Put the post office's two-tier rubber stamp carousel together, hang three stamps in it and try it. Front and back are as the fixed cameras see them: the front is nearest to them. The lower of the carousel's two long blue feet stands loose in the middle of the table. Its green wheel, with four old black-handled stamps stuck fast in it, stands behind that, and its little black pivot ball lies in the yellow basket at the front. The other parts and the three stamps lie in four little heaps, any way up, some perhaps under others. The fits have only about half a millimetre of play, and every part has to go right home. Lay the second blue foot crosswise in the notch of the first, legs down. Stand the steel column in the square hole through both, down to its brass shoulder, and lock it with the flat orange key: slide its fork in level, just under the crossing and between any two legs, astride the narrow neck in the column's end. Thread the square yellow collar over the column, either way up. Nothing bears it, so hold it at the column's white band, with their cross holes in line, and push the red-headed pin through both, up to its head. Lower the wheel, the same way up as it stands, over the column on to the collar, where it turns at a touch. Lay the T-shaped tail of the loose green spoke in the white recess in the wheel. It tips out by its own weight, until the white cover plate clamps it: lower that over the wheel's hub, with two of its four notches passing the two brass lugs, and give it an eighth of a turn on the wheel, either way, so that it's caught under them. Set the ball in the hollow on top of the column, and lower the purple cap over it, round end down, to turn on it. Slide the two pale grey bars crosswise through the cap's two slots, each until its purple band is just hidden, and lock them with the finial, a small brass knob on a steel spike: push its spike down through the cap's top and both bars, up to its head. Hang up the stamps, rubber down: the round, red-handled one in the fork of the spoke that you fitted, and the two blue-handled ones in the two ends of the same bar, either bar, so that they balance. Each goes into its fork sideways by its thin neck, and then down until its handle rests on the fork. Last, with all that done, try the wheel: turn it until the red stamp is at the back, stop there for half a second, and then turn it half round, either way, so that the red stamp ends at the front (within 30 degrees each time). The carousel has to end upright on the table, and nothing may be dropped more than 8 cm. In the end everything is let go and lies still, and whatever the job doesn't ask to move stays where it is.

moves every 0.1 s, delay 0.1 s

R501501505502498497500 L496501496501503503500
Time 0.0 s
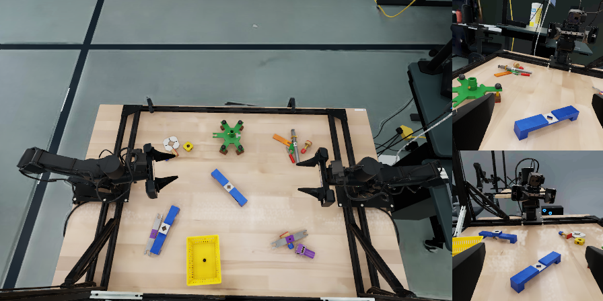C565 R562706327400500502502505600080 L462711337598508520521486403080

R503503511504496494500 L492502492502506506500
R504502512504494492500 L491504489503508509500
R503503512504493492500 L491502489503508508500
R503502511504493492500 L490503489503507508500
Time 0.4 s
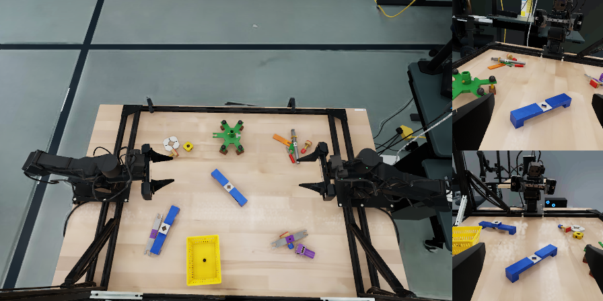C565 R564706332400508498498502600080 L459712334598516512514489402080

R504503512505494492500 L490503489504507508500
R504503512505494493500 L490503490504507508500
R503504513504494493500 L490503490503508508500
R503503512504494493500 L490503489503508508500
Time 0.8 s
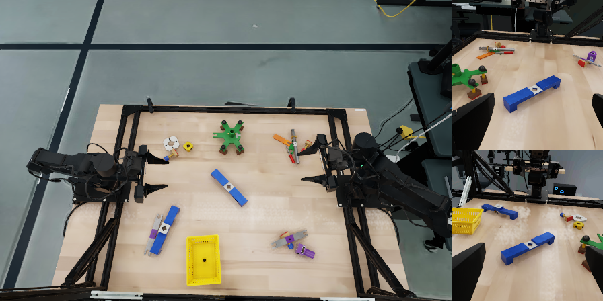C565 R565707337402519491490497599080 L455713330596526503505495400080

R504504512504494492500 L490504489503508508500
R504504512505494492500 L490504490503507508500
R504504513505494492500 L490504491503507508500
R503503513505494493500 L490503490503507508500
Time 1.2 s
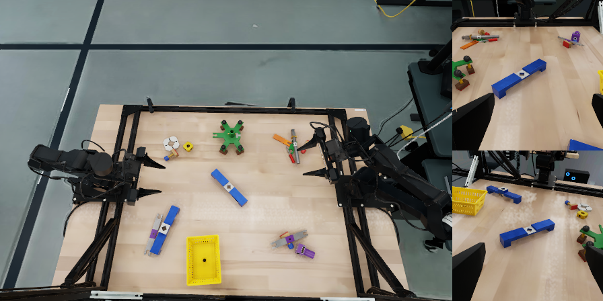C565 R567709342406530484481492598080 L451714326593536494494499400080

R503504513504495492500 L490504491503507508500
R504505512504495492500 L490503489503508508500
R504503512505494493500 L490504490504507508500
R504504513505494493500 L490504489504508507500
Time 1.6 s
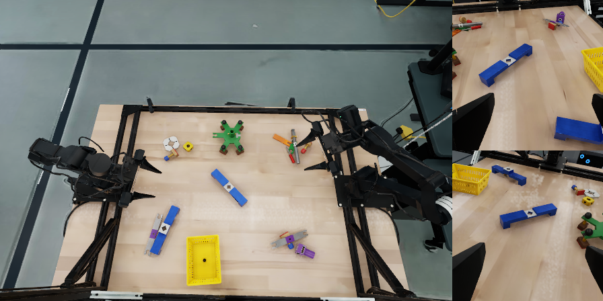C565 R568711347412542479473491596080 L447715321587546486483502401080

R503504513504494492500 L490504491503507507500
R503505513504495492500 L490504491503507508500
R504505513504495492500 L490504490503507508500
R504505513504494492500 L490504490503507508500
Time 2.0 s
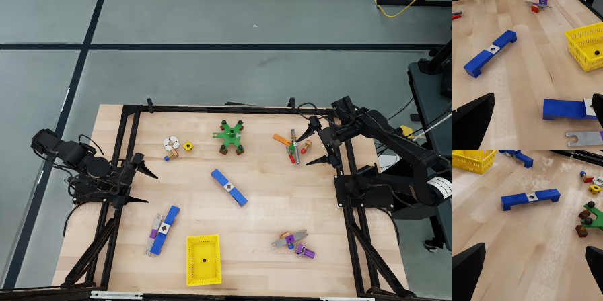C565 R569713351418551474464489593080 L443716318582554480474504404080

R504504514504494493500 L490505490503507508500
R504505514505494493500 L490504491503507508500
R504505513505494492500 L490505491504507508500
R504505513504495492500 L490504490504507508500
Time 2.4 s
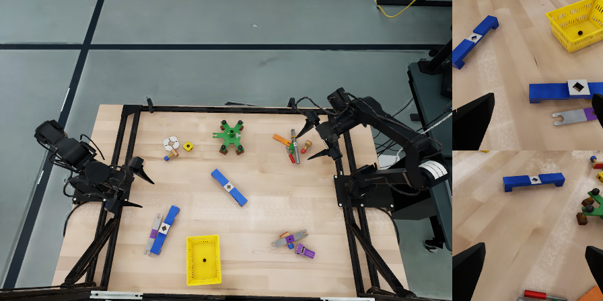C565 R571714357425560471456488589080 L439718314573564475464505407080

R504505513504495493500 L490504490503507508500
R504505513504494493500 L490504491503507507500
R503504513505494492500 L490505491503507507500
R503504513505494492500 L489505490503508508500
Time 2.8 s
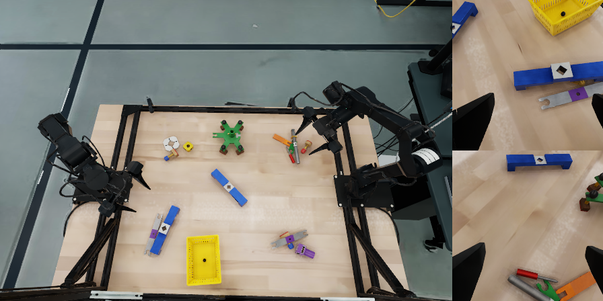C565 R573717363436570469446488584080 L435719309562573471453504412080

R504505513504495493500 L490505490503507508500
R504505513504495493500 L490505490503507508500
R504506512504494493500 L490505490503507508500
R504506513504495492500 L490505491503507508500
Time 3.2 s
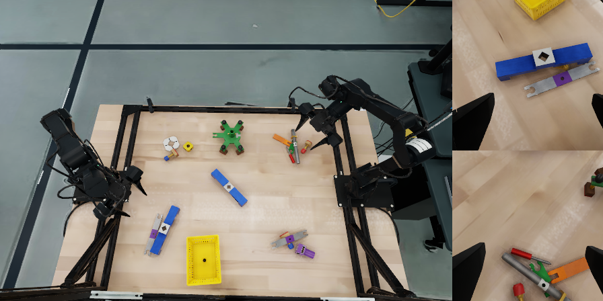C565 R574719368446578469439489579080 L431721306551580468444503417080

R504506513504495492500 L489505490503508508500
R503505513505494493500 L489505491503507507500
R503505513504494493500 L490505491503507507500
R504506513504495493500 L494504495502504505500
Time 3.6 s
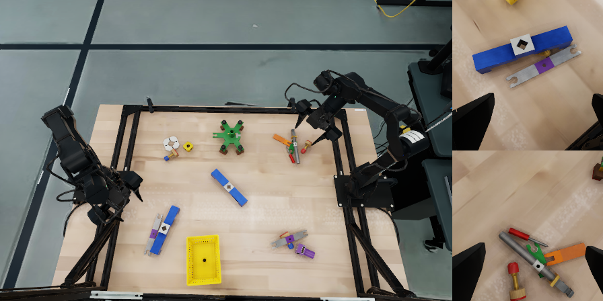C565 R575721373457585470432492573080 L427723302539586467436499423080

R504506513504495493500 L498501499
R502503508503496495500 L500500500
R502502507502497496500
R503504508502497495500
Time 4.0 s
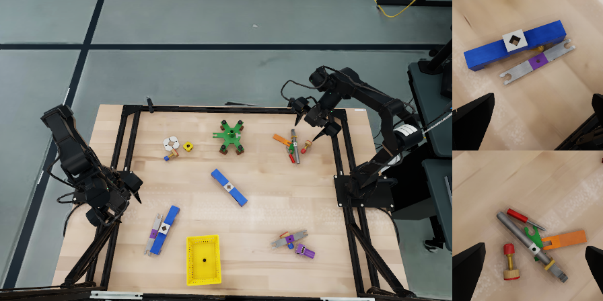C565 R577723377466589471427494568080 L426723301535588467434498425080

R502504508503496495500
R502503507503496496500
R502502507502497496500
R502503507502497496500
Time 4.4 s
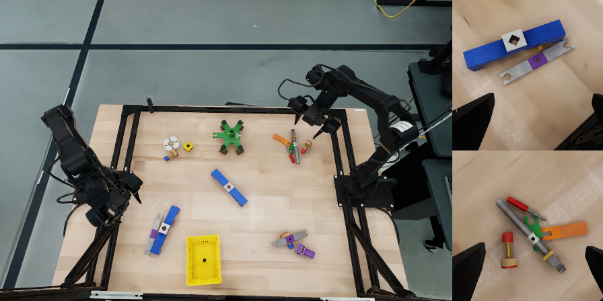C565 R578724380472592473424497565080 L426723301535588467434498425080

R502503506502498497500
R501503505502498497500
R501502505502498497500
R501502505501498497500
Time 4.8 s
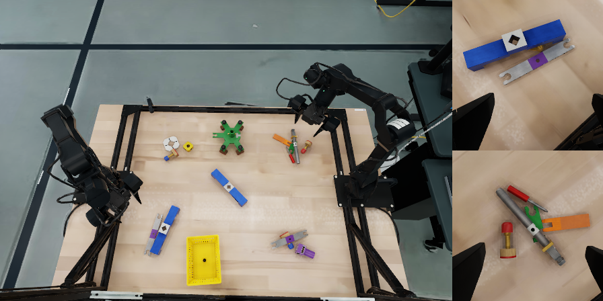C565 R578726382478594474422499563080 L426723301535588467434498425080

R501502504501498498500
R501502504501498498500
R501502504501498498500
R501502504501498498500
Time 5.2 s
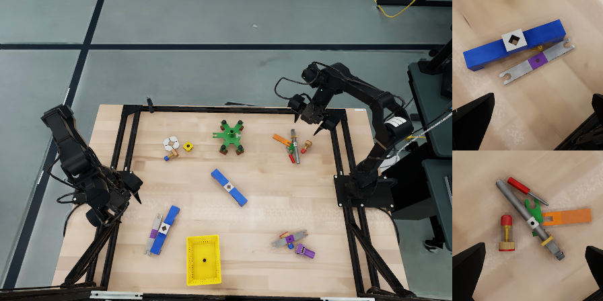C565 R579726384481595475421500561080 L426723301535588467434498425080

R501502503502498498500
R501501504502498497500
R502502505501498497500
R502502504501498497500
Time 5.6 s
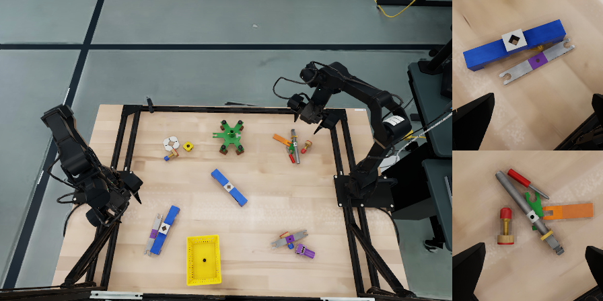C565 R579727386485596477419502559080 L426723301535588467434498425080

R501502504501498498500
R501501503
hold
hold
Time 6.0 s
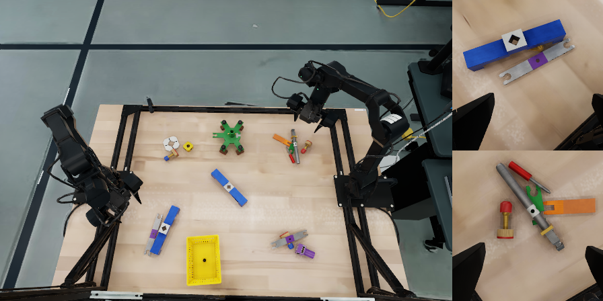C565 R580728387488597477418503557080 L426723301535588467434498425080

hold
R499504498505495500460 L505502498501498501468
R498508497510489500460 L509503496502496503468
R497510496512486499461 L512504496502495503479
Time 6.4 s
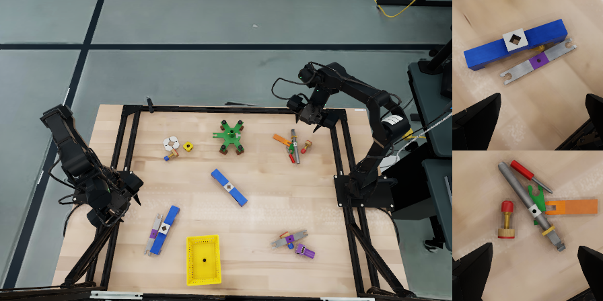C565 R580729386489597480416501554057 L427724300535588469436498424060

R497510496512487499480 L512504495502495503500
R498510496512487500492 L512504495502495503500
R498510496512487500500 L511504495502495504500
R498511496512486500500 L511506496502495504500
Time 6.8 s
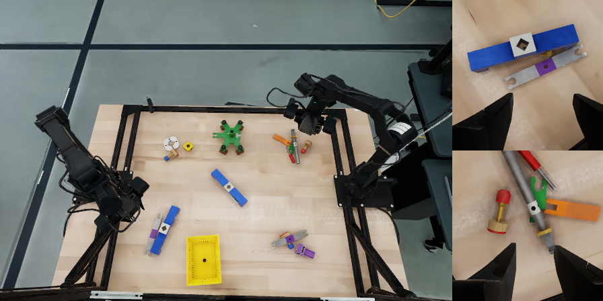C565 R579733385492600495407494537028 L432726299532591475441499419048

R498511496512487499500 L511506496502495503500
R498512496511488499500 L511506495502495503500
R497511497511487500500 L511506495502495503500
R497511496511487500500 L511507496502495503500
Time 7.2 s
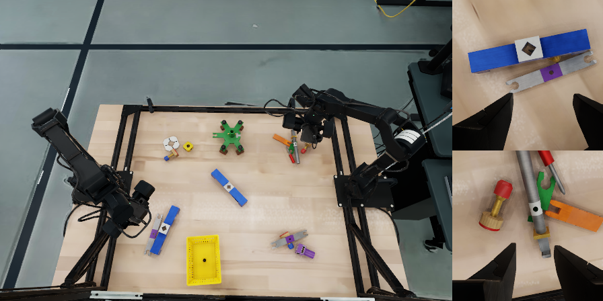C565 R578738383492599509402490518028 L436729297529594480447498415048

R498511496511488500500 L510506496501495503500
R499507498507493500500 L507503497501497502500
R499505499506494500500 L506504498501497502500
R498506499507493500500 L507505497501497502500
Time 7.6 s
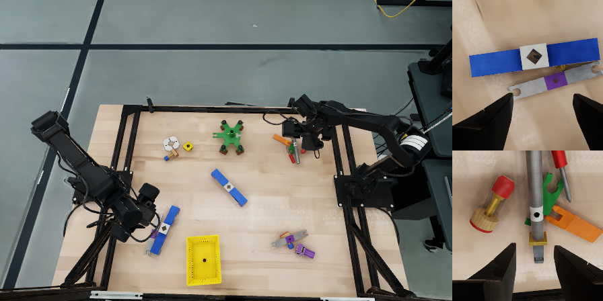C565 R577742382490597520401489503028 L439731296527595484452499412048

R498508497506493500500 L506505497501497502500
R499504499503496500500 L506504497501497501500
L506504497501497501500
L506503497500497501500
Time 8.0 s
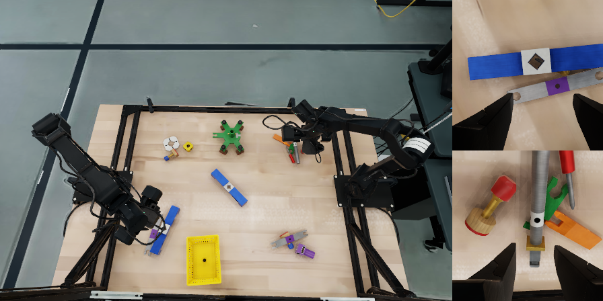C565 R577744381488596525401489494028 L442733295525596487456499410048

L505503498500498502500
L504503498501498502500
L504503498
L503503498500499501500
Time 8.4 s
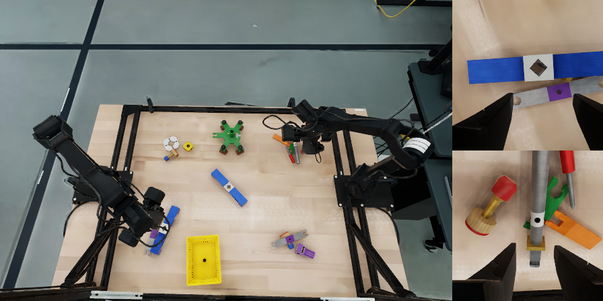C565 R577744381488596525401489494028 L443735294523597489459499409048

L504503499500498501500
L503503498
L503502499501499500500
L503502498501499501500
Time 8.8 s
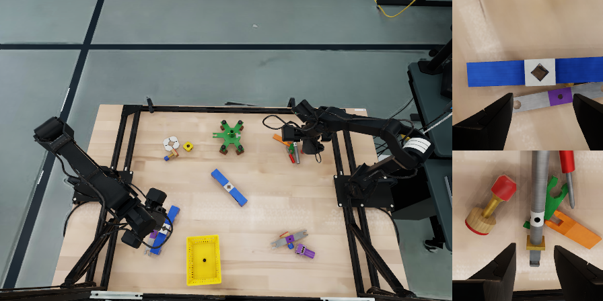C565 R577744381488596525401489494028 L445736294522597490461500408048

L503502498
L504502498500498501500
L504503499
L504503498500498501500
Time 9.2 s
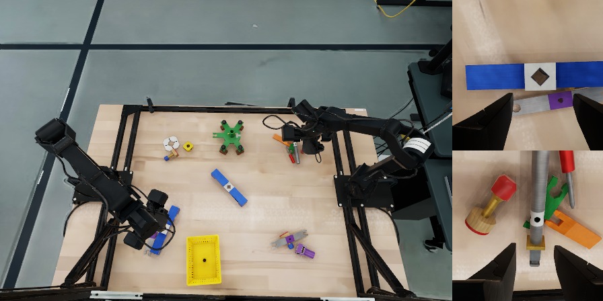C565 R577744381488596525401489494028 L446737293522597491462500407048

L503503498
L502501499
hold
hold
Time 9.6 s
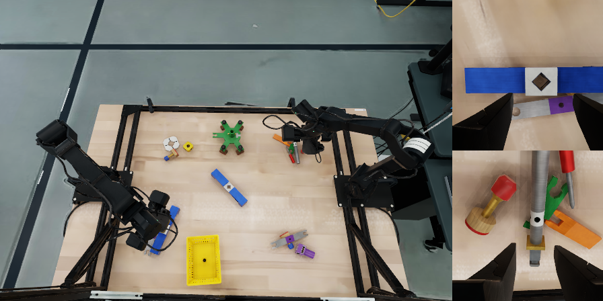C565 R577744381488596525401489494028 L447738293521597492464500407048

hold
R499504501 L500504499
R499508501 L502507498
R499510502 L502509499
R499509501 L502508499
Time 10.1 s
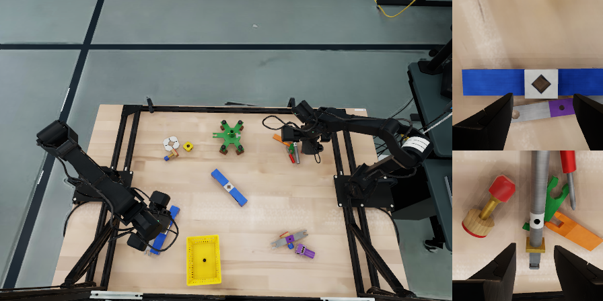C565 R577745382488596525401489494028 L448740293521597492464500407048

R499508501 L501507499
R499508501 L501507499
R499508502 L501507499
R500505501 L501504499
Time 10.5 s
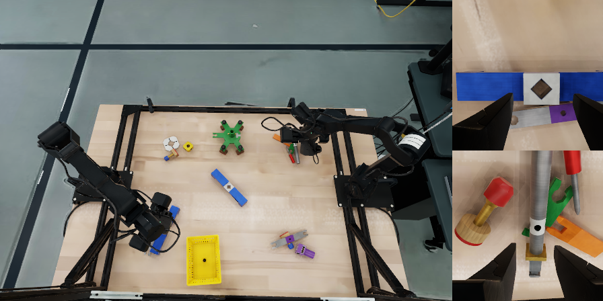C565 R576748382488596525401489495028 L448742292521597492464500407048

R500504500500500501500 L501504499
R499505500 L501504499500499500500
R499505501 L501505500
R499505501 L500505500
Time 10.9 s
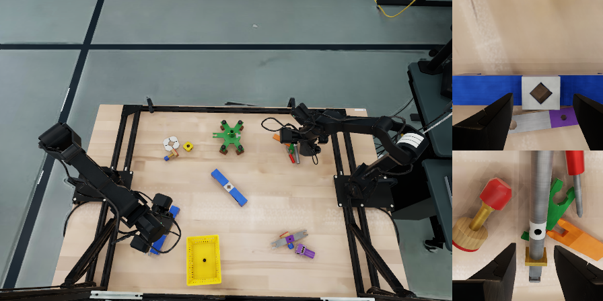C565 R576750382487596525401488495028 L449744292521597492464500407048

R500506501 L500505500
R500506501 L501504499
R500505500 L501504499
R500505500 L501504500
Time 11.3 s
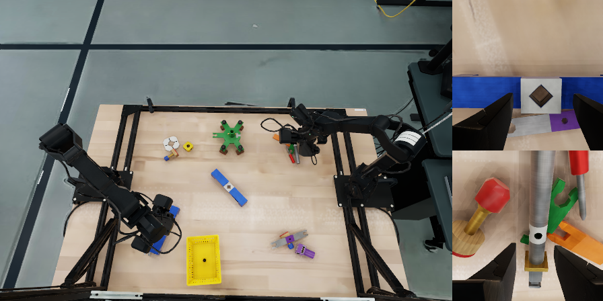C565 R576752383487596525401488495028 L449746292521597492465500406048

R500506501 L500505500
R499505501 L501505500
R499505501 L501505500
R500503500 L501504500
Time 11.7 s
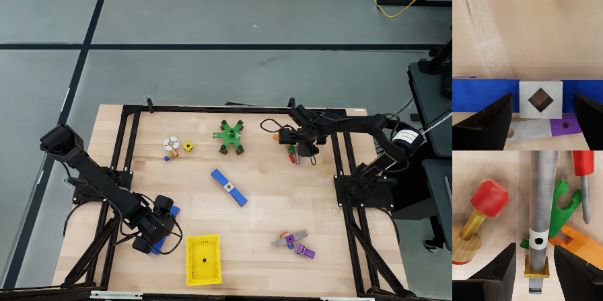C565 R575754383487596525401488495028 L449747291521597492465500406048

R500502500500500500472 L500502500500500500460
R501501499499500500472 L500500500500500500460
R500501500500500500485 L499500500500500500464
R500500500500500500487 L500500500500500500467
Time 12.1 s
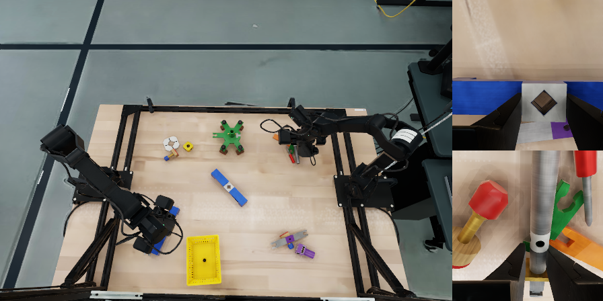C565 R575754383487596525401488495014 L449748291521597492465500406034

R501501499500500500487 L500500501500500500467
R500500500500500500487 L500500501500500500467
hold
hold
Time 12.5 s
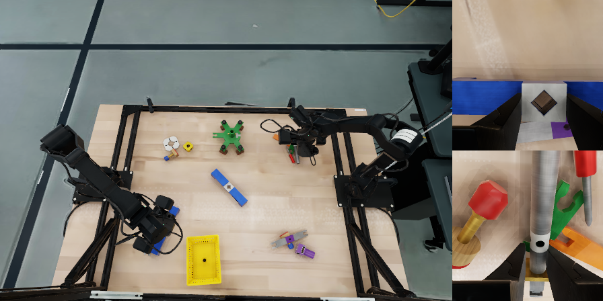C565 R575754383487596525401488495014 L449748291521597492465500406034

hold
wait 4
L503483502
L507467505
L519464513500502500490
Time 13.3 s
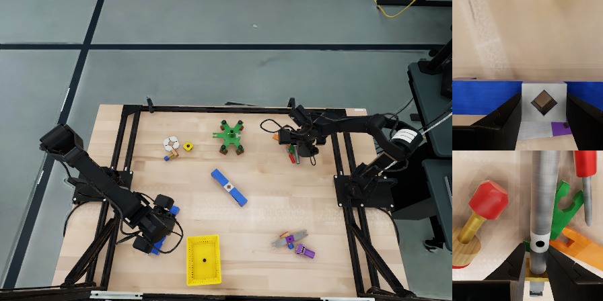C565 R575754383487596525401488495014 L450744292521597492465500406034

L529469520
L524480517499503499490
L515489510
L511495507500502500490
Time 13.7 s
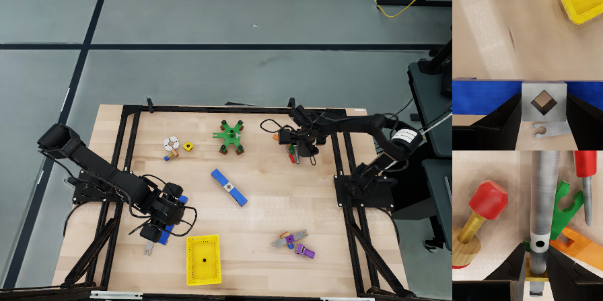C565 R575754383487596525401488495014 L459734299521597491462500407034

L512495507500503500490
L512497507500503500490
L512498507500503499490
L512499508500503500490
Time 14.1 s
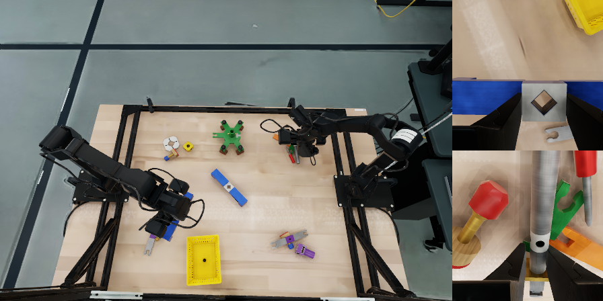C565 R575754383487596525401488495014 L463733301520598490459499409034

L513500508500503500490
L513500508500503499490
L512501507500504499490
L512500507500504500490
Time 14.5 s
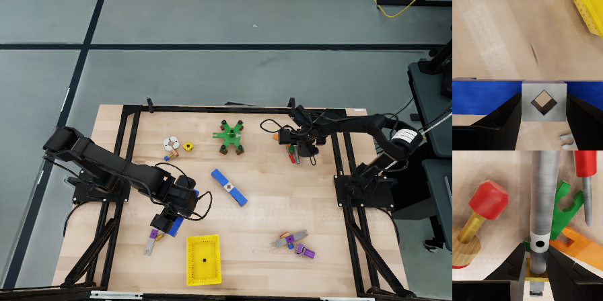C565 R575754383487596525401488495014 L468733305519598490455499411034

L513500507499503500490
L513500508500503499490
L512501508500503500490
L512501508500503500490
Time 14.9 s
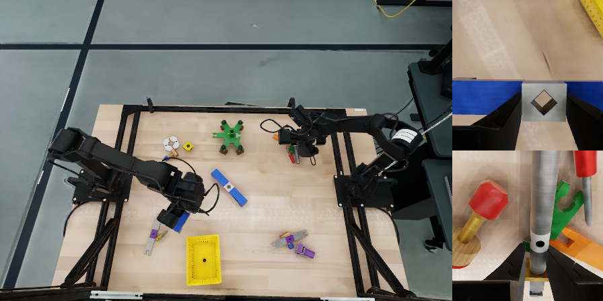C565 R575754383487596525401488495014 L472734308519598488451499413034

L513501507500503500490
L513500508500503499490
L513499508500503499490
L512500508500503499490
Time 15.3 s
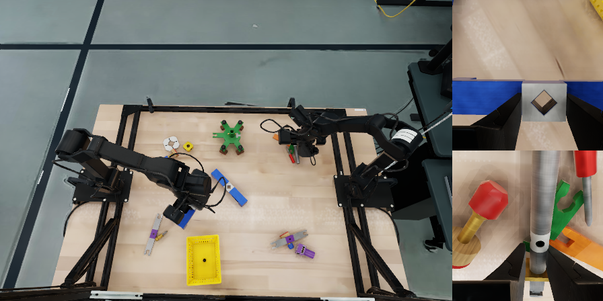C565 R575754383487596525401488495014 L477735311518598487448499415034

L513501508500503500490
L512501508500503500490
L513500507499503499490
L512500507499503499490
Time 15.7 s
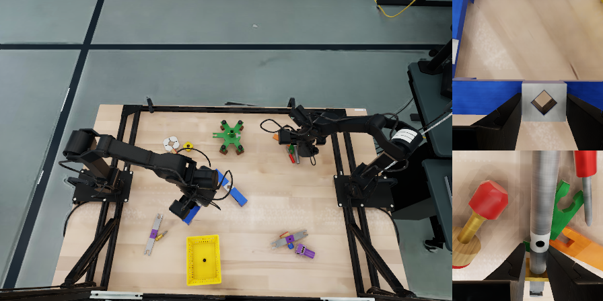C565 R575754383487596525401488495014 L482735314517598486444498417034

L512500508500503500490
L513500508500503500490
L512501508500503500490
L512501508500504500490
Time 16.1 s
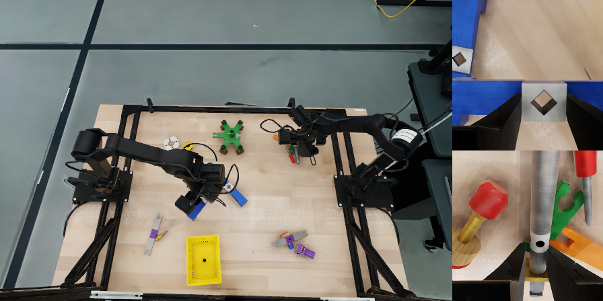C565 R575754383487596525401488495014 L486736318517597485441498419034

L513500508500503499490
L513500508500503499490
L512500508500503500490
L513500507500503500490
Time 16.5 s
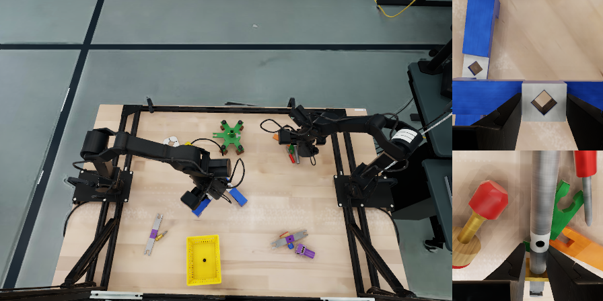C565 R575754383487596525401488495014 L491737321516597484438498422034

L513500508500503499490
L513500508500503499490
L512500508500503500490
L512500508500503500490
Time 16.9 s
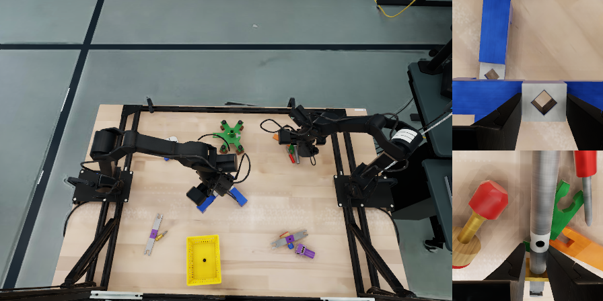C565 R575754383487596525401488495014 L496737324515597484435498424034

L512501508500503499490
L508500505
L507500504500502499490
L509499505
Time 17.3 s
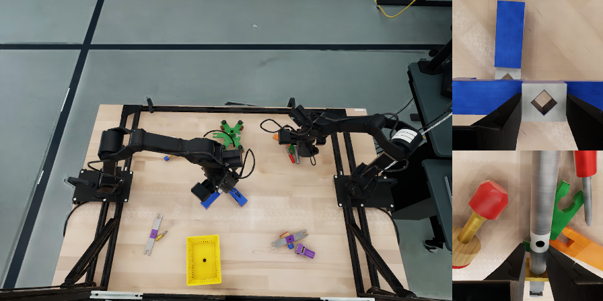C565 R575754383487596525401488495014 L499738327515597483432498427034

L509500505500502500490
L508499505
L507500504500502500490
L506499504500502500490
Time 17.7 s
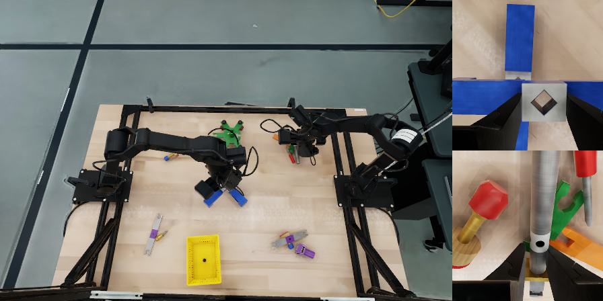C565 R575754383487596525401488495014 L502738329514597482431497428034

L506499503
L506500503
L505501503500501499490
L504502503
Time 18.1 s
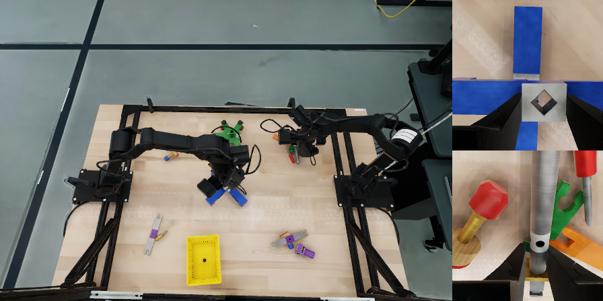C565 R575754383487596525401488495014 L504739330514597482429497429034

L504501503500502500490
L505500503
L505500502
L503502501
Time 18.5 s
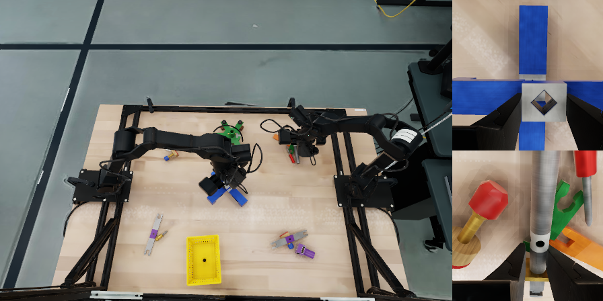C565 R575754383487596525401488495014 L506740331513597482428497431034

L502503500
L501504500
L501505500
L501504500
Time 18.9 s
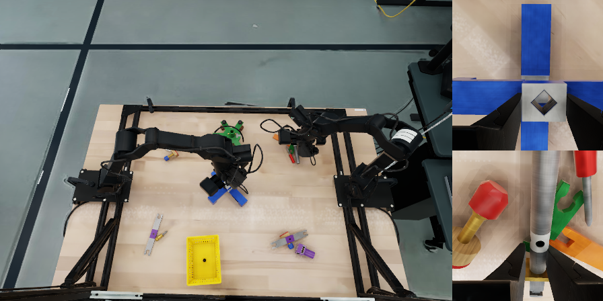C565 R575754383487596525401488495014 L506741331513597482428497431034

L501504500
hold
hold
hold
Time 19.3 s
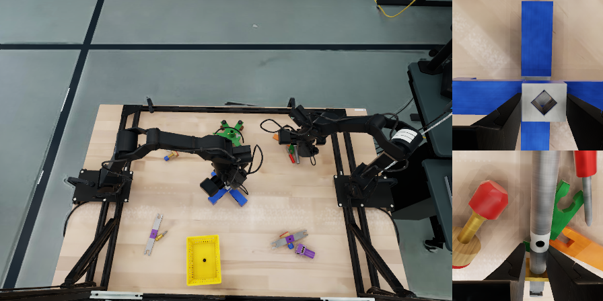C565 R575754383487596525401488495014 L506743331513597482428497431034

hold
L503500500501501498490
L504500501502501496490
L503501501502501497490
L501503501
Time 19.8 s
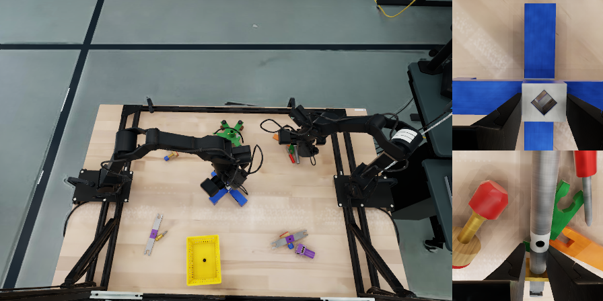C565 R575754383487596525401488495014 L507743331516597483427500431034

L500504501
L501505500
L500504499
L500503500
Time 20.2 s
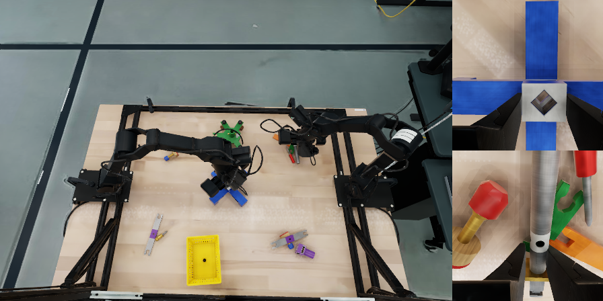C565 R575754383487596525401488495014 L507744332516597483427501432034

L500503500
L500503500
L501504500
L501504500
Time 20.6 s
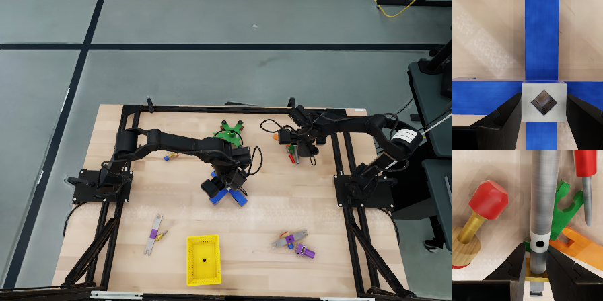C565 R575754383487596525401488495014 L507746332516597483427501432034

L500505500
L500503500
L500503500
L500504500
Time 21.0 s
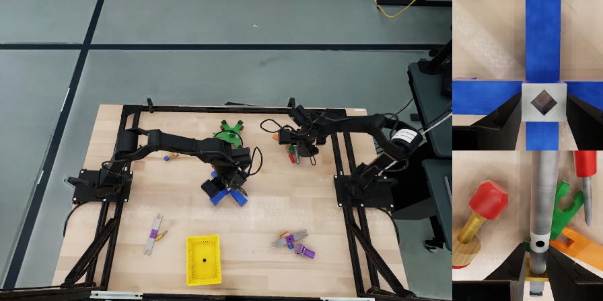C565 R575754383487596525401488495014 L507746332517597483427501432034

L500500500
hold
hold
hold
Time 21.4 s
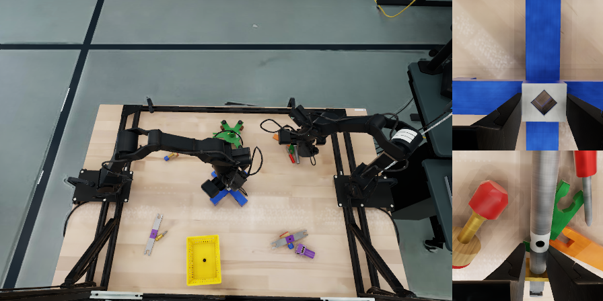C565 R575754383487596525401488495014 L507746332517597483427501432034

hold
L500499500
L500497500
L500496500
L501495500
L501494500
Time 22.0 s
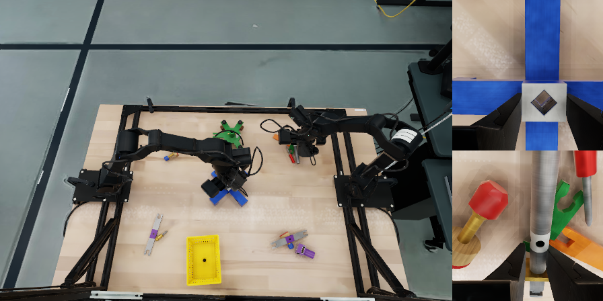C565 R575754383487596525401488495014 L507746332516597484427500432034

L500494500
L500495500
L500497500
L501498500
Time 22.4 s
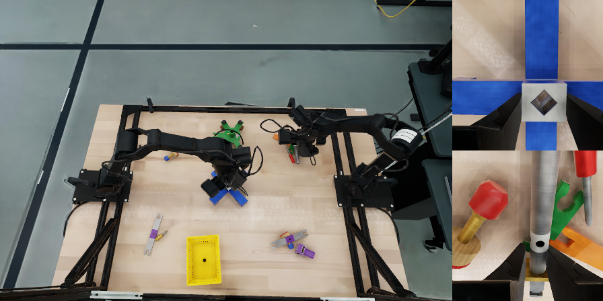C565 R575754383487596525401488495014 L507745332516597484427500432034

hold
hold
L501498500
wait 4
L500499500
L499500502501499500490
hold
hold
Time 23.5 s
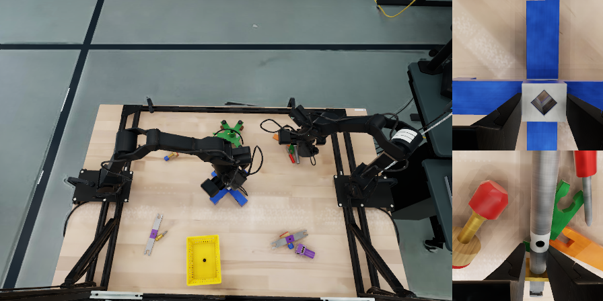C565 R575754383487596525401488495014 L507744332516597484427501432034

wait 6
L500501499
L500502498499500500490
L500503499
L500503500
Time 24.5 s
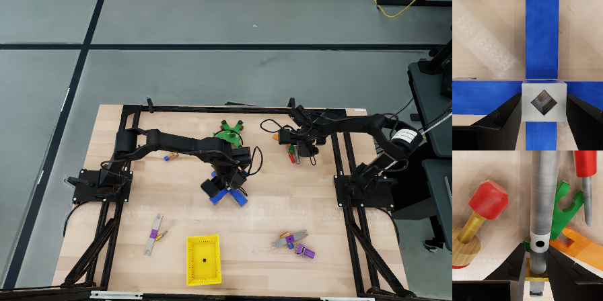C565 R575754383487596525401488495014 L507745332517597484427501432034

L500503500
L500503500
L500505500
L500505500
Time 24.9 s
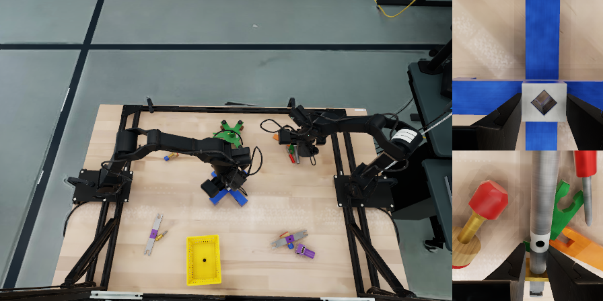C565 R575754383487596525401488495014 L507746332517597484427501431034

L500505500
L500504500
L500504500
L500503500
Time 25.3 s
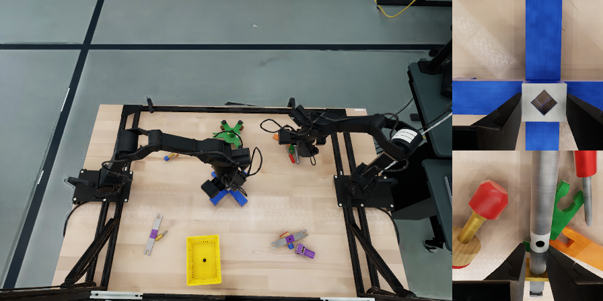C565 R575754383487596525401488495014 L507748332517597484427501431034

L500503500
L500502499
L499503499
L500503500
L500500500
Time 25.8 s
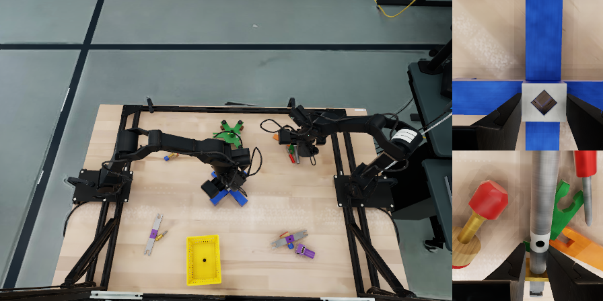C565 R575754383487596525401488495014 L507748332517597484427501431034

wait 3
R500495500 L500501500500500500515
R500489500 L500501500500500500515
R499484500 L500500499500500500513
R500484499
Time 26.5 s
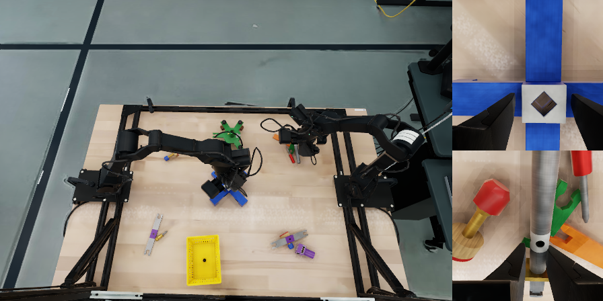C565 R576752383487596525401488495014 L507748332517597484427501431046

R496486497498502502490 L499494501
R493489495496503504490 L498489501
R490491494495505505490 L499485502
R489493492495505505490 L499485502
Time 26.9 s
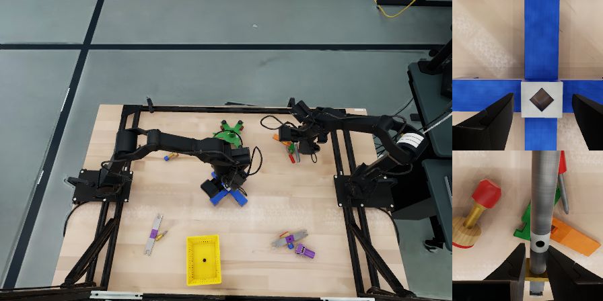C565 R574747382485596522401485498014 L507745332517597484427501431047

R488493492494506505490 L498486502
R488494492494505506490 L498485502
R488494492494505506490 L497485502
R488495492494506505490 L496486503
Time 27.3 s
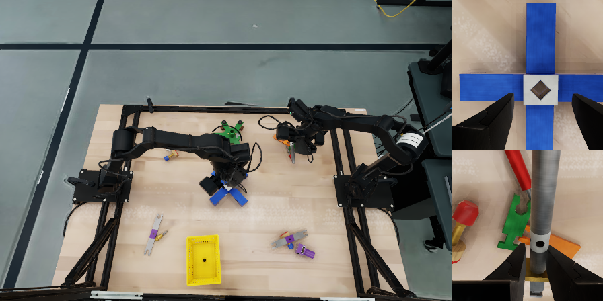C565 R569745378480597515403479507014 L506740332517597484427501431047

R487495491494506505490 L494487504
R488495491494506506490 L493488505
R488494492494505506490 L492489506
R488494492494505506490 L490491506
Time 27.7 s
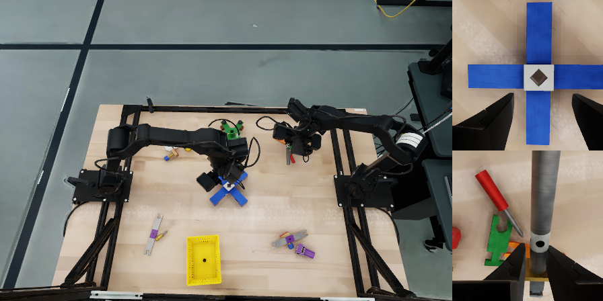C565 R565743375474596509405473517014 L504734334517597484427501431047

R488495491494506505490 L489492507
R489496491494506505490 L490492507
R488494492494505506490 L490492507
R488495492494505506490 L489492507
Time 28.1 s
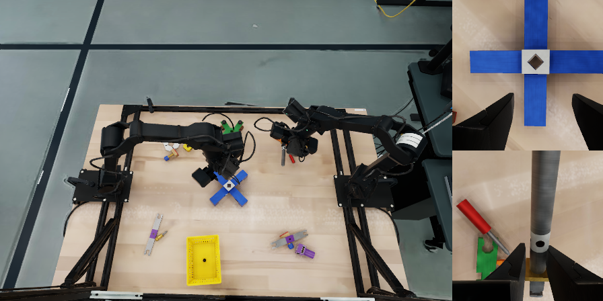C565 R560742371468595503409468527014 L500731337517597484428501431047

R488494492494506506490 L489492507
R487494491494506506490 L490492507
R488495491494506505490 L490492507
R488495492494505505490 L490493507
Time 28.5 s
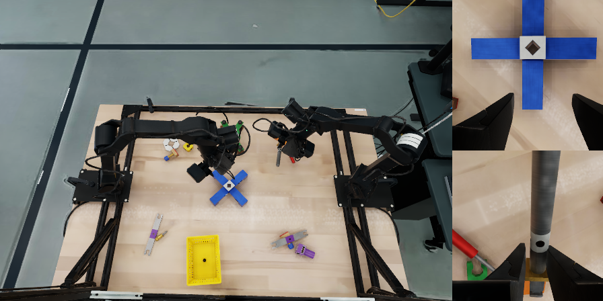C565 R556740368461592498414464537014 L496728340517597484428501431047

R488495492494505506490 L489492507
R488494491494506506490 L489492507
R488495491494506506490 L489493507
R488495491494506505490 L489493508
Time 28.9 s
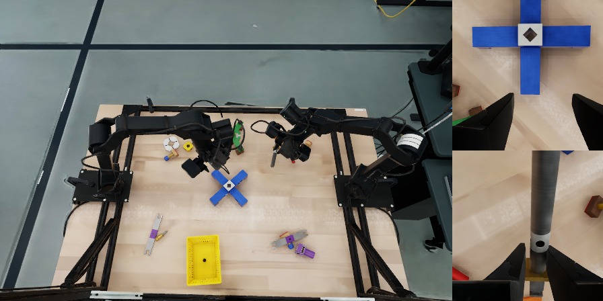C565 R551738364454589494420462546014 L492725343517597483428501431047

R489496491494505505490 L489494508
R488495492494505506490 L489496508
R488495492493505506490 L488498508500499501500
R488494492493506506490 L488498509
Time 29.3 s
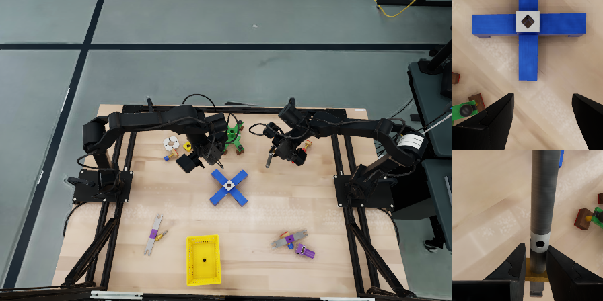C565 R546737361448585491427461556014 L488723346517597483428501431047

R488495491494506505490 L488500509
R488496491494506505490 L488501509
R488495491494506506490 L488502508
R488495491494505506490 L489503508
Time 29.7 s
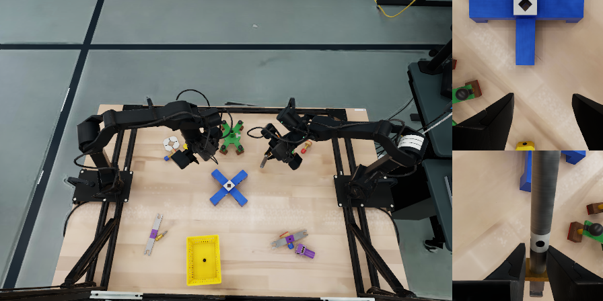C565 R542736358441580489435461565014 L483723350516597483428500430047

R488495492494505506490 L489504508
R488494491494506506490 L489503508
R488495491493506506490 L488504508
R488495491493505506490 L488504508
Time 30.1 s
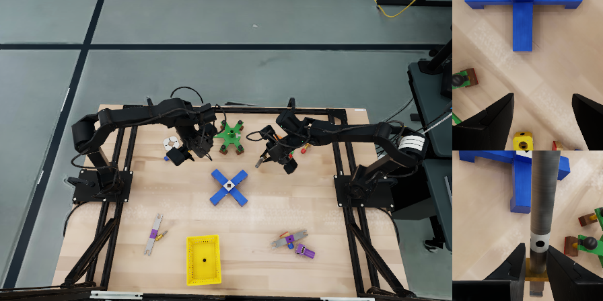C565 R537734354434574487443462573014 L479724353517597483428500430047

R488495492494506505490 L488504508
R488495492494506505490 L489503508
R488495491493505506490 L488504508499499500500
R489496492494505506490 L489504508
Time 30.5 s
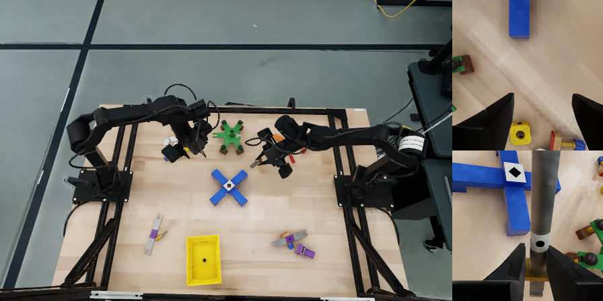C565 R533733351429569487451465580014 L475725356517597483428500430047

R488496491494506506490 L489504508
R488496491493506505490 L489504509
R488495492493506506490 L488503508
R488496492494505506490 L488503508
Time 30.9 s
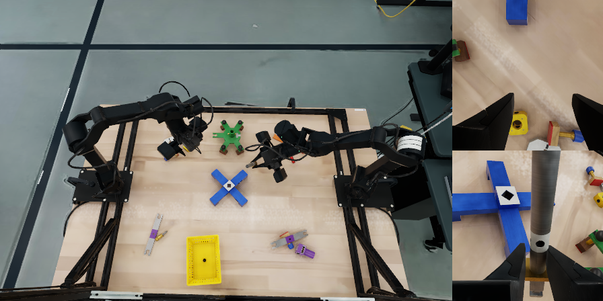C565 R528732348423562487460469586014 L470727359517597482429500430047

R488496492494506505490 L488504508
R488495492494506505490 L489504508
R489496492493506506490 L489504508500499501500
R488496491493506506490 L488504508
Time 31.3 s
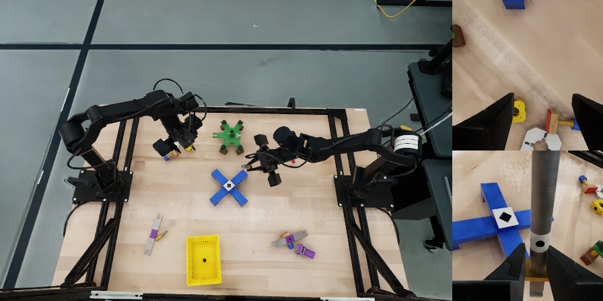C565 R523730344417555489471474592014 L465728363517597482429500430047

R488496492494506506490 L488504508
R488496492494506506490 L488504508
R488496492494505506490 L489503508
R488495492493506505490 L489504509
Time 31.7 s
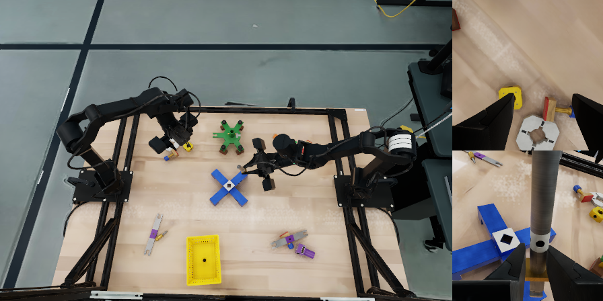C565 R518729340412547491480480596014 L460730366516597482429499429047

R489496492493506505490 L488503509
R488496492494506506490 L488503508
R488495493494506506490 L488504508
R489495493494506506490 L489504507
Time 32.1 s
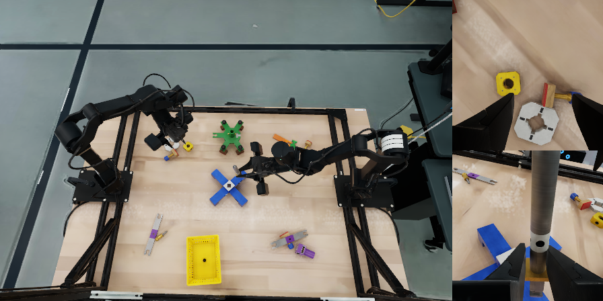C565 R514729337409540495489488599014 L456731370517597482429499429047

R493496495496503504490 L493502504
R493497496496503503490 L494502504
R492497495496504504490 L493502505500499500500
R491496494496504504490 L493502506
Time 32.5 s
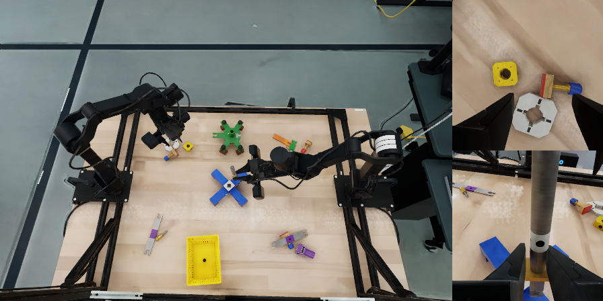C565 R511728335407536498495493600014 L453732372517597482430499429047

R493498495496504504490 L493502505
R493499496496503504490 L493503504
R494500496496503503490 L494502504
R495499497497503502490 L495502503
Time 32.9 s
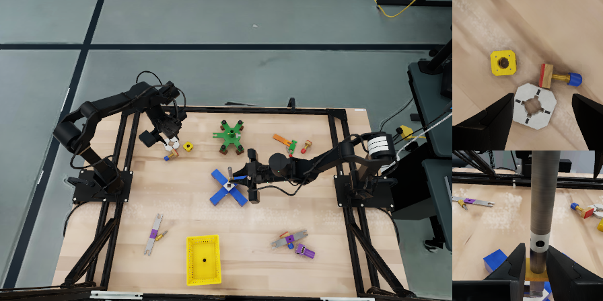C565 R508728332405531500500498600014 L450733374517597482430499428047

R497501498 L495501504
R498503500 L495502503
R499503501 L496502503
R499503501 L496501503
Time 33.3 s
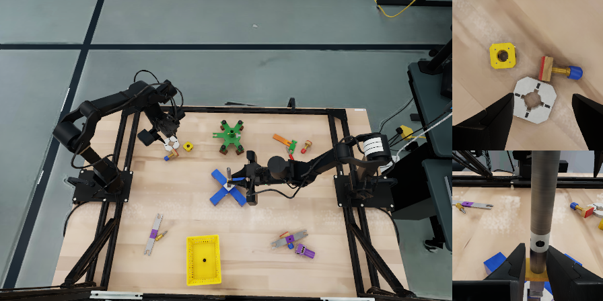C565 R507729332405530503503500600014 L448734375517597482430499428047

R499503500 L496502503
R499503500 L497501503
L496501502
L496501503
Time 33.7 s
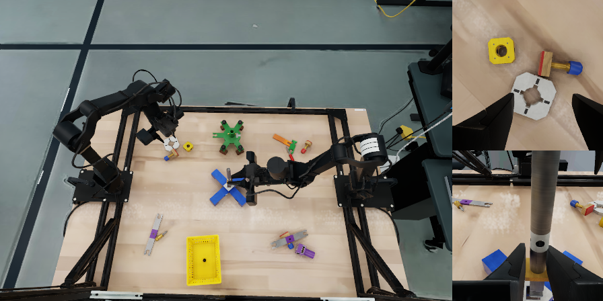C565 R506731332405530503503500600014 L447734376517597482430499429047

L496502502
L496502502
L496502502
L496501503
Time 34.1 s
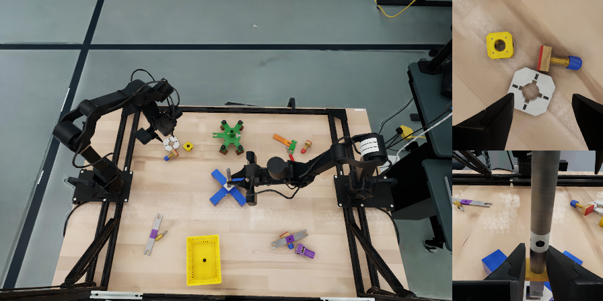C565 R506731332405530503503500600014 L445735377517597482430499429047

L497501502
hold
hold
hold
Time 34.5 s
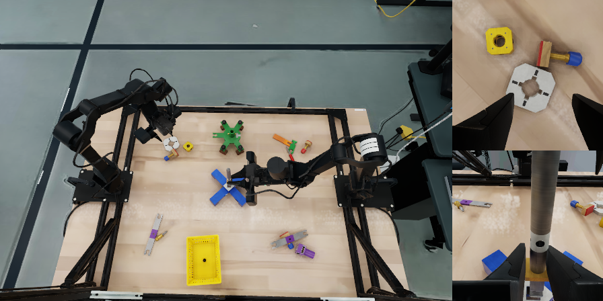C565 R506731332405530503503500600014 L445735378517597482430499428047

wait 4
L505500497497499497500
L510500493495499495500
L513501491493500494500
L513501491494500493500
L512502491494500493500
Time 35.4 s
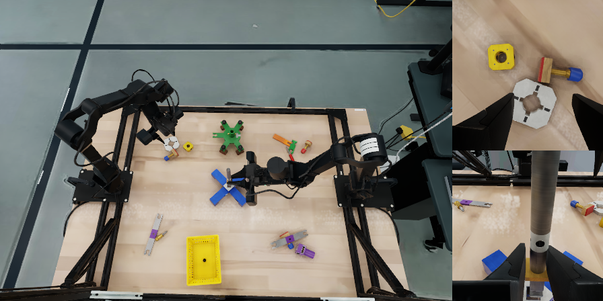C565 R506731332405530503503500600014 L448735375523594476430499428047

L512502491494500494500
L512502491493500494500
L513501492493500493500
L513501491494500493500
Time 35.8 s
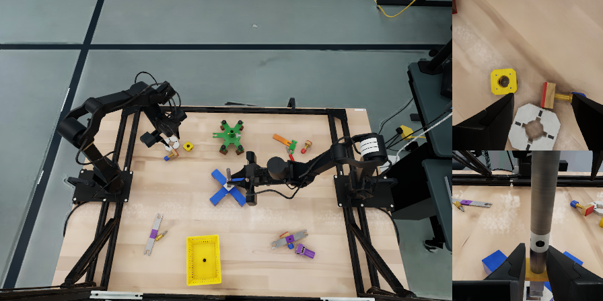C565 R506731332405530503503500600014 L453736372532589468430499428047

L513501491494500494500
L512502491494501494500
L512502491494500493500
L512502491494500493500
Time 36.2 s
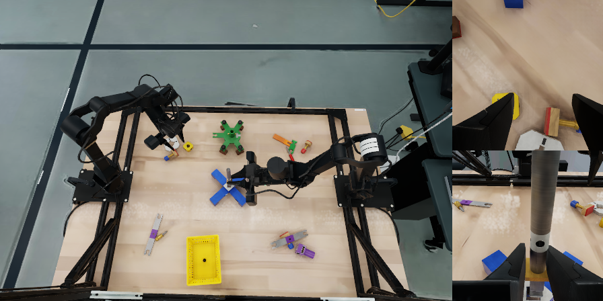C565 R506731332405530503503500600014 L458736368539583460430499429047

L513502492493500494500
L513502491493500494500
L513502492494500493500
L512502491494500494500
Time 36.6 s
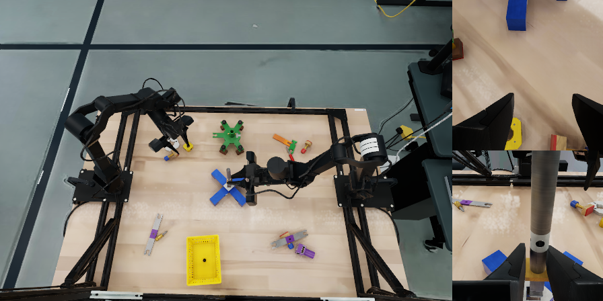C565 R506731332405530503503500600014 L463737365547575453430499429047

L512502491494500494500
L512502492494500494500
L512503492493500493500
L512503492493500493500
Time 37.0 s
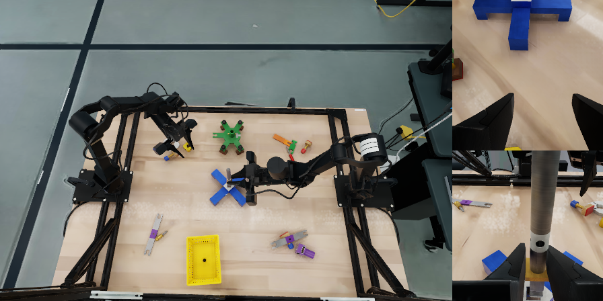C565 R506731332405530503503500600014 L467738362552568448430499429047

L512502492494500493500
L512502492494500494500
L512502492494500494500
L508501495496501496500
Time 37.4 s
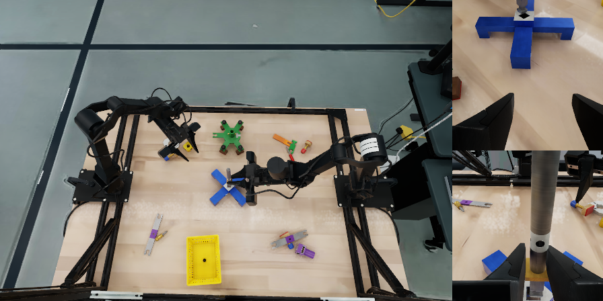C565 R506731332405530503503500600014 L473739358558557442430499429047

L507501495497500497500
L508501495496500496500
L508502494496500496500
L507501496497500496500
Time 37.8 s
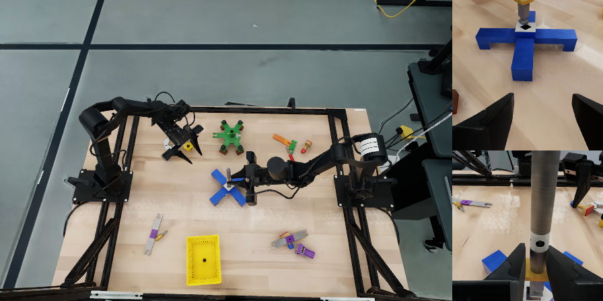C565 R506731332405530503503500600014 L476740356561550439430499429047

L506501495497500497500
L507501495496500497500
L506502497497500497500
L505501497498500497500
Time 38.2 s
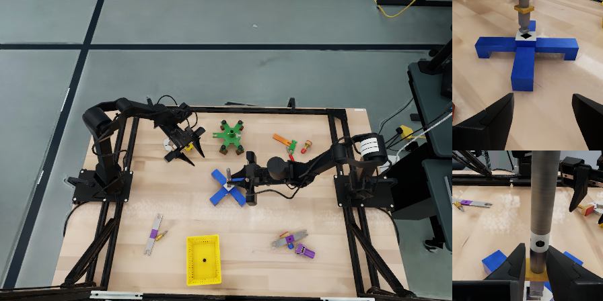C565 R506731332405530503503500600014 L478740354563545437430499429047

L504501497498500498500
L504501497497500498500
L504501497497500498500
L504501497498500498500
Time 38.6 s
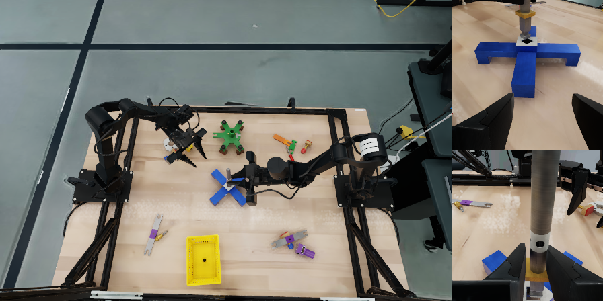C565 R506731332405530503503500600014 L480741353565541435430499429047

L503501498498500498500
L503501497
L504500498498500498500
L504501497498500498500
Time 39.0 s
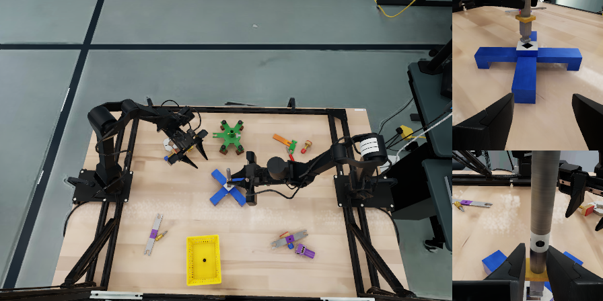C565 R506731332405530503503500600014 L481741352566537434429500429047

L504501497498500498500
L504501497498500498500
L504501498497500498500
L503501499
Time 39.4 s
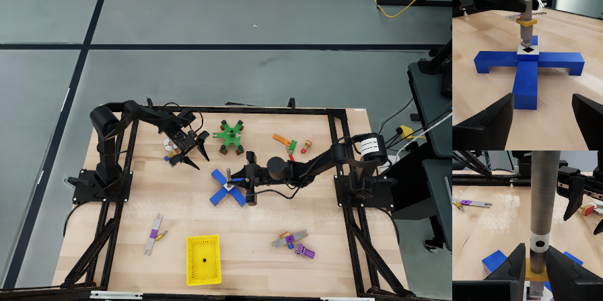C565 R506731332405530503503500600014 L483742351567533433430499429047

hold
hold
hold
hold
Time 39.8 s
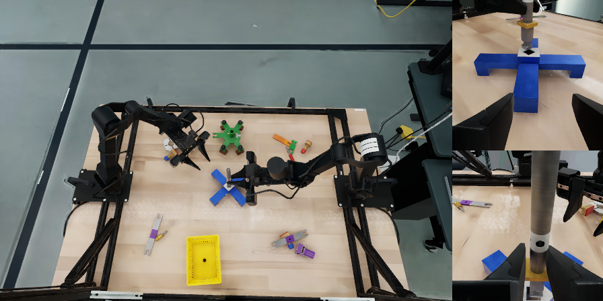C565 R506731332405530503503500600014 L484742350567532433429499429047

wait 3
R500502499499499502490
R500504499499499504490
R500504498499499503490
R500503499
R500503500
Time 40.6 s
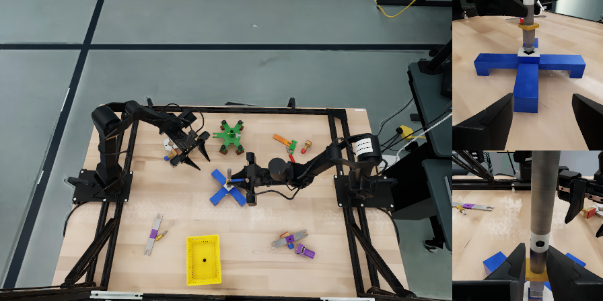C565 R506732332404526501502501600014 L484742350567532433429499429047

R500503500
R500502500
R500504499
R500506500
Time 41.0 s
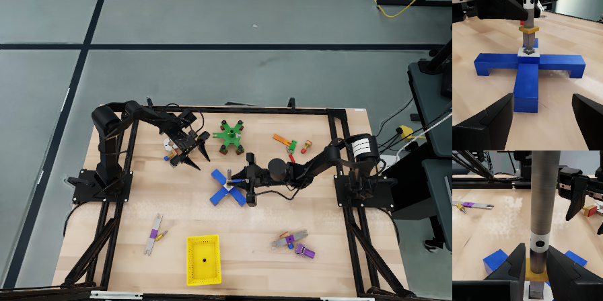C565 R506733332404526501502501600014 L484742350567532433429499429047

R500505500
R500504500
R500504500
R499505499
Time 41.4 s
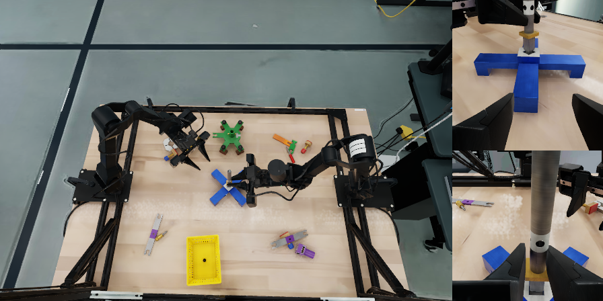C565 R506735332404526501502501600014 L484742350567532433429499429047

R500505500
R500504500
R500503500
R500505499
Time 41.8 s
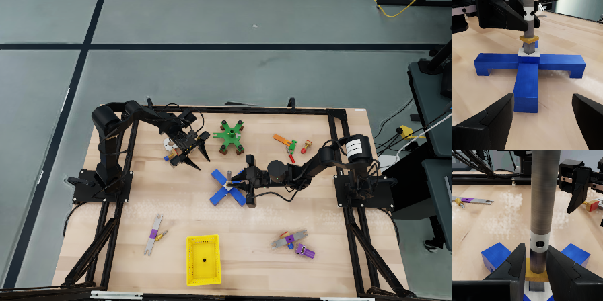C565 R506737332404526501502501600014 L484742350567532433429499429047

R500506500
R500506500
R500505500
R500503499
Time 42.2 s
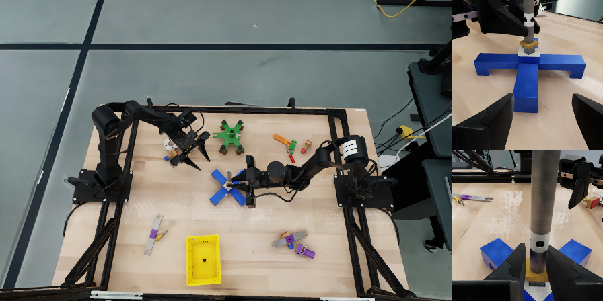C565 R506739332404527501502501600014 L484742350567532433429499429047

R500503499
R500504500
R500506501
R500505500
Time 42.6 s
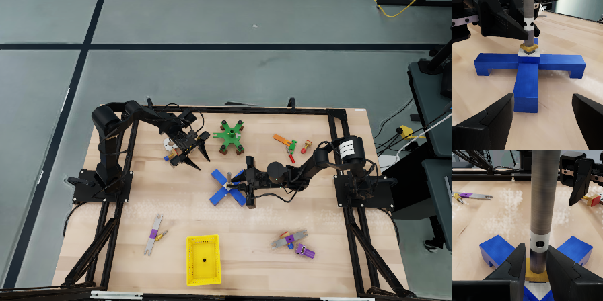C565 R506740332404527501502501600014 L484742350567532433429499429047

R500503500
R500503500
R500504500
R500504500
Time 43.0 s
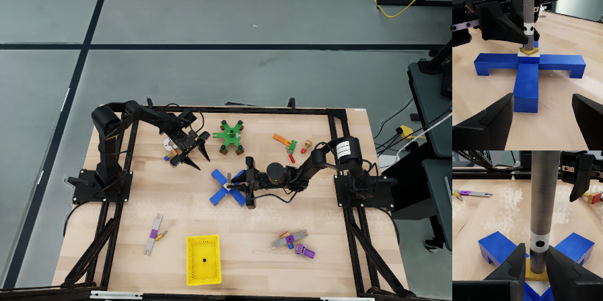C565 R506741332404526501502501600014 L484742350567532433429499429047

R500502500
hold
hold
hold
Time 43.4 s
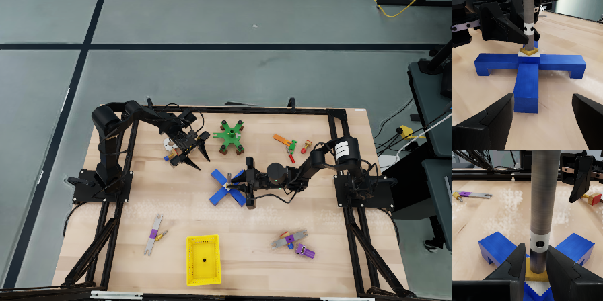C565 R506741332403526501502501600014 L484742350567532433429499429047

hold
hold
R500500500
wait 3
R500499500500500500514 L496497503501500501500
R500500500500500500514 L492494505
R500500500500500500512 L489492507502500501500
L490492507502500501500
R504495500 L490492507502500502500
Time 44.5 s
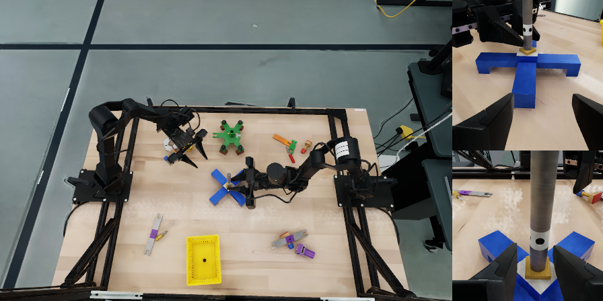C565 R506742332403526501502501600026 L481740352566534433429499429047

R508491500 L490492507
R512491500 L490492506501500502500
R511490499 L490492507502500502500
R511491500 L490492507
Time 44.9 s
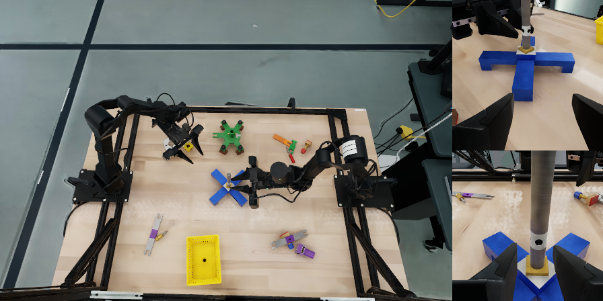C565 R509739332403526501502501600026 L477736355565537434429499429047

R511490500 L490492507502500501500
R511490501 L490493506
R511491502500500499500 L491492506501500502500
R511494505499501497500 L491492507502500502500
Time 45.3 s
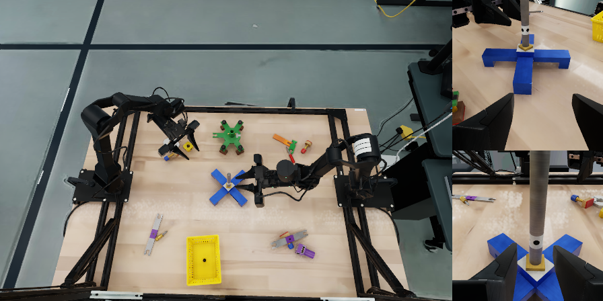C565 R514735332403526501502501600026 L473733358565540435429500429047

R510496507499502495500 L490492507
R509498511498502494510 L490492506501500501500
R508501512498502493510 L490492507502500502500
R508502512498503492506 L490492507
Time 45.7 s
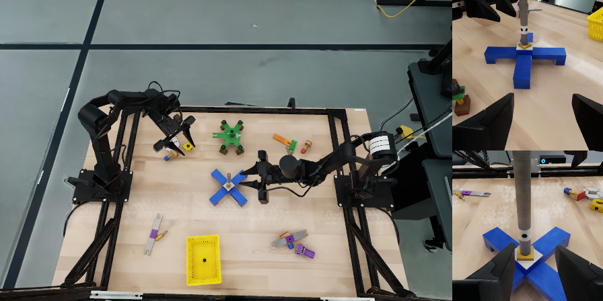C565 R518734335406533503504503600033 L469730361564542436429500429047

R507501512498503493500 L490492507502500501500
R507501512498503493500 L490492506502500501500
R507501513498502493500 L490493506
R507500512498502493500 L490492507502500502500
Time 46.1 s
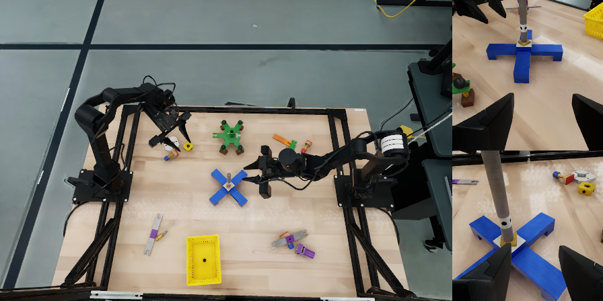C565 R521734340410543506509505599036 L465727364563545437430500429047

R508501513498503493500 L490492507
R508501513498503493500 L490495508503500503500
R508502512498502493500 L489498507503500504500
R507501512498502493500 L489502508505500505500
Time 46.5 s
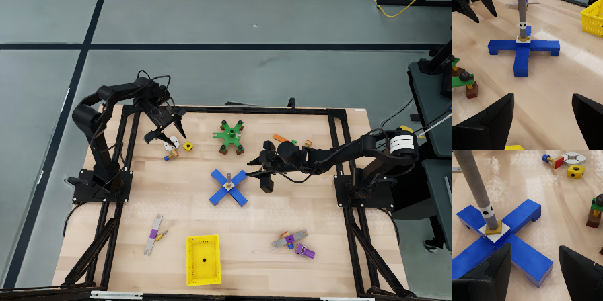C565 R524735345415552507513507599036 L461725367562549438430500429047

R507502511498502492500 L489505507505500505500
R507501512498503492500 L490507508506500506500
R508501512499502493500 L490507508506500506500
R508501512499502493500 L490507507506500506500
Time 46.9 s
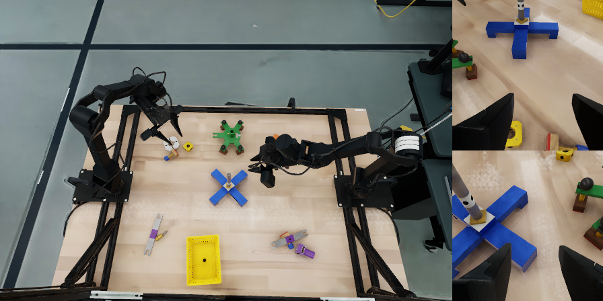C565 R527736350422561508517509598036 L457727370558558442429499429047

R507501512498502493500 L490508507506500506500
R507501512498503493500 L490508508506499506500
R508502512498503493500 L489508507505499507500
R508502512498502493500 L489507507506500507500
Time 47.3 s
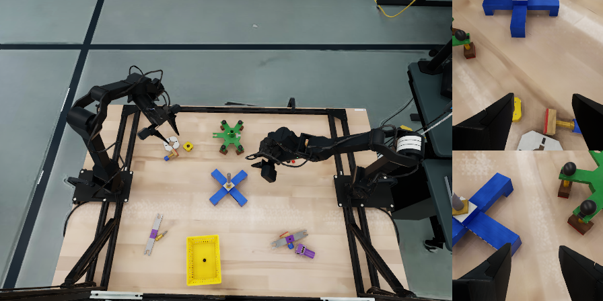C565 R531737354428569509522510597036 L453730373553567448430500429047

R507501513498502493500 L489507508506500506500
R507502512498502493500 L490508507506500506500
R508503512498503493500 L490508507506500506500
R508503512498503493500 L490508507505500506500
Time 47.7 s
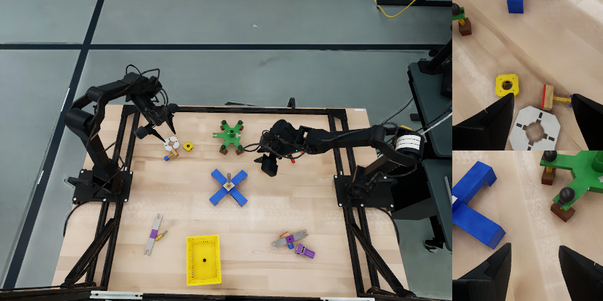C565 R534738359436576509526510596036 L449733376546576454430499429047

R507502512498502493500 L489508508505500506500
R508502512498502492500 L489508507506500506500
R508503512498502492500 L489507507506500506500
R508503512499503493500 L490507507506499506500
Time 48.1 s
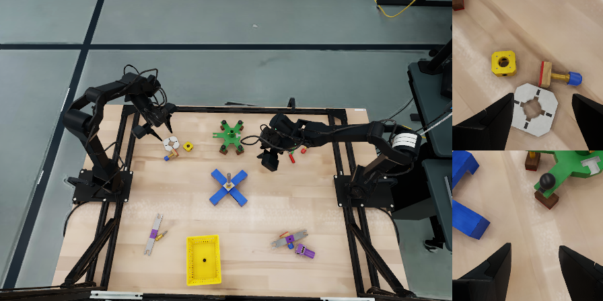C565 R537738364445583509530510595036 L444736379540583460430499429047

R508502512499503493500 L490507507506499506500
R508502512498503493500 L494505504503500504500
R508503513498502492500 L497502502
R507503512498502493500
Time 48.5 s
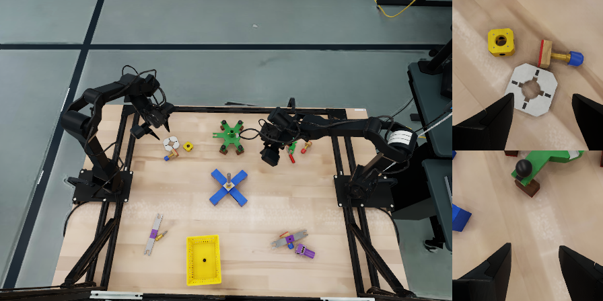C565 R541739369454588509535509593036 L441738381534587465430499428047

R507503512498502493500
R508503512498503492500
R508503512498503492500
R508502513499503493500
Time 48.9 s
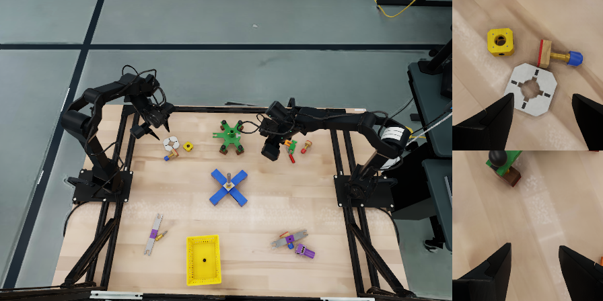C565 R544741373463593507539508592036 L441738381534587465430499429047

R508502513499502493500
R508503512498502493500
R508503512498502492500
R508503511498502493500
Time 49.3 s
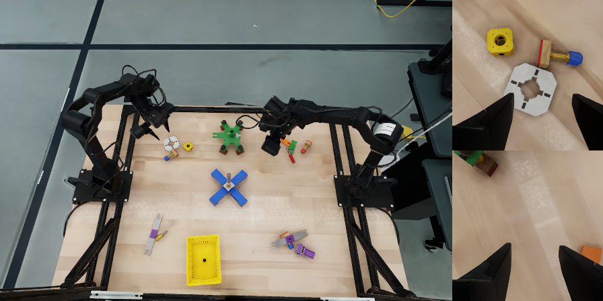C565 R547742378473596506542507590036 L441738381534587465430499429047

R508503512498503493500
R505502507499502495500
R504501507499501496500
R505502507499501496500
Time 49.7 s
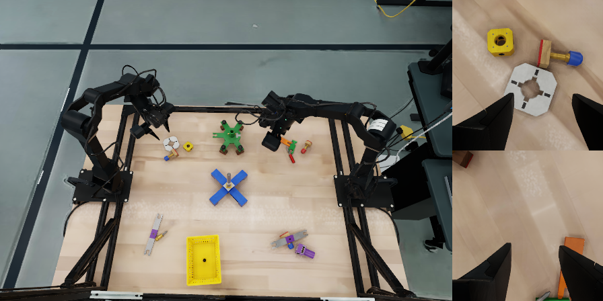C565 R550743382481598504545505589036 L441738381534587465430499429047

R505502508499502495500
R505502507499502495500
R504501507499502496500
R504501506499501497500
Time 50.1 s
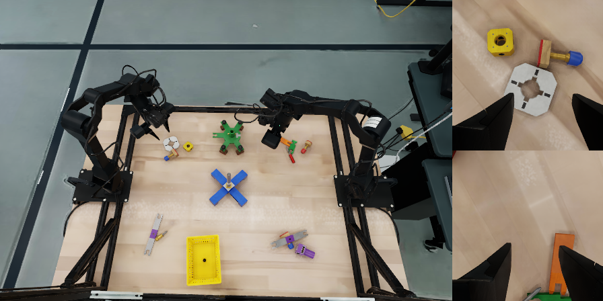C565 R551743384488599503547503588036 L441738381534587465430499429047

R504501506500501497500
R503501505500501497500
R503501505499501497500
R503501504499501497500
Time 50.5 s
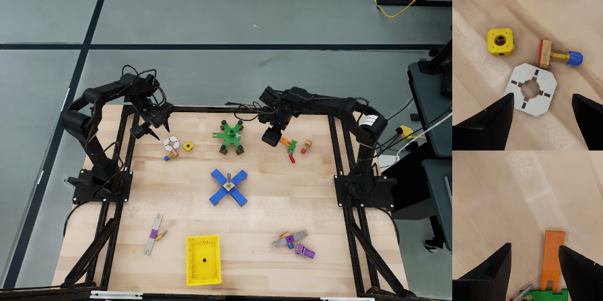C565 R553744387492600502549502587036 L441738381534587465430499429047

R503501505
R502501505500501497500
R502501504
R502501504499501498500
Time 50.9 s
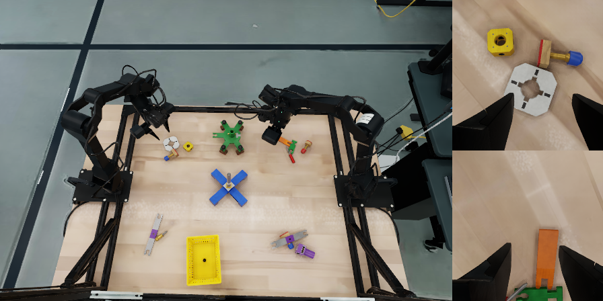C565 R554744388495600501550501587036 L441738381534587465430499429047

R503501504499501498500
R502500504499501498500
R503501504500501497500
R502501505
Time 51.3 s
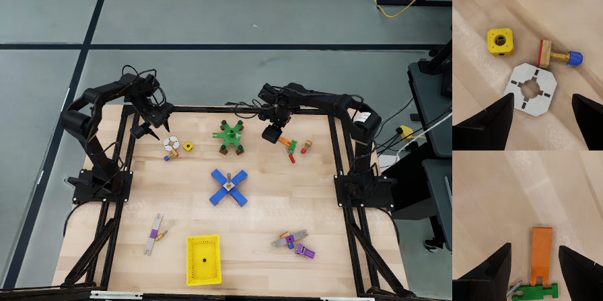C565 R555745389498600500551501586036 L441738381534587465430499429047

R503501504499501497500
R501500503
hold
hold
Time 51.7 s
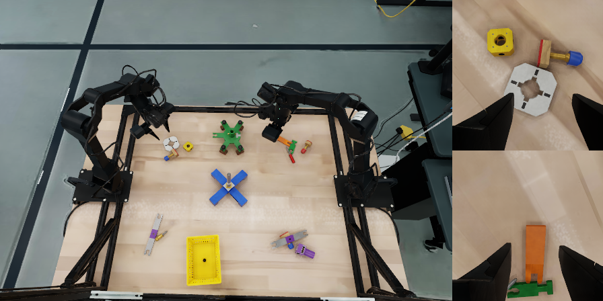C565 R556745391502600499552500585036 L441738381534587465430499429047

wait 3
R500505500 L506501500499499498500
R501510499 L511502500498498496500
R501513499 L514503499496498496500
R500512500500500501500 L514503500496499496500
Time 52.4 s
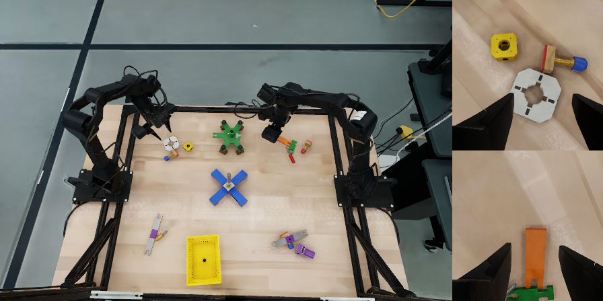C565 R556747391501600499552500585036 L443739381536586464431499428047

R500512500 L513503500496499496500
R500512500 L513503501497499495500
R500508499 L508502501498499497500
R501507499 L507502500498499498500
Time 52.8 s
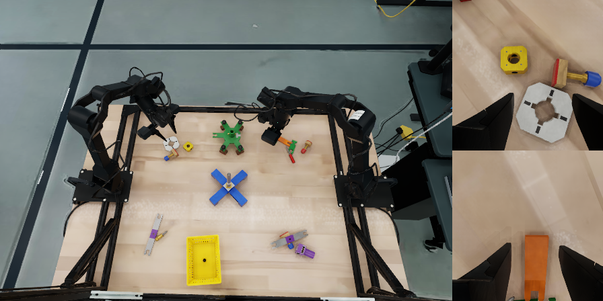C565 R556751391501600499552500585036 L448740381541582460432499427047

R501508500 L509502500498499497500
R500508500 L509503500498499497500
R500507499 L508502501498499497500
R500506500 L507503500
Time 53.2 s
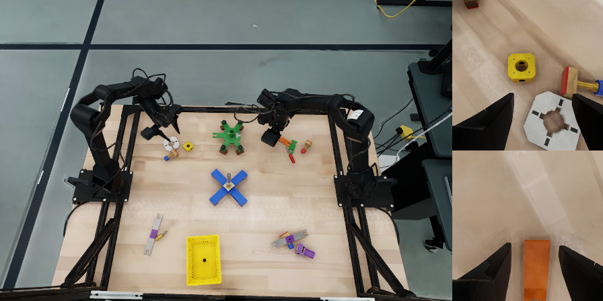C565 R556755391501600499552500585036 L452741381545579458433499426047

R499505499 L507502501498499498500
R500504500 L506502500
R500503499 L505502500499499498500
L505502500499499498500
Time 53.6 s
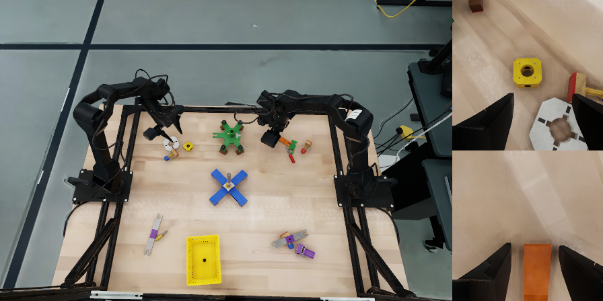C565 R556756391501600499552500585036 L454742381547577457434499425047

L505502500498499498500
L505502500
L505502500499500498500
L504501500
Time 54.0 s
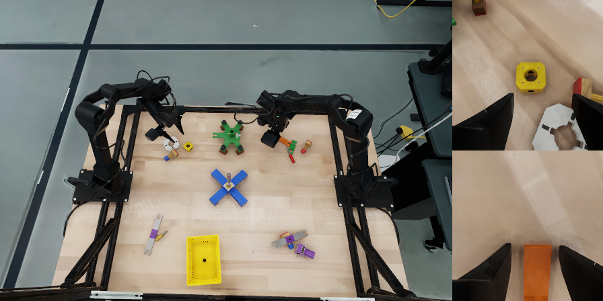C565 R556756391501600499552500585036 L456743381549575456434499425047

R501500500500500500464 L504501500499500499500
R501500500500500500464 L504502500499499499500
R500501500500500500477 L505502501499499498500
R500500500500499500480 L505502500
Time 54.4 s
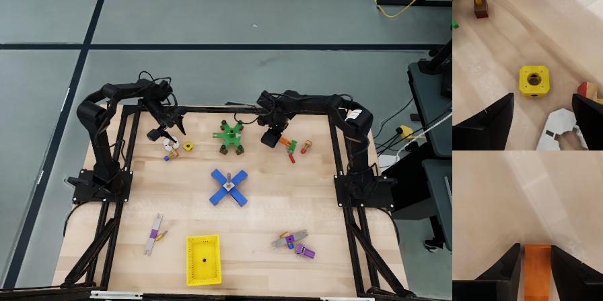C565 R556756391501600499552500586021 L457744381551574455435499424047

R500500500500500500480 L504502500498500499500
R500500500500500500480 L503502500
L502501500
hold
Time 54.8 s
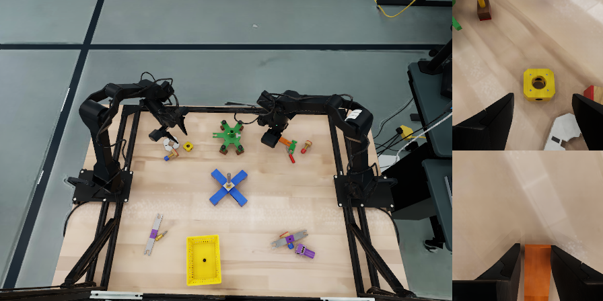C565 R556756391501600499551500586021 L459745381552572454435499424047

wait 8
L502504499
L504507498500499499500
L504508497
L503508497
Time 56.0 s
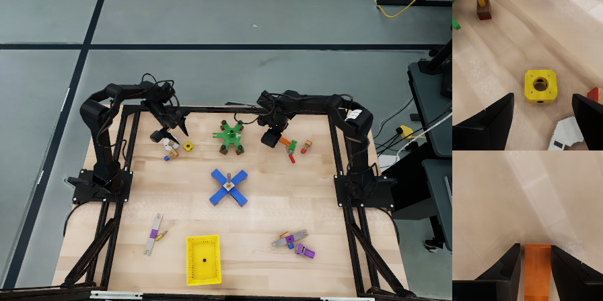C565 R556756391501600499551500586021 L460747381553572455435499424047

L503508498
L503507498
L502506498
L501504498
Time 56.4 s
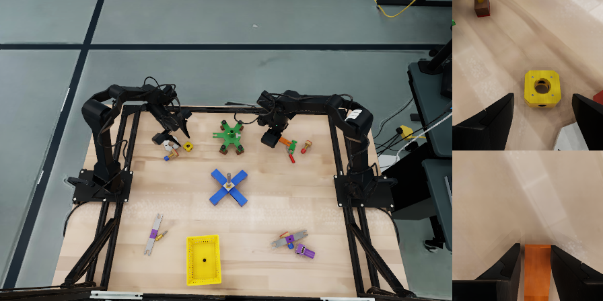C565 R556756391501600499551500586021 L461749380553572455436499423047

L501504498
L502504498
L502505498
L502505498
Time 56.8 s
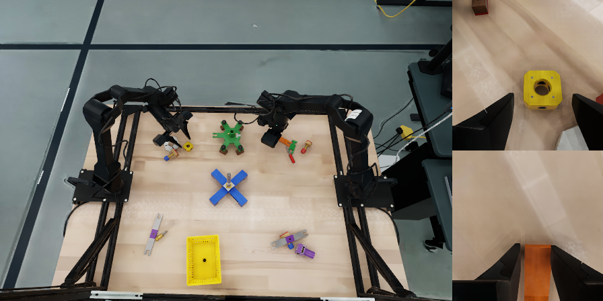C565 R556756391501600499551500586021 L462751379553572455436499423047

L502505498
L501505499
L501505498
L501505498
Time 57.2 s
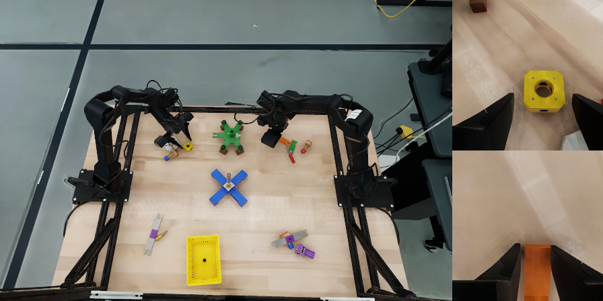C565 R556756391501600499551500586021 L462753379553572455436499423047

L502504497
L502504498
L502505499
L501504498
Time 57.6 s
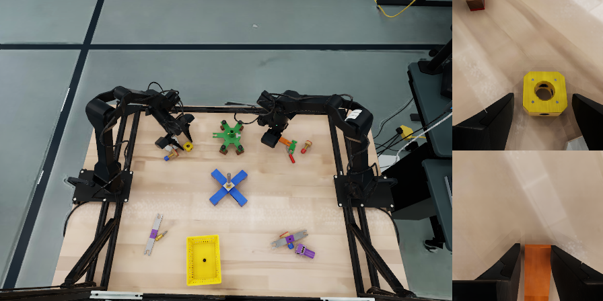C565 R556756391501600499551500586021 L463754378553572455436499423047

L500502499500500500460
L500500499500500500460
L500500499500500500465
L500500499500500500467
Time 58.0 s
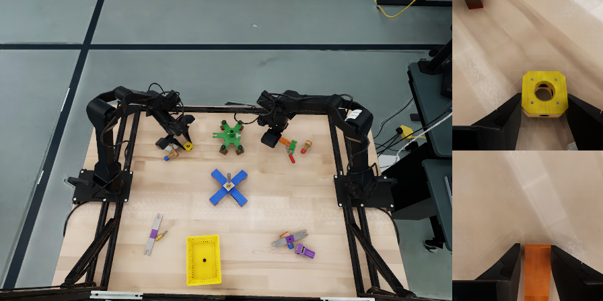C565 R556756391501600499551500586021 L463755378553572455436499423034

L499500500500500500467
L499500500500500500467
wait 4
R498484498500501500490
R496468496500502500490
R480462489500509501490
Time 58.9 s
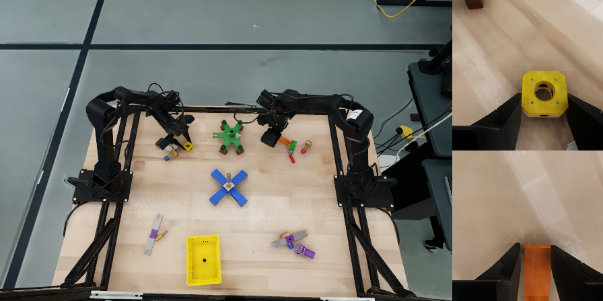C565 R556753390501600499552500585021 L463755378553572455436499423034

R468466480500515500490
R461469476500518501490
R462469476500518501490
R463469477500518500490
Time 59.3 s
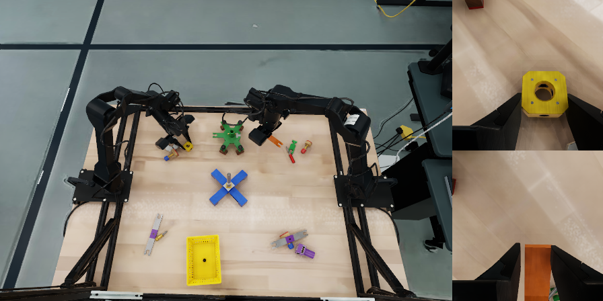C565 R543740383501600499568500574021 L463755378553572455436499423034

R462468477499518501490
R465474479499517501490
R469481481499516501490
R481490487500510500490
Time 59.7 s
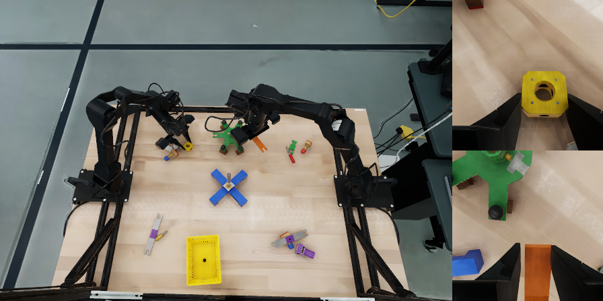C565 R529729374501600500583500555021 L463755378553572455436499423034

R483504489500511500490
R480515489499515500490
R478523488499518500490
R480524488500518501490
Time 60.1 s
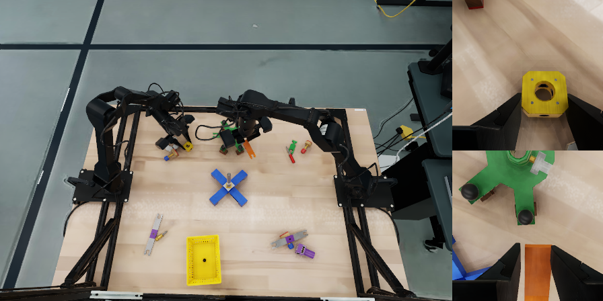C565 R521732369501600499592499539021 L463755378553572455436499423034

R481525489500518501490
R480524490499518501490
R488514494499511500490
R490512494500509500490
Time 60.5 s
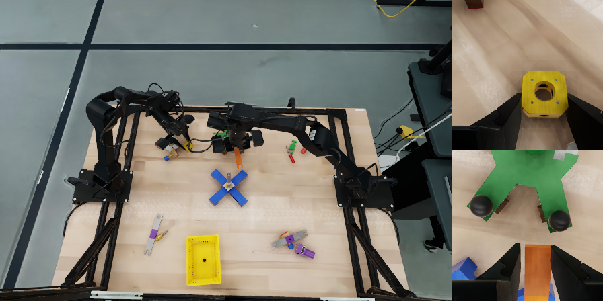C565 R514742365501600499599499516021 L463755378553572455436499423034

R488514494500510500490
R488515493500511500490
R492508495500507501490
R495506498500503501490
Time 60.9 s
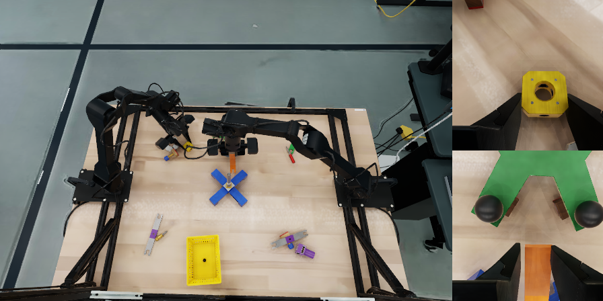C565 R511747363502600500600498504021 L463755378553572455436499423034

R497508500500502500490
R497509499500503500490
R498508499
R498506499
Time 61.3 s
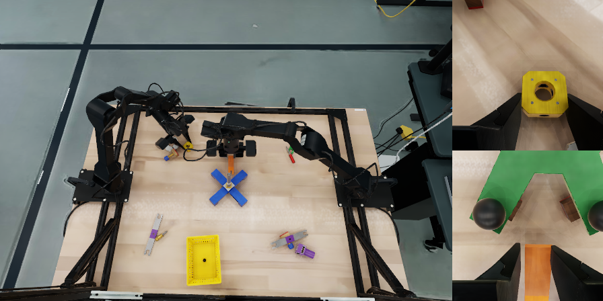C565 R509750362501600500600499499021 L463755378553572455436499423034

R498505499
R498504499500501500490
R498505499
R499504500500502500490
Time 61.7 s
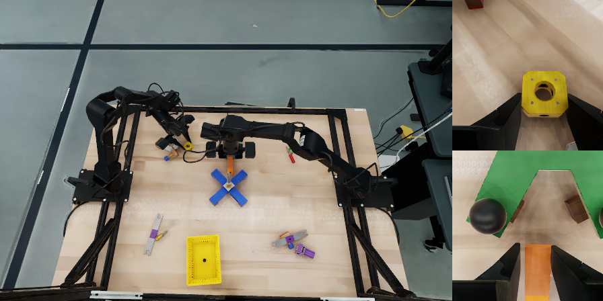C565 R509752362501600500600499499021 L463755378553572455436499423034

R499503500
hold
hold
hold
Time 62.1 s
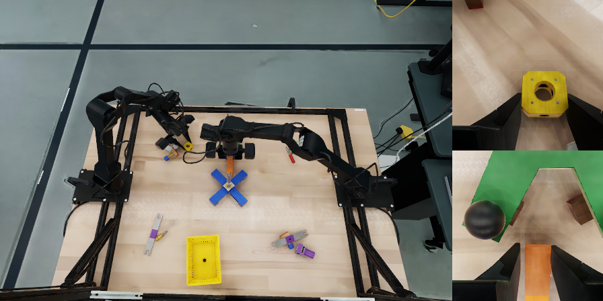C565 R508754362501600500600499497021 L463755378553572455436499423034

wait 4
L501484496500498500490
L501468491499496500490
L503463475499489500490
L505468461499483500490
L507472455499480500490
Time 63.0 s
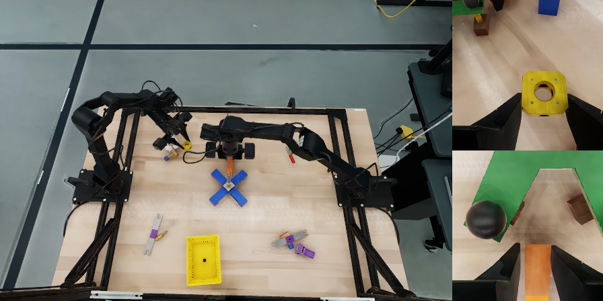C565 R508754362501600500600499497022 L464743371557572460444499417034

L506471456499480499490
L505472456500480499490
L505471456499480500490
L505471457499479500490
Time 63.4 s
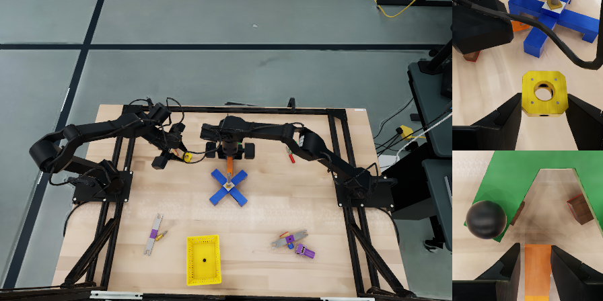C565 R508754362501600500600499497022 L466733355565572475465499406034

L505471457499479500490
L506470457499480499490
L505469458499480499490
L503480473500486499490
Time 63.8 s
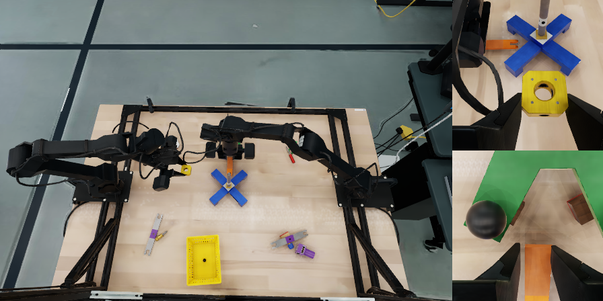C565 R508754362501600500600499497022 L468720335569572496496498400034

L501491489500492500490
L501498496500496500490
L501497496500496500490
L501498497500496500490
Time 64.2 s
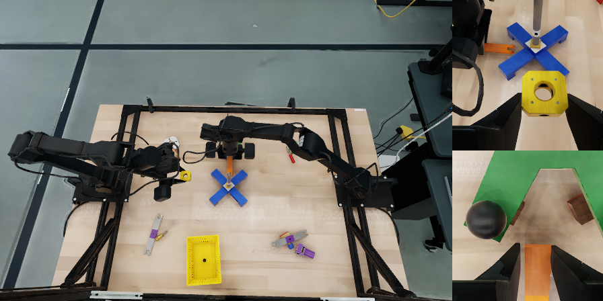C565 R508754362501600500600499497022 L469716329569572504507499400034

L501497496500497500490
L500498496500496500490
L500498497
L501499498500496500490
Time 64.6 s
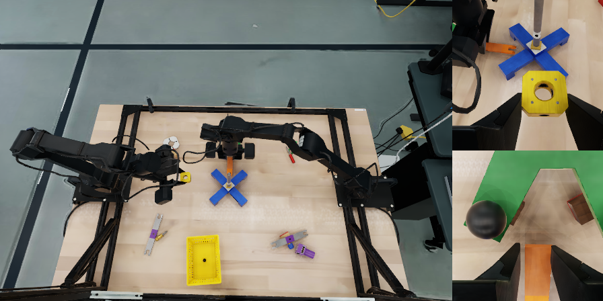C565 R508754362501600500600499497022 L469715328569572507512499401034

L501499498500494500490
L501498496500493500490
L500499496500493500490
L501499496500493500490
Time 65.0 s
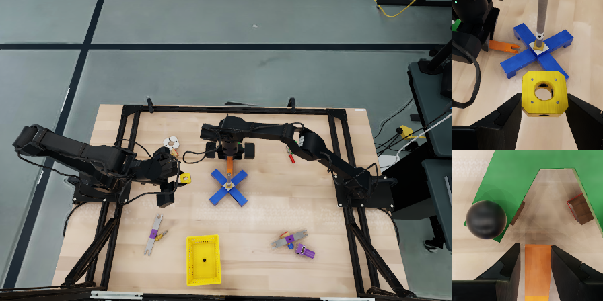C565 R508754362501600500600499497022 L469715327568572513519499402034

L501499496500494500490
L500499498500496500490
hold
hold
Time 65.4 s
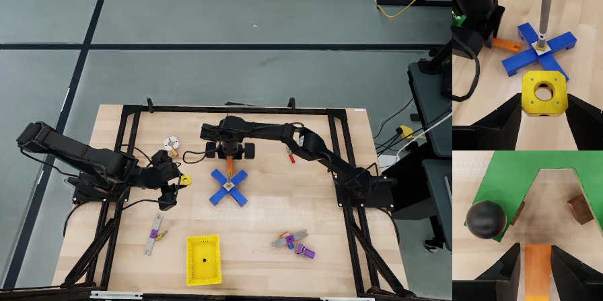C565 R508754362501600500600499497022 L469715325567572517526499403034

hold
hold
R500501497
R500500495
R499500495
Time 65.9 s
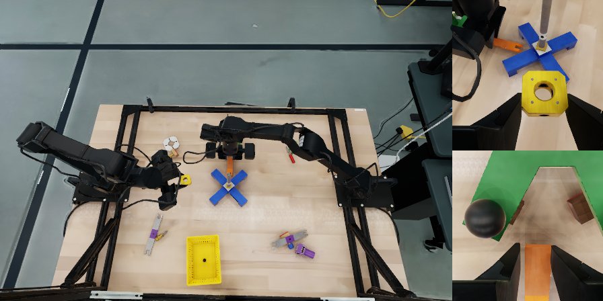C565 R508754361501600500600499497022 L469714325567572517526499403034

R499500496
R500499496499500501490
R500500495
R499500495
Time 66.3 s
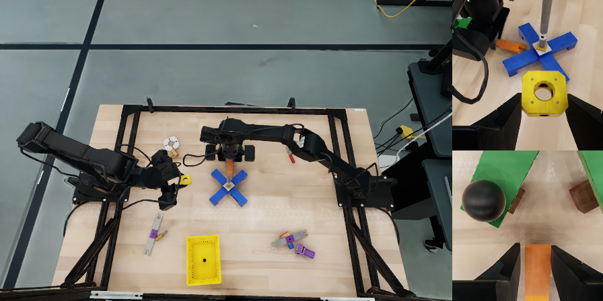C565 R508754360501600499600499497022 L469714325567572517526499403034

R500500496
R500500497
R500500497
R500500497
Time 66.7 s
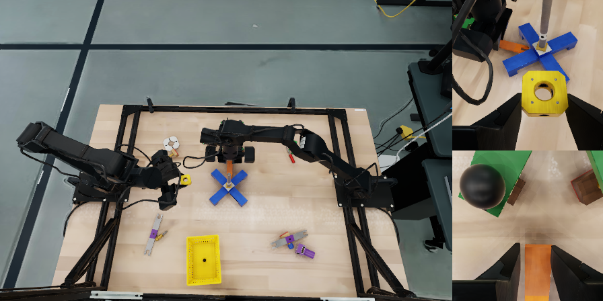C565 R508754358501600499600499497022 L469714325567572517526499403034

R500499497
R500500496
R499499495
R500500494
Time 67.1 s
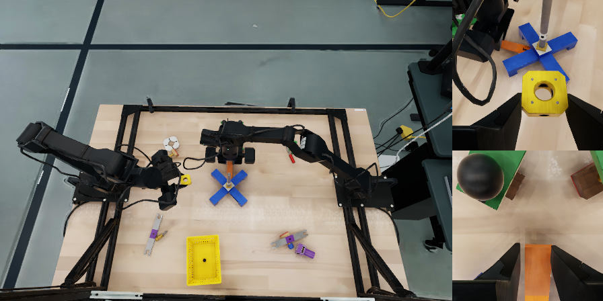C565 R508754357501600499600499497022 L469714325567572517526499403034

R500500496
R500500497
R500500496
R499500495
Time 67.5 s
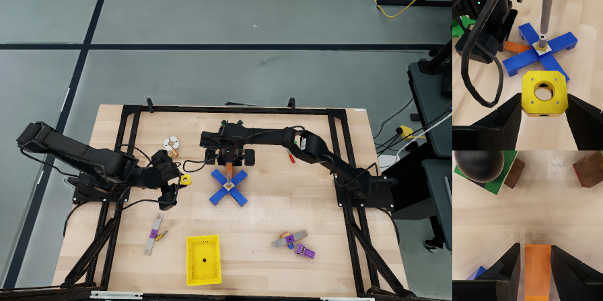C565 R508754355501600499600499497022 L469714325567572517526499403034

R499499495
R499499495
R500499495
R500500495
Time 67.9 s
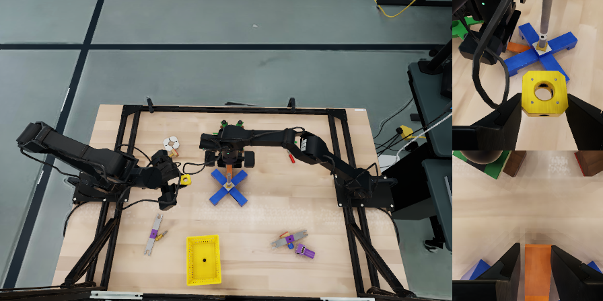C565 R508754353501600499600499497022 L469714325567572517526499403034

R500500497
R500499497
R500499496
R500500495
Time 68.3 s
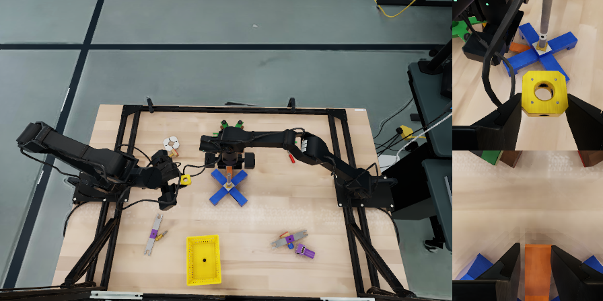C565 R508754352501600499600499497022 L469715325567572517526499403034

R499500495
R500499496
R500500495
R500500495
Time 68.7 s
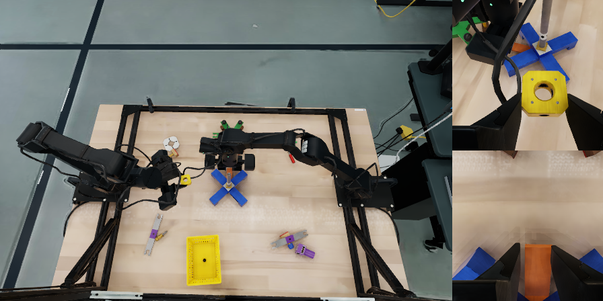C565 R508754350501600499600499497022 L469715325567572517526499403034

R500500495
R500501495
R500500495
R500500495
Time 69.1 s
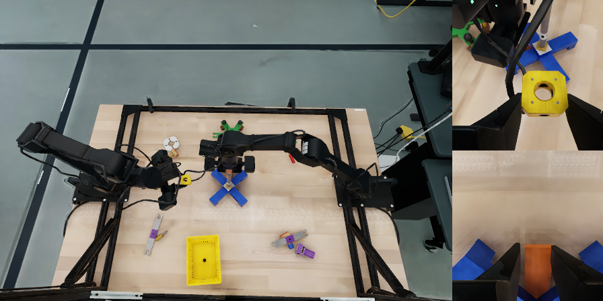C565 R508754348500600499600500497022 L469715325567572517526499403034

R500501496
R500500497
hold
hold
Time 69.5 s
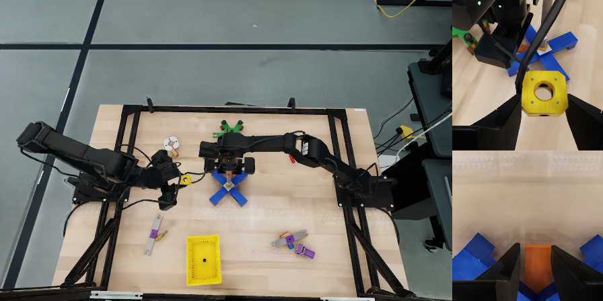C565 R508754347500600499600500497022 L469715325567572517526499403034

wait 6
R500500500499500500515
R500500500499500499515
R500500500500500500513
hold
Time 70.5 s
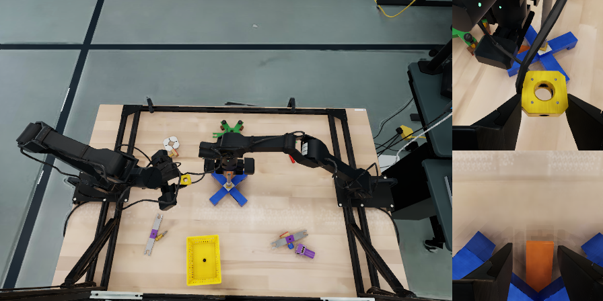C565 R508754346501600499600499497034 L469714325567572517526499403034

hold
hold
hold
hold
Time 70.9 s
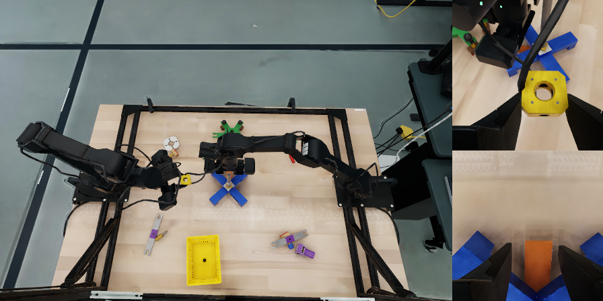C565 R508754346501600499600499497035 L469714325567572517526499403034

hold
R500494500 L505496501
R501488500 L510493502500501500490
R500485500 L512492502
R500485500 L512492502500502500490
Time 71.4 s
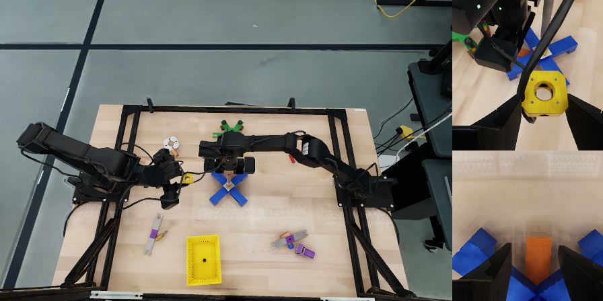C565 R508752346500600499600500497035 L471713326567572518526499403034

R500485500 L512491502
R500485500 L512491502500502500490
R502485500 L511492502
R503485500 L511492502
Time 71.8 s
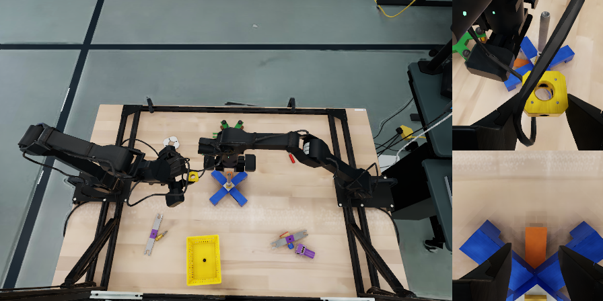C565 R508745346501600499600499497035 L477710327568572516524499403034

R507490501 L512491502500502500490
R511495501501499500500 L512492502
R514498502502499500490 L512491502
R515501502502499500490 L512492502500501500490
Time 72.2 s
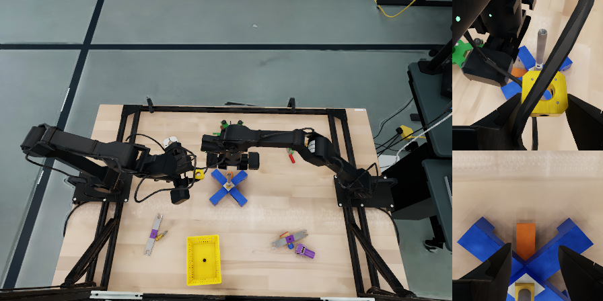C565 R511742347501600500600499497033 L481706328568572515522500402034

R514501503502499500493 L512492503
R514501503502500501500 L512492502500502499490
R514501503502500501500 L513493501500503500490
R515501502502499500500 L513495502500504500490
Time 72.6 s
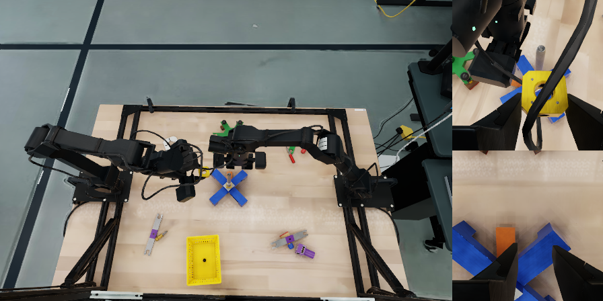C565 R517742348500600503600500498025 L486703328568572514520499402034

R514501502502499500500 L514496502500504499490
R515501502503499500500 L514499502500505500490
R514501502503499501500 L515500502500505500490
R515501503503499501500 L514502502500505500490
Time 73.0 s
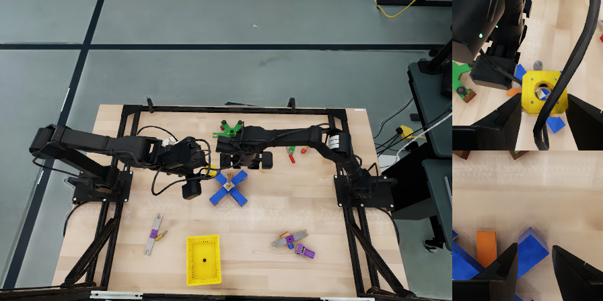C565 R523742349500600506600500499025 L492703329569572510514499401034

R514501502503499501500 L514503502500505500490
R514502502503499500500 L514505502500505500490
R514502502503498500500 L514504502500505499490
R515502503503498500500 L513504502500505499490
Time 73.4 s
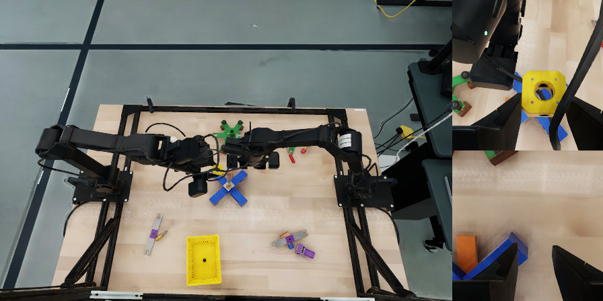C565 R529743349499600510600501501025 L497704330570572505508499400034

R514501502503498501500 L514505502500506500490
R514501503504499501500 L514505502500506500490
R515501503504499501500 L513506502500505500490
R515502503504498501500 L512507501500504500490
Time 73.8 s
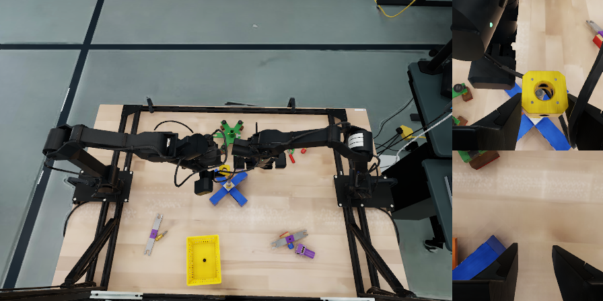C565 R535743350498599514600502503025 L503706331570572500500499400034

R514501502505498501500 L508510501
R514502502505498500500 L503513501
R514501502505498501500 L501509500
R514501503505498501500 L500503499
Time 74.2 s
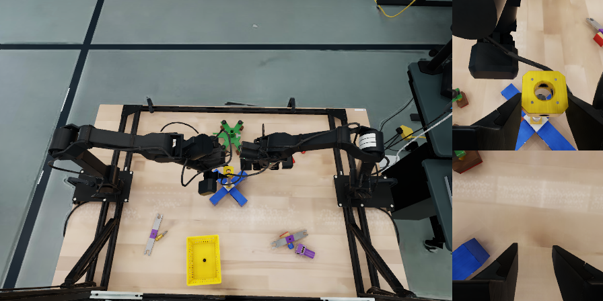C565 R540743351496598521600503506025 L505710332570572498498499400034

R515502503505498501500
R515502503506498501500
R514502502506497501500
R514501502506497501500
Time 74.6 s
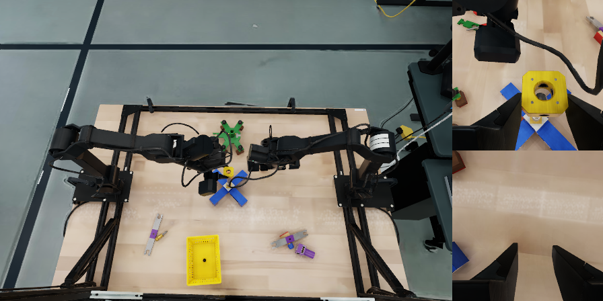C565 R546744352494596528600503509025 L505711332570572498498499400034

R515502503506498501500
R514502503507498501500
R514501503507497501500
R514501502507497501500
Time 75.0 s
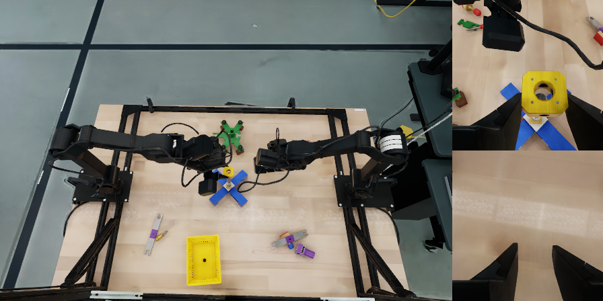C565 R552744353491593536599504513025 L505711332570572498498499400034

R514501502507497501500
R514502503507497501500
R514501503508497501500
R515501503508497501500
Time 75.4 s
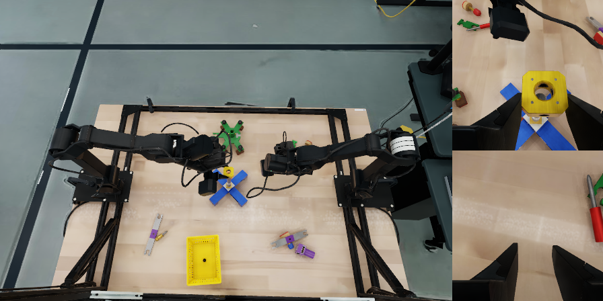C565 R557745354488589544598504518025 L505711332570572498498499400034

R514501502508497502500
R513501503507497502500
R508501502505498501500
R507501502504498501500
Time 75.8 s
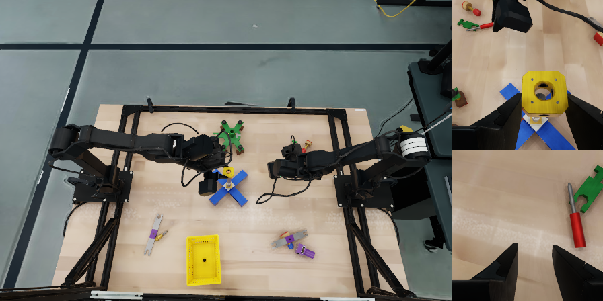C565 R563745355485584553597503523025 L505711332570572498498499400034

R509501501505498501500
R509501502505498501500
R508500501505498501500
R508501502505498500500
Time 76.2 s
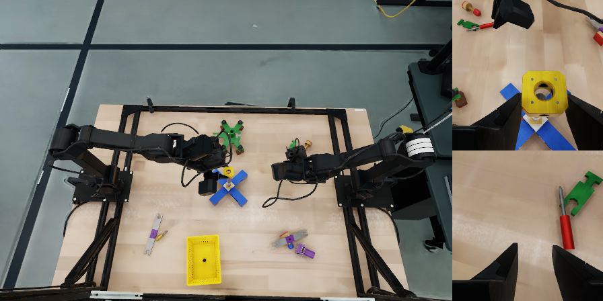C565 R566746356482580557596503526025 L505711332570572498498499400034

R508501502505498500500
R507501501504499501500
R506501500503499501500
R505501501503498500500
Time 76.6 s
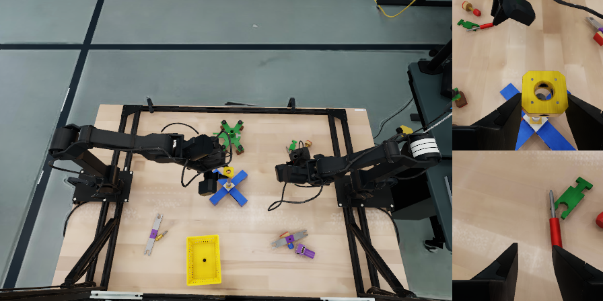C565 R569746356480576562596502529025 L505711332570572498498499400034

R505501501503498500500
R505501501503499501500
R505500501503499501500
R504500501
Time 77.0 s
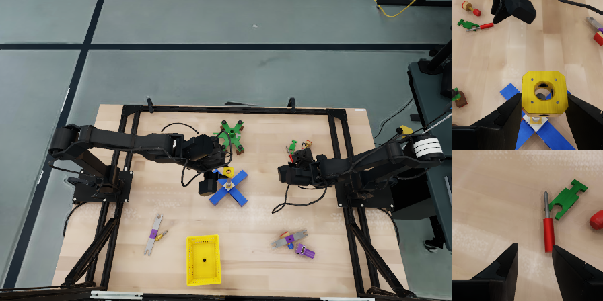C565 R571746357478573564595501531025 L505711332570572498498499400034

R504500501503499500500
R505500501503499500500
R505500501503499501500
R504501501503499501500
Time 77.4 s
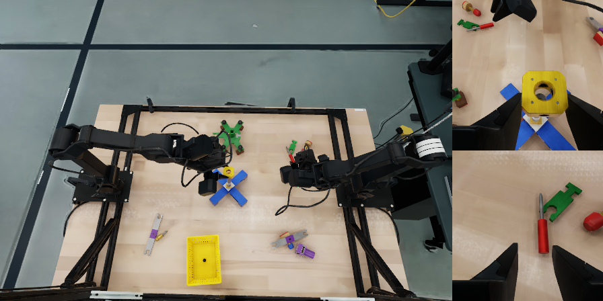C565 R573746357477571567595501532025 L505711332570572498498499400034

R504501501503499501500
R505501500503499500500
R503500500
hold
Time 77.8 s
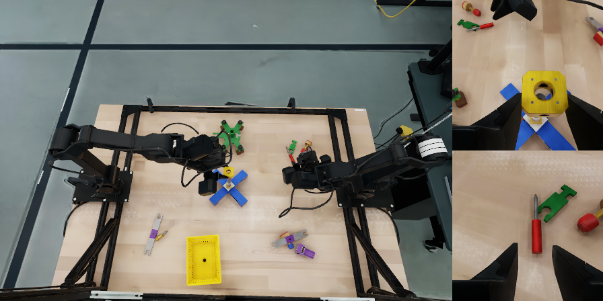C565 R574747357476568569594500533025 L505711332570572498498499400034

hold
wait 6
L501501501500501499490
L501504501
L501504501
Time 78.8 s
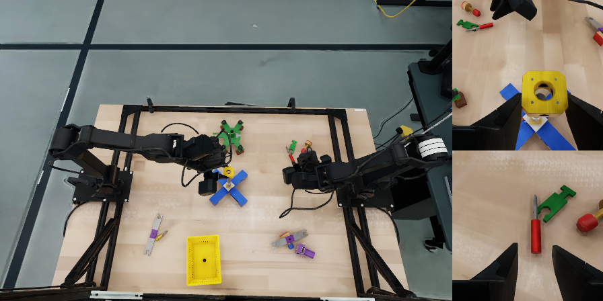C565 R574746357475568569594500533025 L505711332570571497497499400034

L501504500
L500505499
L500505500
L500505500
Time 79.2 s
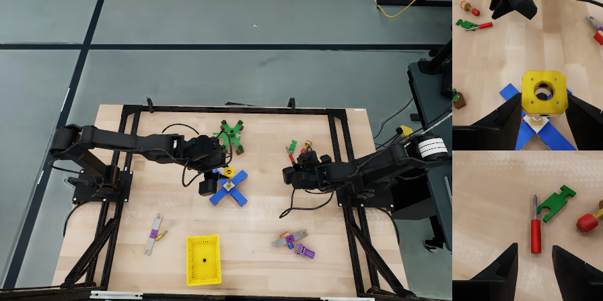C565 R574746357475568569594500533025 L506713332570571497497499400034

L500504500
L500504500
L500503500
L500503500
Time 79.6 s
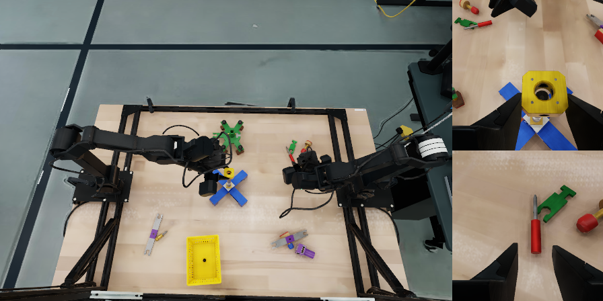C565 R574746357475568569594500533025 L506714332570571497497499400034

L500505500
L500505500
L500506500
L500505500
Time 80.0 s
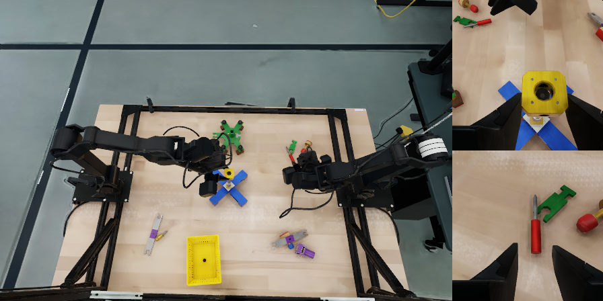C565 R574746357475568569594500533025 L506715332570571497497499400034

L500505500
L500505500
L501505500
L500506500
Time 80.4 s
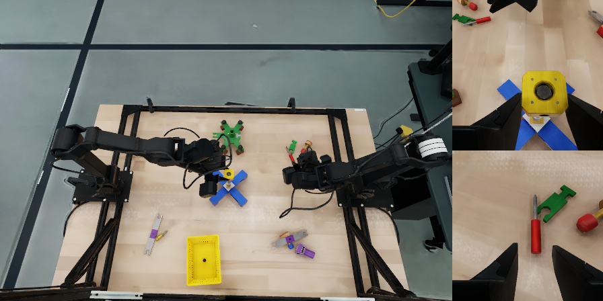C565 R574746357475568569594500533025 L506717332570571497497499400034

L500503500
L500504500
L500504500
L500506500
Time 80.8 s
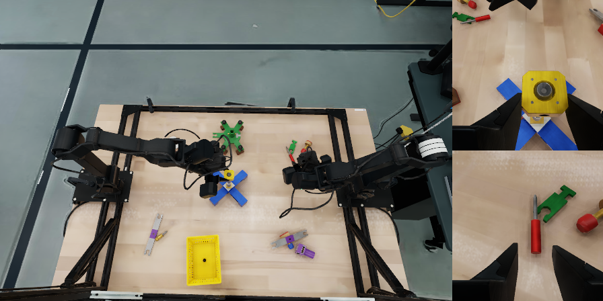C565 R574746357475568569594500533025 L506719332570571497497499400034

L500505500
L500505500
L500505500
L500505500
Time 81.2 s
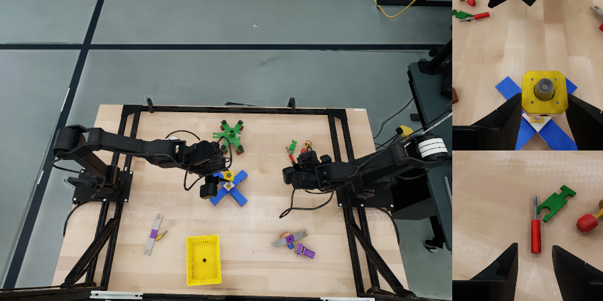C565 R574746357475568569594500533025 L506721332570571497497499400034

L500505500
L500504500
L500504500
L500504500
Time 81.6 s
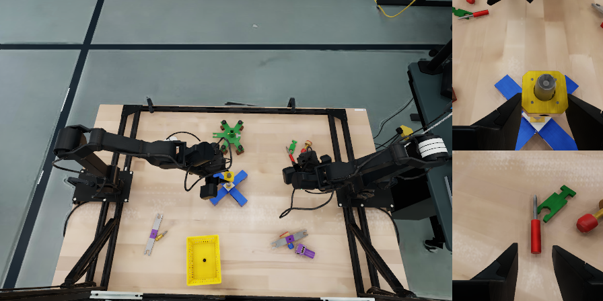C565 R574746357475568569594500533025 L506722332570571497497499400034

L500505500
L500505500
L500505500
L500505500
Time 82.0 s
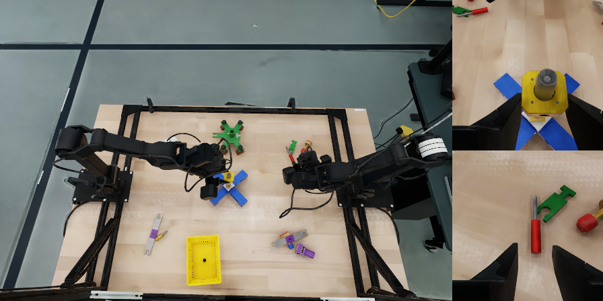C565 R574746357475568569594500533025 L506724332570571497497499400034

L500506500
L500506500
L500503500
L500504500
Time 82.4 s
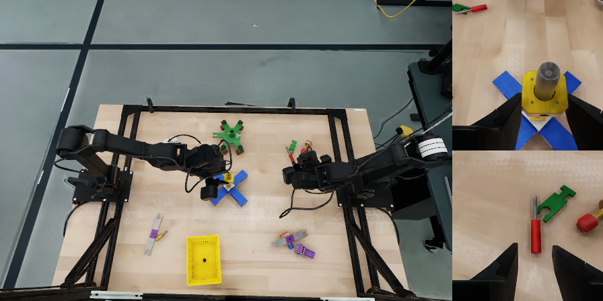C565 R574746357475568569594500533025 L506726332570571497497499400034

L500504500
L500505500
L500505500
L500506500
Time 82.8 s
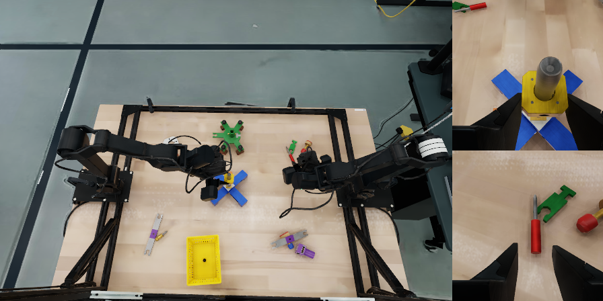C565 R574746357475568569594500533025 L506728332570571497497499400034

L500505500
L499506500
L500506500
L500503500
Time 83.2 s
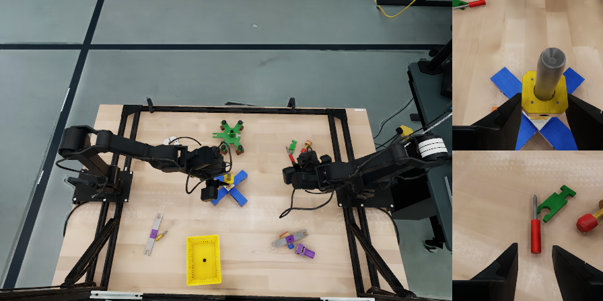C565 R574746357475568569594500533025 L506729332570571497497499400034

L500503500
L500504500
L500505500
L500506500
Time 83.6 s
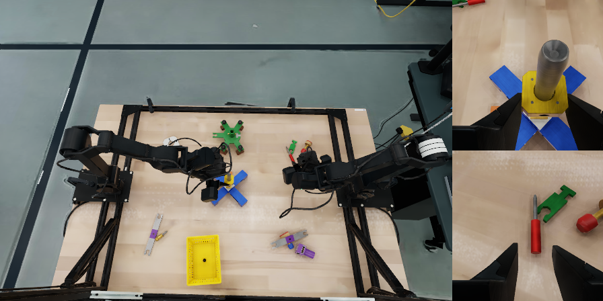C565 R574746357475568569594500533025 L506731332570571497497499400034

L500506500
L500505500
L499506500
L500505500
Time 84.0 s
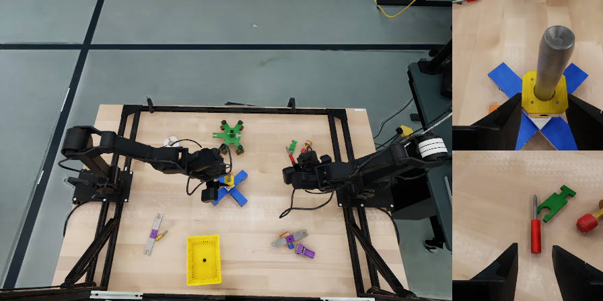C565 R574746357475568569594500533025 L506733332570571497497499400034

L500505500
L500505500
L500505500
L500505500
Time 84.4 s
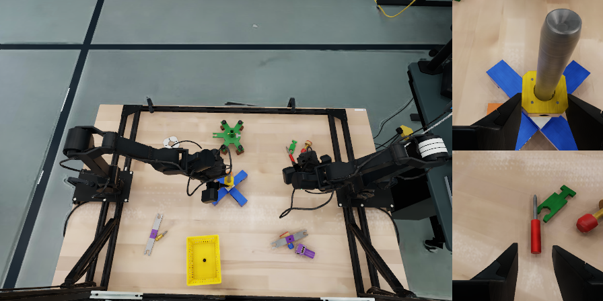C565 R574746357475568569594500533025 L506735332570571497497499400034

L500503500
L500503500
L500504499
L500505500
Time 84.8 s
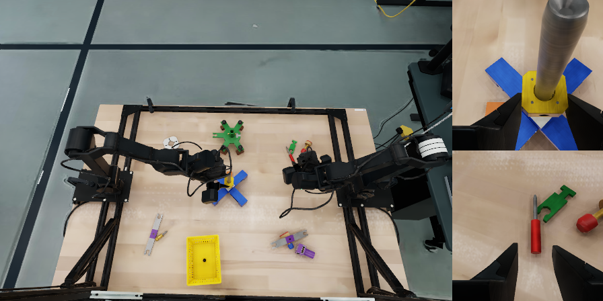C565 R574746357475568569594500533025 L506736332570571497497499400034

L500503501
hold
hold
hold
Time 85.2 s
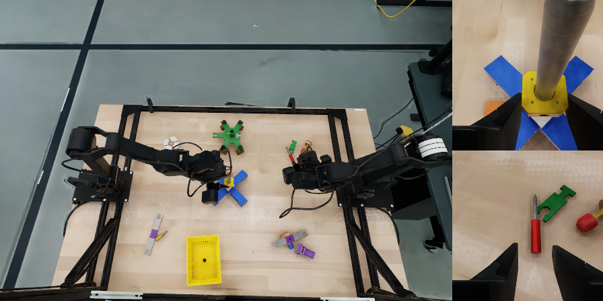C565 R574746357476568569594500533025 L506737332570571497497499400034

L500501499
L500502499
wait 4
R498507505
R497513509
R497514508
R497511506500499500500
R498510505
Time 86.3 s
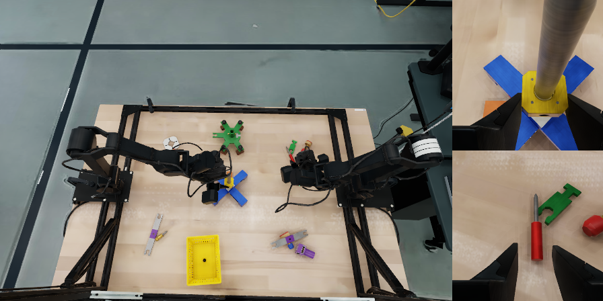C565 R573751360475568569594500533025 L506738332570571497497499400034

R499508505
R499507504
R499506503
R499504502
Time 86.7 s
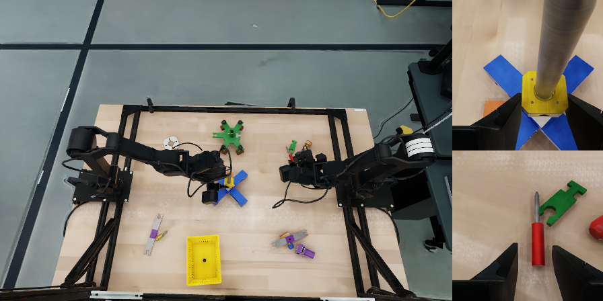C565 R573754362475568569594501534025 L506738332570571497497499400034

R500503501
R500504502
R500505502
R499505502
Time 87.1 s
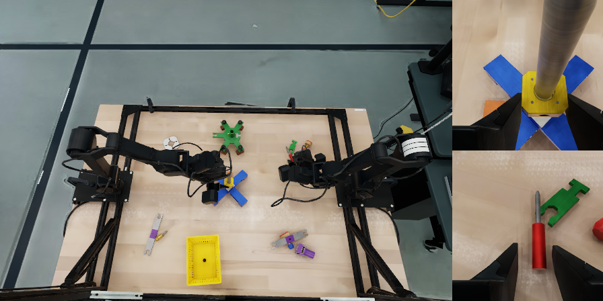C565 R572755363475568569594500534025 L506738332570571497497499400034

R500503501500499500475
R501501500500499500475
R501501500500500500487
R501501499500500500491
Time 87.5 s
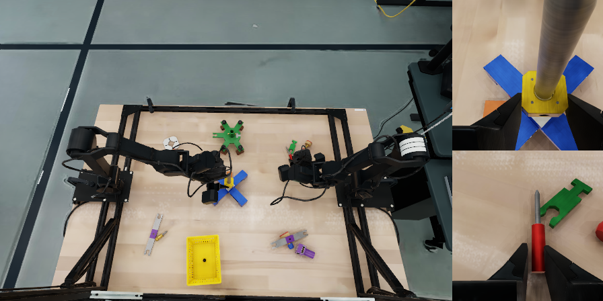C565 R572756363474567569594500535010 L506738332570571497497499400034

R501501500500500500491
R501501500500500499491
hold
hold
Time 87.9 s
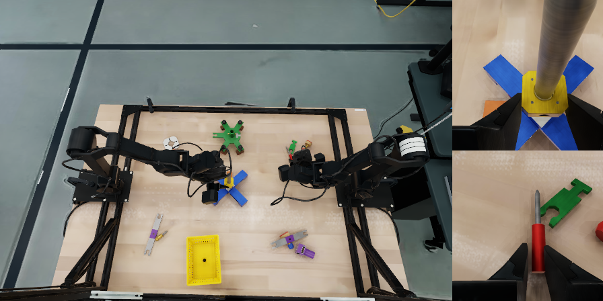C565 R572756363474567569594500534010 L506738332570571497497499400034

hold
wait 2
R497485497500497500491
R494469495500495500491
R484472489500488500491
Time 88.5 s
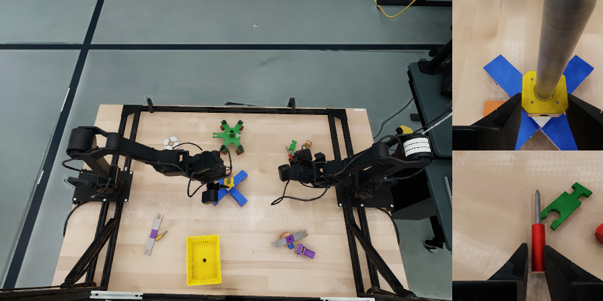C565 R572752363473568569593500536010 L506738332570571497497499400034

R477483484500483500491
R473488480499479501491
R472488480499479501491
R473489481500479500491
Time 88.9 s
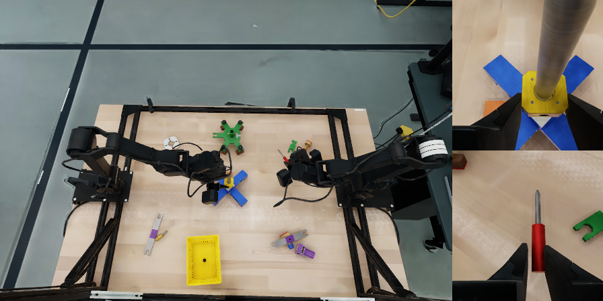C565 R563746356459569559582500557010 L506738332570571497497499400034

R473489480500479500491
R473490480500479500491
R473490480500480501491
R474490480500480501491
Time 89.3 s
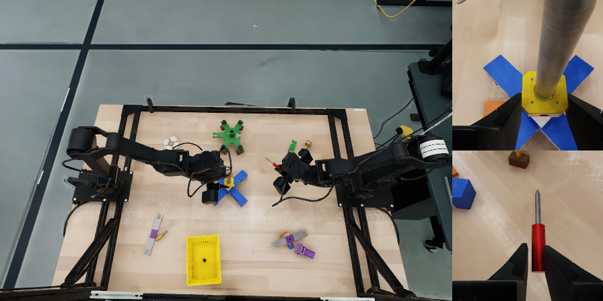C565 R553743349444570544562500578010 L506738332570571497497499400034

R474491480500480500491
R474492480500479500491
R474492481500479500491
R484494489500488500491
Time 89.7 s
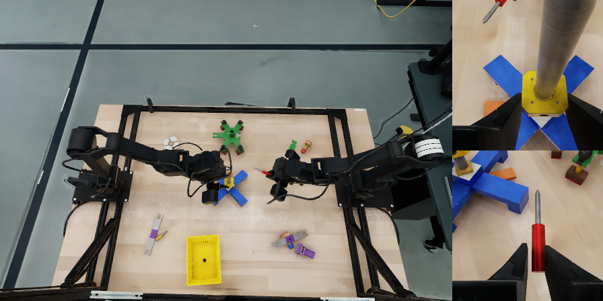C565 R543740341434570526538501593010 L506738332570571497497499400034

R486495489500489500490
R484496489500488500490
R483495488500487501490
R490496493500493501490
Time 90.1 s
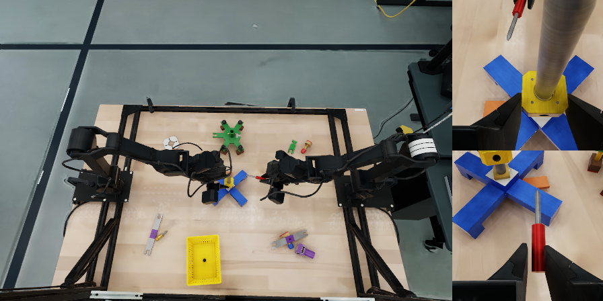C565 R536739336431571513520501598011 L506738332570571497497499400034

R492496495500495500490
R492497494500494500490
R492497494500494501490
R493497495500495501490
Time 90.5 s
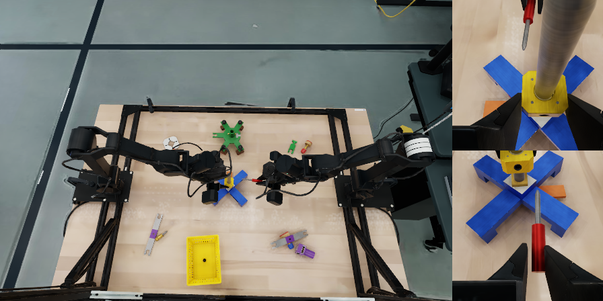C565 R533739333430571507512502599011 L506738332570571497497499400034

R494497497500496500490
R495497497500496500490
R495498497500497500490
R495498497500497500490
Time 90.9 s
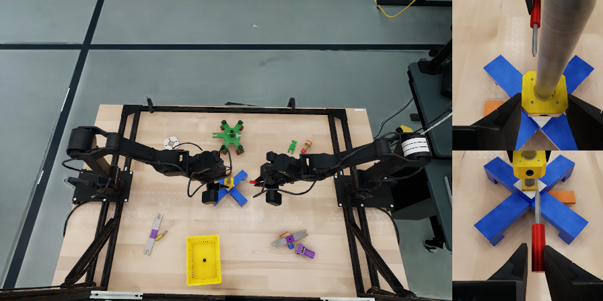C565 R531738332430571503506502600011 L506738332570571497497499400034

R495498498500497501490
R496498498
R498499499
hold
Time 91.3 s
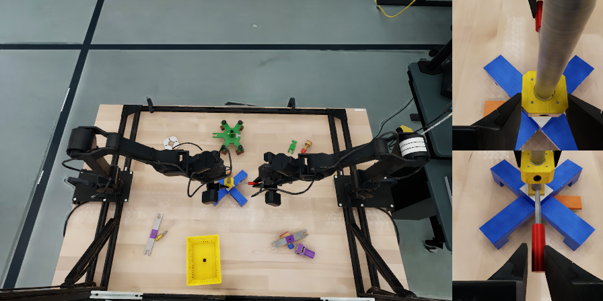C565 R530738331430571500503503600011 L506738332570571497497499400034

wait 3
R498498500
R496498500
R495498500
R497499501500500501490
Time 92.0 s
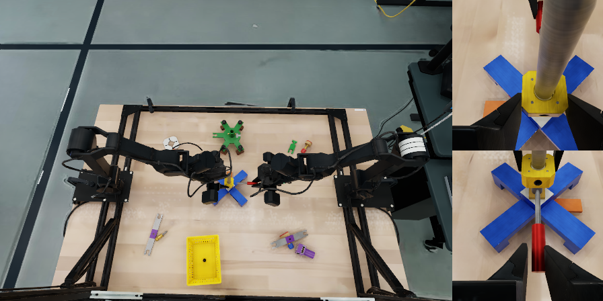C565 R529737331429571500503503600011 L506738332570571497497499400034

R496500501
R496501500
R495500500
R496499500
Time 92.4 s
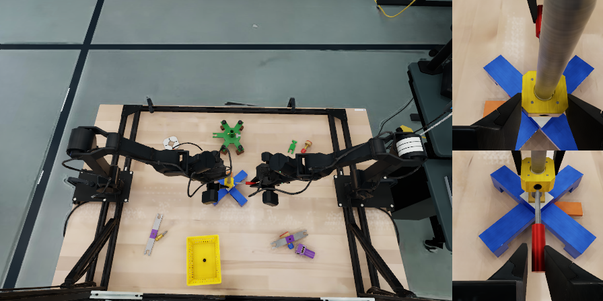C565 R527738331429570500503503600011 L506738332570571497497499400034

R497499500
R497500501
R497500500
R497500500
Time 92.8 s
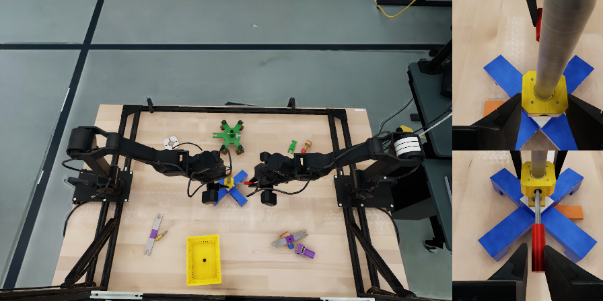C565 R526737331429570500503503600011 L506738332570571497497499400034

R496499500
R495499501
R494499501
R495499500
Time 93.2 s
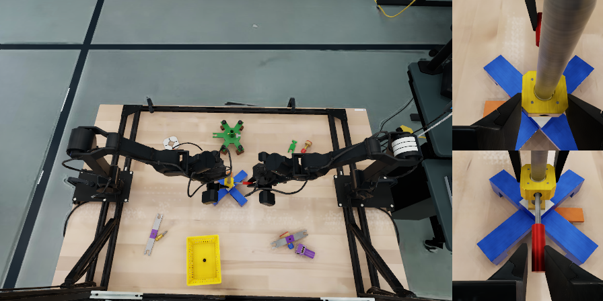C565 R525738331429571500503503600011 L506738332570571497497499400034

R495499500
R495499501
R494498500
R495499501
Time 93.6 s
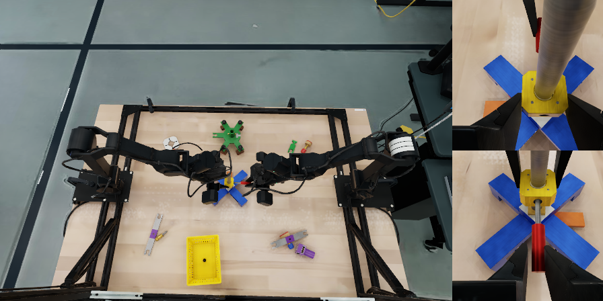C565 R523738331429571500503502600011 L506738332570571497497499400034

R496499500
R495499500
R495499500
R494499500
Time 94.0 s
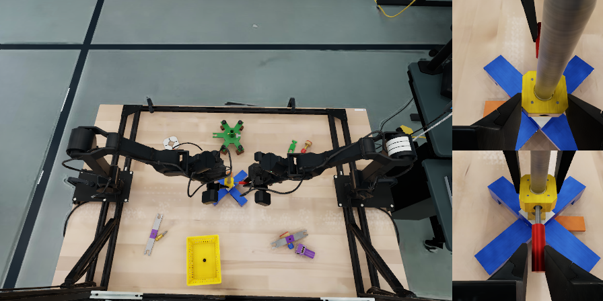C565 R521738331429571500503502600011 L506738332570571497497499400034

R495499500
R495499500
R495499500
R494499500
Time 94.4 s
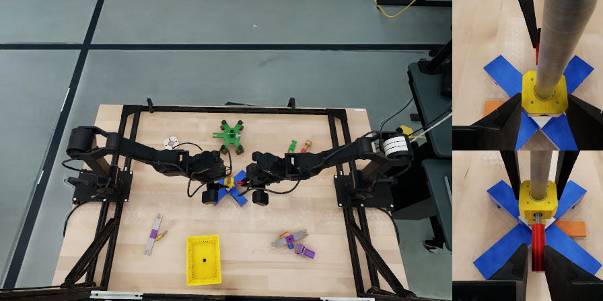C565 R519738331429571500503502600011 L506738332570571497497499400034

R494499500
R495498500
R495498501
R496499500
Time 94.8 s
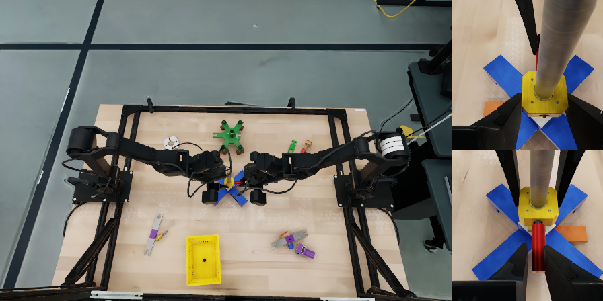C565 R517738331429571500503502600011 L506738332570571497497499400034

R496499500
R498499500
R498499500
R500500500
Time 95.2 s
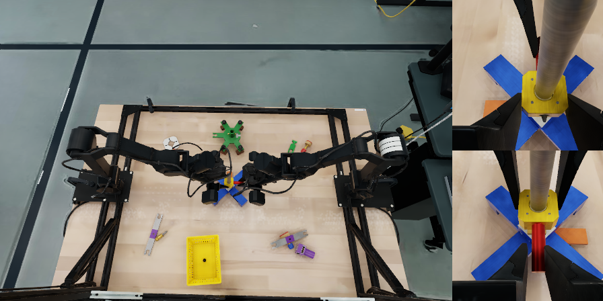C565 R516738331429571500503502600011 L506738332570571497497499400034

hold
hold
hold
R500500500500500500515 L500500501500500500515
R500501500500500500515 L500500501500500500515
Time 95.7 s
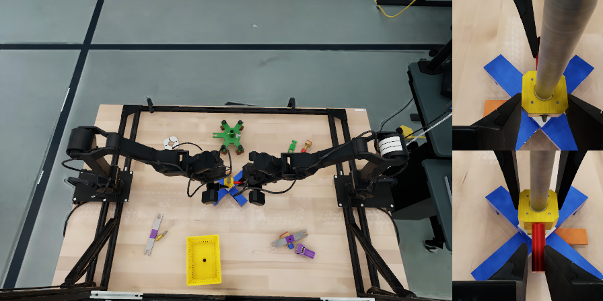C565 R516738331429571500503502600011 L506738332570571497497499400034

R499500500500500500512 L500500500500500500513
hold
hold
hold
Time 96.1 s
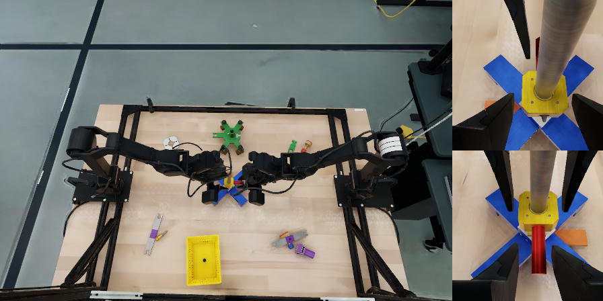C565 R516738331429571500503502600024 L506738332570571497497499400047

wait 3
R503495500 L498495500
R506490500 L495490500
R508487501 L493487500
R507487500 L493487500
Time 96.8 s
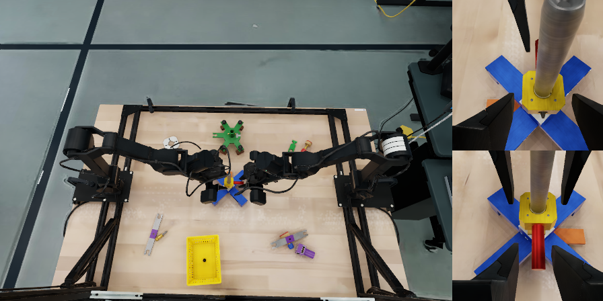C565 R517736331429571500503502600024 L505736332570571497497499400047

R508487500 L493487500
R507487500 L493487500
R508487501500501500500 L493488502
R508488502 L494488503
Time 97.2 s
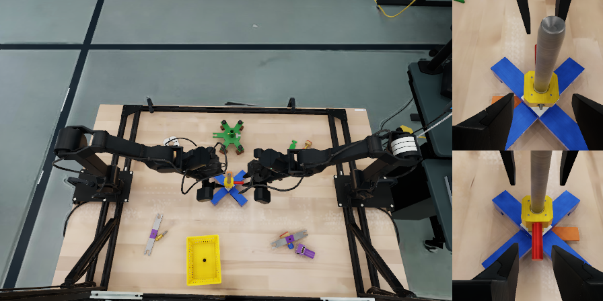C565 R520730331429571500503502600024 L502730332570571497497499400047

R510492504500506500500 L496491508500500501500
R511496507500510500500 L498494511500500502500
R512499509499513500512 L500497514500500502488
R512502510499514500512 L501499513500500502488
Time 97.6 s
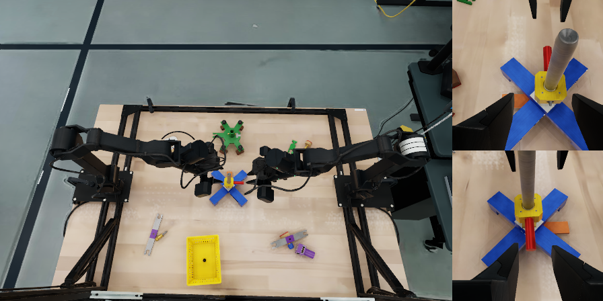C565 R524727333430571507512502599026 L500727336569572497497499400045

R512504510500514499507 L501501513500500502492
R511504510500514499500 L501501513
R511503510499514500500 L501501514500500502500
R512504510499514500500 L502500514
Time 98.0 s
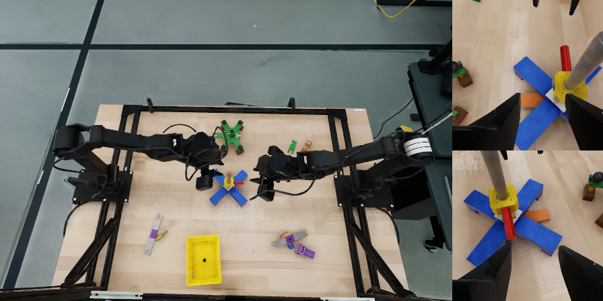C565 R529728337433571520530502595035 L501727341567574497497499400036

R512503511500514500500 L501500514500500502500
R512504510500514500500 L501500514500500502500
R512505510499514500500 L501501514500500503500
R511504510499514499500 L502501514
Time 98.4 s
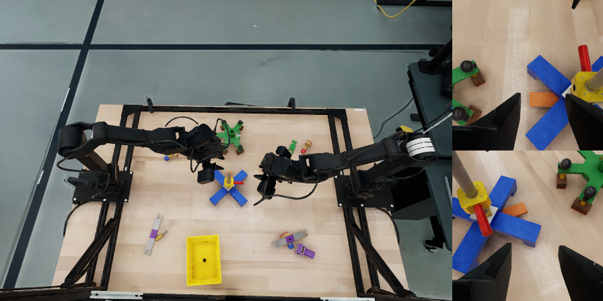C565 R533730341438571532548502588035 L502727347565576497497499400036

R512504510500514499500 L501501514500500502500
R511504510500514500500 L502500514
R512505510500514500500 L501500513500500502500
R512505509499513499500 L501501514500500503500
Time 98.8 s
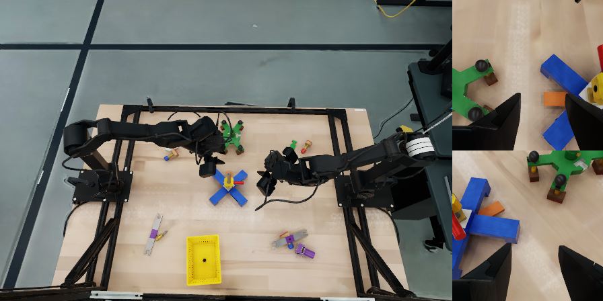C565 R538731344445571544564502577035 L502727352563577497498499400036

R512505509499513499500 L501501514
R512505510500514500500 L501502513500500502500
R511505510500514500500 L502500514500500502500
R511505509500513500500 L502501514
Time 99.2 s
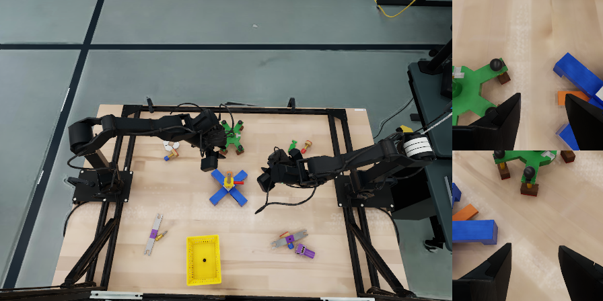C565 R543733348455572553577502563035 L503728358561579497498499400036

R511505509500513500500 L501501514500500502500
R511505509500514499500 L501501514500500502500
R511505509499514499500 L501500514501500502500
R512505509499513500500 L501501514500500502500
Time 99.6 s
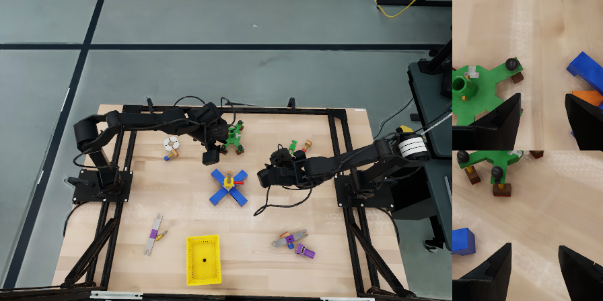C565 R547735351466572561588501548035 L504728364559581498498499400036

R511505509500513500500 L502501514500500502500
R511505509500513500500 L502501513500500502500
R511505509500514500500 L501501514
R511505509500513500500 L501500513500500502500
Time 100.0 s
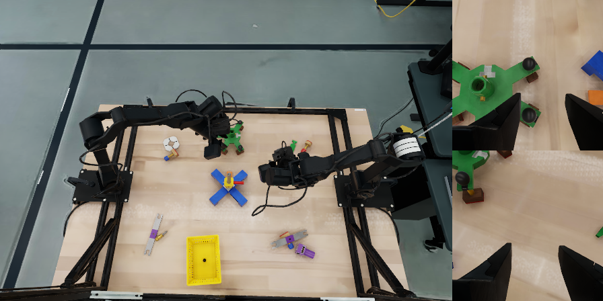C565 R552737355478572566595501531035 L504729369557582498498499400036

R511505509500513500500 L502500514
R511506509500513499500 L502501514500500503500
R511506509500514500500 L501501514
R512505509500513500500 L501501514500500502500
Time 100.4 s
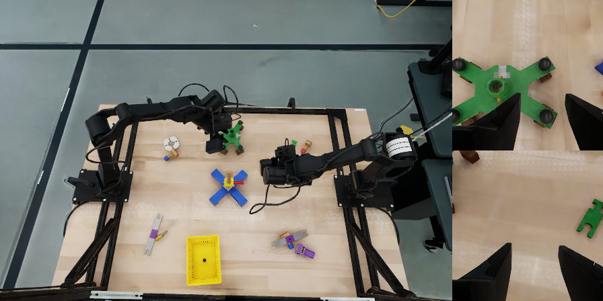C565 R556739358490572569599501513035 L505729375554584498498499400036

R512506509499513500500 L501501515
R511505508499512500500 L501501513500500502500
R507503505500508499500 L501500508
R506504504500507499500 L501500507500500502500
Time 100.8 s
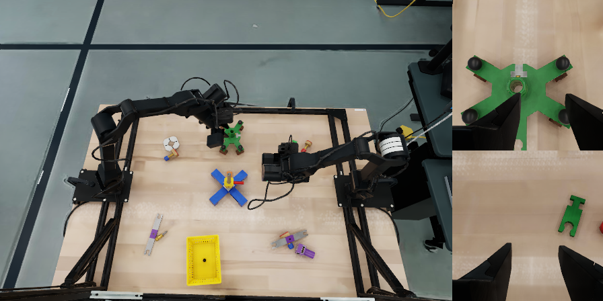C565 R561741361502572569600501496035 L505729380552585498498499400036

R506504506500508500500 L501501509
R507504506500508500500 L501501509
R506503505500508500500 L501501508500500501500
R507504504500507499500 L501500507
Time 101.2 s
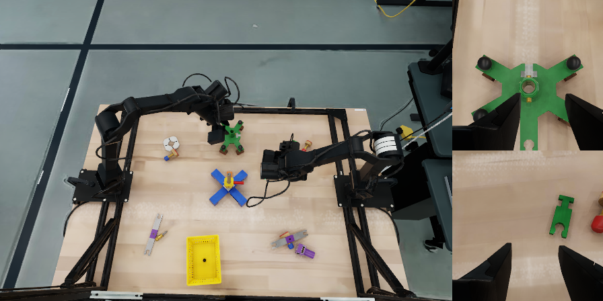C565 R563742363510572569599501486035 L506730384551586498499499400036

R506503504500507500500 L501500507500500501500
R505503504500506500500 L500501506
R504502503500505500500 L500500503
R504502503500505500500
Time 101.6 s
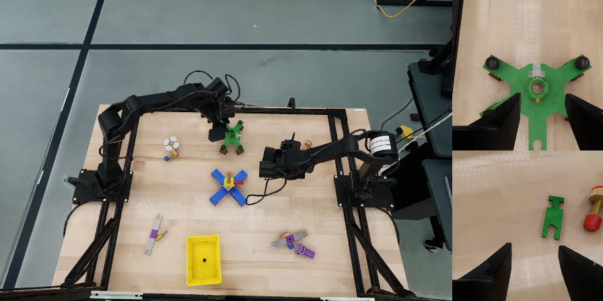C565 R565743365516572568597500477035 L506730386550587498499499400036

R504502503499505500500
R504502503500504500500
R503502503500504500500
R503502502500504500500
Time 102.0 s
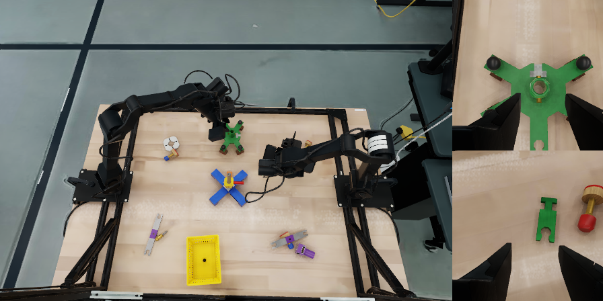C565 R567744366520572566596500471035 L506730387550587498499499400036

R503502503500504500500
R504502503500504500500
R504502503500504500500
R503502502500504500500
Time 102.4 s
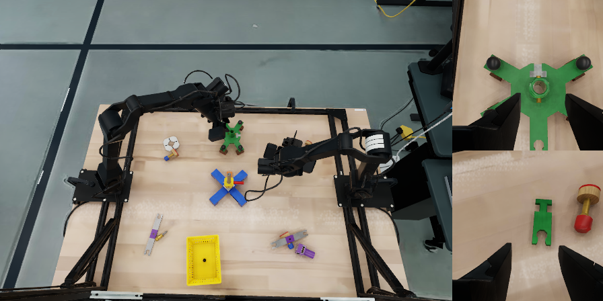C565 R568745367524572565594500466035 L506730387550587498499499400036

R503502502500504500500
R504502503500505500500
R502502502500503500500
hold
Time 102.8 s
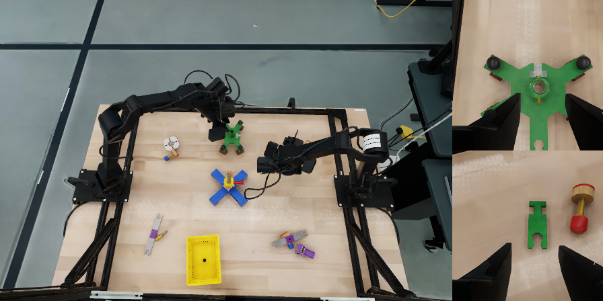C565 R569746368528572564592500460035 L506730387550587498499499400036

hold
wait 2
R501504502 L502505500
R502507504 L503509500
R503506503 L502507500
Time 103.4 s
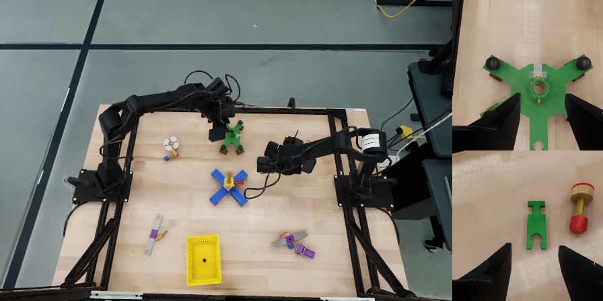C565 R570747368528572564592500460035 L507731386550587498498499400036

R502506503 L502507500500500501500
R502507504 L502508501
R502507504 L503508501
R502506504 L503507500
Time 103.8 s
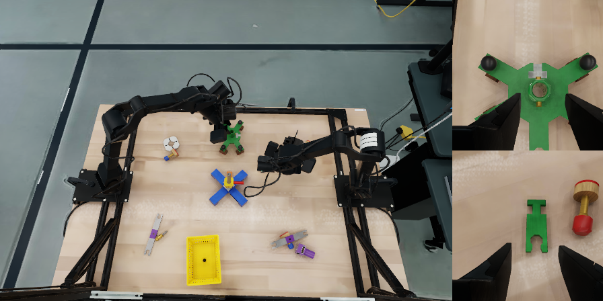C565 R570749369528572564592500460035 L507733386549587498498499400036

R502506503 L502506500
R501505503 L502506501
R501504503 L501506501
R501503502 L501504500
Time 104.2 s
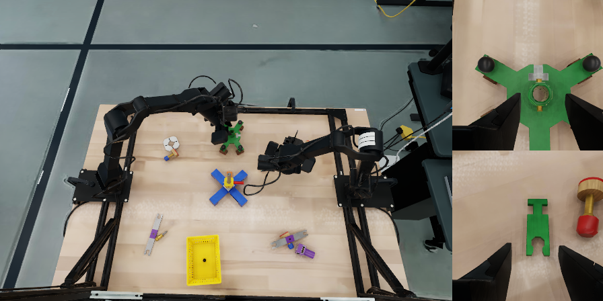C565 R571752371528572564592500460035 L508736386549587498498499400036

R501503502 L501504500
R501504502 L501504500
R502505502 L502505500
R502504502 L502505501
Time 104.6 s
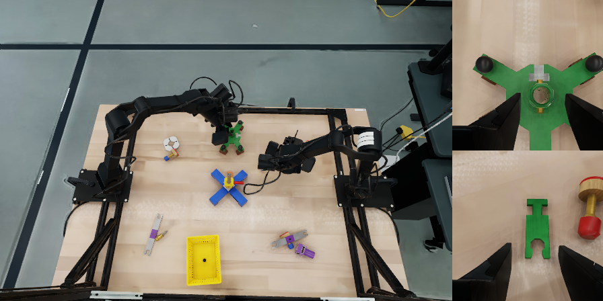C565 R571753371528572564592500460035 L509738386549587498498499400036

R501504502 L501506501
R501503502 L501503500
R501503502 L501503500
R501504502 L501504501
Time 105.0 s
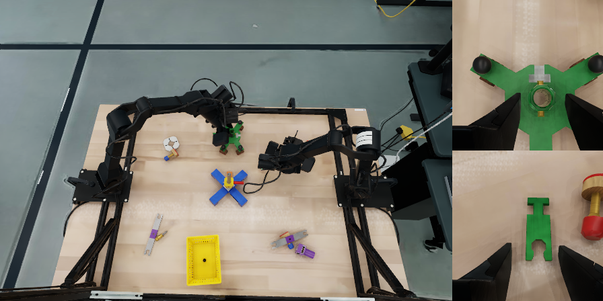C565 R571754372528572564592500460035 L509739386549587498498499400036

R501504502 L501505500
R501504502 L501505500
R501503501 L502503500
R501501501499501500465 L501502500500499501464
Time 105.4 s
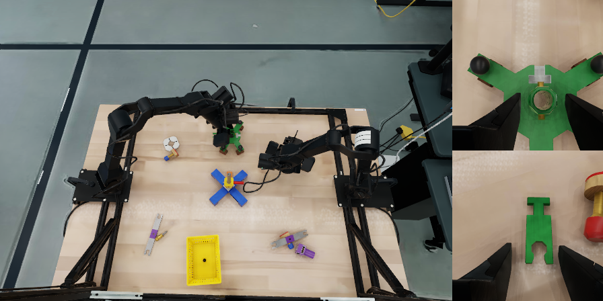C565 R572756373528572564592500460035 L510741386549587498498499400036

R501501500499501500465 L500501501500499501464
R500501500500500500478 L500500501500500500477
R500500500500500500480 L500500500500500500480
R500500500500500500480 L500500500500500500480
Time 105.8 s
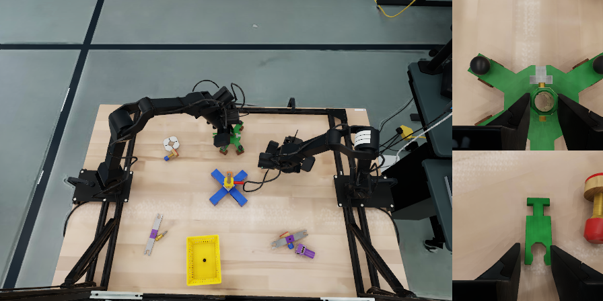C565 R572756373528572563591500459021 L510741386549587498499499400021

R500500500500500500480 L500500500500500500480
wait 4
L499482497
L499465493500499500490
L499454479500497499490
L499453468501496499490
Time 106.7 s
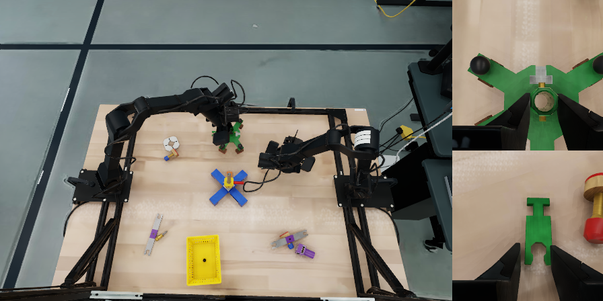C565 R572756373528572563591500460021 L510733384548588499499499400021

L498455461500495500490
L497455462500495500490
L497454462500495499490
L497454462500495499490
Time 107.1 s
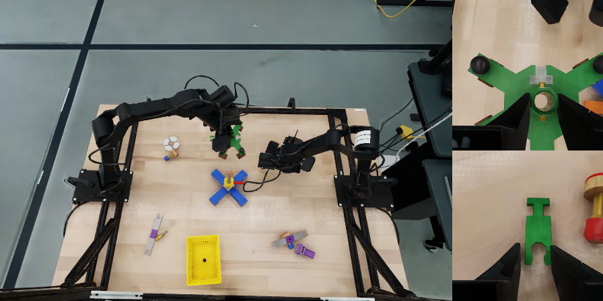C565 R572756373528572563591500460021 L509717371548588502505499400021

L498454462499495499490
L498453462500495500490
L497454462500496500490
L497454462500496499490
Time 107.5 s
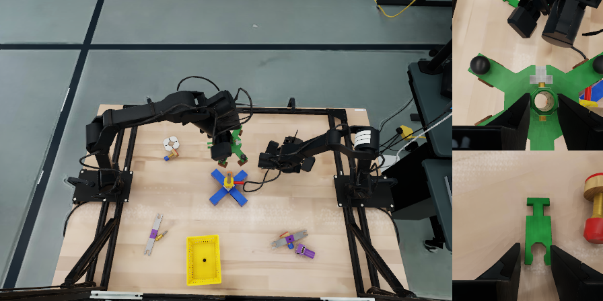C565 R572756373528572563591500460021 L508699356548588505512499401021

L498468468500496499490
L498480475500496500490
L499495483500496500490
L499503486500495500490
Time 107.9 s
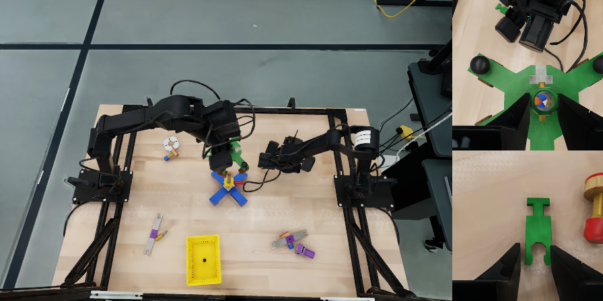C565 R572756373528572563591500460021 L507685342548587508517499402021

L500508490500495500490
L500509491500495500490
L500510491500496499490
L499511491500495499490
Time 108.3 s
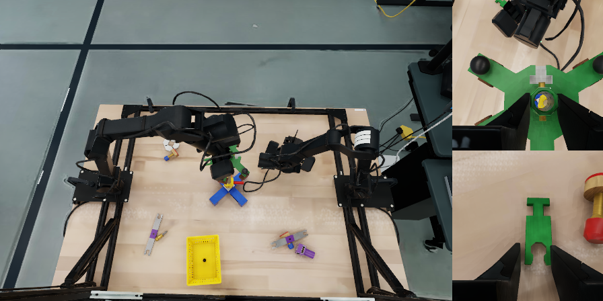C565 R572756373528572563591500460021 L507689338547588511524500403021

L500510491499495499490
L499509492500495500490
L499506495
L500505496500498500490
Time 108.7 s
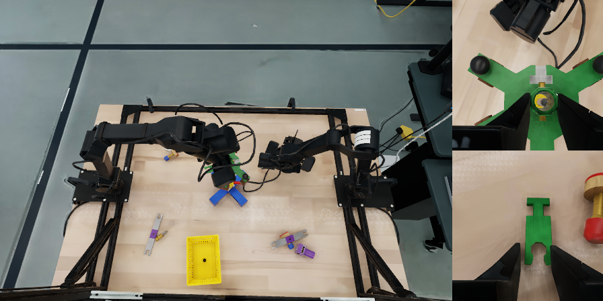C565 R572756373528572563591500460021 L507693334546588514530500405021

L500507495500498499490
L500507495500498499490
L500507496
L500506497500498500490
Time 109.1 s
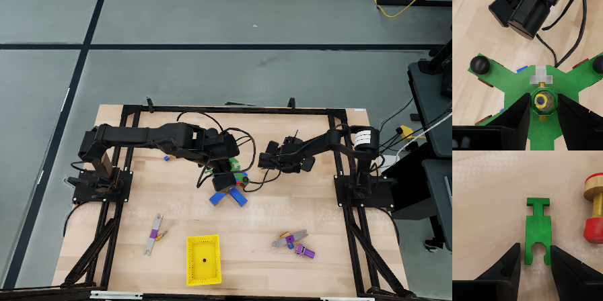C565 R572756373528572563591500460021 L507696333546587515532500405021

L500506497
L500505498
L500505499
L500505500
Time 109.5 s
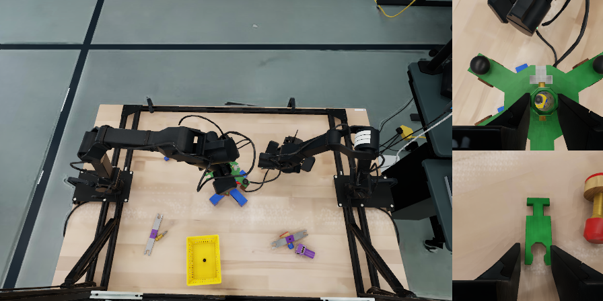C565 R572756373528572563591500460021 L507699332545588516534500406021

L500504500
L500504499
L500504499
L500503500
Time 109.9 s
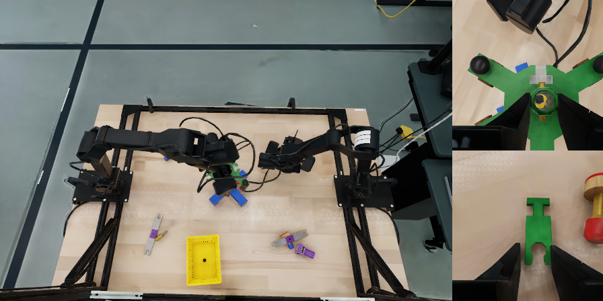C565 R572756373528572563591500460021 L507701332545588516534500406021

L500503500
L500504500
L500504500
L500504500
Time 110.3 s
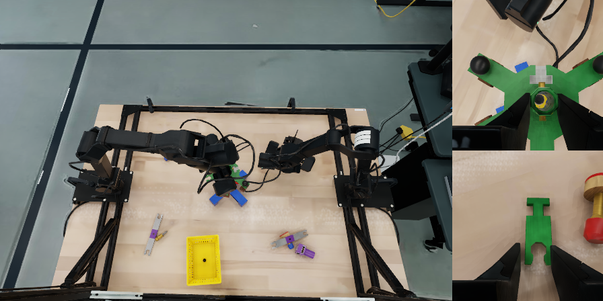C565 R572756373528572563591500460021 L507703332545588516534500406021

L500503500
L500503500
hold
hold
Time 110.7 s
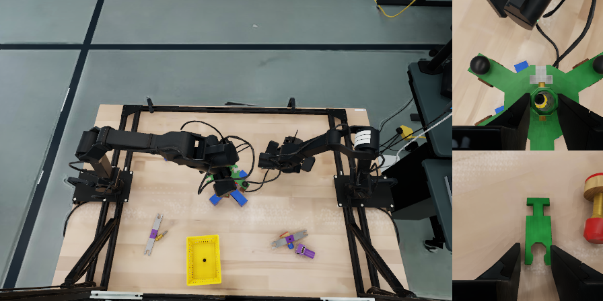C565 R572756373528572563591500460021 L507704332546588516534500406021

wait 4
L501501500
L502503501
L501504501
L500505501
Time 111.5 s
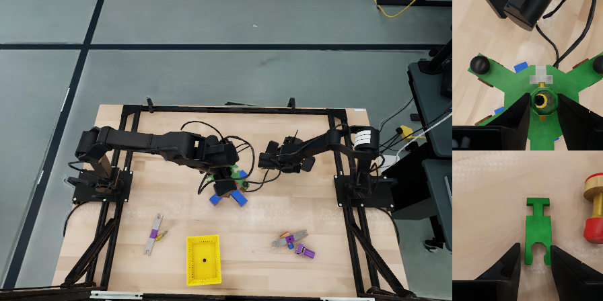C565 R572756373528572563591500460021 L507705332546587516534500406021

L500505500
L500504500
L500504500
L500504500
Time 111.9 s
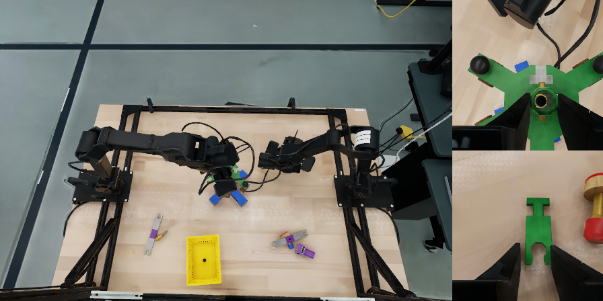C565 R572756373528572563591500460021 L507706332546587517535500406021

L500504500
L500504500
L500504500
L500504500
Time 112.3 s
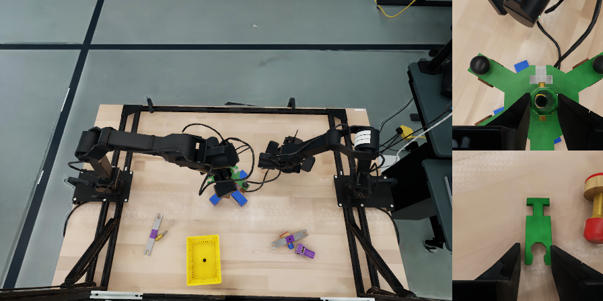C565 R572756373528572563591500460021 L507708332546587517534500406021

L500504500
L500505500
L500505500
L500503500
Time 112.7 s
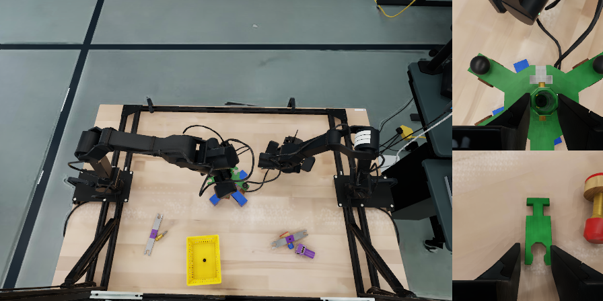C565 R572756373528572563591500460021 L507709332546587517534500406021

L500503500
L500505500
L500505500
L500505500
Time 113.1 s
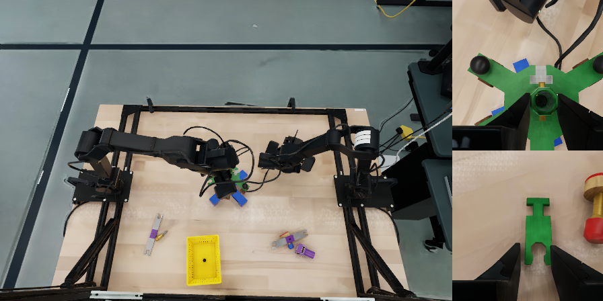C565 R572756373528572563591500460021 L507711332546587517534500406021

L500502500
L500503500
L500505500
L500506500
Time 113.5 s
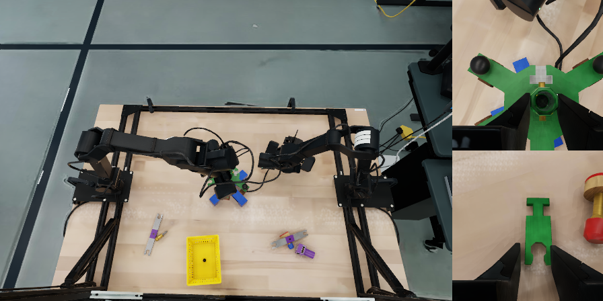C565 R572756373528572563591500460021 L507712332546587517534500406021

L500506500
L500503500
L499503500
L500505500
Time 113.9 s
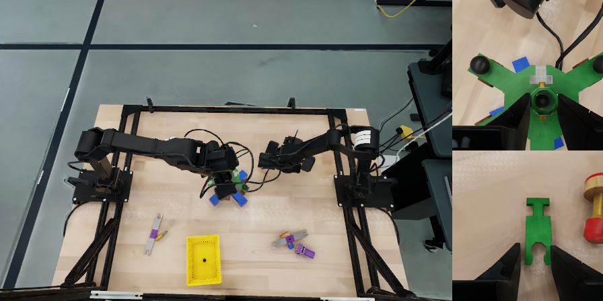C565 R572756373528572563591500460021 L507714332546587517534500406021

L500506500
L500505500
L500504500
L500504500
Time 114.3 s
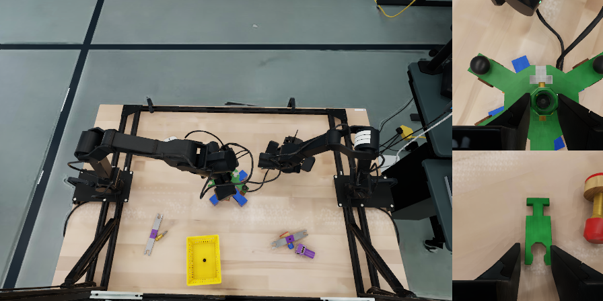C565 R572756373528572563591500460021 L507715332546587516534500406021

L500505500
L500506500
L500505500
L499504500
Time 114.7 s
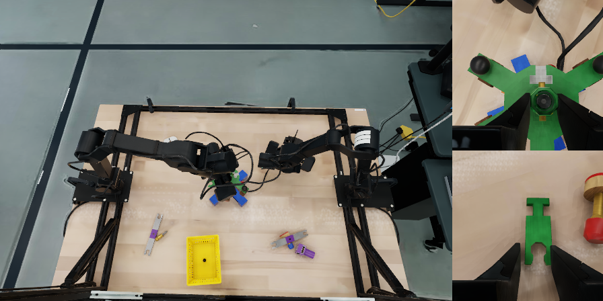C565 R572756373528572563591500460021 L507717332546587516534500406021

L500504500
L500505500
L500506500
L500506500
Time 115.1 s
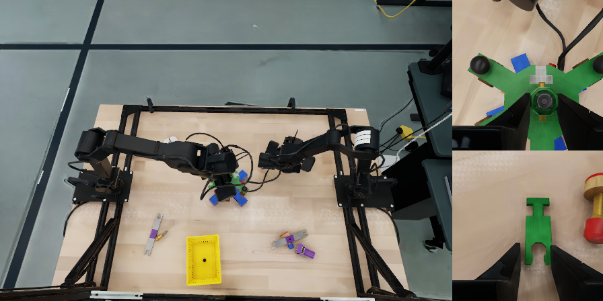C565 R572756373528572563591500460021 L507718332546587516534500406021

L500503500
L500504500
L500504500
L500506500
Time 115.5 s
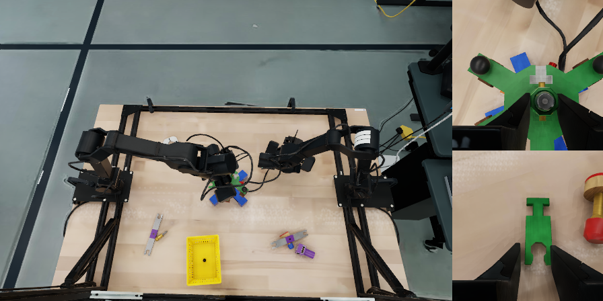C565 R572756373528572563591500460021 L507720332546587516534500406021

L500506500
L500504500
L500503500
L500505500
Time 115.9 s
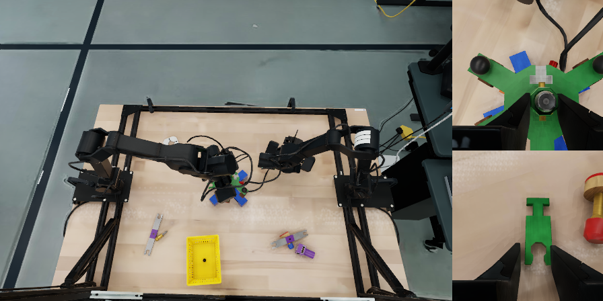C565 R572756373528572563591500460021 L507722332546587516534500406021

L500506500
L499506500
L500503500
L500504500
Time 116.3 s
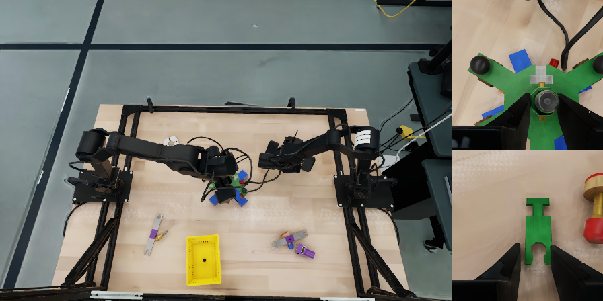C565 R572756373528572563591500460021 L507723332546587516534500406021

L500505500
L500506500
L500505500
L499505500
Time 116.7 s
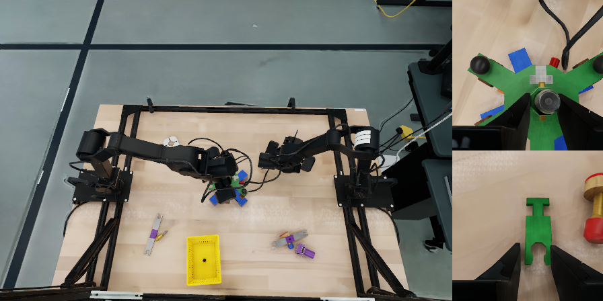C565 R572756373528572563591500460021 L507725332546587516534500406021

L499505500
L500504500
L500503500
L500502500
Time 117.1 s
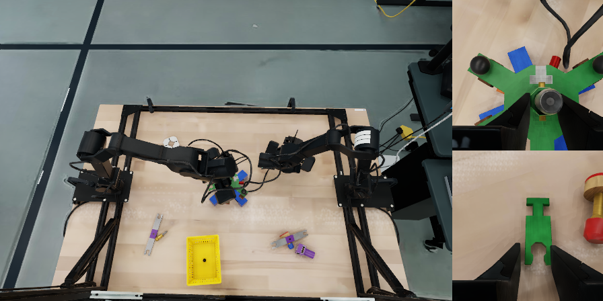C565 R572756373528572563591500460021 L507726332546587516534500406021

L500502500
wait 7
R500494500 L499501500499500500515
R500488500 L500501500499500500515
R500485500 L500501500500500500513
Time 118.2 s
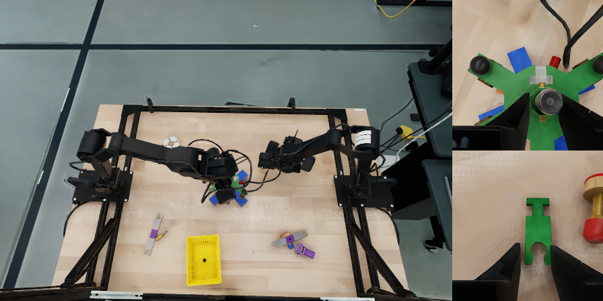C565 R572755373528572563591500459021 L507726332546587516534499406021

R500485500
R496486498500495500490 L498494499
R493487496500492500490 L496488498
R492489494500488500490 L495485498
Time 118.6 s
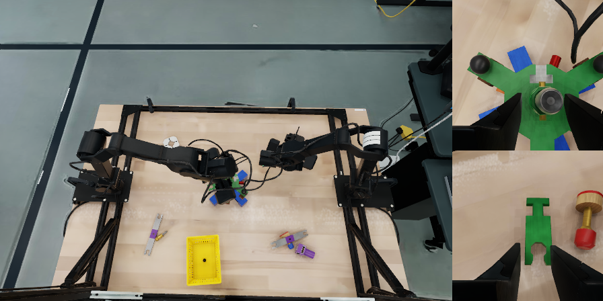C565 R571749372526572564593499463021 L507726332546587516534499406034

R491490493501487500490 L495486499
R491491493501486500490 L495487499
R489491493501486500490 L496486499
R490492494501487500490 L495486500
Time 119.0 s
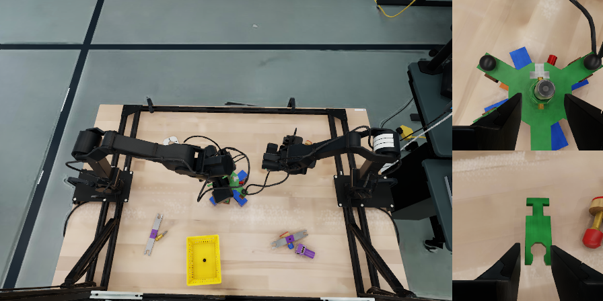C565 R568746370516572567598499478021 L505721331546587516534499406034

R489491494501486501490 L493487500
R490491493500486500490 L491492503500501499500
R490491493500486500490 L489497507500503499500
R489491492500486500490 L489501509500504499540
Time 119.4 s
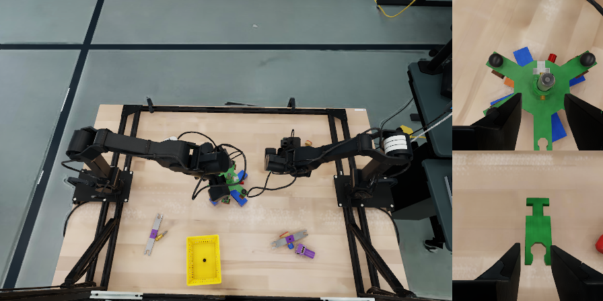C565 R563742367500572569600499500021 L502716332547587516533499406034

R490491492501486500490 L489502509500503499540
R490490493501486500490 L489504509500503498531
R490491493500487501490 L489503508500504498512
R489491493500487501490 L489504509500504499500
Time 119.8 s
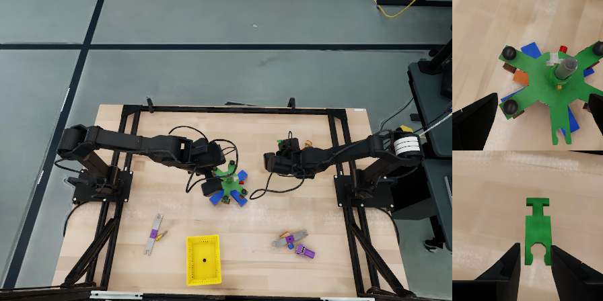C565 R559739364487572568598500519021 L497717336549586514529498404075

R489491492501486500490 L490504508500503499500
R489490493501486500490 L490504509500503499500
R490491492500486500490 L489504509500503499500
R490491493500486501490 L489504508500504499500
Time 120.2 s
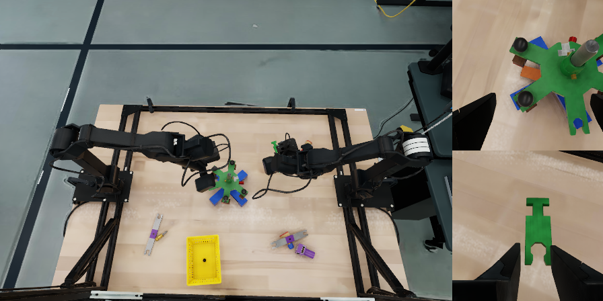C565 R555736361474572564593500538021 L493718339551585511524498403077

R490491492500486501490 L489505508500504499500
R490491493501486500490 L489505509500503498500
R490491492501486500490 L489505509500503498500
R490491492501486500490 L490504509501504499500
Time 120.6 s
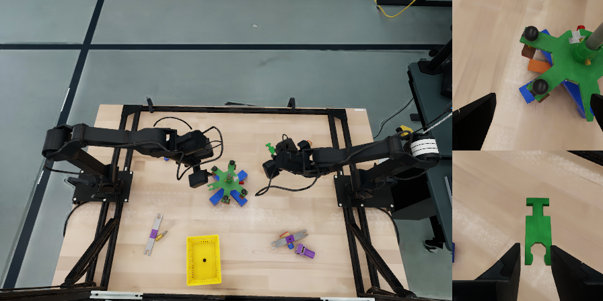C565 R550732358462572558583500555021 L489720343553584508520497402077

R490491493501487500490 L490504508501504499500
R491491493500487500490 L489505508500503499500
R490491492500487500490 L489505508500503499500
R490491492501486500490 L489505509500504499500
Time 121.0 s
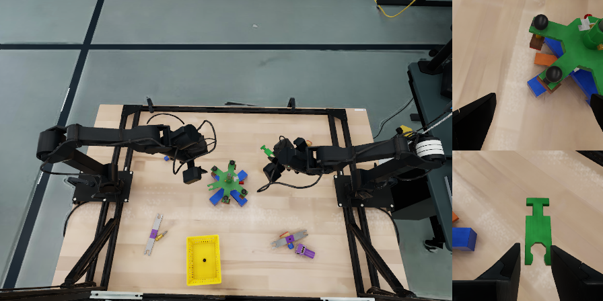C565 R547729356452572549572500570021 L485721346555583506515497401077

R489490492501486501490 L489505509500504499500
R490490492500486501490 L489505509500503499500
R490490492500486501490 L490505508500503499500
R490490492501485500490 L490505508500504498500
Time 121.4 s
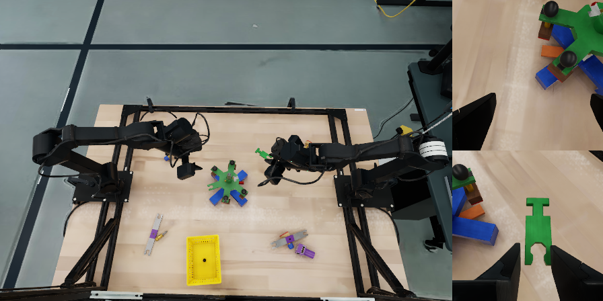C565 R542726352443572539557501582021 L481723350556583503510497401077

R490491493501485500490 L490505508500504498500
R488491492501484501490 L489505508500504499500
R489493491501483500490 L489505508500503499500
R489496491501482500490 L489506508500503499500
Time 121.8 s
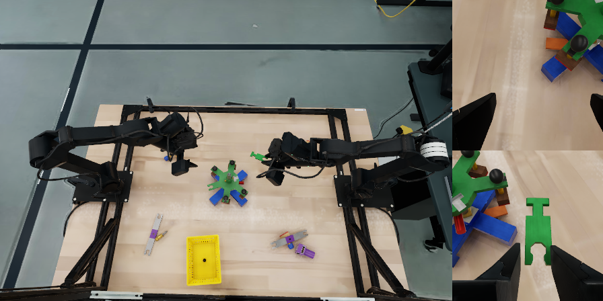C565 R538723349436572526538501593021 L476725353558581500505496400077

R488498490500481500490 L490506508501503499500
R488499491501481500490 L490505508501504499500
R487498490501481501490 L490505508500504499500
R488499490501481500490 L489506508500504499500
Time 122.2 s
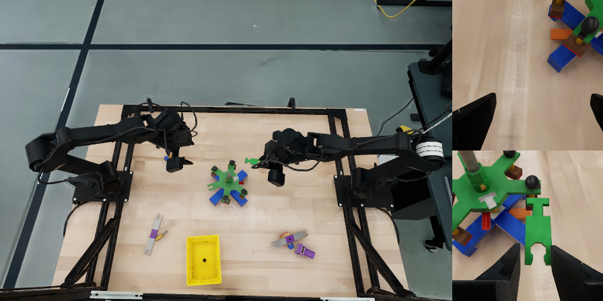C565 R533722345431572508513501599022 L472727356559580498501497400077

R488499490500481500490 L489505508500503498500
R488499491500481500490 L490505508500503498500
R489500491501481500490 L490505508500503499500
R489500490501482500490 L490505508500504499500
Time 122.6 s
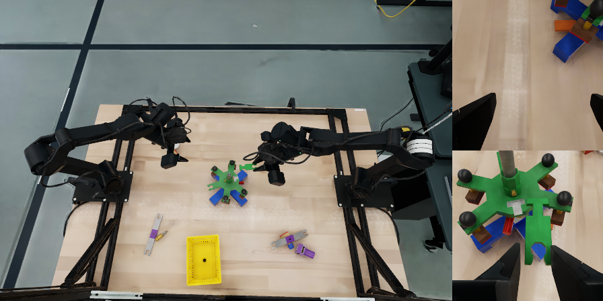C565 R528722341431572489486501599022 L468729360561579495496496400077

R489502490501482500490 L490506508500504499500
R492506494500488500490 L490506508500504499500
R495511497500494500490 L490506508500503499500
R498515499 L489507508500503499500
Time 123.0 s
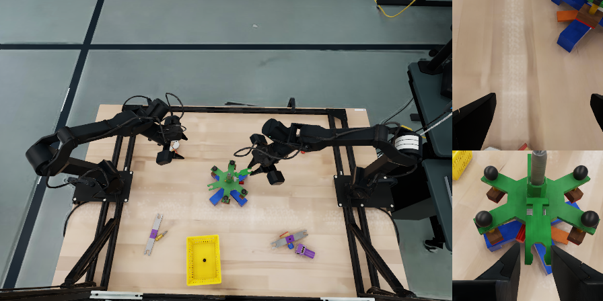C565 R525724338435572476466501594022 L464731363562578492491497400077

R500516500 L489506508500503499500
R501509500 L490506507500504499500
R500503500 L490507508500504499500
L490506509500503499500
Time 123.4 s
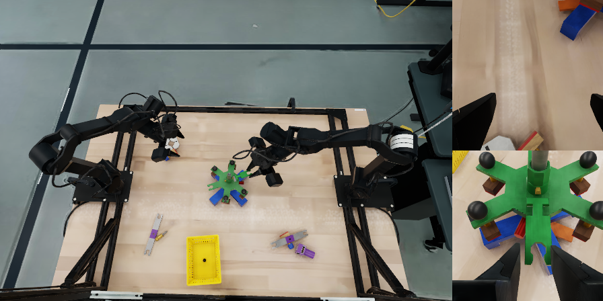C565 R524729338435572475465501594022 L460733367563577489487496401077

L490506508500503499500
L490506508500503498500
L490506508500504498500
L490506508500504499500
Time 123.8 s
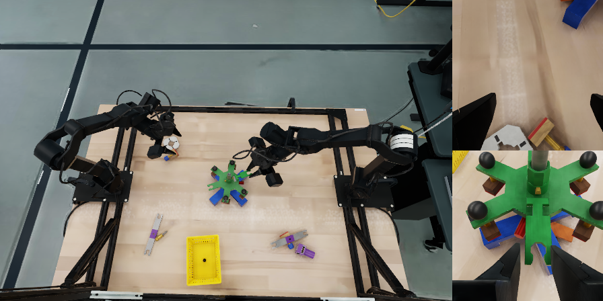C565 R524729338435572475465501594022 L456736370564576486482497402077

L490506508500503499500
L490506508500503499500
L490506508500503499500
L490506508500504499500
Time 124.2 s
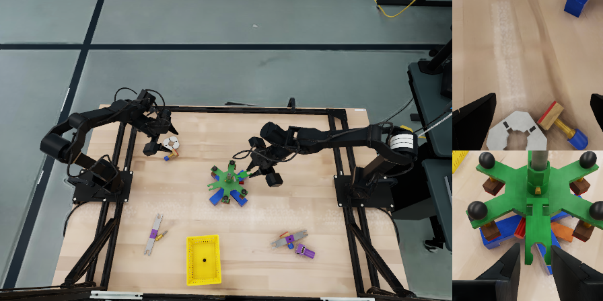C565 R524729338435572475465501594022 L452738373564575483478497403077

L491506508501503499500
L494504505
L495504504500502499500
L494504505
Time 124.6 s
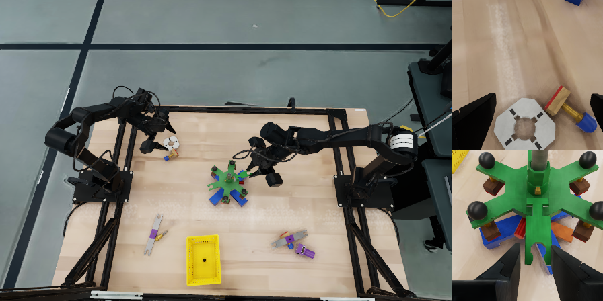C565 R524729338435572475465501594022 L449740376564574481474498403077

L494504506500502499500
L495504505500502499500
L495504505
L495503504500502499500
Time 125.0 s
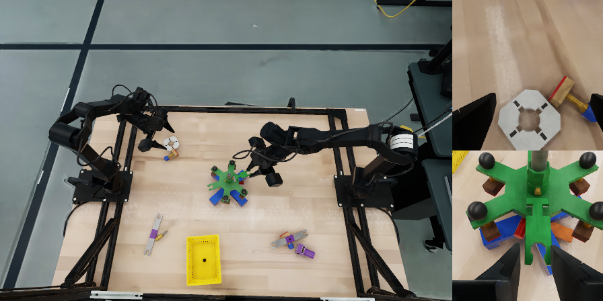C565 R524729338435572475465501594022 L447742378565573479472498404077

L495503504
L495503503500502500500
L496502503
L497502503
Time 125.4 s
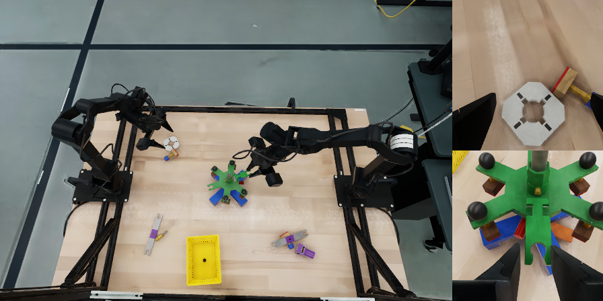C565 R524729338435572475465501594022 L445743379565573478469498405077

L497503503500501499500
L497503503
L497502502
L497502502500501500500
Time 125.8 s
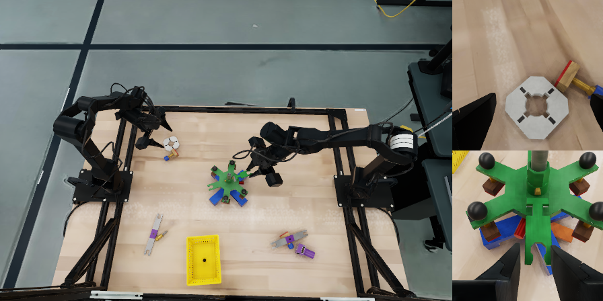C565 R524729338435572475465501594022 L444744380565572477468499405077

L497502502
L496502503501502499500
L497503503
L496503503
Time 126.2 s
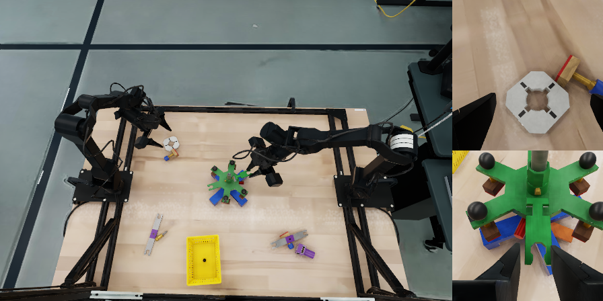C565 R524729338435572475465501594022 L443745381565572476467499406077

L497502503500501500500
L498502501
hold
hold
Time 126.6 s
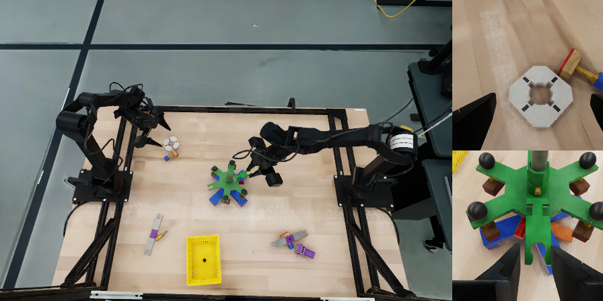C565 R524729338435572475465501594022 L442745382565572475465499406077

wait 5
R498500499
R497500499501500501490
R496501500
R497504500
R498504499
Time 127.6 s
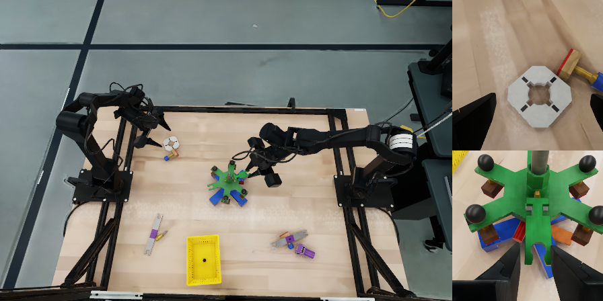C565 R523729338435572476465500594022 L442746382565572475465499406077

R500503499
R500503500
R500504501
R500503500
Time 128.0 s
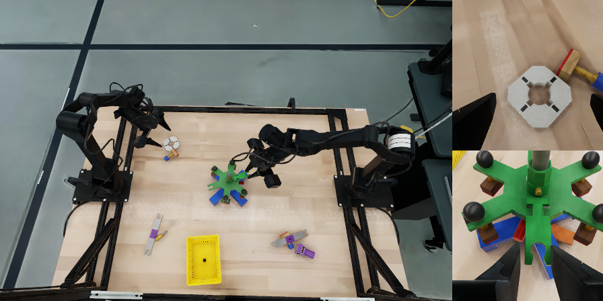C565 R523730338435572476465500594022 L442746382565572475465499406077

R500503500
R500503500
R500502500
R500503500
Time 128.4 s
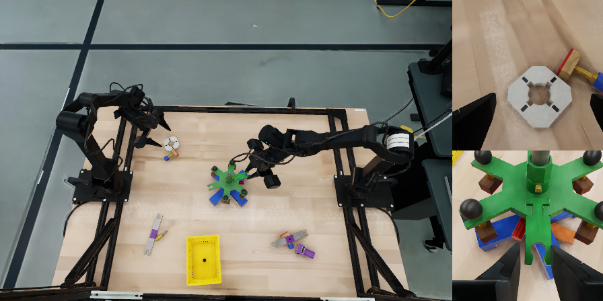C565 R523732338435572476465500594022 L442746382565572475465499406077

R500502500
hold
hold
hold
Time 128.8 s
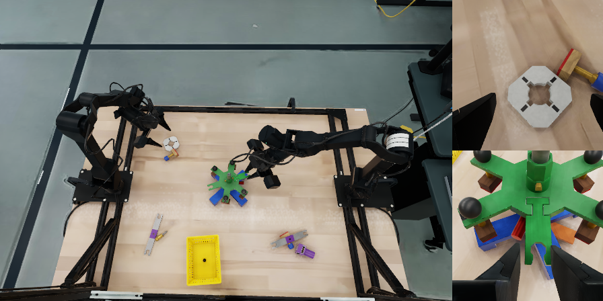C565 R523732338434572476465500594022 L442746382565572475465499406077

L502504499
L504507499
L505508498
L504507499
L504507499
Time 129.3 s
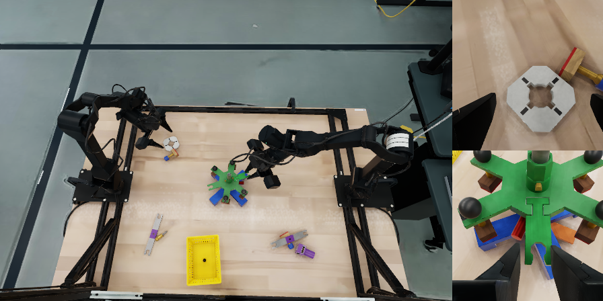C565 R523732338434572476465500594022 L443748382565572475465499406077

L504506499
L503506499
L502504499
L502503499
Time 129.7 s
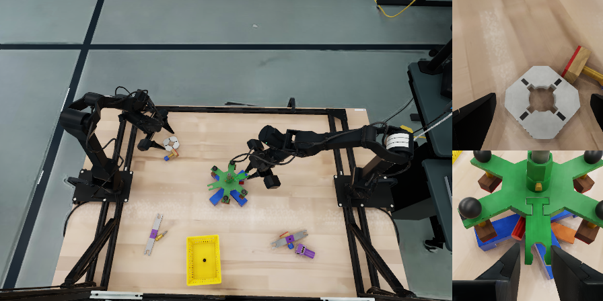C565 R523732338434572476465500594022 L444751381565572475465499406077

L502503499
L502504498
L502504499
L502504499
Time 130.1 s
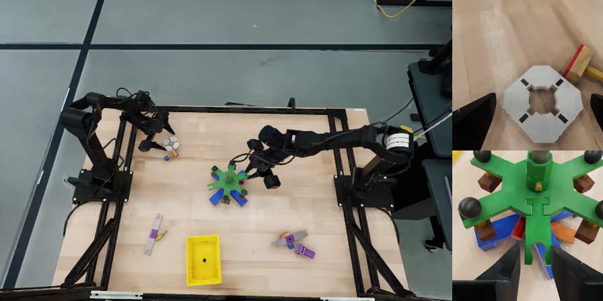C565 R523732338434572476465500594022 L445752381565572475465499406077

L503504499
L503504499
L502504499
L502504500
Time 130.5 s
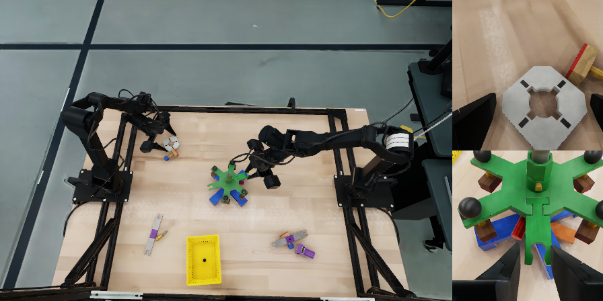C565 R523732338434572476465500594022 L446754381565572475465499406077

L502504499
L503504499
L502502499
L501501500500501500460
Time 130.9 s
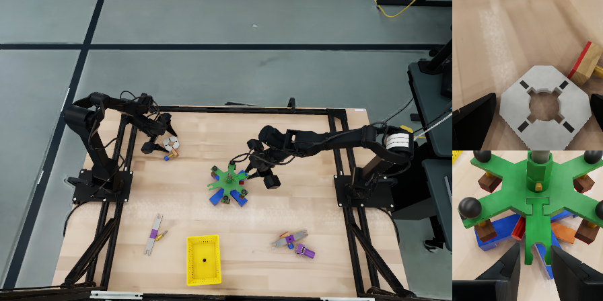C565 R523732338434572476465500594022 L447755380565572475465499406077

L500500500500500500460
L499500499500500500460
L499500499500500500460
L500500500500500500460
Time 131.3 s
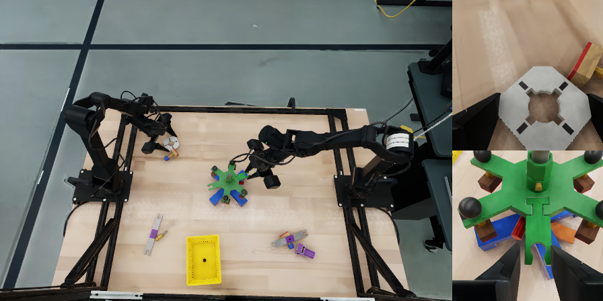C565 R523732338434572476465500594022 L447755380565572475465499406069

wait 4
L501482499
L501464498
L515458487
L528463477
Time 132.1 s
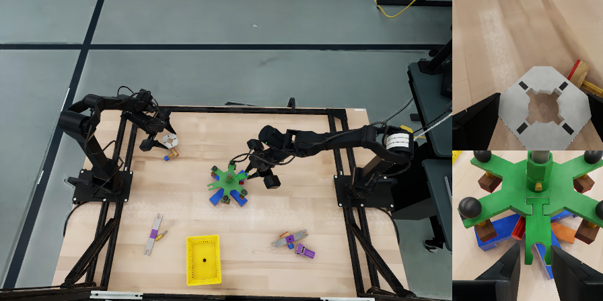C565 R523732338434572476465500594022 L447749380565572475465499406069

L536466471499501499490
L537468470
L538468470
L538468470
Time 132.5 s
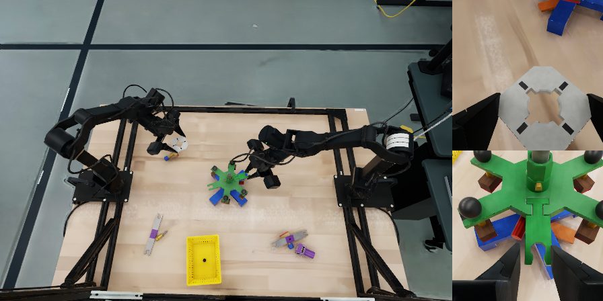C565 R523732338434572476465500594022 L462733368565572473464498407069

L537467471
L537467471500501499490
L538467471
L538467471
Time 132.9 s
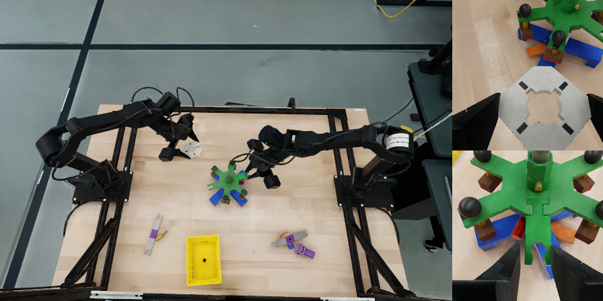C565 R523732338434572476465500594022 L477720356564572473463498407069

L530474477
L523480482
L514489488500501500490
L511492491
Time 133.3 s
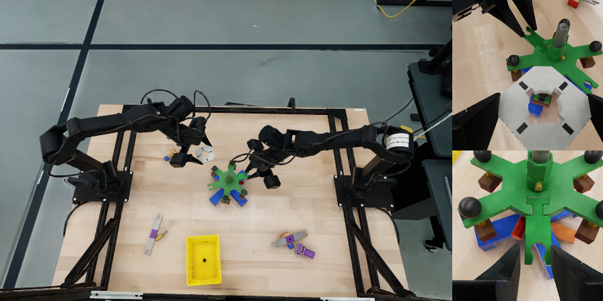C565 R523732338434572476465500594022 L488711347564572473463499407069

L510495493
L511495492500501500490
L511496492
L511496492
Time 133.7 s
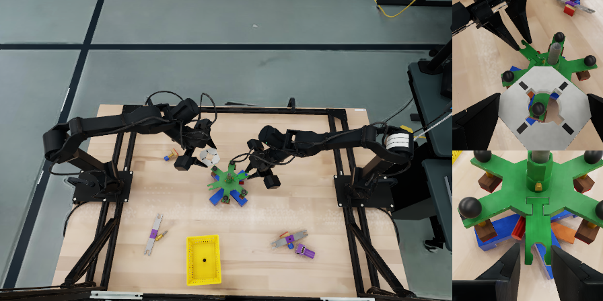C565 R523732338434572476465500594022 L492708344564572472461499408069

L511498492500501500490
L512499492
L512500492
L512500491
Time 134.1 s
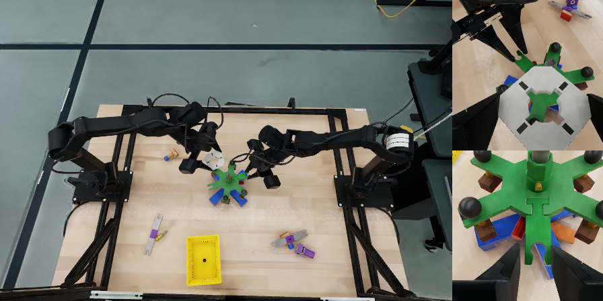C565 R523732338435572476465500594022 L496708340564572472460499408069

L512499490500501500490
L511500492
L507499495
L507500496
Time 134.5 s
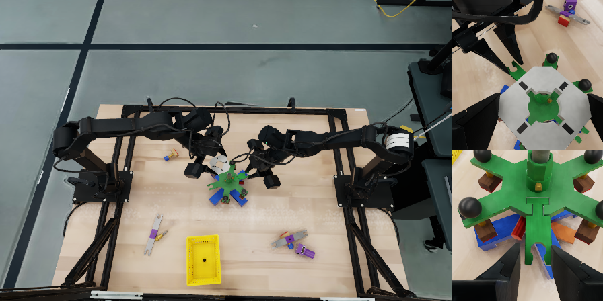C565 R523732338435572476465500594022 L501708337563572471459499409069

L508500495500501500490
L508500494
L507499495
L506500495
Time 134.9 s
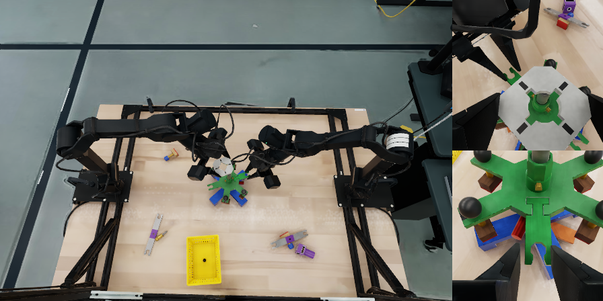C565 R523732338435572476465500594022 L503708335563572471459499409069

L506500496
L506500496
L506500496
L505500497
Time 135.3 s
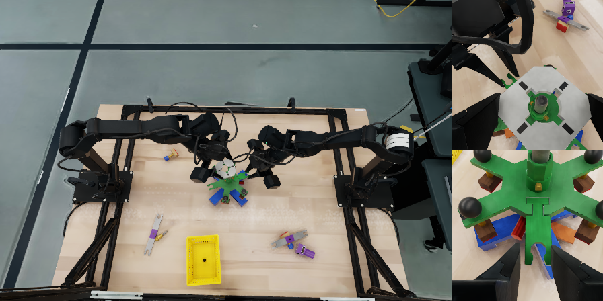C565 R523732338435572476465500594022 L506708333563572471459499409069

L504501497500501500490
L504502497
L504501497
L504501498
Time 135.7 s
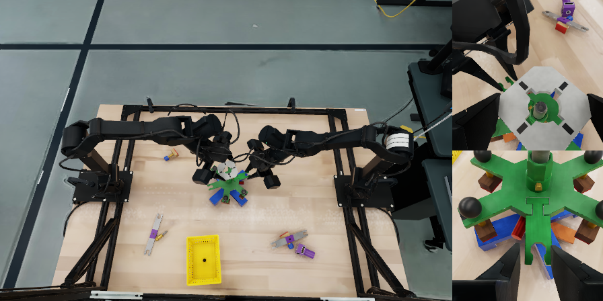C565 R523732338435572476465500594022 L507708332563572470458499409069

L502503499
L501504500
L501505499
L501505500
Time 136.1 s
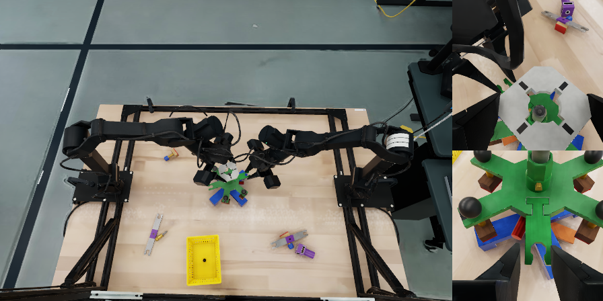C565 R523732338435572476465500594022 L508709331563572470458499409069

L501505500
L500505500
L500504499
hold
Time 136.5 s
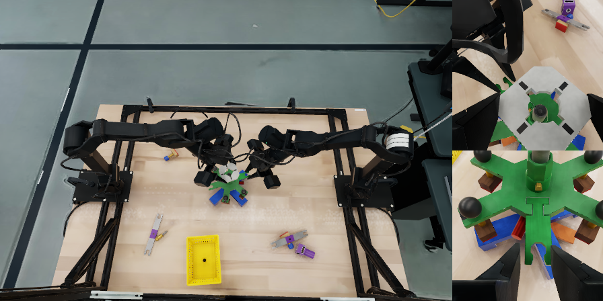C565 R523732338435572476465500594022 L508711331563572470458499409069

hold
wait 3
L501502501
L501503500500500499490
L501505501
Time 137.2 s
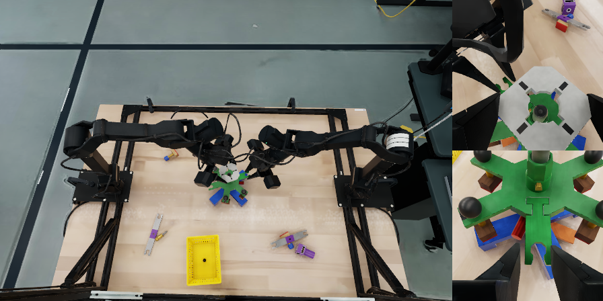C565 R523732338435572476465500594022 L508712331563572470458499409069

L500505501
L500505500
L500505499
L500504499
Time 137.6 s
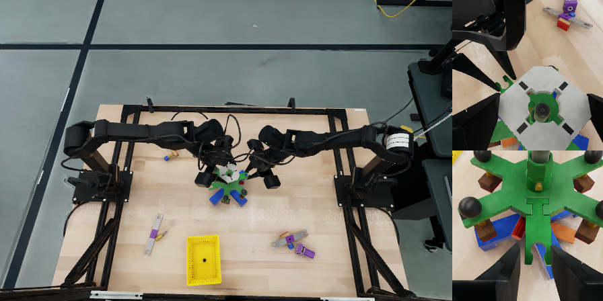C565 R523732338435572476465500594022 L508714331563572470458500409069

L500504500
L500504500
L500504500
L500504500
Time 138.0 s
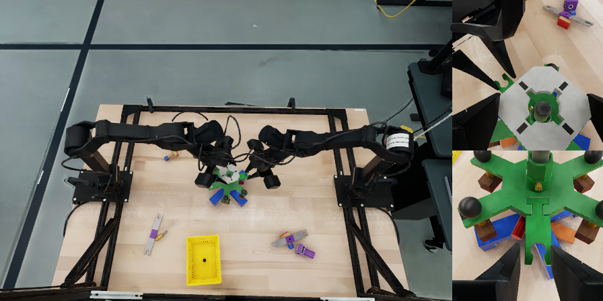C565 R523732338435572476465500594022 L508715331563571470458500409069

L500506500
L500506500
L500505500
L500505500
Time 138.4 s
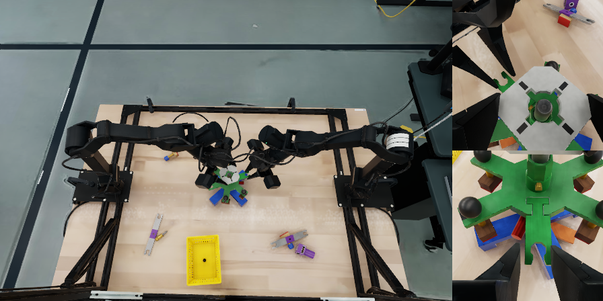C565 R523732338435572476465500594022 L508717331563572470458500409069

L500506500
L500506500
L499505500
L500505500
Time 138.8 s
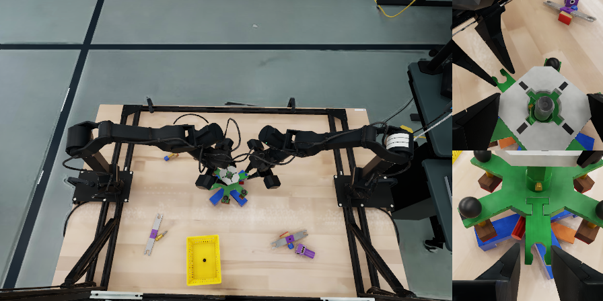C565 R523732338435572476465500594022 L508719331563572470458500409069

L500505499
L500506500
L500505500
L500505500
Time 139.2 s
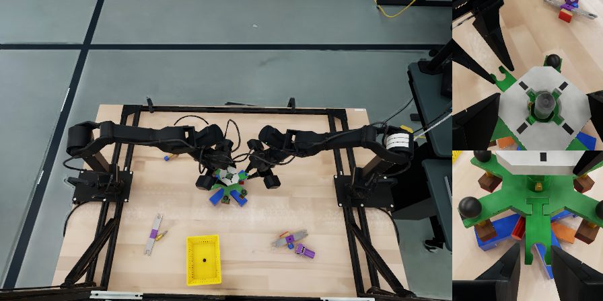C565 R523732338435572476465500594022 L508721331563572470458500409069

L500505500
L500506500
L500505500
L500505500
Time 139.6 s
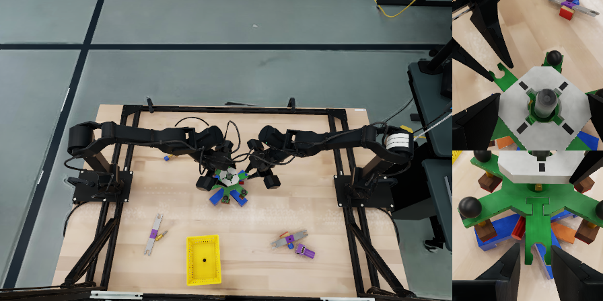C565 R523732338435572476465500594022 L508723331563572470458500409069

L500504500
L500505500
L500506500
L500505500
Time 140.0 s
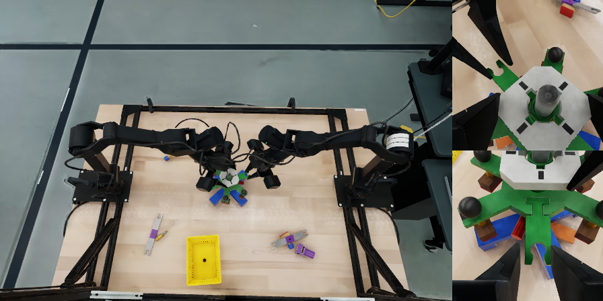C565 R523732338435572476465500594022 L508724331563572470458500409069

L500504500
L500505500
L500505500
L499505500
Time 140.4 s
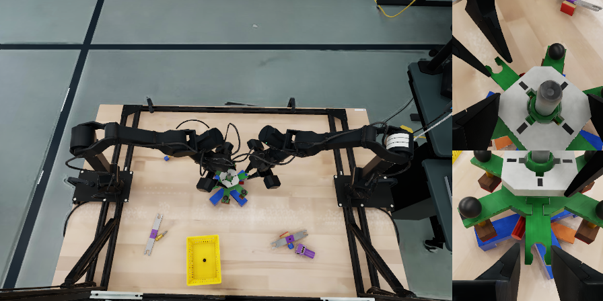C565 R523732338435572476465500594022 L508726331563572470458500409069

L500504500
L500504500
L500504500
L500505500
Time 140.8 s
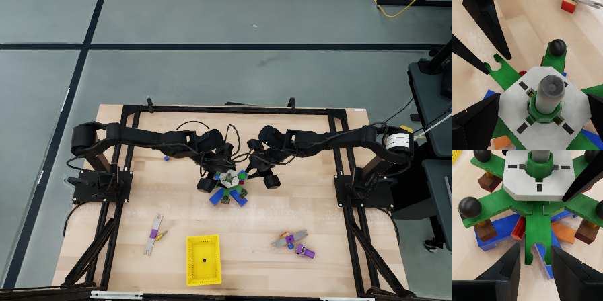C565 R523732338435572476465500594022 L508727331563571470458500409069

L500505500
L500504500
L500503500
L500505500
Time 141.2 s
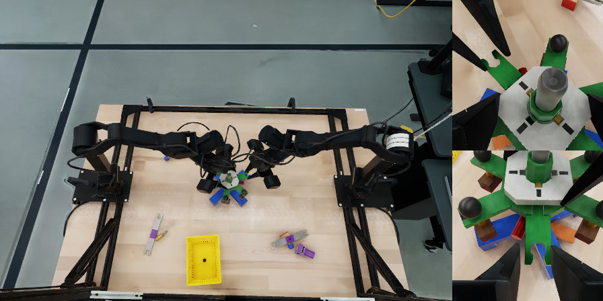C565 R523732338435572476465500594022 L508729331563572470458500409069

L500503500
L500503500
L500504500
L500503500
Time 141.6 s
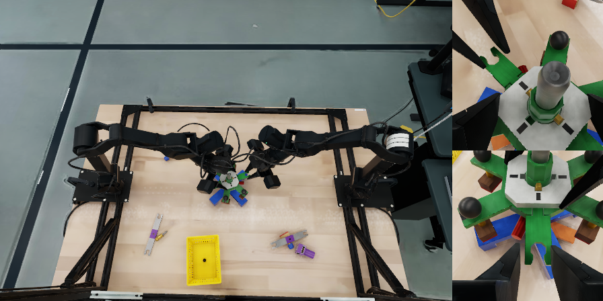C565 R523732338435572476465500594022 L508730331563571470458500409069

hold
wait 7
L499502500499492500490
L500501501499485500490
L500501501499481500490
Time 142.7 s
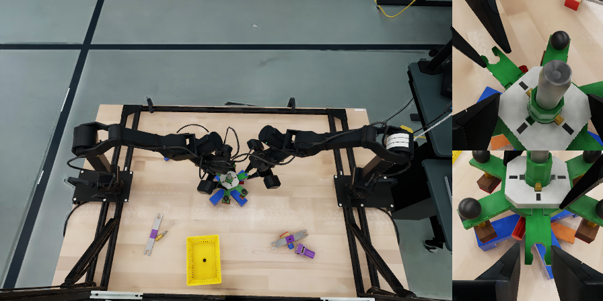C565 R523732338434572476465500594022 L508730331565571474464499407069

L500502501500481500490
L500502501500481500490
L499502501499481500490
L500501501500482500490
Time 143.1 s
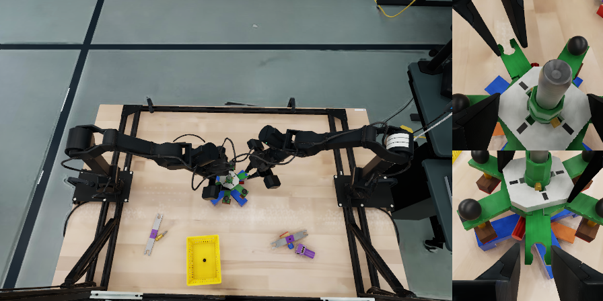C565 R523732338435572476465500594022 L508730332570571492489500401069

L499502501500482500490
L500500501499481500490
L500501501499481500490
L500501501500481500490
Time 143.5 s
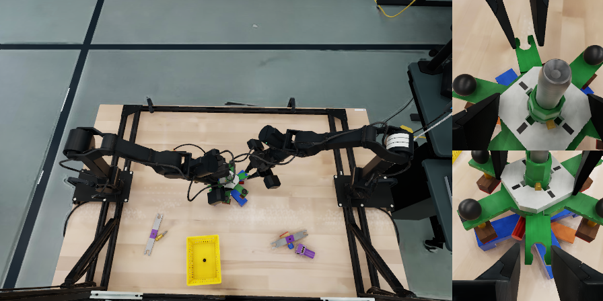C565 R523732338434572476465500594022 L508730332570571510515499401069

L500500501500481500490
L500501501500489500490
L500502500500497501490
L500501500
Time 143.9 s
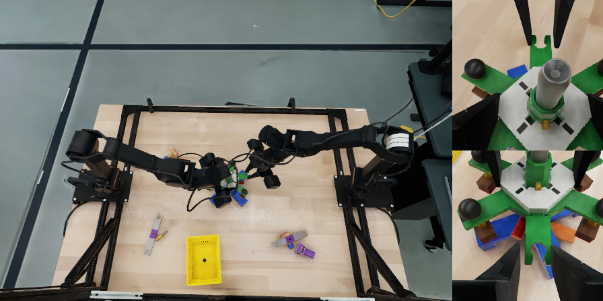C565 R523732338435572476465500594022 L508730332567570525535500406069

hold
hold
hold
hold
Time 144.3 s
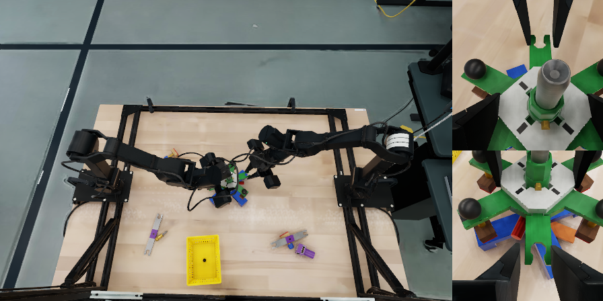C565 R523732338435572476465500594022 L508730332566571524534500406069

R500500501500500500515 L500500500500500500514
R500501501500500500515 L500501500500500500509
R500500500500499500513 L500500500500500500508
hold
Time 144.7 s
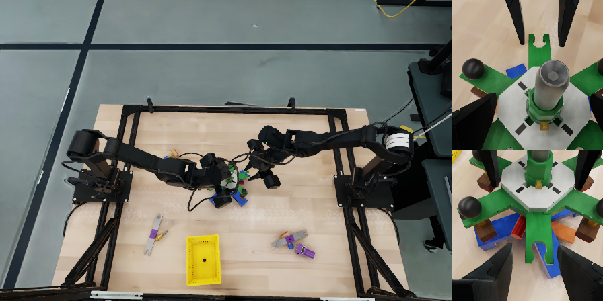C565 R523732338435572476465500594034 L508731332566571524534500406076

hold
hold
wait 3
R502494501 L497495499
R505489502 L494490498
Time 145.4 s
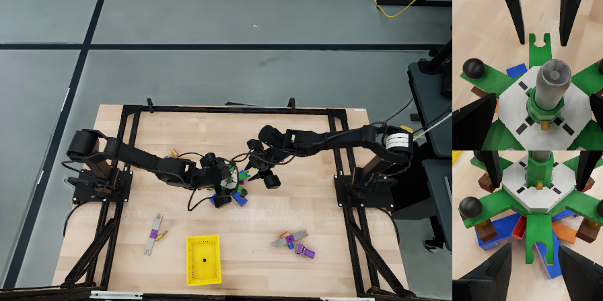C565 R523732338435572475465500594035 L508731332566571524534500406077

R507487503 L493487497
R507487502 L494487497
R507487502 L494486497
R506487503 L493487497
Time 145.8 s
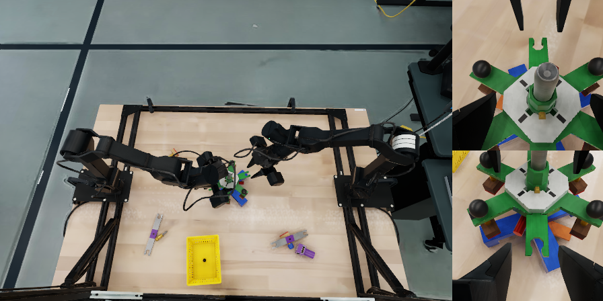C565 R526727339435572475465500594035 L506726331566571524534500406077

R507487501500501500500 L493488497
R508488500500502499500 L493488496499499501500
R509491496500504499500 L494491491498499502500
R509495493499505498500 L494495488498499503500
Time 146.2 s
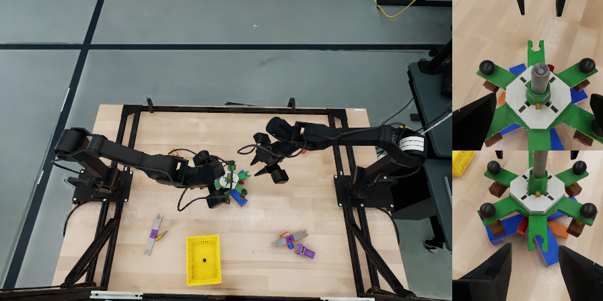C565 R528722339435572476466500594035 L503721329565572524534500406077

R510499489499506497500 L495500486498500504460
R509501489499507497500 L497501486498500504460
R509502488499507497500 L497503487498499505461
R509502489498507497500 L497503486498499505480
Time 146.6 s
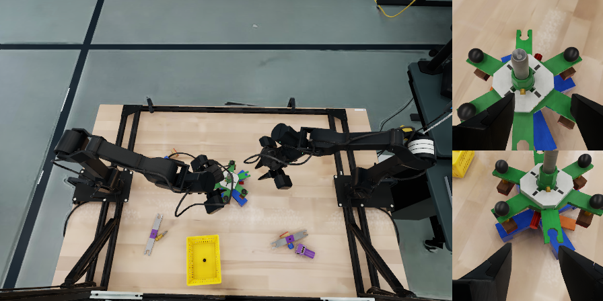C565 R532721335435574481474502597035 L501721324561576522535499406040

R509501489499507497500 L496503486498499504492
R509502488499507497500 L496503486498499504500
R509501488499507497500 L496503486498499505500
R508501488498507497500 L496503486498499505500
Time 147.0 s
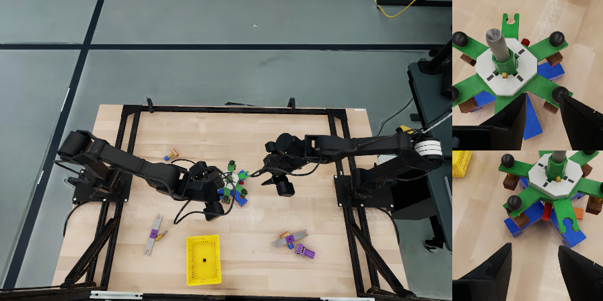C565 R535722330437576486483504598035 L500722318556580521536499407026

R508501489498507497500 L496504486498499504500
R509502489499507498500 L497503486497499504500
R509501489499507498500 L497503487497499505500
R509502488499507497500 L497503486498499505500
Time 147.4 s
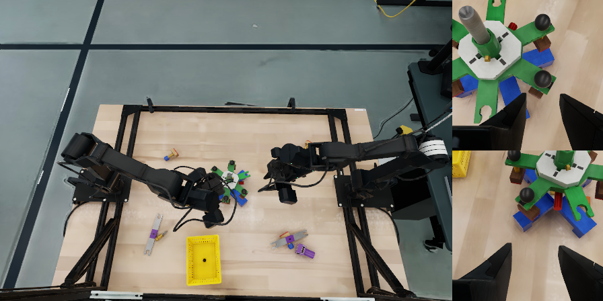C565 R538722325438578491493506600035 L498723313551584519537498407026

R508501488499507497500 L497504486498499504500
R509502489499507497500 L496504486498500504500
R509501489498507497500 L496504486498500504500
R509501489498507497500 L496504486498499505500
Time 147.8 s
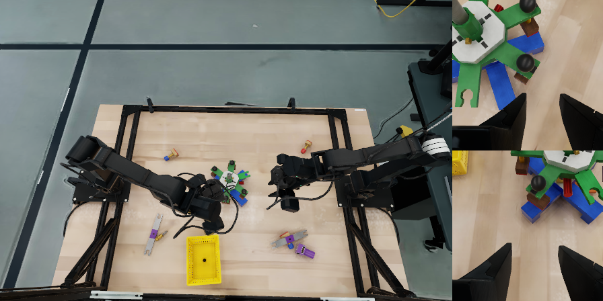C565 R542722320441580495502508600035 L497725307545588517538498408026

R508501489499507497500 L497503486498499505500
R508500489499507498500 L497504486498499505500
R508500489499507498500 L497504486497499504500
R509501488499507497500 L496504486497499504500
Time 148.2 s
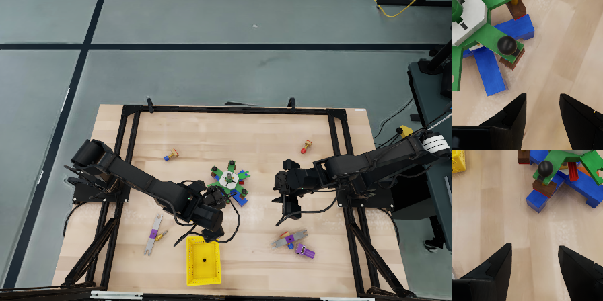C565 R545723316443582500512509599035 L495726302539591515539498408026

R509502489499507497500 L496504486498499504500
R508502489499507497500 L496504486498500505500
R508501489499506497500 L497504486498499505500
R509501489499507497500 L497504486498499504500
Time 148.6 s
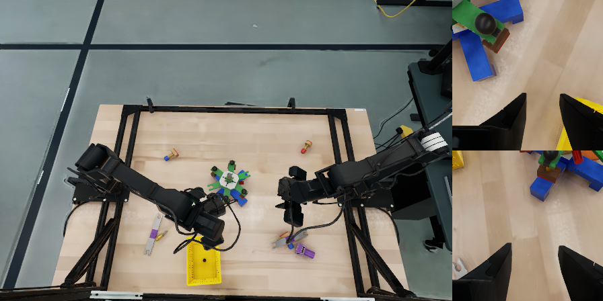C565 R548723311447584504521509597035 L494728296533594513540498409026

R508501489498507498500 L497504486498499504500
R508502488499507497500 L496505486498500504500
R508502488499507497500 L496505486498499505500
R509502489499507497500 L497504486497499504500
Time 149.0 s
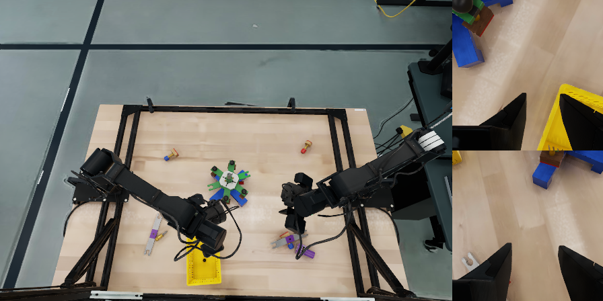C565 R552723306450586507531510595035 L492730291527596511542498409026

R509502489499507497500 L497504486497499504500
R508501488499507497500 L497505487498499504500
R508501488499507497500 L497505487498499505500
R509501489499507497500 L497504486498499505500
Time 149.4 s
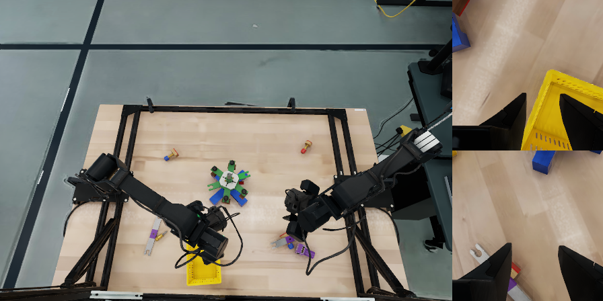C565 R555724302455588511540509591035 L491732285521597508543498410026

R509501489499507498500 L497504486498500505500
R508501489499507498500 L496505486498500504500
R508502489499506497500 L496505486498499504500
R509502488499506497500 L497505487498499504500
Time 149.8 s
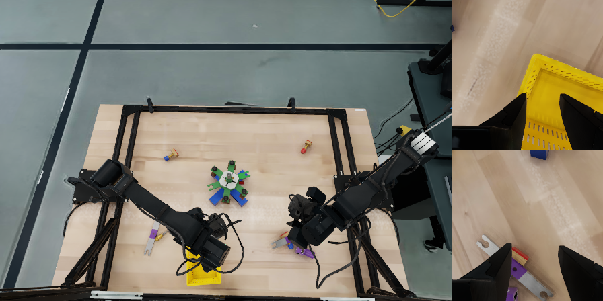C565 R558724297459590514549509587035 L490734280515599505544498410026

R509501489499507497500 L497505486497499504500
R509501489499507497500 L496505486498499504500
R508502489499507497500 L497505486498499504500
R508502488499507497500 L497505486498499505500
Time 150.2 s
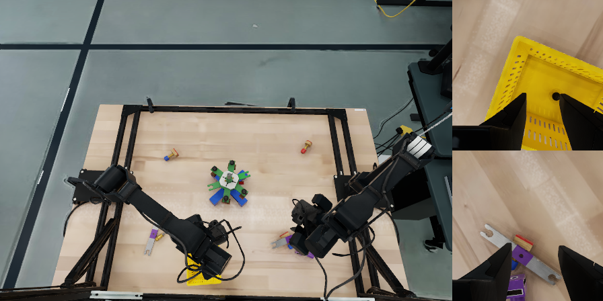C565 R562725292464592516557508582035 L488736274510600503545498411026

R509501488499507497500 L497506486498499505500
R509501488499507497500 L496505487498500504500
R508502489499507497500 L496505487498500504500
R508502489499507497500 L497505486497499504500
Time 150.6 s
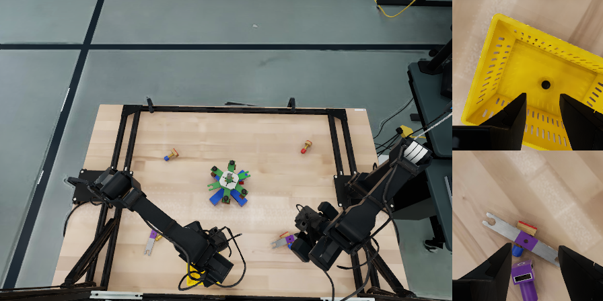C565 R565725287469593519565507576035 L487738269504600500546499411026

R509501488499506497500 L498504492498499503500
R509501488499507497500 L500501497
R508501488499507497500
R508501489499507498500
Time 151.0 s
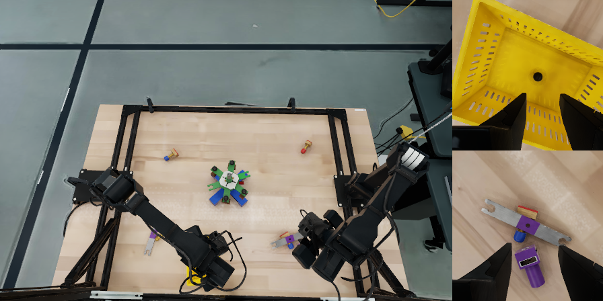C565 R568726283474594520572505570035 L486739266500600498547498412026

R505501493499504499500
R505501494499503498500
R506501493499504498500
R506501493500504498500
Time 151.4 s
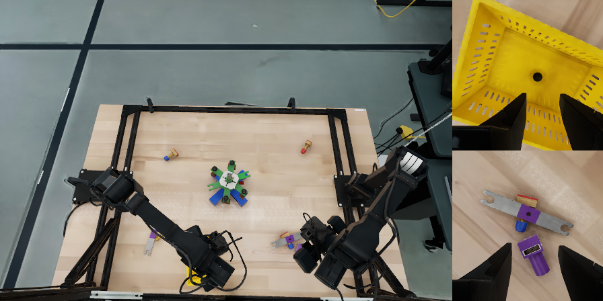C565 R571726279477595520576504565035 L486739266500600498547498412026

R505501493500504499500
R504501494500504498500
R504500494499504498500
R504500494499503499500
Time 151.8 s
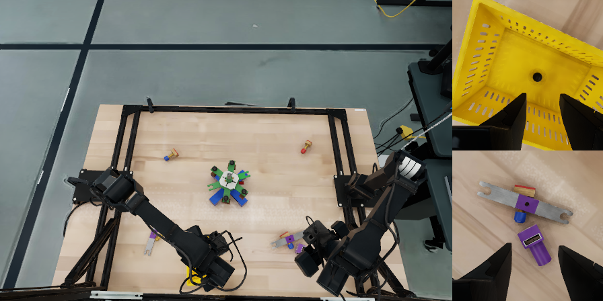C565 R572726276480596521580503560035 L486739266500600498547498412026

R504501495500503499500
R504501495500503499500
R503500496
R503500497500502499500
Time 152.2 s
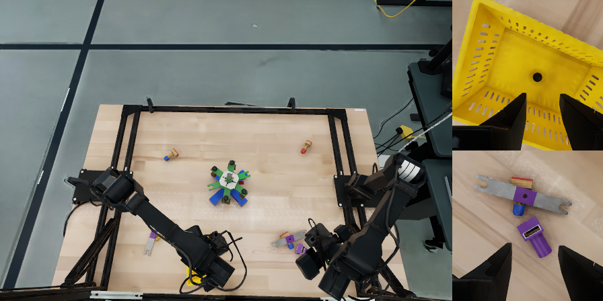C565 R574727274483596521582502557035 L486739266500600498547498412026

R503501496500502499500
R503501496500502499500
R503501497500502499500
R503501497500503499500
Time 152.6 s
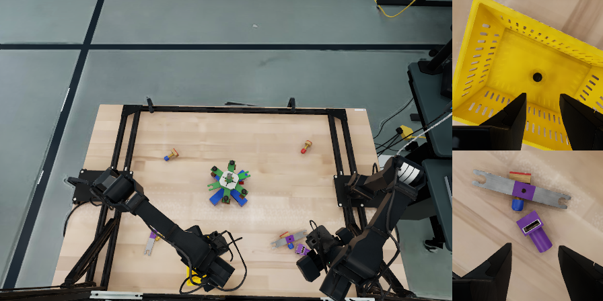C565 R575727273484596521583502555035 L486739266500600498547498412026

R503500496499503499500
R503500496
R503500496500502499500
R502501496500503499500
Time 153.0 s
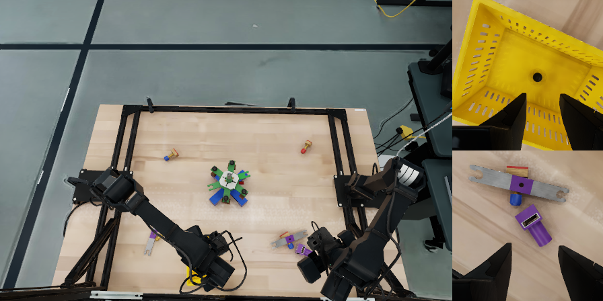C565 R576727271486597521585501552035 L486739266500600498547498412026

R502501498
hold
hold
hold
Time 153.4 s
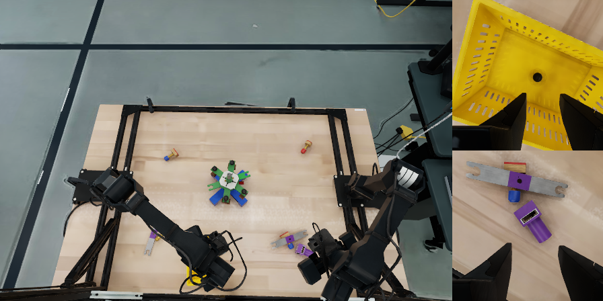C565 R577727270487597521586500551035 L486739266500600498547498412026

hold
R500506501498492498500 L499505500
R500511502496484496500 L499510500
R499514503495481496500 L500513500
R499513503495482496500 L500512499
R500508501496489498500 L500508499
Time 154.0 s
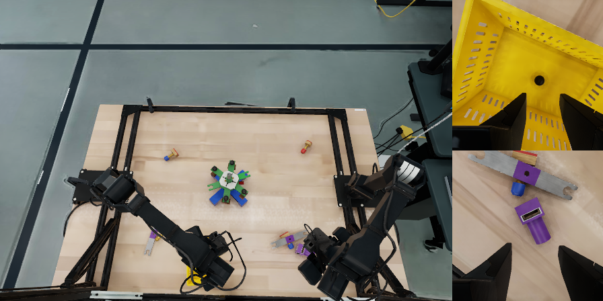C565 R577731271489598514575499566035 L486743266500600498547498412026

R500507501497490498500 L500507500
R500509501497489497500 L500508500
R500510501496488497500 L500508500
R500509502497489498500 L500508500
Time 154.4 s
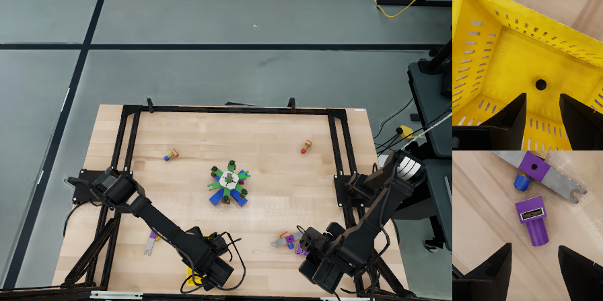C565 R577735272492599507563500577035 L486747266500600498547498412026

R500508502497491498500 L500507499
R500507501498491498500 L499506499
R500506501498492498500 L500505499
R500504501498495499500 L500504500
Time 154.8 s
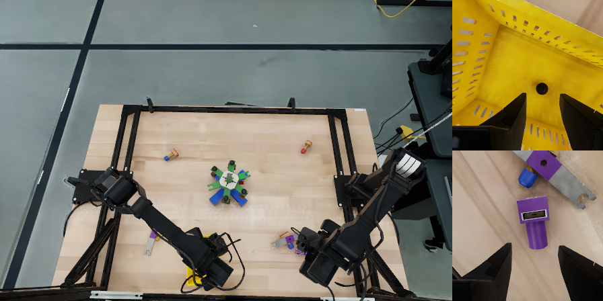C565 R577738273494600503553501585035 L485749266500600498547498412026

R500504501498496499500 L500503500
R500504500499495499500 L500504500
R500504500499494499500 L501504499
R501505501498494499500 L500505500
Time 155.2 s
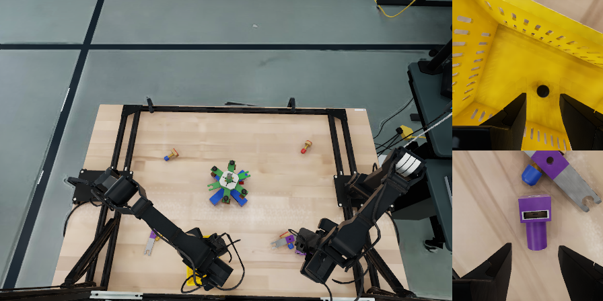C565 R577740273496600500547502588035 L485751266500600498547498412026

R500505501498495499500 L500505500
R500505501498495499500 L500504500
R500503500499496499500 L500502500
R500501500 L500503500
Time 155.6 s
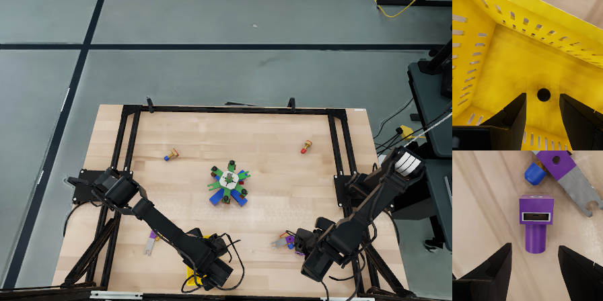C565 R577741273497600497540504591035 L485753266500600498547498412026

L501504499
L500505499
L500504499
L501503500
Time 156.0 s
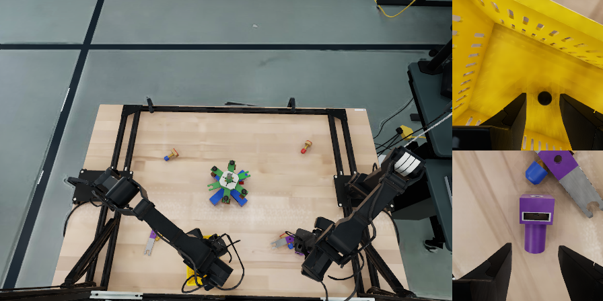C565 R577742273498600497539504592035 L485754266500600498547498412026

L501502500501500500473
L501501500501500500473
L500500500500500500485
L500499500499500500490
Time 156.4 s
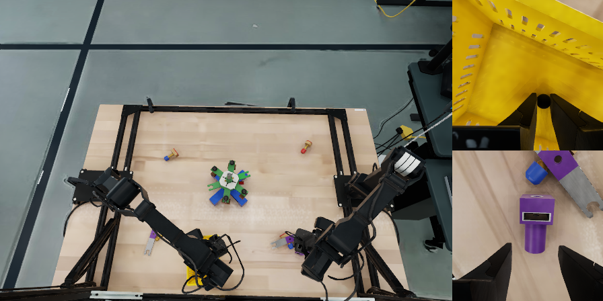C565 R577742273498600497539504592035 L485755266500600499547499412011

L500499499500500500490
L501499500500500500490
hold
hold
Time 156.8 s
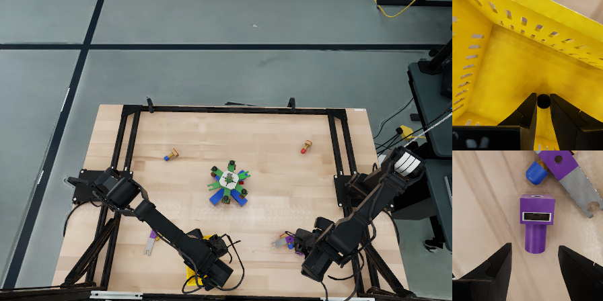C565 R577742273498600497539504592035 L485755266500600499547499412011

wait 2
R500510499
R499517499
R500517499501501499500
R500513500
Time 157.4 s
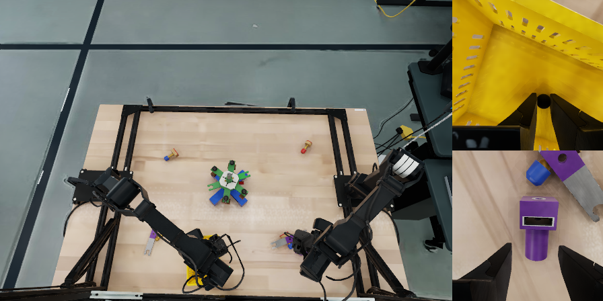C565 R576745273498600497539504592035 L485755266500600499547499412011

R500512500
R500511500
R500508500
R500506500
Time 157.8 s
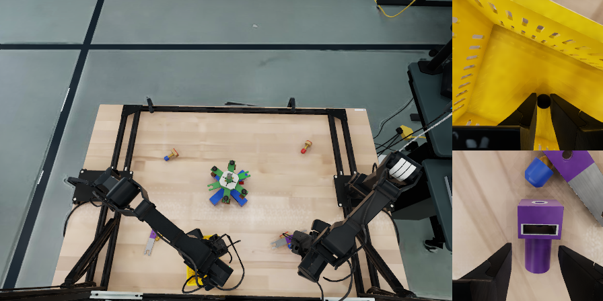C565 R576750273498600497540503591035 L485755266500600499547499412011

R500504500
R500504500
R501505500
R501505500
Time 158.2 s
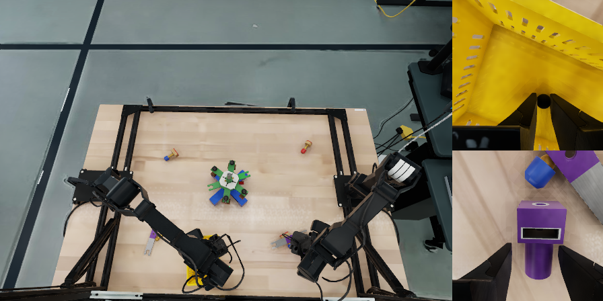C565 R576751273498600497540503591035 L485755266500600499547499412011

R500505500
R500503500500500500465
R500502500500500499465
R500500500500500500478
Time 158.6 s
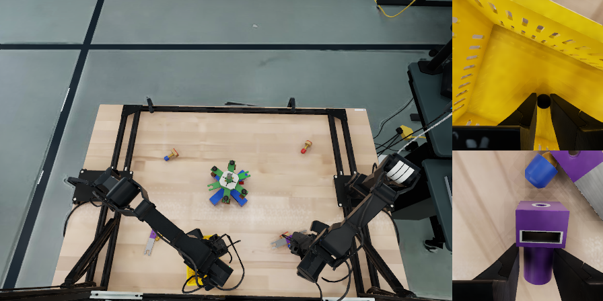C565 R576753273498600497540503592023 L485755266500600499547499412011

R500500500500500500478
R501501501500500500478
hold
hold
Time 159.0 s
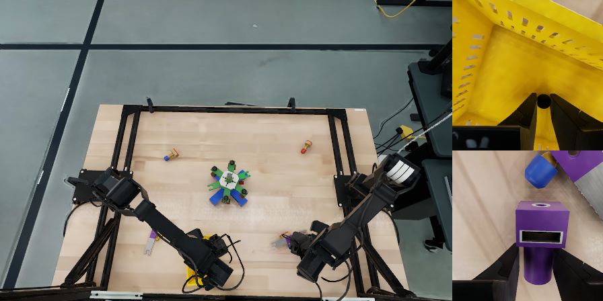C565 R576753273499600497540503591023 L485755266500600499547499412011

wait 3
L501484504
L501468508501500499490
L507461525501500497490
L512466539502500496490
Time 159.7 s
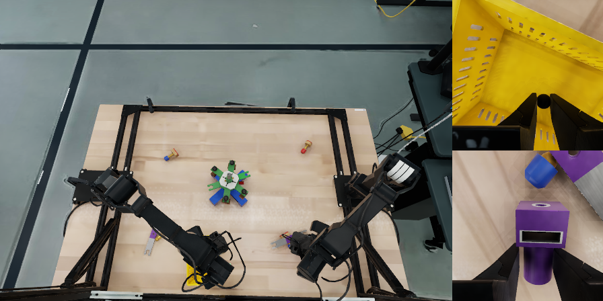C565 R576753273498600497540503591023 L486747269500600499547499412011

L514469547503500496490
L513470547503500497490
L512469546503500497490
L513468547502500496490
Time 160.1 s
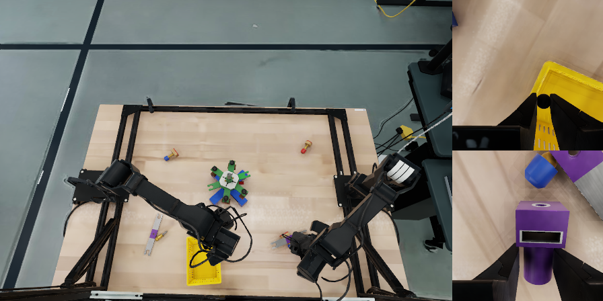C565 R576753273498600497540503591023 L492734286505600502547499412011

L513468546502500496490
L513469546503500496490
L513468546503500496490
L513468546502500496490
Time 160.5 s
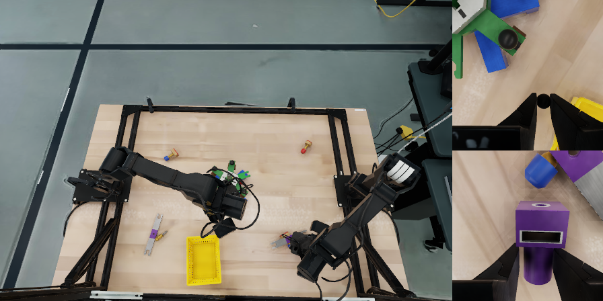C565 R576753273498600497540503591023 L498721305511599505547499412011

L512470542502500496490
L512473539503501496490
L508482526502501497490
L504490517502500498490
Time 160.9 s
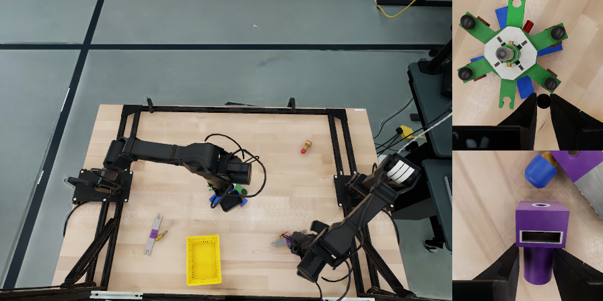C565 R576753273498600497540503591023 L503710321517598507546499411011

L502496507
L502498507501500498490
L502497508501500497490
L502496508502500497490
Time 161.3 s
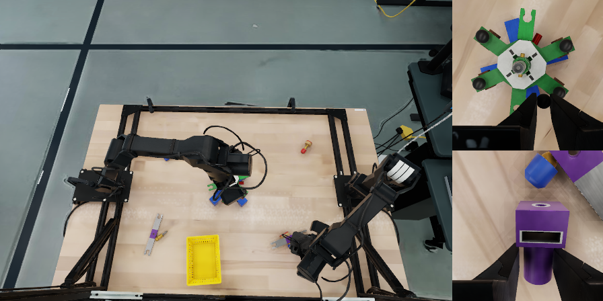C565 R576753273498600497540503591023 L504708324519598508546499411010

L502498508
L502499507501501498490
L502499507
L502500506501500499490
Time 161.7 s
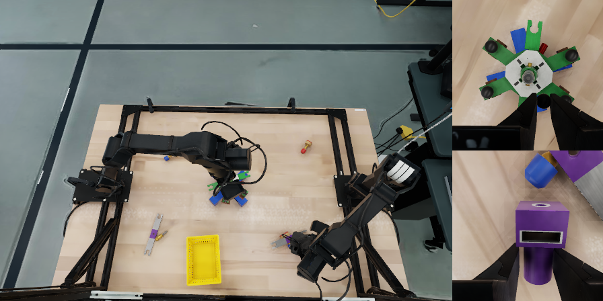C565 R576753273498600497540503591023 L505707328522597510546499411010

L501500505502500498490
L501502505
L501502505
L501501505500500499490
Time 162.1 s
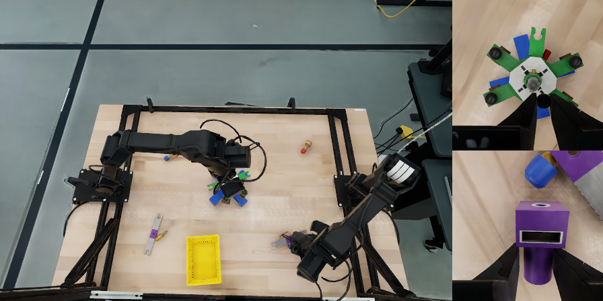C565 R576753273498600497540503591023 L506707330525596512546499411010

L501502505
L501502504501500499490
L500503501
L500504500
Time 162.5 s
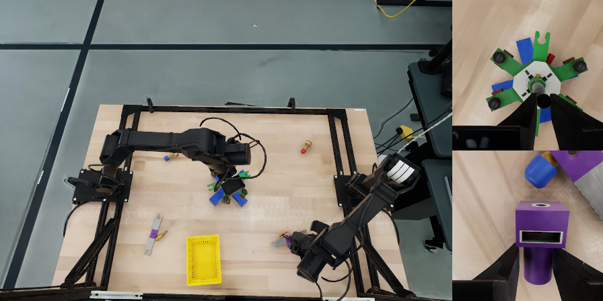C565 R576753273498600497540503591023 L506708331526596512546499411010

L500505501
L500505501
L500505501
L500505501
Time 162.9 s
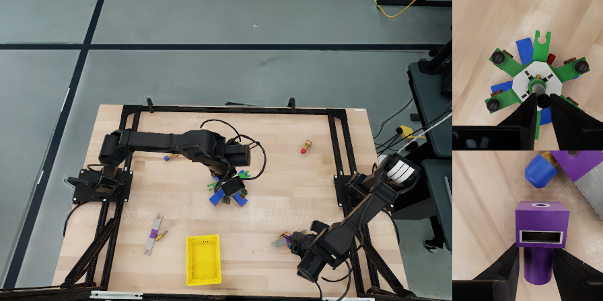C565 R576753273498600497540503591023 L507710331526596512546499411010

L499503501
hold
hold
hold
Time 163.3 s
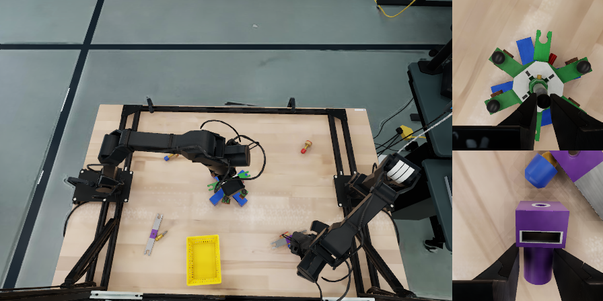C565 R576753273498600497540503591023 L506710332526596512546499411010

hold
L501502500
L502504501
L502505501
L501505500
L500505500
L500505500
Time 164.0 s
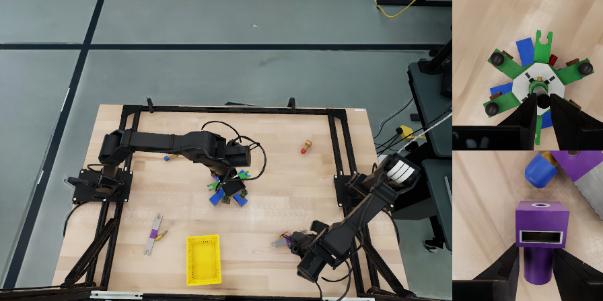C565 R576753273498600497540503591023 L507712332526596512546499411010

L500504500
L500503500
L499503500
L500502500
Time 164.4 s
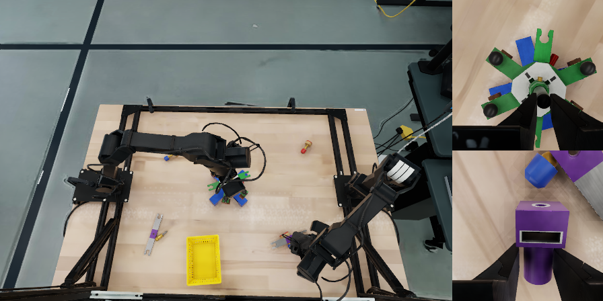C565 R576753273498600497540503591023 L507714332526596512546499411010

L500502500
L500502500
L500503500
L500503500
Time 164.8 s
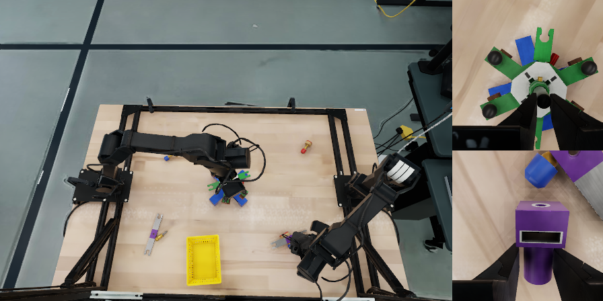C565 R576753273498600497540503591023 L507715332526596512546499411010

hold
hold
hold
hold
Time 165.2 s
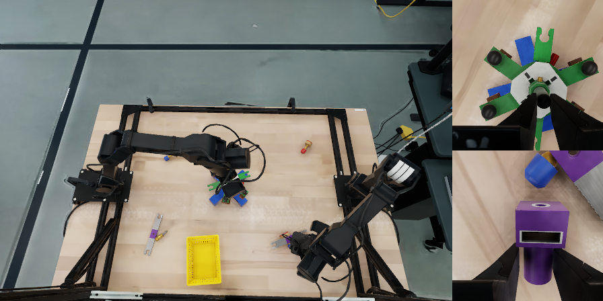C565 R576753273498600497540503591023 L507715332526596512546499411010

hold
R500494501 L500500500500500500515
R500488500 L499500500500500500515
R499484500 L500500500500500500512
R499484500
R496485501501501502490 L499494500
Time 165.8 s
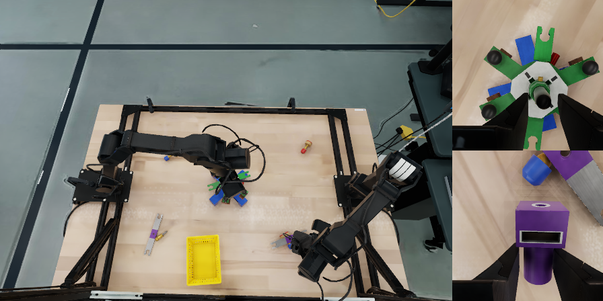C565 R577749273499600498540502591023 L507715332526596512546499411024

R493486504502501503490 L498488499
R491488506502501504490 L498485499
R490490507502501505490 L497485499
R489491508503502505490 L497485499
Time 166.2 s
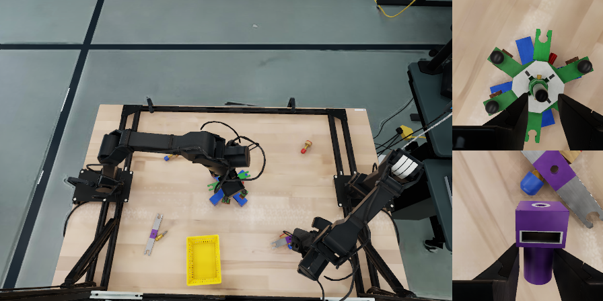C565 R575745275496600501541501591023 L506711332526596512546499411024

R489490507503502505490 L497485498
R489490507503501505490 L496486498
R489490507503501506490 L494486497499499500500
R488490508503502506490 L491492496498497502500
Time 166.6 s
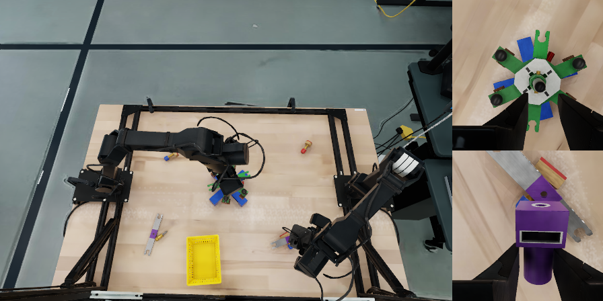C565 R571742278490599505543500590023 L505706331526596512545499411024

R489490508503501505490 L488498494497496502500
R489490508503501505490 L487503493496496503512
R490490507503501505490 L487504493495495503512
R489490508503502505490 L487504493495495503508
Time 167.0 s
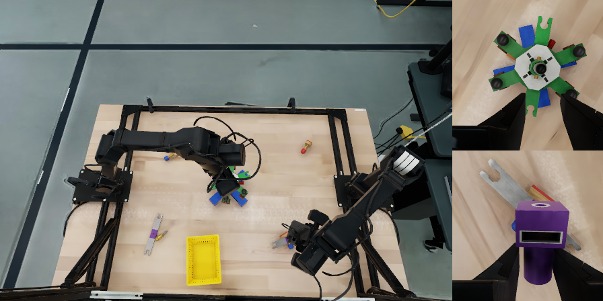C565 R567738282483598510544498590023 L501705329522597510550497414031

R489490508503502505490 L487505493496495502500
R489490508503501505490 L487505494496496502500
R489490507503501506490 L487505493496496503500
R489490508503501506490 L488506493496496503500
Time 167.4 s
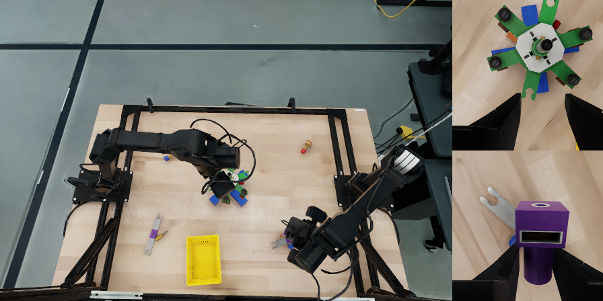C565 R563735285477596515546497589023 L495707326518598506556495417035

R489490508503502505490 L488506494496495503500
R489490508503501505490 L487507494496495503500
R489490508503501505490 L487506493496495503500
R490491508503501505490 L487506493496496503500
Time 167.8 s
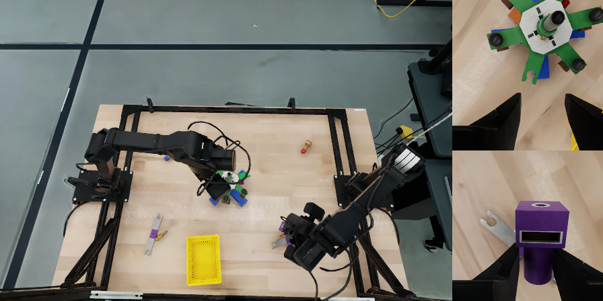C565 R559731288471594520548496588023 L490709324513599502562493422035

R490490507503502505490 L488505493496496502500
R490490508503502505490 L488506494496496502500
R489490508503501505490 L488506493496495502500
R489490508503501505490 L488507494496495503500
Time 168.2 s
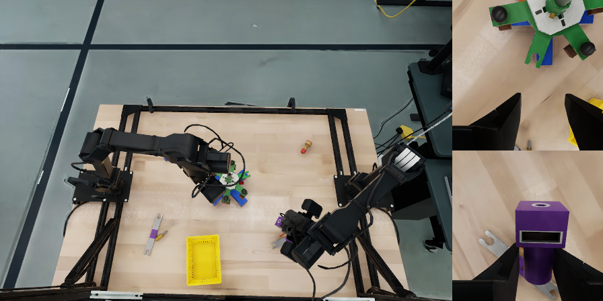C565 R555728291466591525550495587023 L485712322510600498567492426035

R489489508503501506490 L488506494496496503500
R489489508503501506490 L488506494496496503500
R490489508503501505490 L488507493496496502500
R490490507503502505490 L488507493496495502500
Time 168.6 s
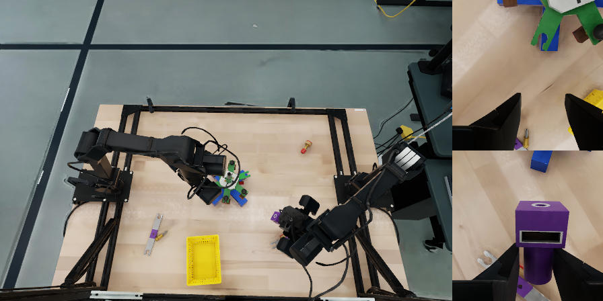C565 R551725294460587530551494586023 L481714319506600493571491431035

R490490507503502505490 L488507494496496503500
R489490508503502505490 L488507494496496503500
R489490508503501505490 L488507494496496503500
R489490509503501505490 L488508494496496502500
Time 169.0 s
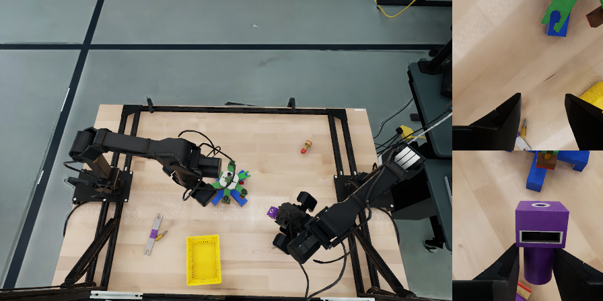C565 R547722298456583534553493584023 L476717317503599488576490435035

R490490508503501505490 L489507494496495502500
R490490508503501506490 L488507494497496503500
R489490507503501506490 L488508493497496503500
R490490508503502505490 L489508493496496502500
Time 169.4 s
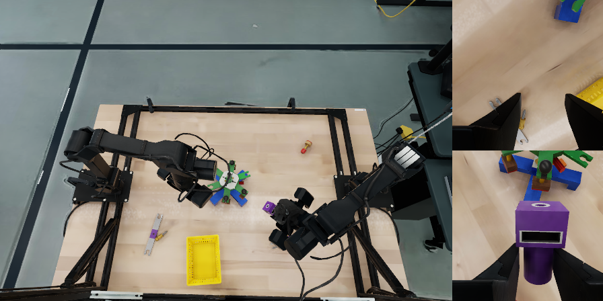C565 R544719301452579538555493583023 L472720315500599484580490440035

R490489508503502505490 L489508493496495502500
R489489508503502505490 L488508494496495503500
R489490508503501505490 L488508495496496503500
R490490508503501505490 L489507494496496502500
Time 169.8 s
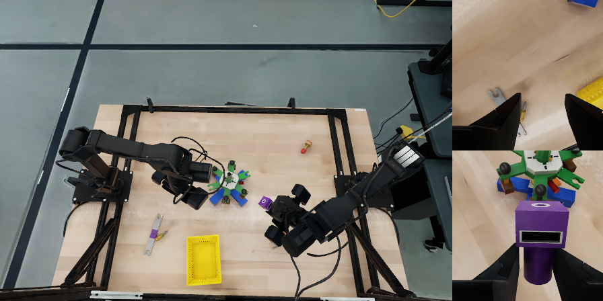C565 R540715304447573543557493582023 L467723312498598479584491446035

R490490509504501505490 L489507494496496502500
R490490509504502505490 L489508494497496502500
R490489508503502506490 L489509494497496503500
R490489508503501506490 L489508494496496503500
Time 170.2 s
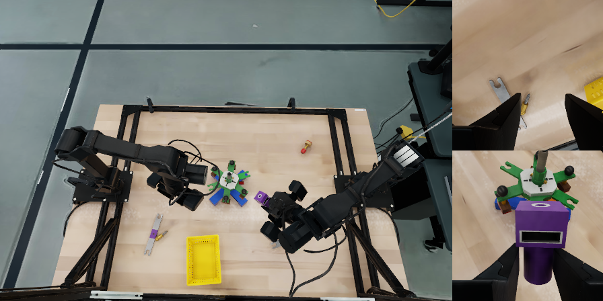C565 R536712307443567547558492581023 L462727310496597475587491451035

R490490508503501505490 L489508494496496502500
R490490508503501505490 L490508494496496502500
R490489508503501505490 L489509494497496503500
R490490509503502505490 L489508494496496503500
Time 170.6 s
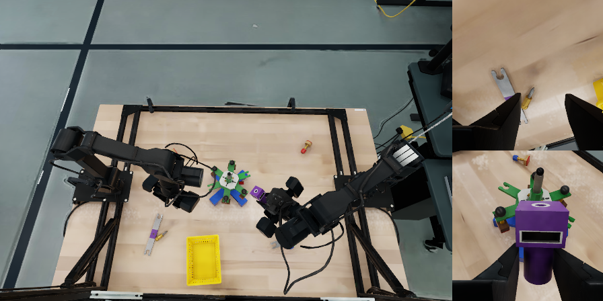C565 R532708310440561551560493580023 L458730308494595470590492456035

R490490508503502505490 L489508494497496502500
R490489508503501505490 L489508494496496502500
R490489508503501506490 L489509494497496502500
R490491509504501506490 L490509495496496503500
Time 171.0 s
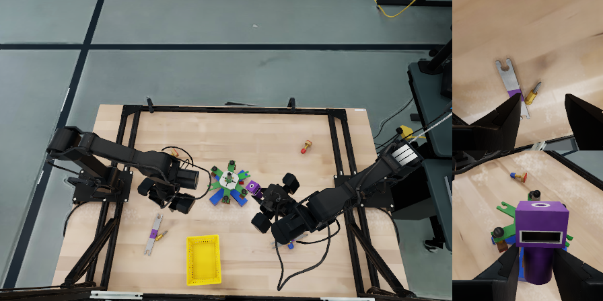C565 R528705314437555554562493578023 L453733306492593465592493462035

R490493509505502506490 L490509494496496503500
R489494509505502506490 L490508494496496502500
R488496510505502507490 L490509494497496502500
R488497510505502508490 L489510495497496503500
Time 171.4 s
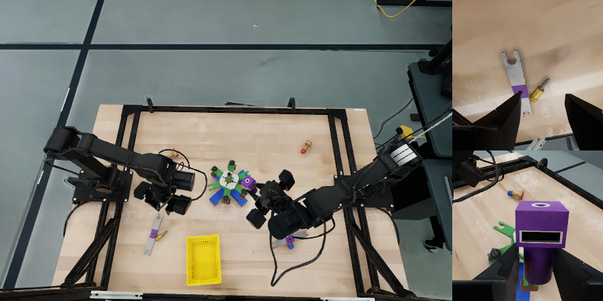C565 R524703317434546559564494577023 L449737304491591460594495467035

R489497510505503508490 L489509495497496502500
R489497510505503508490 L489509495497496502500
R488498510505502507490 L490509494497496502500
R488498510505502507490 L490509494496496503500
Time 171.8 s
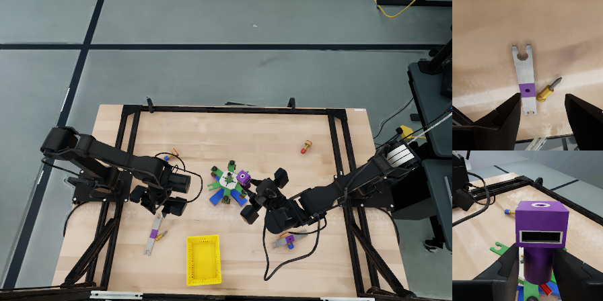C565 R519702321431535564567495574023 L445741302491590456596497473035

R489498510505502507490 L490509494496496502500
R489497510505502508490 L490510494497496502500
R489497510505502507490 L491510495497497502500
R493498506504502505490 L494505497498498502500
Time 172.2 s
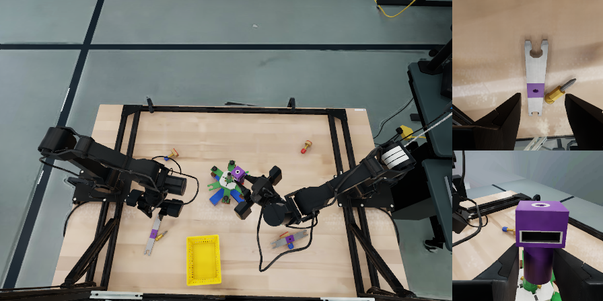C565 R514702325430523567568496573023 L441745299490587452598499478035

R494498506503502504490 L497502499
R493498506503502505490
R492498506503501505490
R494498506503501505490
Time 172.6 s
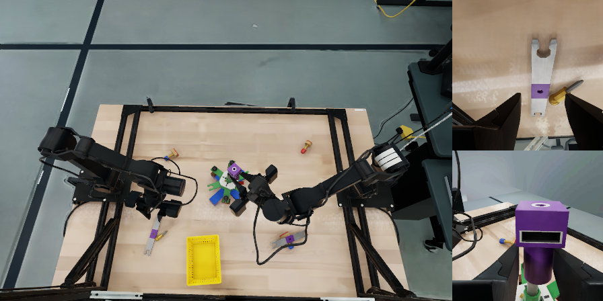C565 R511702327430515570570497571023 L440746299490587451598500479035

R494498505503501504490
R494498505503501504490
R495498505503501504490
R496499504502502503490
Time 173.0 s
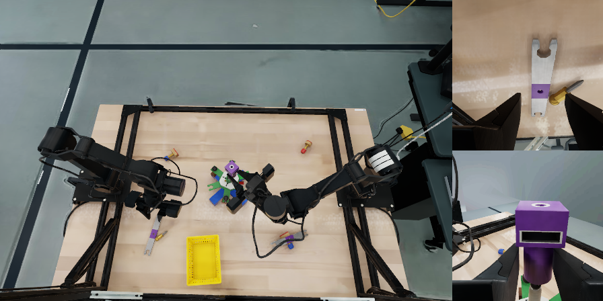C565 R509702329430508571571498570023 L440746299490587451598500479035

R496500503502501503490
R496500503501501503490
R496499503501501503490
R496499504502501502490
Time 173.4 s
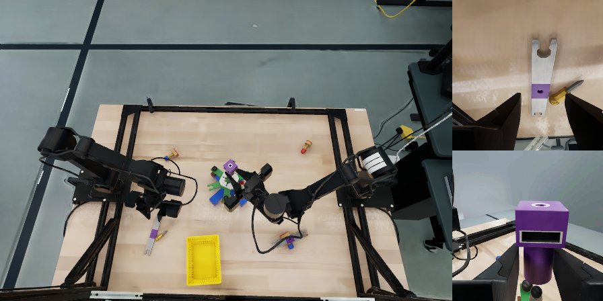C565 R508702331431504572572499569023 L440746299490587451598500479035

R496500503
R498501501
R499503501
R500503500500500502490
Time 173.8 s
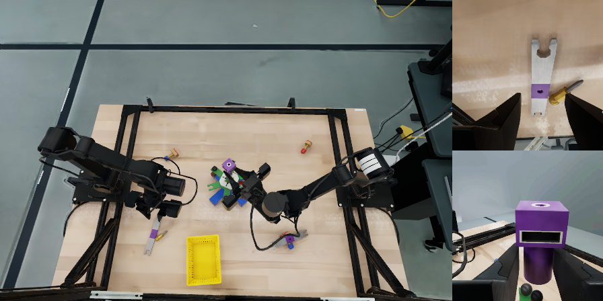C565 R507703332432502573573498568023 L440746299490587451598500479035

R500503501
R499503501
R499503500
R499502500
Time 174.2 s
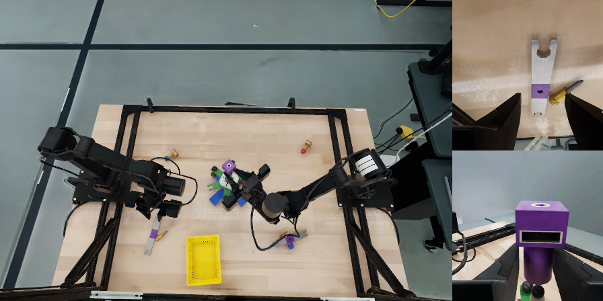C565 R506705332432501573573499568023 L440746299490587451598500479035

hold
hold
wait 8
R501502501
R502503502
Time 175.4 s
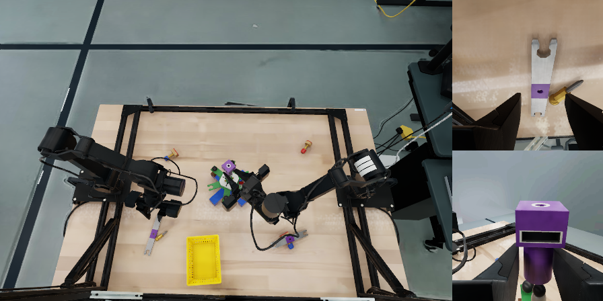C565 R506705332432501573573499568023 L440746299490587451598500479035

R501504501
R500505500
R500506500
R500506500
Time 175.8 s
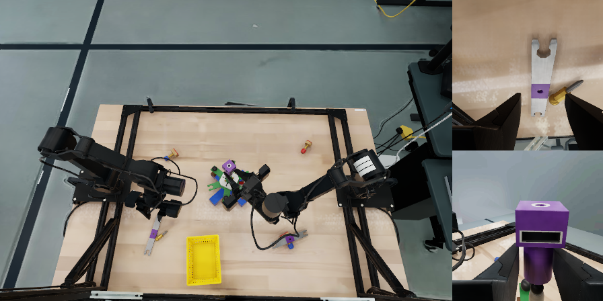C565 R507706332432501573573500568023 L440746299490587451598500479035

R500505500
R500504500
R500505500
R500504499
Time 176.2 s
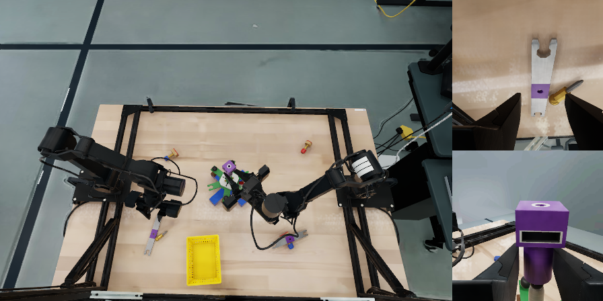C565 R507708332432501573573500568023 L440746299490587451598500479035

R500506499
R500506500
R501506500
R501506500
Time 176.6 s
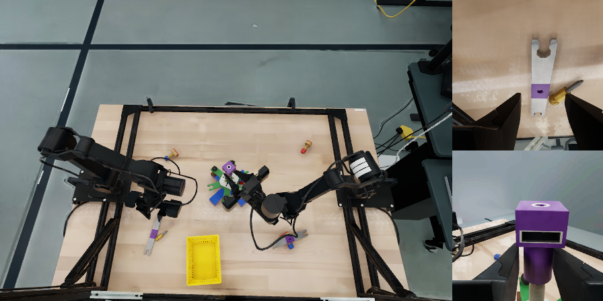C565 R507709332432501573573500568023 L440746299490587451598500479035

R500505500
R500506500
R500506500
R500507500
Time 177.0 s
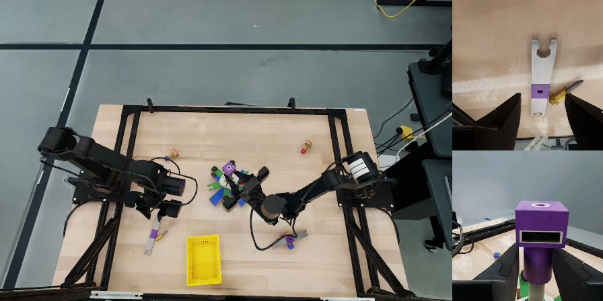C565 R507711332432501573573500568023 L440746299490587451598500479035

R500506499
R500505499
R500507500
R500507500
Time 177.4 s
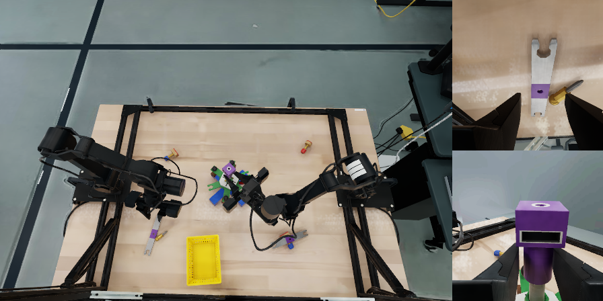C565 R507713332432501573573500568023 L440746299490587451598500479035

R500506500
R500506499
R501506500
R500506499
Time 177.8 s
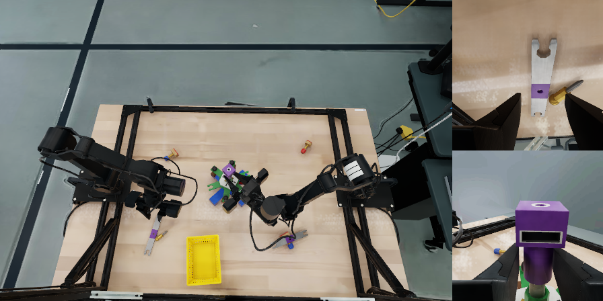C565 R506714332432501573573500568023 L440746299490587451598500479035

R500505500
R500504500
R500504500
R500505500
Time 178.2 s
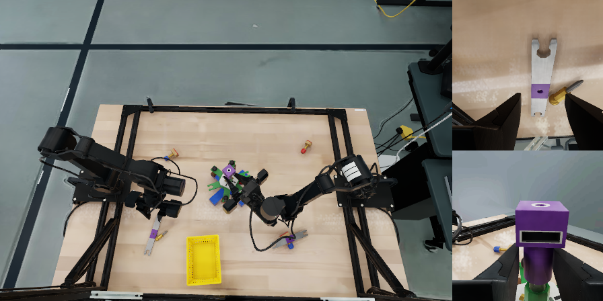C565 R507716332432501573573500568023 L440746299490587451598500479035

R501503500
R501502500
R500502500
R500502500
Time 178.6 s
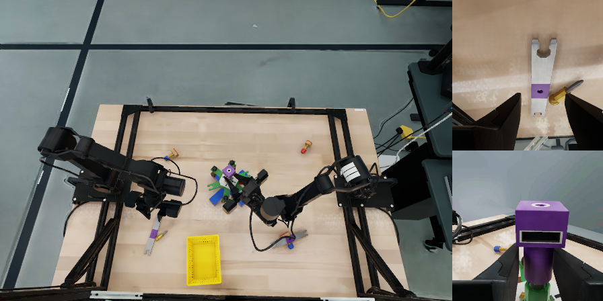C565 R507716332432501573573500568023 L440746299490587451598500479035

hold
R500502500
hold
R500501500500500500515
R501501500500500500515
R501501500500500500513
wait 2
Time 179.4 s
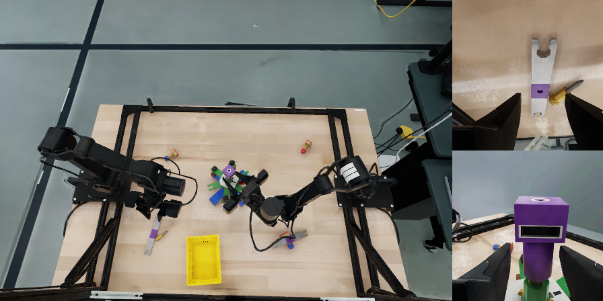C565 R507717332432501573573499568037 L440746299490587451598500479035

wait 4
R508500491
R517501481
R524502476500499498500
R525502476500498497500
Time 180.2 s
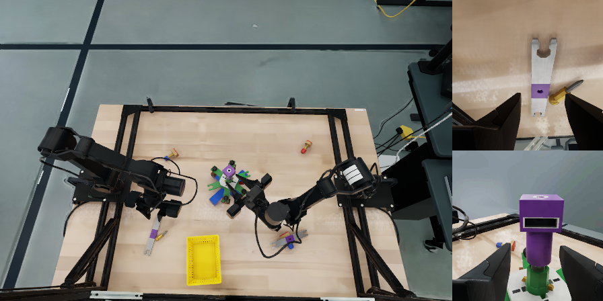C565 R511717327431501572572500569037 L440746299490587451598500479035

R527506478500493492500
R529509480500489489500
R530511482501487487500
R529511482501486486500
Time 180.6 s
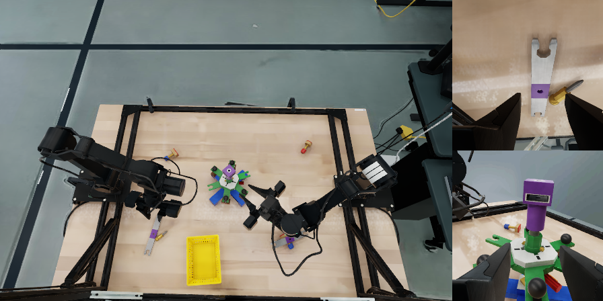C565 R522719319424509565564492576037 L440746299490587451598500479035

R529511481501486486500
R529512481500486486500
R529513481500486487500
R529513482501486487500
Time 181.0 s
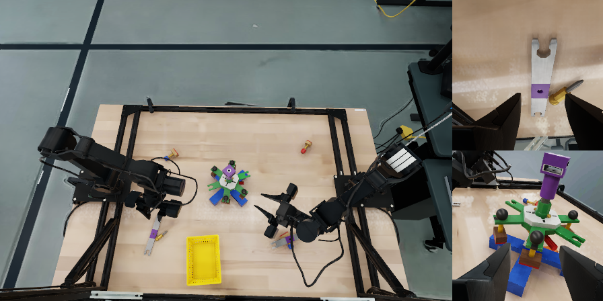C565 R534723311416524549546481587037 L440746299490587451598500479035

R529514482501487487500
R529514482501487486500
R529515482501487486500
R529515482501486487500
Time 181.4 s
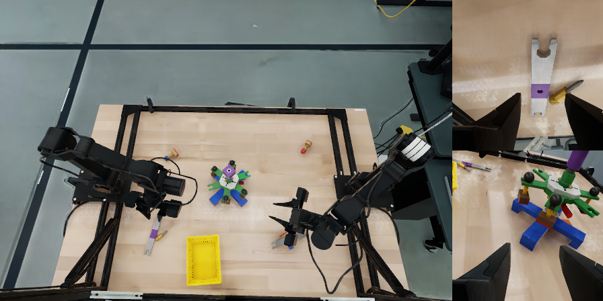C565 R545728304415539534525473593037 L440746299490587451598500479035

R529515482500486488500
R529515483500487487500
R529516483501488487500
R529517483501487487500
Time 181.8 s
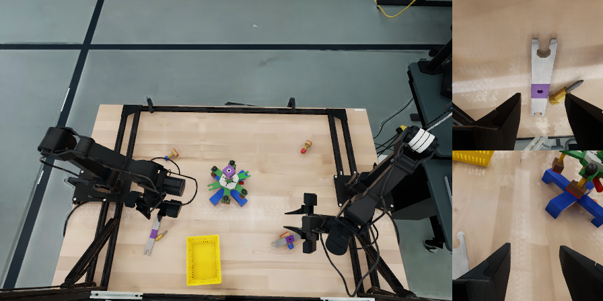C565 R557734297418554519503470595037 L440746299490587451598500479035

R517510490500492493500
R515508491500493494500
R516510491501493493500
R518511489501492492500
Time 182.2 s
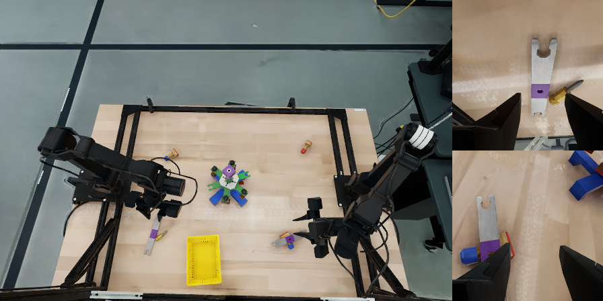C565 R563737293422562511490470595037 L440746299490587451598500479035

R510507495500496495500
R508505496500497496500
R508505496500496496500
R509506495500496496500
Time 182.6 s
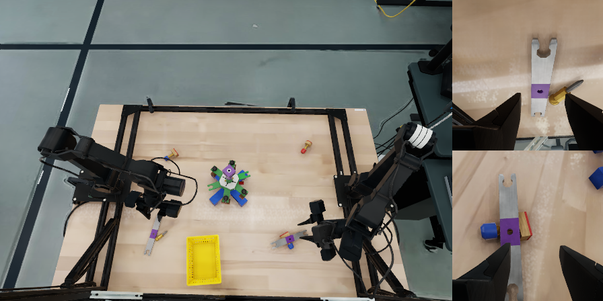C565 R569741290428569505479472594037 L440746299490587451598500479035

R508505496500497497500
R506504497500498498500
R505504498501498498500
R504503498501498498500
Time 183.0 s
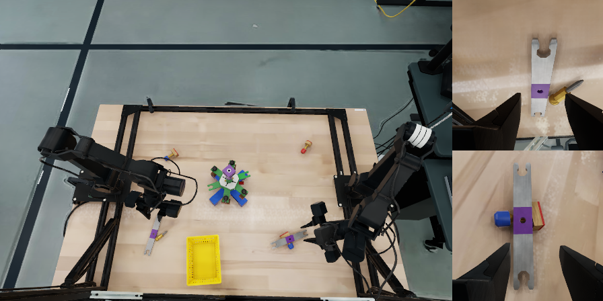C565 R571743288430572502474473593037 L440746299490587451598500479035

R504503497500498498500
R504503497
R504502498500498498500
R502502500
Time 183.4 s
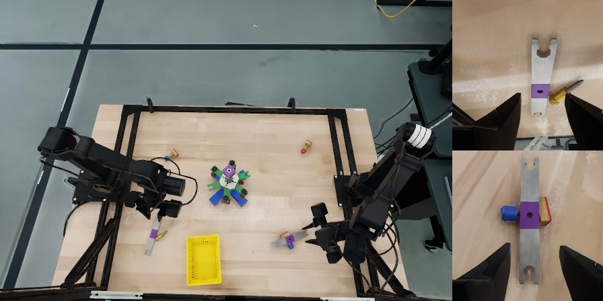C565 R573744287432573500471473592037 L440746299490587451598500479035

R501502500
hold
hold
L500504498
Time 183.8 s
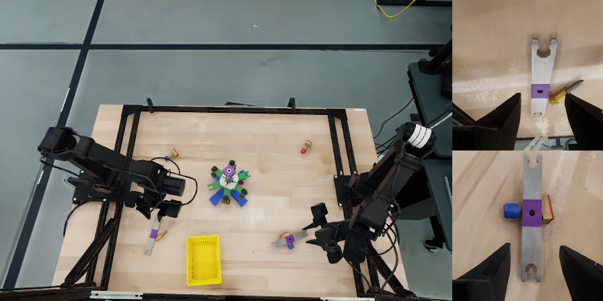C565 R573744287433574500470473592037 L440746299490587451598500479035

L500507497
L499509496
L499508497
L499507497
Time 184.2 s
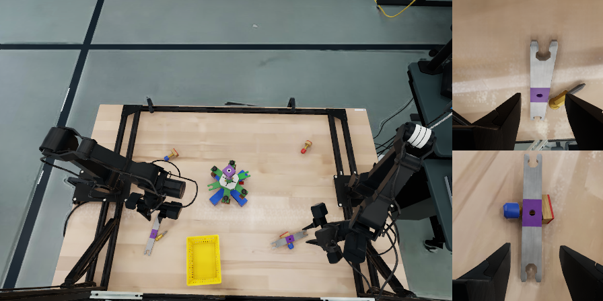C565 R573744287433574500470473592037 L440748298490587451598499479035

L499507497499500500500
L500506497
L500504498
L500504498
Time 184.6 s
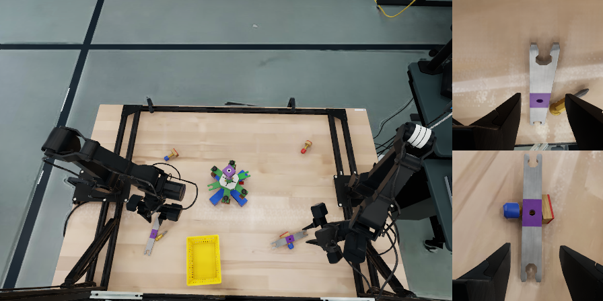C565 R573744287433574500470473592037 L440750297490586450598499479035

L499505498
L499505499
L499504498
L499505498
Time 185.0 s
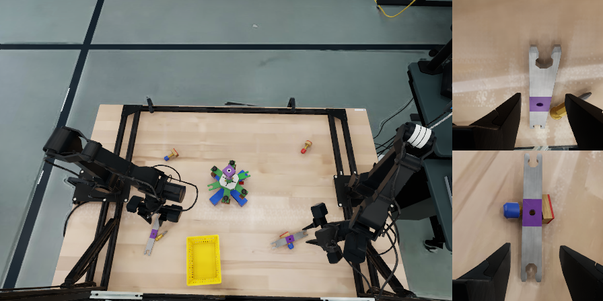C565 R573744287433574500470473592037 L440752296490586450598499479035

L499505498
L500505498
L499505498
L499505499
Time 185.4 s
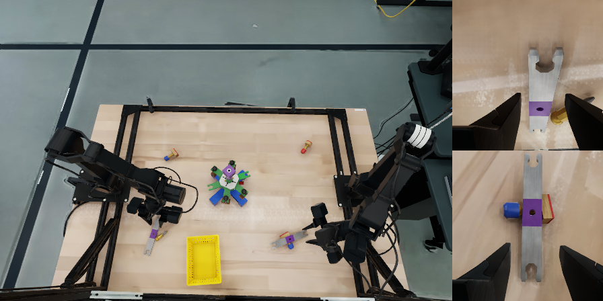C565 R573744287433574500470473592037 L440754295490586450598499479035

L499505499
L500505499
L500503499500500499464
L499501500500500500464
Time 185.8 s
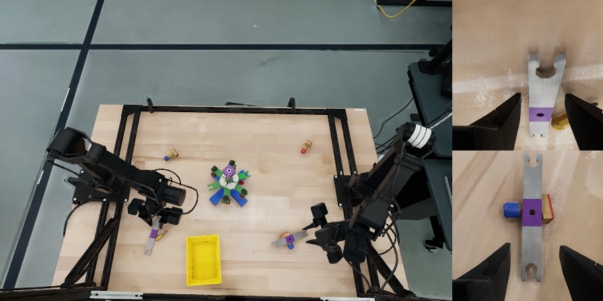C565 R573744287433574500470473592037 L440755295490586450598499479035

L499500500500500500477
L500500500500500500479
L500501500500500500479
L500500500500500500479
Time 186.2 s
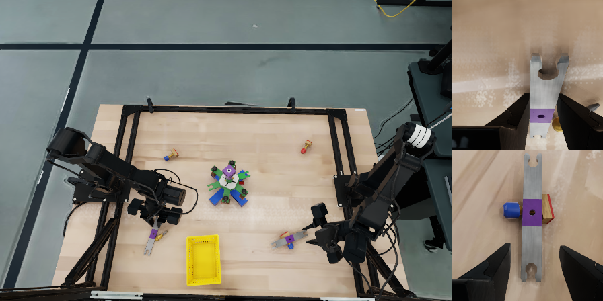C565 R573744287433574500470473592037 L439756295491586450598499480021

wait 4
R496508500
R492513499
R492514500
R494512500
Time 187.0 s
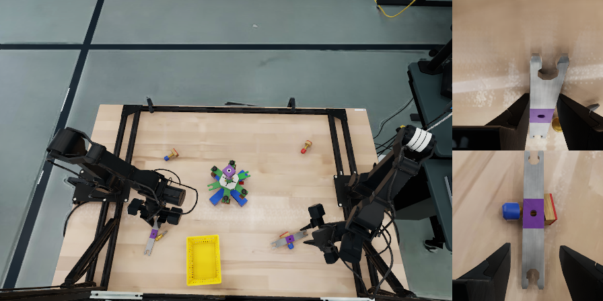C565 R572747287433574500471474592037 L439756295491586450598499480021

R495510500
R495508500
R497507500501500501500
R497506500
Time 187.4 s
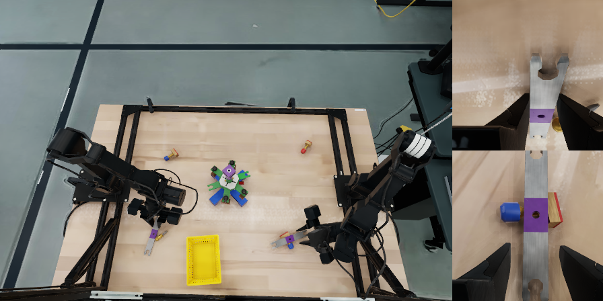C565 R569751287433574500470473592037 L439756295491586450598499480021

R498504500
R498503500
R499504500
R498505500
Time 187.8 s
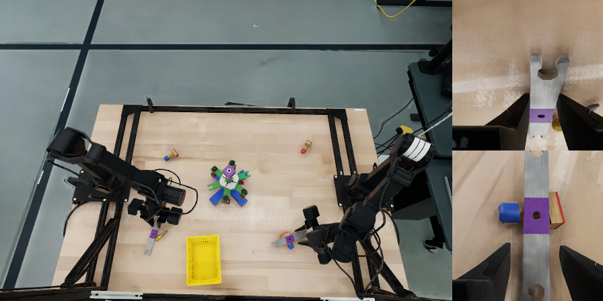C565 R569752287432574500471473592037 L439756295491586450598499480021

R498505500
R499503500500500500463
R500501500500500500463
R500500500500500500476
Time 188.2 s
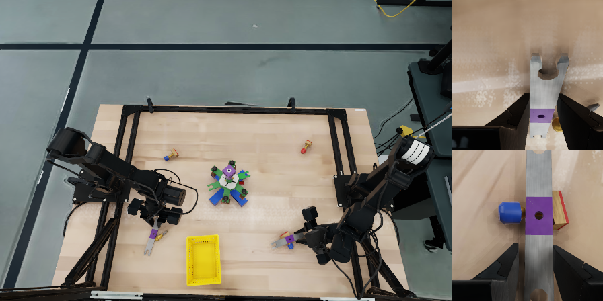C565 R568754287432573500471473592023 L439756295491586450598499480021

R500501501500500499479
R500500500500500500479
R500500500500500500479
hold
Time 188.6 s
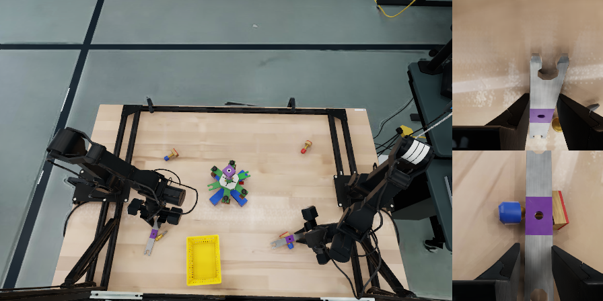C565 R568754287432574500471473592022 L439756295491586450598499480021

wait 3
L497499504
L495498509
L496479509
L497461506
L499456520500495500490
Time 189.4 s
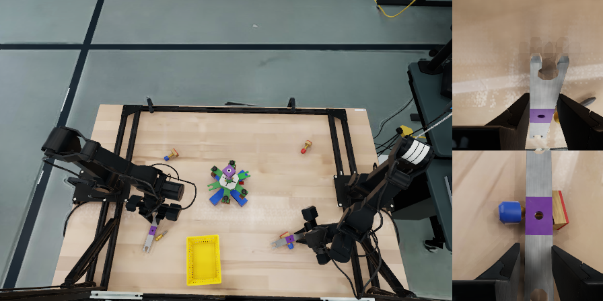C565 R568754287432574500471473592022 L439750297491586450598498480021

L500461537501491501490
L507463545501489501490
L512463544501489500490
L518464543501489500490
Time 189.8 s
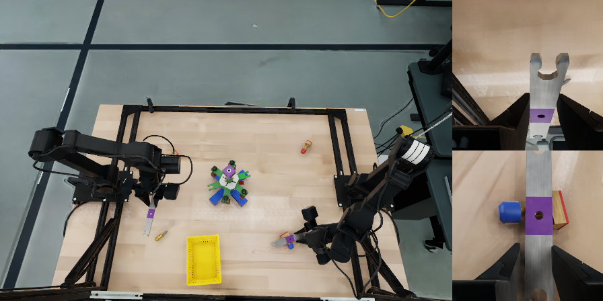C565 R568754287432574500471473592022 L440734311496586450600500492021

L521466542501490501490
L526466540501490500490
L529466539501490500490
L529471534500491500490
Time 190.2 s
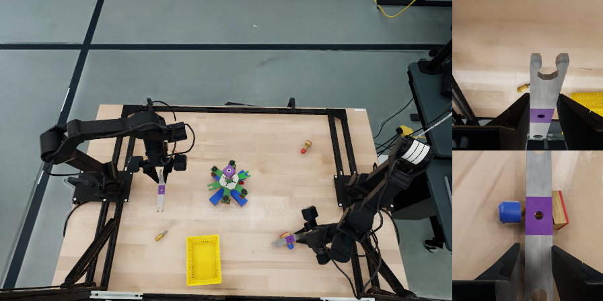C565 R568754287432574500471473592022 L450720328504587451600499507021

L528475529500492500490
L520484519500493500490
L514490512501494500490
L509494508500493500490
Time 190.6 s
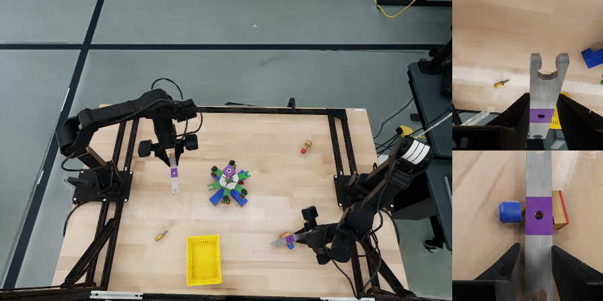C565 R568754287432574500471473592022 L460711338509587452598499518021

L510493509500492500490
L511495509500491500490
L512496509500492500490
L512498509500492500490
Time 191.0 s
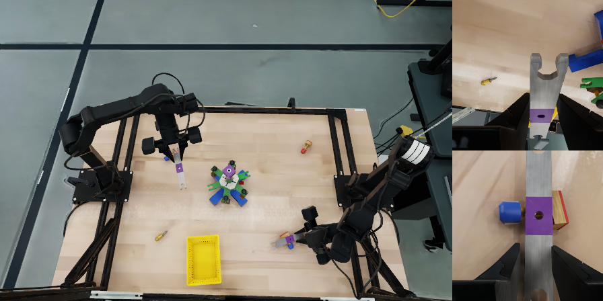C565 R568754287432574500471473592022 L464709341514588454596500528021

L512499510501491500490
L512500509501492500490
L512500509500492500490
L512500509500492500490
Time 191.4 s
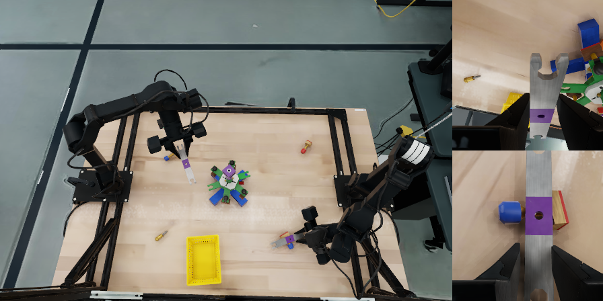C565 R568754287432574500471473592022 L469709345519588457592500539021

L513500509500492500490
L513500509500492500490
L512500509501493500490
L508500506501495500490
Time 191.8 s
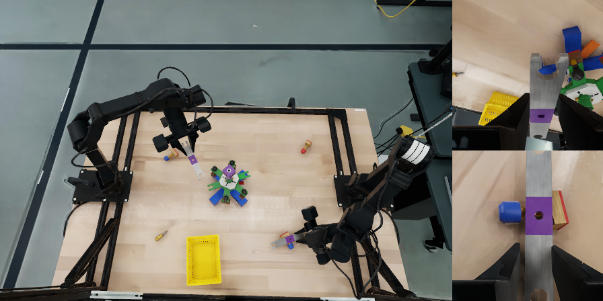C565 R568754287432574500471473592022 L473709348523588459587500549021

L507500505500496500490
L508500505500495500490
L508500505500495500490
L508500505500496500490
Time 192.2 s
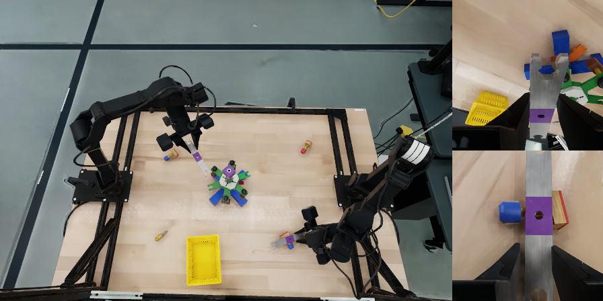C565 R568754287432574500471473592022 L477709350526589461584499555021

L507500505500496500490
L507499504500496500490
L506500503500497500490
L506500503500498500490
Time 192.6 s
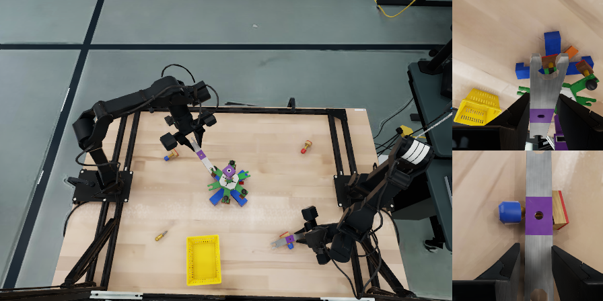C565 R568754287432574500471473592022 L479709352528589463581499559021

L505500503500498500490
L505500503500497500490
L505500502
L505500503501498500490
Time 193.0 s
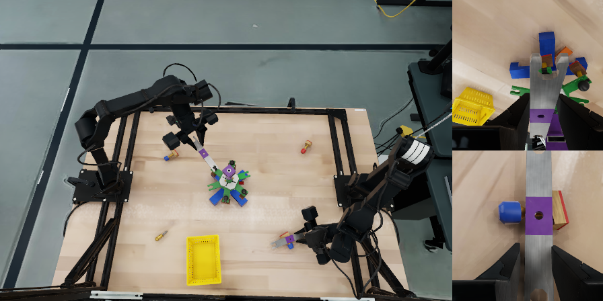C565 R568754287432574500471473592022 L481709353529589464579500562021

L504500503500498500490
L504500502
L504501502500498500490
L505500502500497500490
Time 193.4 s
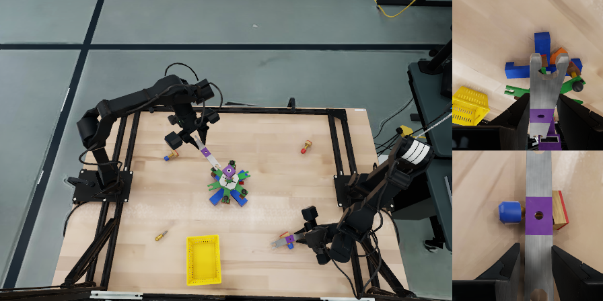C565 R568754287432574500471473592022 L483709354530589465577499564021

L505500502
L504500503500498500490
L504501503500498500490
L503501502
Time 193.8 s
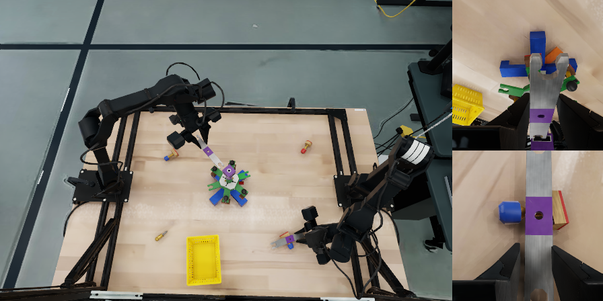C565 R568754287432574500471473592022 L484709355531589466575499566022

L502501500
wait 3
L501501499
L503501498
L504500497501499500490
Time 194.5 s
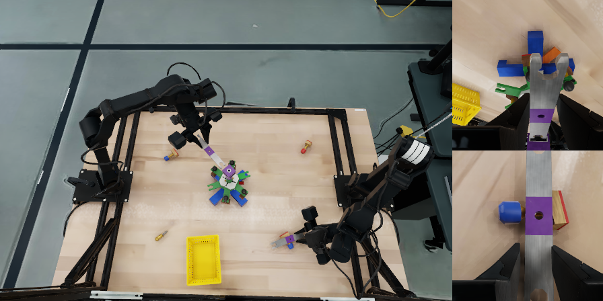C565 R568754287432574500471473592022 L485709355531589466574499567022

L504499497
L502500498
L501500498
L502500498
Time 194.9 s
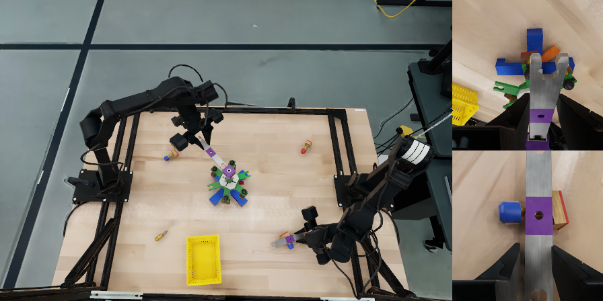C565 R568754287432574500471473592022 L486709354531589467574499568022

L502499498
L503500498
L503500498
L502500498
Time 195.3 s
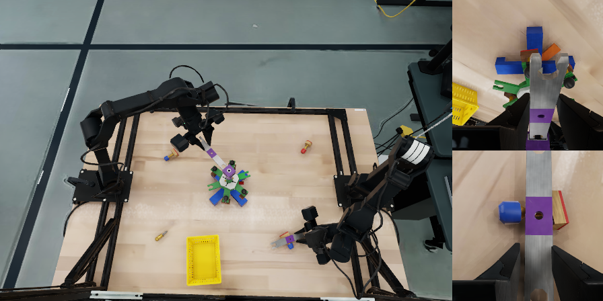C565 R568754287432574500471473592022 L487709353531589467574499567022

L502500497
L503499497
L503499497
L503499497
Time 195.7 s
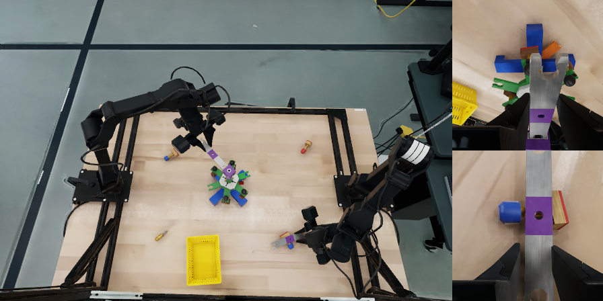C565 R568754287432574500471473592022 L488709352531589467574499567022

L503500497
L503499496
L503500497
L503499496
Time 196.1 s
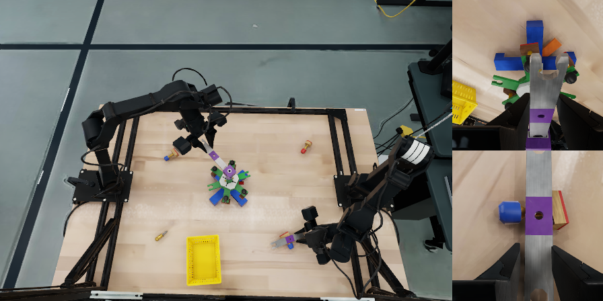C565 R568754287432574500471473592022 L489709351531589467574499567022

L504499496
L504500497
L502500497
L502500497
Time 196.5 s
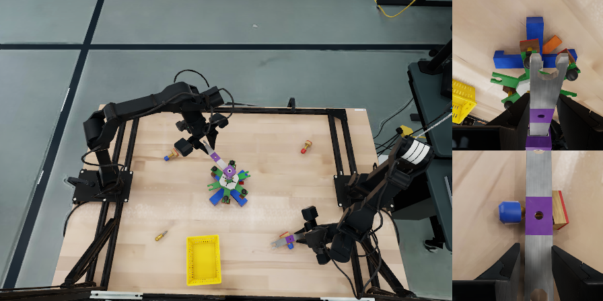C565 R568754287432574500471473592022 L490709350531589467574499567022

L503500497
L504499496
L504499496
L502500497
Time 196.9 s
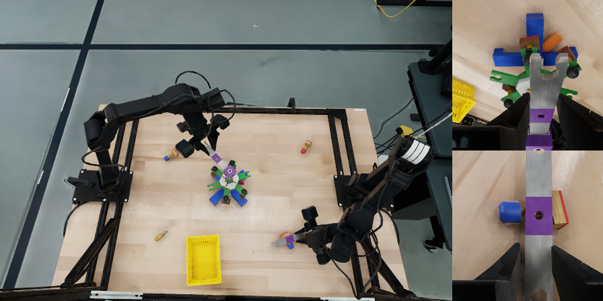C565 R568754287432574500471473592022 L491709349531589467574499567022

L502500497
L503500497
L503499496
L503499496
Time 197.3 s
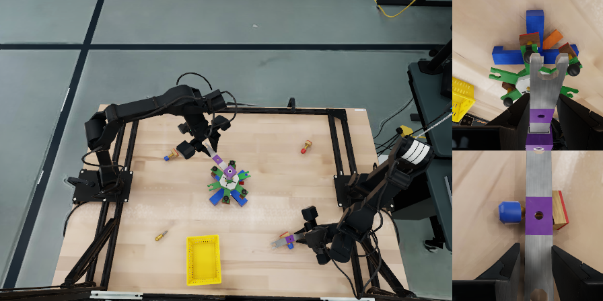C565 R568754287432574500471473592022 L493709347531589467574499567022

L503500498
L503500498
L503499497
L503500496
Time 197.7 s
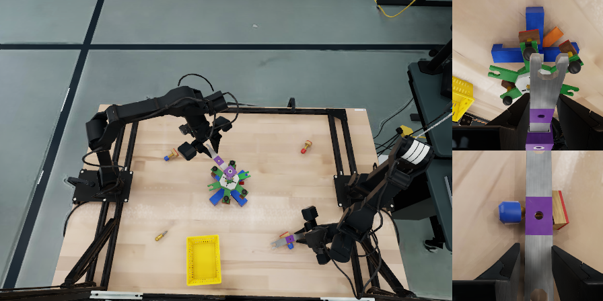C565 R568754287432574500471473592022 L493709346531589468574499567022

L503499496
L502500498
L503500497
L503500497
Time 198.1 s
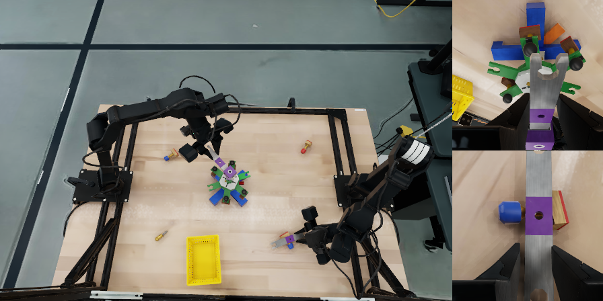C565 R568754287432574500471473592022 L495709345531589468574499567022

L504500496
L504500496
L502500498
L502500497
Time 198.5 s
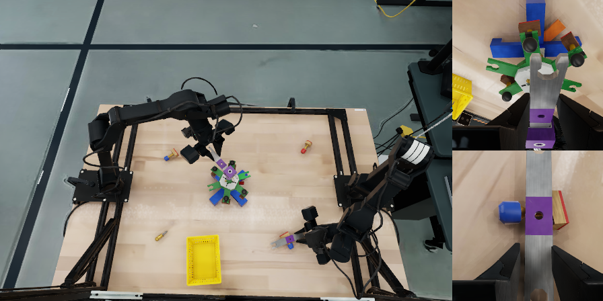C565 R568754287432574500471473592022 L496709344531589467574499567022

L503499497
L504500497
L503500496
L502499498
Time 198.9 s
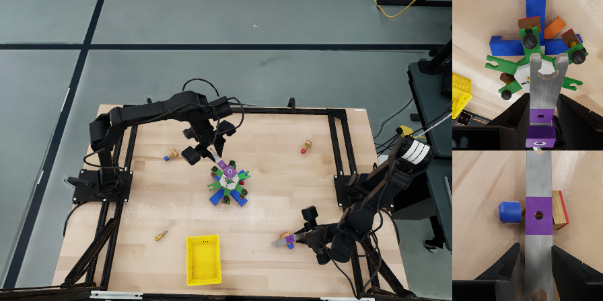C565 R568754287432574500471473592022 L497709343531589468574499567022

L502500498
L503500497
L504500496
L504500496
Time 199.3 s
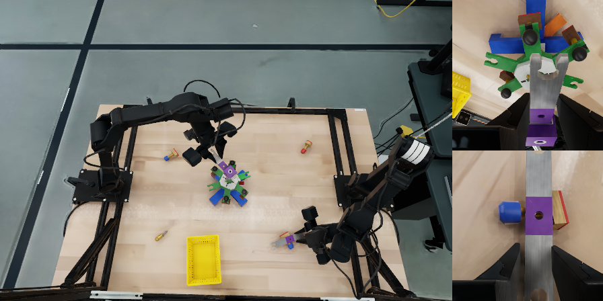C565 R568754287432574500471473592022 L498710341531589468574499567022

L502499498
L502500497
L503500497
L504500496
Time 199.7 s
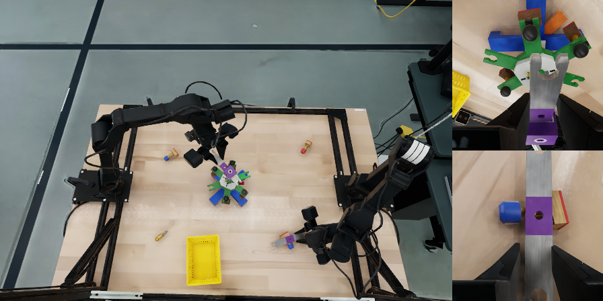C565 R568754287432574500471473592022 L499710340531589468574499567022

L503500496
L502499497
L502499497
L503500497
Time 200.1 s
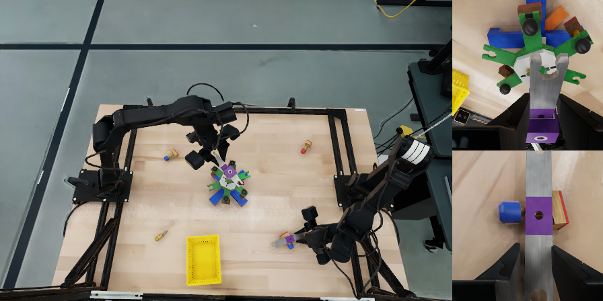C565 R568754287432574500471473592022 L500710339531589468574499567022

L504500496
L504500496
L502499498
L502500498
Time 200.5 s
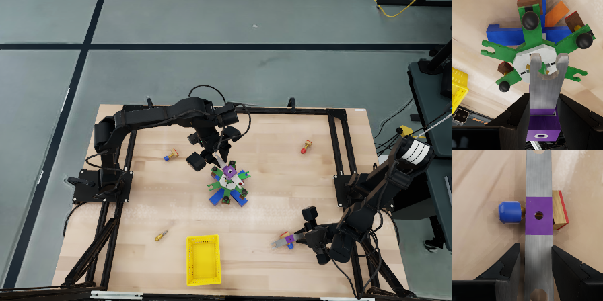C565 R568754287432574500471473592022 L501710338531589468574499567022

L503500496
L502500497
L502500498499500499490
L502500498
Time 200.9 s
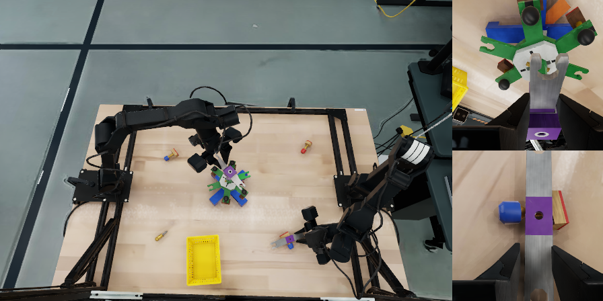C565 R568754287432574500471473592022 L502710337531589468574499567022

L501501498
hold
hold
hold
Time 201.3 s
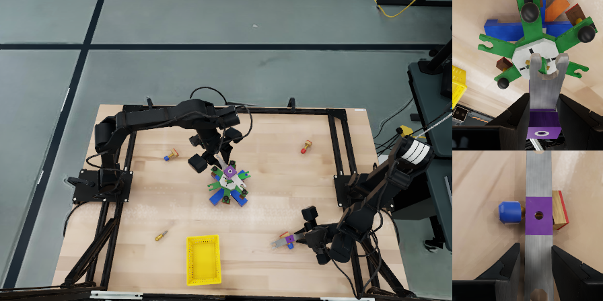C565 R568754287432574500471473592022 L502710337532589467574499567022

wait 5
L501500500
hold
L501500500500499500490
L500501500
hold
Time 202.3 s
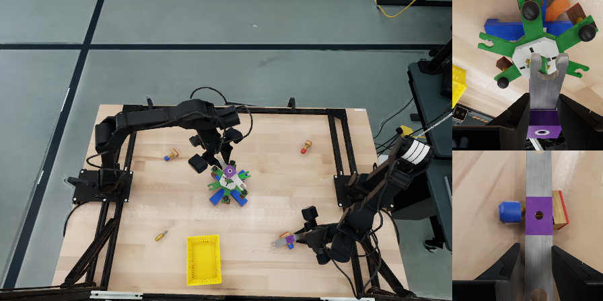C565 R568754287432574500471473592022 L502710336532589467574499568022

hold
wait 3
R500494500 L500501500499500499515
R500488500 L500500500499500499515
R500485500 L500500500500500500513
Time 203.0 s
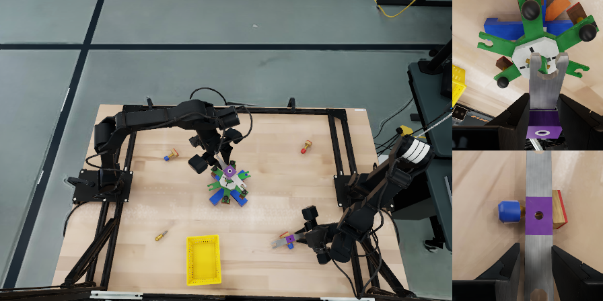C565 R568753287433574500471473592022 L502711336532589467573499568028

R499484500
R500485504499499500490 L499494501
R501486506 L498489503
R502489509500498499490 L497485503
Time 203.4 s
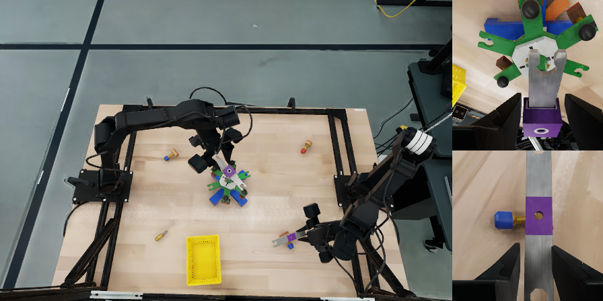C565 R568747288433574500470474592022 L502709336532589467573499568035

R502490511 L496485503
R501491512499499499490 L497486503
R501492512499498499490 L497486503
R500491512 L496486501
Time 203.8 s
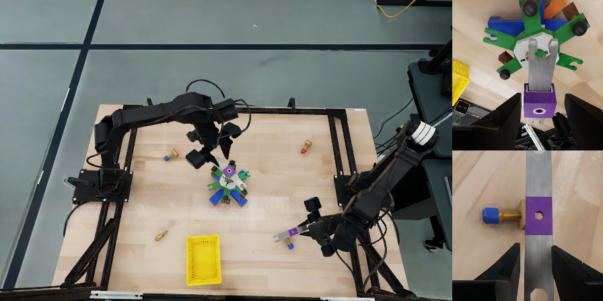C565 R569743292434575498468475591022 L501704338532589467573499568035

R500491512500498499490 L494487500500501500500
R499491512 L492492496501503501500
R499490511500498499490 L491496493502504501500
R499490511500498499490 L490500490503505501500
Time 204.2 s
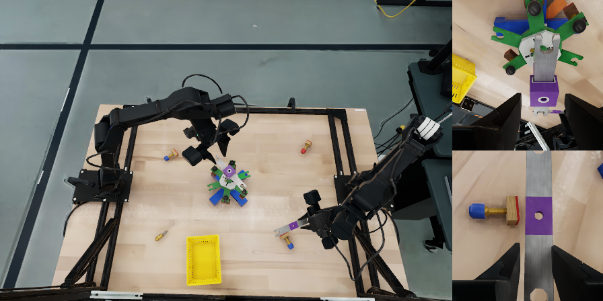C565 R569740297436577496465476591022 L499699337531589467575499566035

R498490511499498499490 L490503489503505500500
R498491512499498499490 L490504490502505500500
R498490512 L490504490502505500500
R498490511500498499490 L490504490502505501500
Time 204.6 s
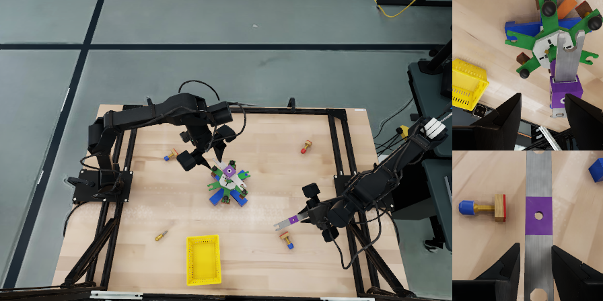C565 R569737302438578494462477590022 L495700333528590468579497561035

R497490511 L491505490503504501500
R497490511499498499490 L490504489502504501500
R497491512 L490504490502505501500
R496490512500498499490 L490505490502505501500
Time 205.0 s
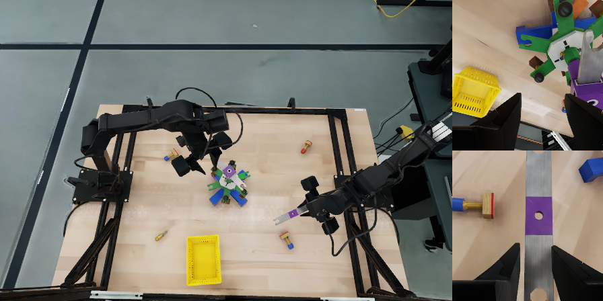C565 R568734306439579492460478589022 L491702330525592470582496556035

R496490511 L491504490503505500500
R496490510499498499490 L491505490503505500500
R496490511499498499490 L490505490502505501500
R496490511 L490505490502504501500
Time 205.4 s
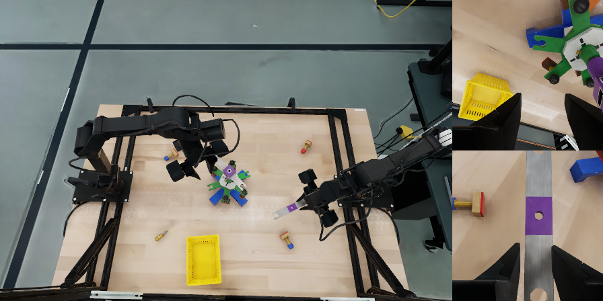C565 R567730311442581490458481589022 L487704325522593471587495550035

R495490511500498500490 L490504490502504501500
R495490511500498499490 L490505490503505501500
R495490511 L491505490503505500500
R495491511500498499490 L490505490502505500500
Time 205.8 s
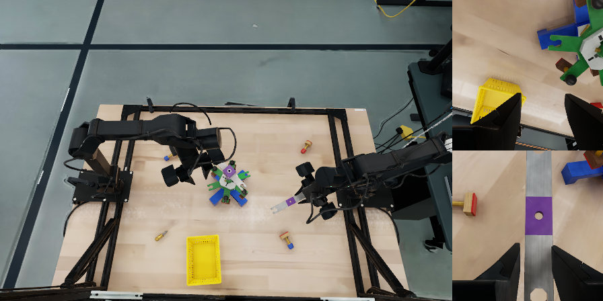C565 R565727315443582488455482587022 L483706321519594473590494544035

R495492512 L491505490502504500500
R494491511500498499490 L491505490502504501500
R494490510500497499490 L491506490502505501500
R494490511 L491505490502505501500
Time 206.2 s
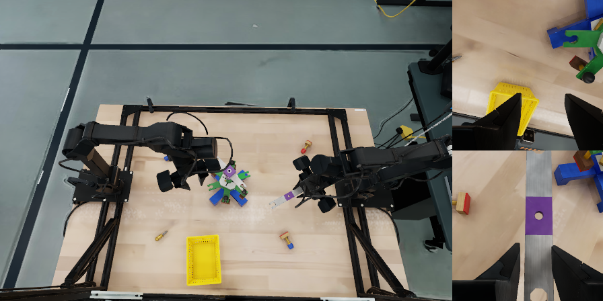C565 R563723319446583486453484587022 L479708317517595475592494538035

R494491511500498499490 L490505490502504501500
R493491511 L490505490503504500500
R493491511500498499490 L490506491503504500500
R493491511 L491506491502505501500
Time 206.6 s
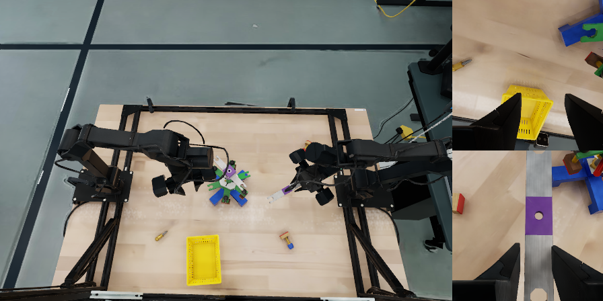C565 R561720324447584484450485586022 L475710313515596477595493531035

R493491510500498499490 L491506491502505501500
R492491510 L491506491502504501500
R492491510500498499490 L491506490502504501500
R492492510 L491506491502504500500
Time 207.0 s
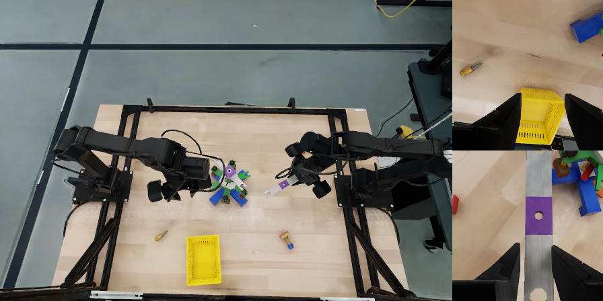C565 R558717328449584482448487585022 L472713310512597479597494525035

R493492511500498499490 L491506490503505500500
R493492510500498498490 L491506490503505501500
R492491510 L491506491502504501500
R491491510500499499490 L491506491502504500500
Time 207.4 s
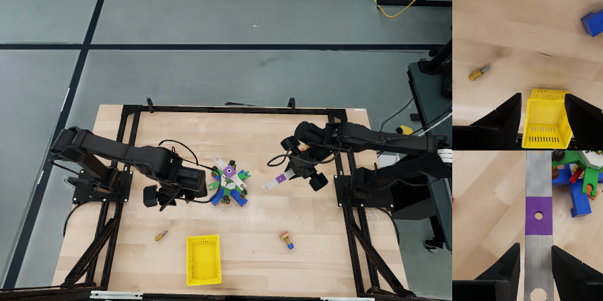C565 R555714332452585481446488583022 L468715306510598482598494518035

R491492510500498499490 L491507491502504500500
R491491510 L491507490502504501500
R491492510500498499490 L491507491502504501500
R491492510 L491506490502505501500
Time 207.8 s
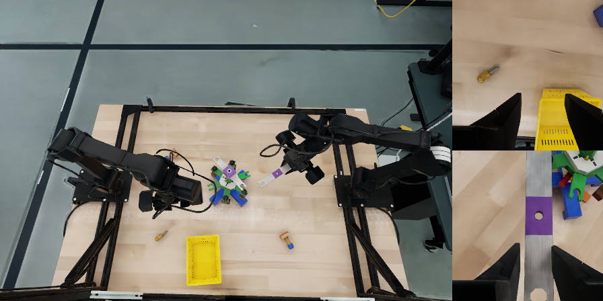C565 R552711335454586479444490582022 L464718302508598484599494512035

R491493510499498498490 L491507491502504501500
R490494510500498498490 L491507491502504500500
R490494510500498498490 L491507491503504500500
R489495510500497498490 L491506491503505501500
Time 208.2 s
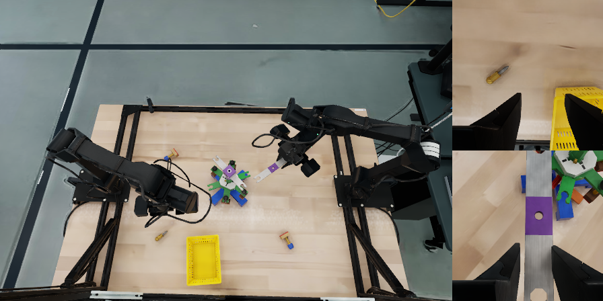C565 R548709339457587477441492581022 L461720298506599487600494506035

R489496510500497499490 L491506491502504501500
R489498511500498499490 L491507491502504501500
R489499510500498498490 L491508491502504501500
R489499510 L492507491502504500500
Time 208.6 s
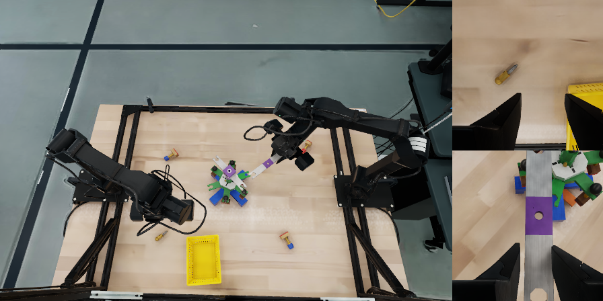C565 R544708343460588475439494579022 L457723295505599490600495500035

R489499510500498499490 L492508491502504501500
R488499510499498499490 L492507491502504501500
R489499510500497498490 L491507491502504501500
R493498506 L494504494501503500500
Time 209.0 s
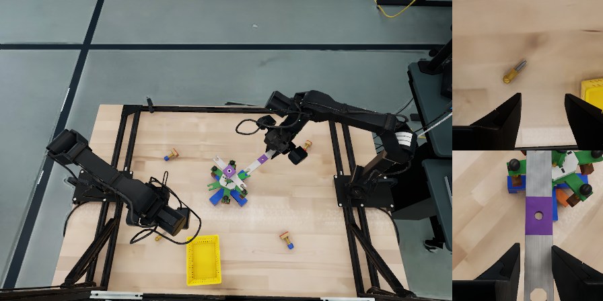C565 R540708347463589473436497577022 L454726291503600492600496494035

R494500505 L495504495501502500500
R492499506500499500490 L495505495502502501500
R492499506 L495505494502503501500
R493498505500499499490 L495505495501503500500
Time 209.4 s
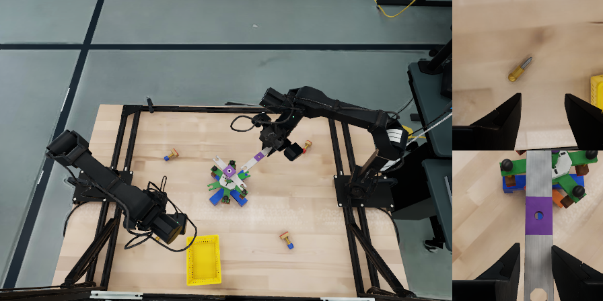C565 R537708349465589472435498576022 L451727289502600495599497490035

R493499505 L495504495
R493499505500499499490 L495504495501502500500
R494499505 L496503496
R495500504 L497504497501502501500
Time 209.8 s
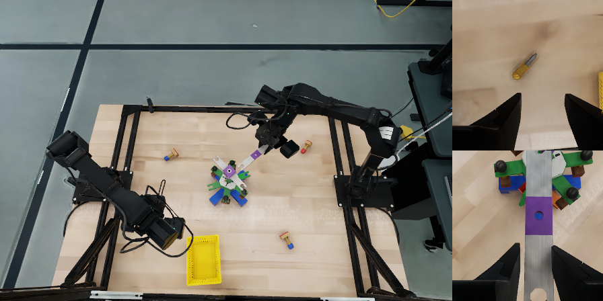C565 R534708351466590471434499575022 L450729287502600496599497487035

R495499503500499500490 L497503497
R495499503 L497503497501502500500
R495499503 L497503497
R495499503500499500490 L497503497
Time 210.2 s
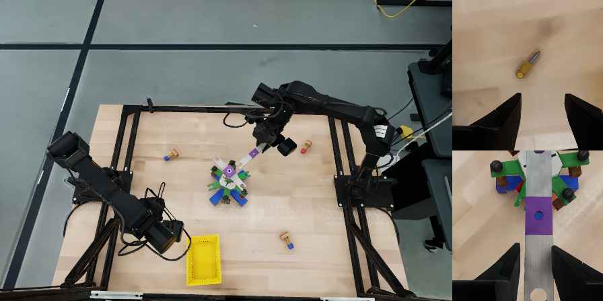C565 R532708352467590470433500574022 L448730286502600497599498484035

R496499502 L497502497501501501500
R498499502 L497503498
L498502497501502500500
L498502497
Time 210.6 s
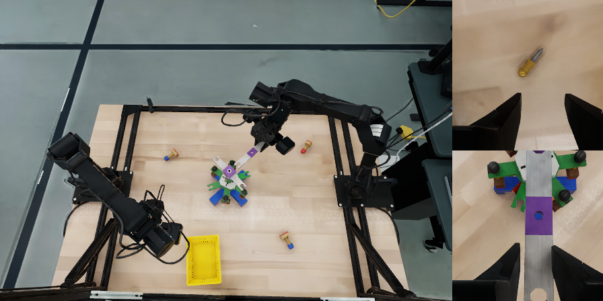C565 R531708353468590470433501574022 L447731285501600498599498483035

L497503497
L497503497500501501500
L497503497501502501500
L498502498
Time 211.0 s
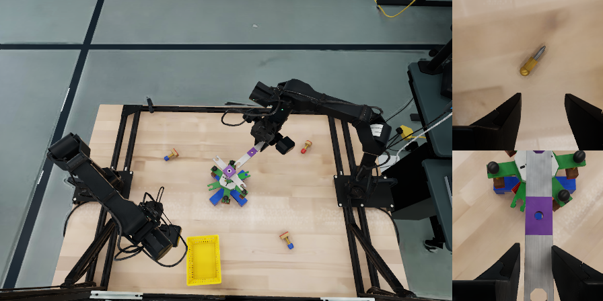C565 R531708353468590470433500574022 L446732284501600499598498482035

hold
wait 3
R498500499
R497500497
R496500497500500499490
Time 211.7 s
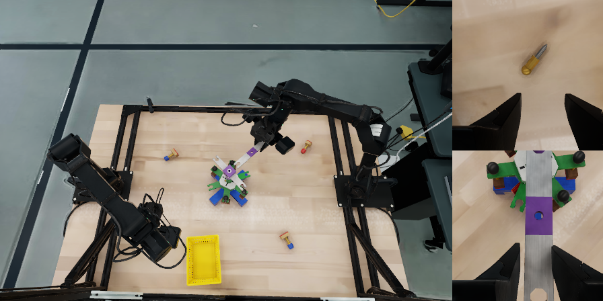C565 R531708353467590470432500574022 L446733283501600499598499480035

R496500498
R496500498
R497500498
R497500498
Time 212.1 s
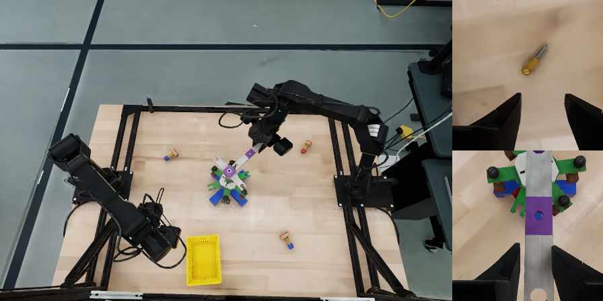C565 R529708352468590470432501573022 L446733283501600499598499480035

R498500498
R498500498
R498500499
R497500498
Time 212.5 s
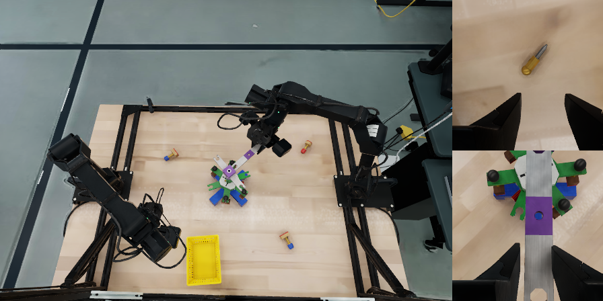C565 R528708351468590470432501573022 L446733283501600499598499480035

R497500498
R497500497
R497500497
R497500497
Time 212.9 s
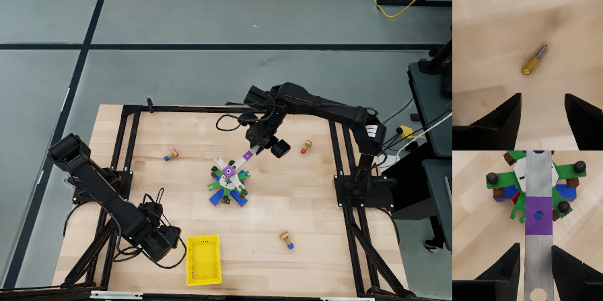C565 R527708350468590470432501574022 L446733283501600499598499480035

R496499497
R496499497
R496500497
R497500497
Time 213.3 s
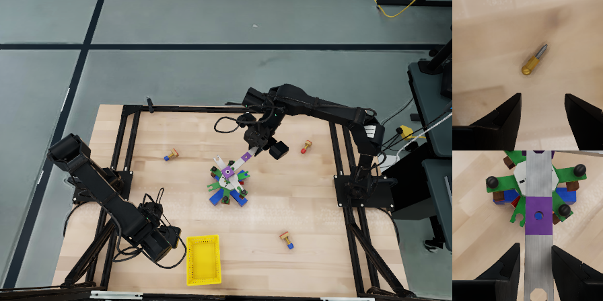C565 R526708349469590470432501574022 L446733283501600499598499480035

R496500497
R500500500
R500500500
hold
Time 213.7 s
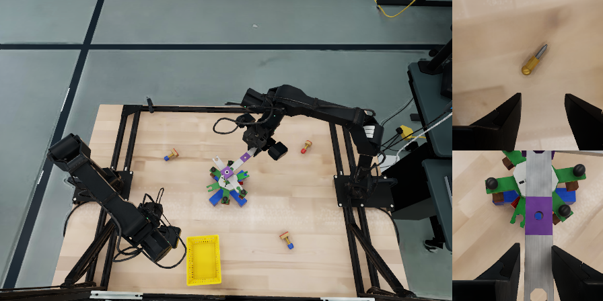C565 R525708349469590470433501574022 L446733283501600499598499480035

hold
hold
hold
R500502499499501502490
R501504500498501503490
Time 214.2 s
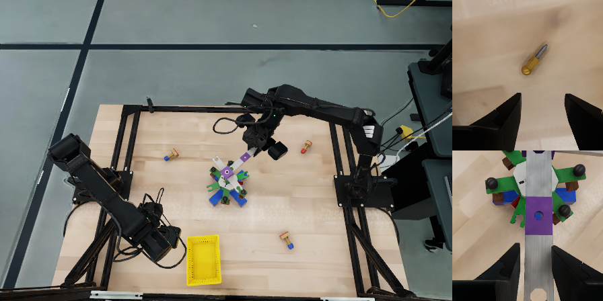C565 R525708348468590470433501574022 L446733283501600499598499480035

R502505500497501503490
R502505500496501503490
R502504501497502503490
R503504501497502503490
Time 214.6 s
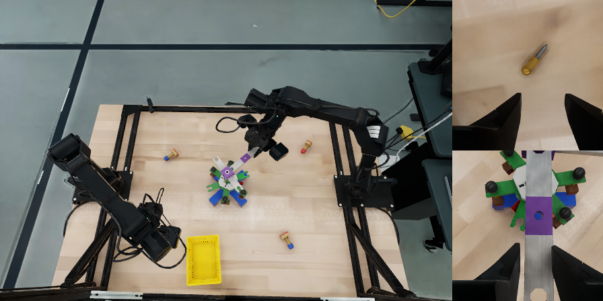C565 R526709348464587467434501575022 L446733283501600499598499480035

R502504501497501503490
R502503501498501503490
R503502502
R504501504
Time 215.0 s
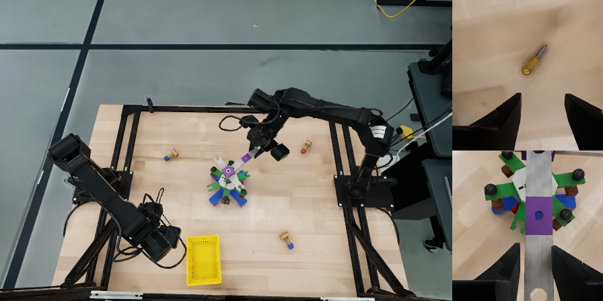C565 R526711349459584465435500576022 L446733283501600499598499480035

R504501504
R504501504
R504498503501500498490
R504497502502500497490
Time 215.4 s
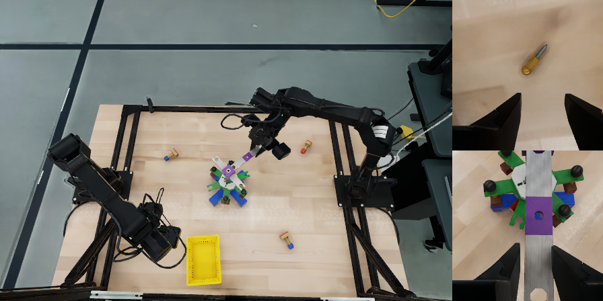C565 R528711350459584465435500576022 L446733283501600499598499480035

R503495502503500497490
R503497502503500497490
R503497502503501497490
R502497503503501497490
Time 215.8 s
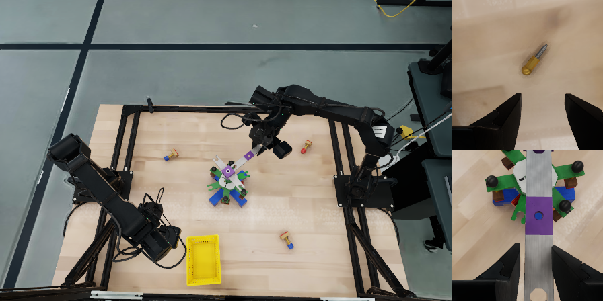C565 R529709350463587468435500576022 L446733283501600499598499480035

R502496503502500496490
R503496503502500496490
R502498502
hold
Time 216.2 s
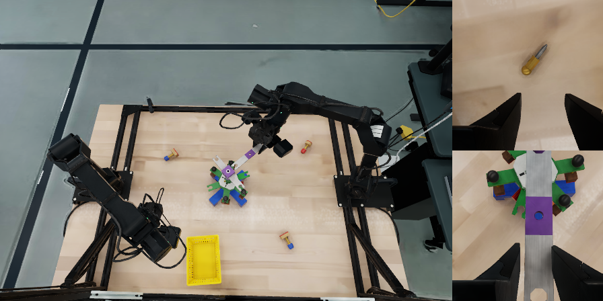C565 R529707351466589470435501576022 L446733283501600499598499480035

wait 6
R499500499
R498500496500501500490
R498500497
R498501499
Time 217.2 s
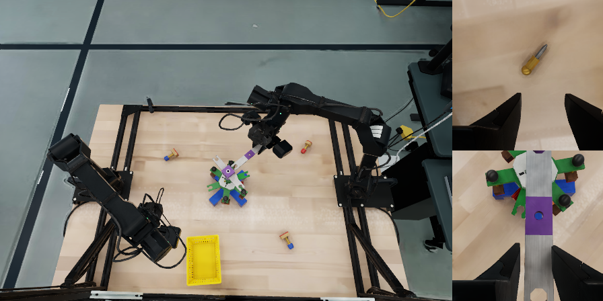C565 R529708351467590471435501576022 L446733283501600499598499480035

R498499499
R497499499
R497500498
R497500498
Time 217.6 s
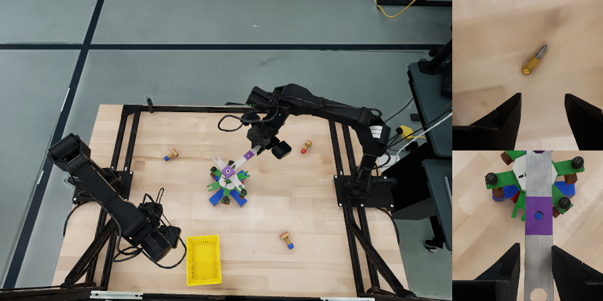C565 R528708350467590472436500577022 L446733283501600499598499480035

R497500498
R497500498
R497499498
R497499497
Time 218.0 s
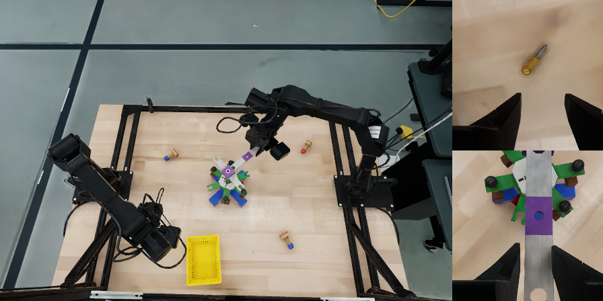C565 R527708349467590472436501577022 L446733283501600499598499480035

R496499498
R496499497
R496499497
R496500497
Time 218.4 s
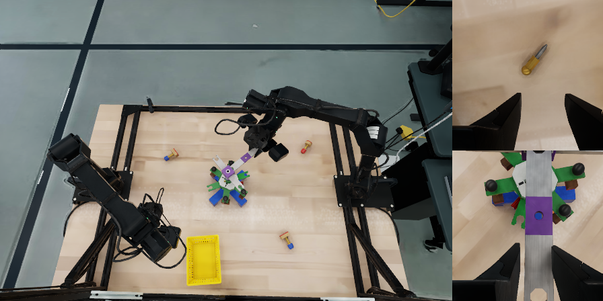C565 R526708348467590472436501577022 L446733283501600499598499480035

R496499498
R496499497
R496499497
R496500496
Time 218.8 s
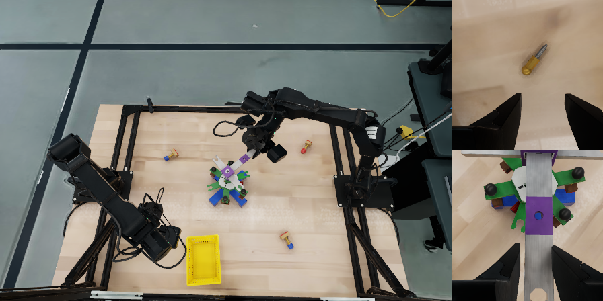C565 R525708347467590472436501577022 L446733283501600499598499480035

R496500497
R496499497
R496499497
R496500497
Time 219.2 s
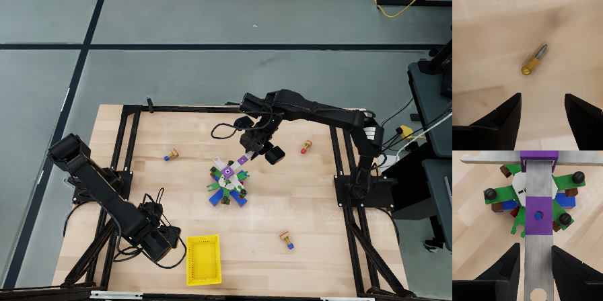C565 R523708346467590472436501577022 L446733283501600499598499480035

R496500497
R495500497
R495499497
R496500497
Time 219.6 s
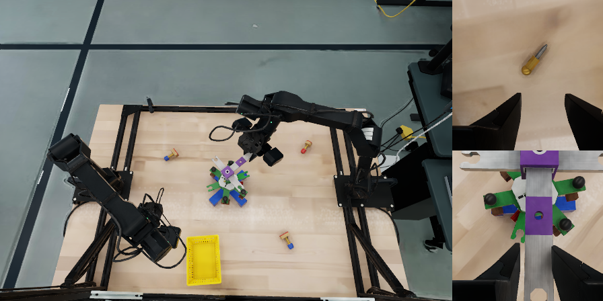C565 R521708344467590472436501577022 L446733283501600499598499480035

R496500497
R496500497
R496499497
R496499497
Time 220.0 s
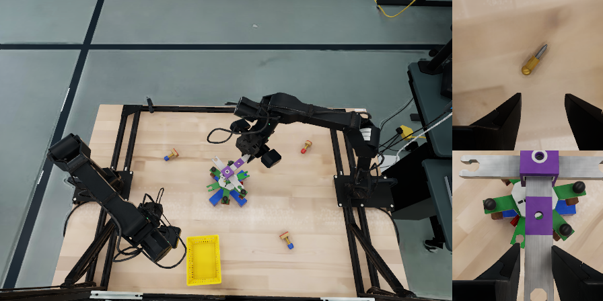C565 R520708343467590472436500577022 L446733283501600499598499480035

R496500496
R496500497
R496499497
R496499497
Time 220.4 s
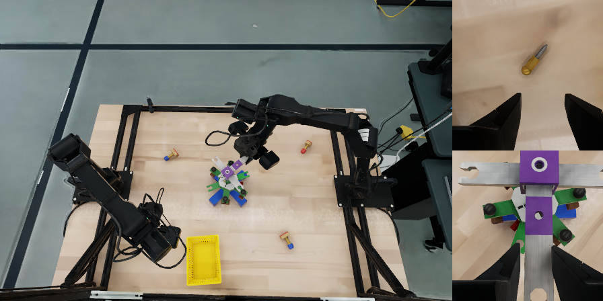C565 R518708342467590472436500577022 L446733283501600499598499480035

R496499496
R495499497
R496500497
R496500497
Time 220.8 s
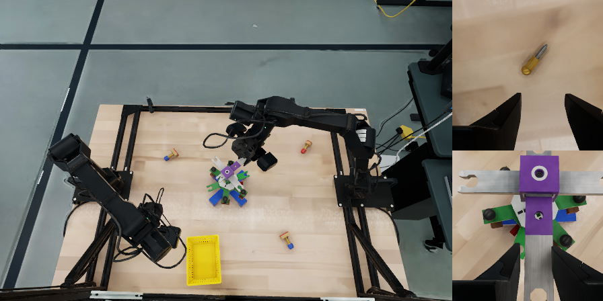C565 R517708340467590472436500577022 L446733283501600499598499480035

R496499496
R496500496
R495499497
R495499497
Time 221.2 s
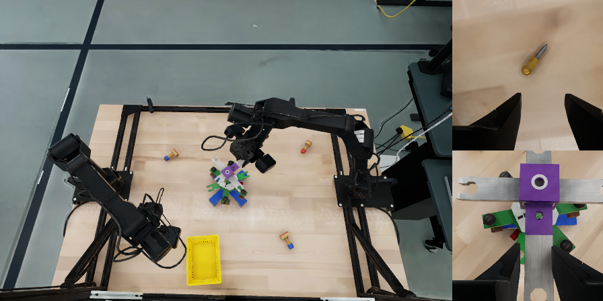C565 R515709339467590472436500577022 L446733283501600499598499480035

R496499497
R496499497
R496499496
R496499497
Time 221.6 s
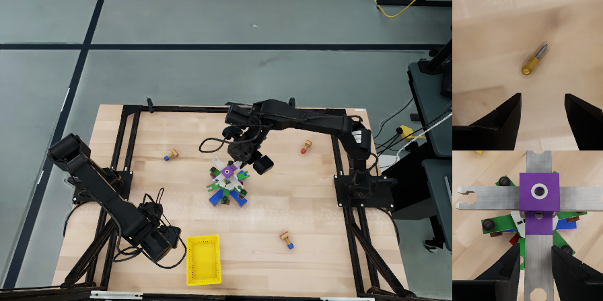C565 R514709338467590472436500577022 L446733283501600499598499480035

R496499497
R496499497499500501490
R496499497
R497500497
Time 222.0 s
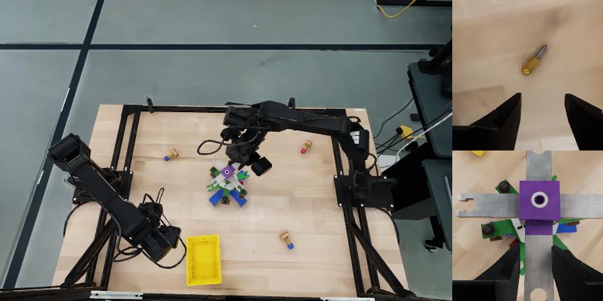C565 R513709337467590472436500577022 L446733283501600499598499480035

R497500497
R496500497
R497500498
hold
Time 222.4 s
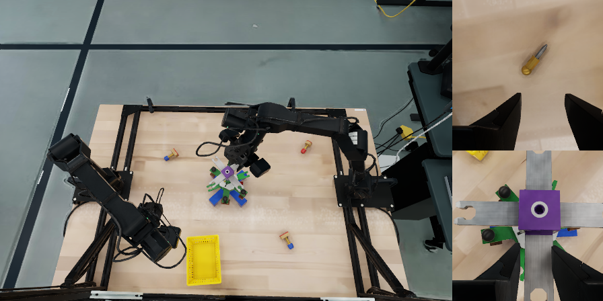C565 R511709336467590472436501577022 L446733283501600499598499480035

hold
R500500500
hold
hold
hold
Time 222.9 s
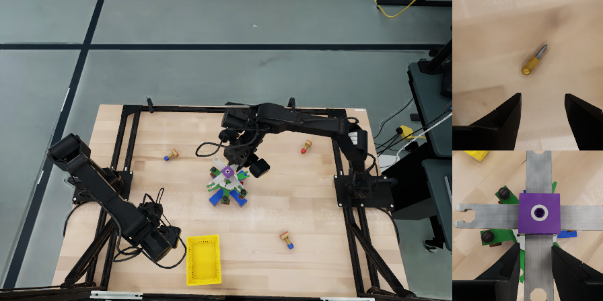C565 R511709335467590471436500577022 L446733283501600499598499480035

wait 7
R500500501499500500515
R500501501499500500515
R500500500500500500513
hold
hold
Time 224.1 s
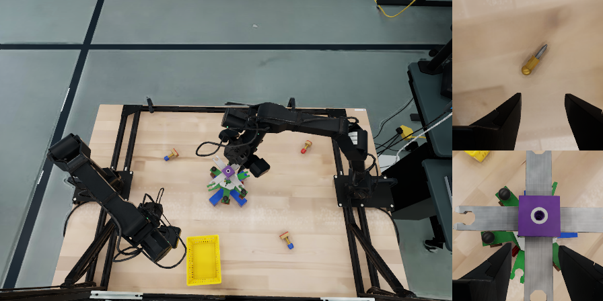C565 R511709335467590471436501577035 L446733283501600499598499480035

hold
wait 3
R503486503
R507472506
R516472510502500498500
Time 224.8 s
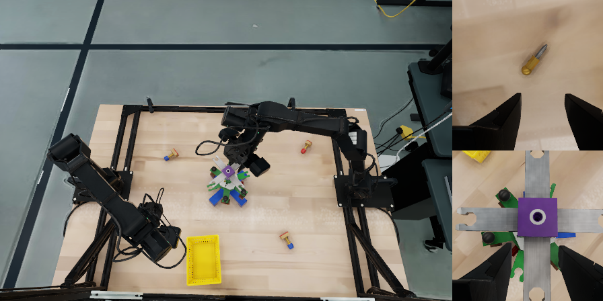C565 R512706336466590471436501577035 L446733283501600499598499480035

R524481513504499496500
R528497514506498494500
R529508515508497493500
R529515515508497493500
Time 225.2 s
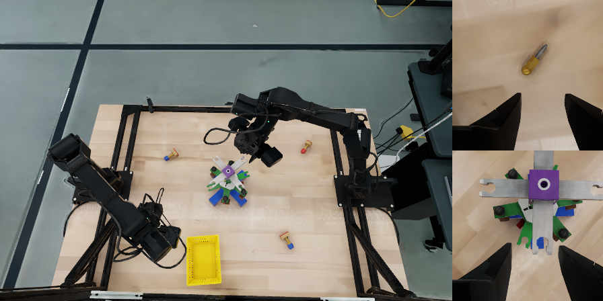C565 R521700341472593476435500576035 L446733283501600499598499480035

R529516514508497493500
R529516515508498493500
R529517514508498493500
R528517514508498493500
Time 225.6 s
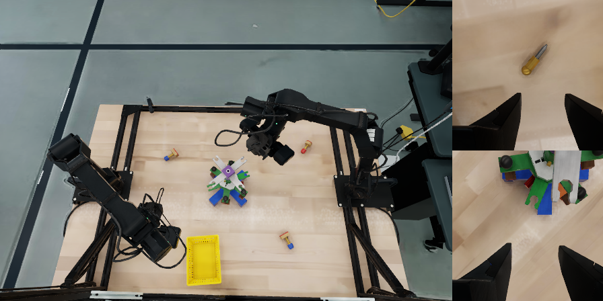C565 R533706347483597485431499573035 L446733283501600499598499480035

R527518514508497493500
R527519514507497493500
R527519514507497494500
R527519513507498494500
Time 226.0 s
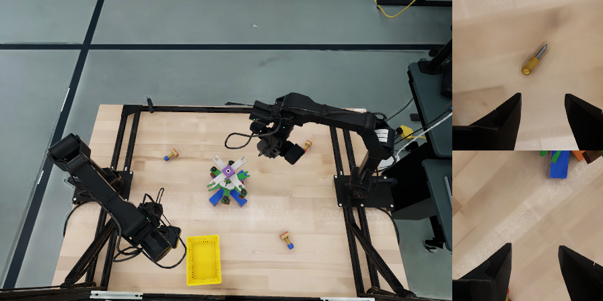C565 R544713352492600494428498569035 L446733283501600499598499480035

R527519513508498494500
R527520513508497493500
R526520513507498493500
R526520513507498494500
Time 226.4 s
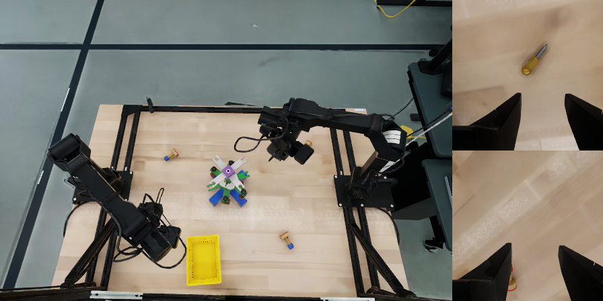C565 R555720357501600504425498567035 L446733283501600499598499480035

R526521513507498494500
R526522513507497493500
R525522513507497493500
R525522513507498494500
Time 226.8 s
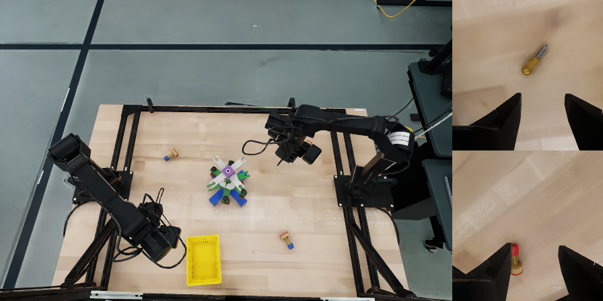C565 R565729362510599514423499564035 L446733283501600499598499480035

R525522513507498494500
R515513507504499497500
R513512506503499497500
R513513507504499497500
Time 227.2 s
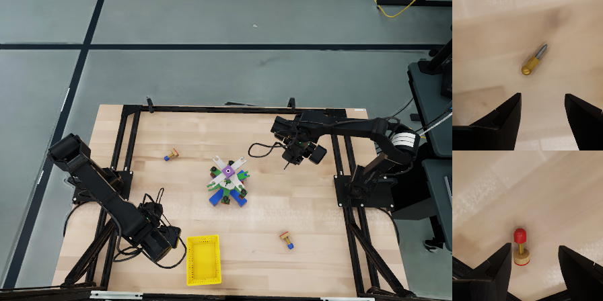C565 R573736366515597521421499561035 L446733283501600499598499480035

R515515507504499496500
R509508504502499498500
R507507503502499498500
R507507503
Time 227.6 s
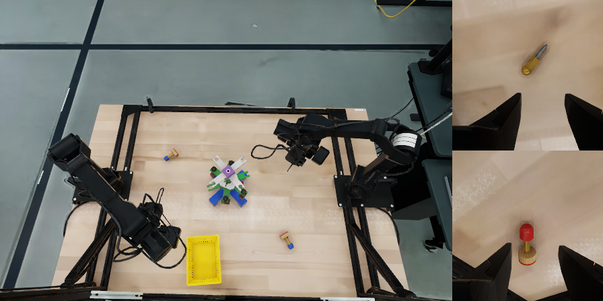C565 R578740368518595525420499560035 L446733283501600499598499480035

R507507504502499498500
R506506504
R505505502502499499500
R504504501
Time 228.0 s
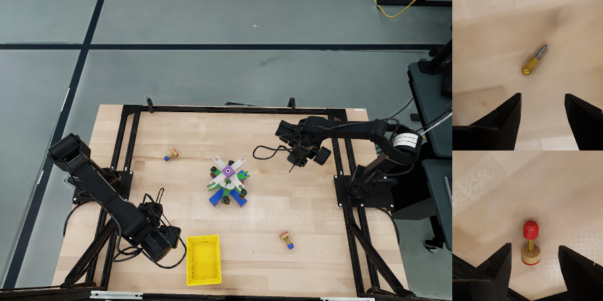C565 R580742369520594527420499560035 L446733283501600499598499480035

R504503502501500499500
R503503502
R504504502501500499500
R503504502
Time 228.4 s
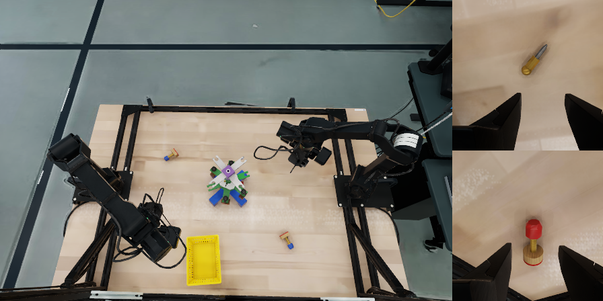C565 R581744370520594529420499559035 L446733283501600499598499480035

R502502500
hold
hold
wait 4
L499504501502507499490
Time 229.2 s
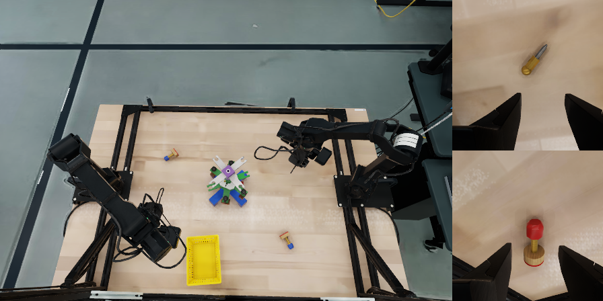C565 R582744370521593529419499559035 L446733283501600499598499480035

L498508501504515497490
L497511501505517497493
L497509501505515497500
L498507501504511498500
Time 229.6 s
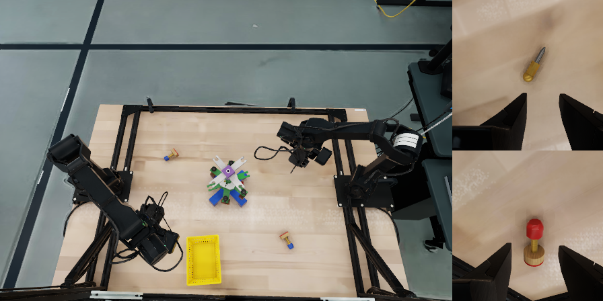C565 R582744370521593529419499559035 L445736283504600504593497463026

L499506501504511498500
L499506501503510498500
L499506501503510498500
L499505501503508499500
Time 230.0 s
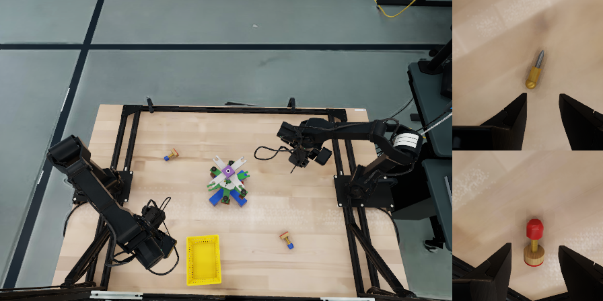C565 R582744370521593529419499559035 L444738284508599508586497450026

L499504500502507499500
L498505500502507499500
L499505501502507498500
L499504501502507498500
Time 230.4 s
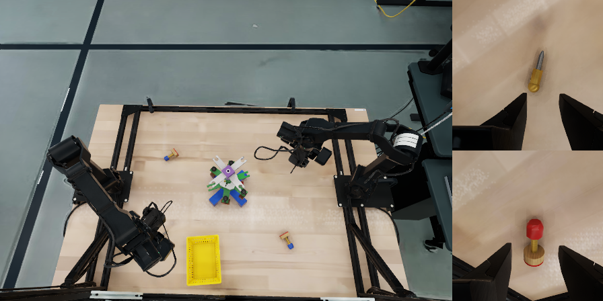C565 R582744370521593529419499559035 L444740284509599509581498442026

L499505501502507499500
L499503501502504500500
L500503500502504499500
L500503500502506499500
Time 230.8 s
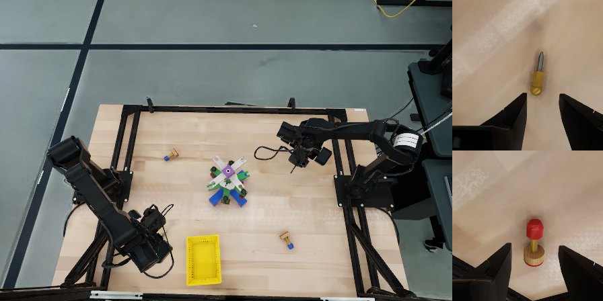C565 R582744370521593529419499559035 L443742284512599511575498434026

L499504501502507499500
L499505501502507499500
L499505500502507498500
L500503500501505499500
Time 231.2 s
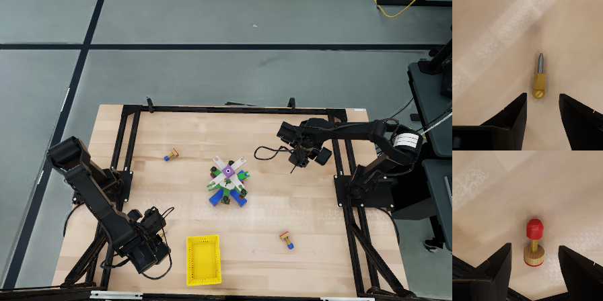C565 R582744370521593529419499559035 L443743285515598512569499428026

hold
hold
hold
hold
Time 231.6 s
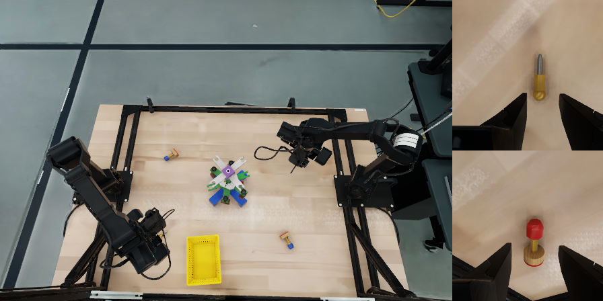C565 R582744370521593529419499559035 L443744285516598513566499425026

R501505502 L500505500501500499500
R502509502 L501509500
R502508501 L500507501
R501507501 L501506500
R501507502500499499500 L501507500
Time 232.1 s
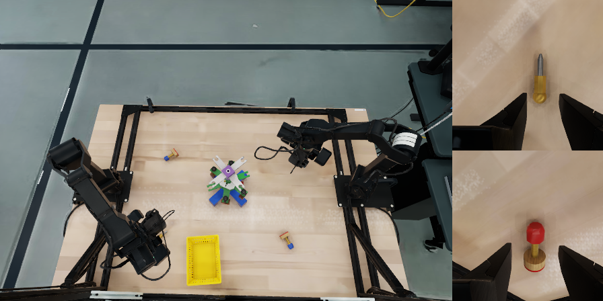C565 R582747371521593529420499559035 L443746285517598513566499425026

R502508502 L501508501
R501507502 L501508501
R501507501 L501506500501500499500
R502506501 L501506501
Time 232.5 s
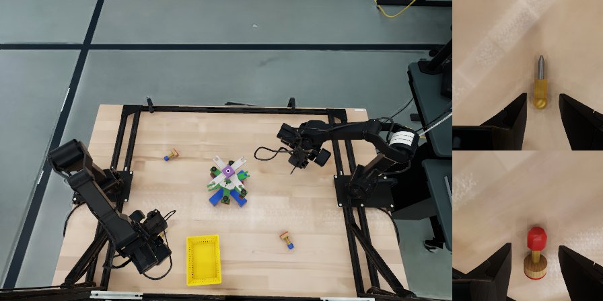C565 R583750371521593529419500559035 L444749285517598513567499425026

R502505501 L501505501
R501503500 L500503501
R500504500 L500503500
R501505501 L501504500
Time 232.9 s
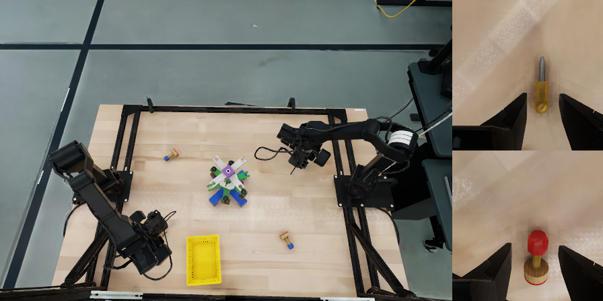C565 R583751372521593529419500559035 L444751285517597514566499425026

R502505501 L501505500
R501505501499499500500 L500505501
R501505501 L500505501
R501504500 L500503501
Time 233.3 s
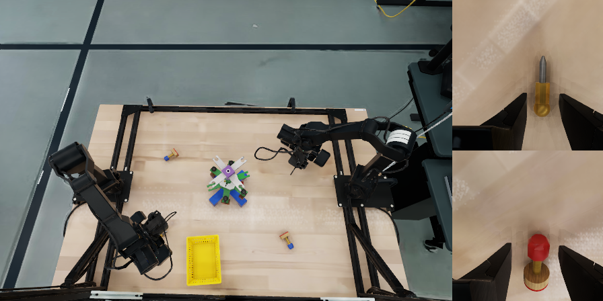C565 R584753372521593529419500558035 L444753285518597514567499425026

R501504500 L501503501
R501504500 L501504501
R501505501 L501505500
R501505500 L501505501
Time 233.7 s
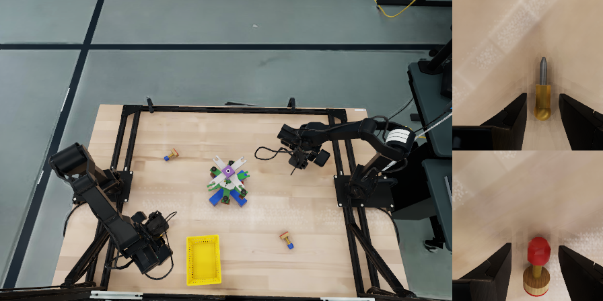C565 R584754372521593529419500558035 L444754285518597514567499425026

R500504500500500500465 L501503500501500499474
R500502500500500500465 L501501500501500499474
R501501500500500500478 L500500500500500500486
R501500499499500500483 L500500500500500500488
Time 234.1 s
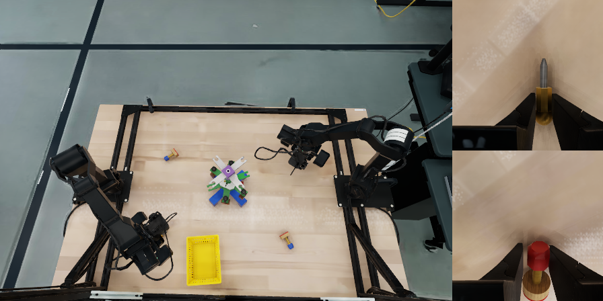C565 R584756373521593529419500558017 L444755285518597515566499425012

R501500499499500499483 L500499500500500500488
R500500500500500499483 L500500500500500500488
hold
hold
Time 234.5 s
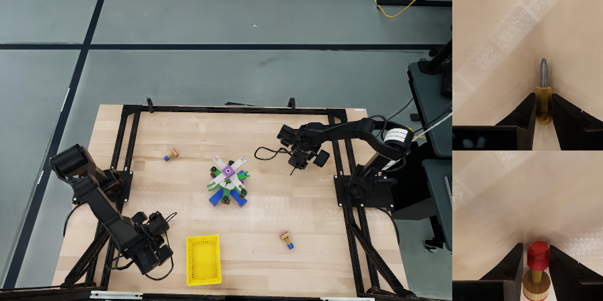C565 R584756373521593529419500558017 L444755285518597515566499425012

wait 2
L502482502498499500490
L504464503496498501490
L512457510491495502490
L518460515486492503490
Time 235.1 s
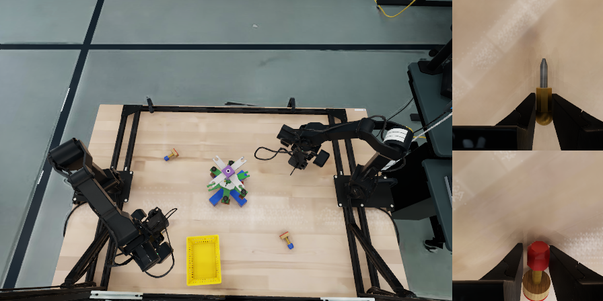C565 R584756373521593529419501558017 L445749286518598513568497426012

L522463517483490503490
L522465516482490503490
L522466516482490503490
L521468516483490503490
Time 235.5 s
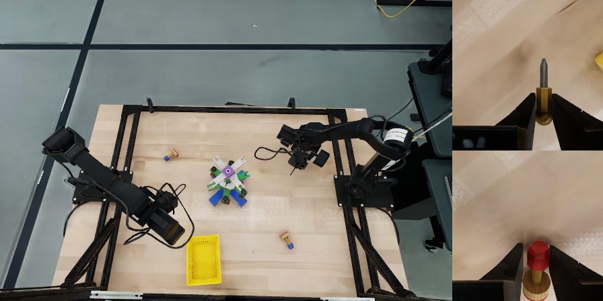C565 R584756373521593529419501558017 L455732293512599491578485440012

L521469516483490503490
L522470516483490503490
L522471516483490503490
L522473516483490503490
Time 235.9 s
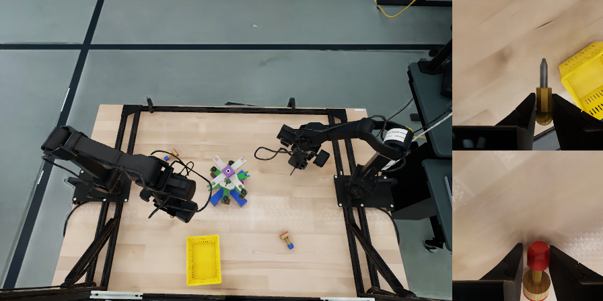C565 R584756373521593529419501558017 L464720300511595469587476457012

L522475516483490503490
L522475516482490503490
L522476516482490503490
L522478516483490503490
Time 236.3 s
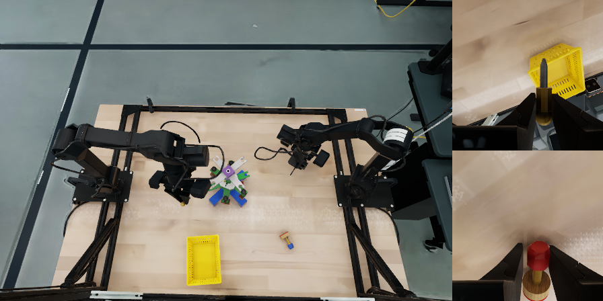C565 R584756373521593529419501558017 L473710306513585449593472477012

L521481515484491503490
L520482514485492502490
L516487511488493502490
L512491508491495501490
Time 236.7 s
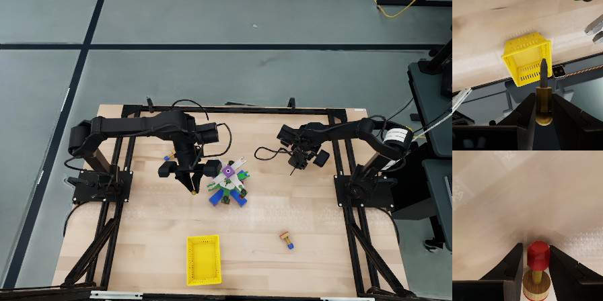C565 R584756373521593529419501558017 L481702312518573434596472495012

L510493507492496501490
L510493507492496501490
L510493508492495502490
L510493507492495502490
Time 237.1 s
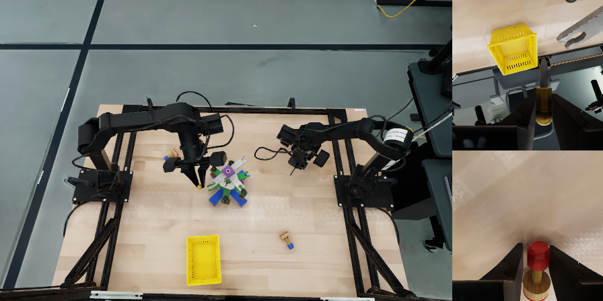C565 R584756373521593529419501558017 L485699315521566427596474504012

L510492507492495501490
L511493508492495501490
L511493507492496501490
L511494507492496502490
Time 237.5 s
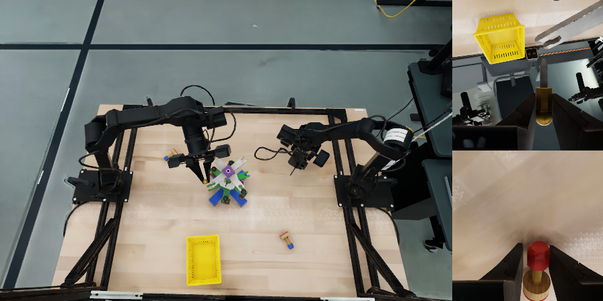C565 R584756373521593529419501558017 L490697318525558422596477514012

L511494508492495502490
L511494508492495501490
L511495508491495501490
L511495508491495501490
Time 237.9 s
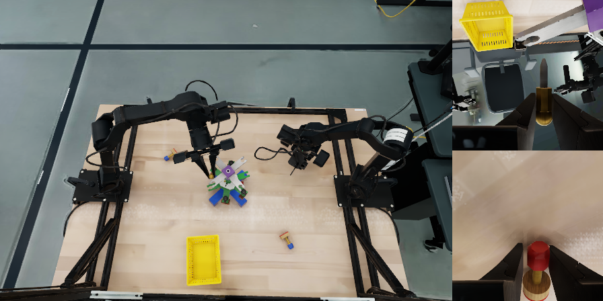C565 R584756373521593529419501558017 L494695322529550418596481523012

L512495509492495502490
L511495508492495502490
L507497505495497501490
L506498504495498501490
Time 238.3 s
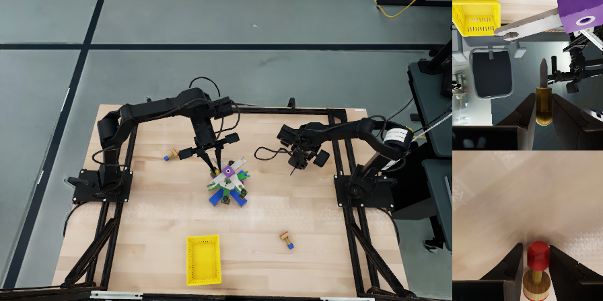C565 R584756373521593529419501558017 L498693325534541415594487531012

L507498505495497500490
L507498506494497500490
L507498506495497501490
L507498505495497501490
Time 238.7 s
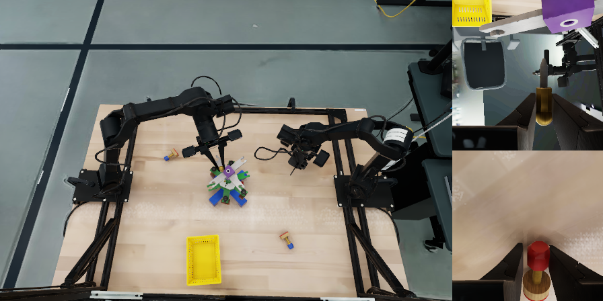C565 R584756373521593529419501558017 L501692327537536414593489535012

L506499504496497501490
L505499504496498501490
L505501503496498501490
L505501503496498500490
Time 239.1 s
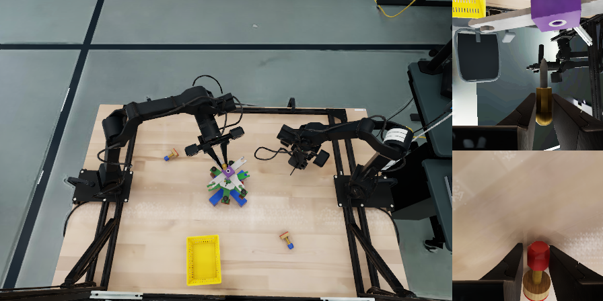C565 R584756373521593529419501558017 L503692328539532414592493539012

L504502503497498500490
L504501503497498501490
L503501503497499501490
L503502502
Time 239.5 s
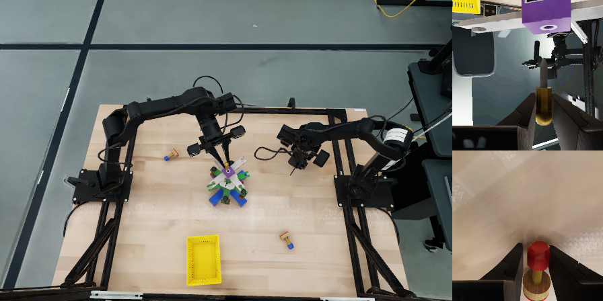C565 R584756373521593529419501558017 L505692329541528413591495542012

L502503501
L501504500499499500490
L500505500
L500504500
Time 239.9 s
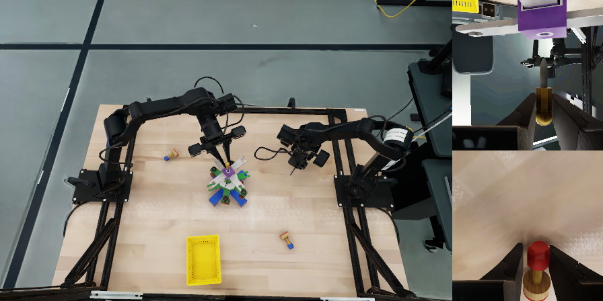C565 R584756373521593529419501558017 L506694330542527413591496542012

L501505501
L500504500
L500503500
hold
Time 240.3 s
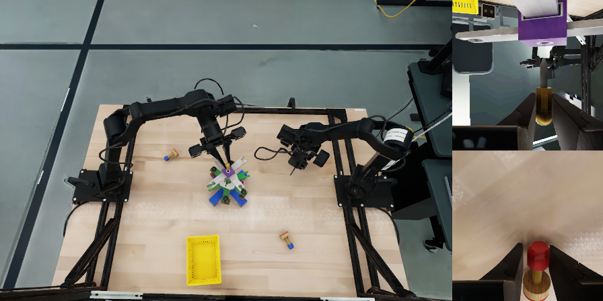C565 R584756373521593529419501558017 L506695330542527413590497543012

hold
hold
L500502501
L501504501
L501504501
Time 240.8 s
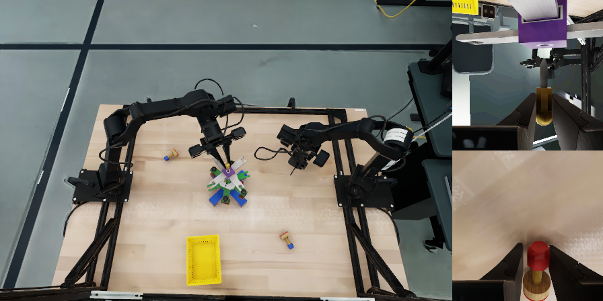C565 R584756373521593529419501558017 L506696330542526413590496543012

L500503501
L500504501
L500505500
L501505500
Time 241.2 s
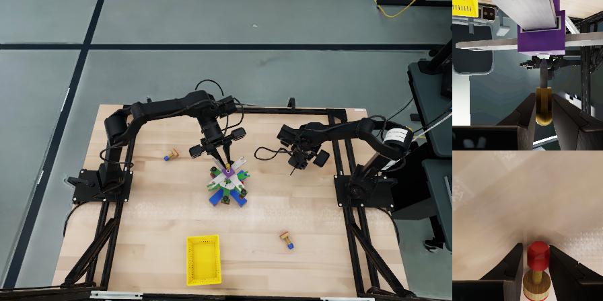C565 R584756373521593529419501558017 L506697330542527413590496543012

L501503500
L500503500
L500503500
L500504500
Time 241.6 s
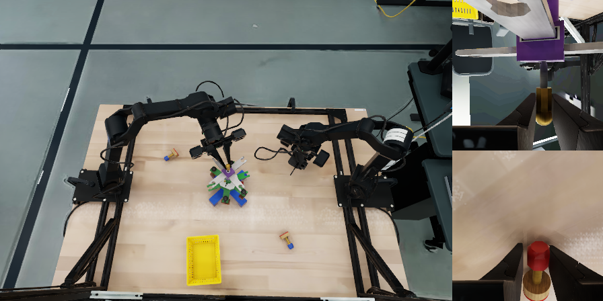C565 R584756373521593529419501558017 L506699330542526413590496543012

L501504500
L501505500
L500505500
L500504500
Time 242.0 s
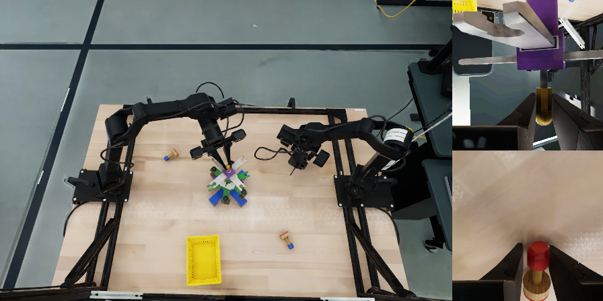C565 R584756373521593529419501558017 L506700330542526413590496543012

L500504500
L500504500
L500505500
L500505500
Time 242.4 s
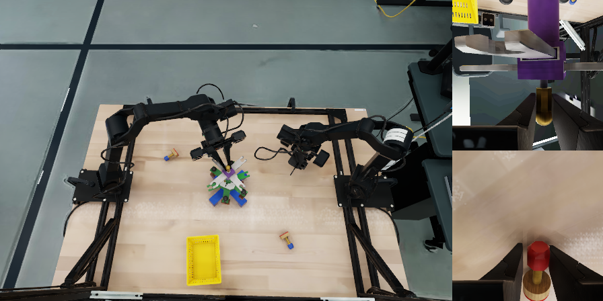C565 R584756373521593529419501558018 L506702330542526413590496543012

L501505500
L501505500
L500505500
L500506500
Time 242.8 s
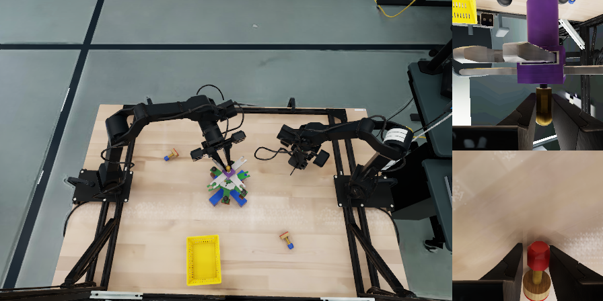C565 R584756373521593529419501558018 L506703330542525413590495543012

L500505500
L500504500
L500503500
L500502500
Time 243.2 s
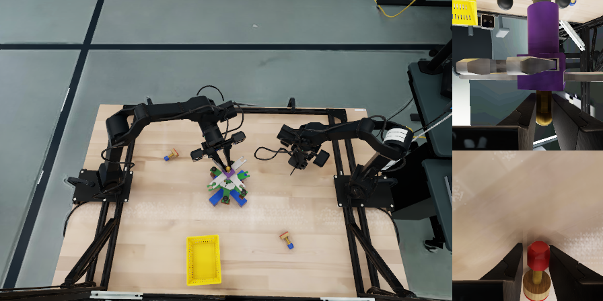C565 R584756373521593529419501558018 L506704330542526413590496543012

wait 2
R501495500 L500501500501500501515
R500489500 L500501500501500501515
R499485500 L500500500500500500513
R499485500 L500498500
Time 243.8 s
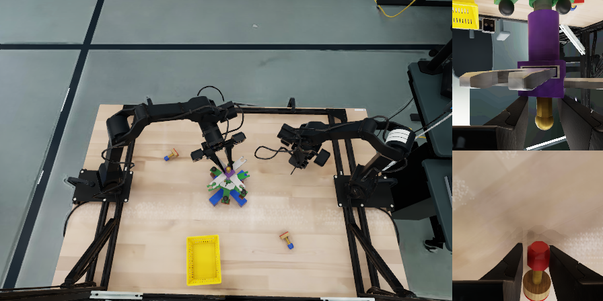C565 R584753372521593529419501558018 L506705330542527413590497543024

R497486498498500503490 L500493500
R493488496496501505490 L500488500
R490491494494501506490 L500485499
R489493493493501506490 L500485500
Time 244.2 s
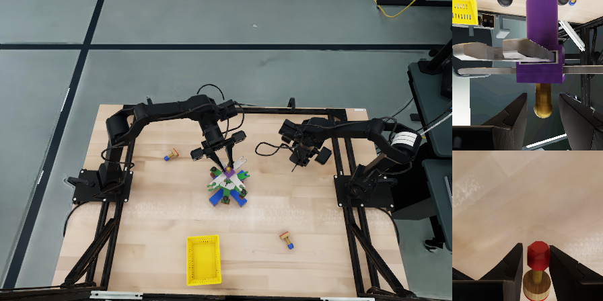C565 R583748371518595525419500559018 L506702330542527413590496543025

R487493493493501507490 L500485501
R487493493493501507490 L499485500
R487493493493501508490 L498485500501500499500
R488494493493502508490 L497486500502500499500
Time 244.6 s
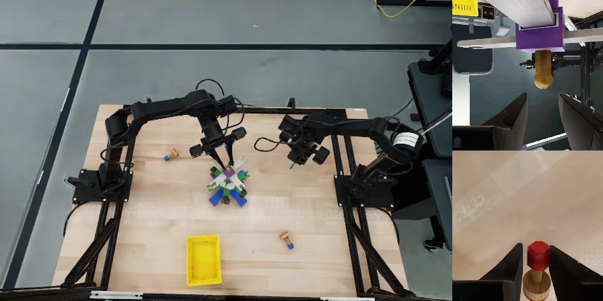C565 R578746369510598516420498560018 L506696330542527413590497543025

R488494493493501507490 L493491501507500496500
R488494493493501507490 L489496502511501494500
R487493493493501508490 L487502503513501493506
R487493493492501507490 L487505503514501493506
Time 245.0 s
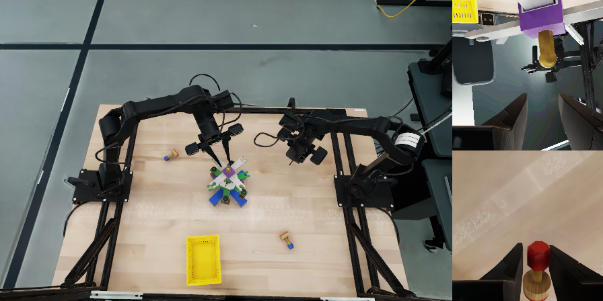C565 R573743366500600506422496562018 L503693331543533416590486541026

R487493493492501507490 L487506504514501493500
R487494493493501507490 L487505503513502493500
R487494493493502508490 L487506503512502494500
R487494493493502508490 L487506504512502494500
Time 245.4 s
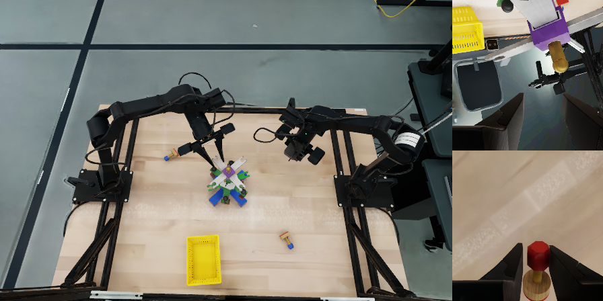C565 R568741363490599495424496564018 L498695332545544422589471535031

R487494493493501507490 L487508504513502495500
R487494493493501507490 L487508504512502495500
R487494493492501508490 L488508504512502495500
R487495492492501508490 L488507504511502495500
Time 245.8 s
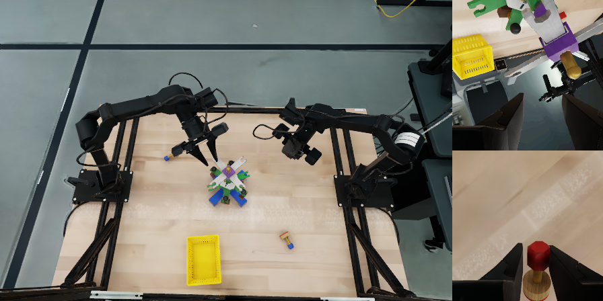C565 R564739360481597487425495566018 L493697334546552428587460528031

R487495492493501507490 L488507504512503495500
R487495493493501507490 L488508504511503496500
R488494493492501507490 L488508505511503496500
R487494493492502508490 L488508505511502496500
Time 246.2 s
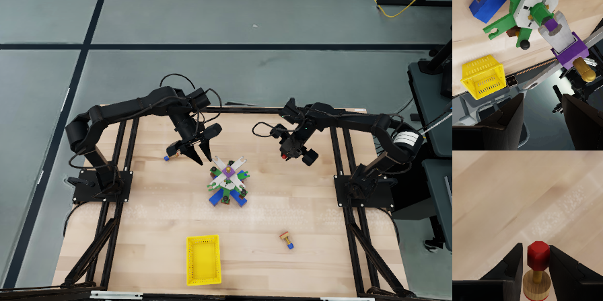C565 R558737357470592476428494569018 L488700336548560436585450516031

R487494493493502508490 L488509505511502497500
R487495492493501507490 L488509504511503497500
R487495492492501507490 L488509504510503497500
R487495493492501508490 L489508505510503497500
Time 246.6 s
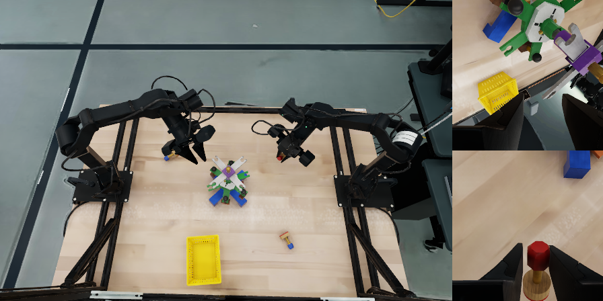C565 R553735354460586468430494571018 L483703338549566443583444505031

R488495492492501508490 L489508506510502497500
R488496492492501507490 L489508505510503497500
R488496492492501507490 L489509505510503498500
R488496492492501507490 L489509505510503498500
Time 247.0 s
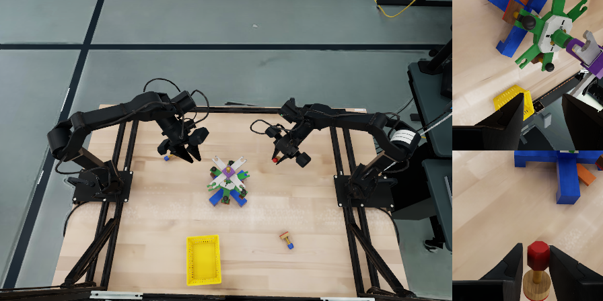C565 R548733351451577460432495573018 L479707340549572451580440494031

R487495492493502507490 L489509505510502498500
R487495493493502508490 L489508505510502498500
R488496492492501508490 L489509505510503498500
R488495493492501508490 L489509505509503498500
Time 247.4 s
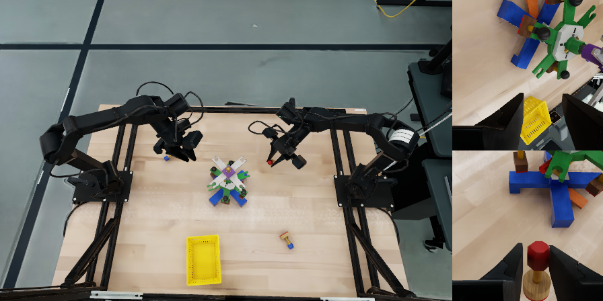C565 R543731348442567454435496576018 L474710342550576459578440483031

R487496493492501507490 L489510505509503499500
R487496492492501507490 L490509506510503499500
R488496492492501507490 L490509506510503499500
R488496492492502507490 L489510505509502499500
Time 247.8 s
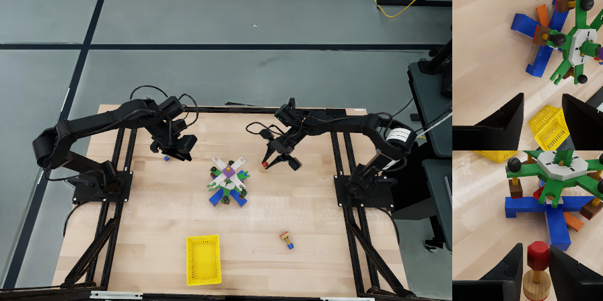C565 R538730346435555448437497577018 L470713344550580467576441471031

R488496492492502507490 L489510505508502500500
R488496492492501508490 L489510505508503500500
R487495493492501508490 L490510505509503500500
R488496493492501508490 L490510505509503500500
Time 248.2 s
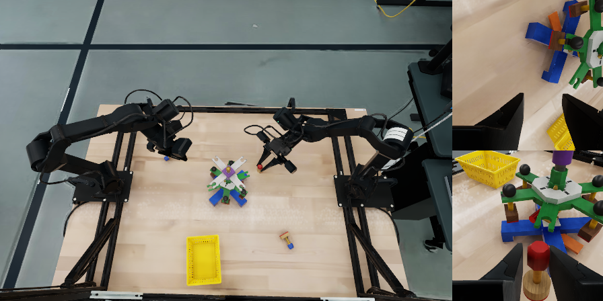C565 R533728343428542445439499579018 L466717346550583475574444462031

R488496492492501508490 L490509505509503500500
R488497492492501508490 L490509505509503500500
R493498495495501504490 L490509506509502500500
R498499498 L490510505508502500500
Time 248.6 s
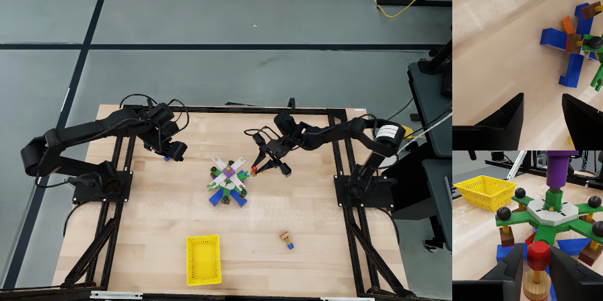C565 R528727340423528443441501581018 L462721348549585483572449452031

L490510505508503500500
L490510505508503500500
L490509506508503501500
L490510506508502501500
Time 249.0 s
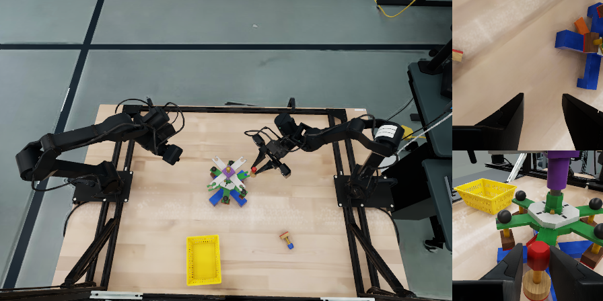C565 R528727340423528443441502581018 L458725350549587491570455444031

L490510505508502501500
L490510505508502501500
L490511505508503502500
L490510506508503501500
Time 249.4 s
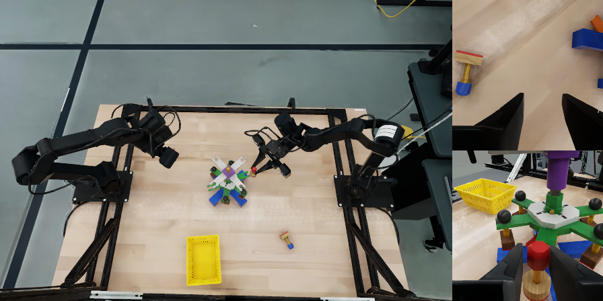C565 R528727340423528443441502581018 L454728352548588499568462438031

L490510506508502501500
L490510505508502502500
L490510505508502502500
L491510505508503502500
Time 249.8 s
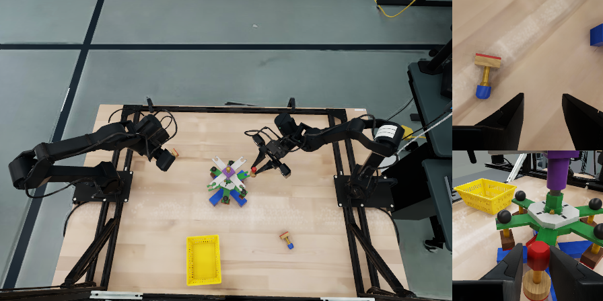C565 R528727340423528443441502581018 L450732354546588507567470432031

L491510506507503502500
L491510505507502502500
L494506503505501501500
L495506502504501501500
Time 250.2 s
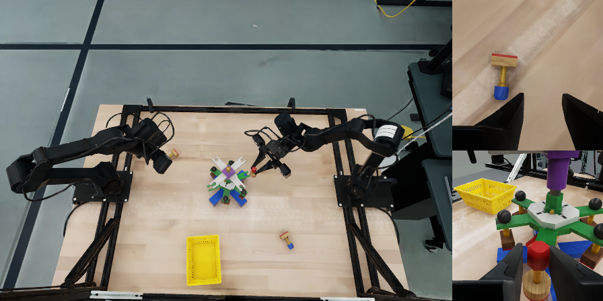C565 R528727340423528443441502581018 L447736356545588514565479427031

L494506504505501501500
L494507503504502502500
L494506503504502502500
L494506502504502501500
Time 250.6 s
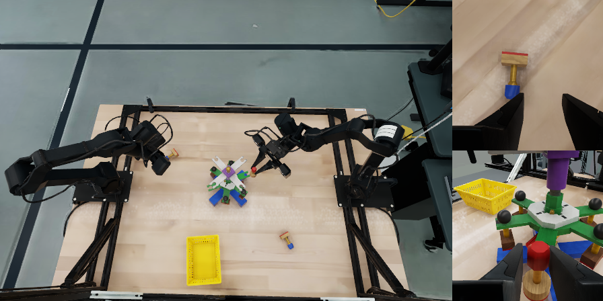C565 R528727340423528443441502581018 L445738357543588518564484425031

L495506502504501501500
L496505503503501501500
L496505502503501501500
L496505502503500501500
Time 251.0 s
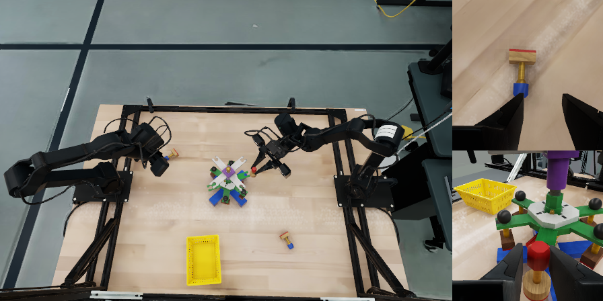C565 R528727340423528443441502581018 L443741358543588522563489423031

L497504501502500501500
L496503502502501501500
L496503501502501501500
L497503501502501501500
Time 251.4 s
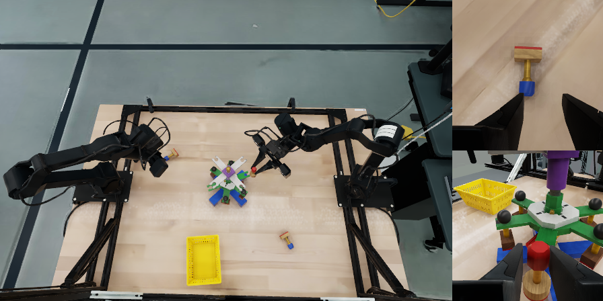C565 R528727340423528443441502581018 L441742359542588524562492422031

L498504501502501501500
L497504502502500501500
L496504502503500501500
L497504502
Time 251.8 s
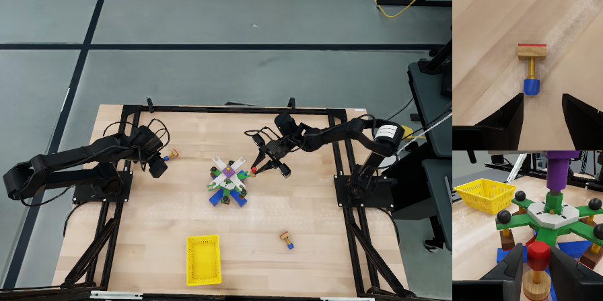C565 R528727340423528443441502581018 L440743360541587526562495421031

L497503502502501501500
L497503502503501501500
L498502500
hold
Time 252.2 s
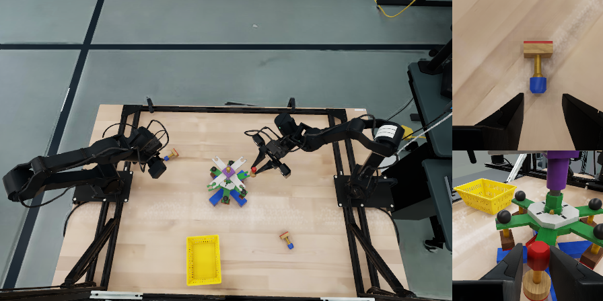C565 R528727340423528443441502581018 L439745360541587529561498421031

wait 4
R498500499
R496500499
R495500498
R495501498500500501490
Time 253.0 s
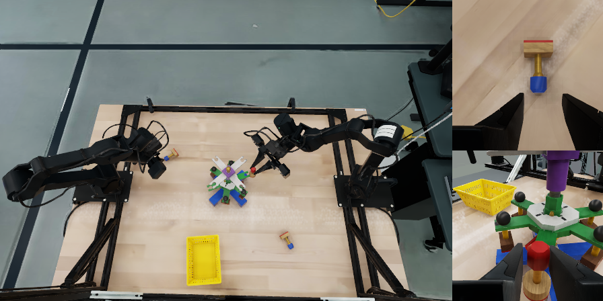C565 R527727339423527443441502581018 L439745360540587529561499420031

R495500498
R495500498
R496500499
R497500499
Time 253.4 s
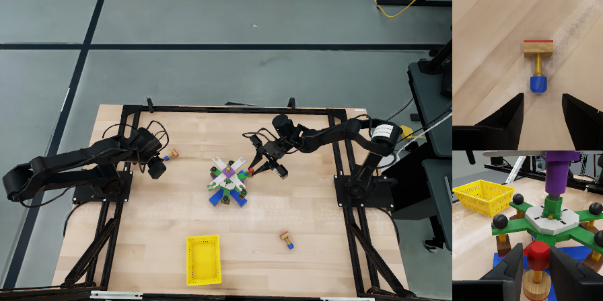C565 R525727338423527443441501581018 L439745360540587529561499420031

R497500499
R497501499
R496501499
R495500499
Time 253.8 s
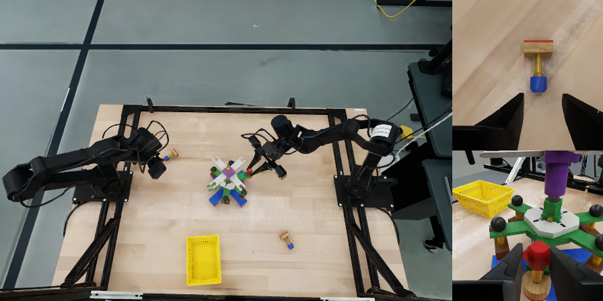C565 R524727338423527443441501581018 L439745360540587529561499420031

R495500498
R495500498
R495500498
R496501499
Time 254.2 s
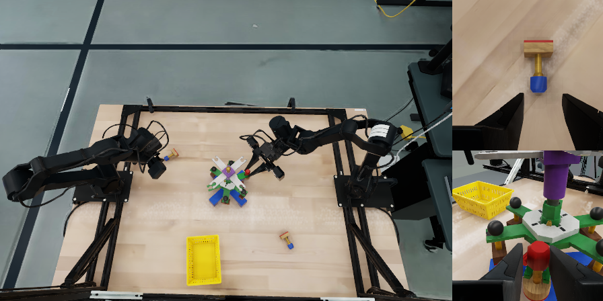C565 R522727337423527443441501581018 L439745360540587529561499420031

R497502499
R498504499
R499505500
R500504500
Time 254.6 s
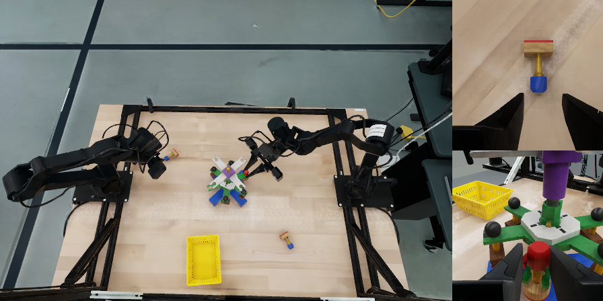C565 R521728337423527443441501580018 L439745360540587529561499421031

R500504500
R500504500
R500504500
R500504500
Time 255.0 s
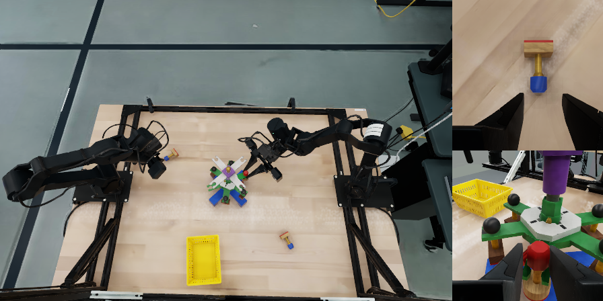C565 R521729337423527443441501580018 L439745360540587529561499421031

R500504500
R500504500
R500503500
R501502500
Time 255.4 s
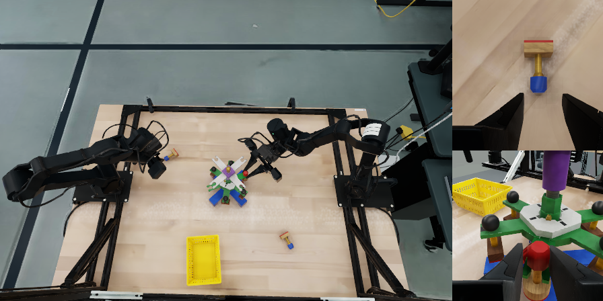C565 R521730337422527443441500581018 L439745360541587529561499421031

R500500500
hold
hold
hold
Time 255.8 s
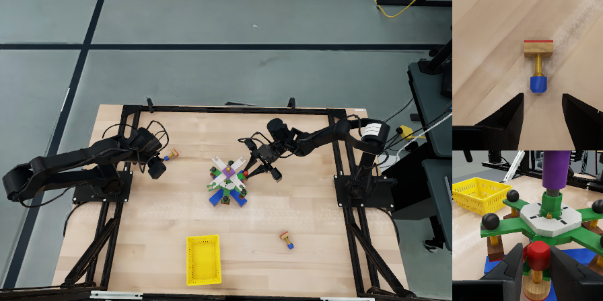C565 R521730337423527443441501581018 L439745360541587529561499421031

hold
hold
R500502501
R500502500
R500501500
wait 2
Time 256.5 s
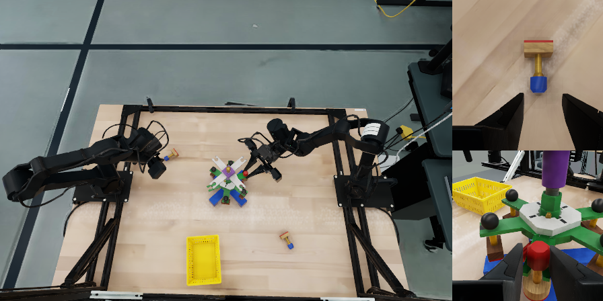C565 R521730337422527443441501581018 L439745360541587529561499421031

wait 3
R500501500500500500515
R500500500500500501515
R500500500500500500513
hold
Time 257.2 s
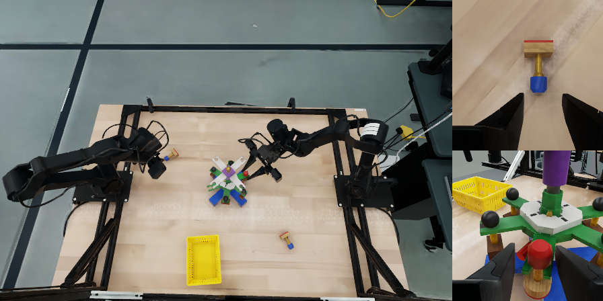C565 R521731337422527443441501581031 L439745360540587529561499421031

hold
hold
hold
hold
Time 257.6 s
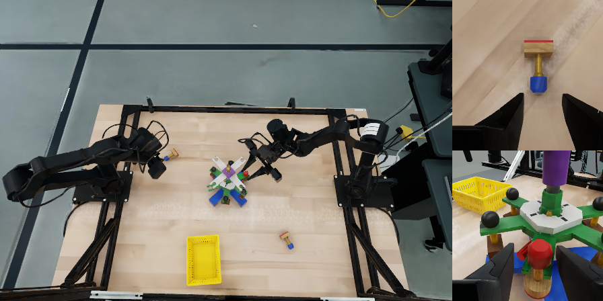C565 R521731337423527443441501581031 L439745360540587529561499421031

hold
R509489507
R519478514
R524479507506496499500
R523486494512493498500
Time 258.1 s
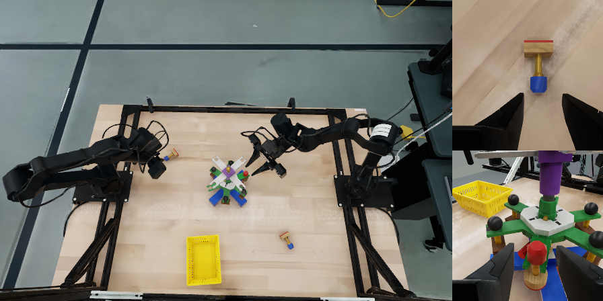C565 R525725340423528443441501580031 L439745360540587529561499421031

R519497482516490497500
R515503478517489497500
R512505476518489497500
R512506476518490497500
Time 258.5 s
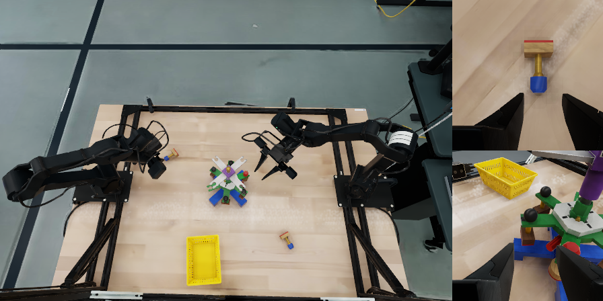C565 R533724333433543440429487570031 L439745360540587529561499421031

R512506476517490497500
R513507477517489496500
R513507477518489496500
R513506476518489497500
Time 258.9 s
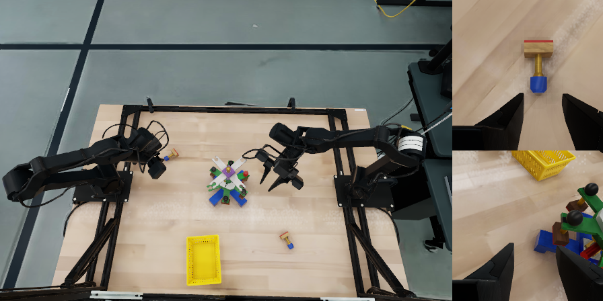C565 R538727323445561443419476553031 L439745360540587529561499421031

R512507476517490497500
R512507476517489496500
R512507476517489496500
R513507477517489497500
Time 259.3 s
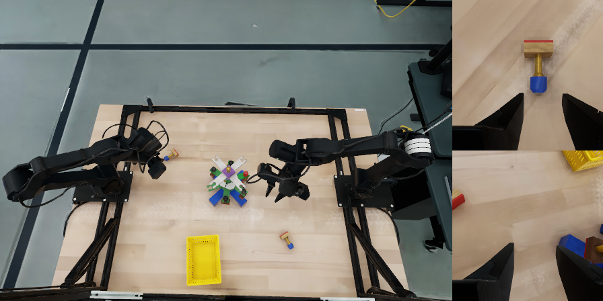C565 R543730314457577452410471533031 L439745360540587529561499421031

R513508476517489497500
R513508476517490496500
R512508477518490496500
R513509477517489496500
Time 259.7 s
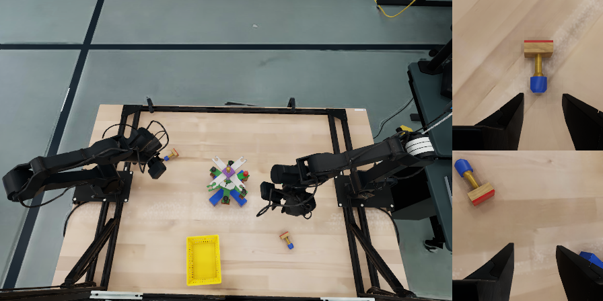C565 R548733304468588466405470510031 L439745360540587529561499421031

R512509477517489497500
R512509476517489497500
R513509476517490496500
R513509477517490496500
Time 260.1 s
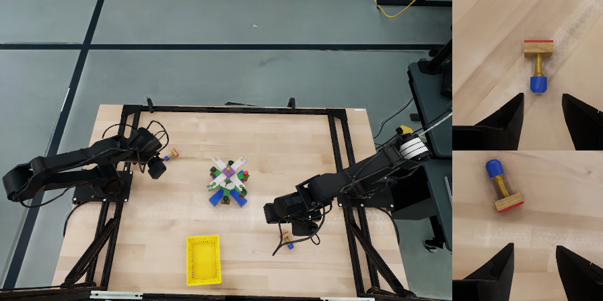C565 R553736295477596484404475488031 L439745360540587529561499421031

R513510477517489496500
R512510477518490496500
R511509478516490497500
R509508482513492497500
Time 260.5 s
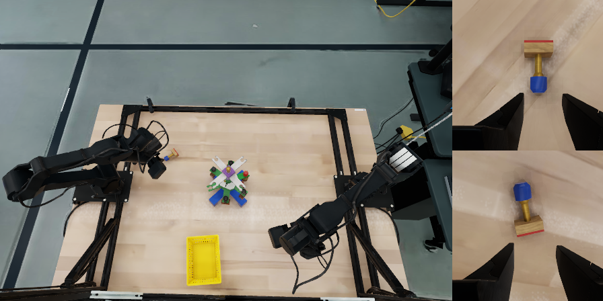C565 R558740285483598504406485469031 L439745360540587529561499421031

R508507487511494497500
R505503492506496499500
R503503494505497500500
R503504494505497499500
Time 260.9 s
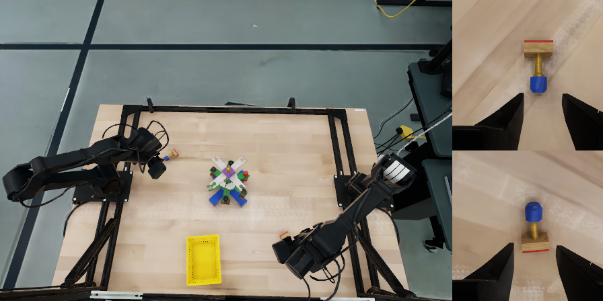C565 R561742280485598515409492460031 L439745360540587529561499421031

R504504492505497498500
R503503494504497499500
R502502495504498499500
R502502496503498500500
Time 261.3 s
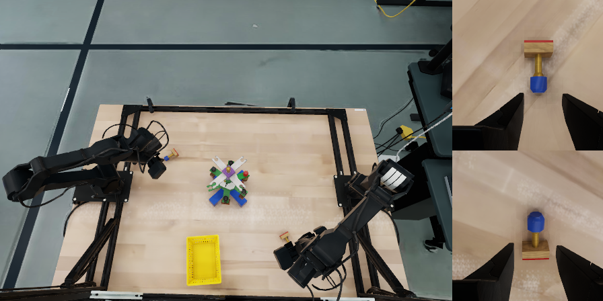C565 R562743278486597521411496455031 L439745360540587529561499421031

R502501496503499500500
R503502496503498499500
R502502496503498499500
R501501498
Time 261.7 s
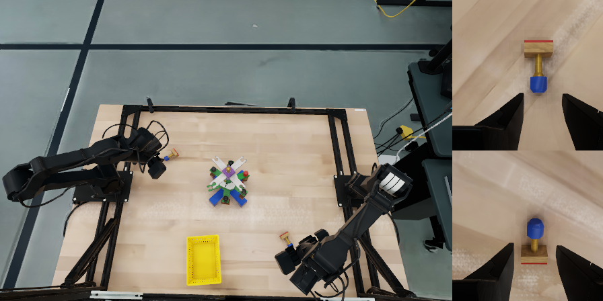C565 R563744276485596524412498453031 L439745360540587529561499421031

hold
hold
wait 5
L502504502
L503508503
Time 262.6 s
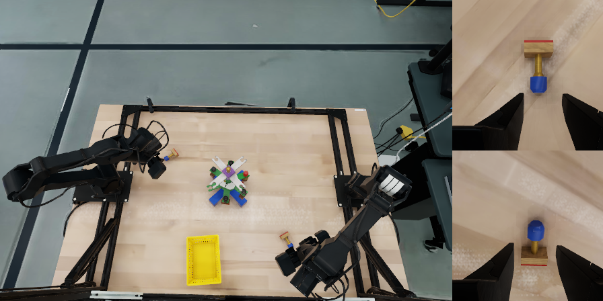C565 R563744276486596525412499452031 L439745360541587529561499421031

L503508503
L503507502500500499500
L502507502
L502507502
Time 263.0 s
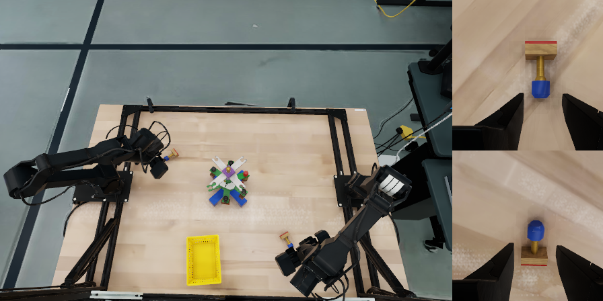C565 R563744276486596525412499452031 L440748362541586530561498421031

L502507502500501499500
L502504501
L502503501
L501504501
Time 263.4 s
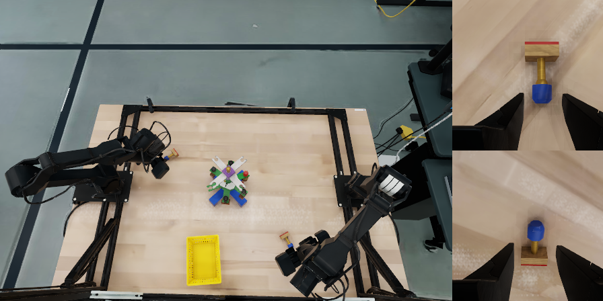C565 R563744276486596525412499452031 L441750362542586530560498420031

L502505501
L501505501
L502504502
L501504502
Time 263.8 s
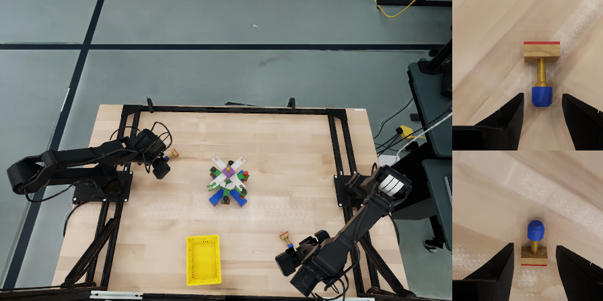C565 R563744276486596525412499452031 L442752363542586530561498420031

L501505501500500499500
L502505500
L502505500
L501504501
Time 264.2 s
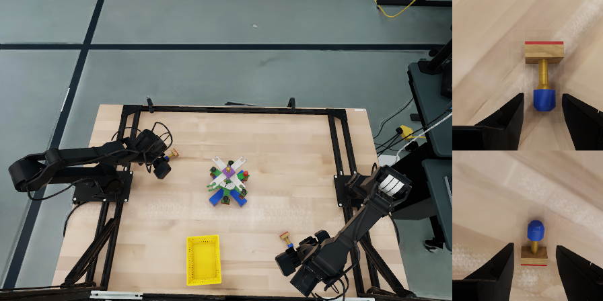C565 R563744276486596525412499452031 L442753363543585530561497420031

L501505501
L500504501500500500469
L501501500500500500469
L500500500500500500481
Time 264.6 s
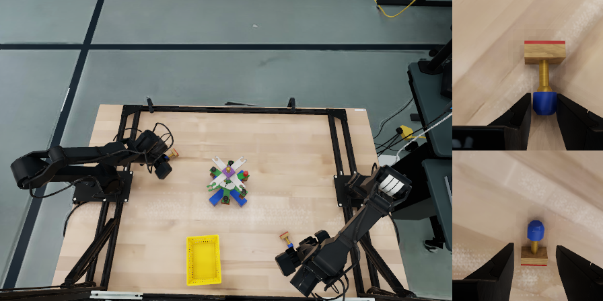C565 R563744276486596525412499452031 L443755364543585530561497421018

L500500500500500500483
L500501500500501500483
L500501500500500500483
L500500499
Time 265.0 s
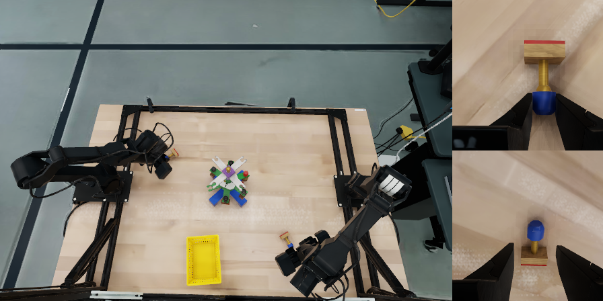C565 R563744276486596525412499452031 L443755364543585530560497420017

hold
hold
hold
hold
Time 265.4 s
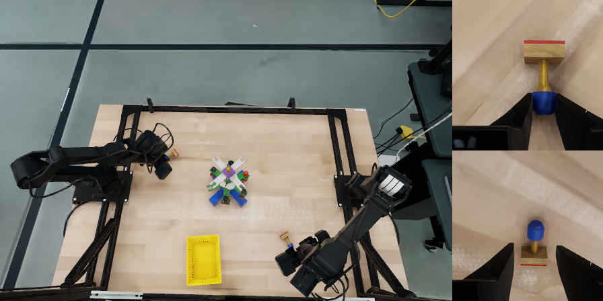C565 R563744276486596525412499452031 L443755363543585530560497420017

R499505501 L500494500
R499510502 L499488500
R499513503 L500485500
R499512503499501500500 L501484500
R498511502 L503485498497499501490
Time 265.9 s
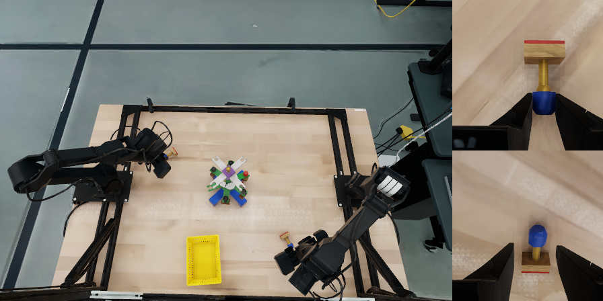C565 R563748277486596525412500453031 L442751363543585530561497421017

R499511502 L505486496495497501490
R499512502 L507487494494496501490
R499512502 L507489493493496501490
R499511501 L507490492492496501490
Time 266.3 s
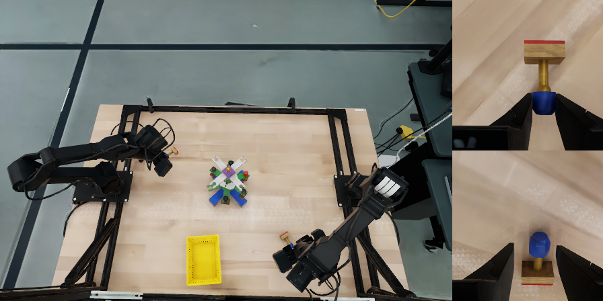C565 R563752278486596525412499453031 L444745361540588525564493423017

R498510501 L508490492492495501490
R500506501 L508489492492495502490
L508489492492495502490
R500500500500500499469 L508490492492495501490
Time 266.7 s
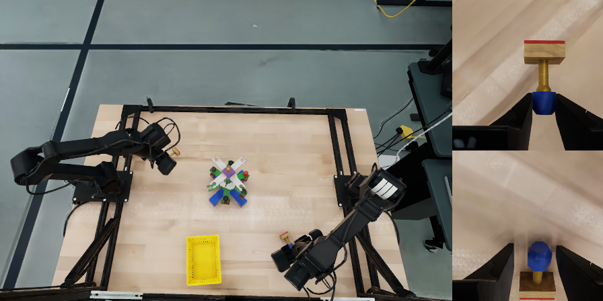C565 R562756278486596525411499453031 L447741358536591518569487429017

R500500499500500499469 L509490491492495501490
R500500499500500500481 L508490491492495502490
R500500500500500500483 L508489491492495502490
R500500501500500500483 L508490492492495501490
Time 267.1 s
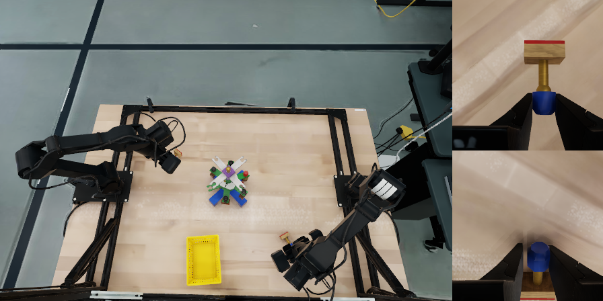C565 R562756278486596525411500453017 L450738355533594511574482436017

R500499500500500500483 L509490492492495501490
L509490491492495501490
L509489491492495502490
L508490491491495502490
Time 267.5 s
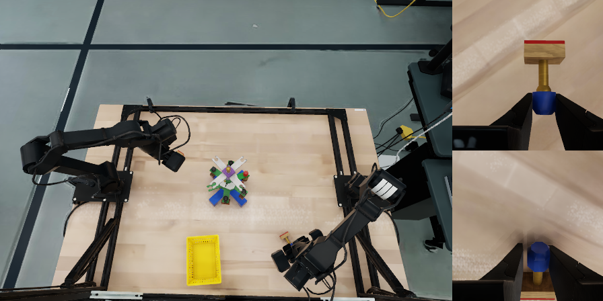C565 R562755278486596525411499453017 L453734352530595503579477444017

L509490492491495501490
L509490492492494501490
L509490491492494502490
L508491491491495502490
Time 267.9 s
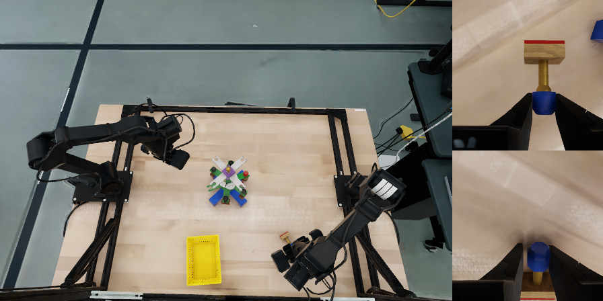C565 R562755278486596525411499453017 L457730348528596494584473453017

L508490491491495501490
L508491491492495501490
L509490491492494502490
L509491491491494502490
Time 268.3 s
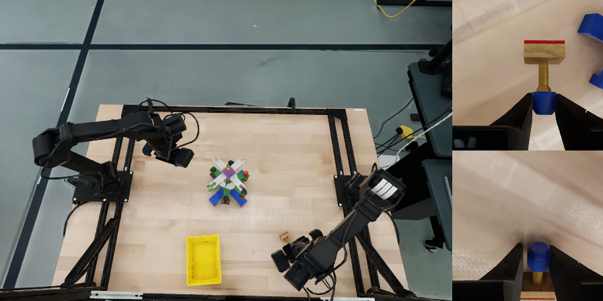C565 R562755278486596525411499453017 L460727345526595485588470463017

L510490491491495502490
L509491490491495502490
L509491490491495501490
L509491490491494501490
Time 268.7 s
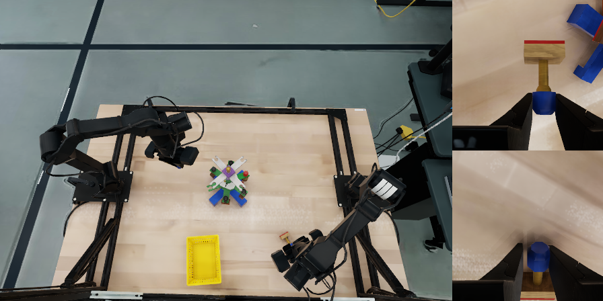C565 R562755278486596525411499453017 L463723341525594475591469473017

L509491491491494502490
L509491491491495502490
L509491491491495502490
L509491491491495502490
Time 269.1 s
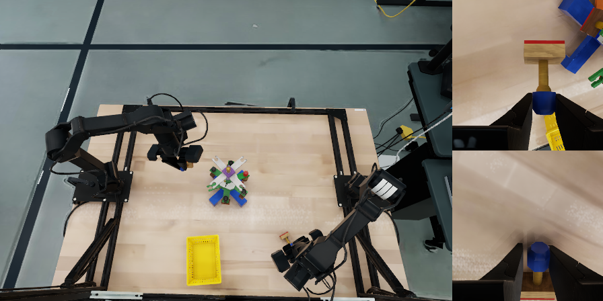C565 R562755278486596525411499453017 L467720338525591465594469484017

L509491490491494502490
L510491490491494502490
L510491490491494501490
L510492490490494501490
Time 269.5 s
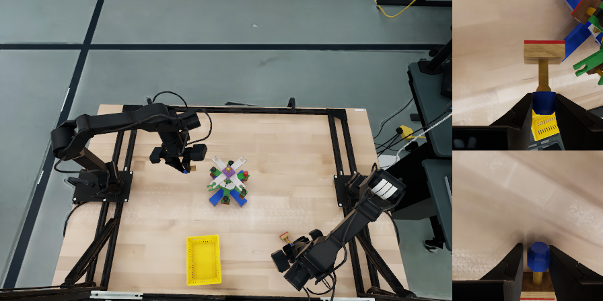C565 R562755278486596525411499453017 L470717334525586457595470496017

L509492490490494502490
L510492491491494502490
L510491491491495502490
L510491490490494502490
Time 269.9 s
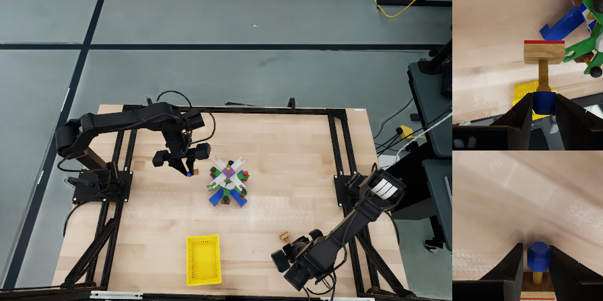C565 R562755278486596525411499453017 L474714330527581448596473508017

L510492489490494502490
L510492490490494502490
L510493491491494502490
L510492490491494502490
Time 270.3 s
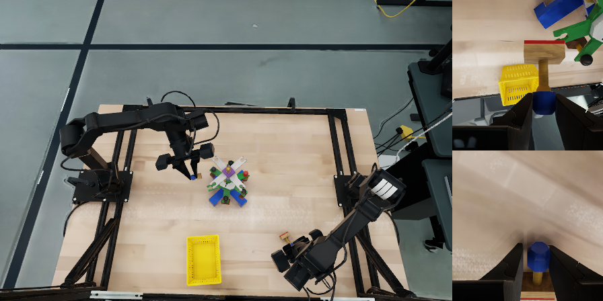C565 R562755278486596525411499453017 L478711326529574440596478519017

L509492490491494502490
L506495494494497501490
L506496494494497500490
L507495494494496500490
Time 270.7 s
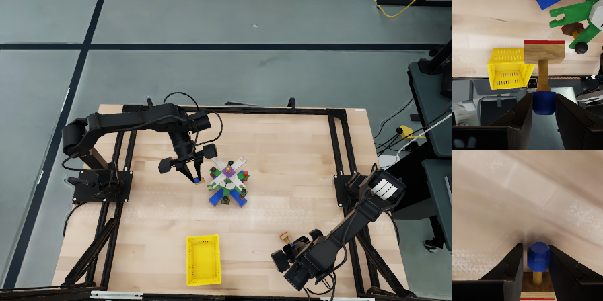C565 R562755278486596525411499453017 L481709323532569434595483528017

L506495494494496501490
L506495494494497502490
L506496494494497501490
L506496495495497501490
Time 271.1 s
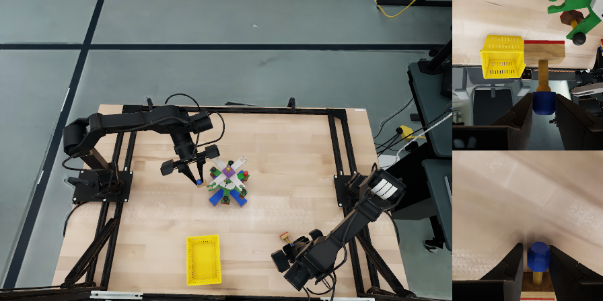C565 R562755278486596525411499453017 L483707321533564431594486533017

L504497495495497501490
L504497495496497501490
L504497496496498500490
L504497496496498500490
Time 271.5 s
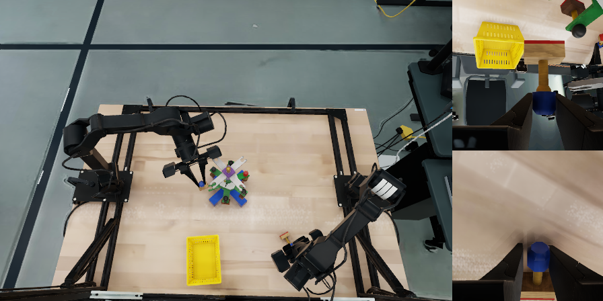C565 R562755278486596525411499453017 L485706319536560428592491538017

L503497496496498500490
L503498496497498501490
L503498497497498501490
L503497497497498500490
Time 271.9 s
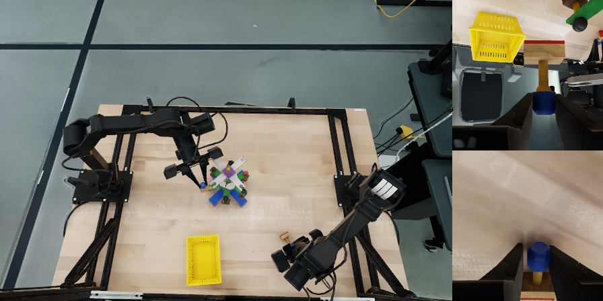C565 R562755278486596525411499453017 L486705317537557427591494541017

L504498496497498501490
L504498496497498501490
L503497496496498500490
L503498496496498500490
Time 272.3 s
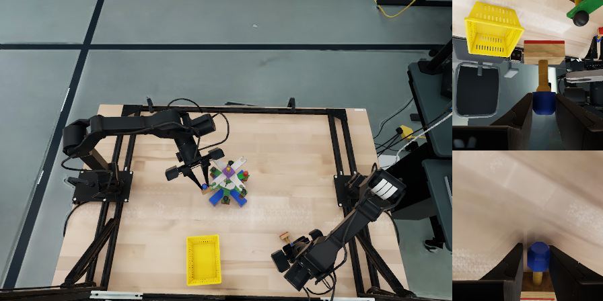C565 R562755278486596525411499453017 L488705316539554425590496544017

L503497496496498501490
L503498498
hold
hold
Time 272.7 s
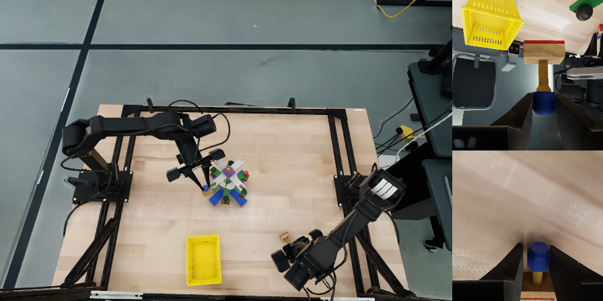C565 R562755278486596525411499453017 L489704315540551424588500547017

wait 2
L502499500501500500490
L503498501502500500490
L503498501
L503500502
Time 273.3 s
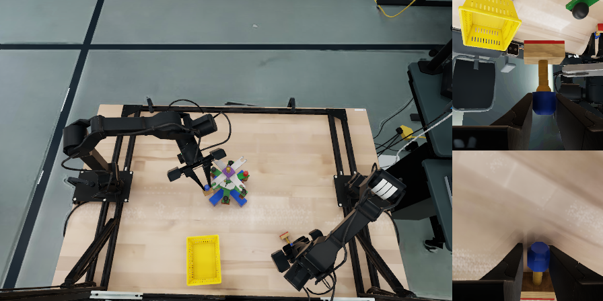C565 R562755278486596525411499453017 L490704315540552425589499547017

L503500503
L503500503
L503500503
L503500503
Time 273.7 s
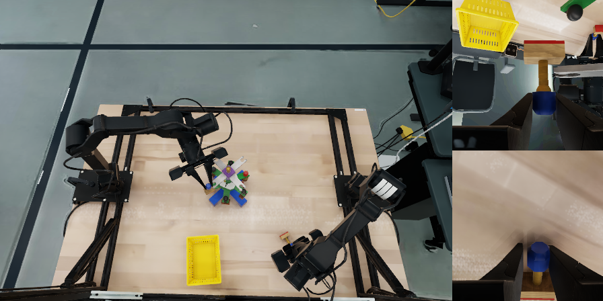C565 R562755278486596525411499453017 L491704316540553425588499547017

L503500502
L502500502
L502499501
L502500502
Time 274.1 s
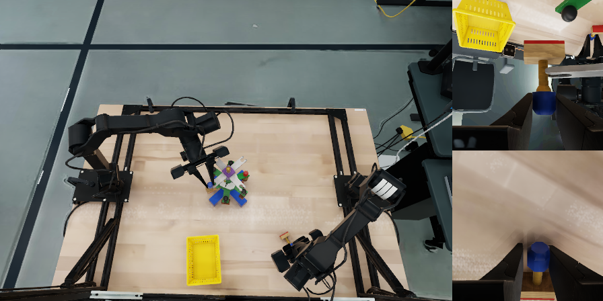C565 R562755278486596525411499453017 L492704317540553425588499547017

L503499503
L504500503
L504499503
L503500503
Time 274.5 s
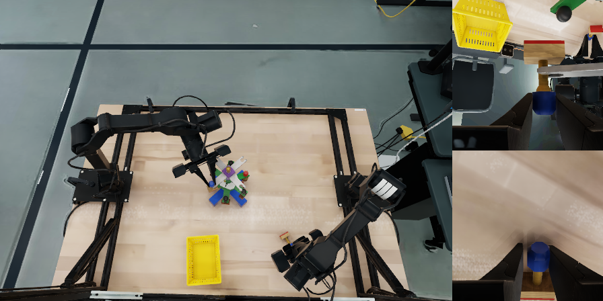C565 R562755278486596525411499453017 L493704318540553425589499547017

L503499503
L503499502
L502501502
L502503501
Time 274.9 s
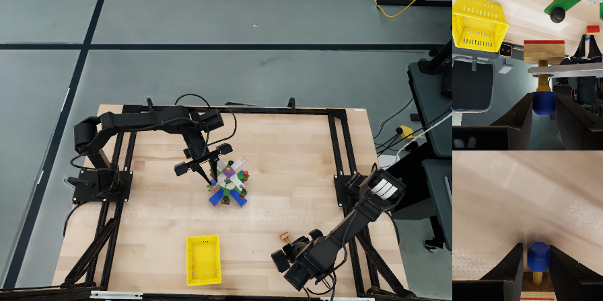C565 R562755278486596525411499453017 L495704319540553425588499547017

L501504501
L500505500
L500504500
L500503500
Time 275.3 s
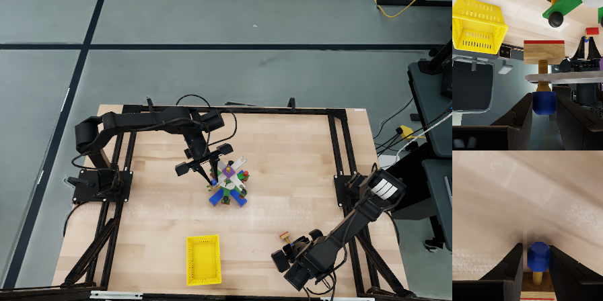C565 R562755278486596525411499453017 L495705320540553425588499547017

L500503500
L500503500
L500503499
L500503500
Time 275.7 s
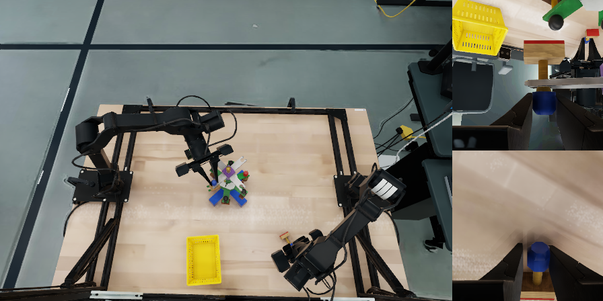C565 R562755278486596525411499453017 L495706320540553425589499547017

L500503500
hold
hold
hold
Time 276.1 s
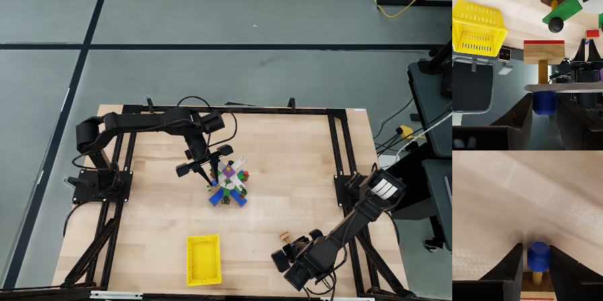C565 R562755278486596525411499453018 L495707320540553425589499547017

hold
R500494500 L500501500501500500514
R500488500 L499501499501500500509
R500485500 L499500500500500500507
R500485501
R501486504498502500490 L499495504
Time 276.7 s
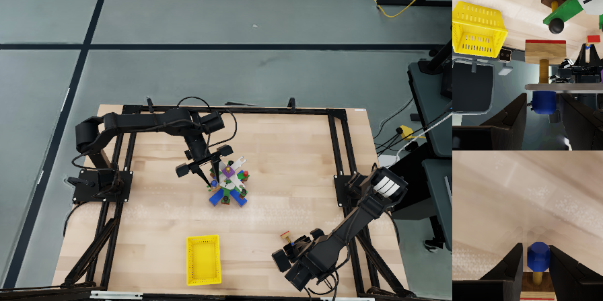C565 R562751278486596525412500453018 L495707320540553425589498546026

R500487506496503501490 L497492507
R501490509495503501490 L496489509
R502491510494503501490 L495490507
R502491511493504501490 L495489508
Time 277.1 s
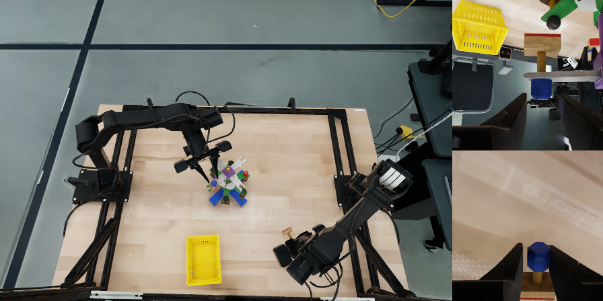C565 R563746281486597521410496457018 L494704322540553425589498546026

R501491510493504501490 L495489507
R500491511493504501490 L496489507501501500500
R500490511493504501490 L496490508502501500500
R500491511493504501490 L498491506508503499500
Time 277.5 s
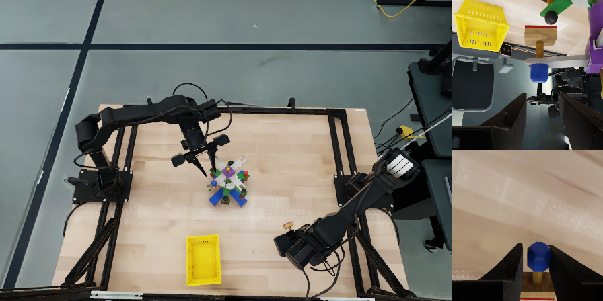C565 R563743285486598513408492462018 L492700325540553425589498546026

R500491511493504501490 L501493503513505498500
R499492512493505501490 L503495500517508498500
R499491511493504502490 L504497499518508498500
R499491511493504502490 L504497499518508498500
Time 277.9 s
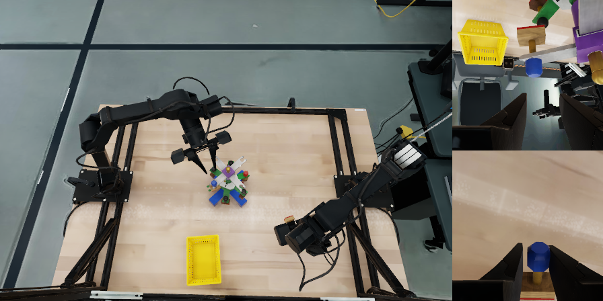C565 R563739290485599503406486470018 L493696327536565433592488537026

R498490511492504502490 L505497499517508498500
R498491511492504501490 L505496499517508498500
R498491511493504501490 L505497500518508497500
R498492511493504501490 L505498499518508497500
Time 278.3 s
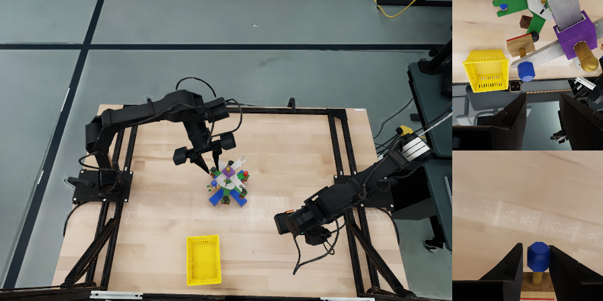C565 R562735294482598494404481477018 L495695326531578446595477522026

R497492511493505502490 L505497499518508498500
R497491511493505502490 L504497500518507498500
R497491511492504501490 L504496500518507498500
R497491511492504501490 L505496500518508497500
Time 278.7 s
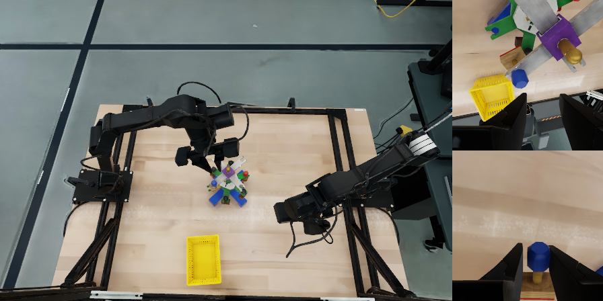C565 R561732299480597486404478486018 L497694326529589464595470504026

R497492511493504501490 L505497500518508498500
R497492511493504502490 L505496500518508498500
R497492511493504501490 L505496500518508498500
R496492512493504501490 L505496500518508497500
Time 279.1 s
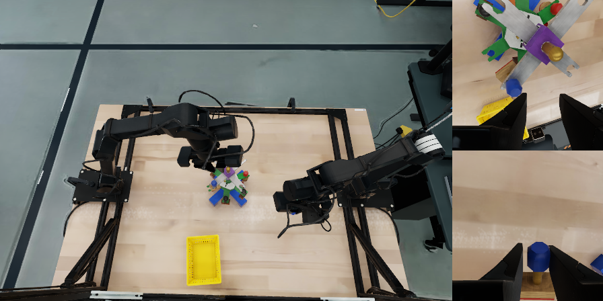C565 R560729303477595477403475494018 L499692325529594483594468485026

R495491511492504502490 L505496500518507497500
R495491511492504502490 L505497500518507497500
R496492511493505501490 L505497500518508497500
R495492511493505501490 L504498500518508498500
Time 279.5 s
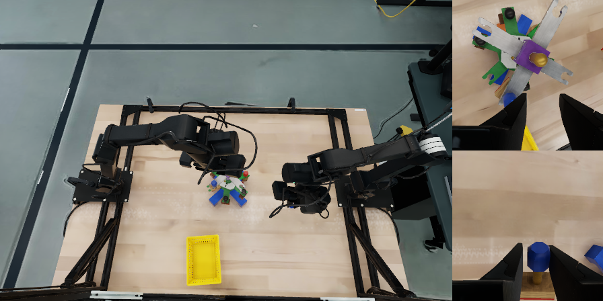C565 R558726308474591469404473503018 L501691325533594503590470467026

R494492511492504502490 L504499500518508498500
R494492511492504502490 L504500500518508498500
R494492510493504502490 L505500501518508498500
R494491510493504502490 L504500500518508498500
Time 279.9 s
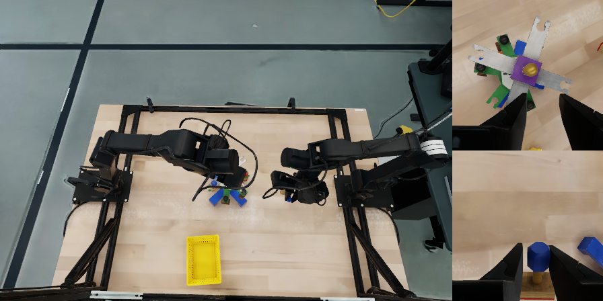C565 R556723312469587461405472512018 L503691325537590522584477450026

R494492511492504501490 L504499500518507497500
R493492511492504501490 L504500500518507497500
R493492511493504501490 L504498500518508497500
R493492510493505501490 L504499500518508498500
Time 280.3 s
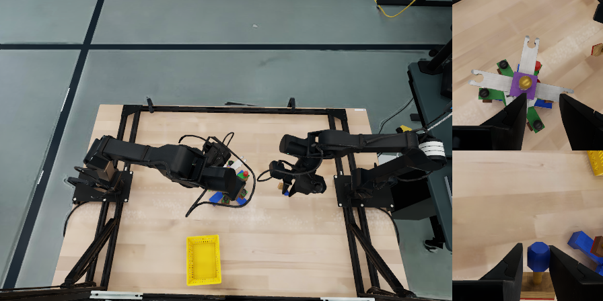C565 R553719316465582454406472521018 L505691325544581538576488437026

R492492510492505502490 L504499500518507498500
R492493510492504501490 L503500500511504499500
R492493511493504502490 L501499500504502499500
R492493510493504502490
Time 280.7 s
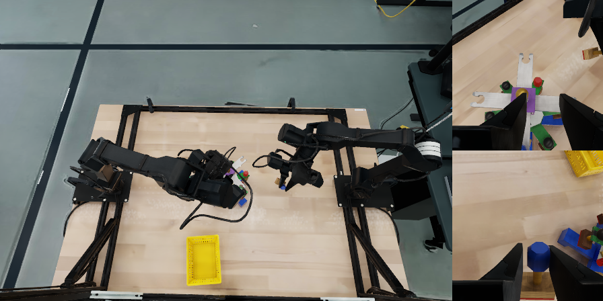C565 R550717320460576448409473530018 L506690324550571549570499429026

R492494511492505501490
R491493510492505501490
R491493510492504501490
R490493510493504502490
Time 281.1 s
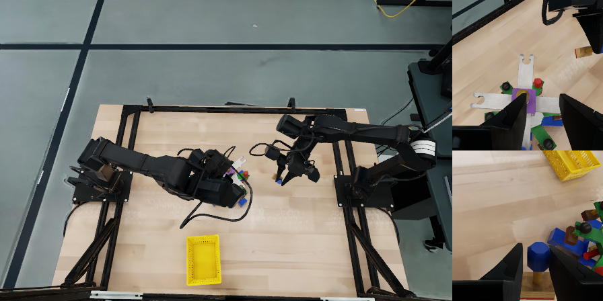C565 R547714325456570444411475539018 L506690324551571549570499429026

R490493511493504502490
R490493510493505501490
R491494510492505501490
R490494510492504501490
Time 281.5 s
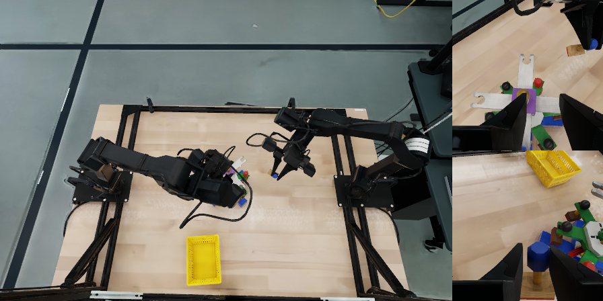C565 R543712329451563440414477547018 L506690324551571549570499429026

R490494510493504501490
R490494510493504501490
R490494510493504502490
R489494510493504502490
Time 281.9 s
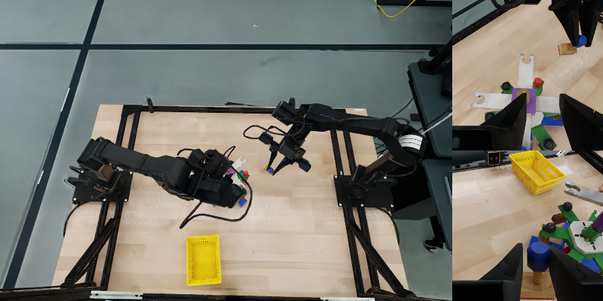C565 R539709332446556437418481554018 L506690324551571549570499429026

R489494509493504501490
R489494509493505501490
R490494509493504502490
R489494510493504502490
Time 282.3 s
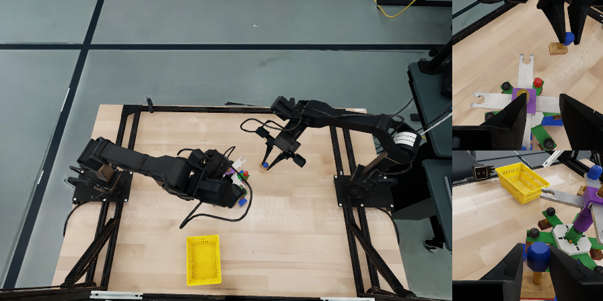C565 R535707336441548435422485561018 L506690324551571549570499429026

R489495509493504501490
R493497506496503501490
R494497505496502500490
R493497506495502500490
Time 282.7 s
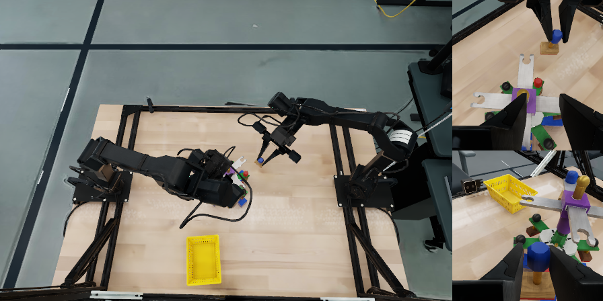C565 R532706339437542435425489565018 L506690324551571549570499429026

R493497506495502501490
R493497505496502501490
R494497505497502501490
R494498505497502501490
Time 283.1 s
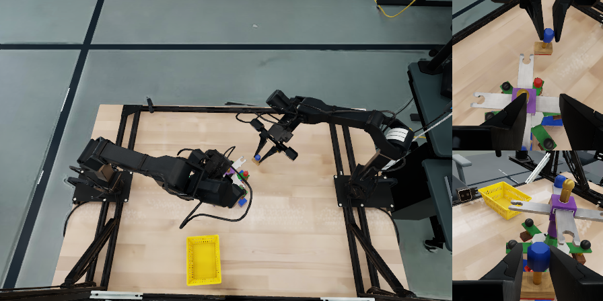C565 R529705341435538435427492568018 L506690324551571549570499429026

R494498504496502501490
R495498503497502500490
R496499502497502500490
R496499503
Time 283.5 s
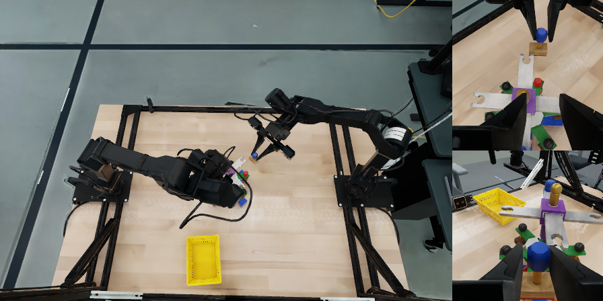C565 R527704343433535435429494570018 L506690324551571549570499429026

R496499504498501500490
R496498503498501500490
R496498502498501501490
R496499502498501501490
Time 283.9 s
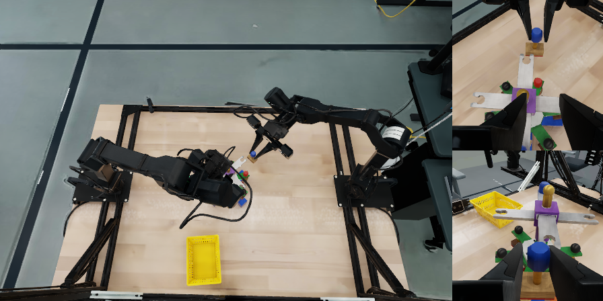C565 R525704344431533435431496572018 L506690324551571549570499429026

R496499503497501500490
R496499503497501500490
R496499503498501500490
R496499503498502500490
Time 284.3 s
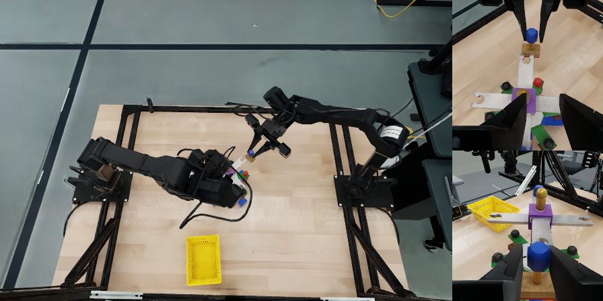C565 R523703345430530435432498573018 L506690324551571549570499429026

R496499502
R497499501498501500490
hold
hold
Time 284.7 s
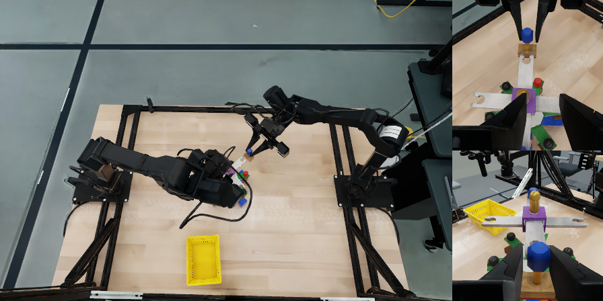C565 R522703346429529436433500574018 L506690324551571549570499429026

hold
hold
R499501499
R497501497
R496500496
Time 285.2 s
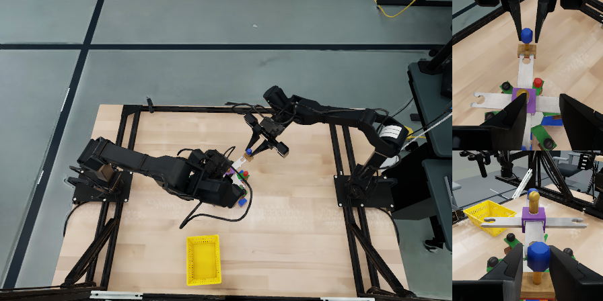C565 R522703346429528436433500574018 L506690324551571549570499429026

R497500497
R497500497
R497500497
R496500497
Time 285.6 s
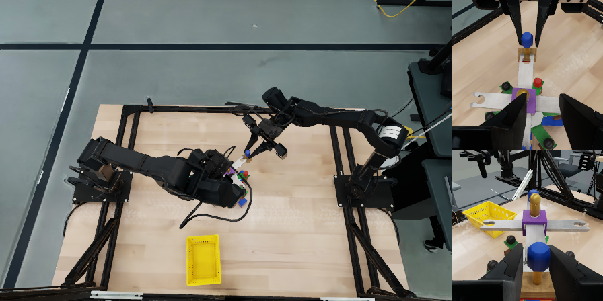C565 R521703344429528436433500574018 L506690324551571549570499429026

R498501498501500499490
R498501499
R498499499
R497499498
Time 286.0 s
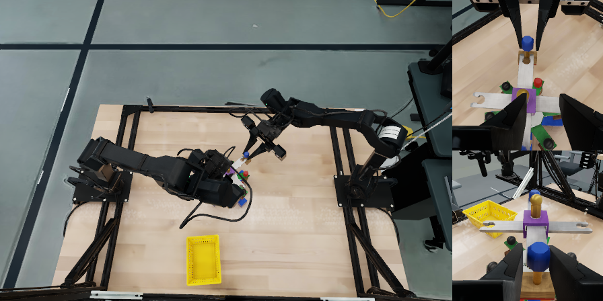C565 R520703343429529436433500574018 L506690324551571549570499429026

R498499498
R497499498
R497500498
R496500497
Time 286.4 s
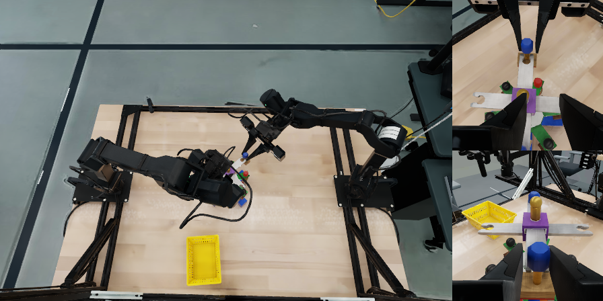C565 R519703342429529436433500574018 L506690324551571549570499429026

R497500498
R497500498
R497500497
R496499496
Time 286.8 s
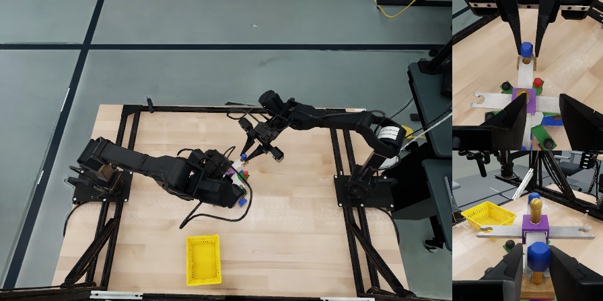C565 R518703342429530436433500574018 L506690324551571549570499429026

R498499498
R499501499
R499504499
R499504500
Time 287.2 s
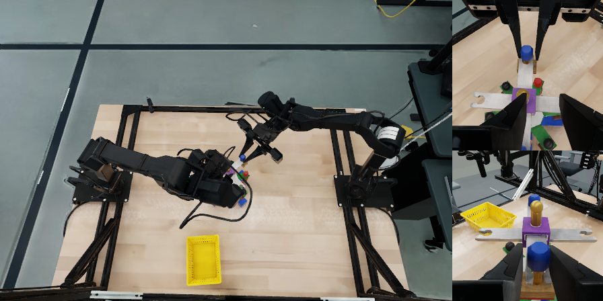C565 R517703340429530436433500574018 L506690324551571549570499429026

R499504501
R500504501
R500504500
R500503500
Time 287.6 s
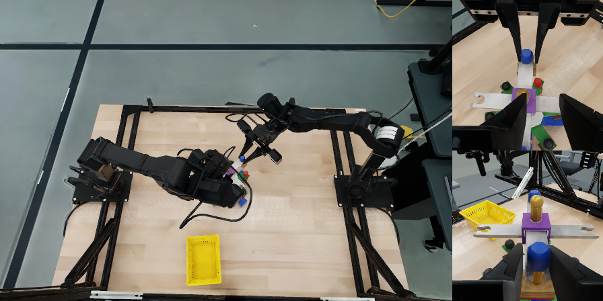C565 R516705340429530436433500574018 L506690324551571549570499429026

R500502500
R500503500
R500503500
R500502500
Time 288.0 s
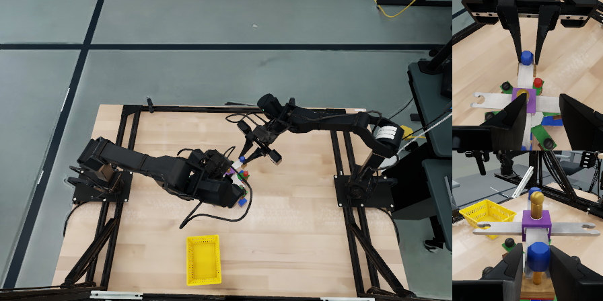C565 R516706340429530436433500574018 L506690324551571549570499429026

hold
hold
hold
R500501501500501500515 L494503500500501500512
R500501500500500500515 L489505500501502499512
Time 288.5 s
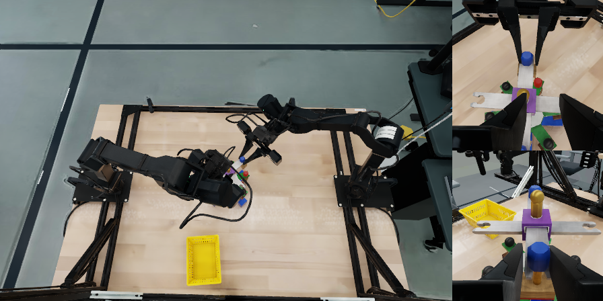C565 R516706340429530436433500574018 L506690324551571549570499429028

R500499500500500500513 L487506501501502498508
L487506501501503498500
R503496503 L487506501501503498500
R506493505 L487507501502503498500
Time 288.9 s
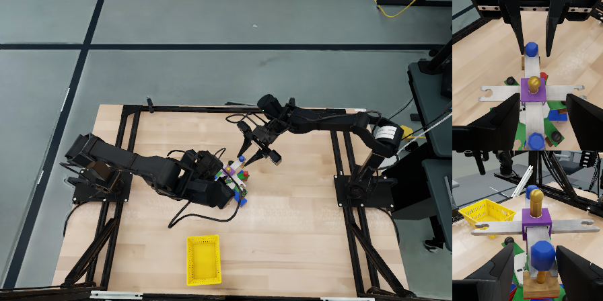C565 R517706341429530436433500574031 L501692325554569547567498426037

R507490507 L488507500502503498500
R508489506 L488507500502503498500
R508489507 L487507500501503498500
R508490507 L487508501501503497500
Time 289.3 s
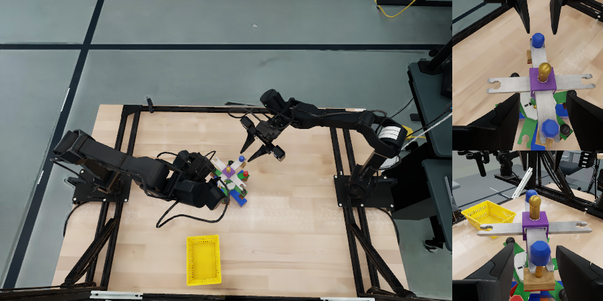C565 R519703343429530436433500574031 L496695325558567547564498424037

R508490507500501500500 L488508500502504497500
R509491506500502499500 L489508500502504497500
R509499503501505498500 L489509500502504498500
R509506499501508497500 L489509501502504497500
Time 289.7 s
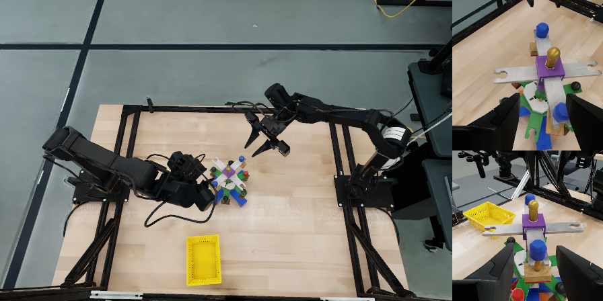C565 R523699346428530438435500576031 L491698325563563545560497420037

R507512497501509496500 L489509500502504497500
R506512497502509496500 L489510499502504497500
R505512496502508497500 L490510499502504497500
R505513497501509497500 L490511500502504497500
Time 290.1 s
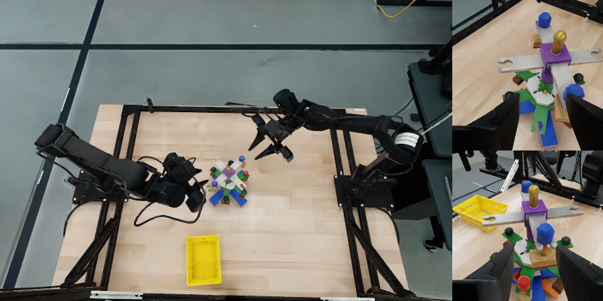C565 R526703345423536447444501583031 L486702325568559543555496417037

R505514497501509496500 L491510500502504497500
R505513497502508496500 L491511500502504497500
R505512497501508497500 L492512500502504497500
R506513497501508497500 L493512500502504497500
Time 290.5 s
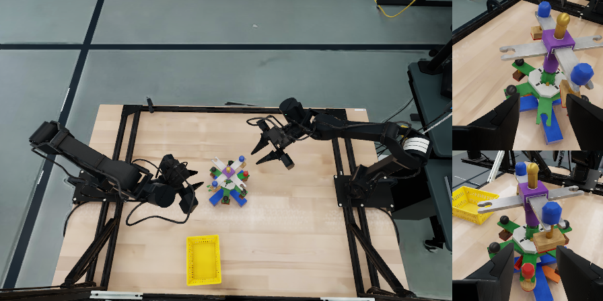C565 R528709343419541457454501589031 L483706325573555540550496413037

R505513497501508497500 L493512500502505497500
R505513497501507497500 L494512499502505496500
R505513497501507497500 L495513499502505496500
R505513497501507497500 L496514498502505497500
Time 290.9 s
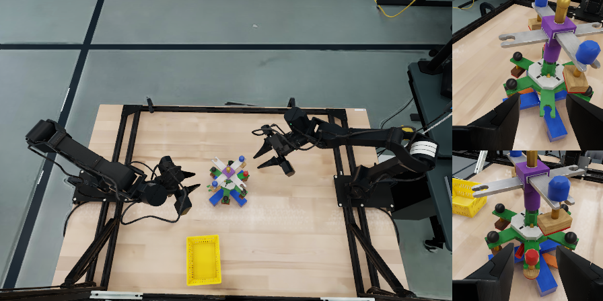C565 R530713342417544466462501593031 L480710325578551537545496411037

R504513498501507497500 L496514499502505497500
R504513498501507497500 L497514499502505496500
R504513497501507497500 L498514499503505496500
R505513497501507497500 L500513499502505496500
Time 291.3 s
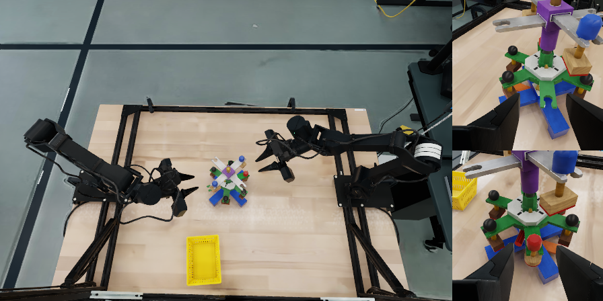C565 R532719341416549475472501596031 L479716324583545532538497407037

R503508498501504498500 L500508499501503498500
R502504500 L500508499501503498500
L501510499502503498500
L501510499502503498500
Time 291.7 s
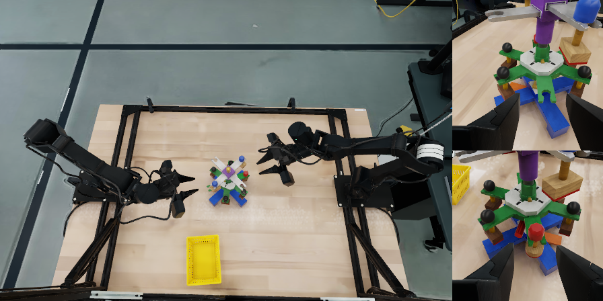C565 R533722340416551480477500597031 L479720324586541529533497406037

L502508499501503498500
L501508500501502498500
L501508500501502499500
L501507499501502499500
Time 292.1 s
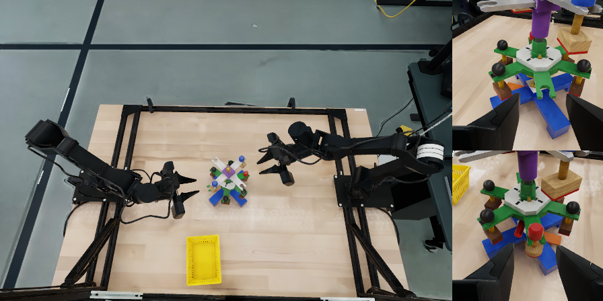C565 R533722340416551480477500597031 L479723324589538526529498404037

L502506499501502499500
L502506499
L502505499501502499500
L501505499
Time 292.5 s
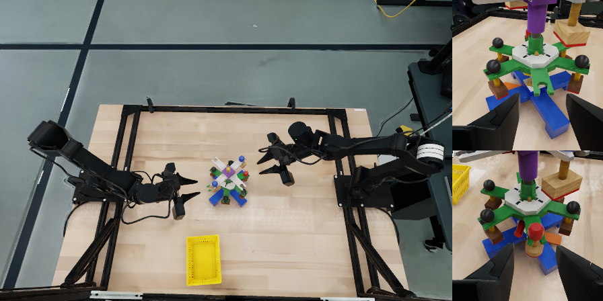C565 R533722340416551480477500597031 L480725323590537525527498404037

L502505500501502499500
L502505500
L502504500500501499500
L501504499500502499500
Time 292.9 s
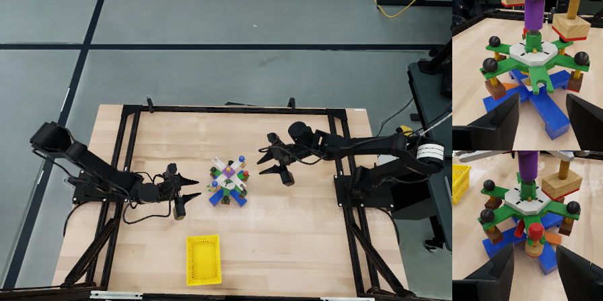C565 R533722340416551480477500597031 L481727323591535523525499403037

L502505499501502499500
L502506499
L502504500501501499500
L501505500
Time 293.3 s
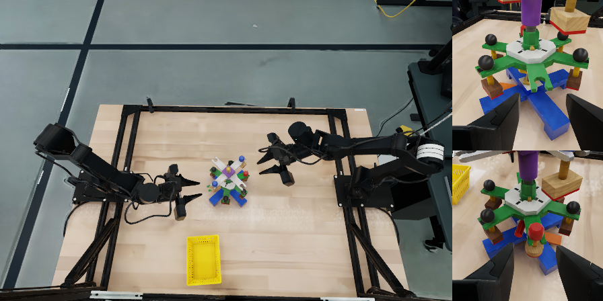C565 R533722340416551480477500597031 L482729323591534522524499403037

L501504500
hold
hold
hold
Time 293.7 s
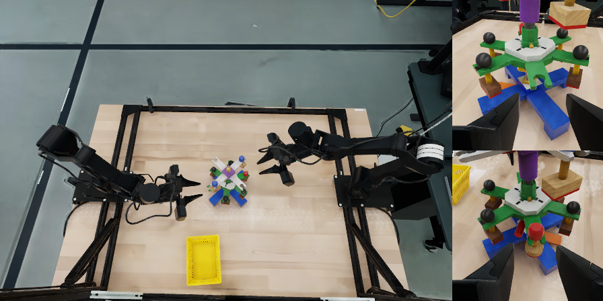C565 R533722340416551480477500597031 L482730323592533521523499403037

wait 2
L505501501500501499500
L510503503
L514503503
L514503503
L514502504
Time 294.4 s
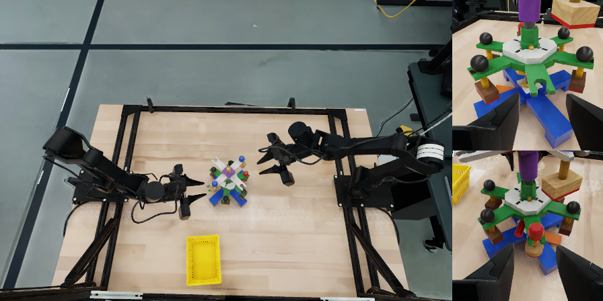C565 R533722340416551480477500597031 L486731324592533520522499402037

L514503503501501499500
L512502499501497499500
L509501494500493500500
L507499491499488500500
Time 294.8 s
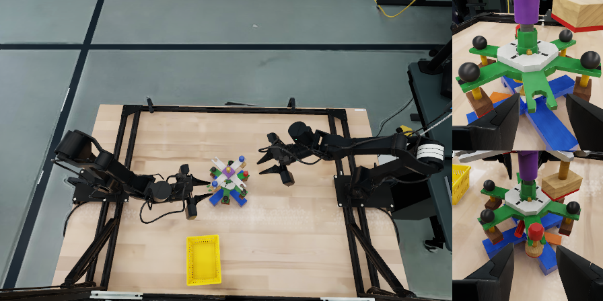C565 R533722340416551480477500597031 L491732324592532521522500402037

L507499490499486500500
L508499490500486500500
L509500491500487500500
L510499492500487499500
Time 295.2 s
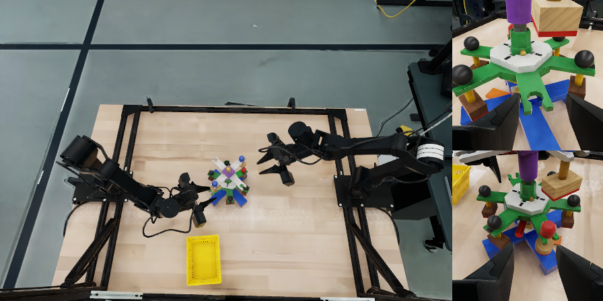C565 R533722340416551480477500597031 L494733320586533539541500409037

L510499492499488499500
L506499495499491500500
L506500497500492500500
L507500498500491500500
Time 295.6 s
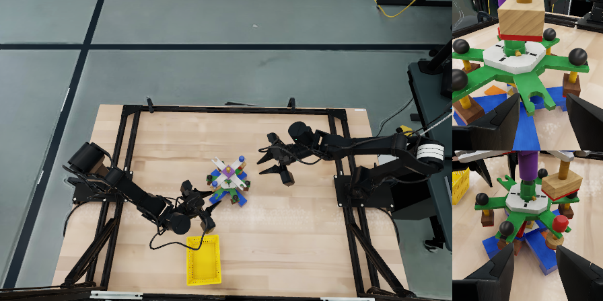C565 R533722340416551480477500597031 L497733317581532550553499415037

L508499496500491500500
L505499497500495500500
L504499498500496500500
L505500499500494500500
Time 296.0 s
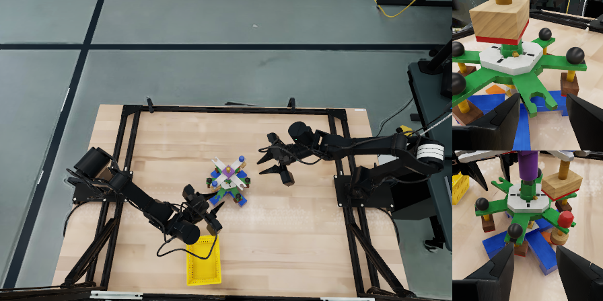C565 R533722340416551480477500597031 L499733316575532558562500421037

L507498498499493499500
L506500498500494499500
L504499499500496500500
L503499499500496500500
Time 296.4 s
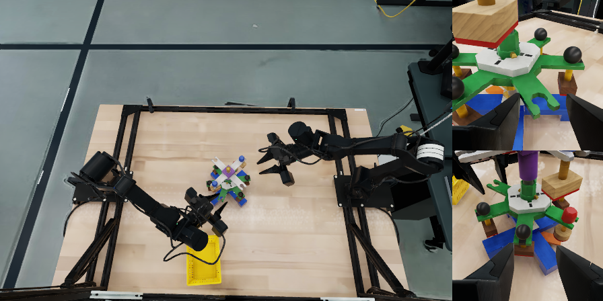C565 R533722340416551480477500597031 L501733316570532564567499426037

L504499500500496500500
L505499499500495499500
L505500499500495500500
L504499499500495500500
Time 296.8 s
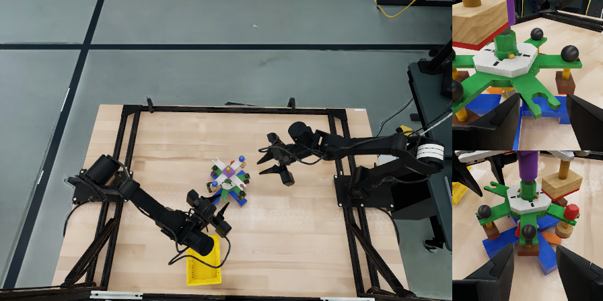C565 R533722340416551480477500597031 L503733315566532568572500431037

L504499500500497500500
L504499500500497500500
L504499500500496500500
L505499500500495499500
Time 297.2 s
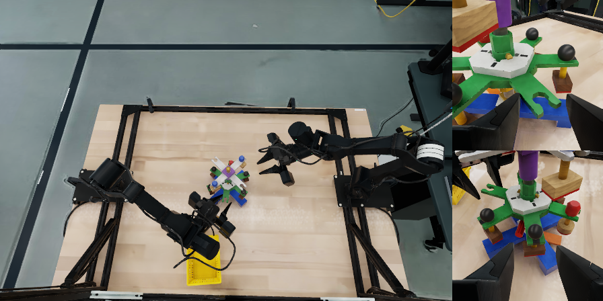C565 R533722340416551480477500597031 L505733315562533571575500434037

L505499500500495499500
L504499500500496500500
hold
hold
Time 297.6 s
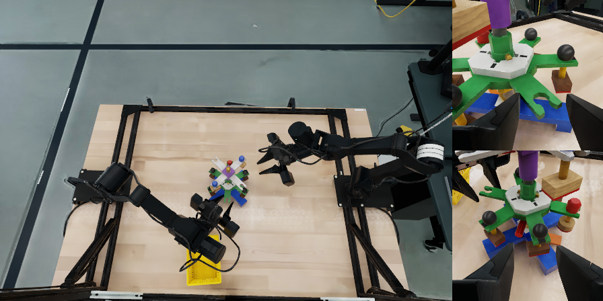C565 R533722340416551480477500597031 L506733315558533575579500439037

hold
hold
hold
hold
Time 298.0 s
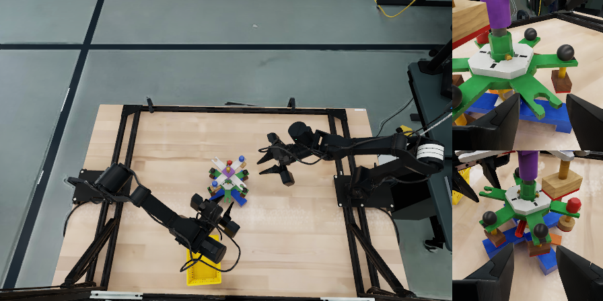C565 R533722340416551480477500597031 L506733315557533575580500439037

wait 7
L495501500500504500500
L492501501500507500500
L489501501500511500500
L488501502500512500500
L488501503500513500500
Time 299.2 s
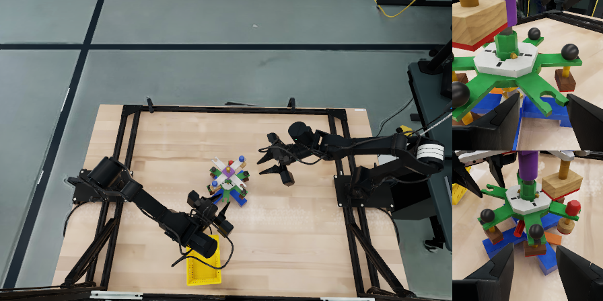C565 R533722340416551480477500597031 L503733315564532570574499433037

L488500504500513500500
L488500505500513500500
L488500505500514500500
L488500506500514500500
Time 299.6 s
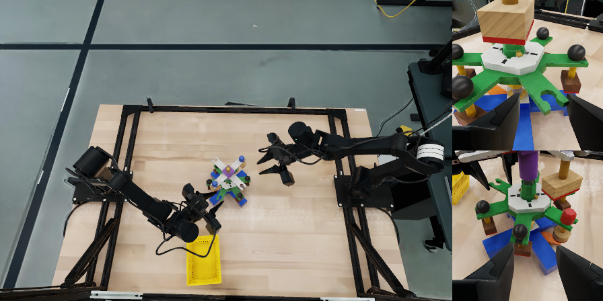C565 R533722340416551480477500597031 L498733317577532555559499419037

L489500507500514499500
L490500508501514499500
L491500509501514500500
L492499509501514500500
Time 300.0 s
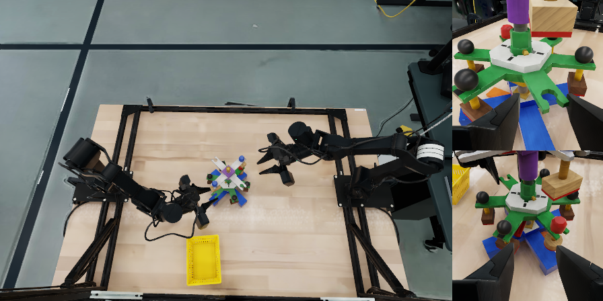C565 R533722340416551480477500597031 L494733320586532540542499409037

L492500510500514500500
L493500511500513500500
L494501511501513500500
L495499511501514500500
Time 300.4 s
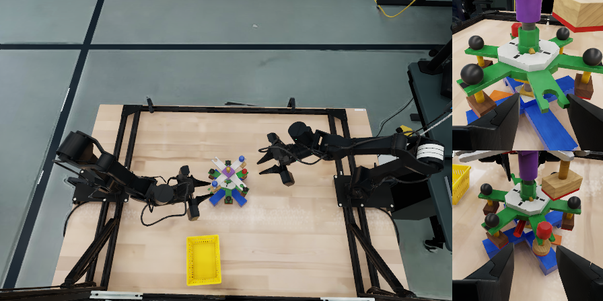C565 R533722340416551480477500597031 L491733325592532523525499403037

L496499512501514500500
L497500512500514500500
L498499513500513500500
L499500512501514500500
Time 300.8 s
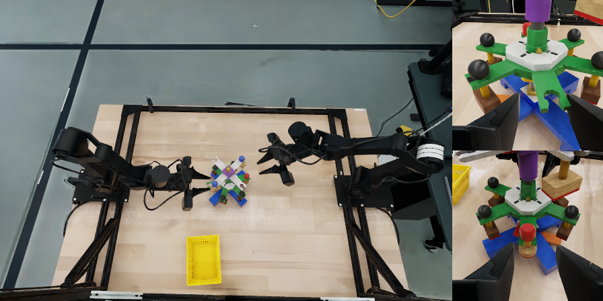C565 R533722340416551480477500597031 L490733329594533508508499400037

L500500512501514500500
L501500512501514500500
L502499511500514500500
L503499511500514500500
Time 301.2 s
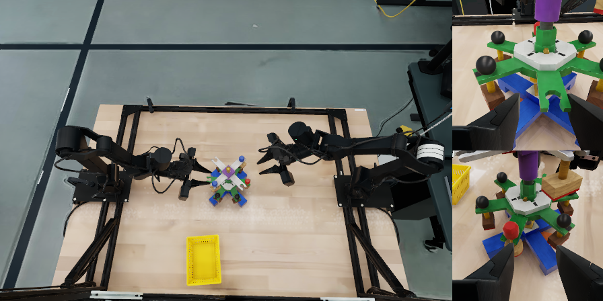C565 R533722340416551480477500597031 L490733335594533488488499401037

L504499512500514500500
L506500512501514500500
L507500511501513499500
L508499510501513499500
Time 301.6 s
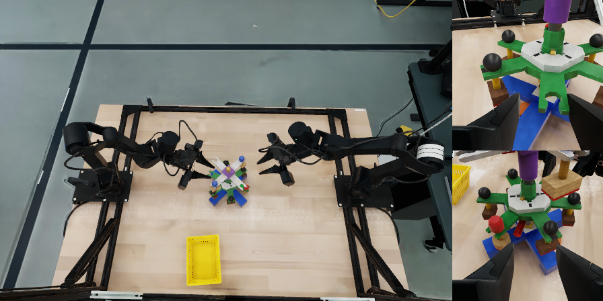C565 R533722340416551480477500597031 L492733340590532471469499405037

L508499510501514500500
L509499509500514500500
L509499508500513500500
L506499505500508500500
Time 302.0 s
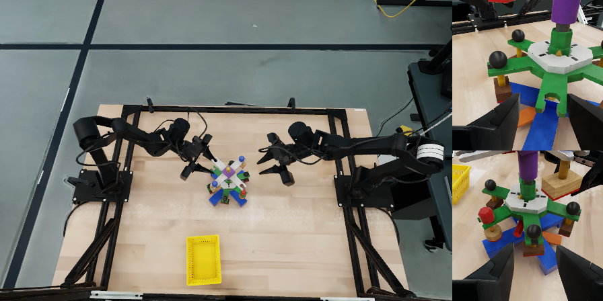C565 R533722340416551480477500597031 L495732344583532455452499412037

L506499504501508500500
L507500503500509500500
L507499505500509500500
L506500503501508500500
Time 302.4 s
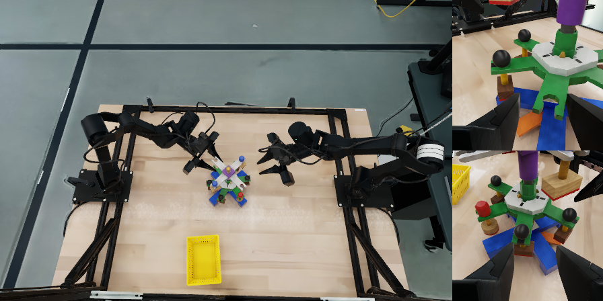C565 R533722340416551480477500597031 L498732346577532445442499419037

L506500503501508500500
L507499503500508499500
L506499502500507500500
L506499501500506500500
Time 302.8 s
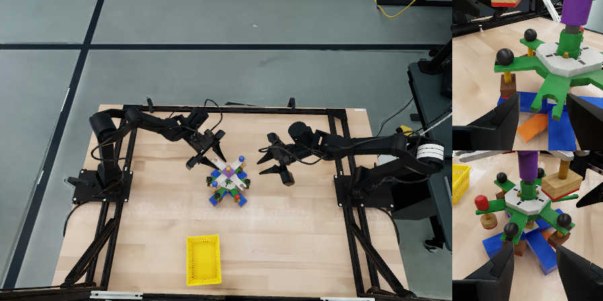C565 R533722340416551480477500597031 L501733347571532437434500425037

L505499502500506500500
L504499502500505500500
L504500501500505500500
L505499500501505499500
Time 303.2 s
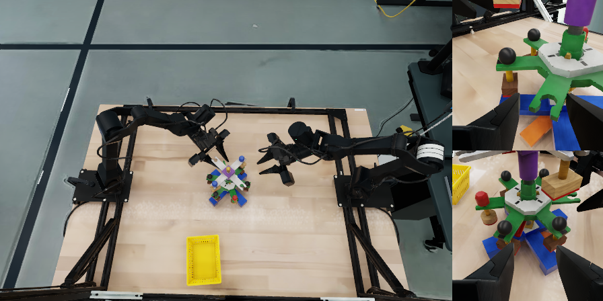C565 R533722340416551480477500597031 L503733347565533432428499431037

L504499500500505500500
L504499500500505500500
L504500500500504500500
L504500500500504500500
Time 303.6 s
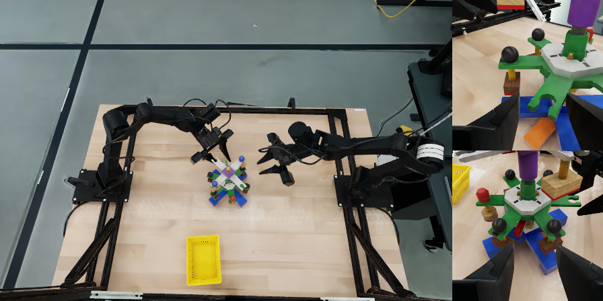C565 R533722340416551480477500597031 L504733348561533428424499435037

L504500501500504500500
L504499501500505499500
L505499500500505499500
L504499500500504500500
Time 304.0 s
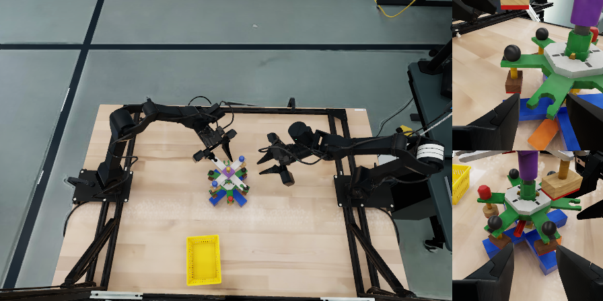C565 R533722340416551480477500597031 L506733348557533424420500440037

hold
hold
hold
hold
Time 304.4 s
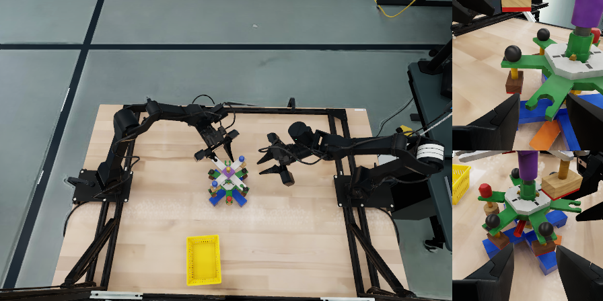C565 R533722340416551480477500597031 L507733348554533423418499442037

hold
hold
L497498504
L494497508
L495498506
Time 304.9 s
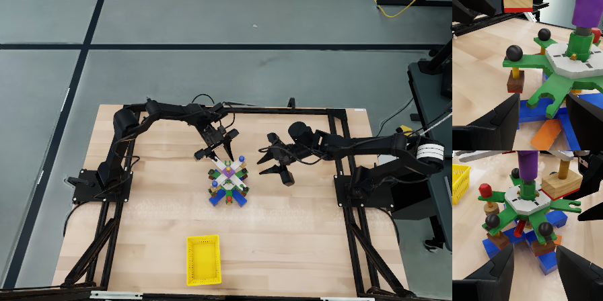C565 R533722340416551480477500597031 L506732349555533423418499442037

L495497505
L496497506
L495497507
L496498505
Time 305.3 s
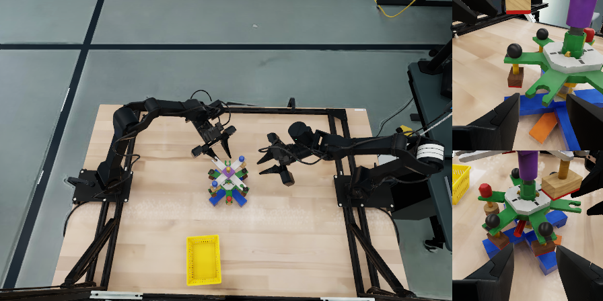C565 R533722340416551480477500597031 L504731351555533423418499442037

L496497505
L496498505
L497498505
L497499503
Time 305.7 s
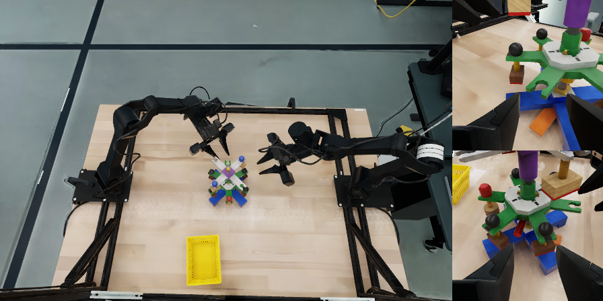C565 R533722340416551480477500597031 L502730354555533423418499442037

L497498503
L497498504
L498498504
L498498503
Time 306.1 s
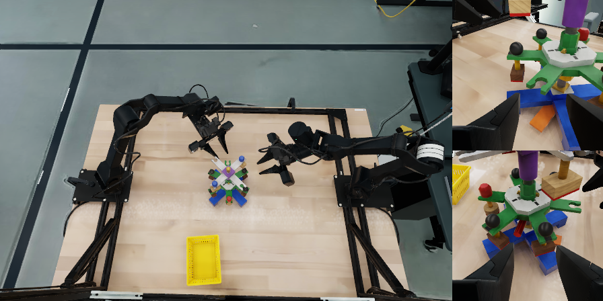C565 R533722340416551480477500597031 L501730355555533423418500442037

L498499502
L498499503
L498499503
L498498504
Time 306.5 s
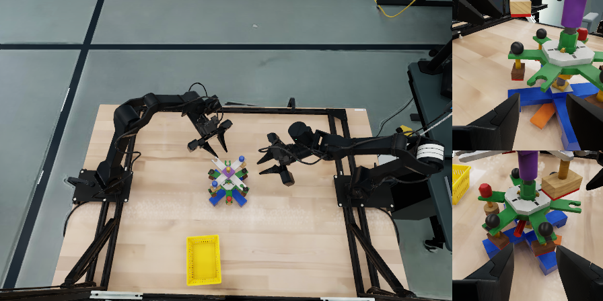C565 R533722340416551480477500597031 L500729357555532423418500442037

L497498503
L497498504
L498499503
L499500502
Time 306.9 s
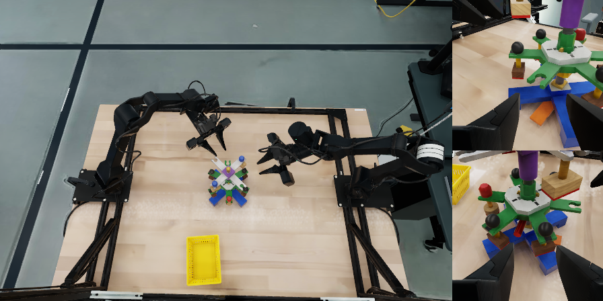C565 R533722340416551480477500597031 L499728358555532423418500442037

hold
hold
hold
hold
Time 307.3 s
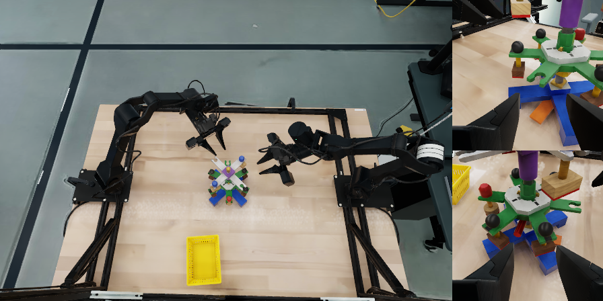C565 R533722340416551480477500597031 L499728358555532423418500442037

hold
hold
hold
hold
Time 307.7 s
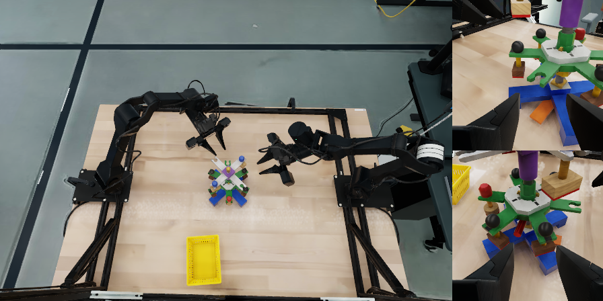C565 R533722340416551480477500597031 L499728358555532423418500442037

hold
hold
hold
hold
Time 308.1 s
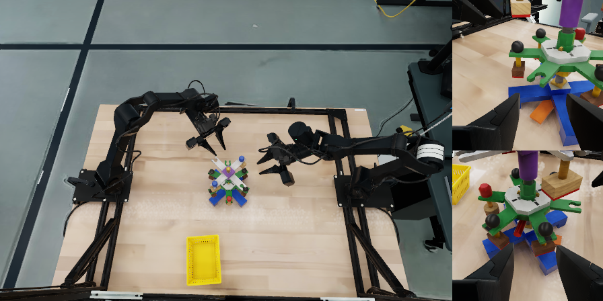C565 R533722340416551480477500597031 L499728358555532423418500442037

done
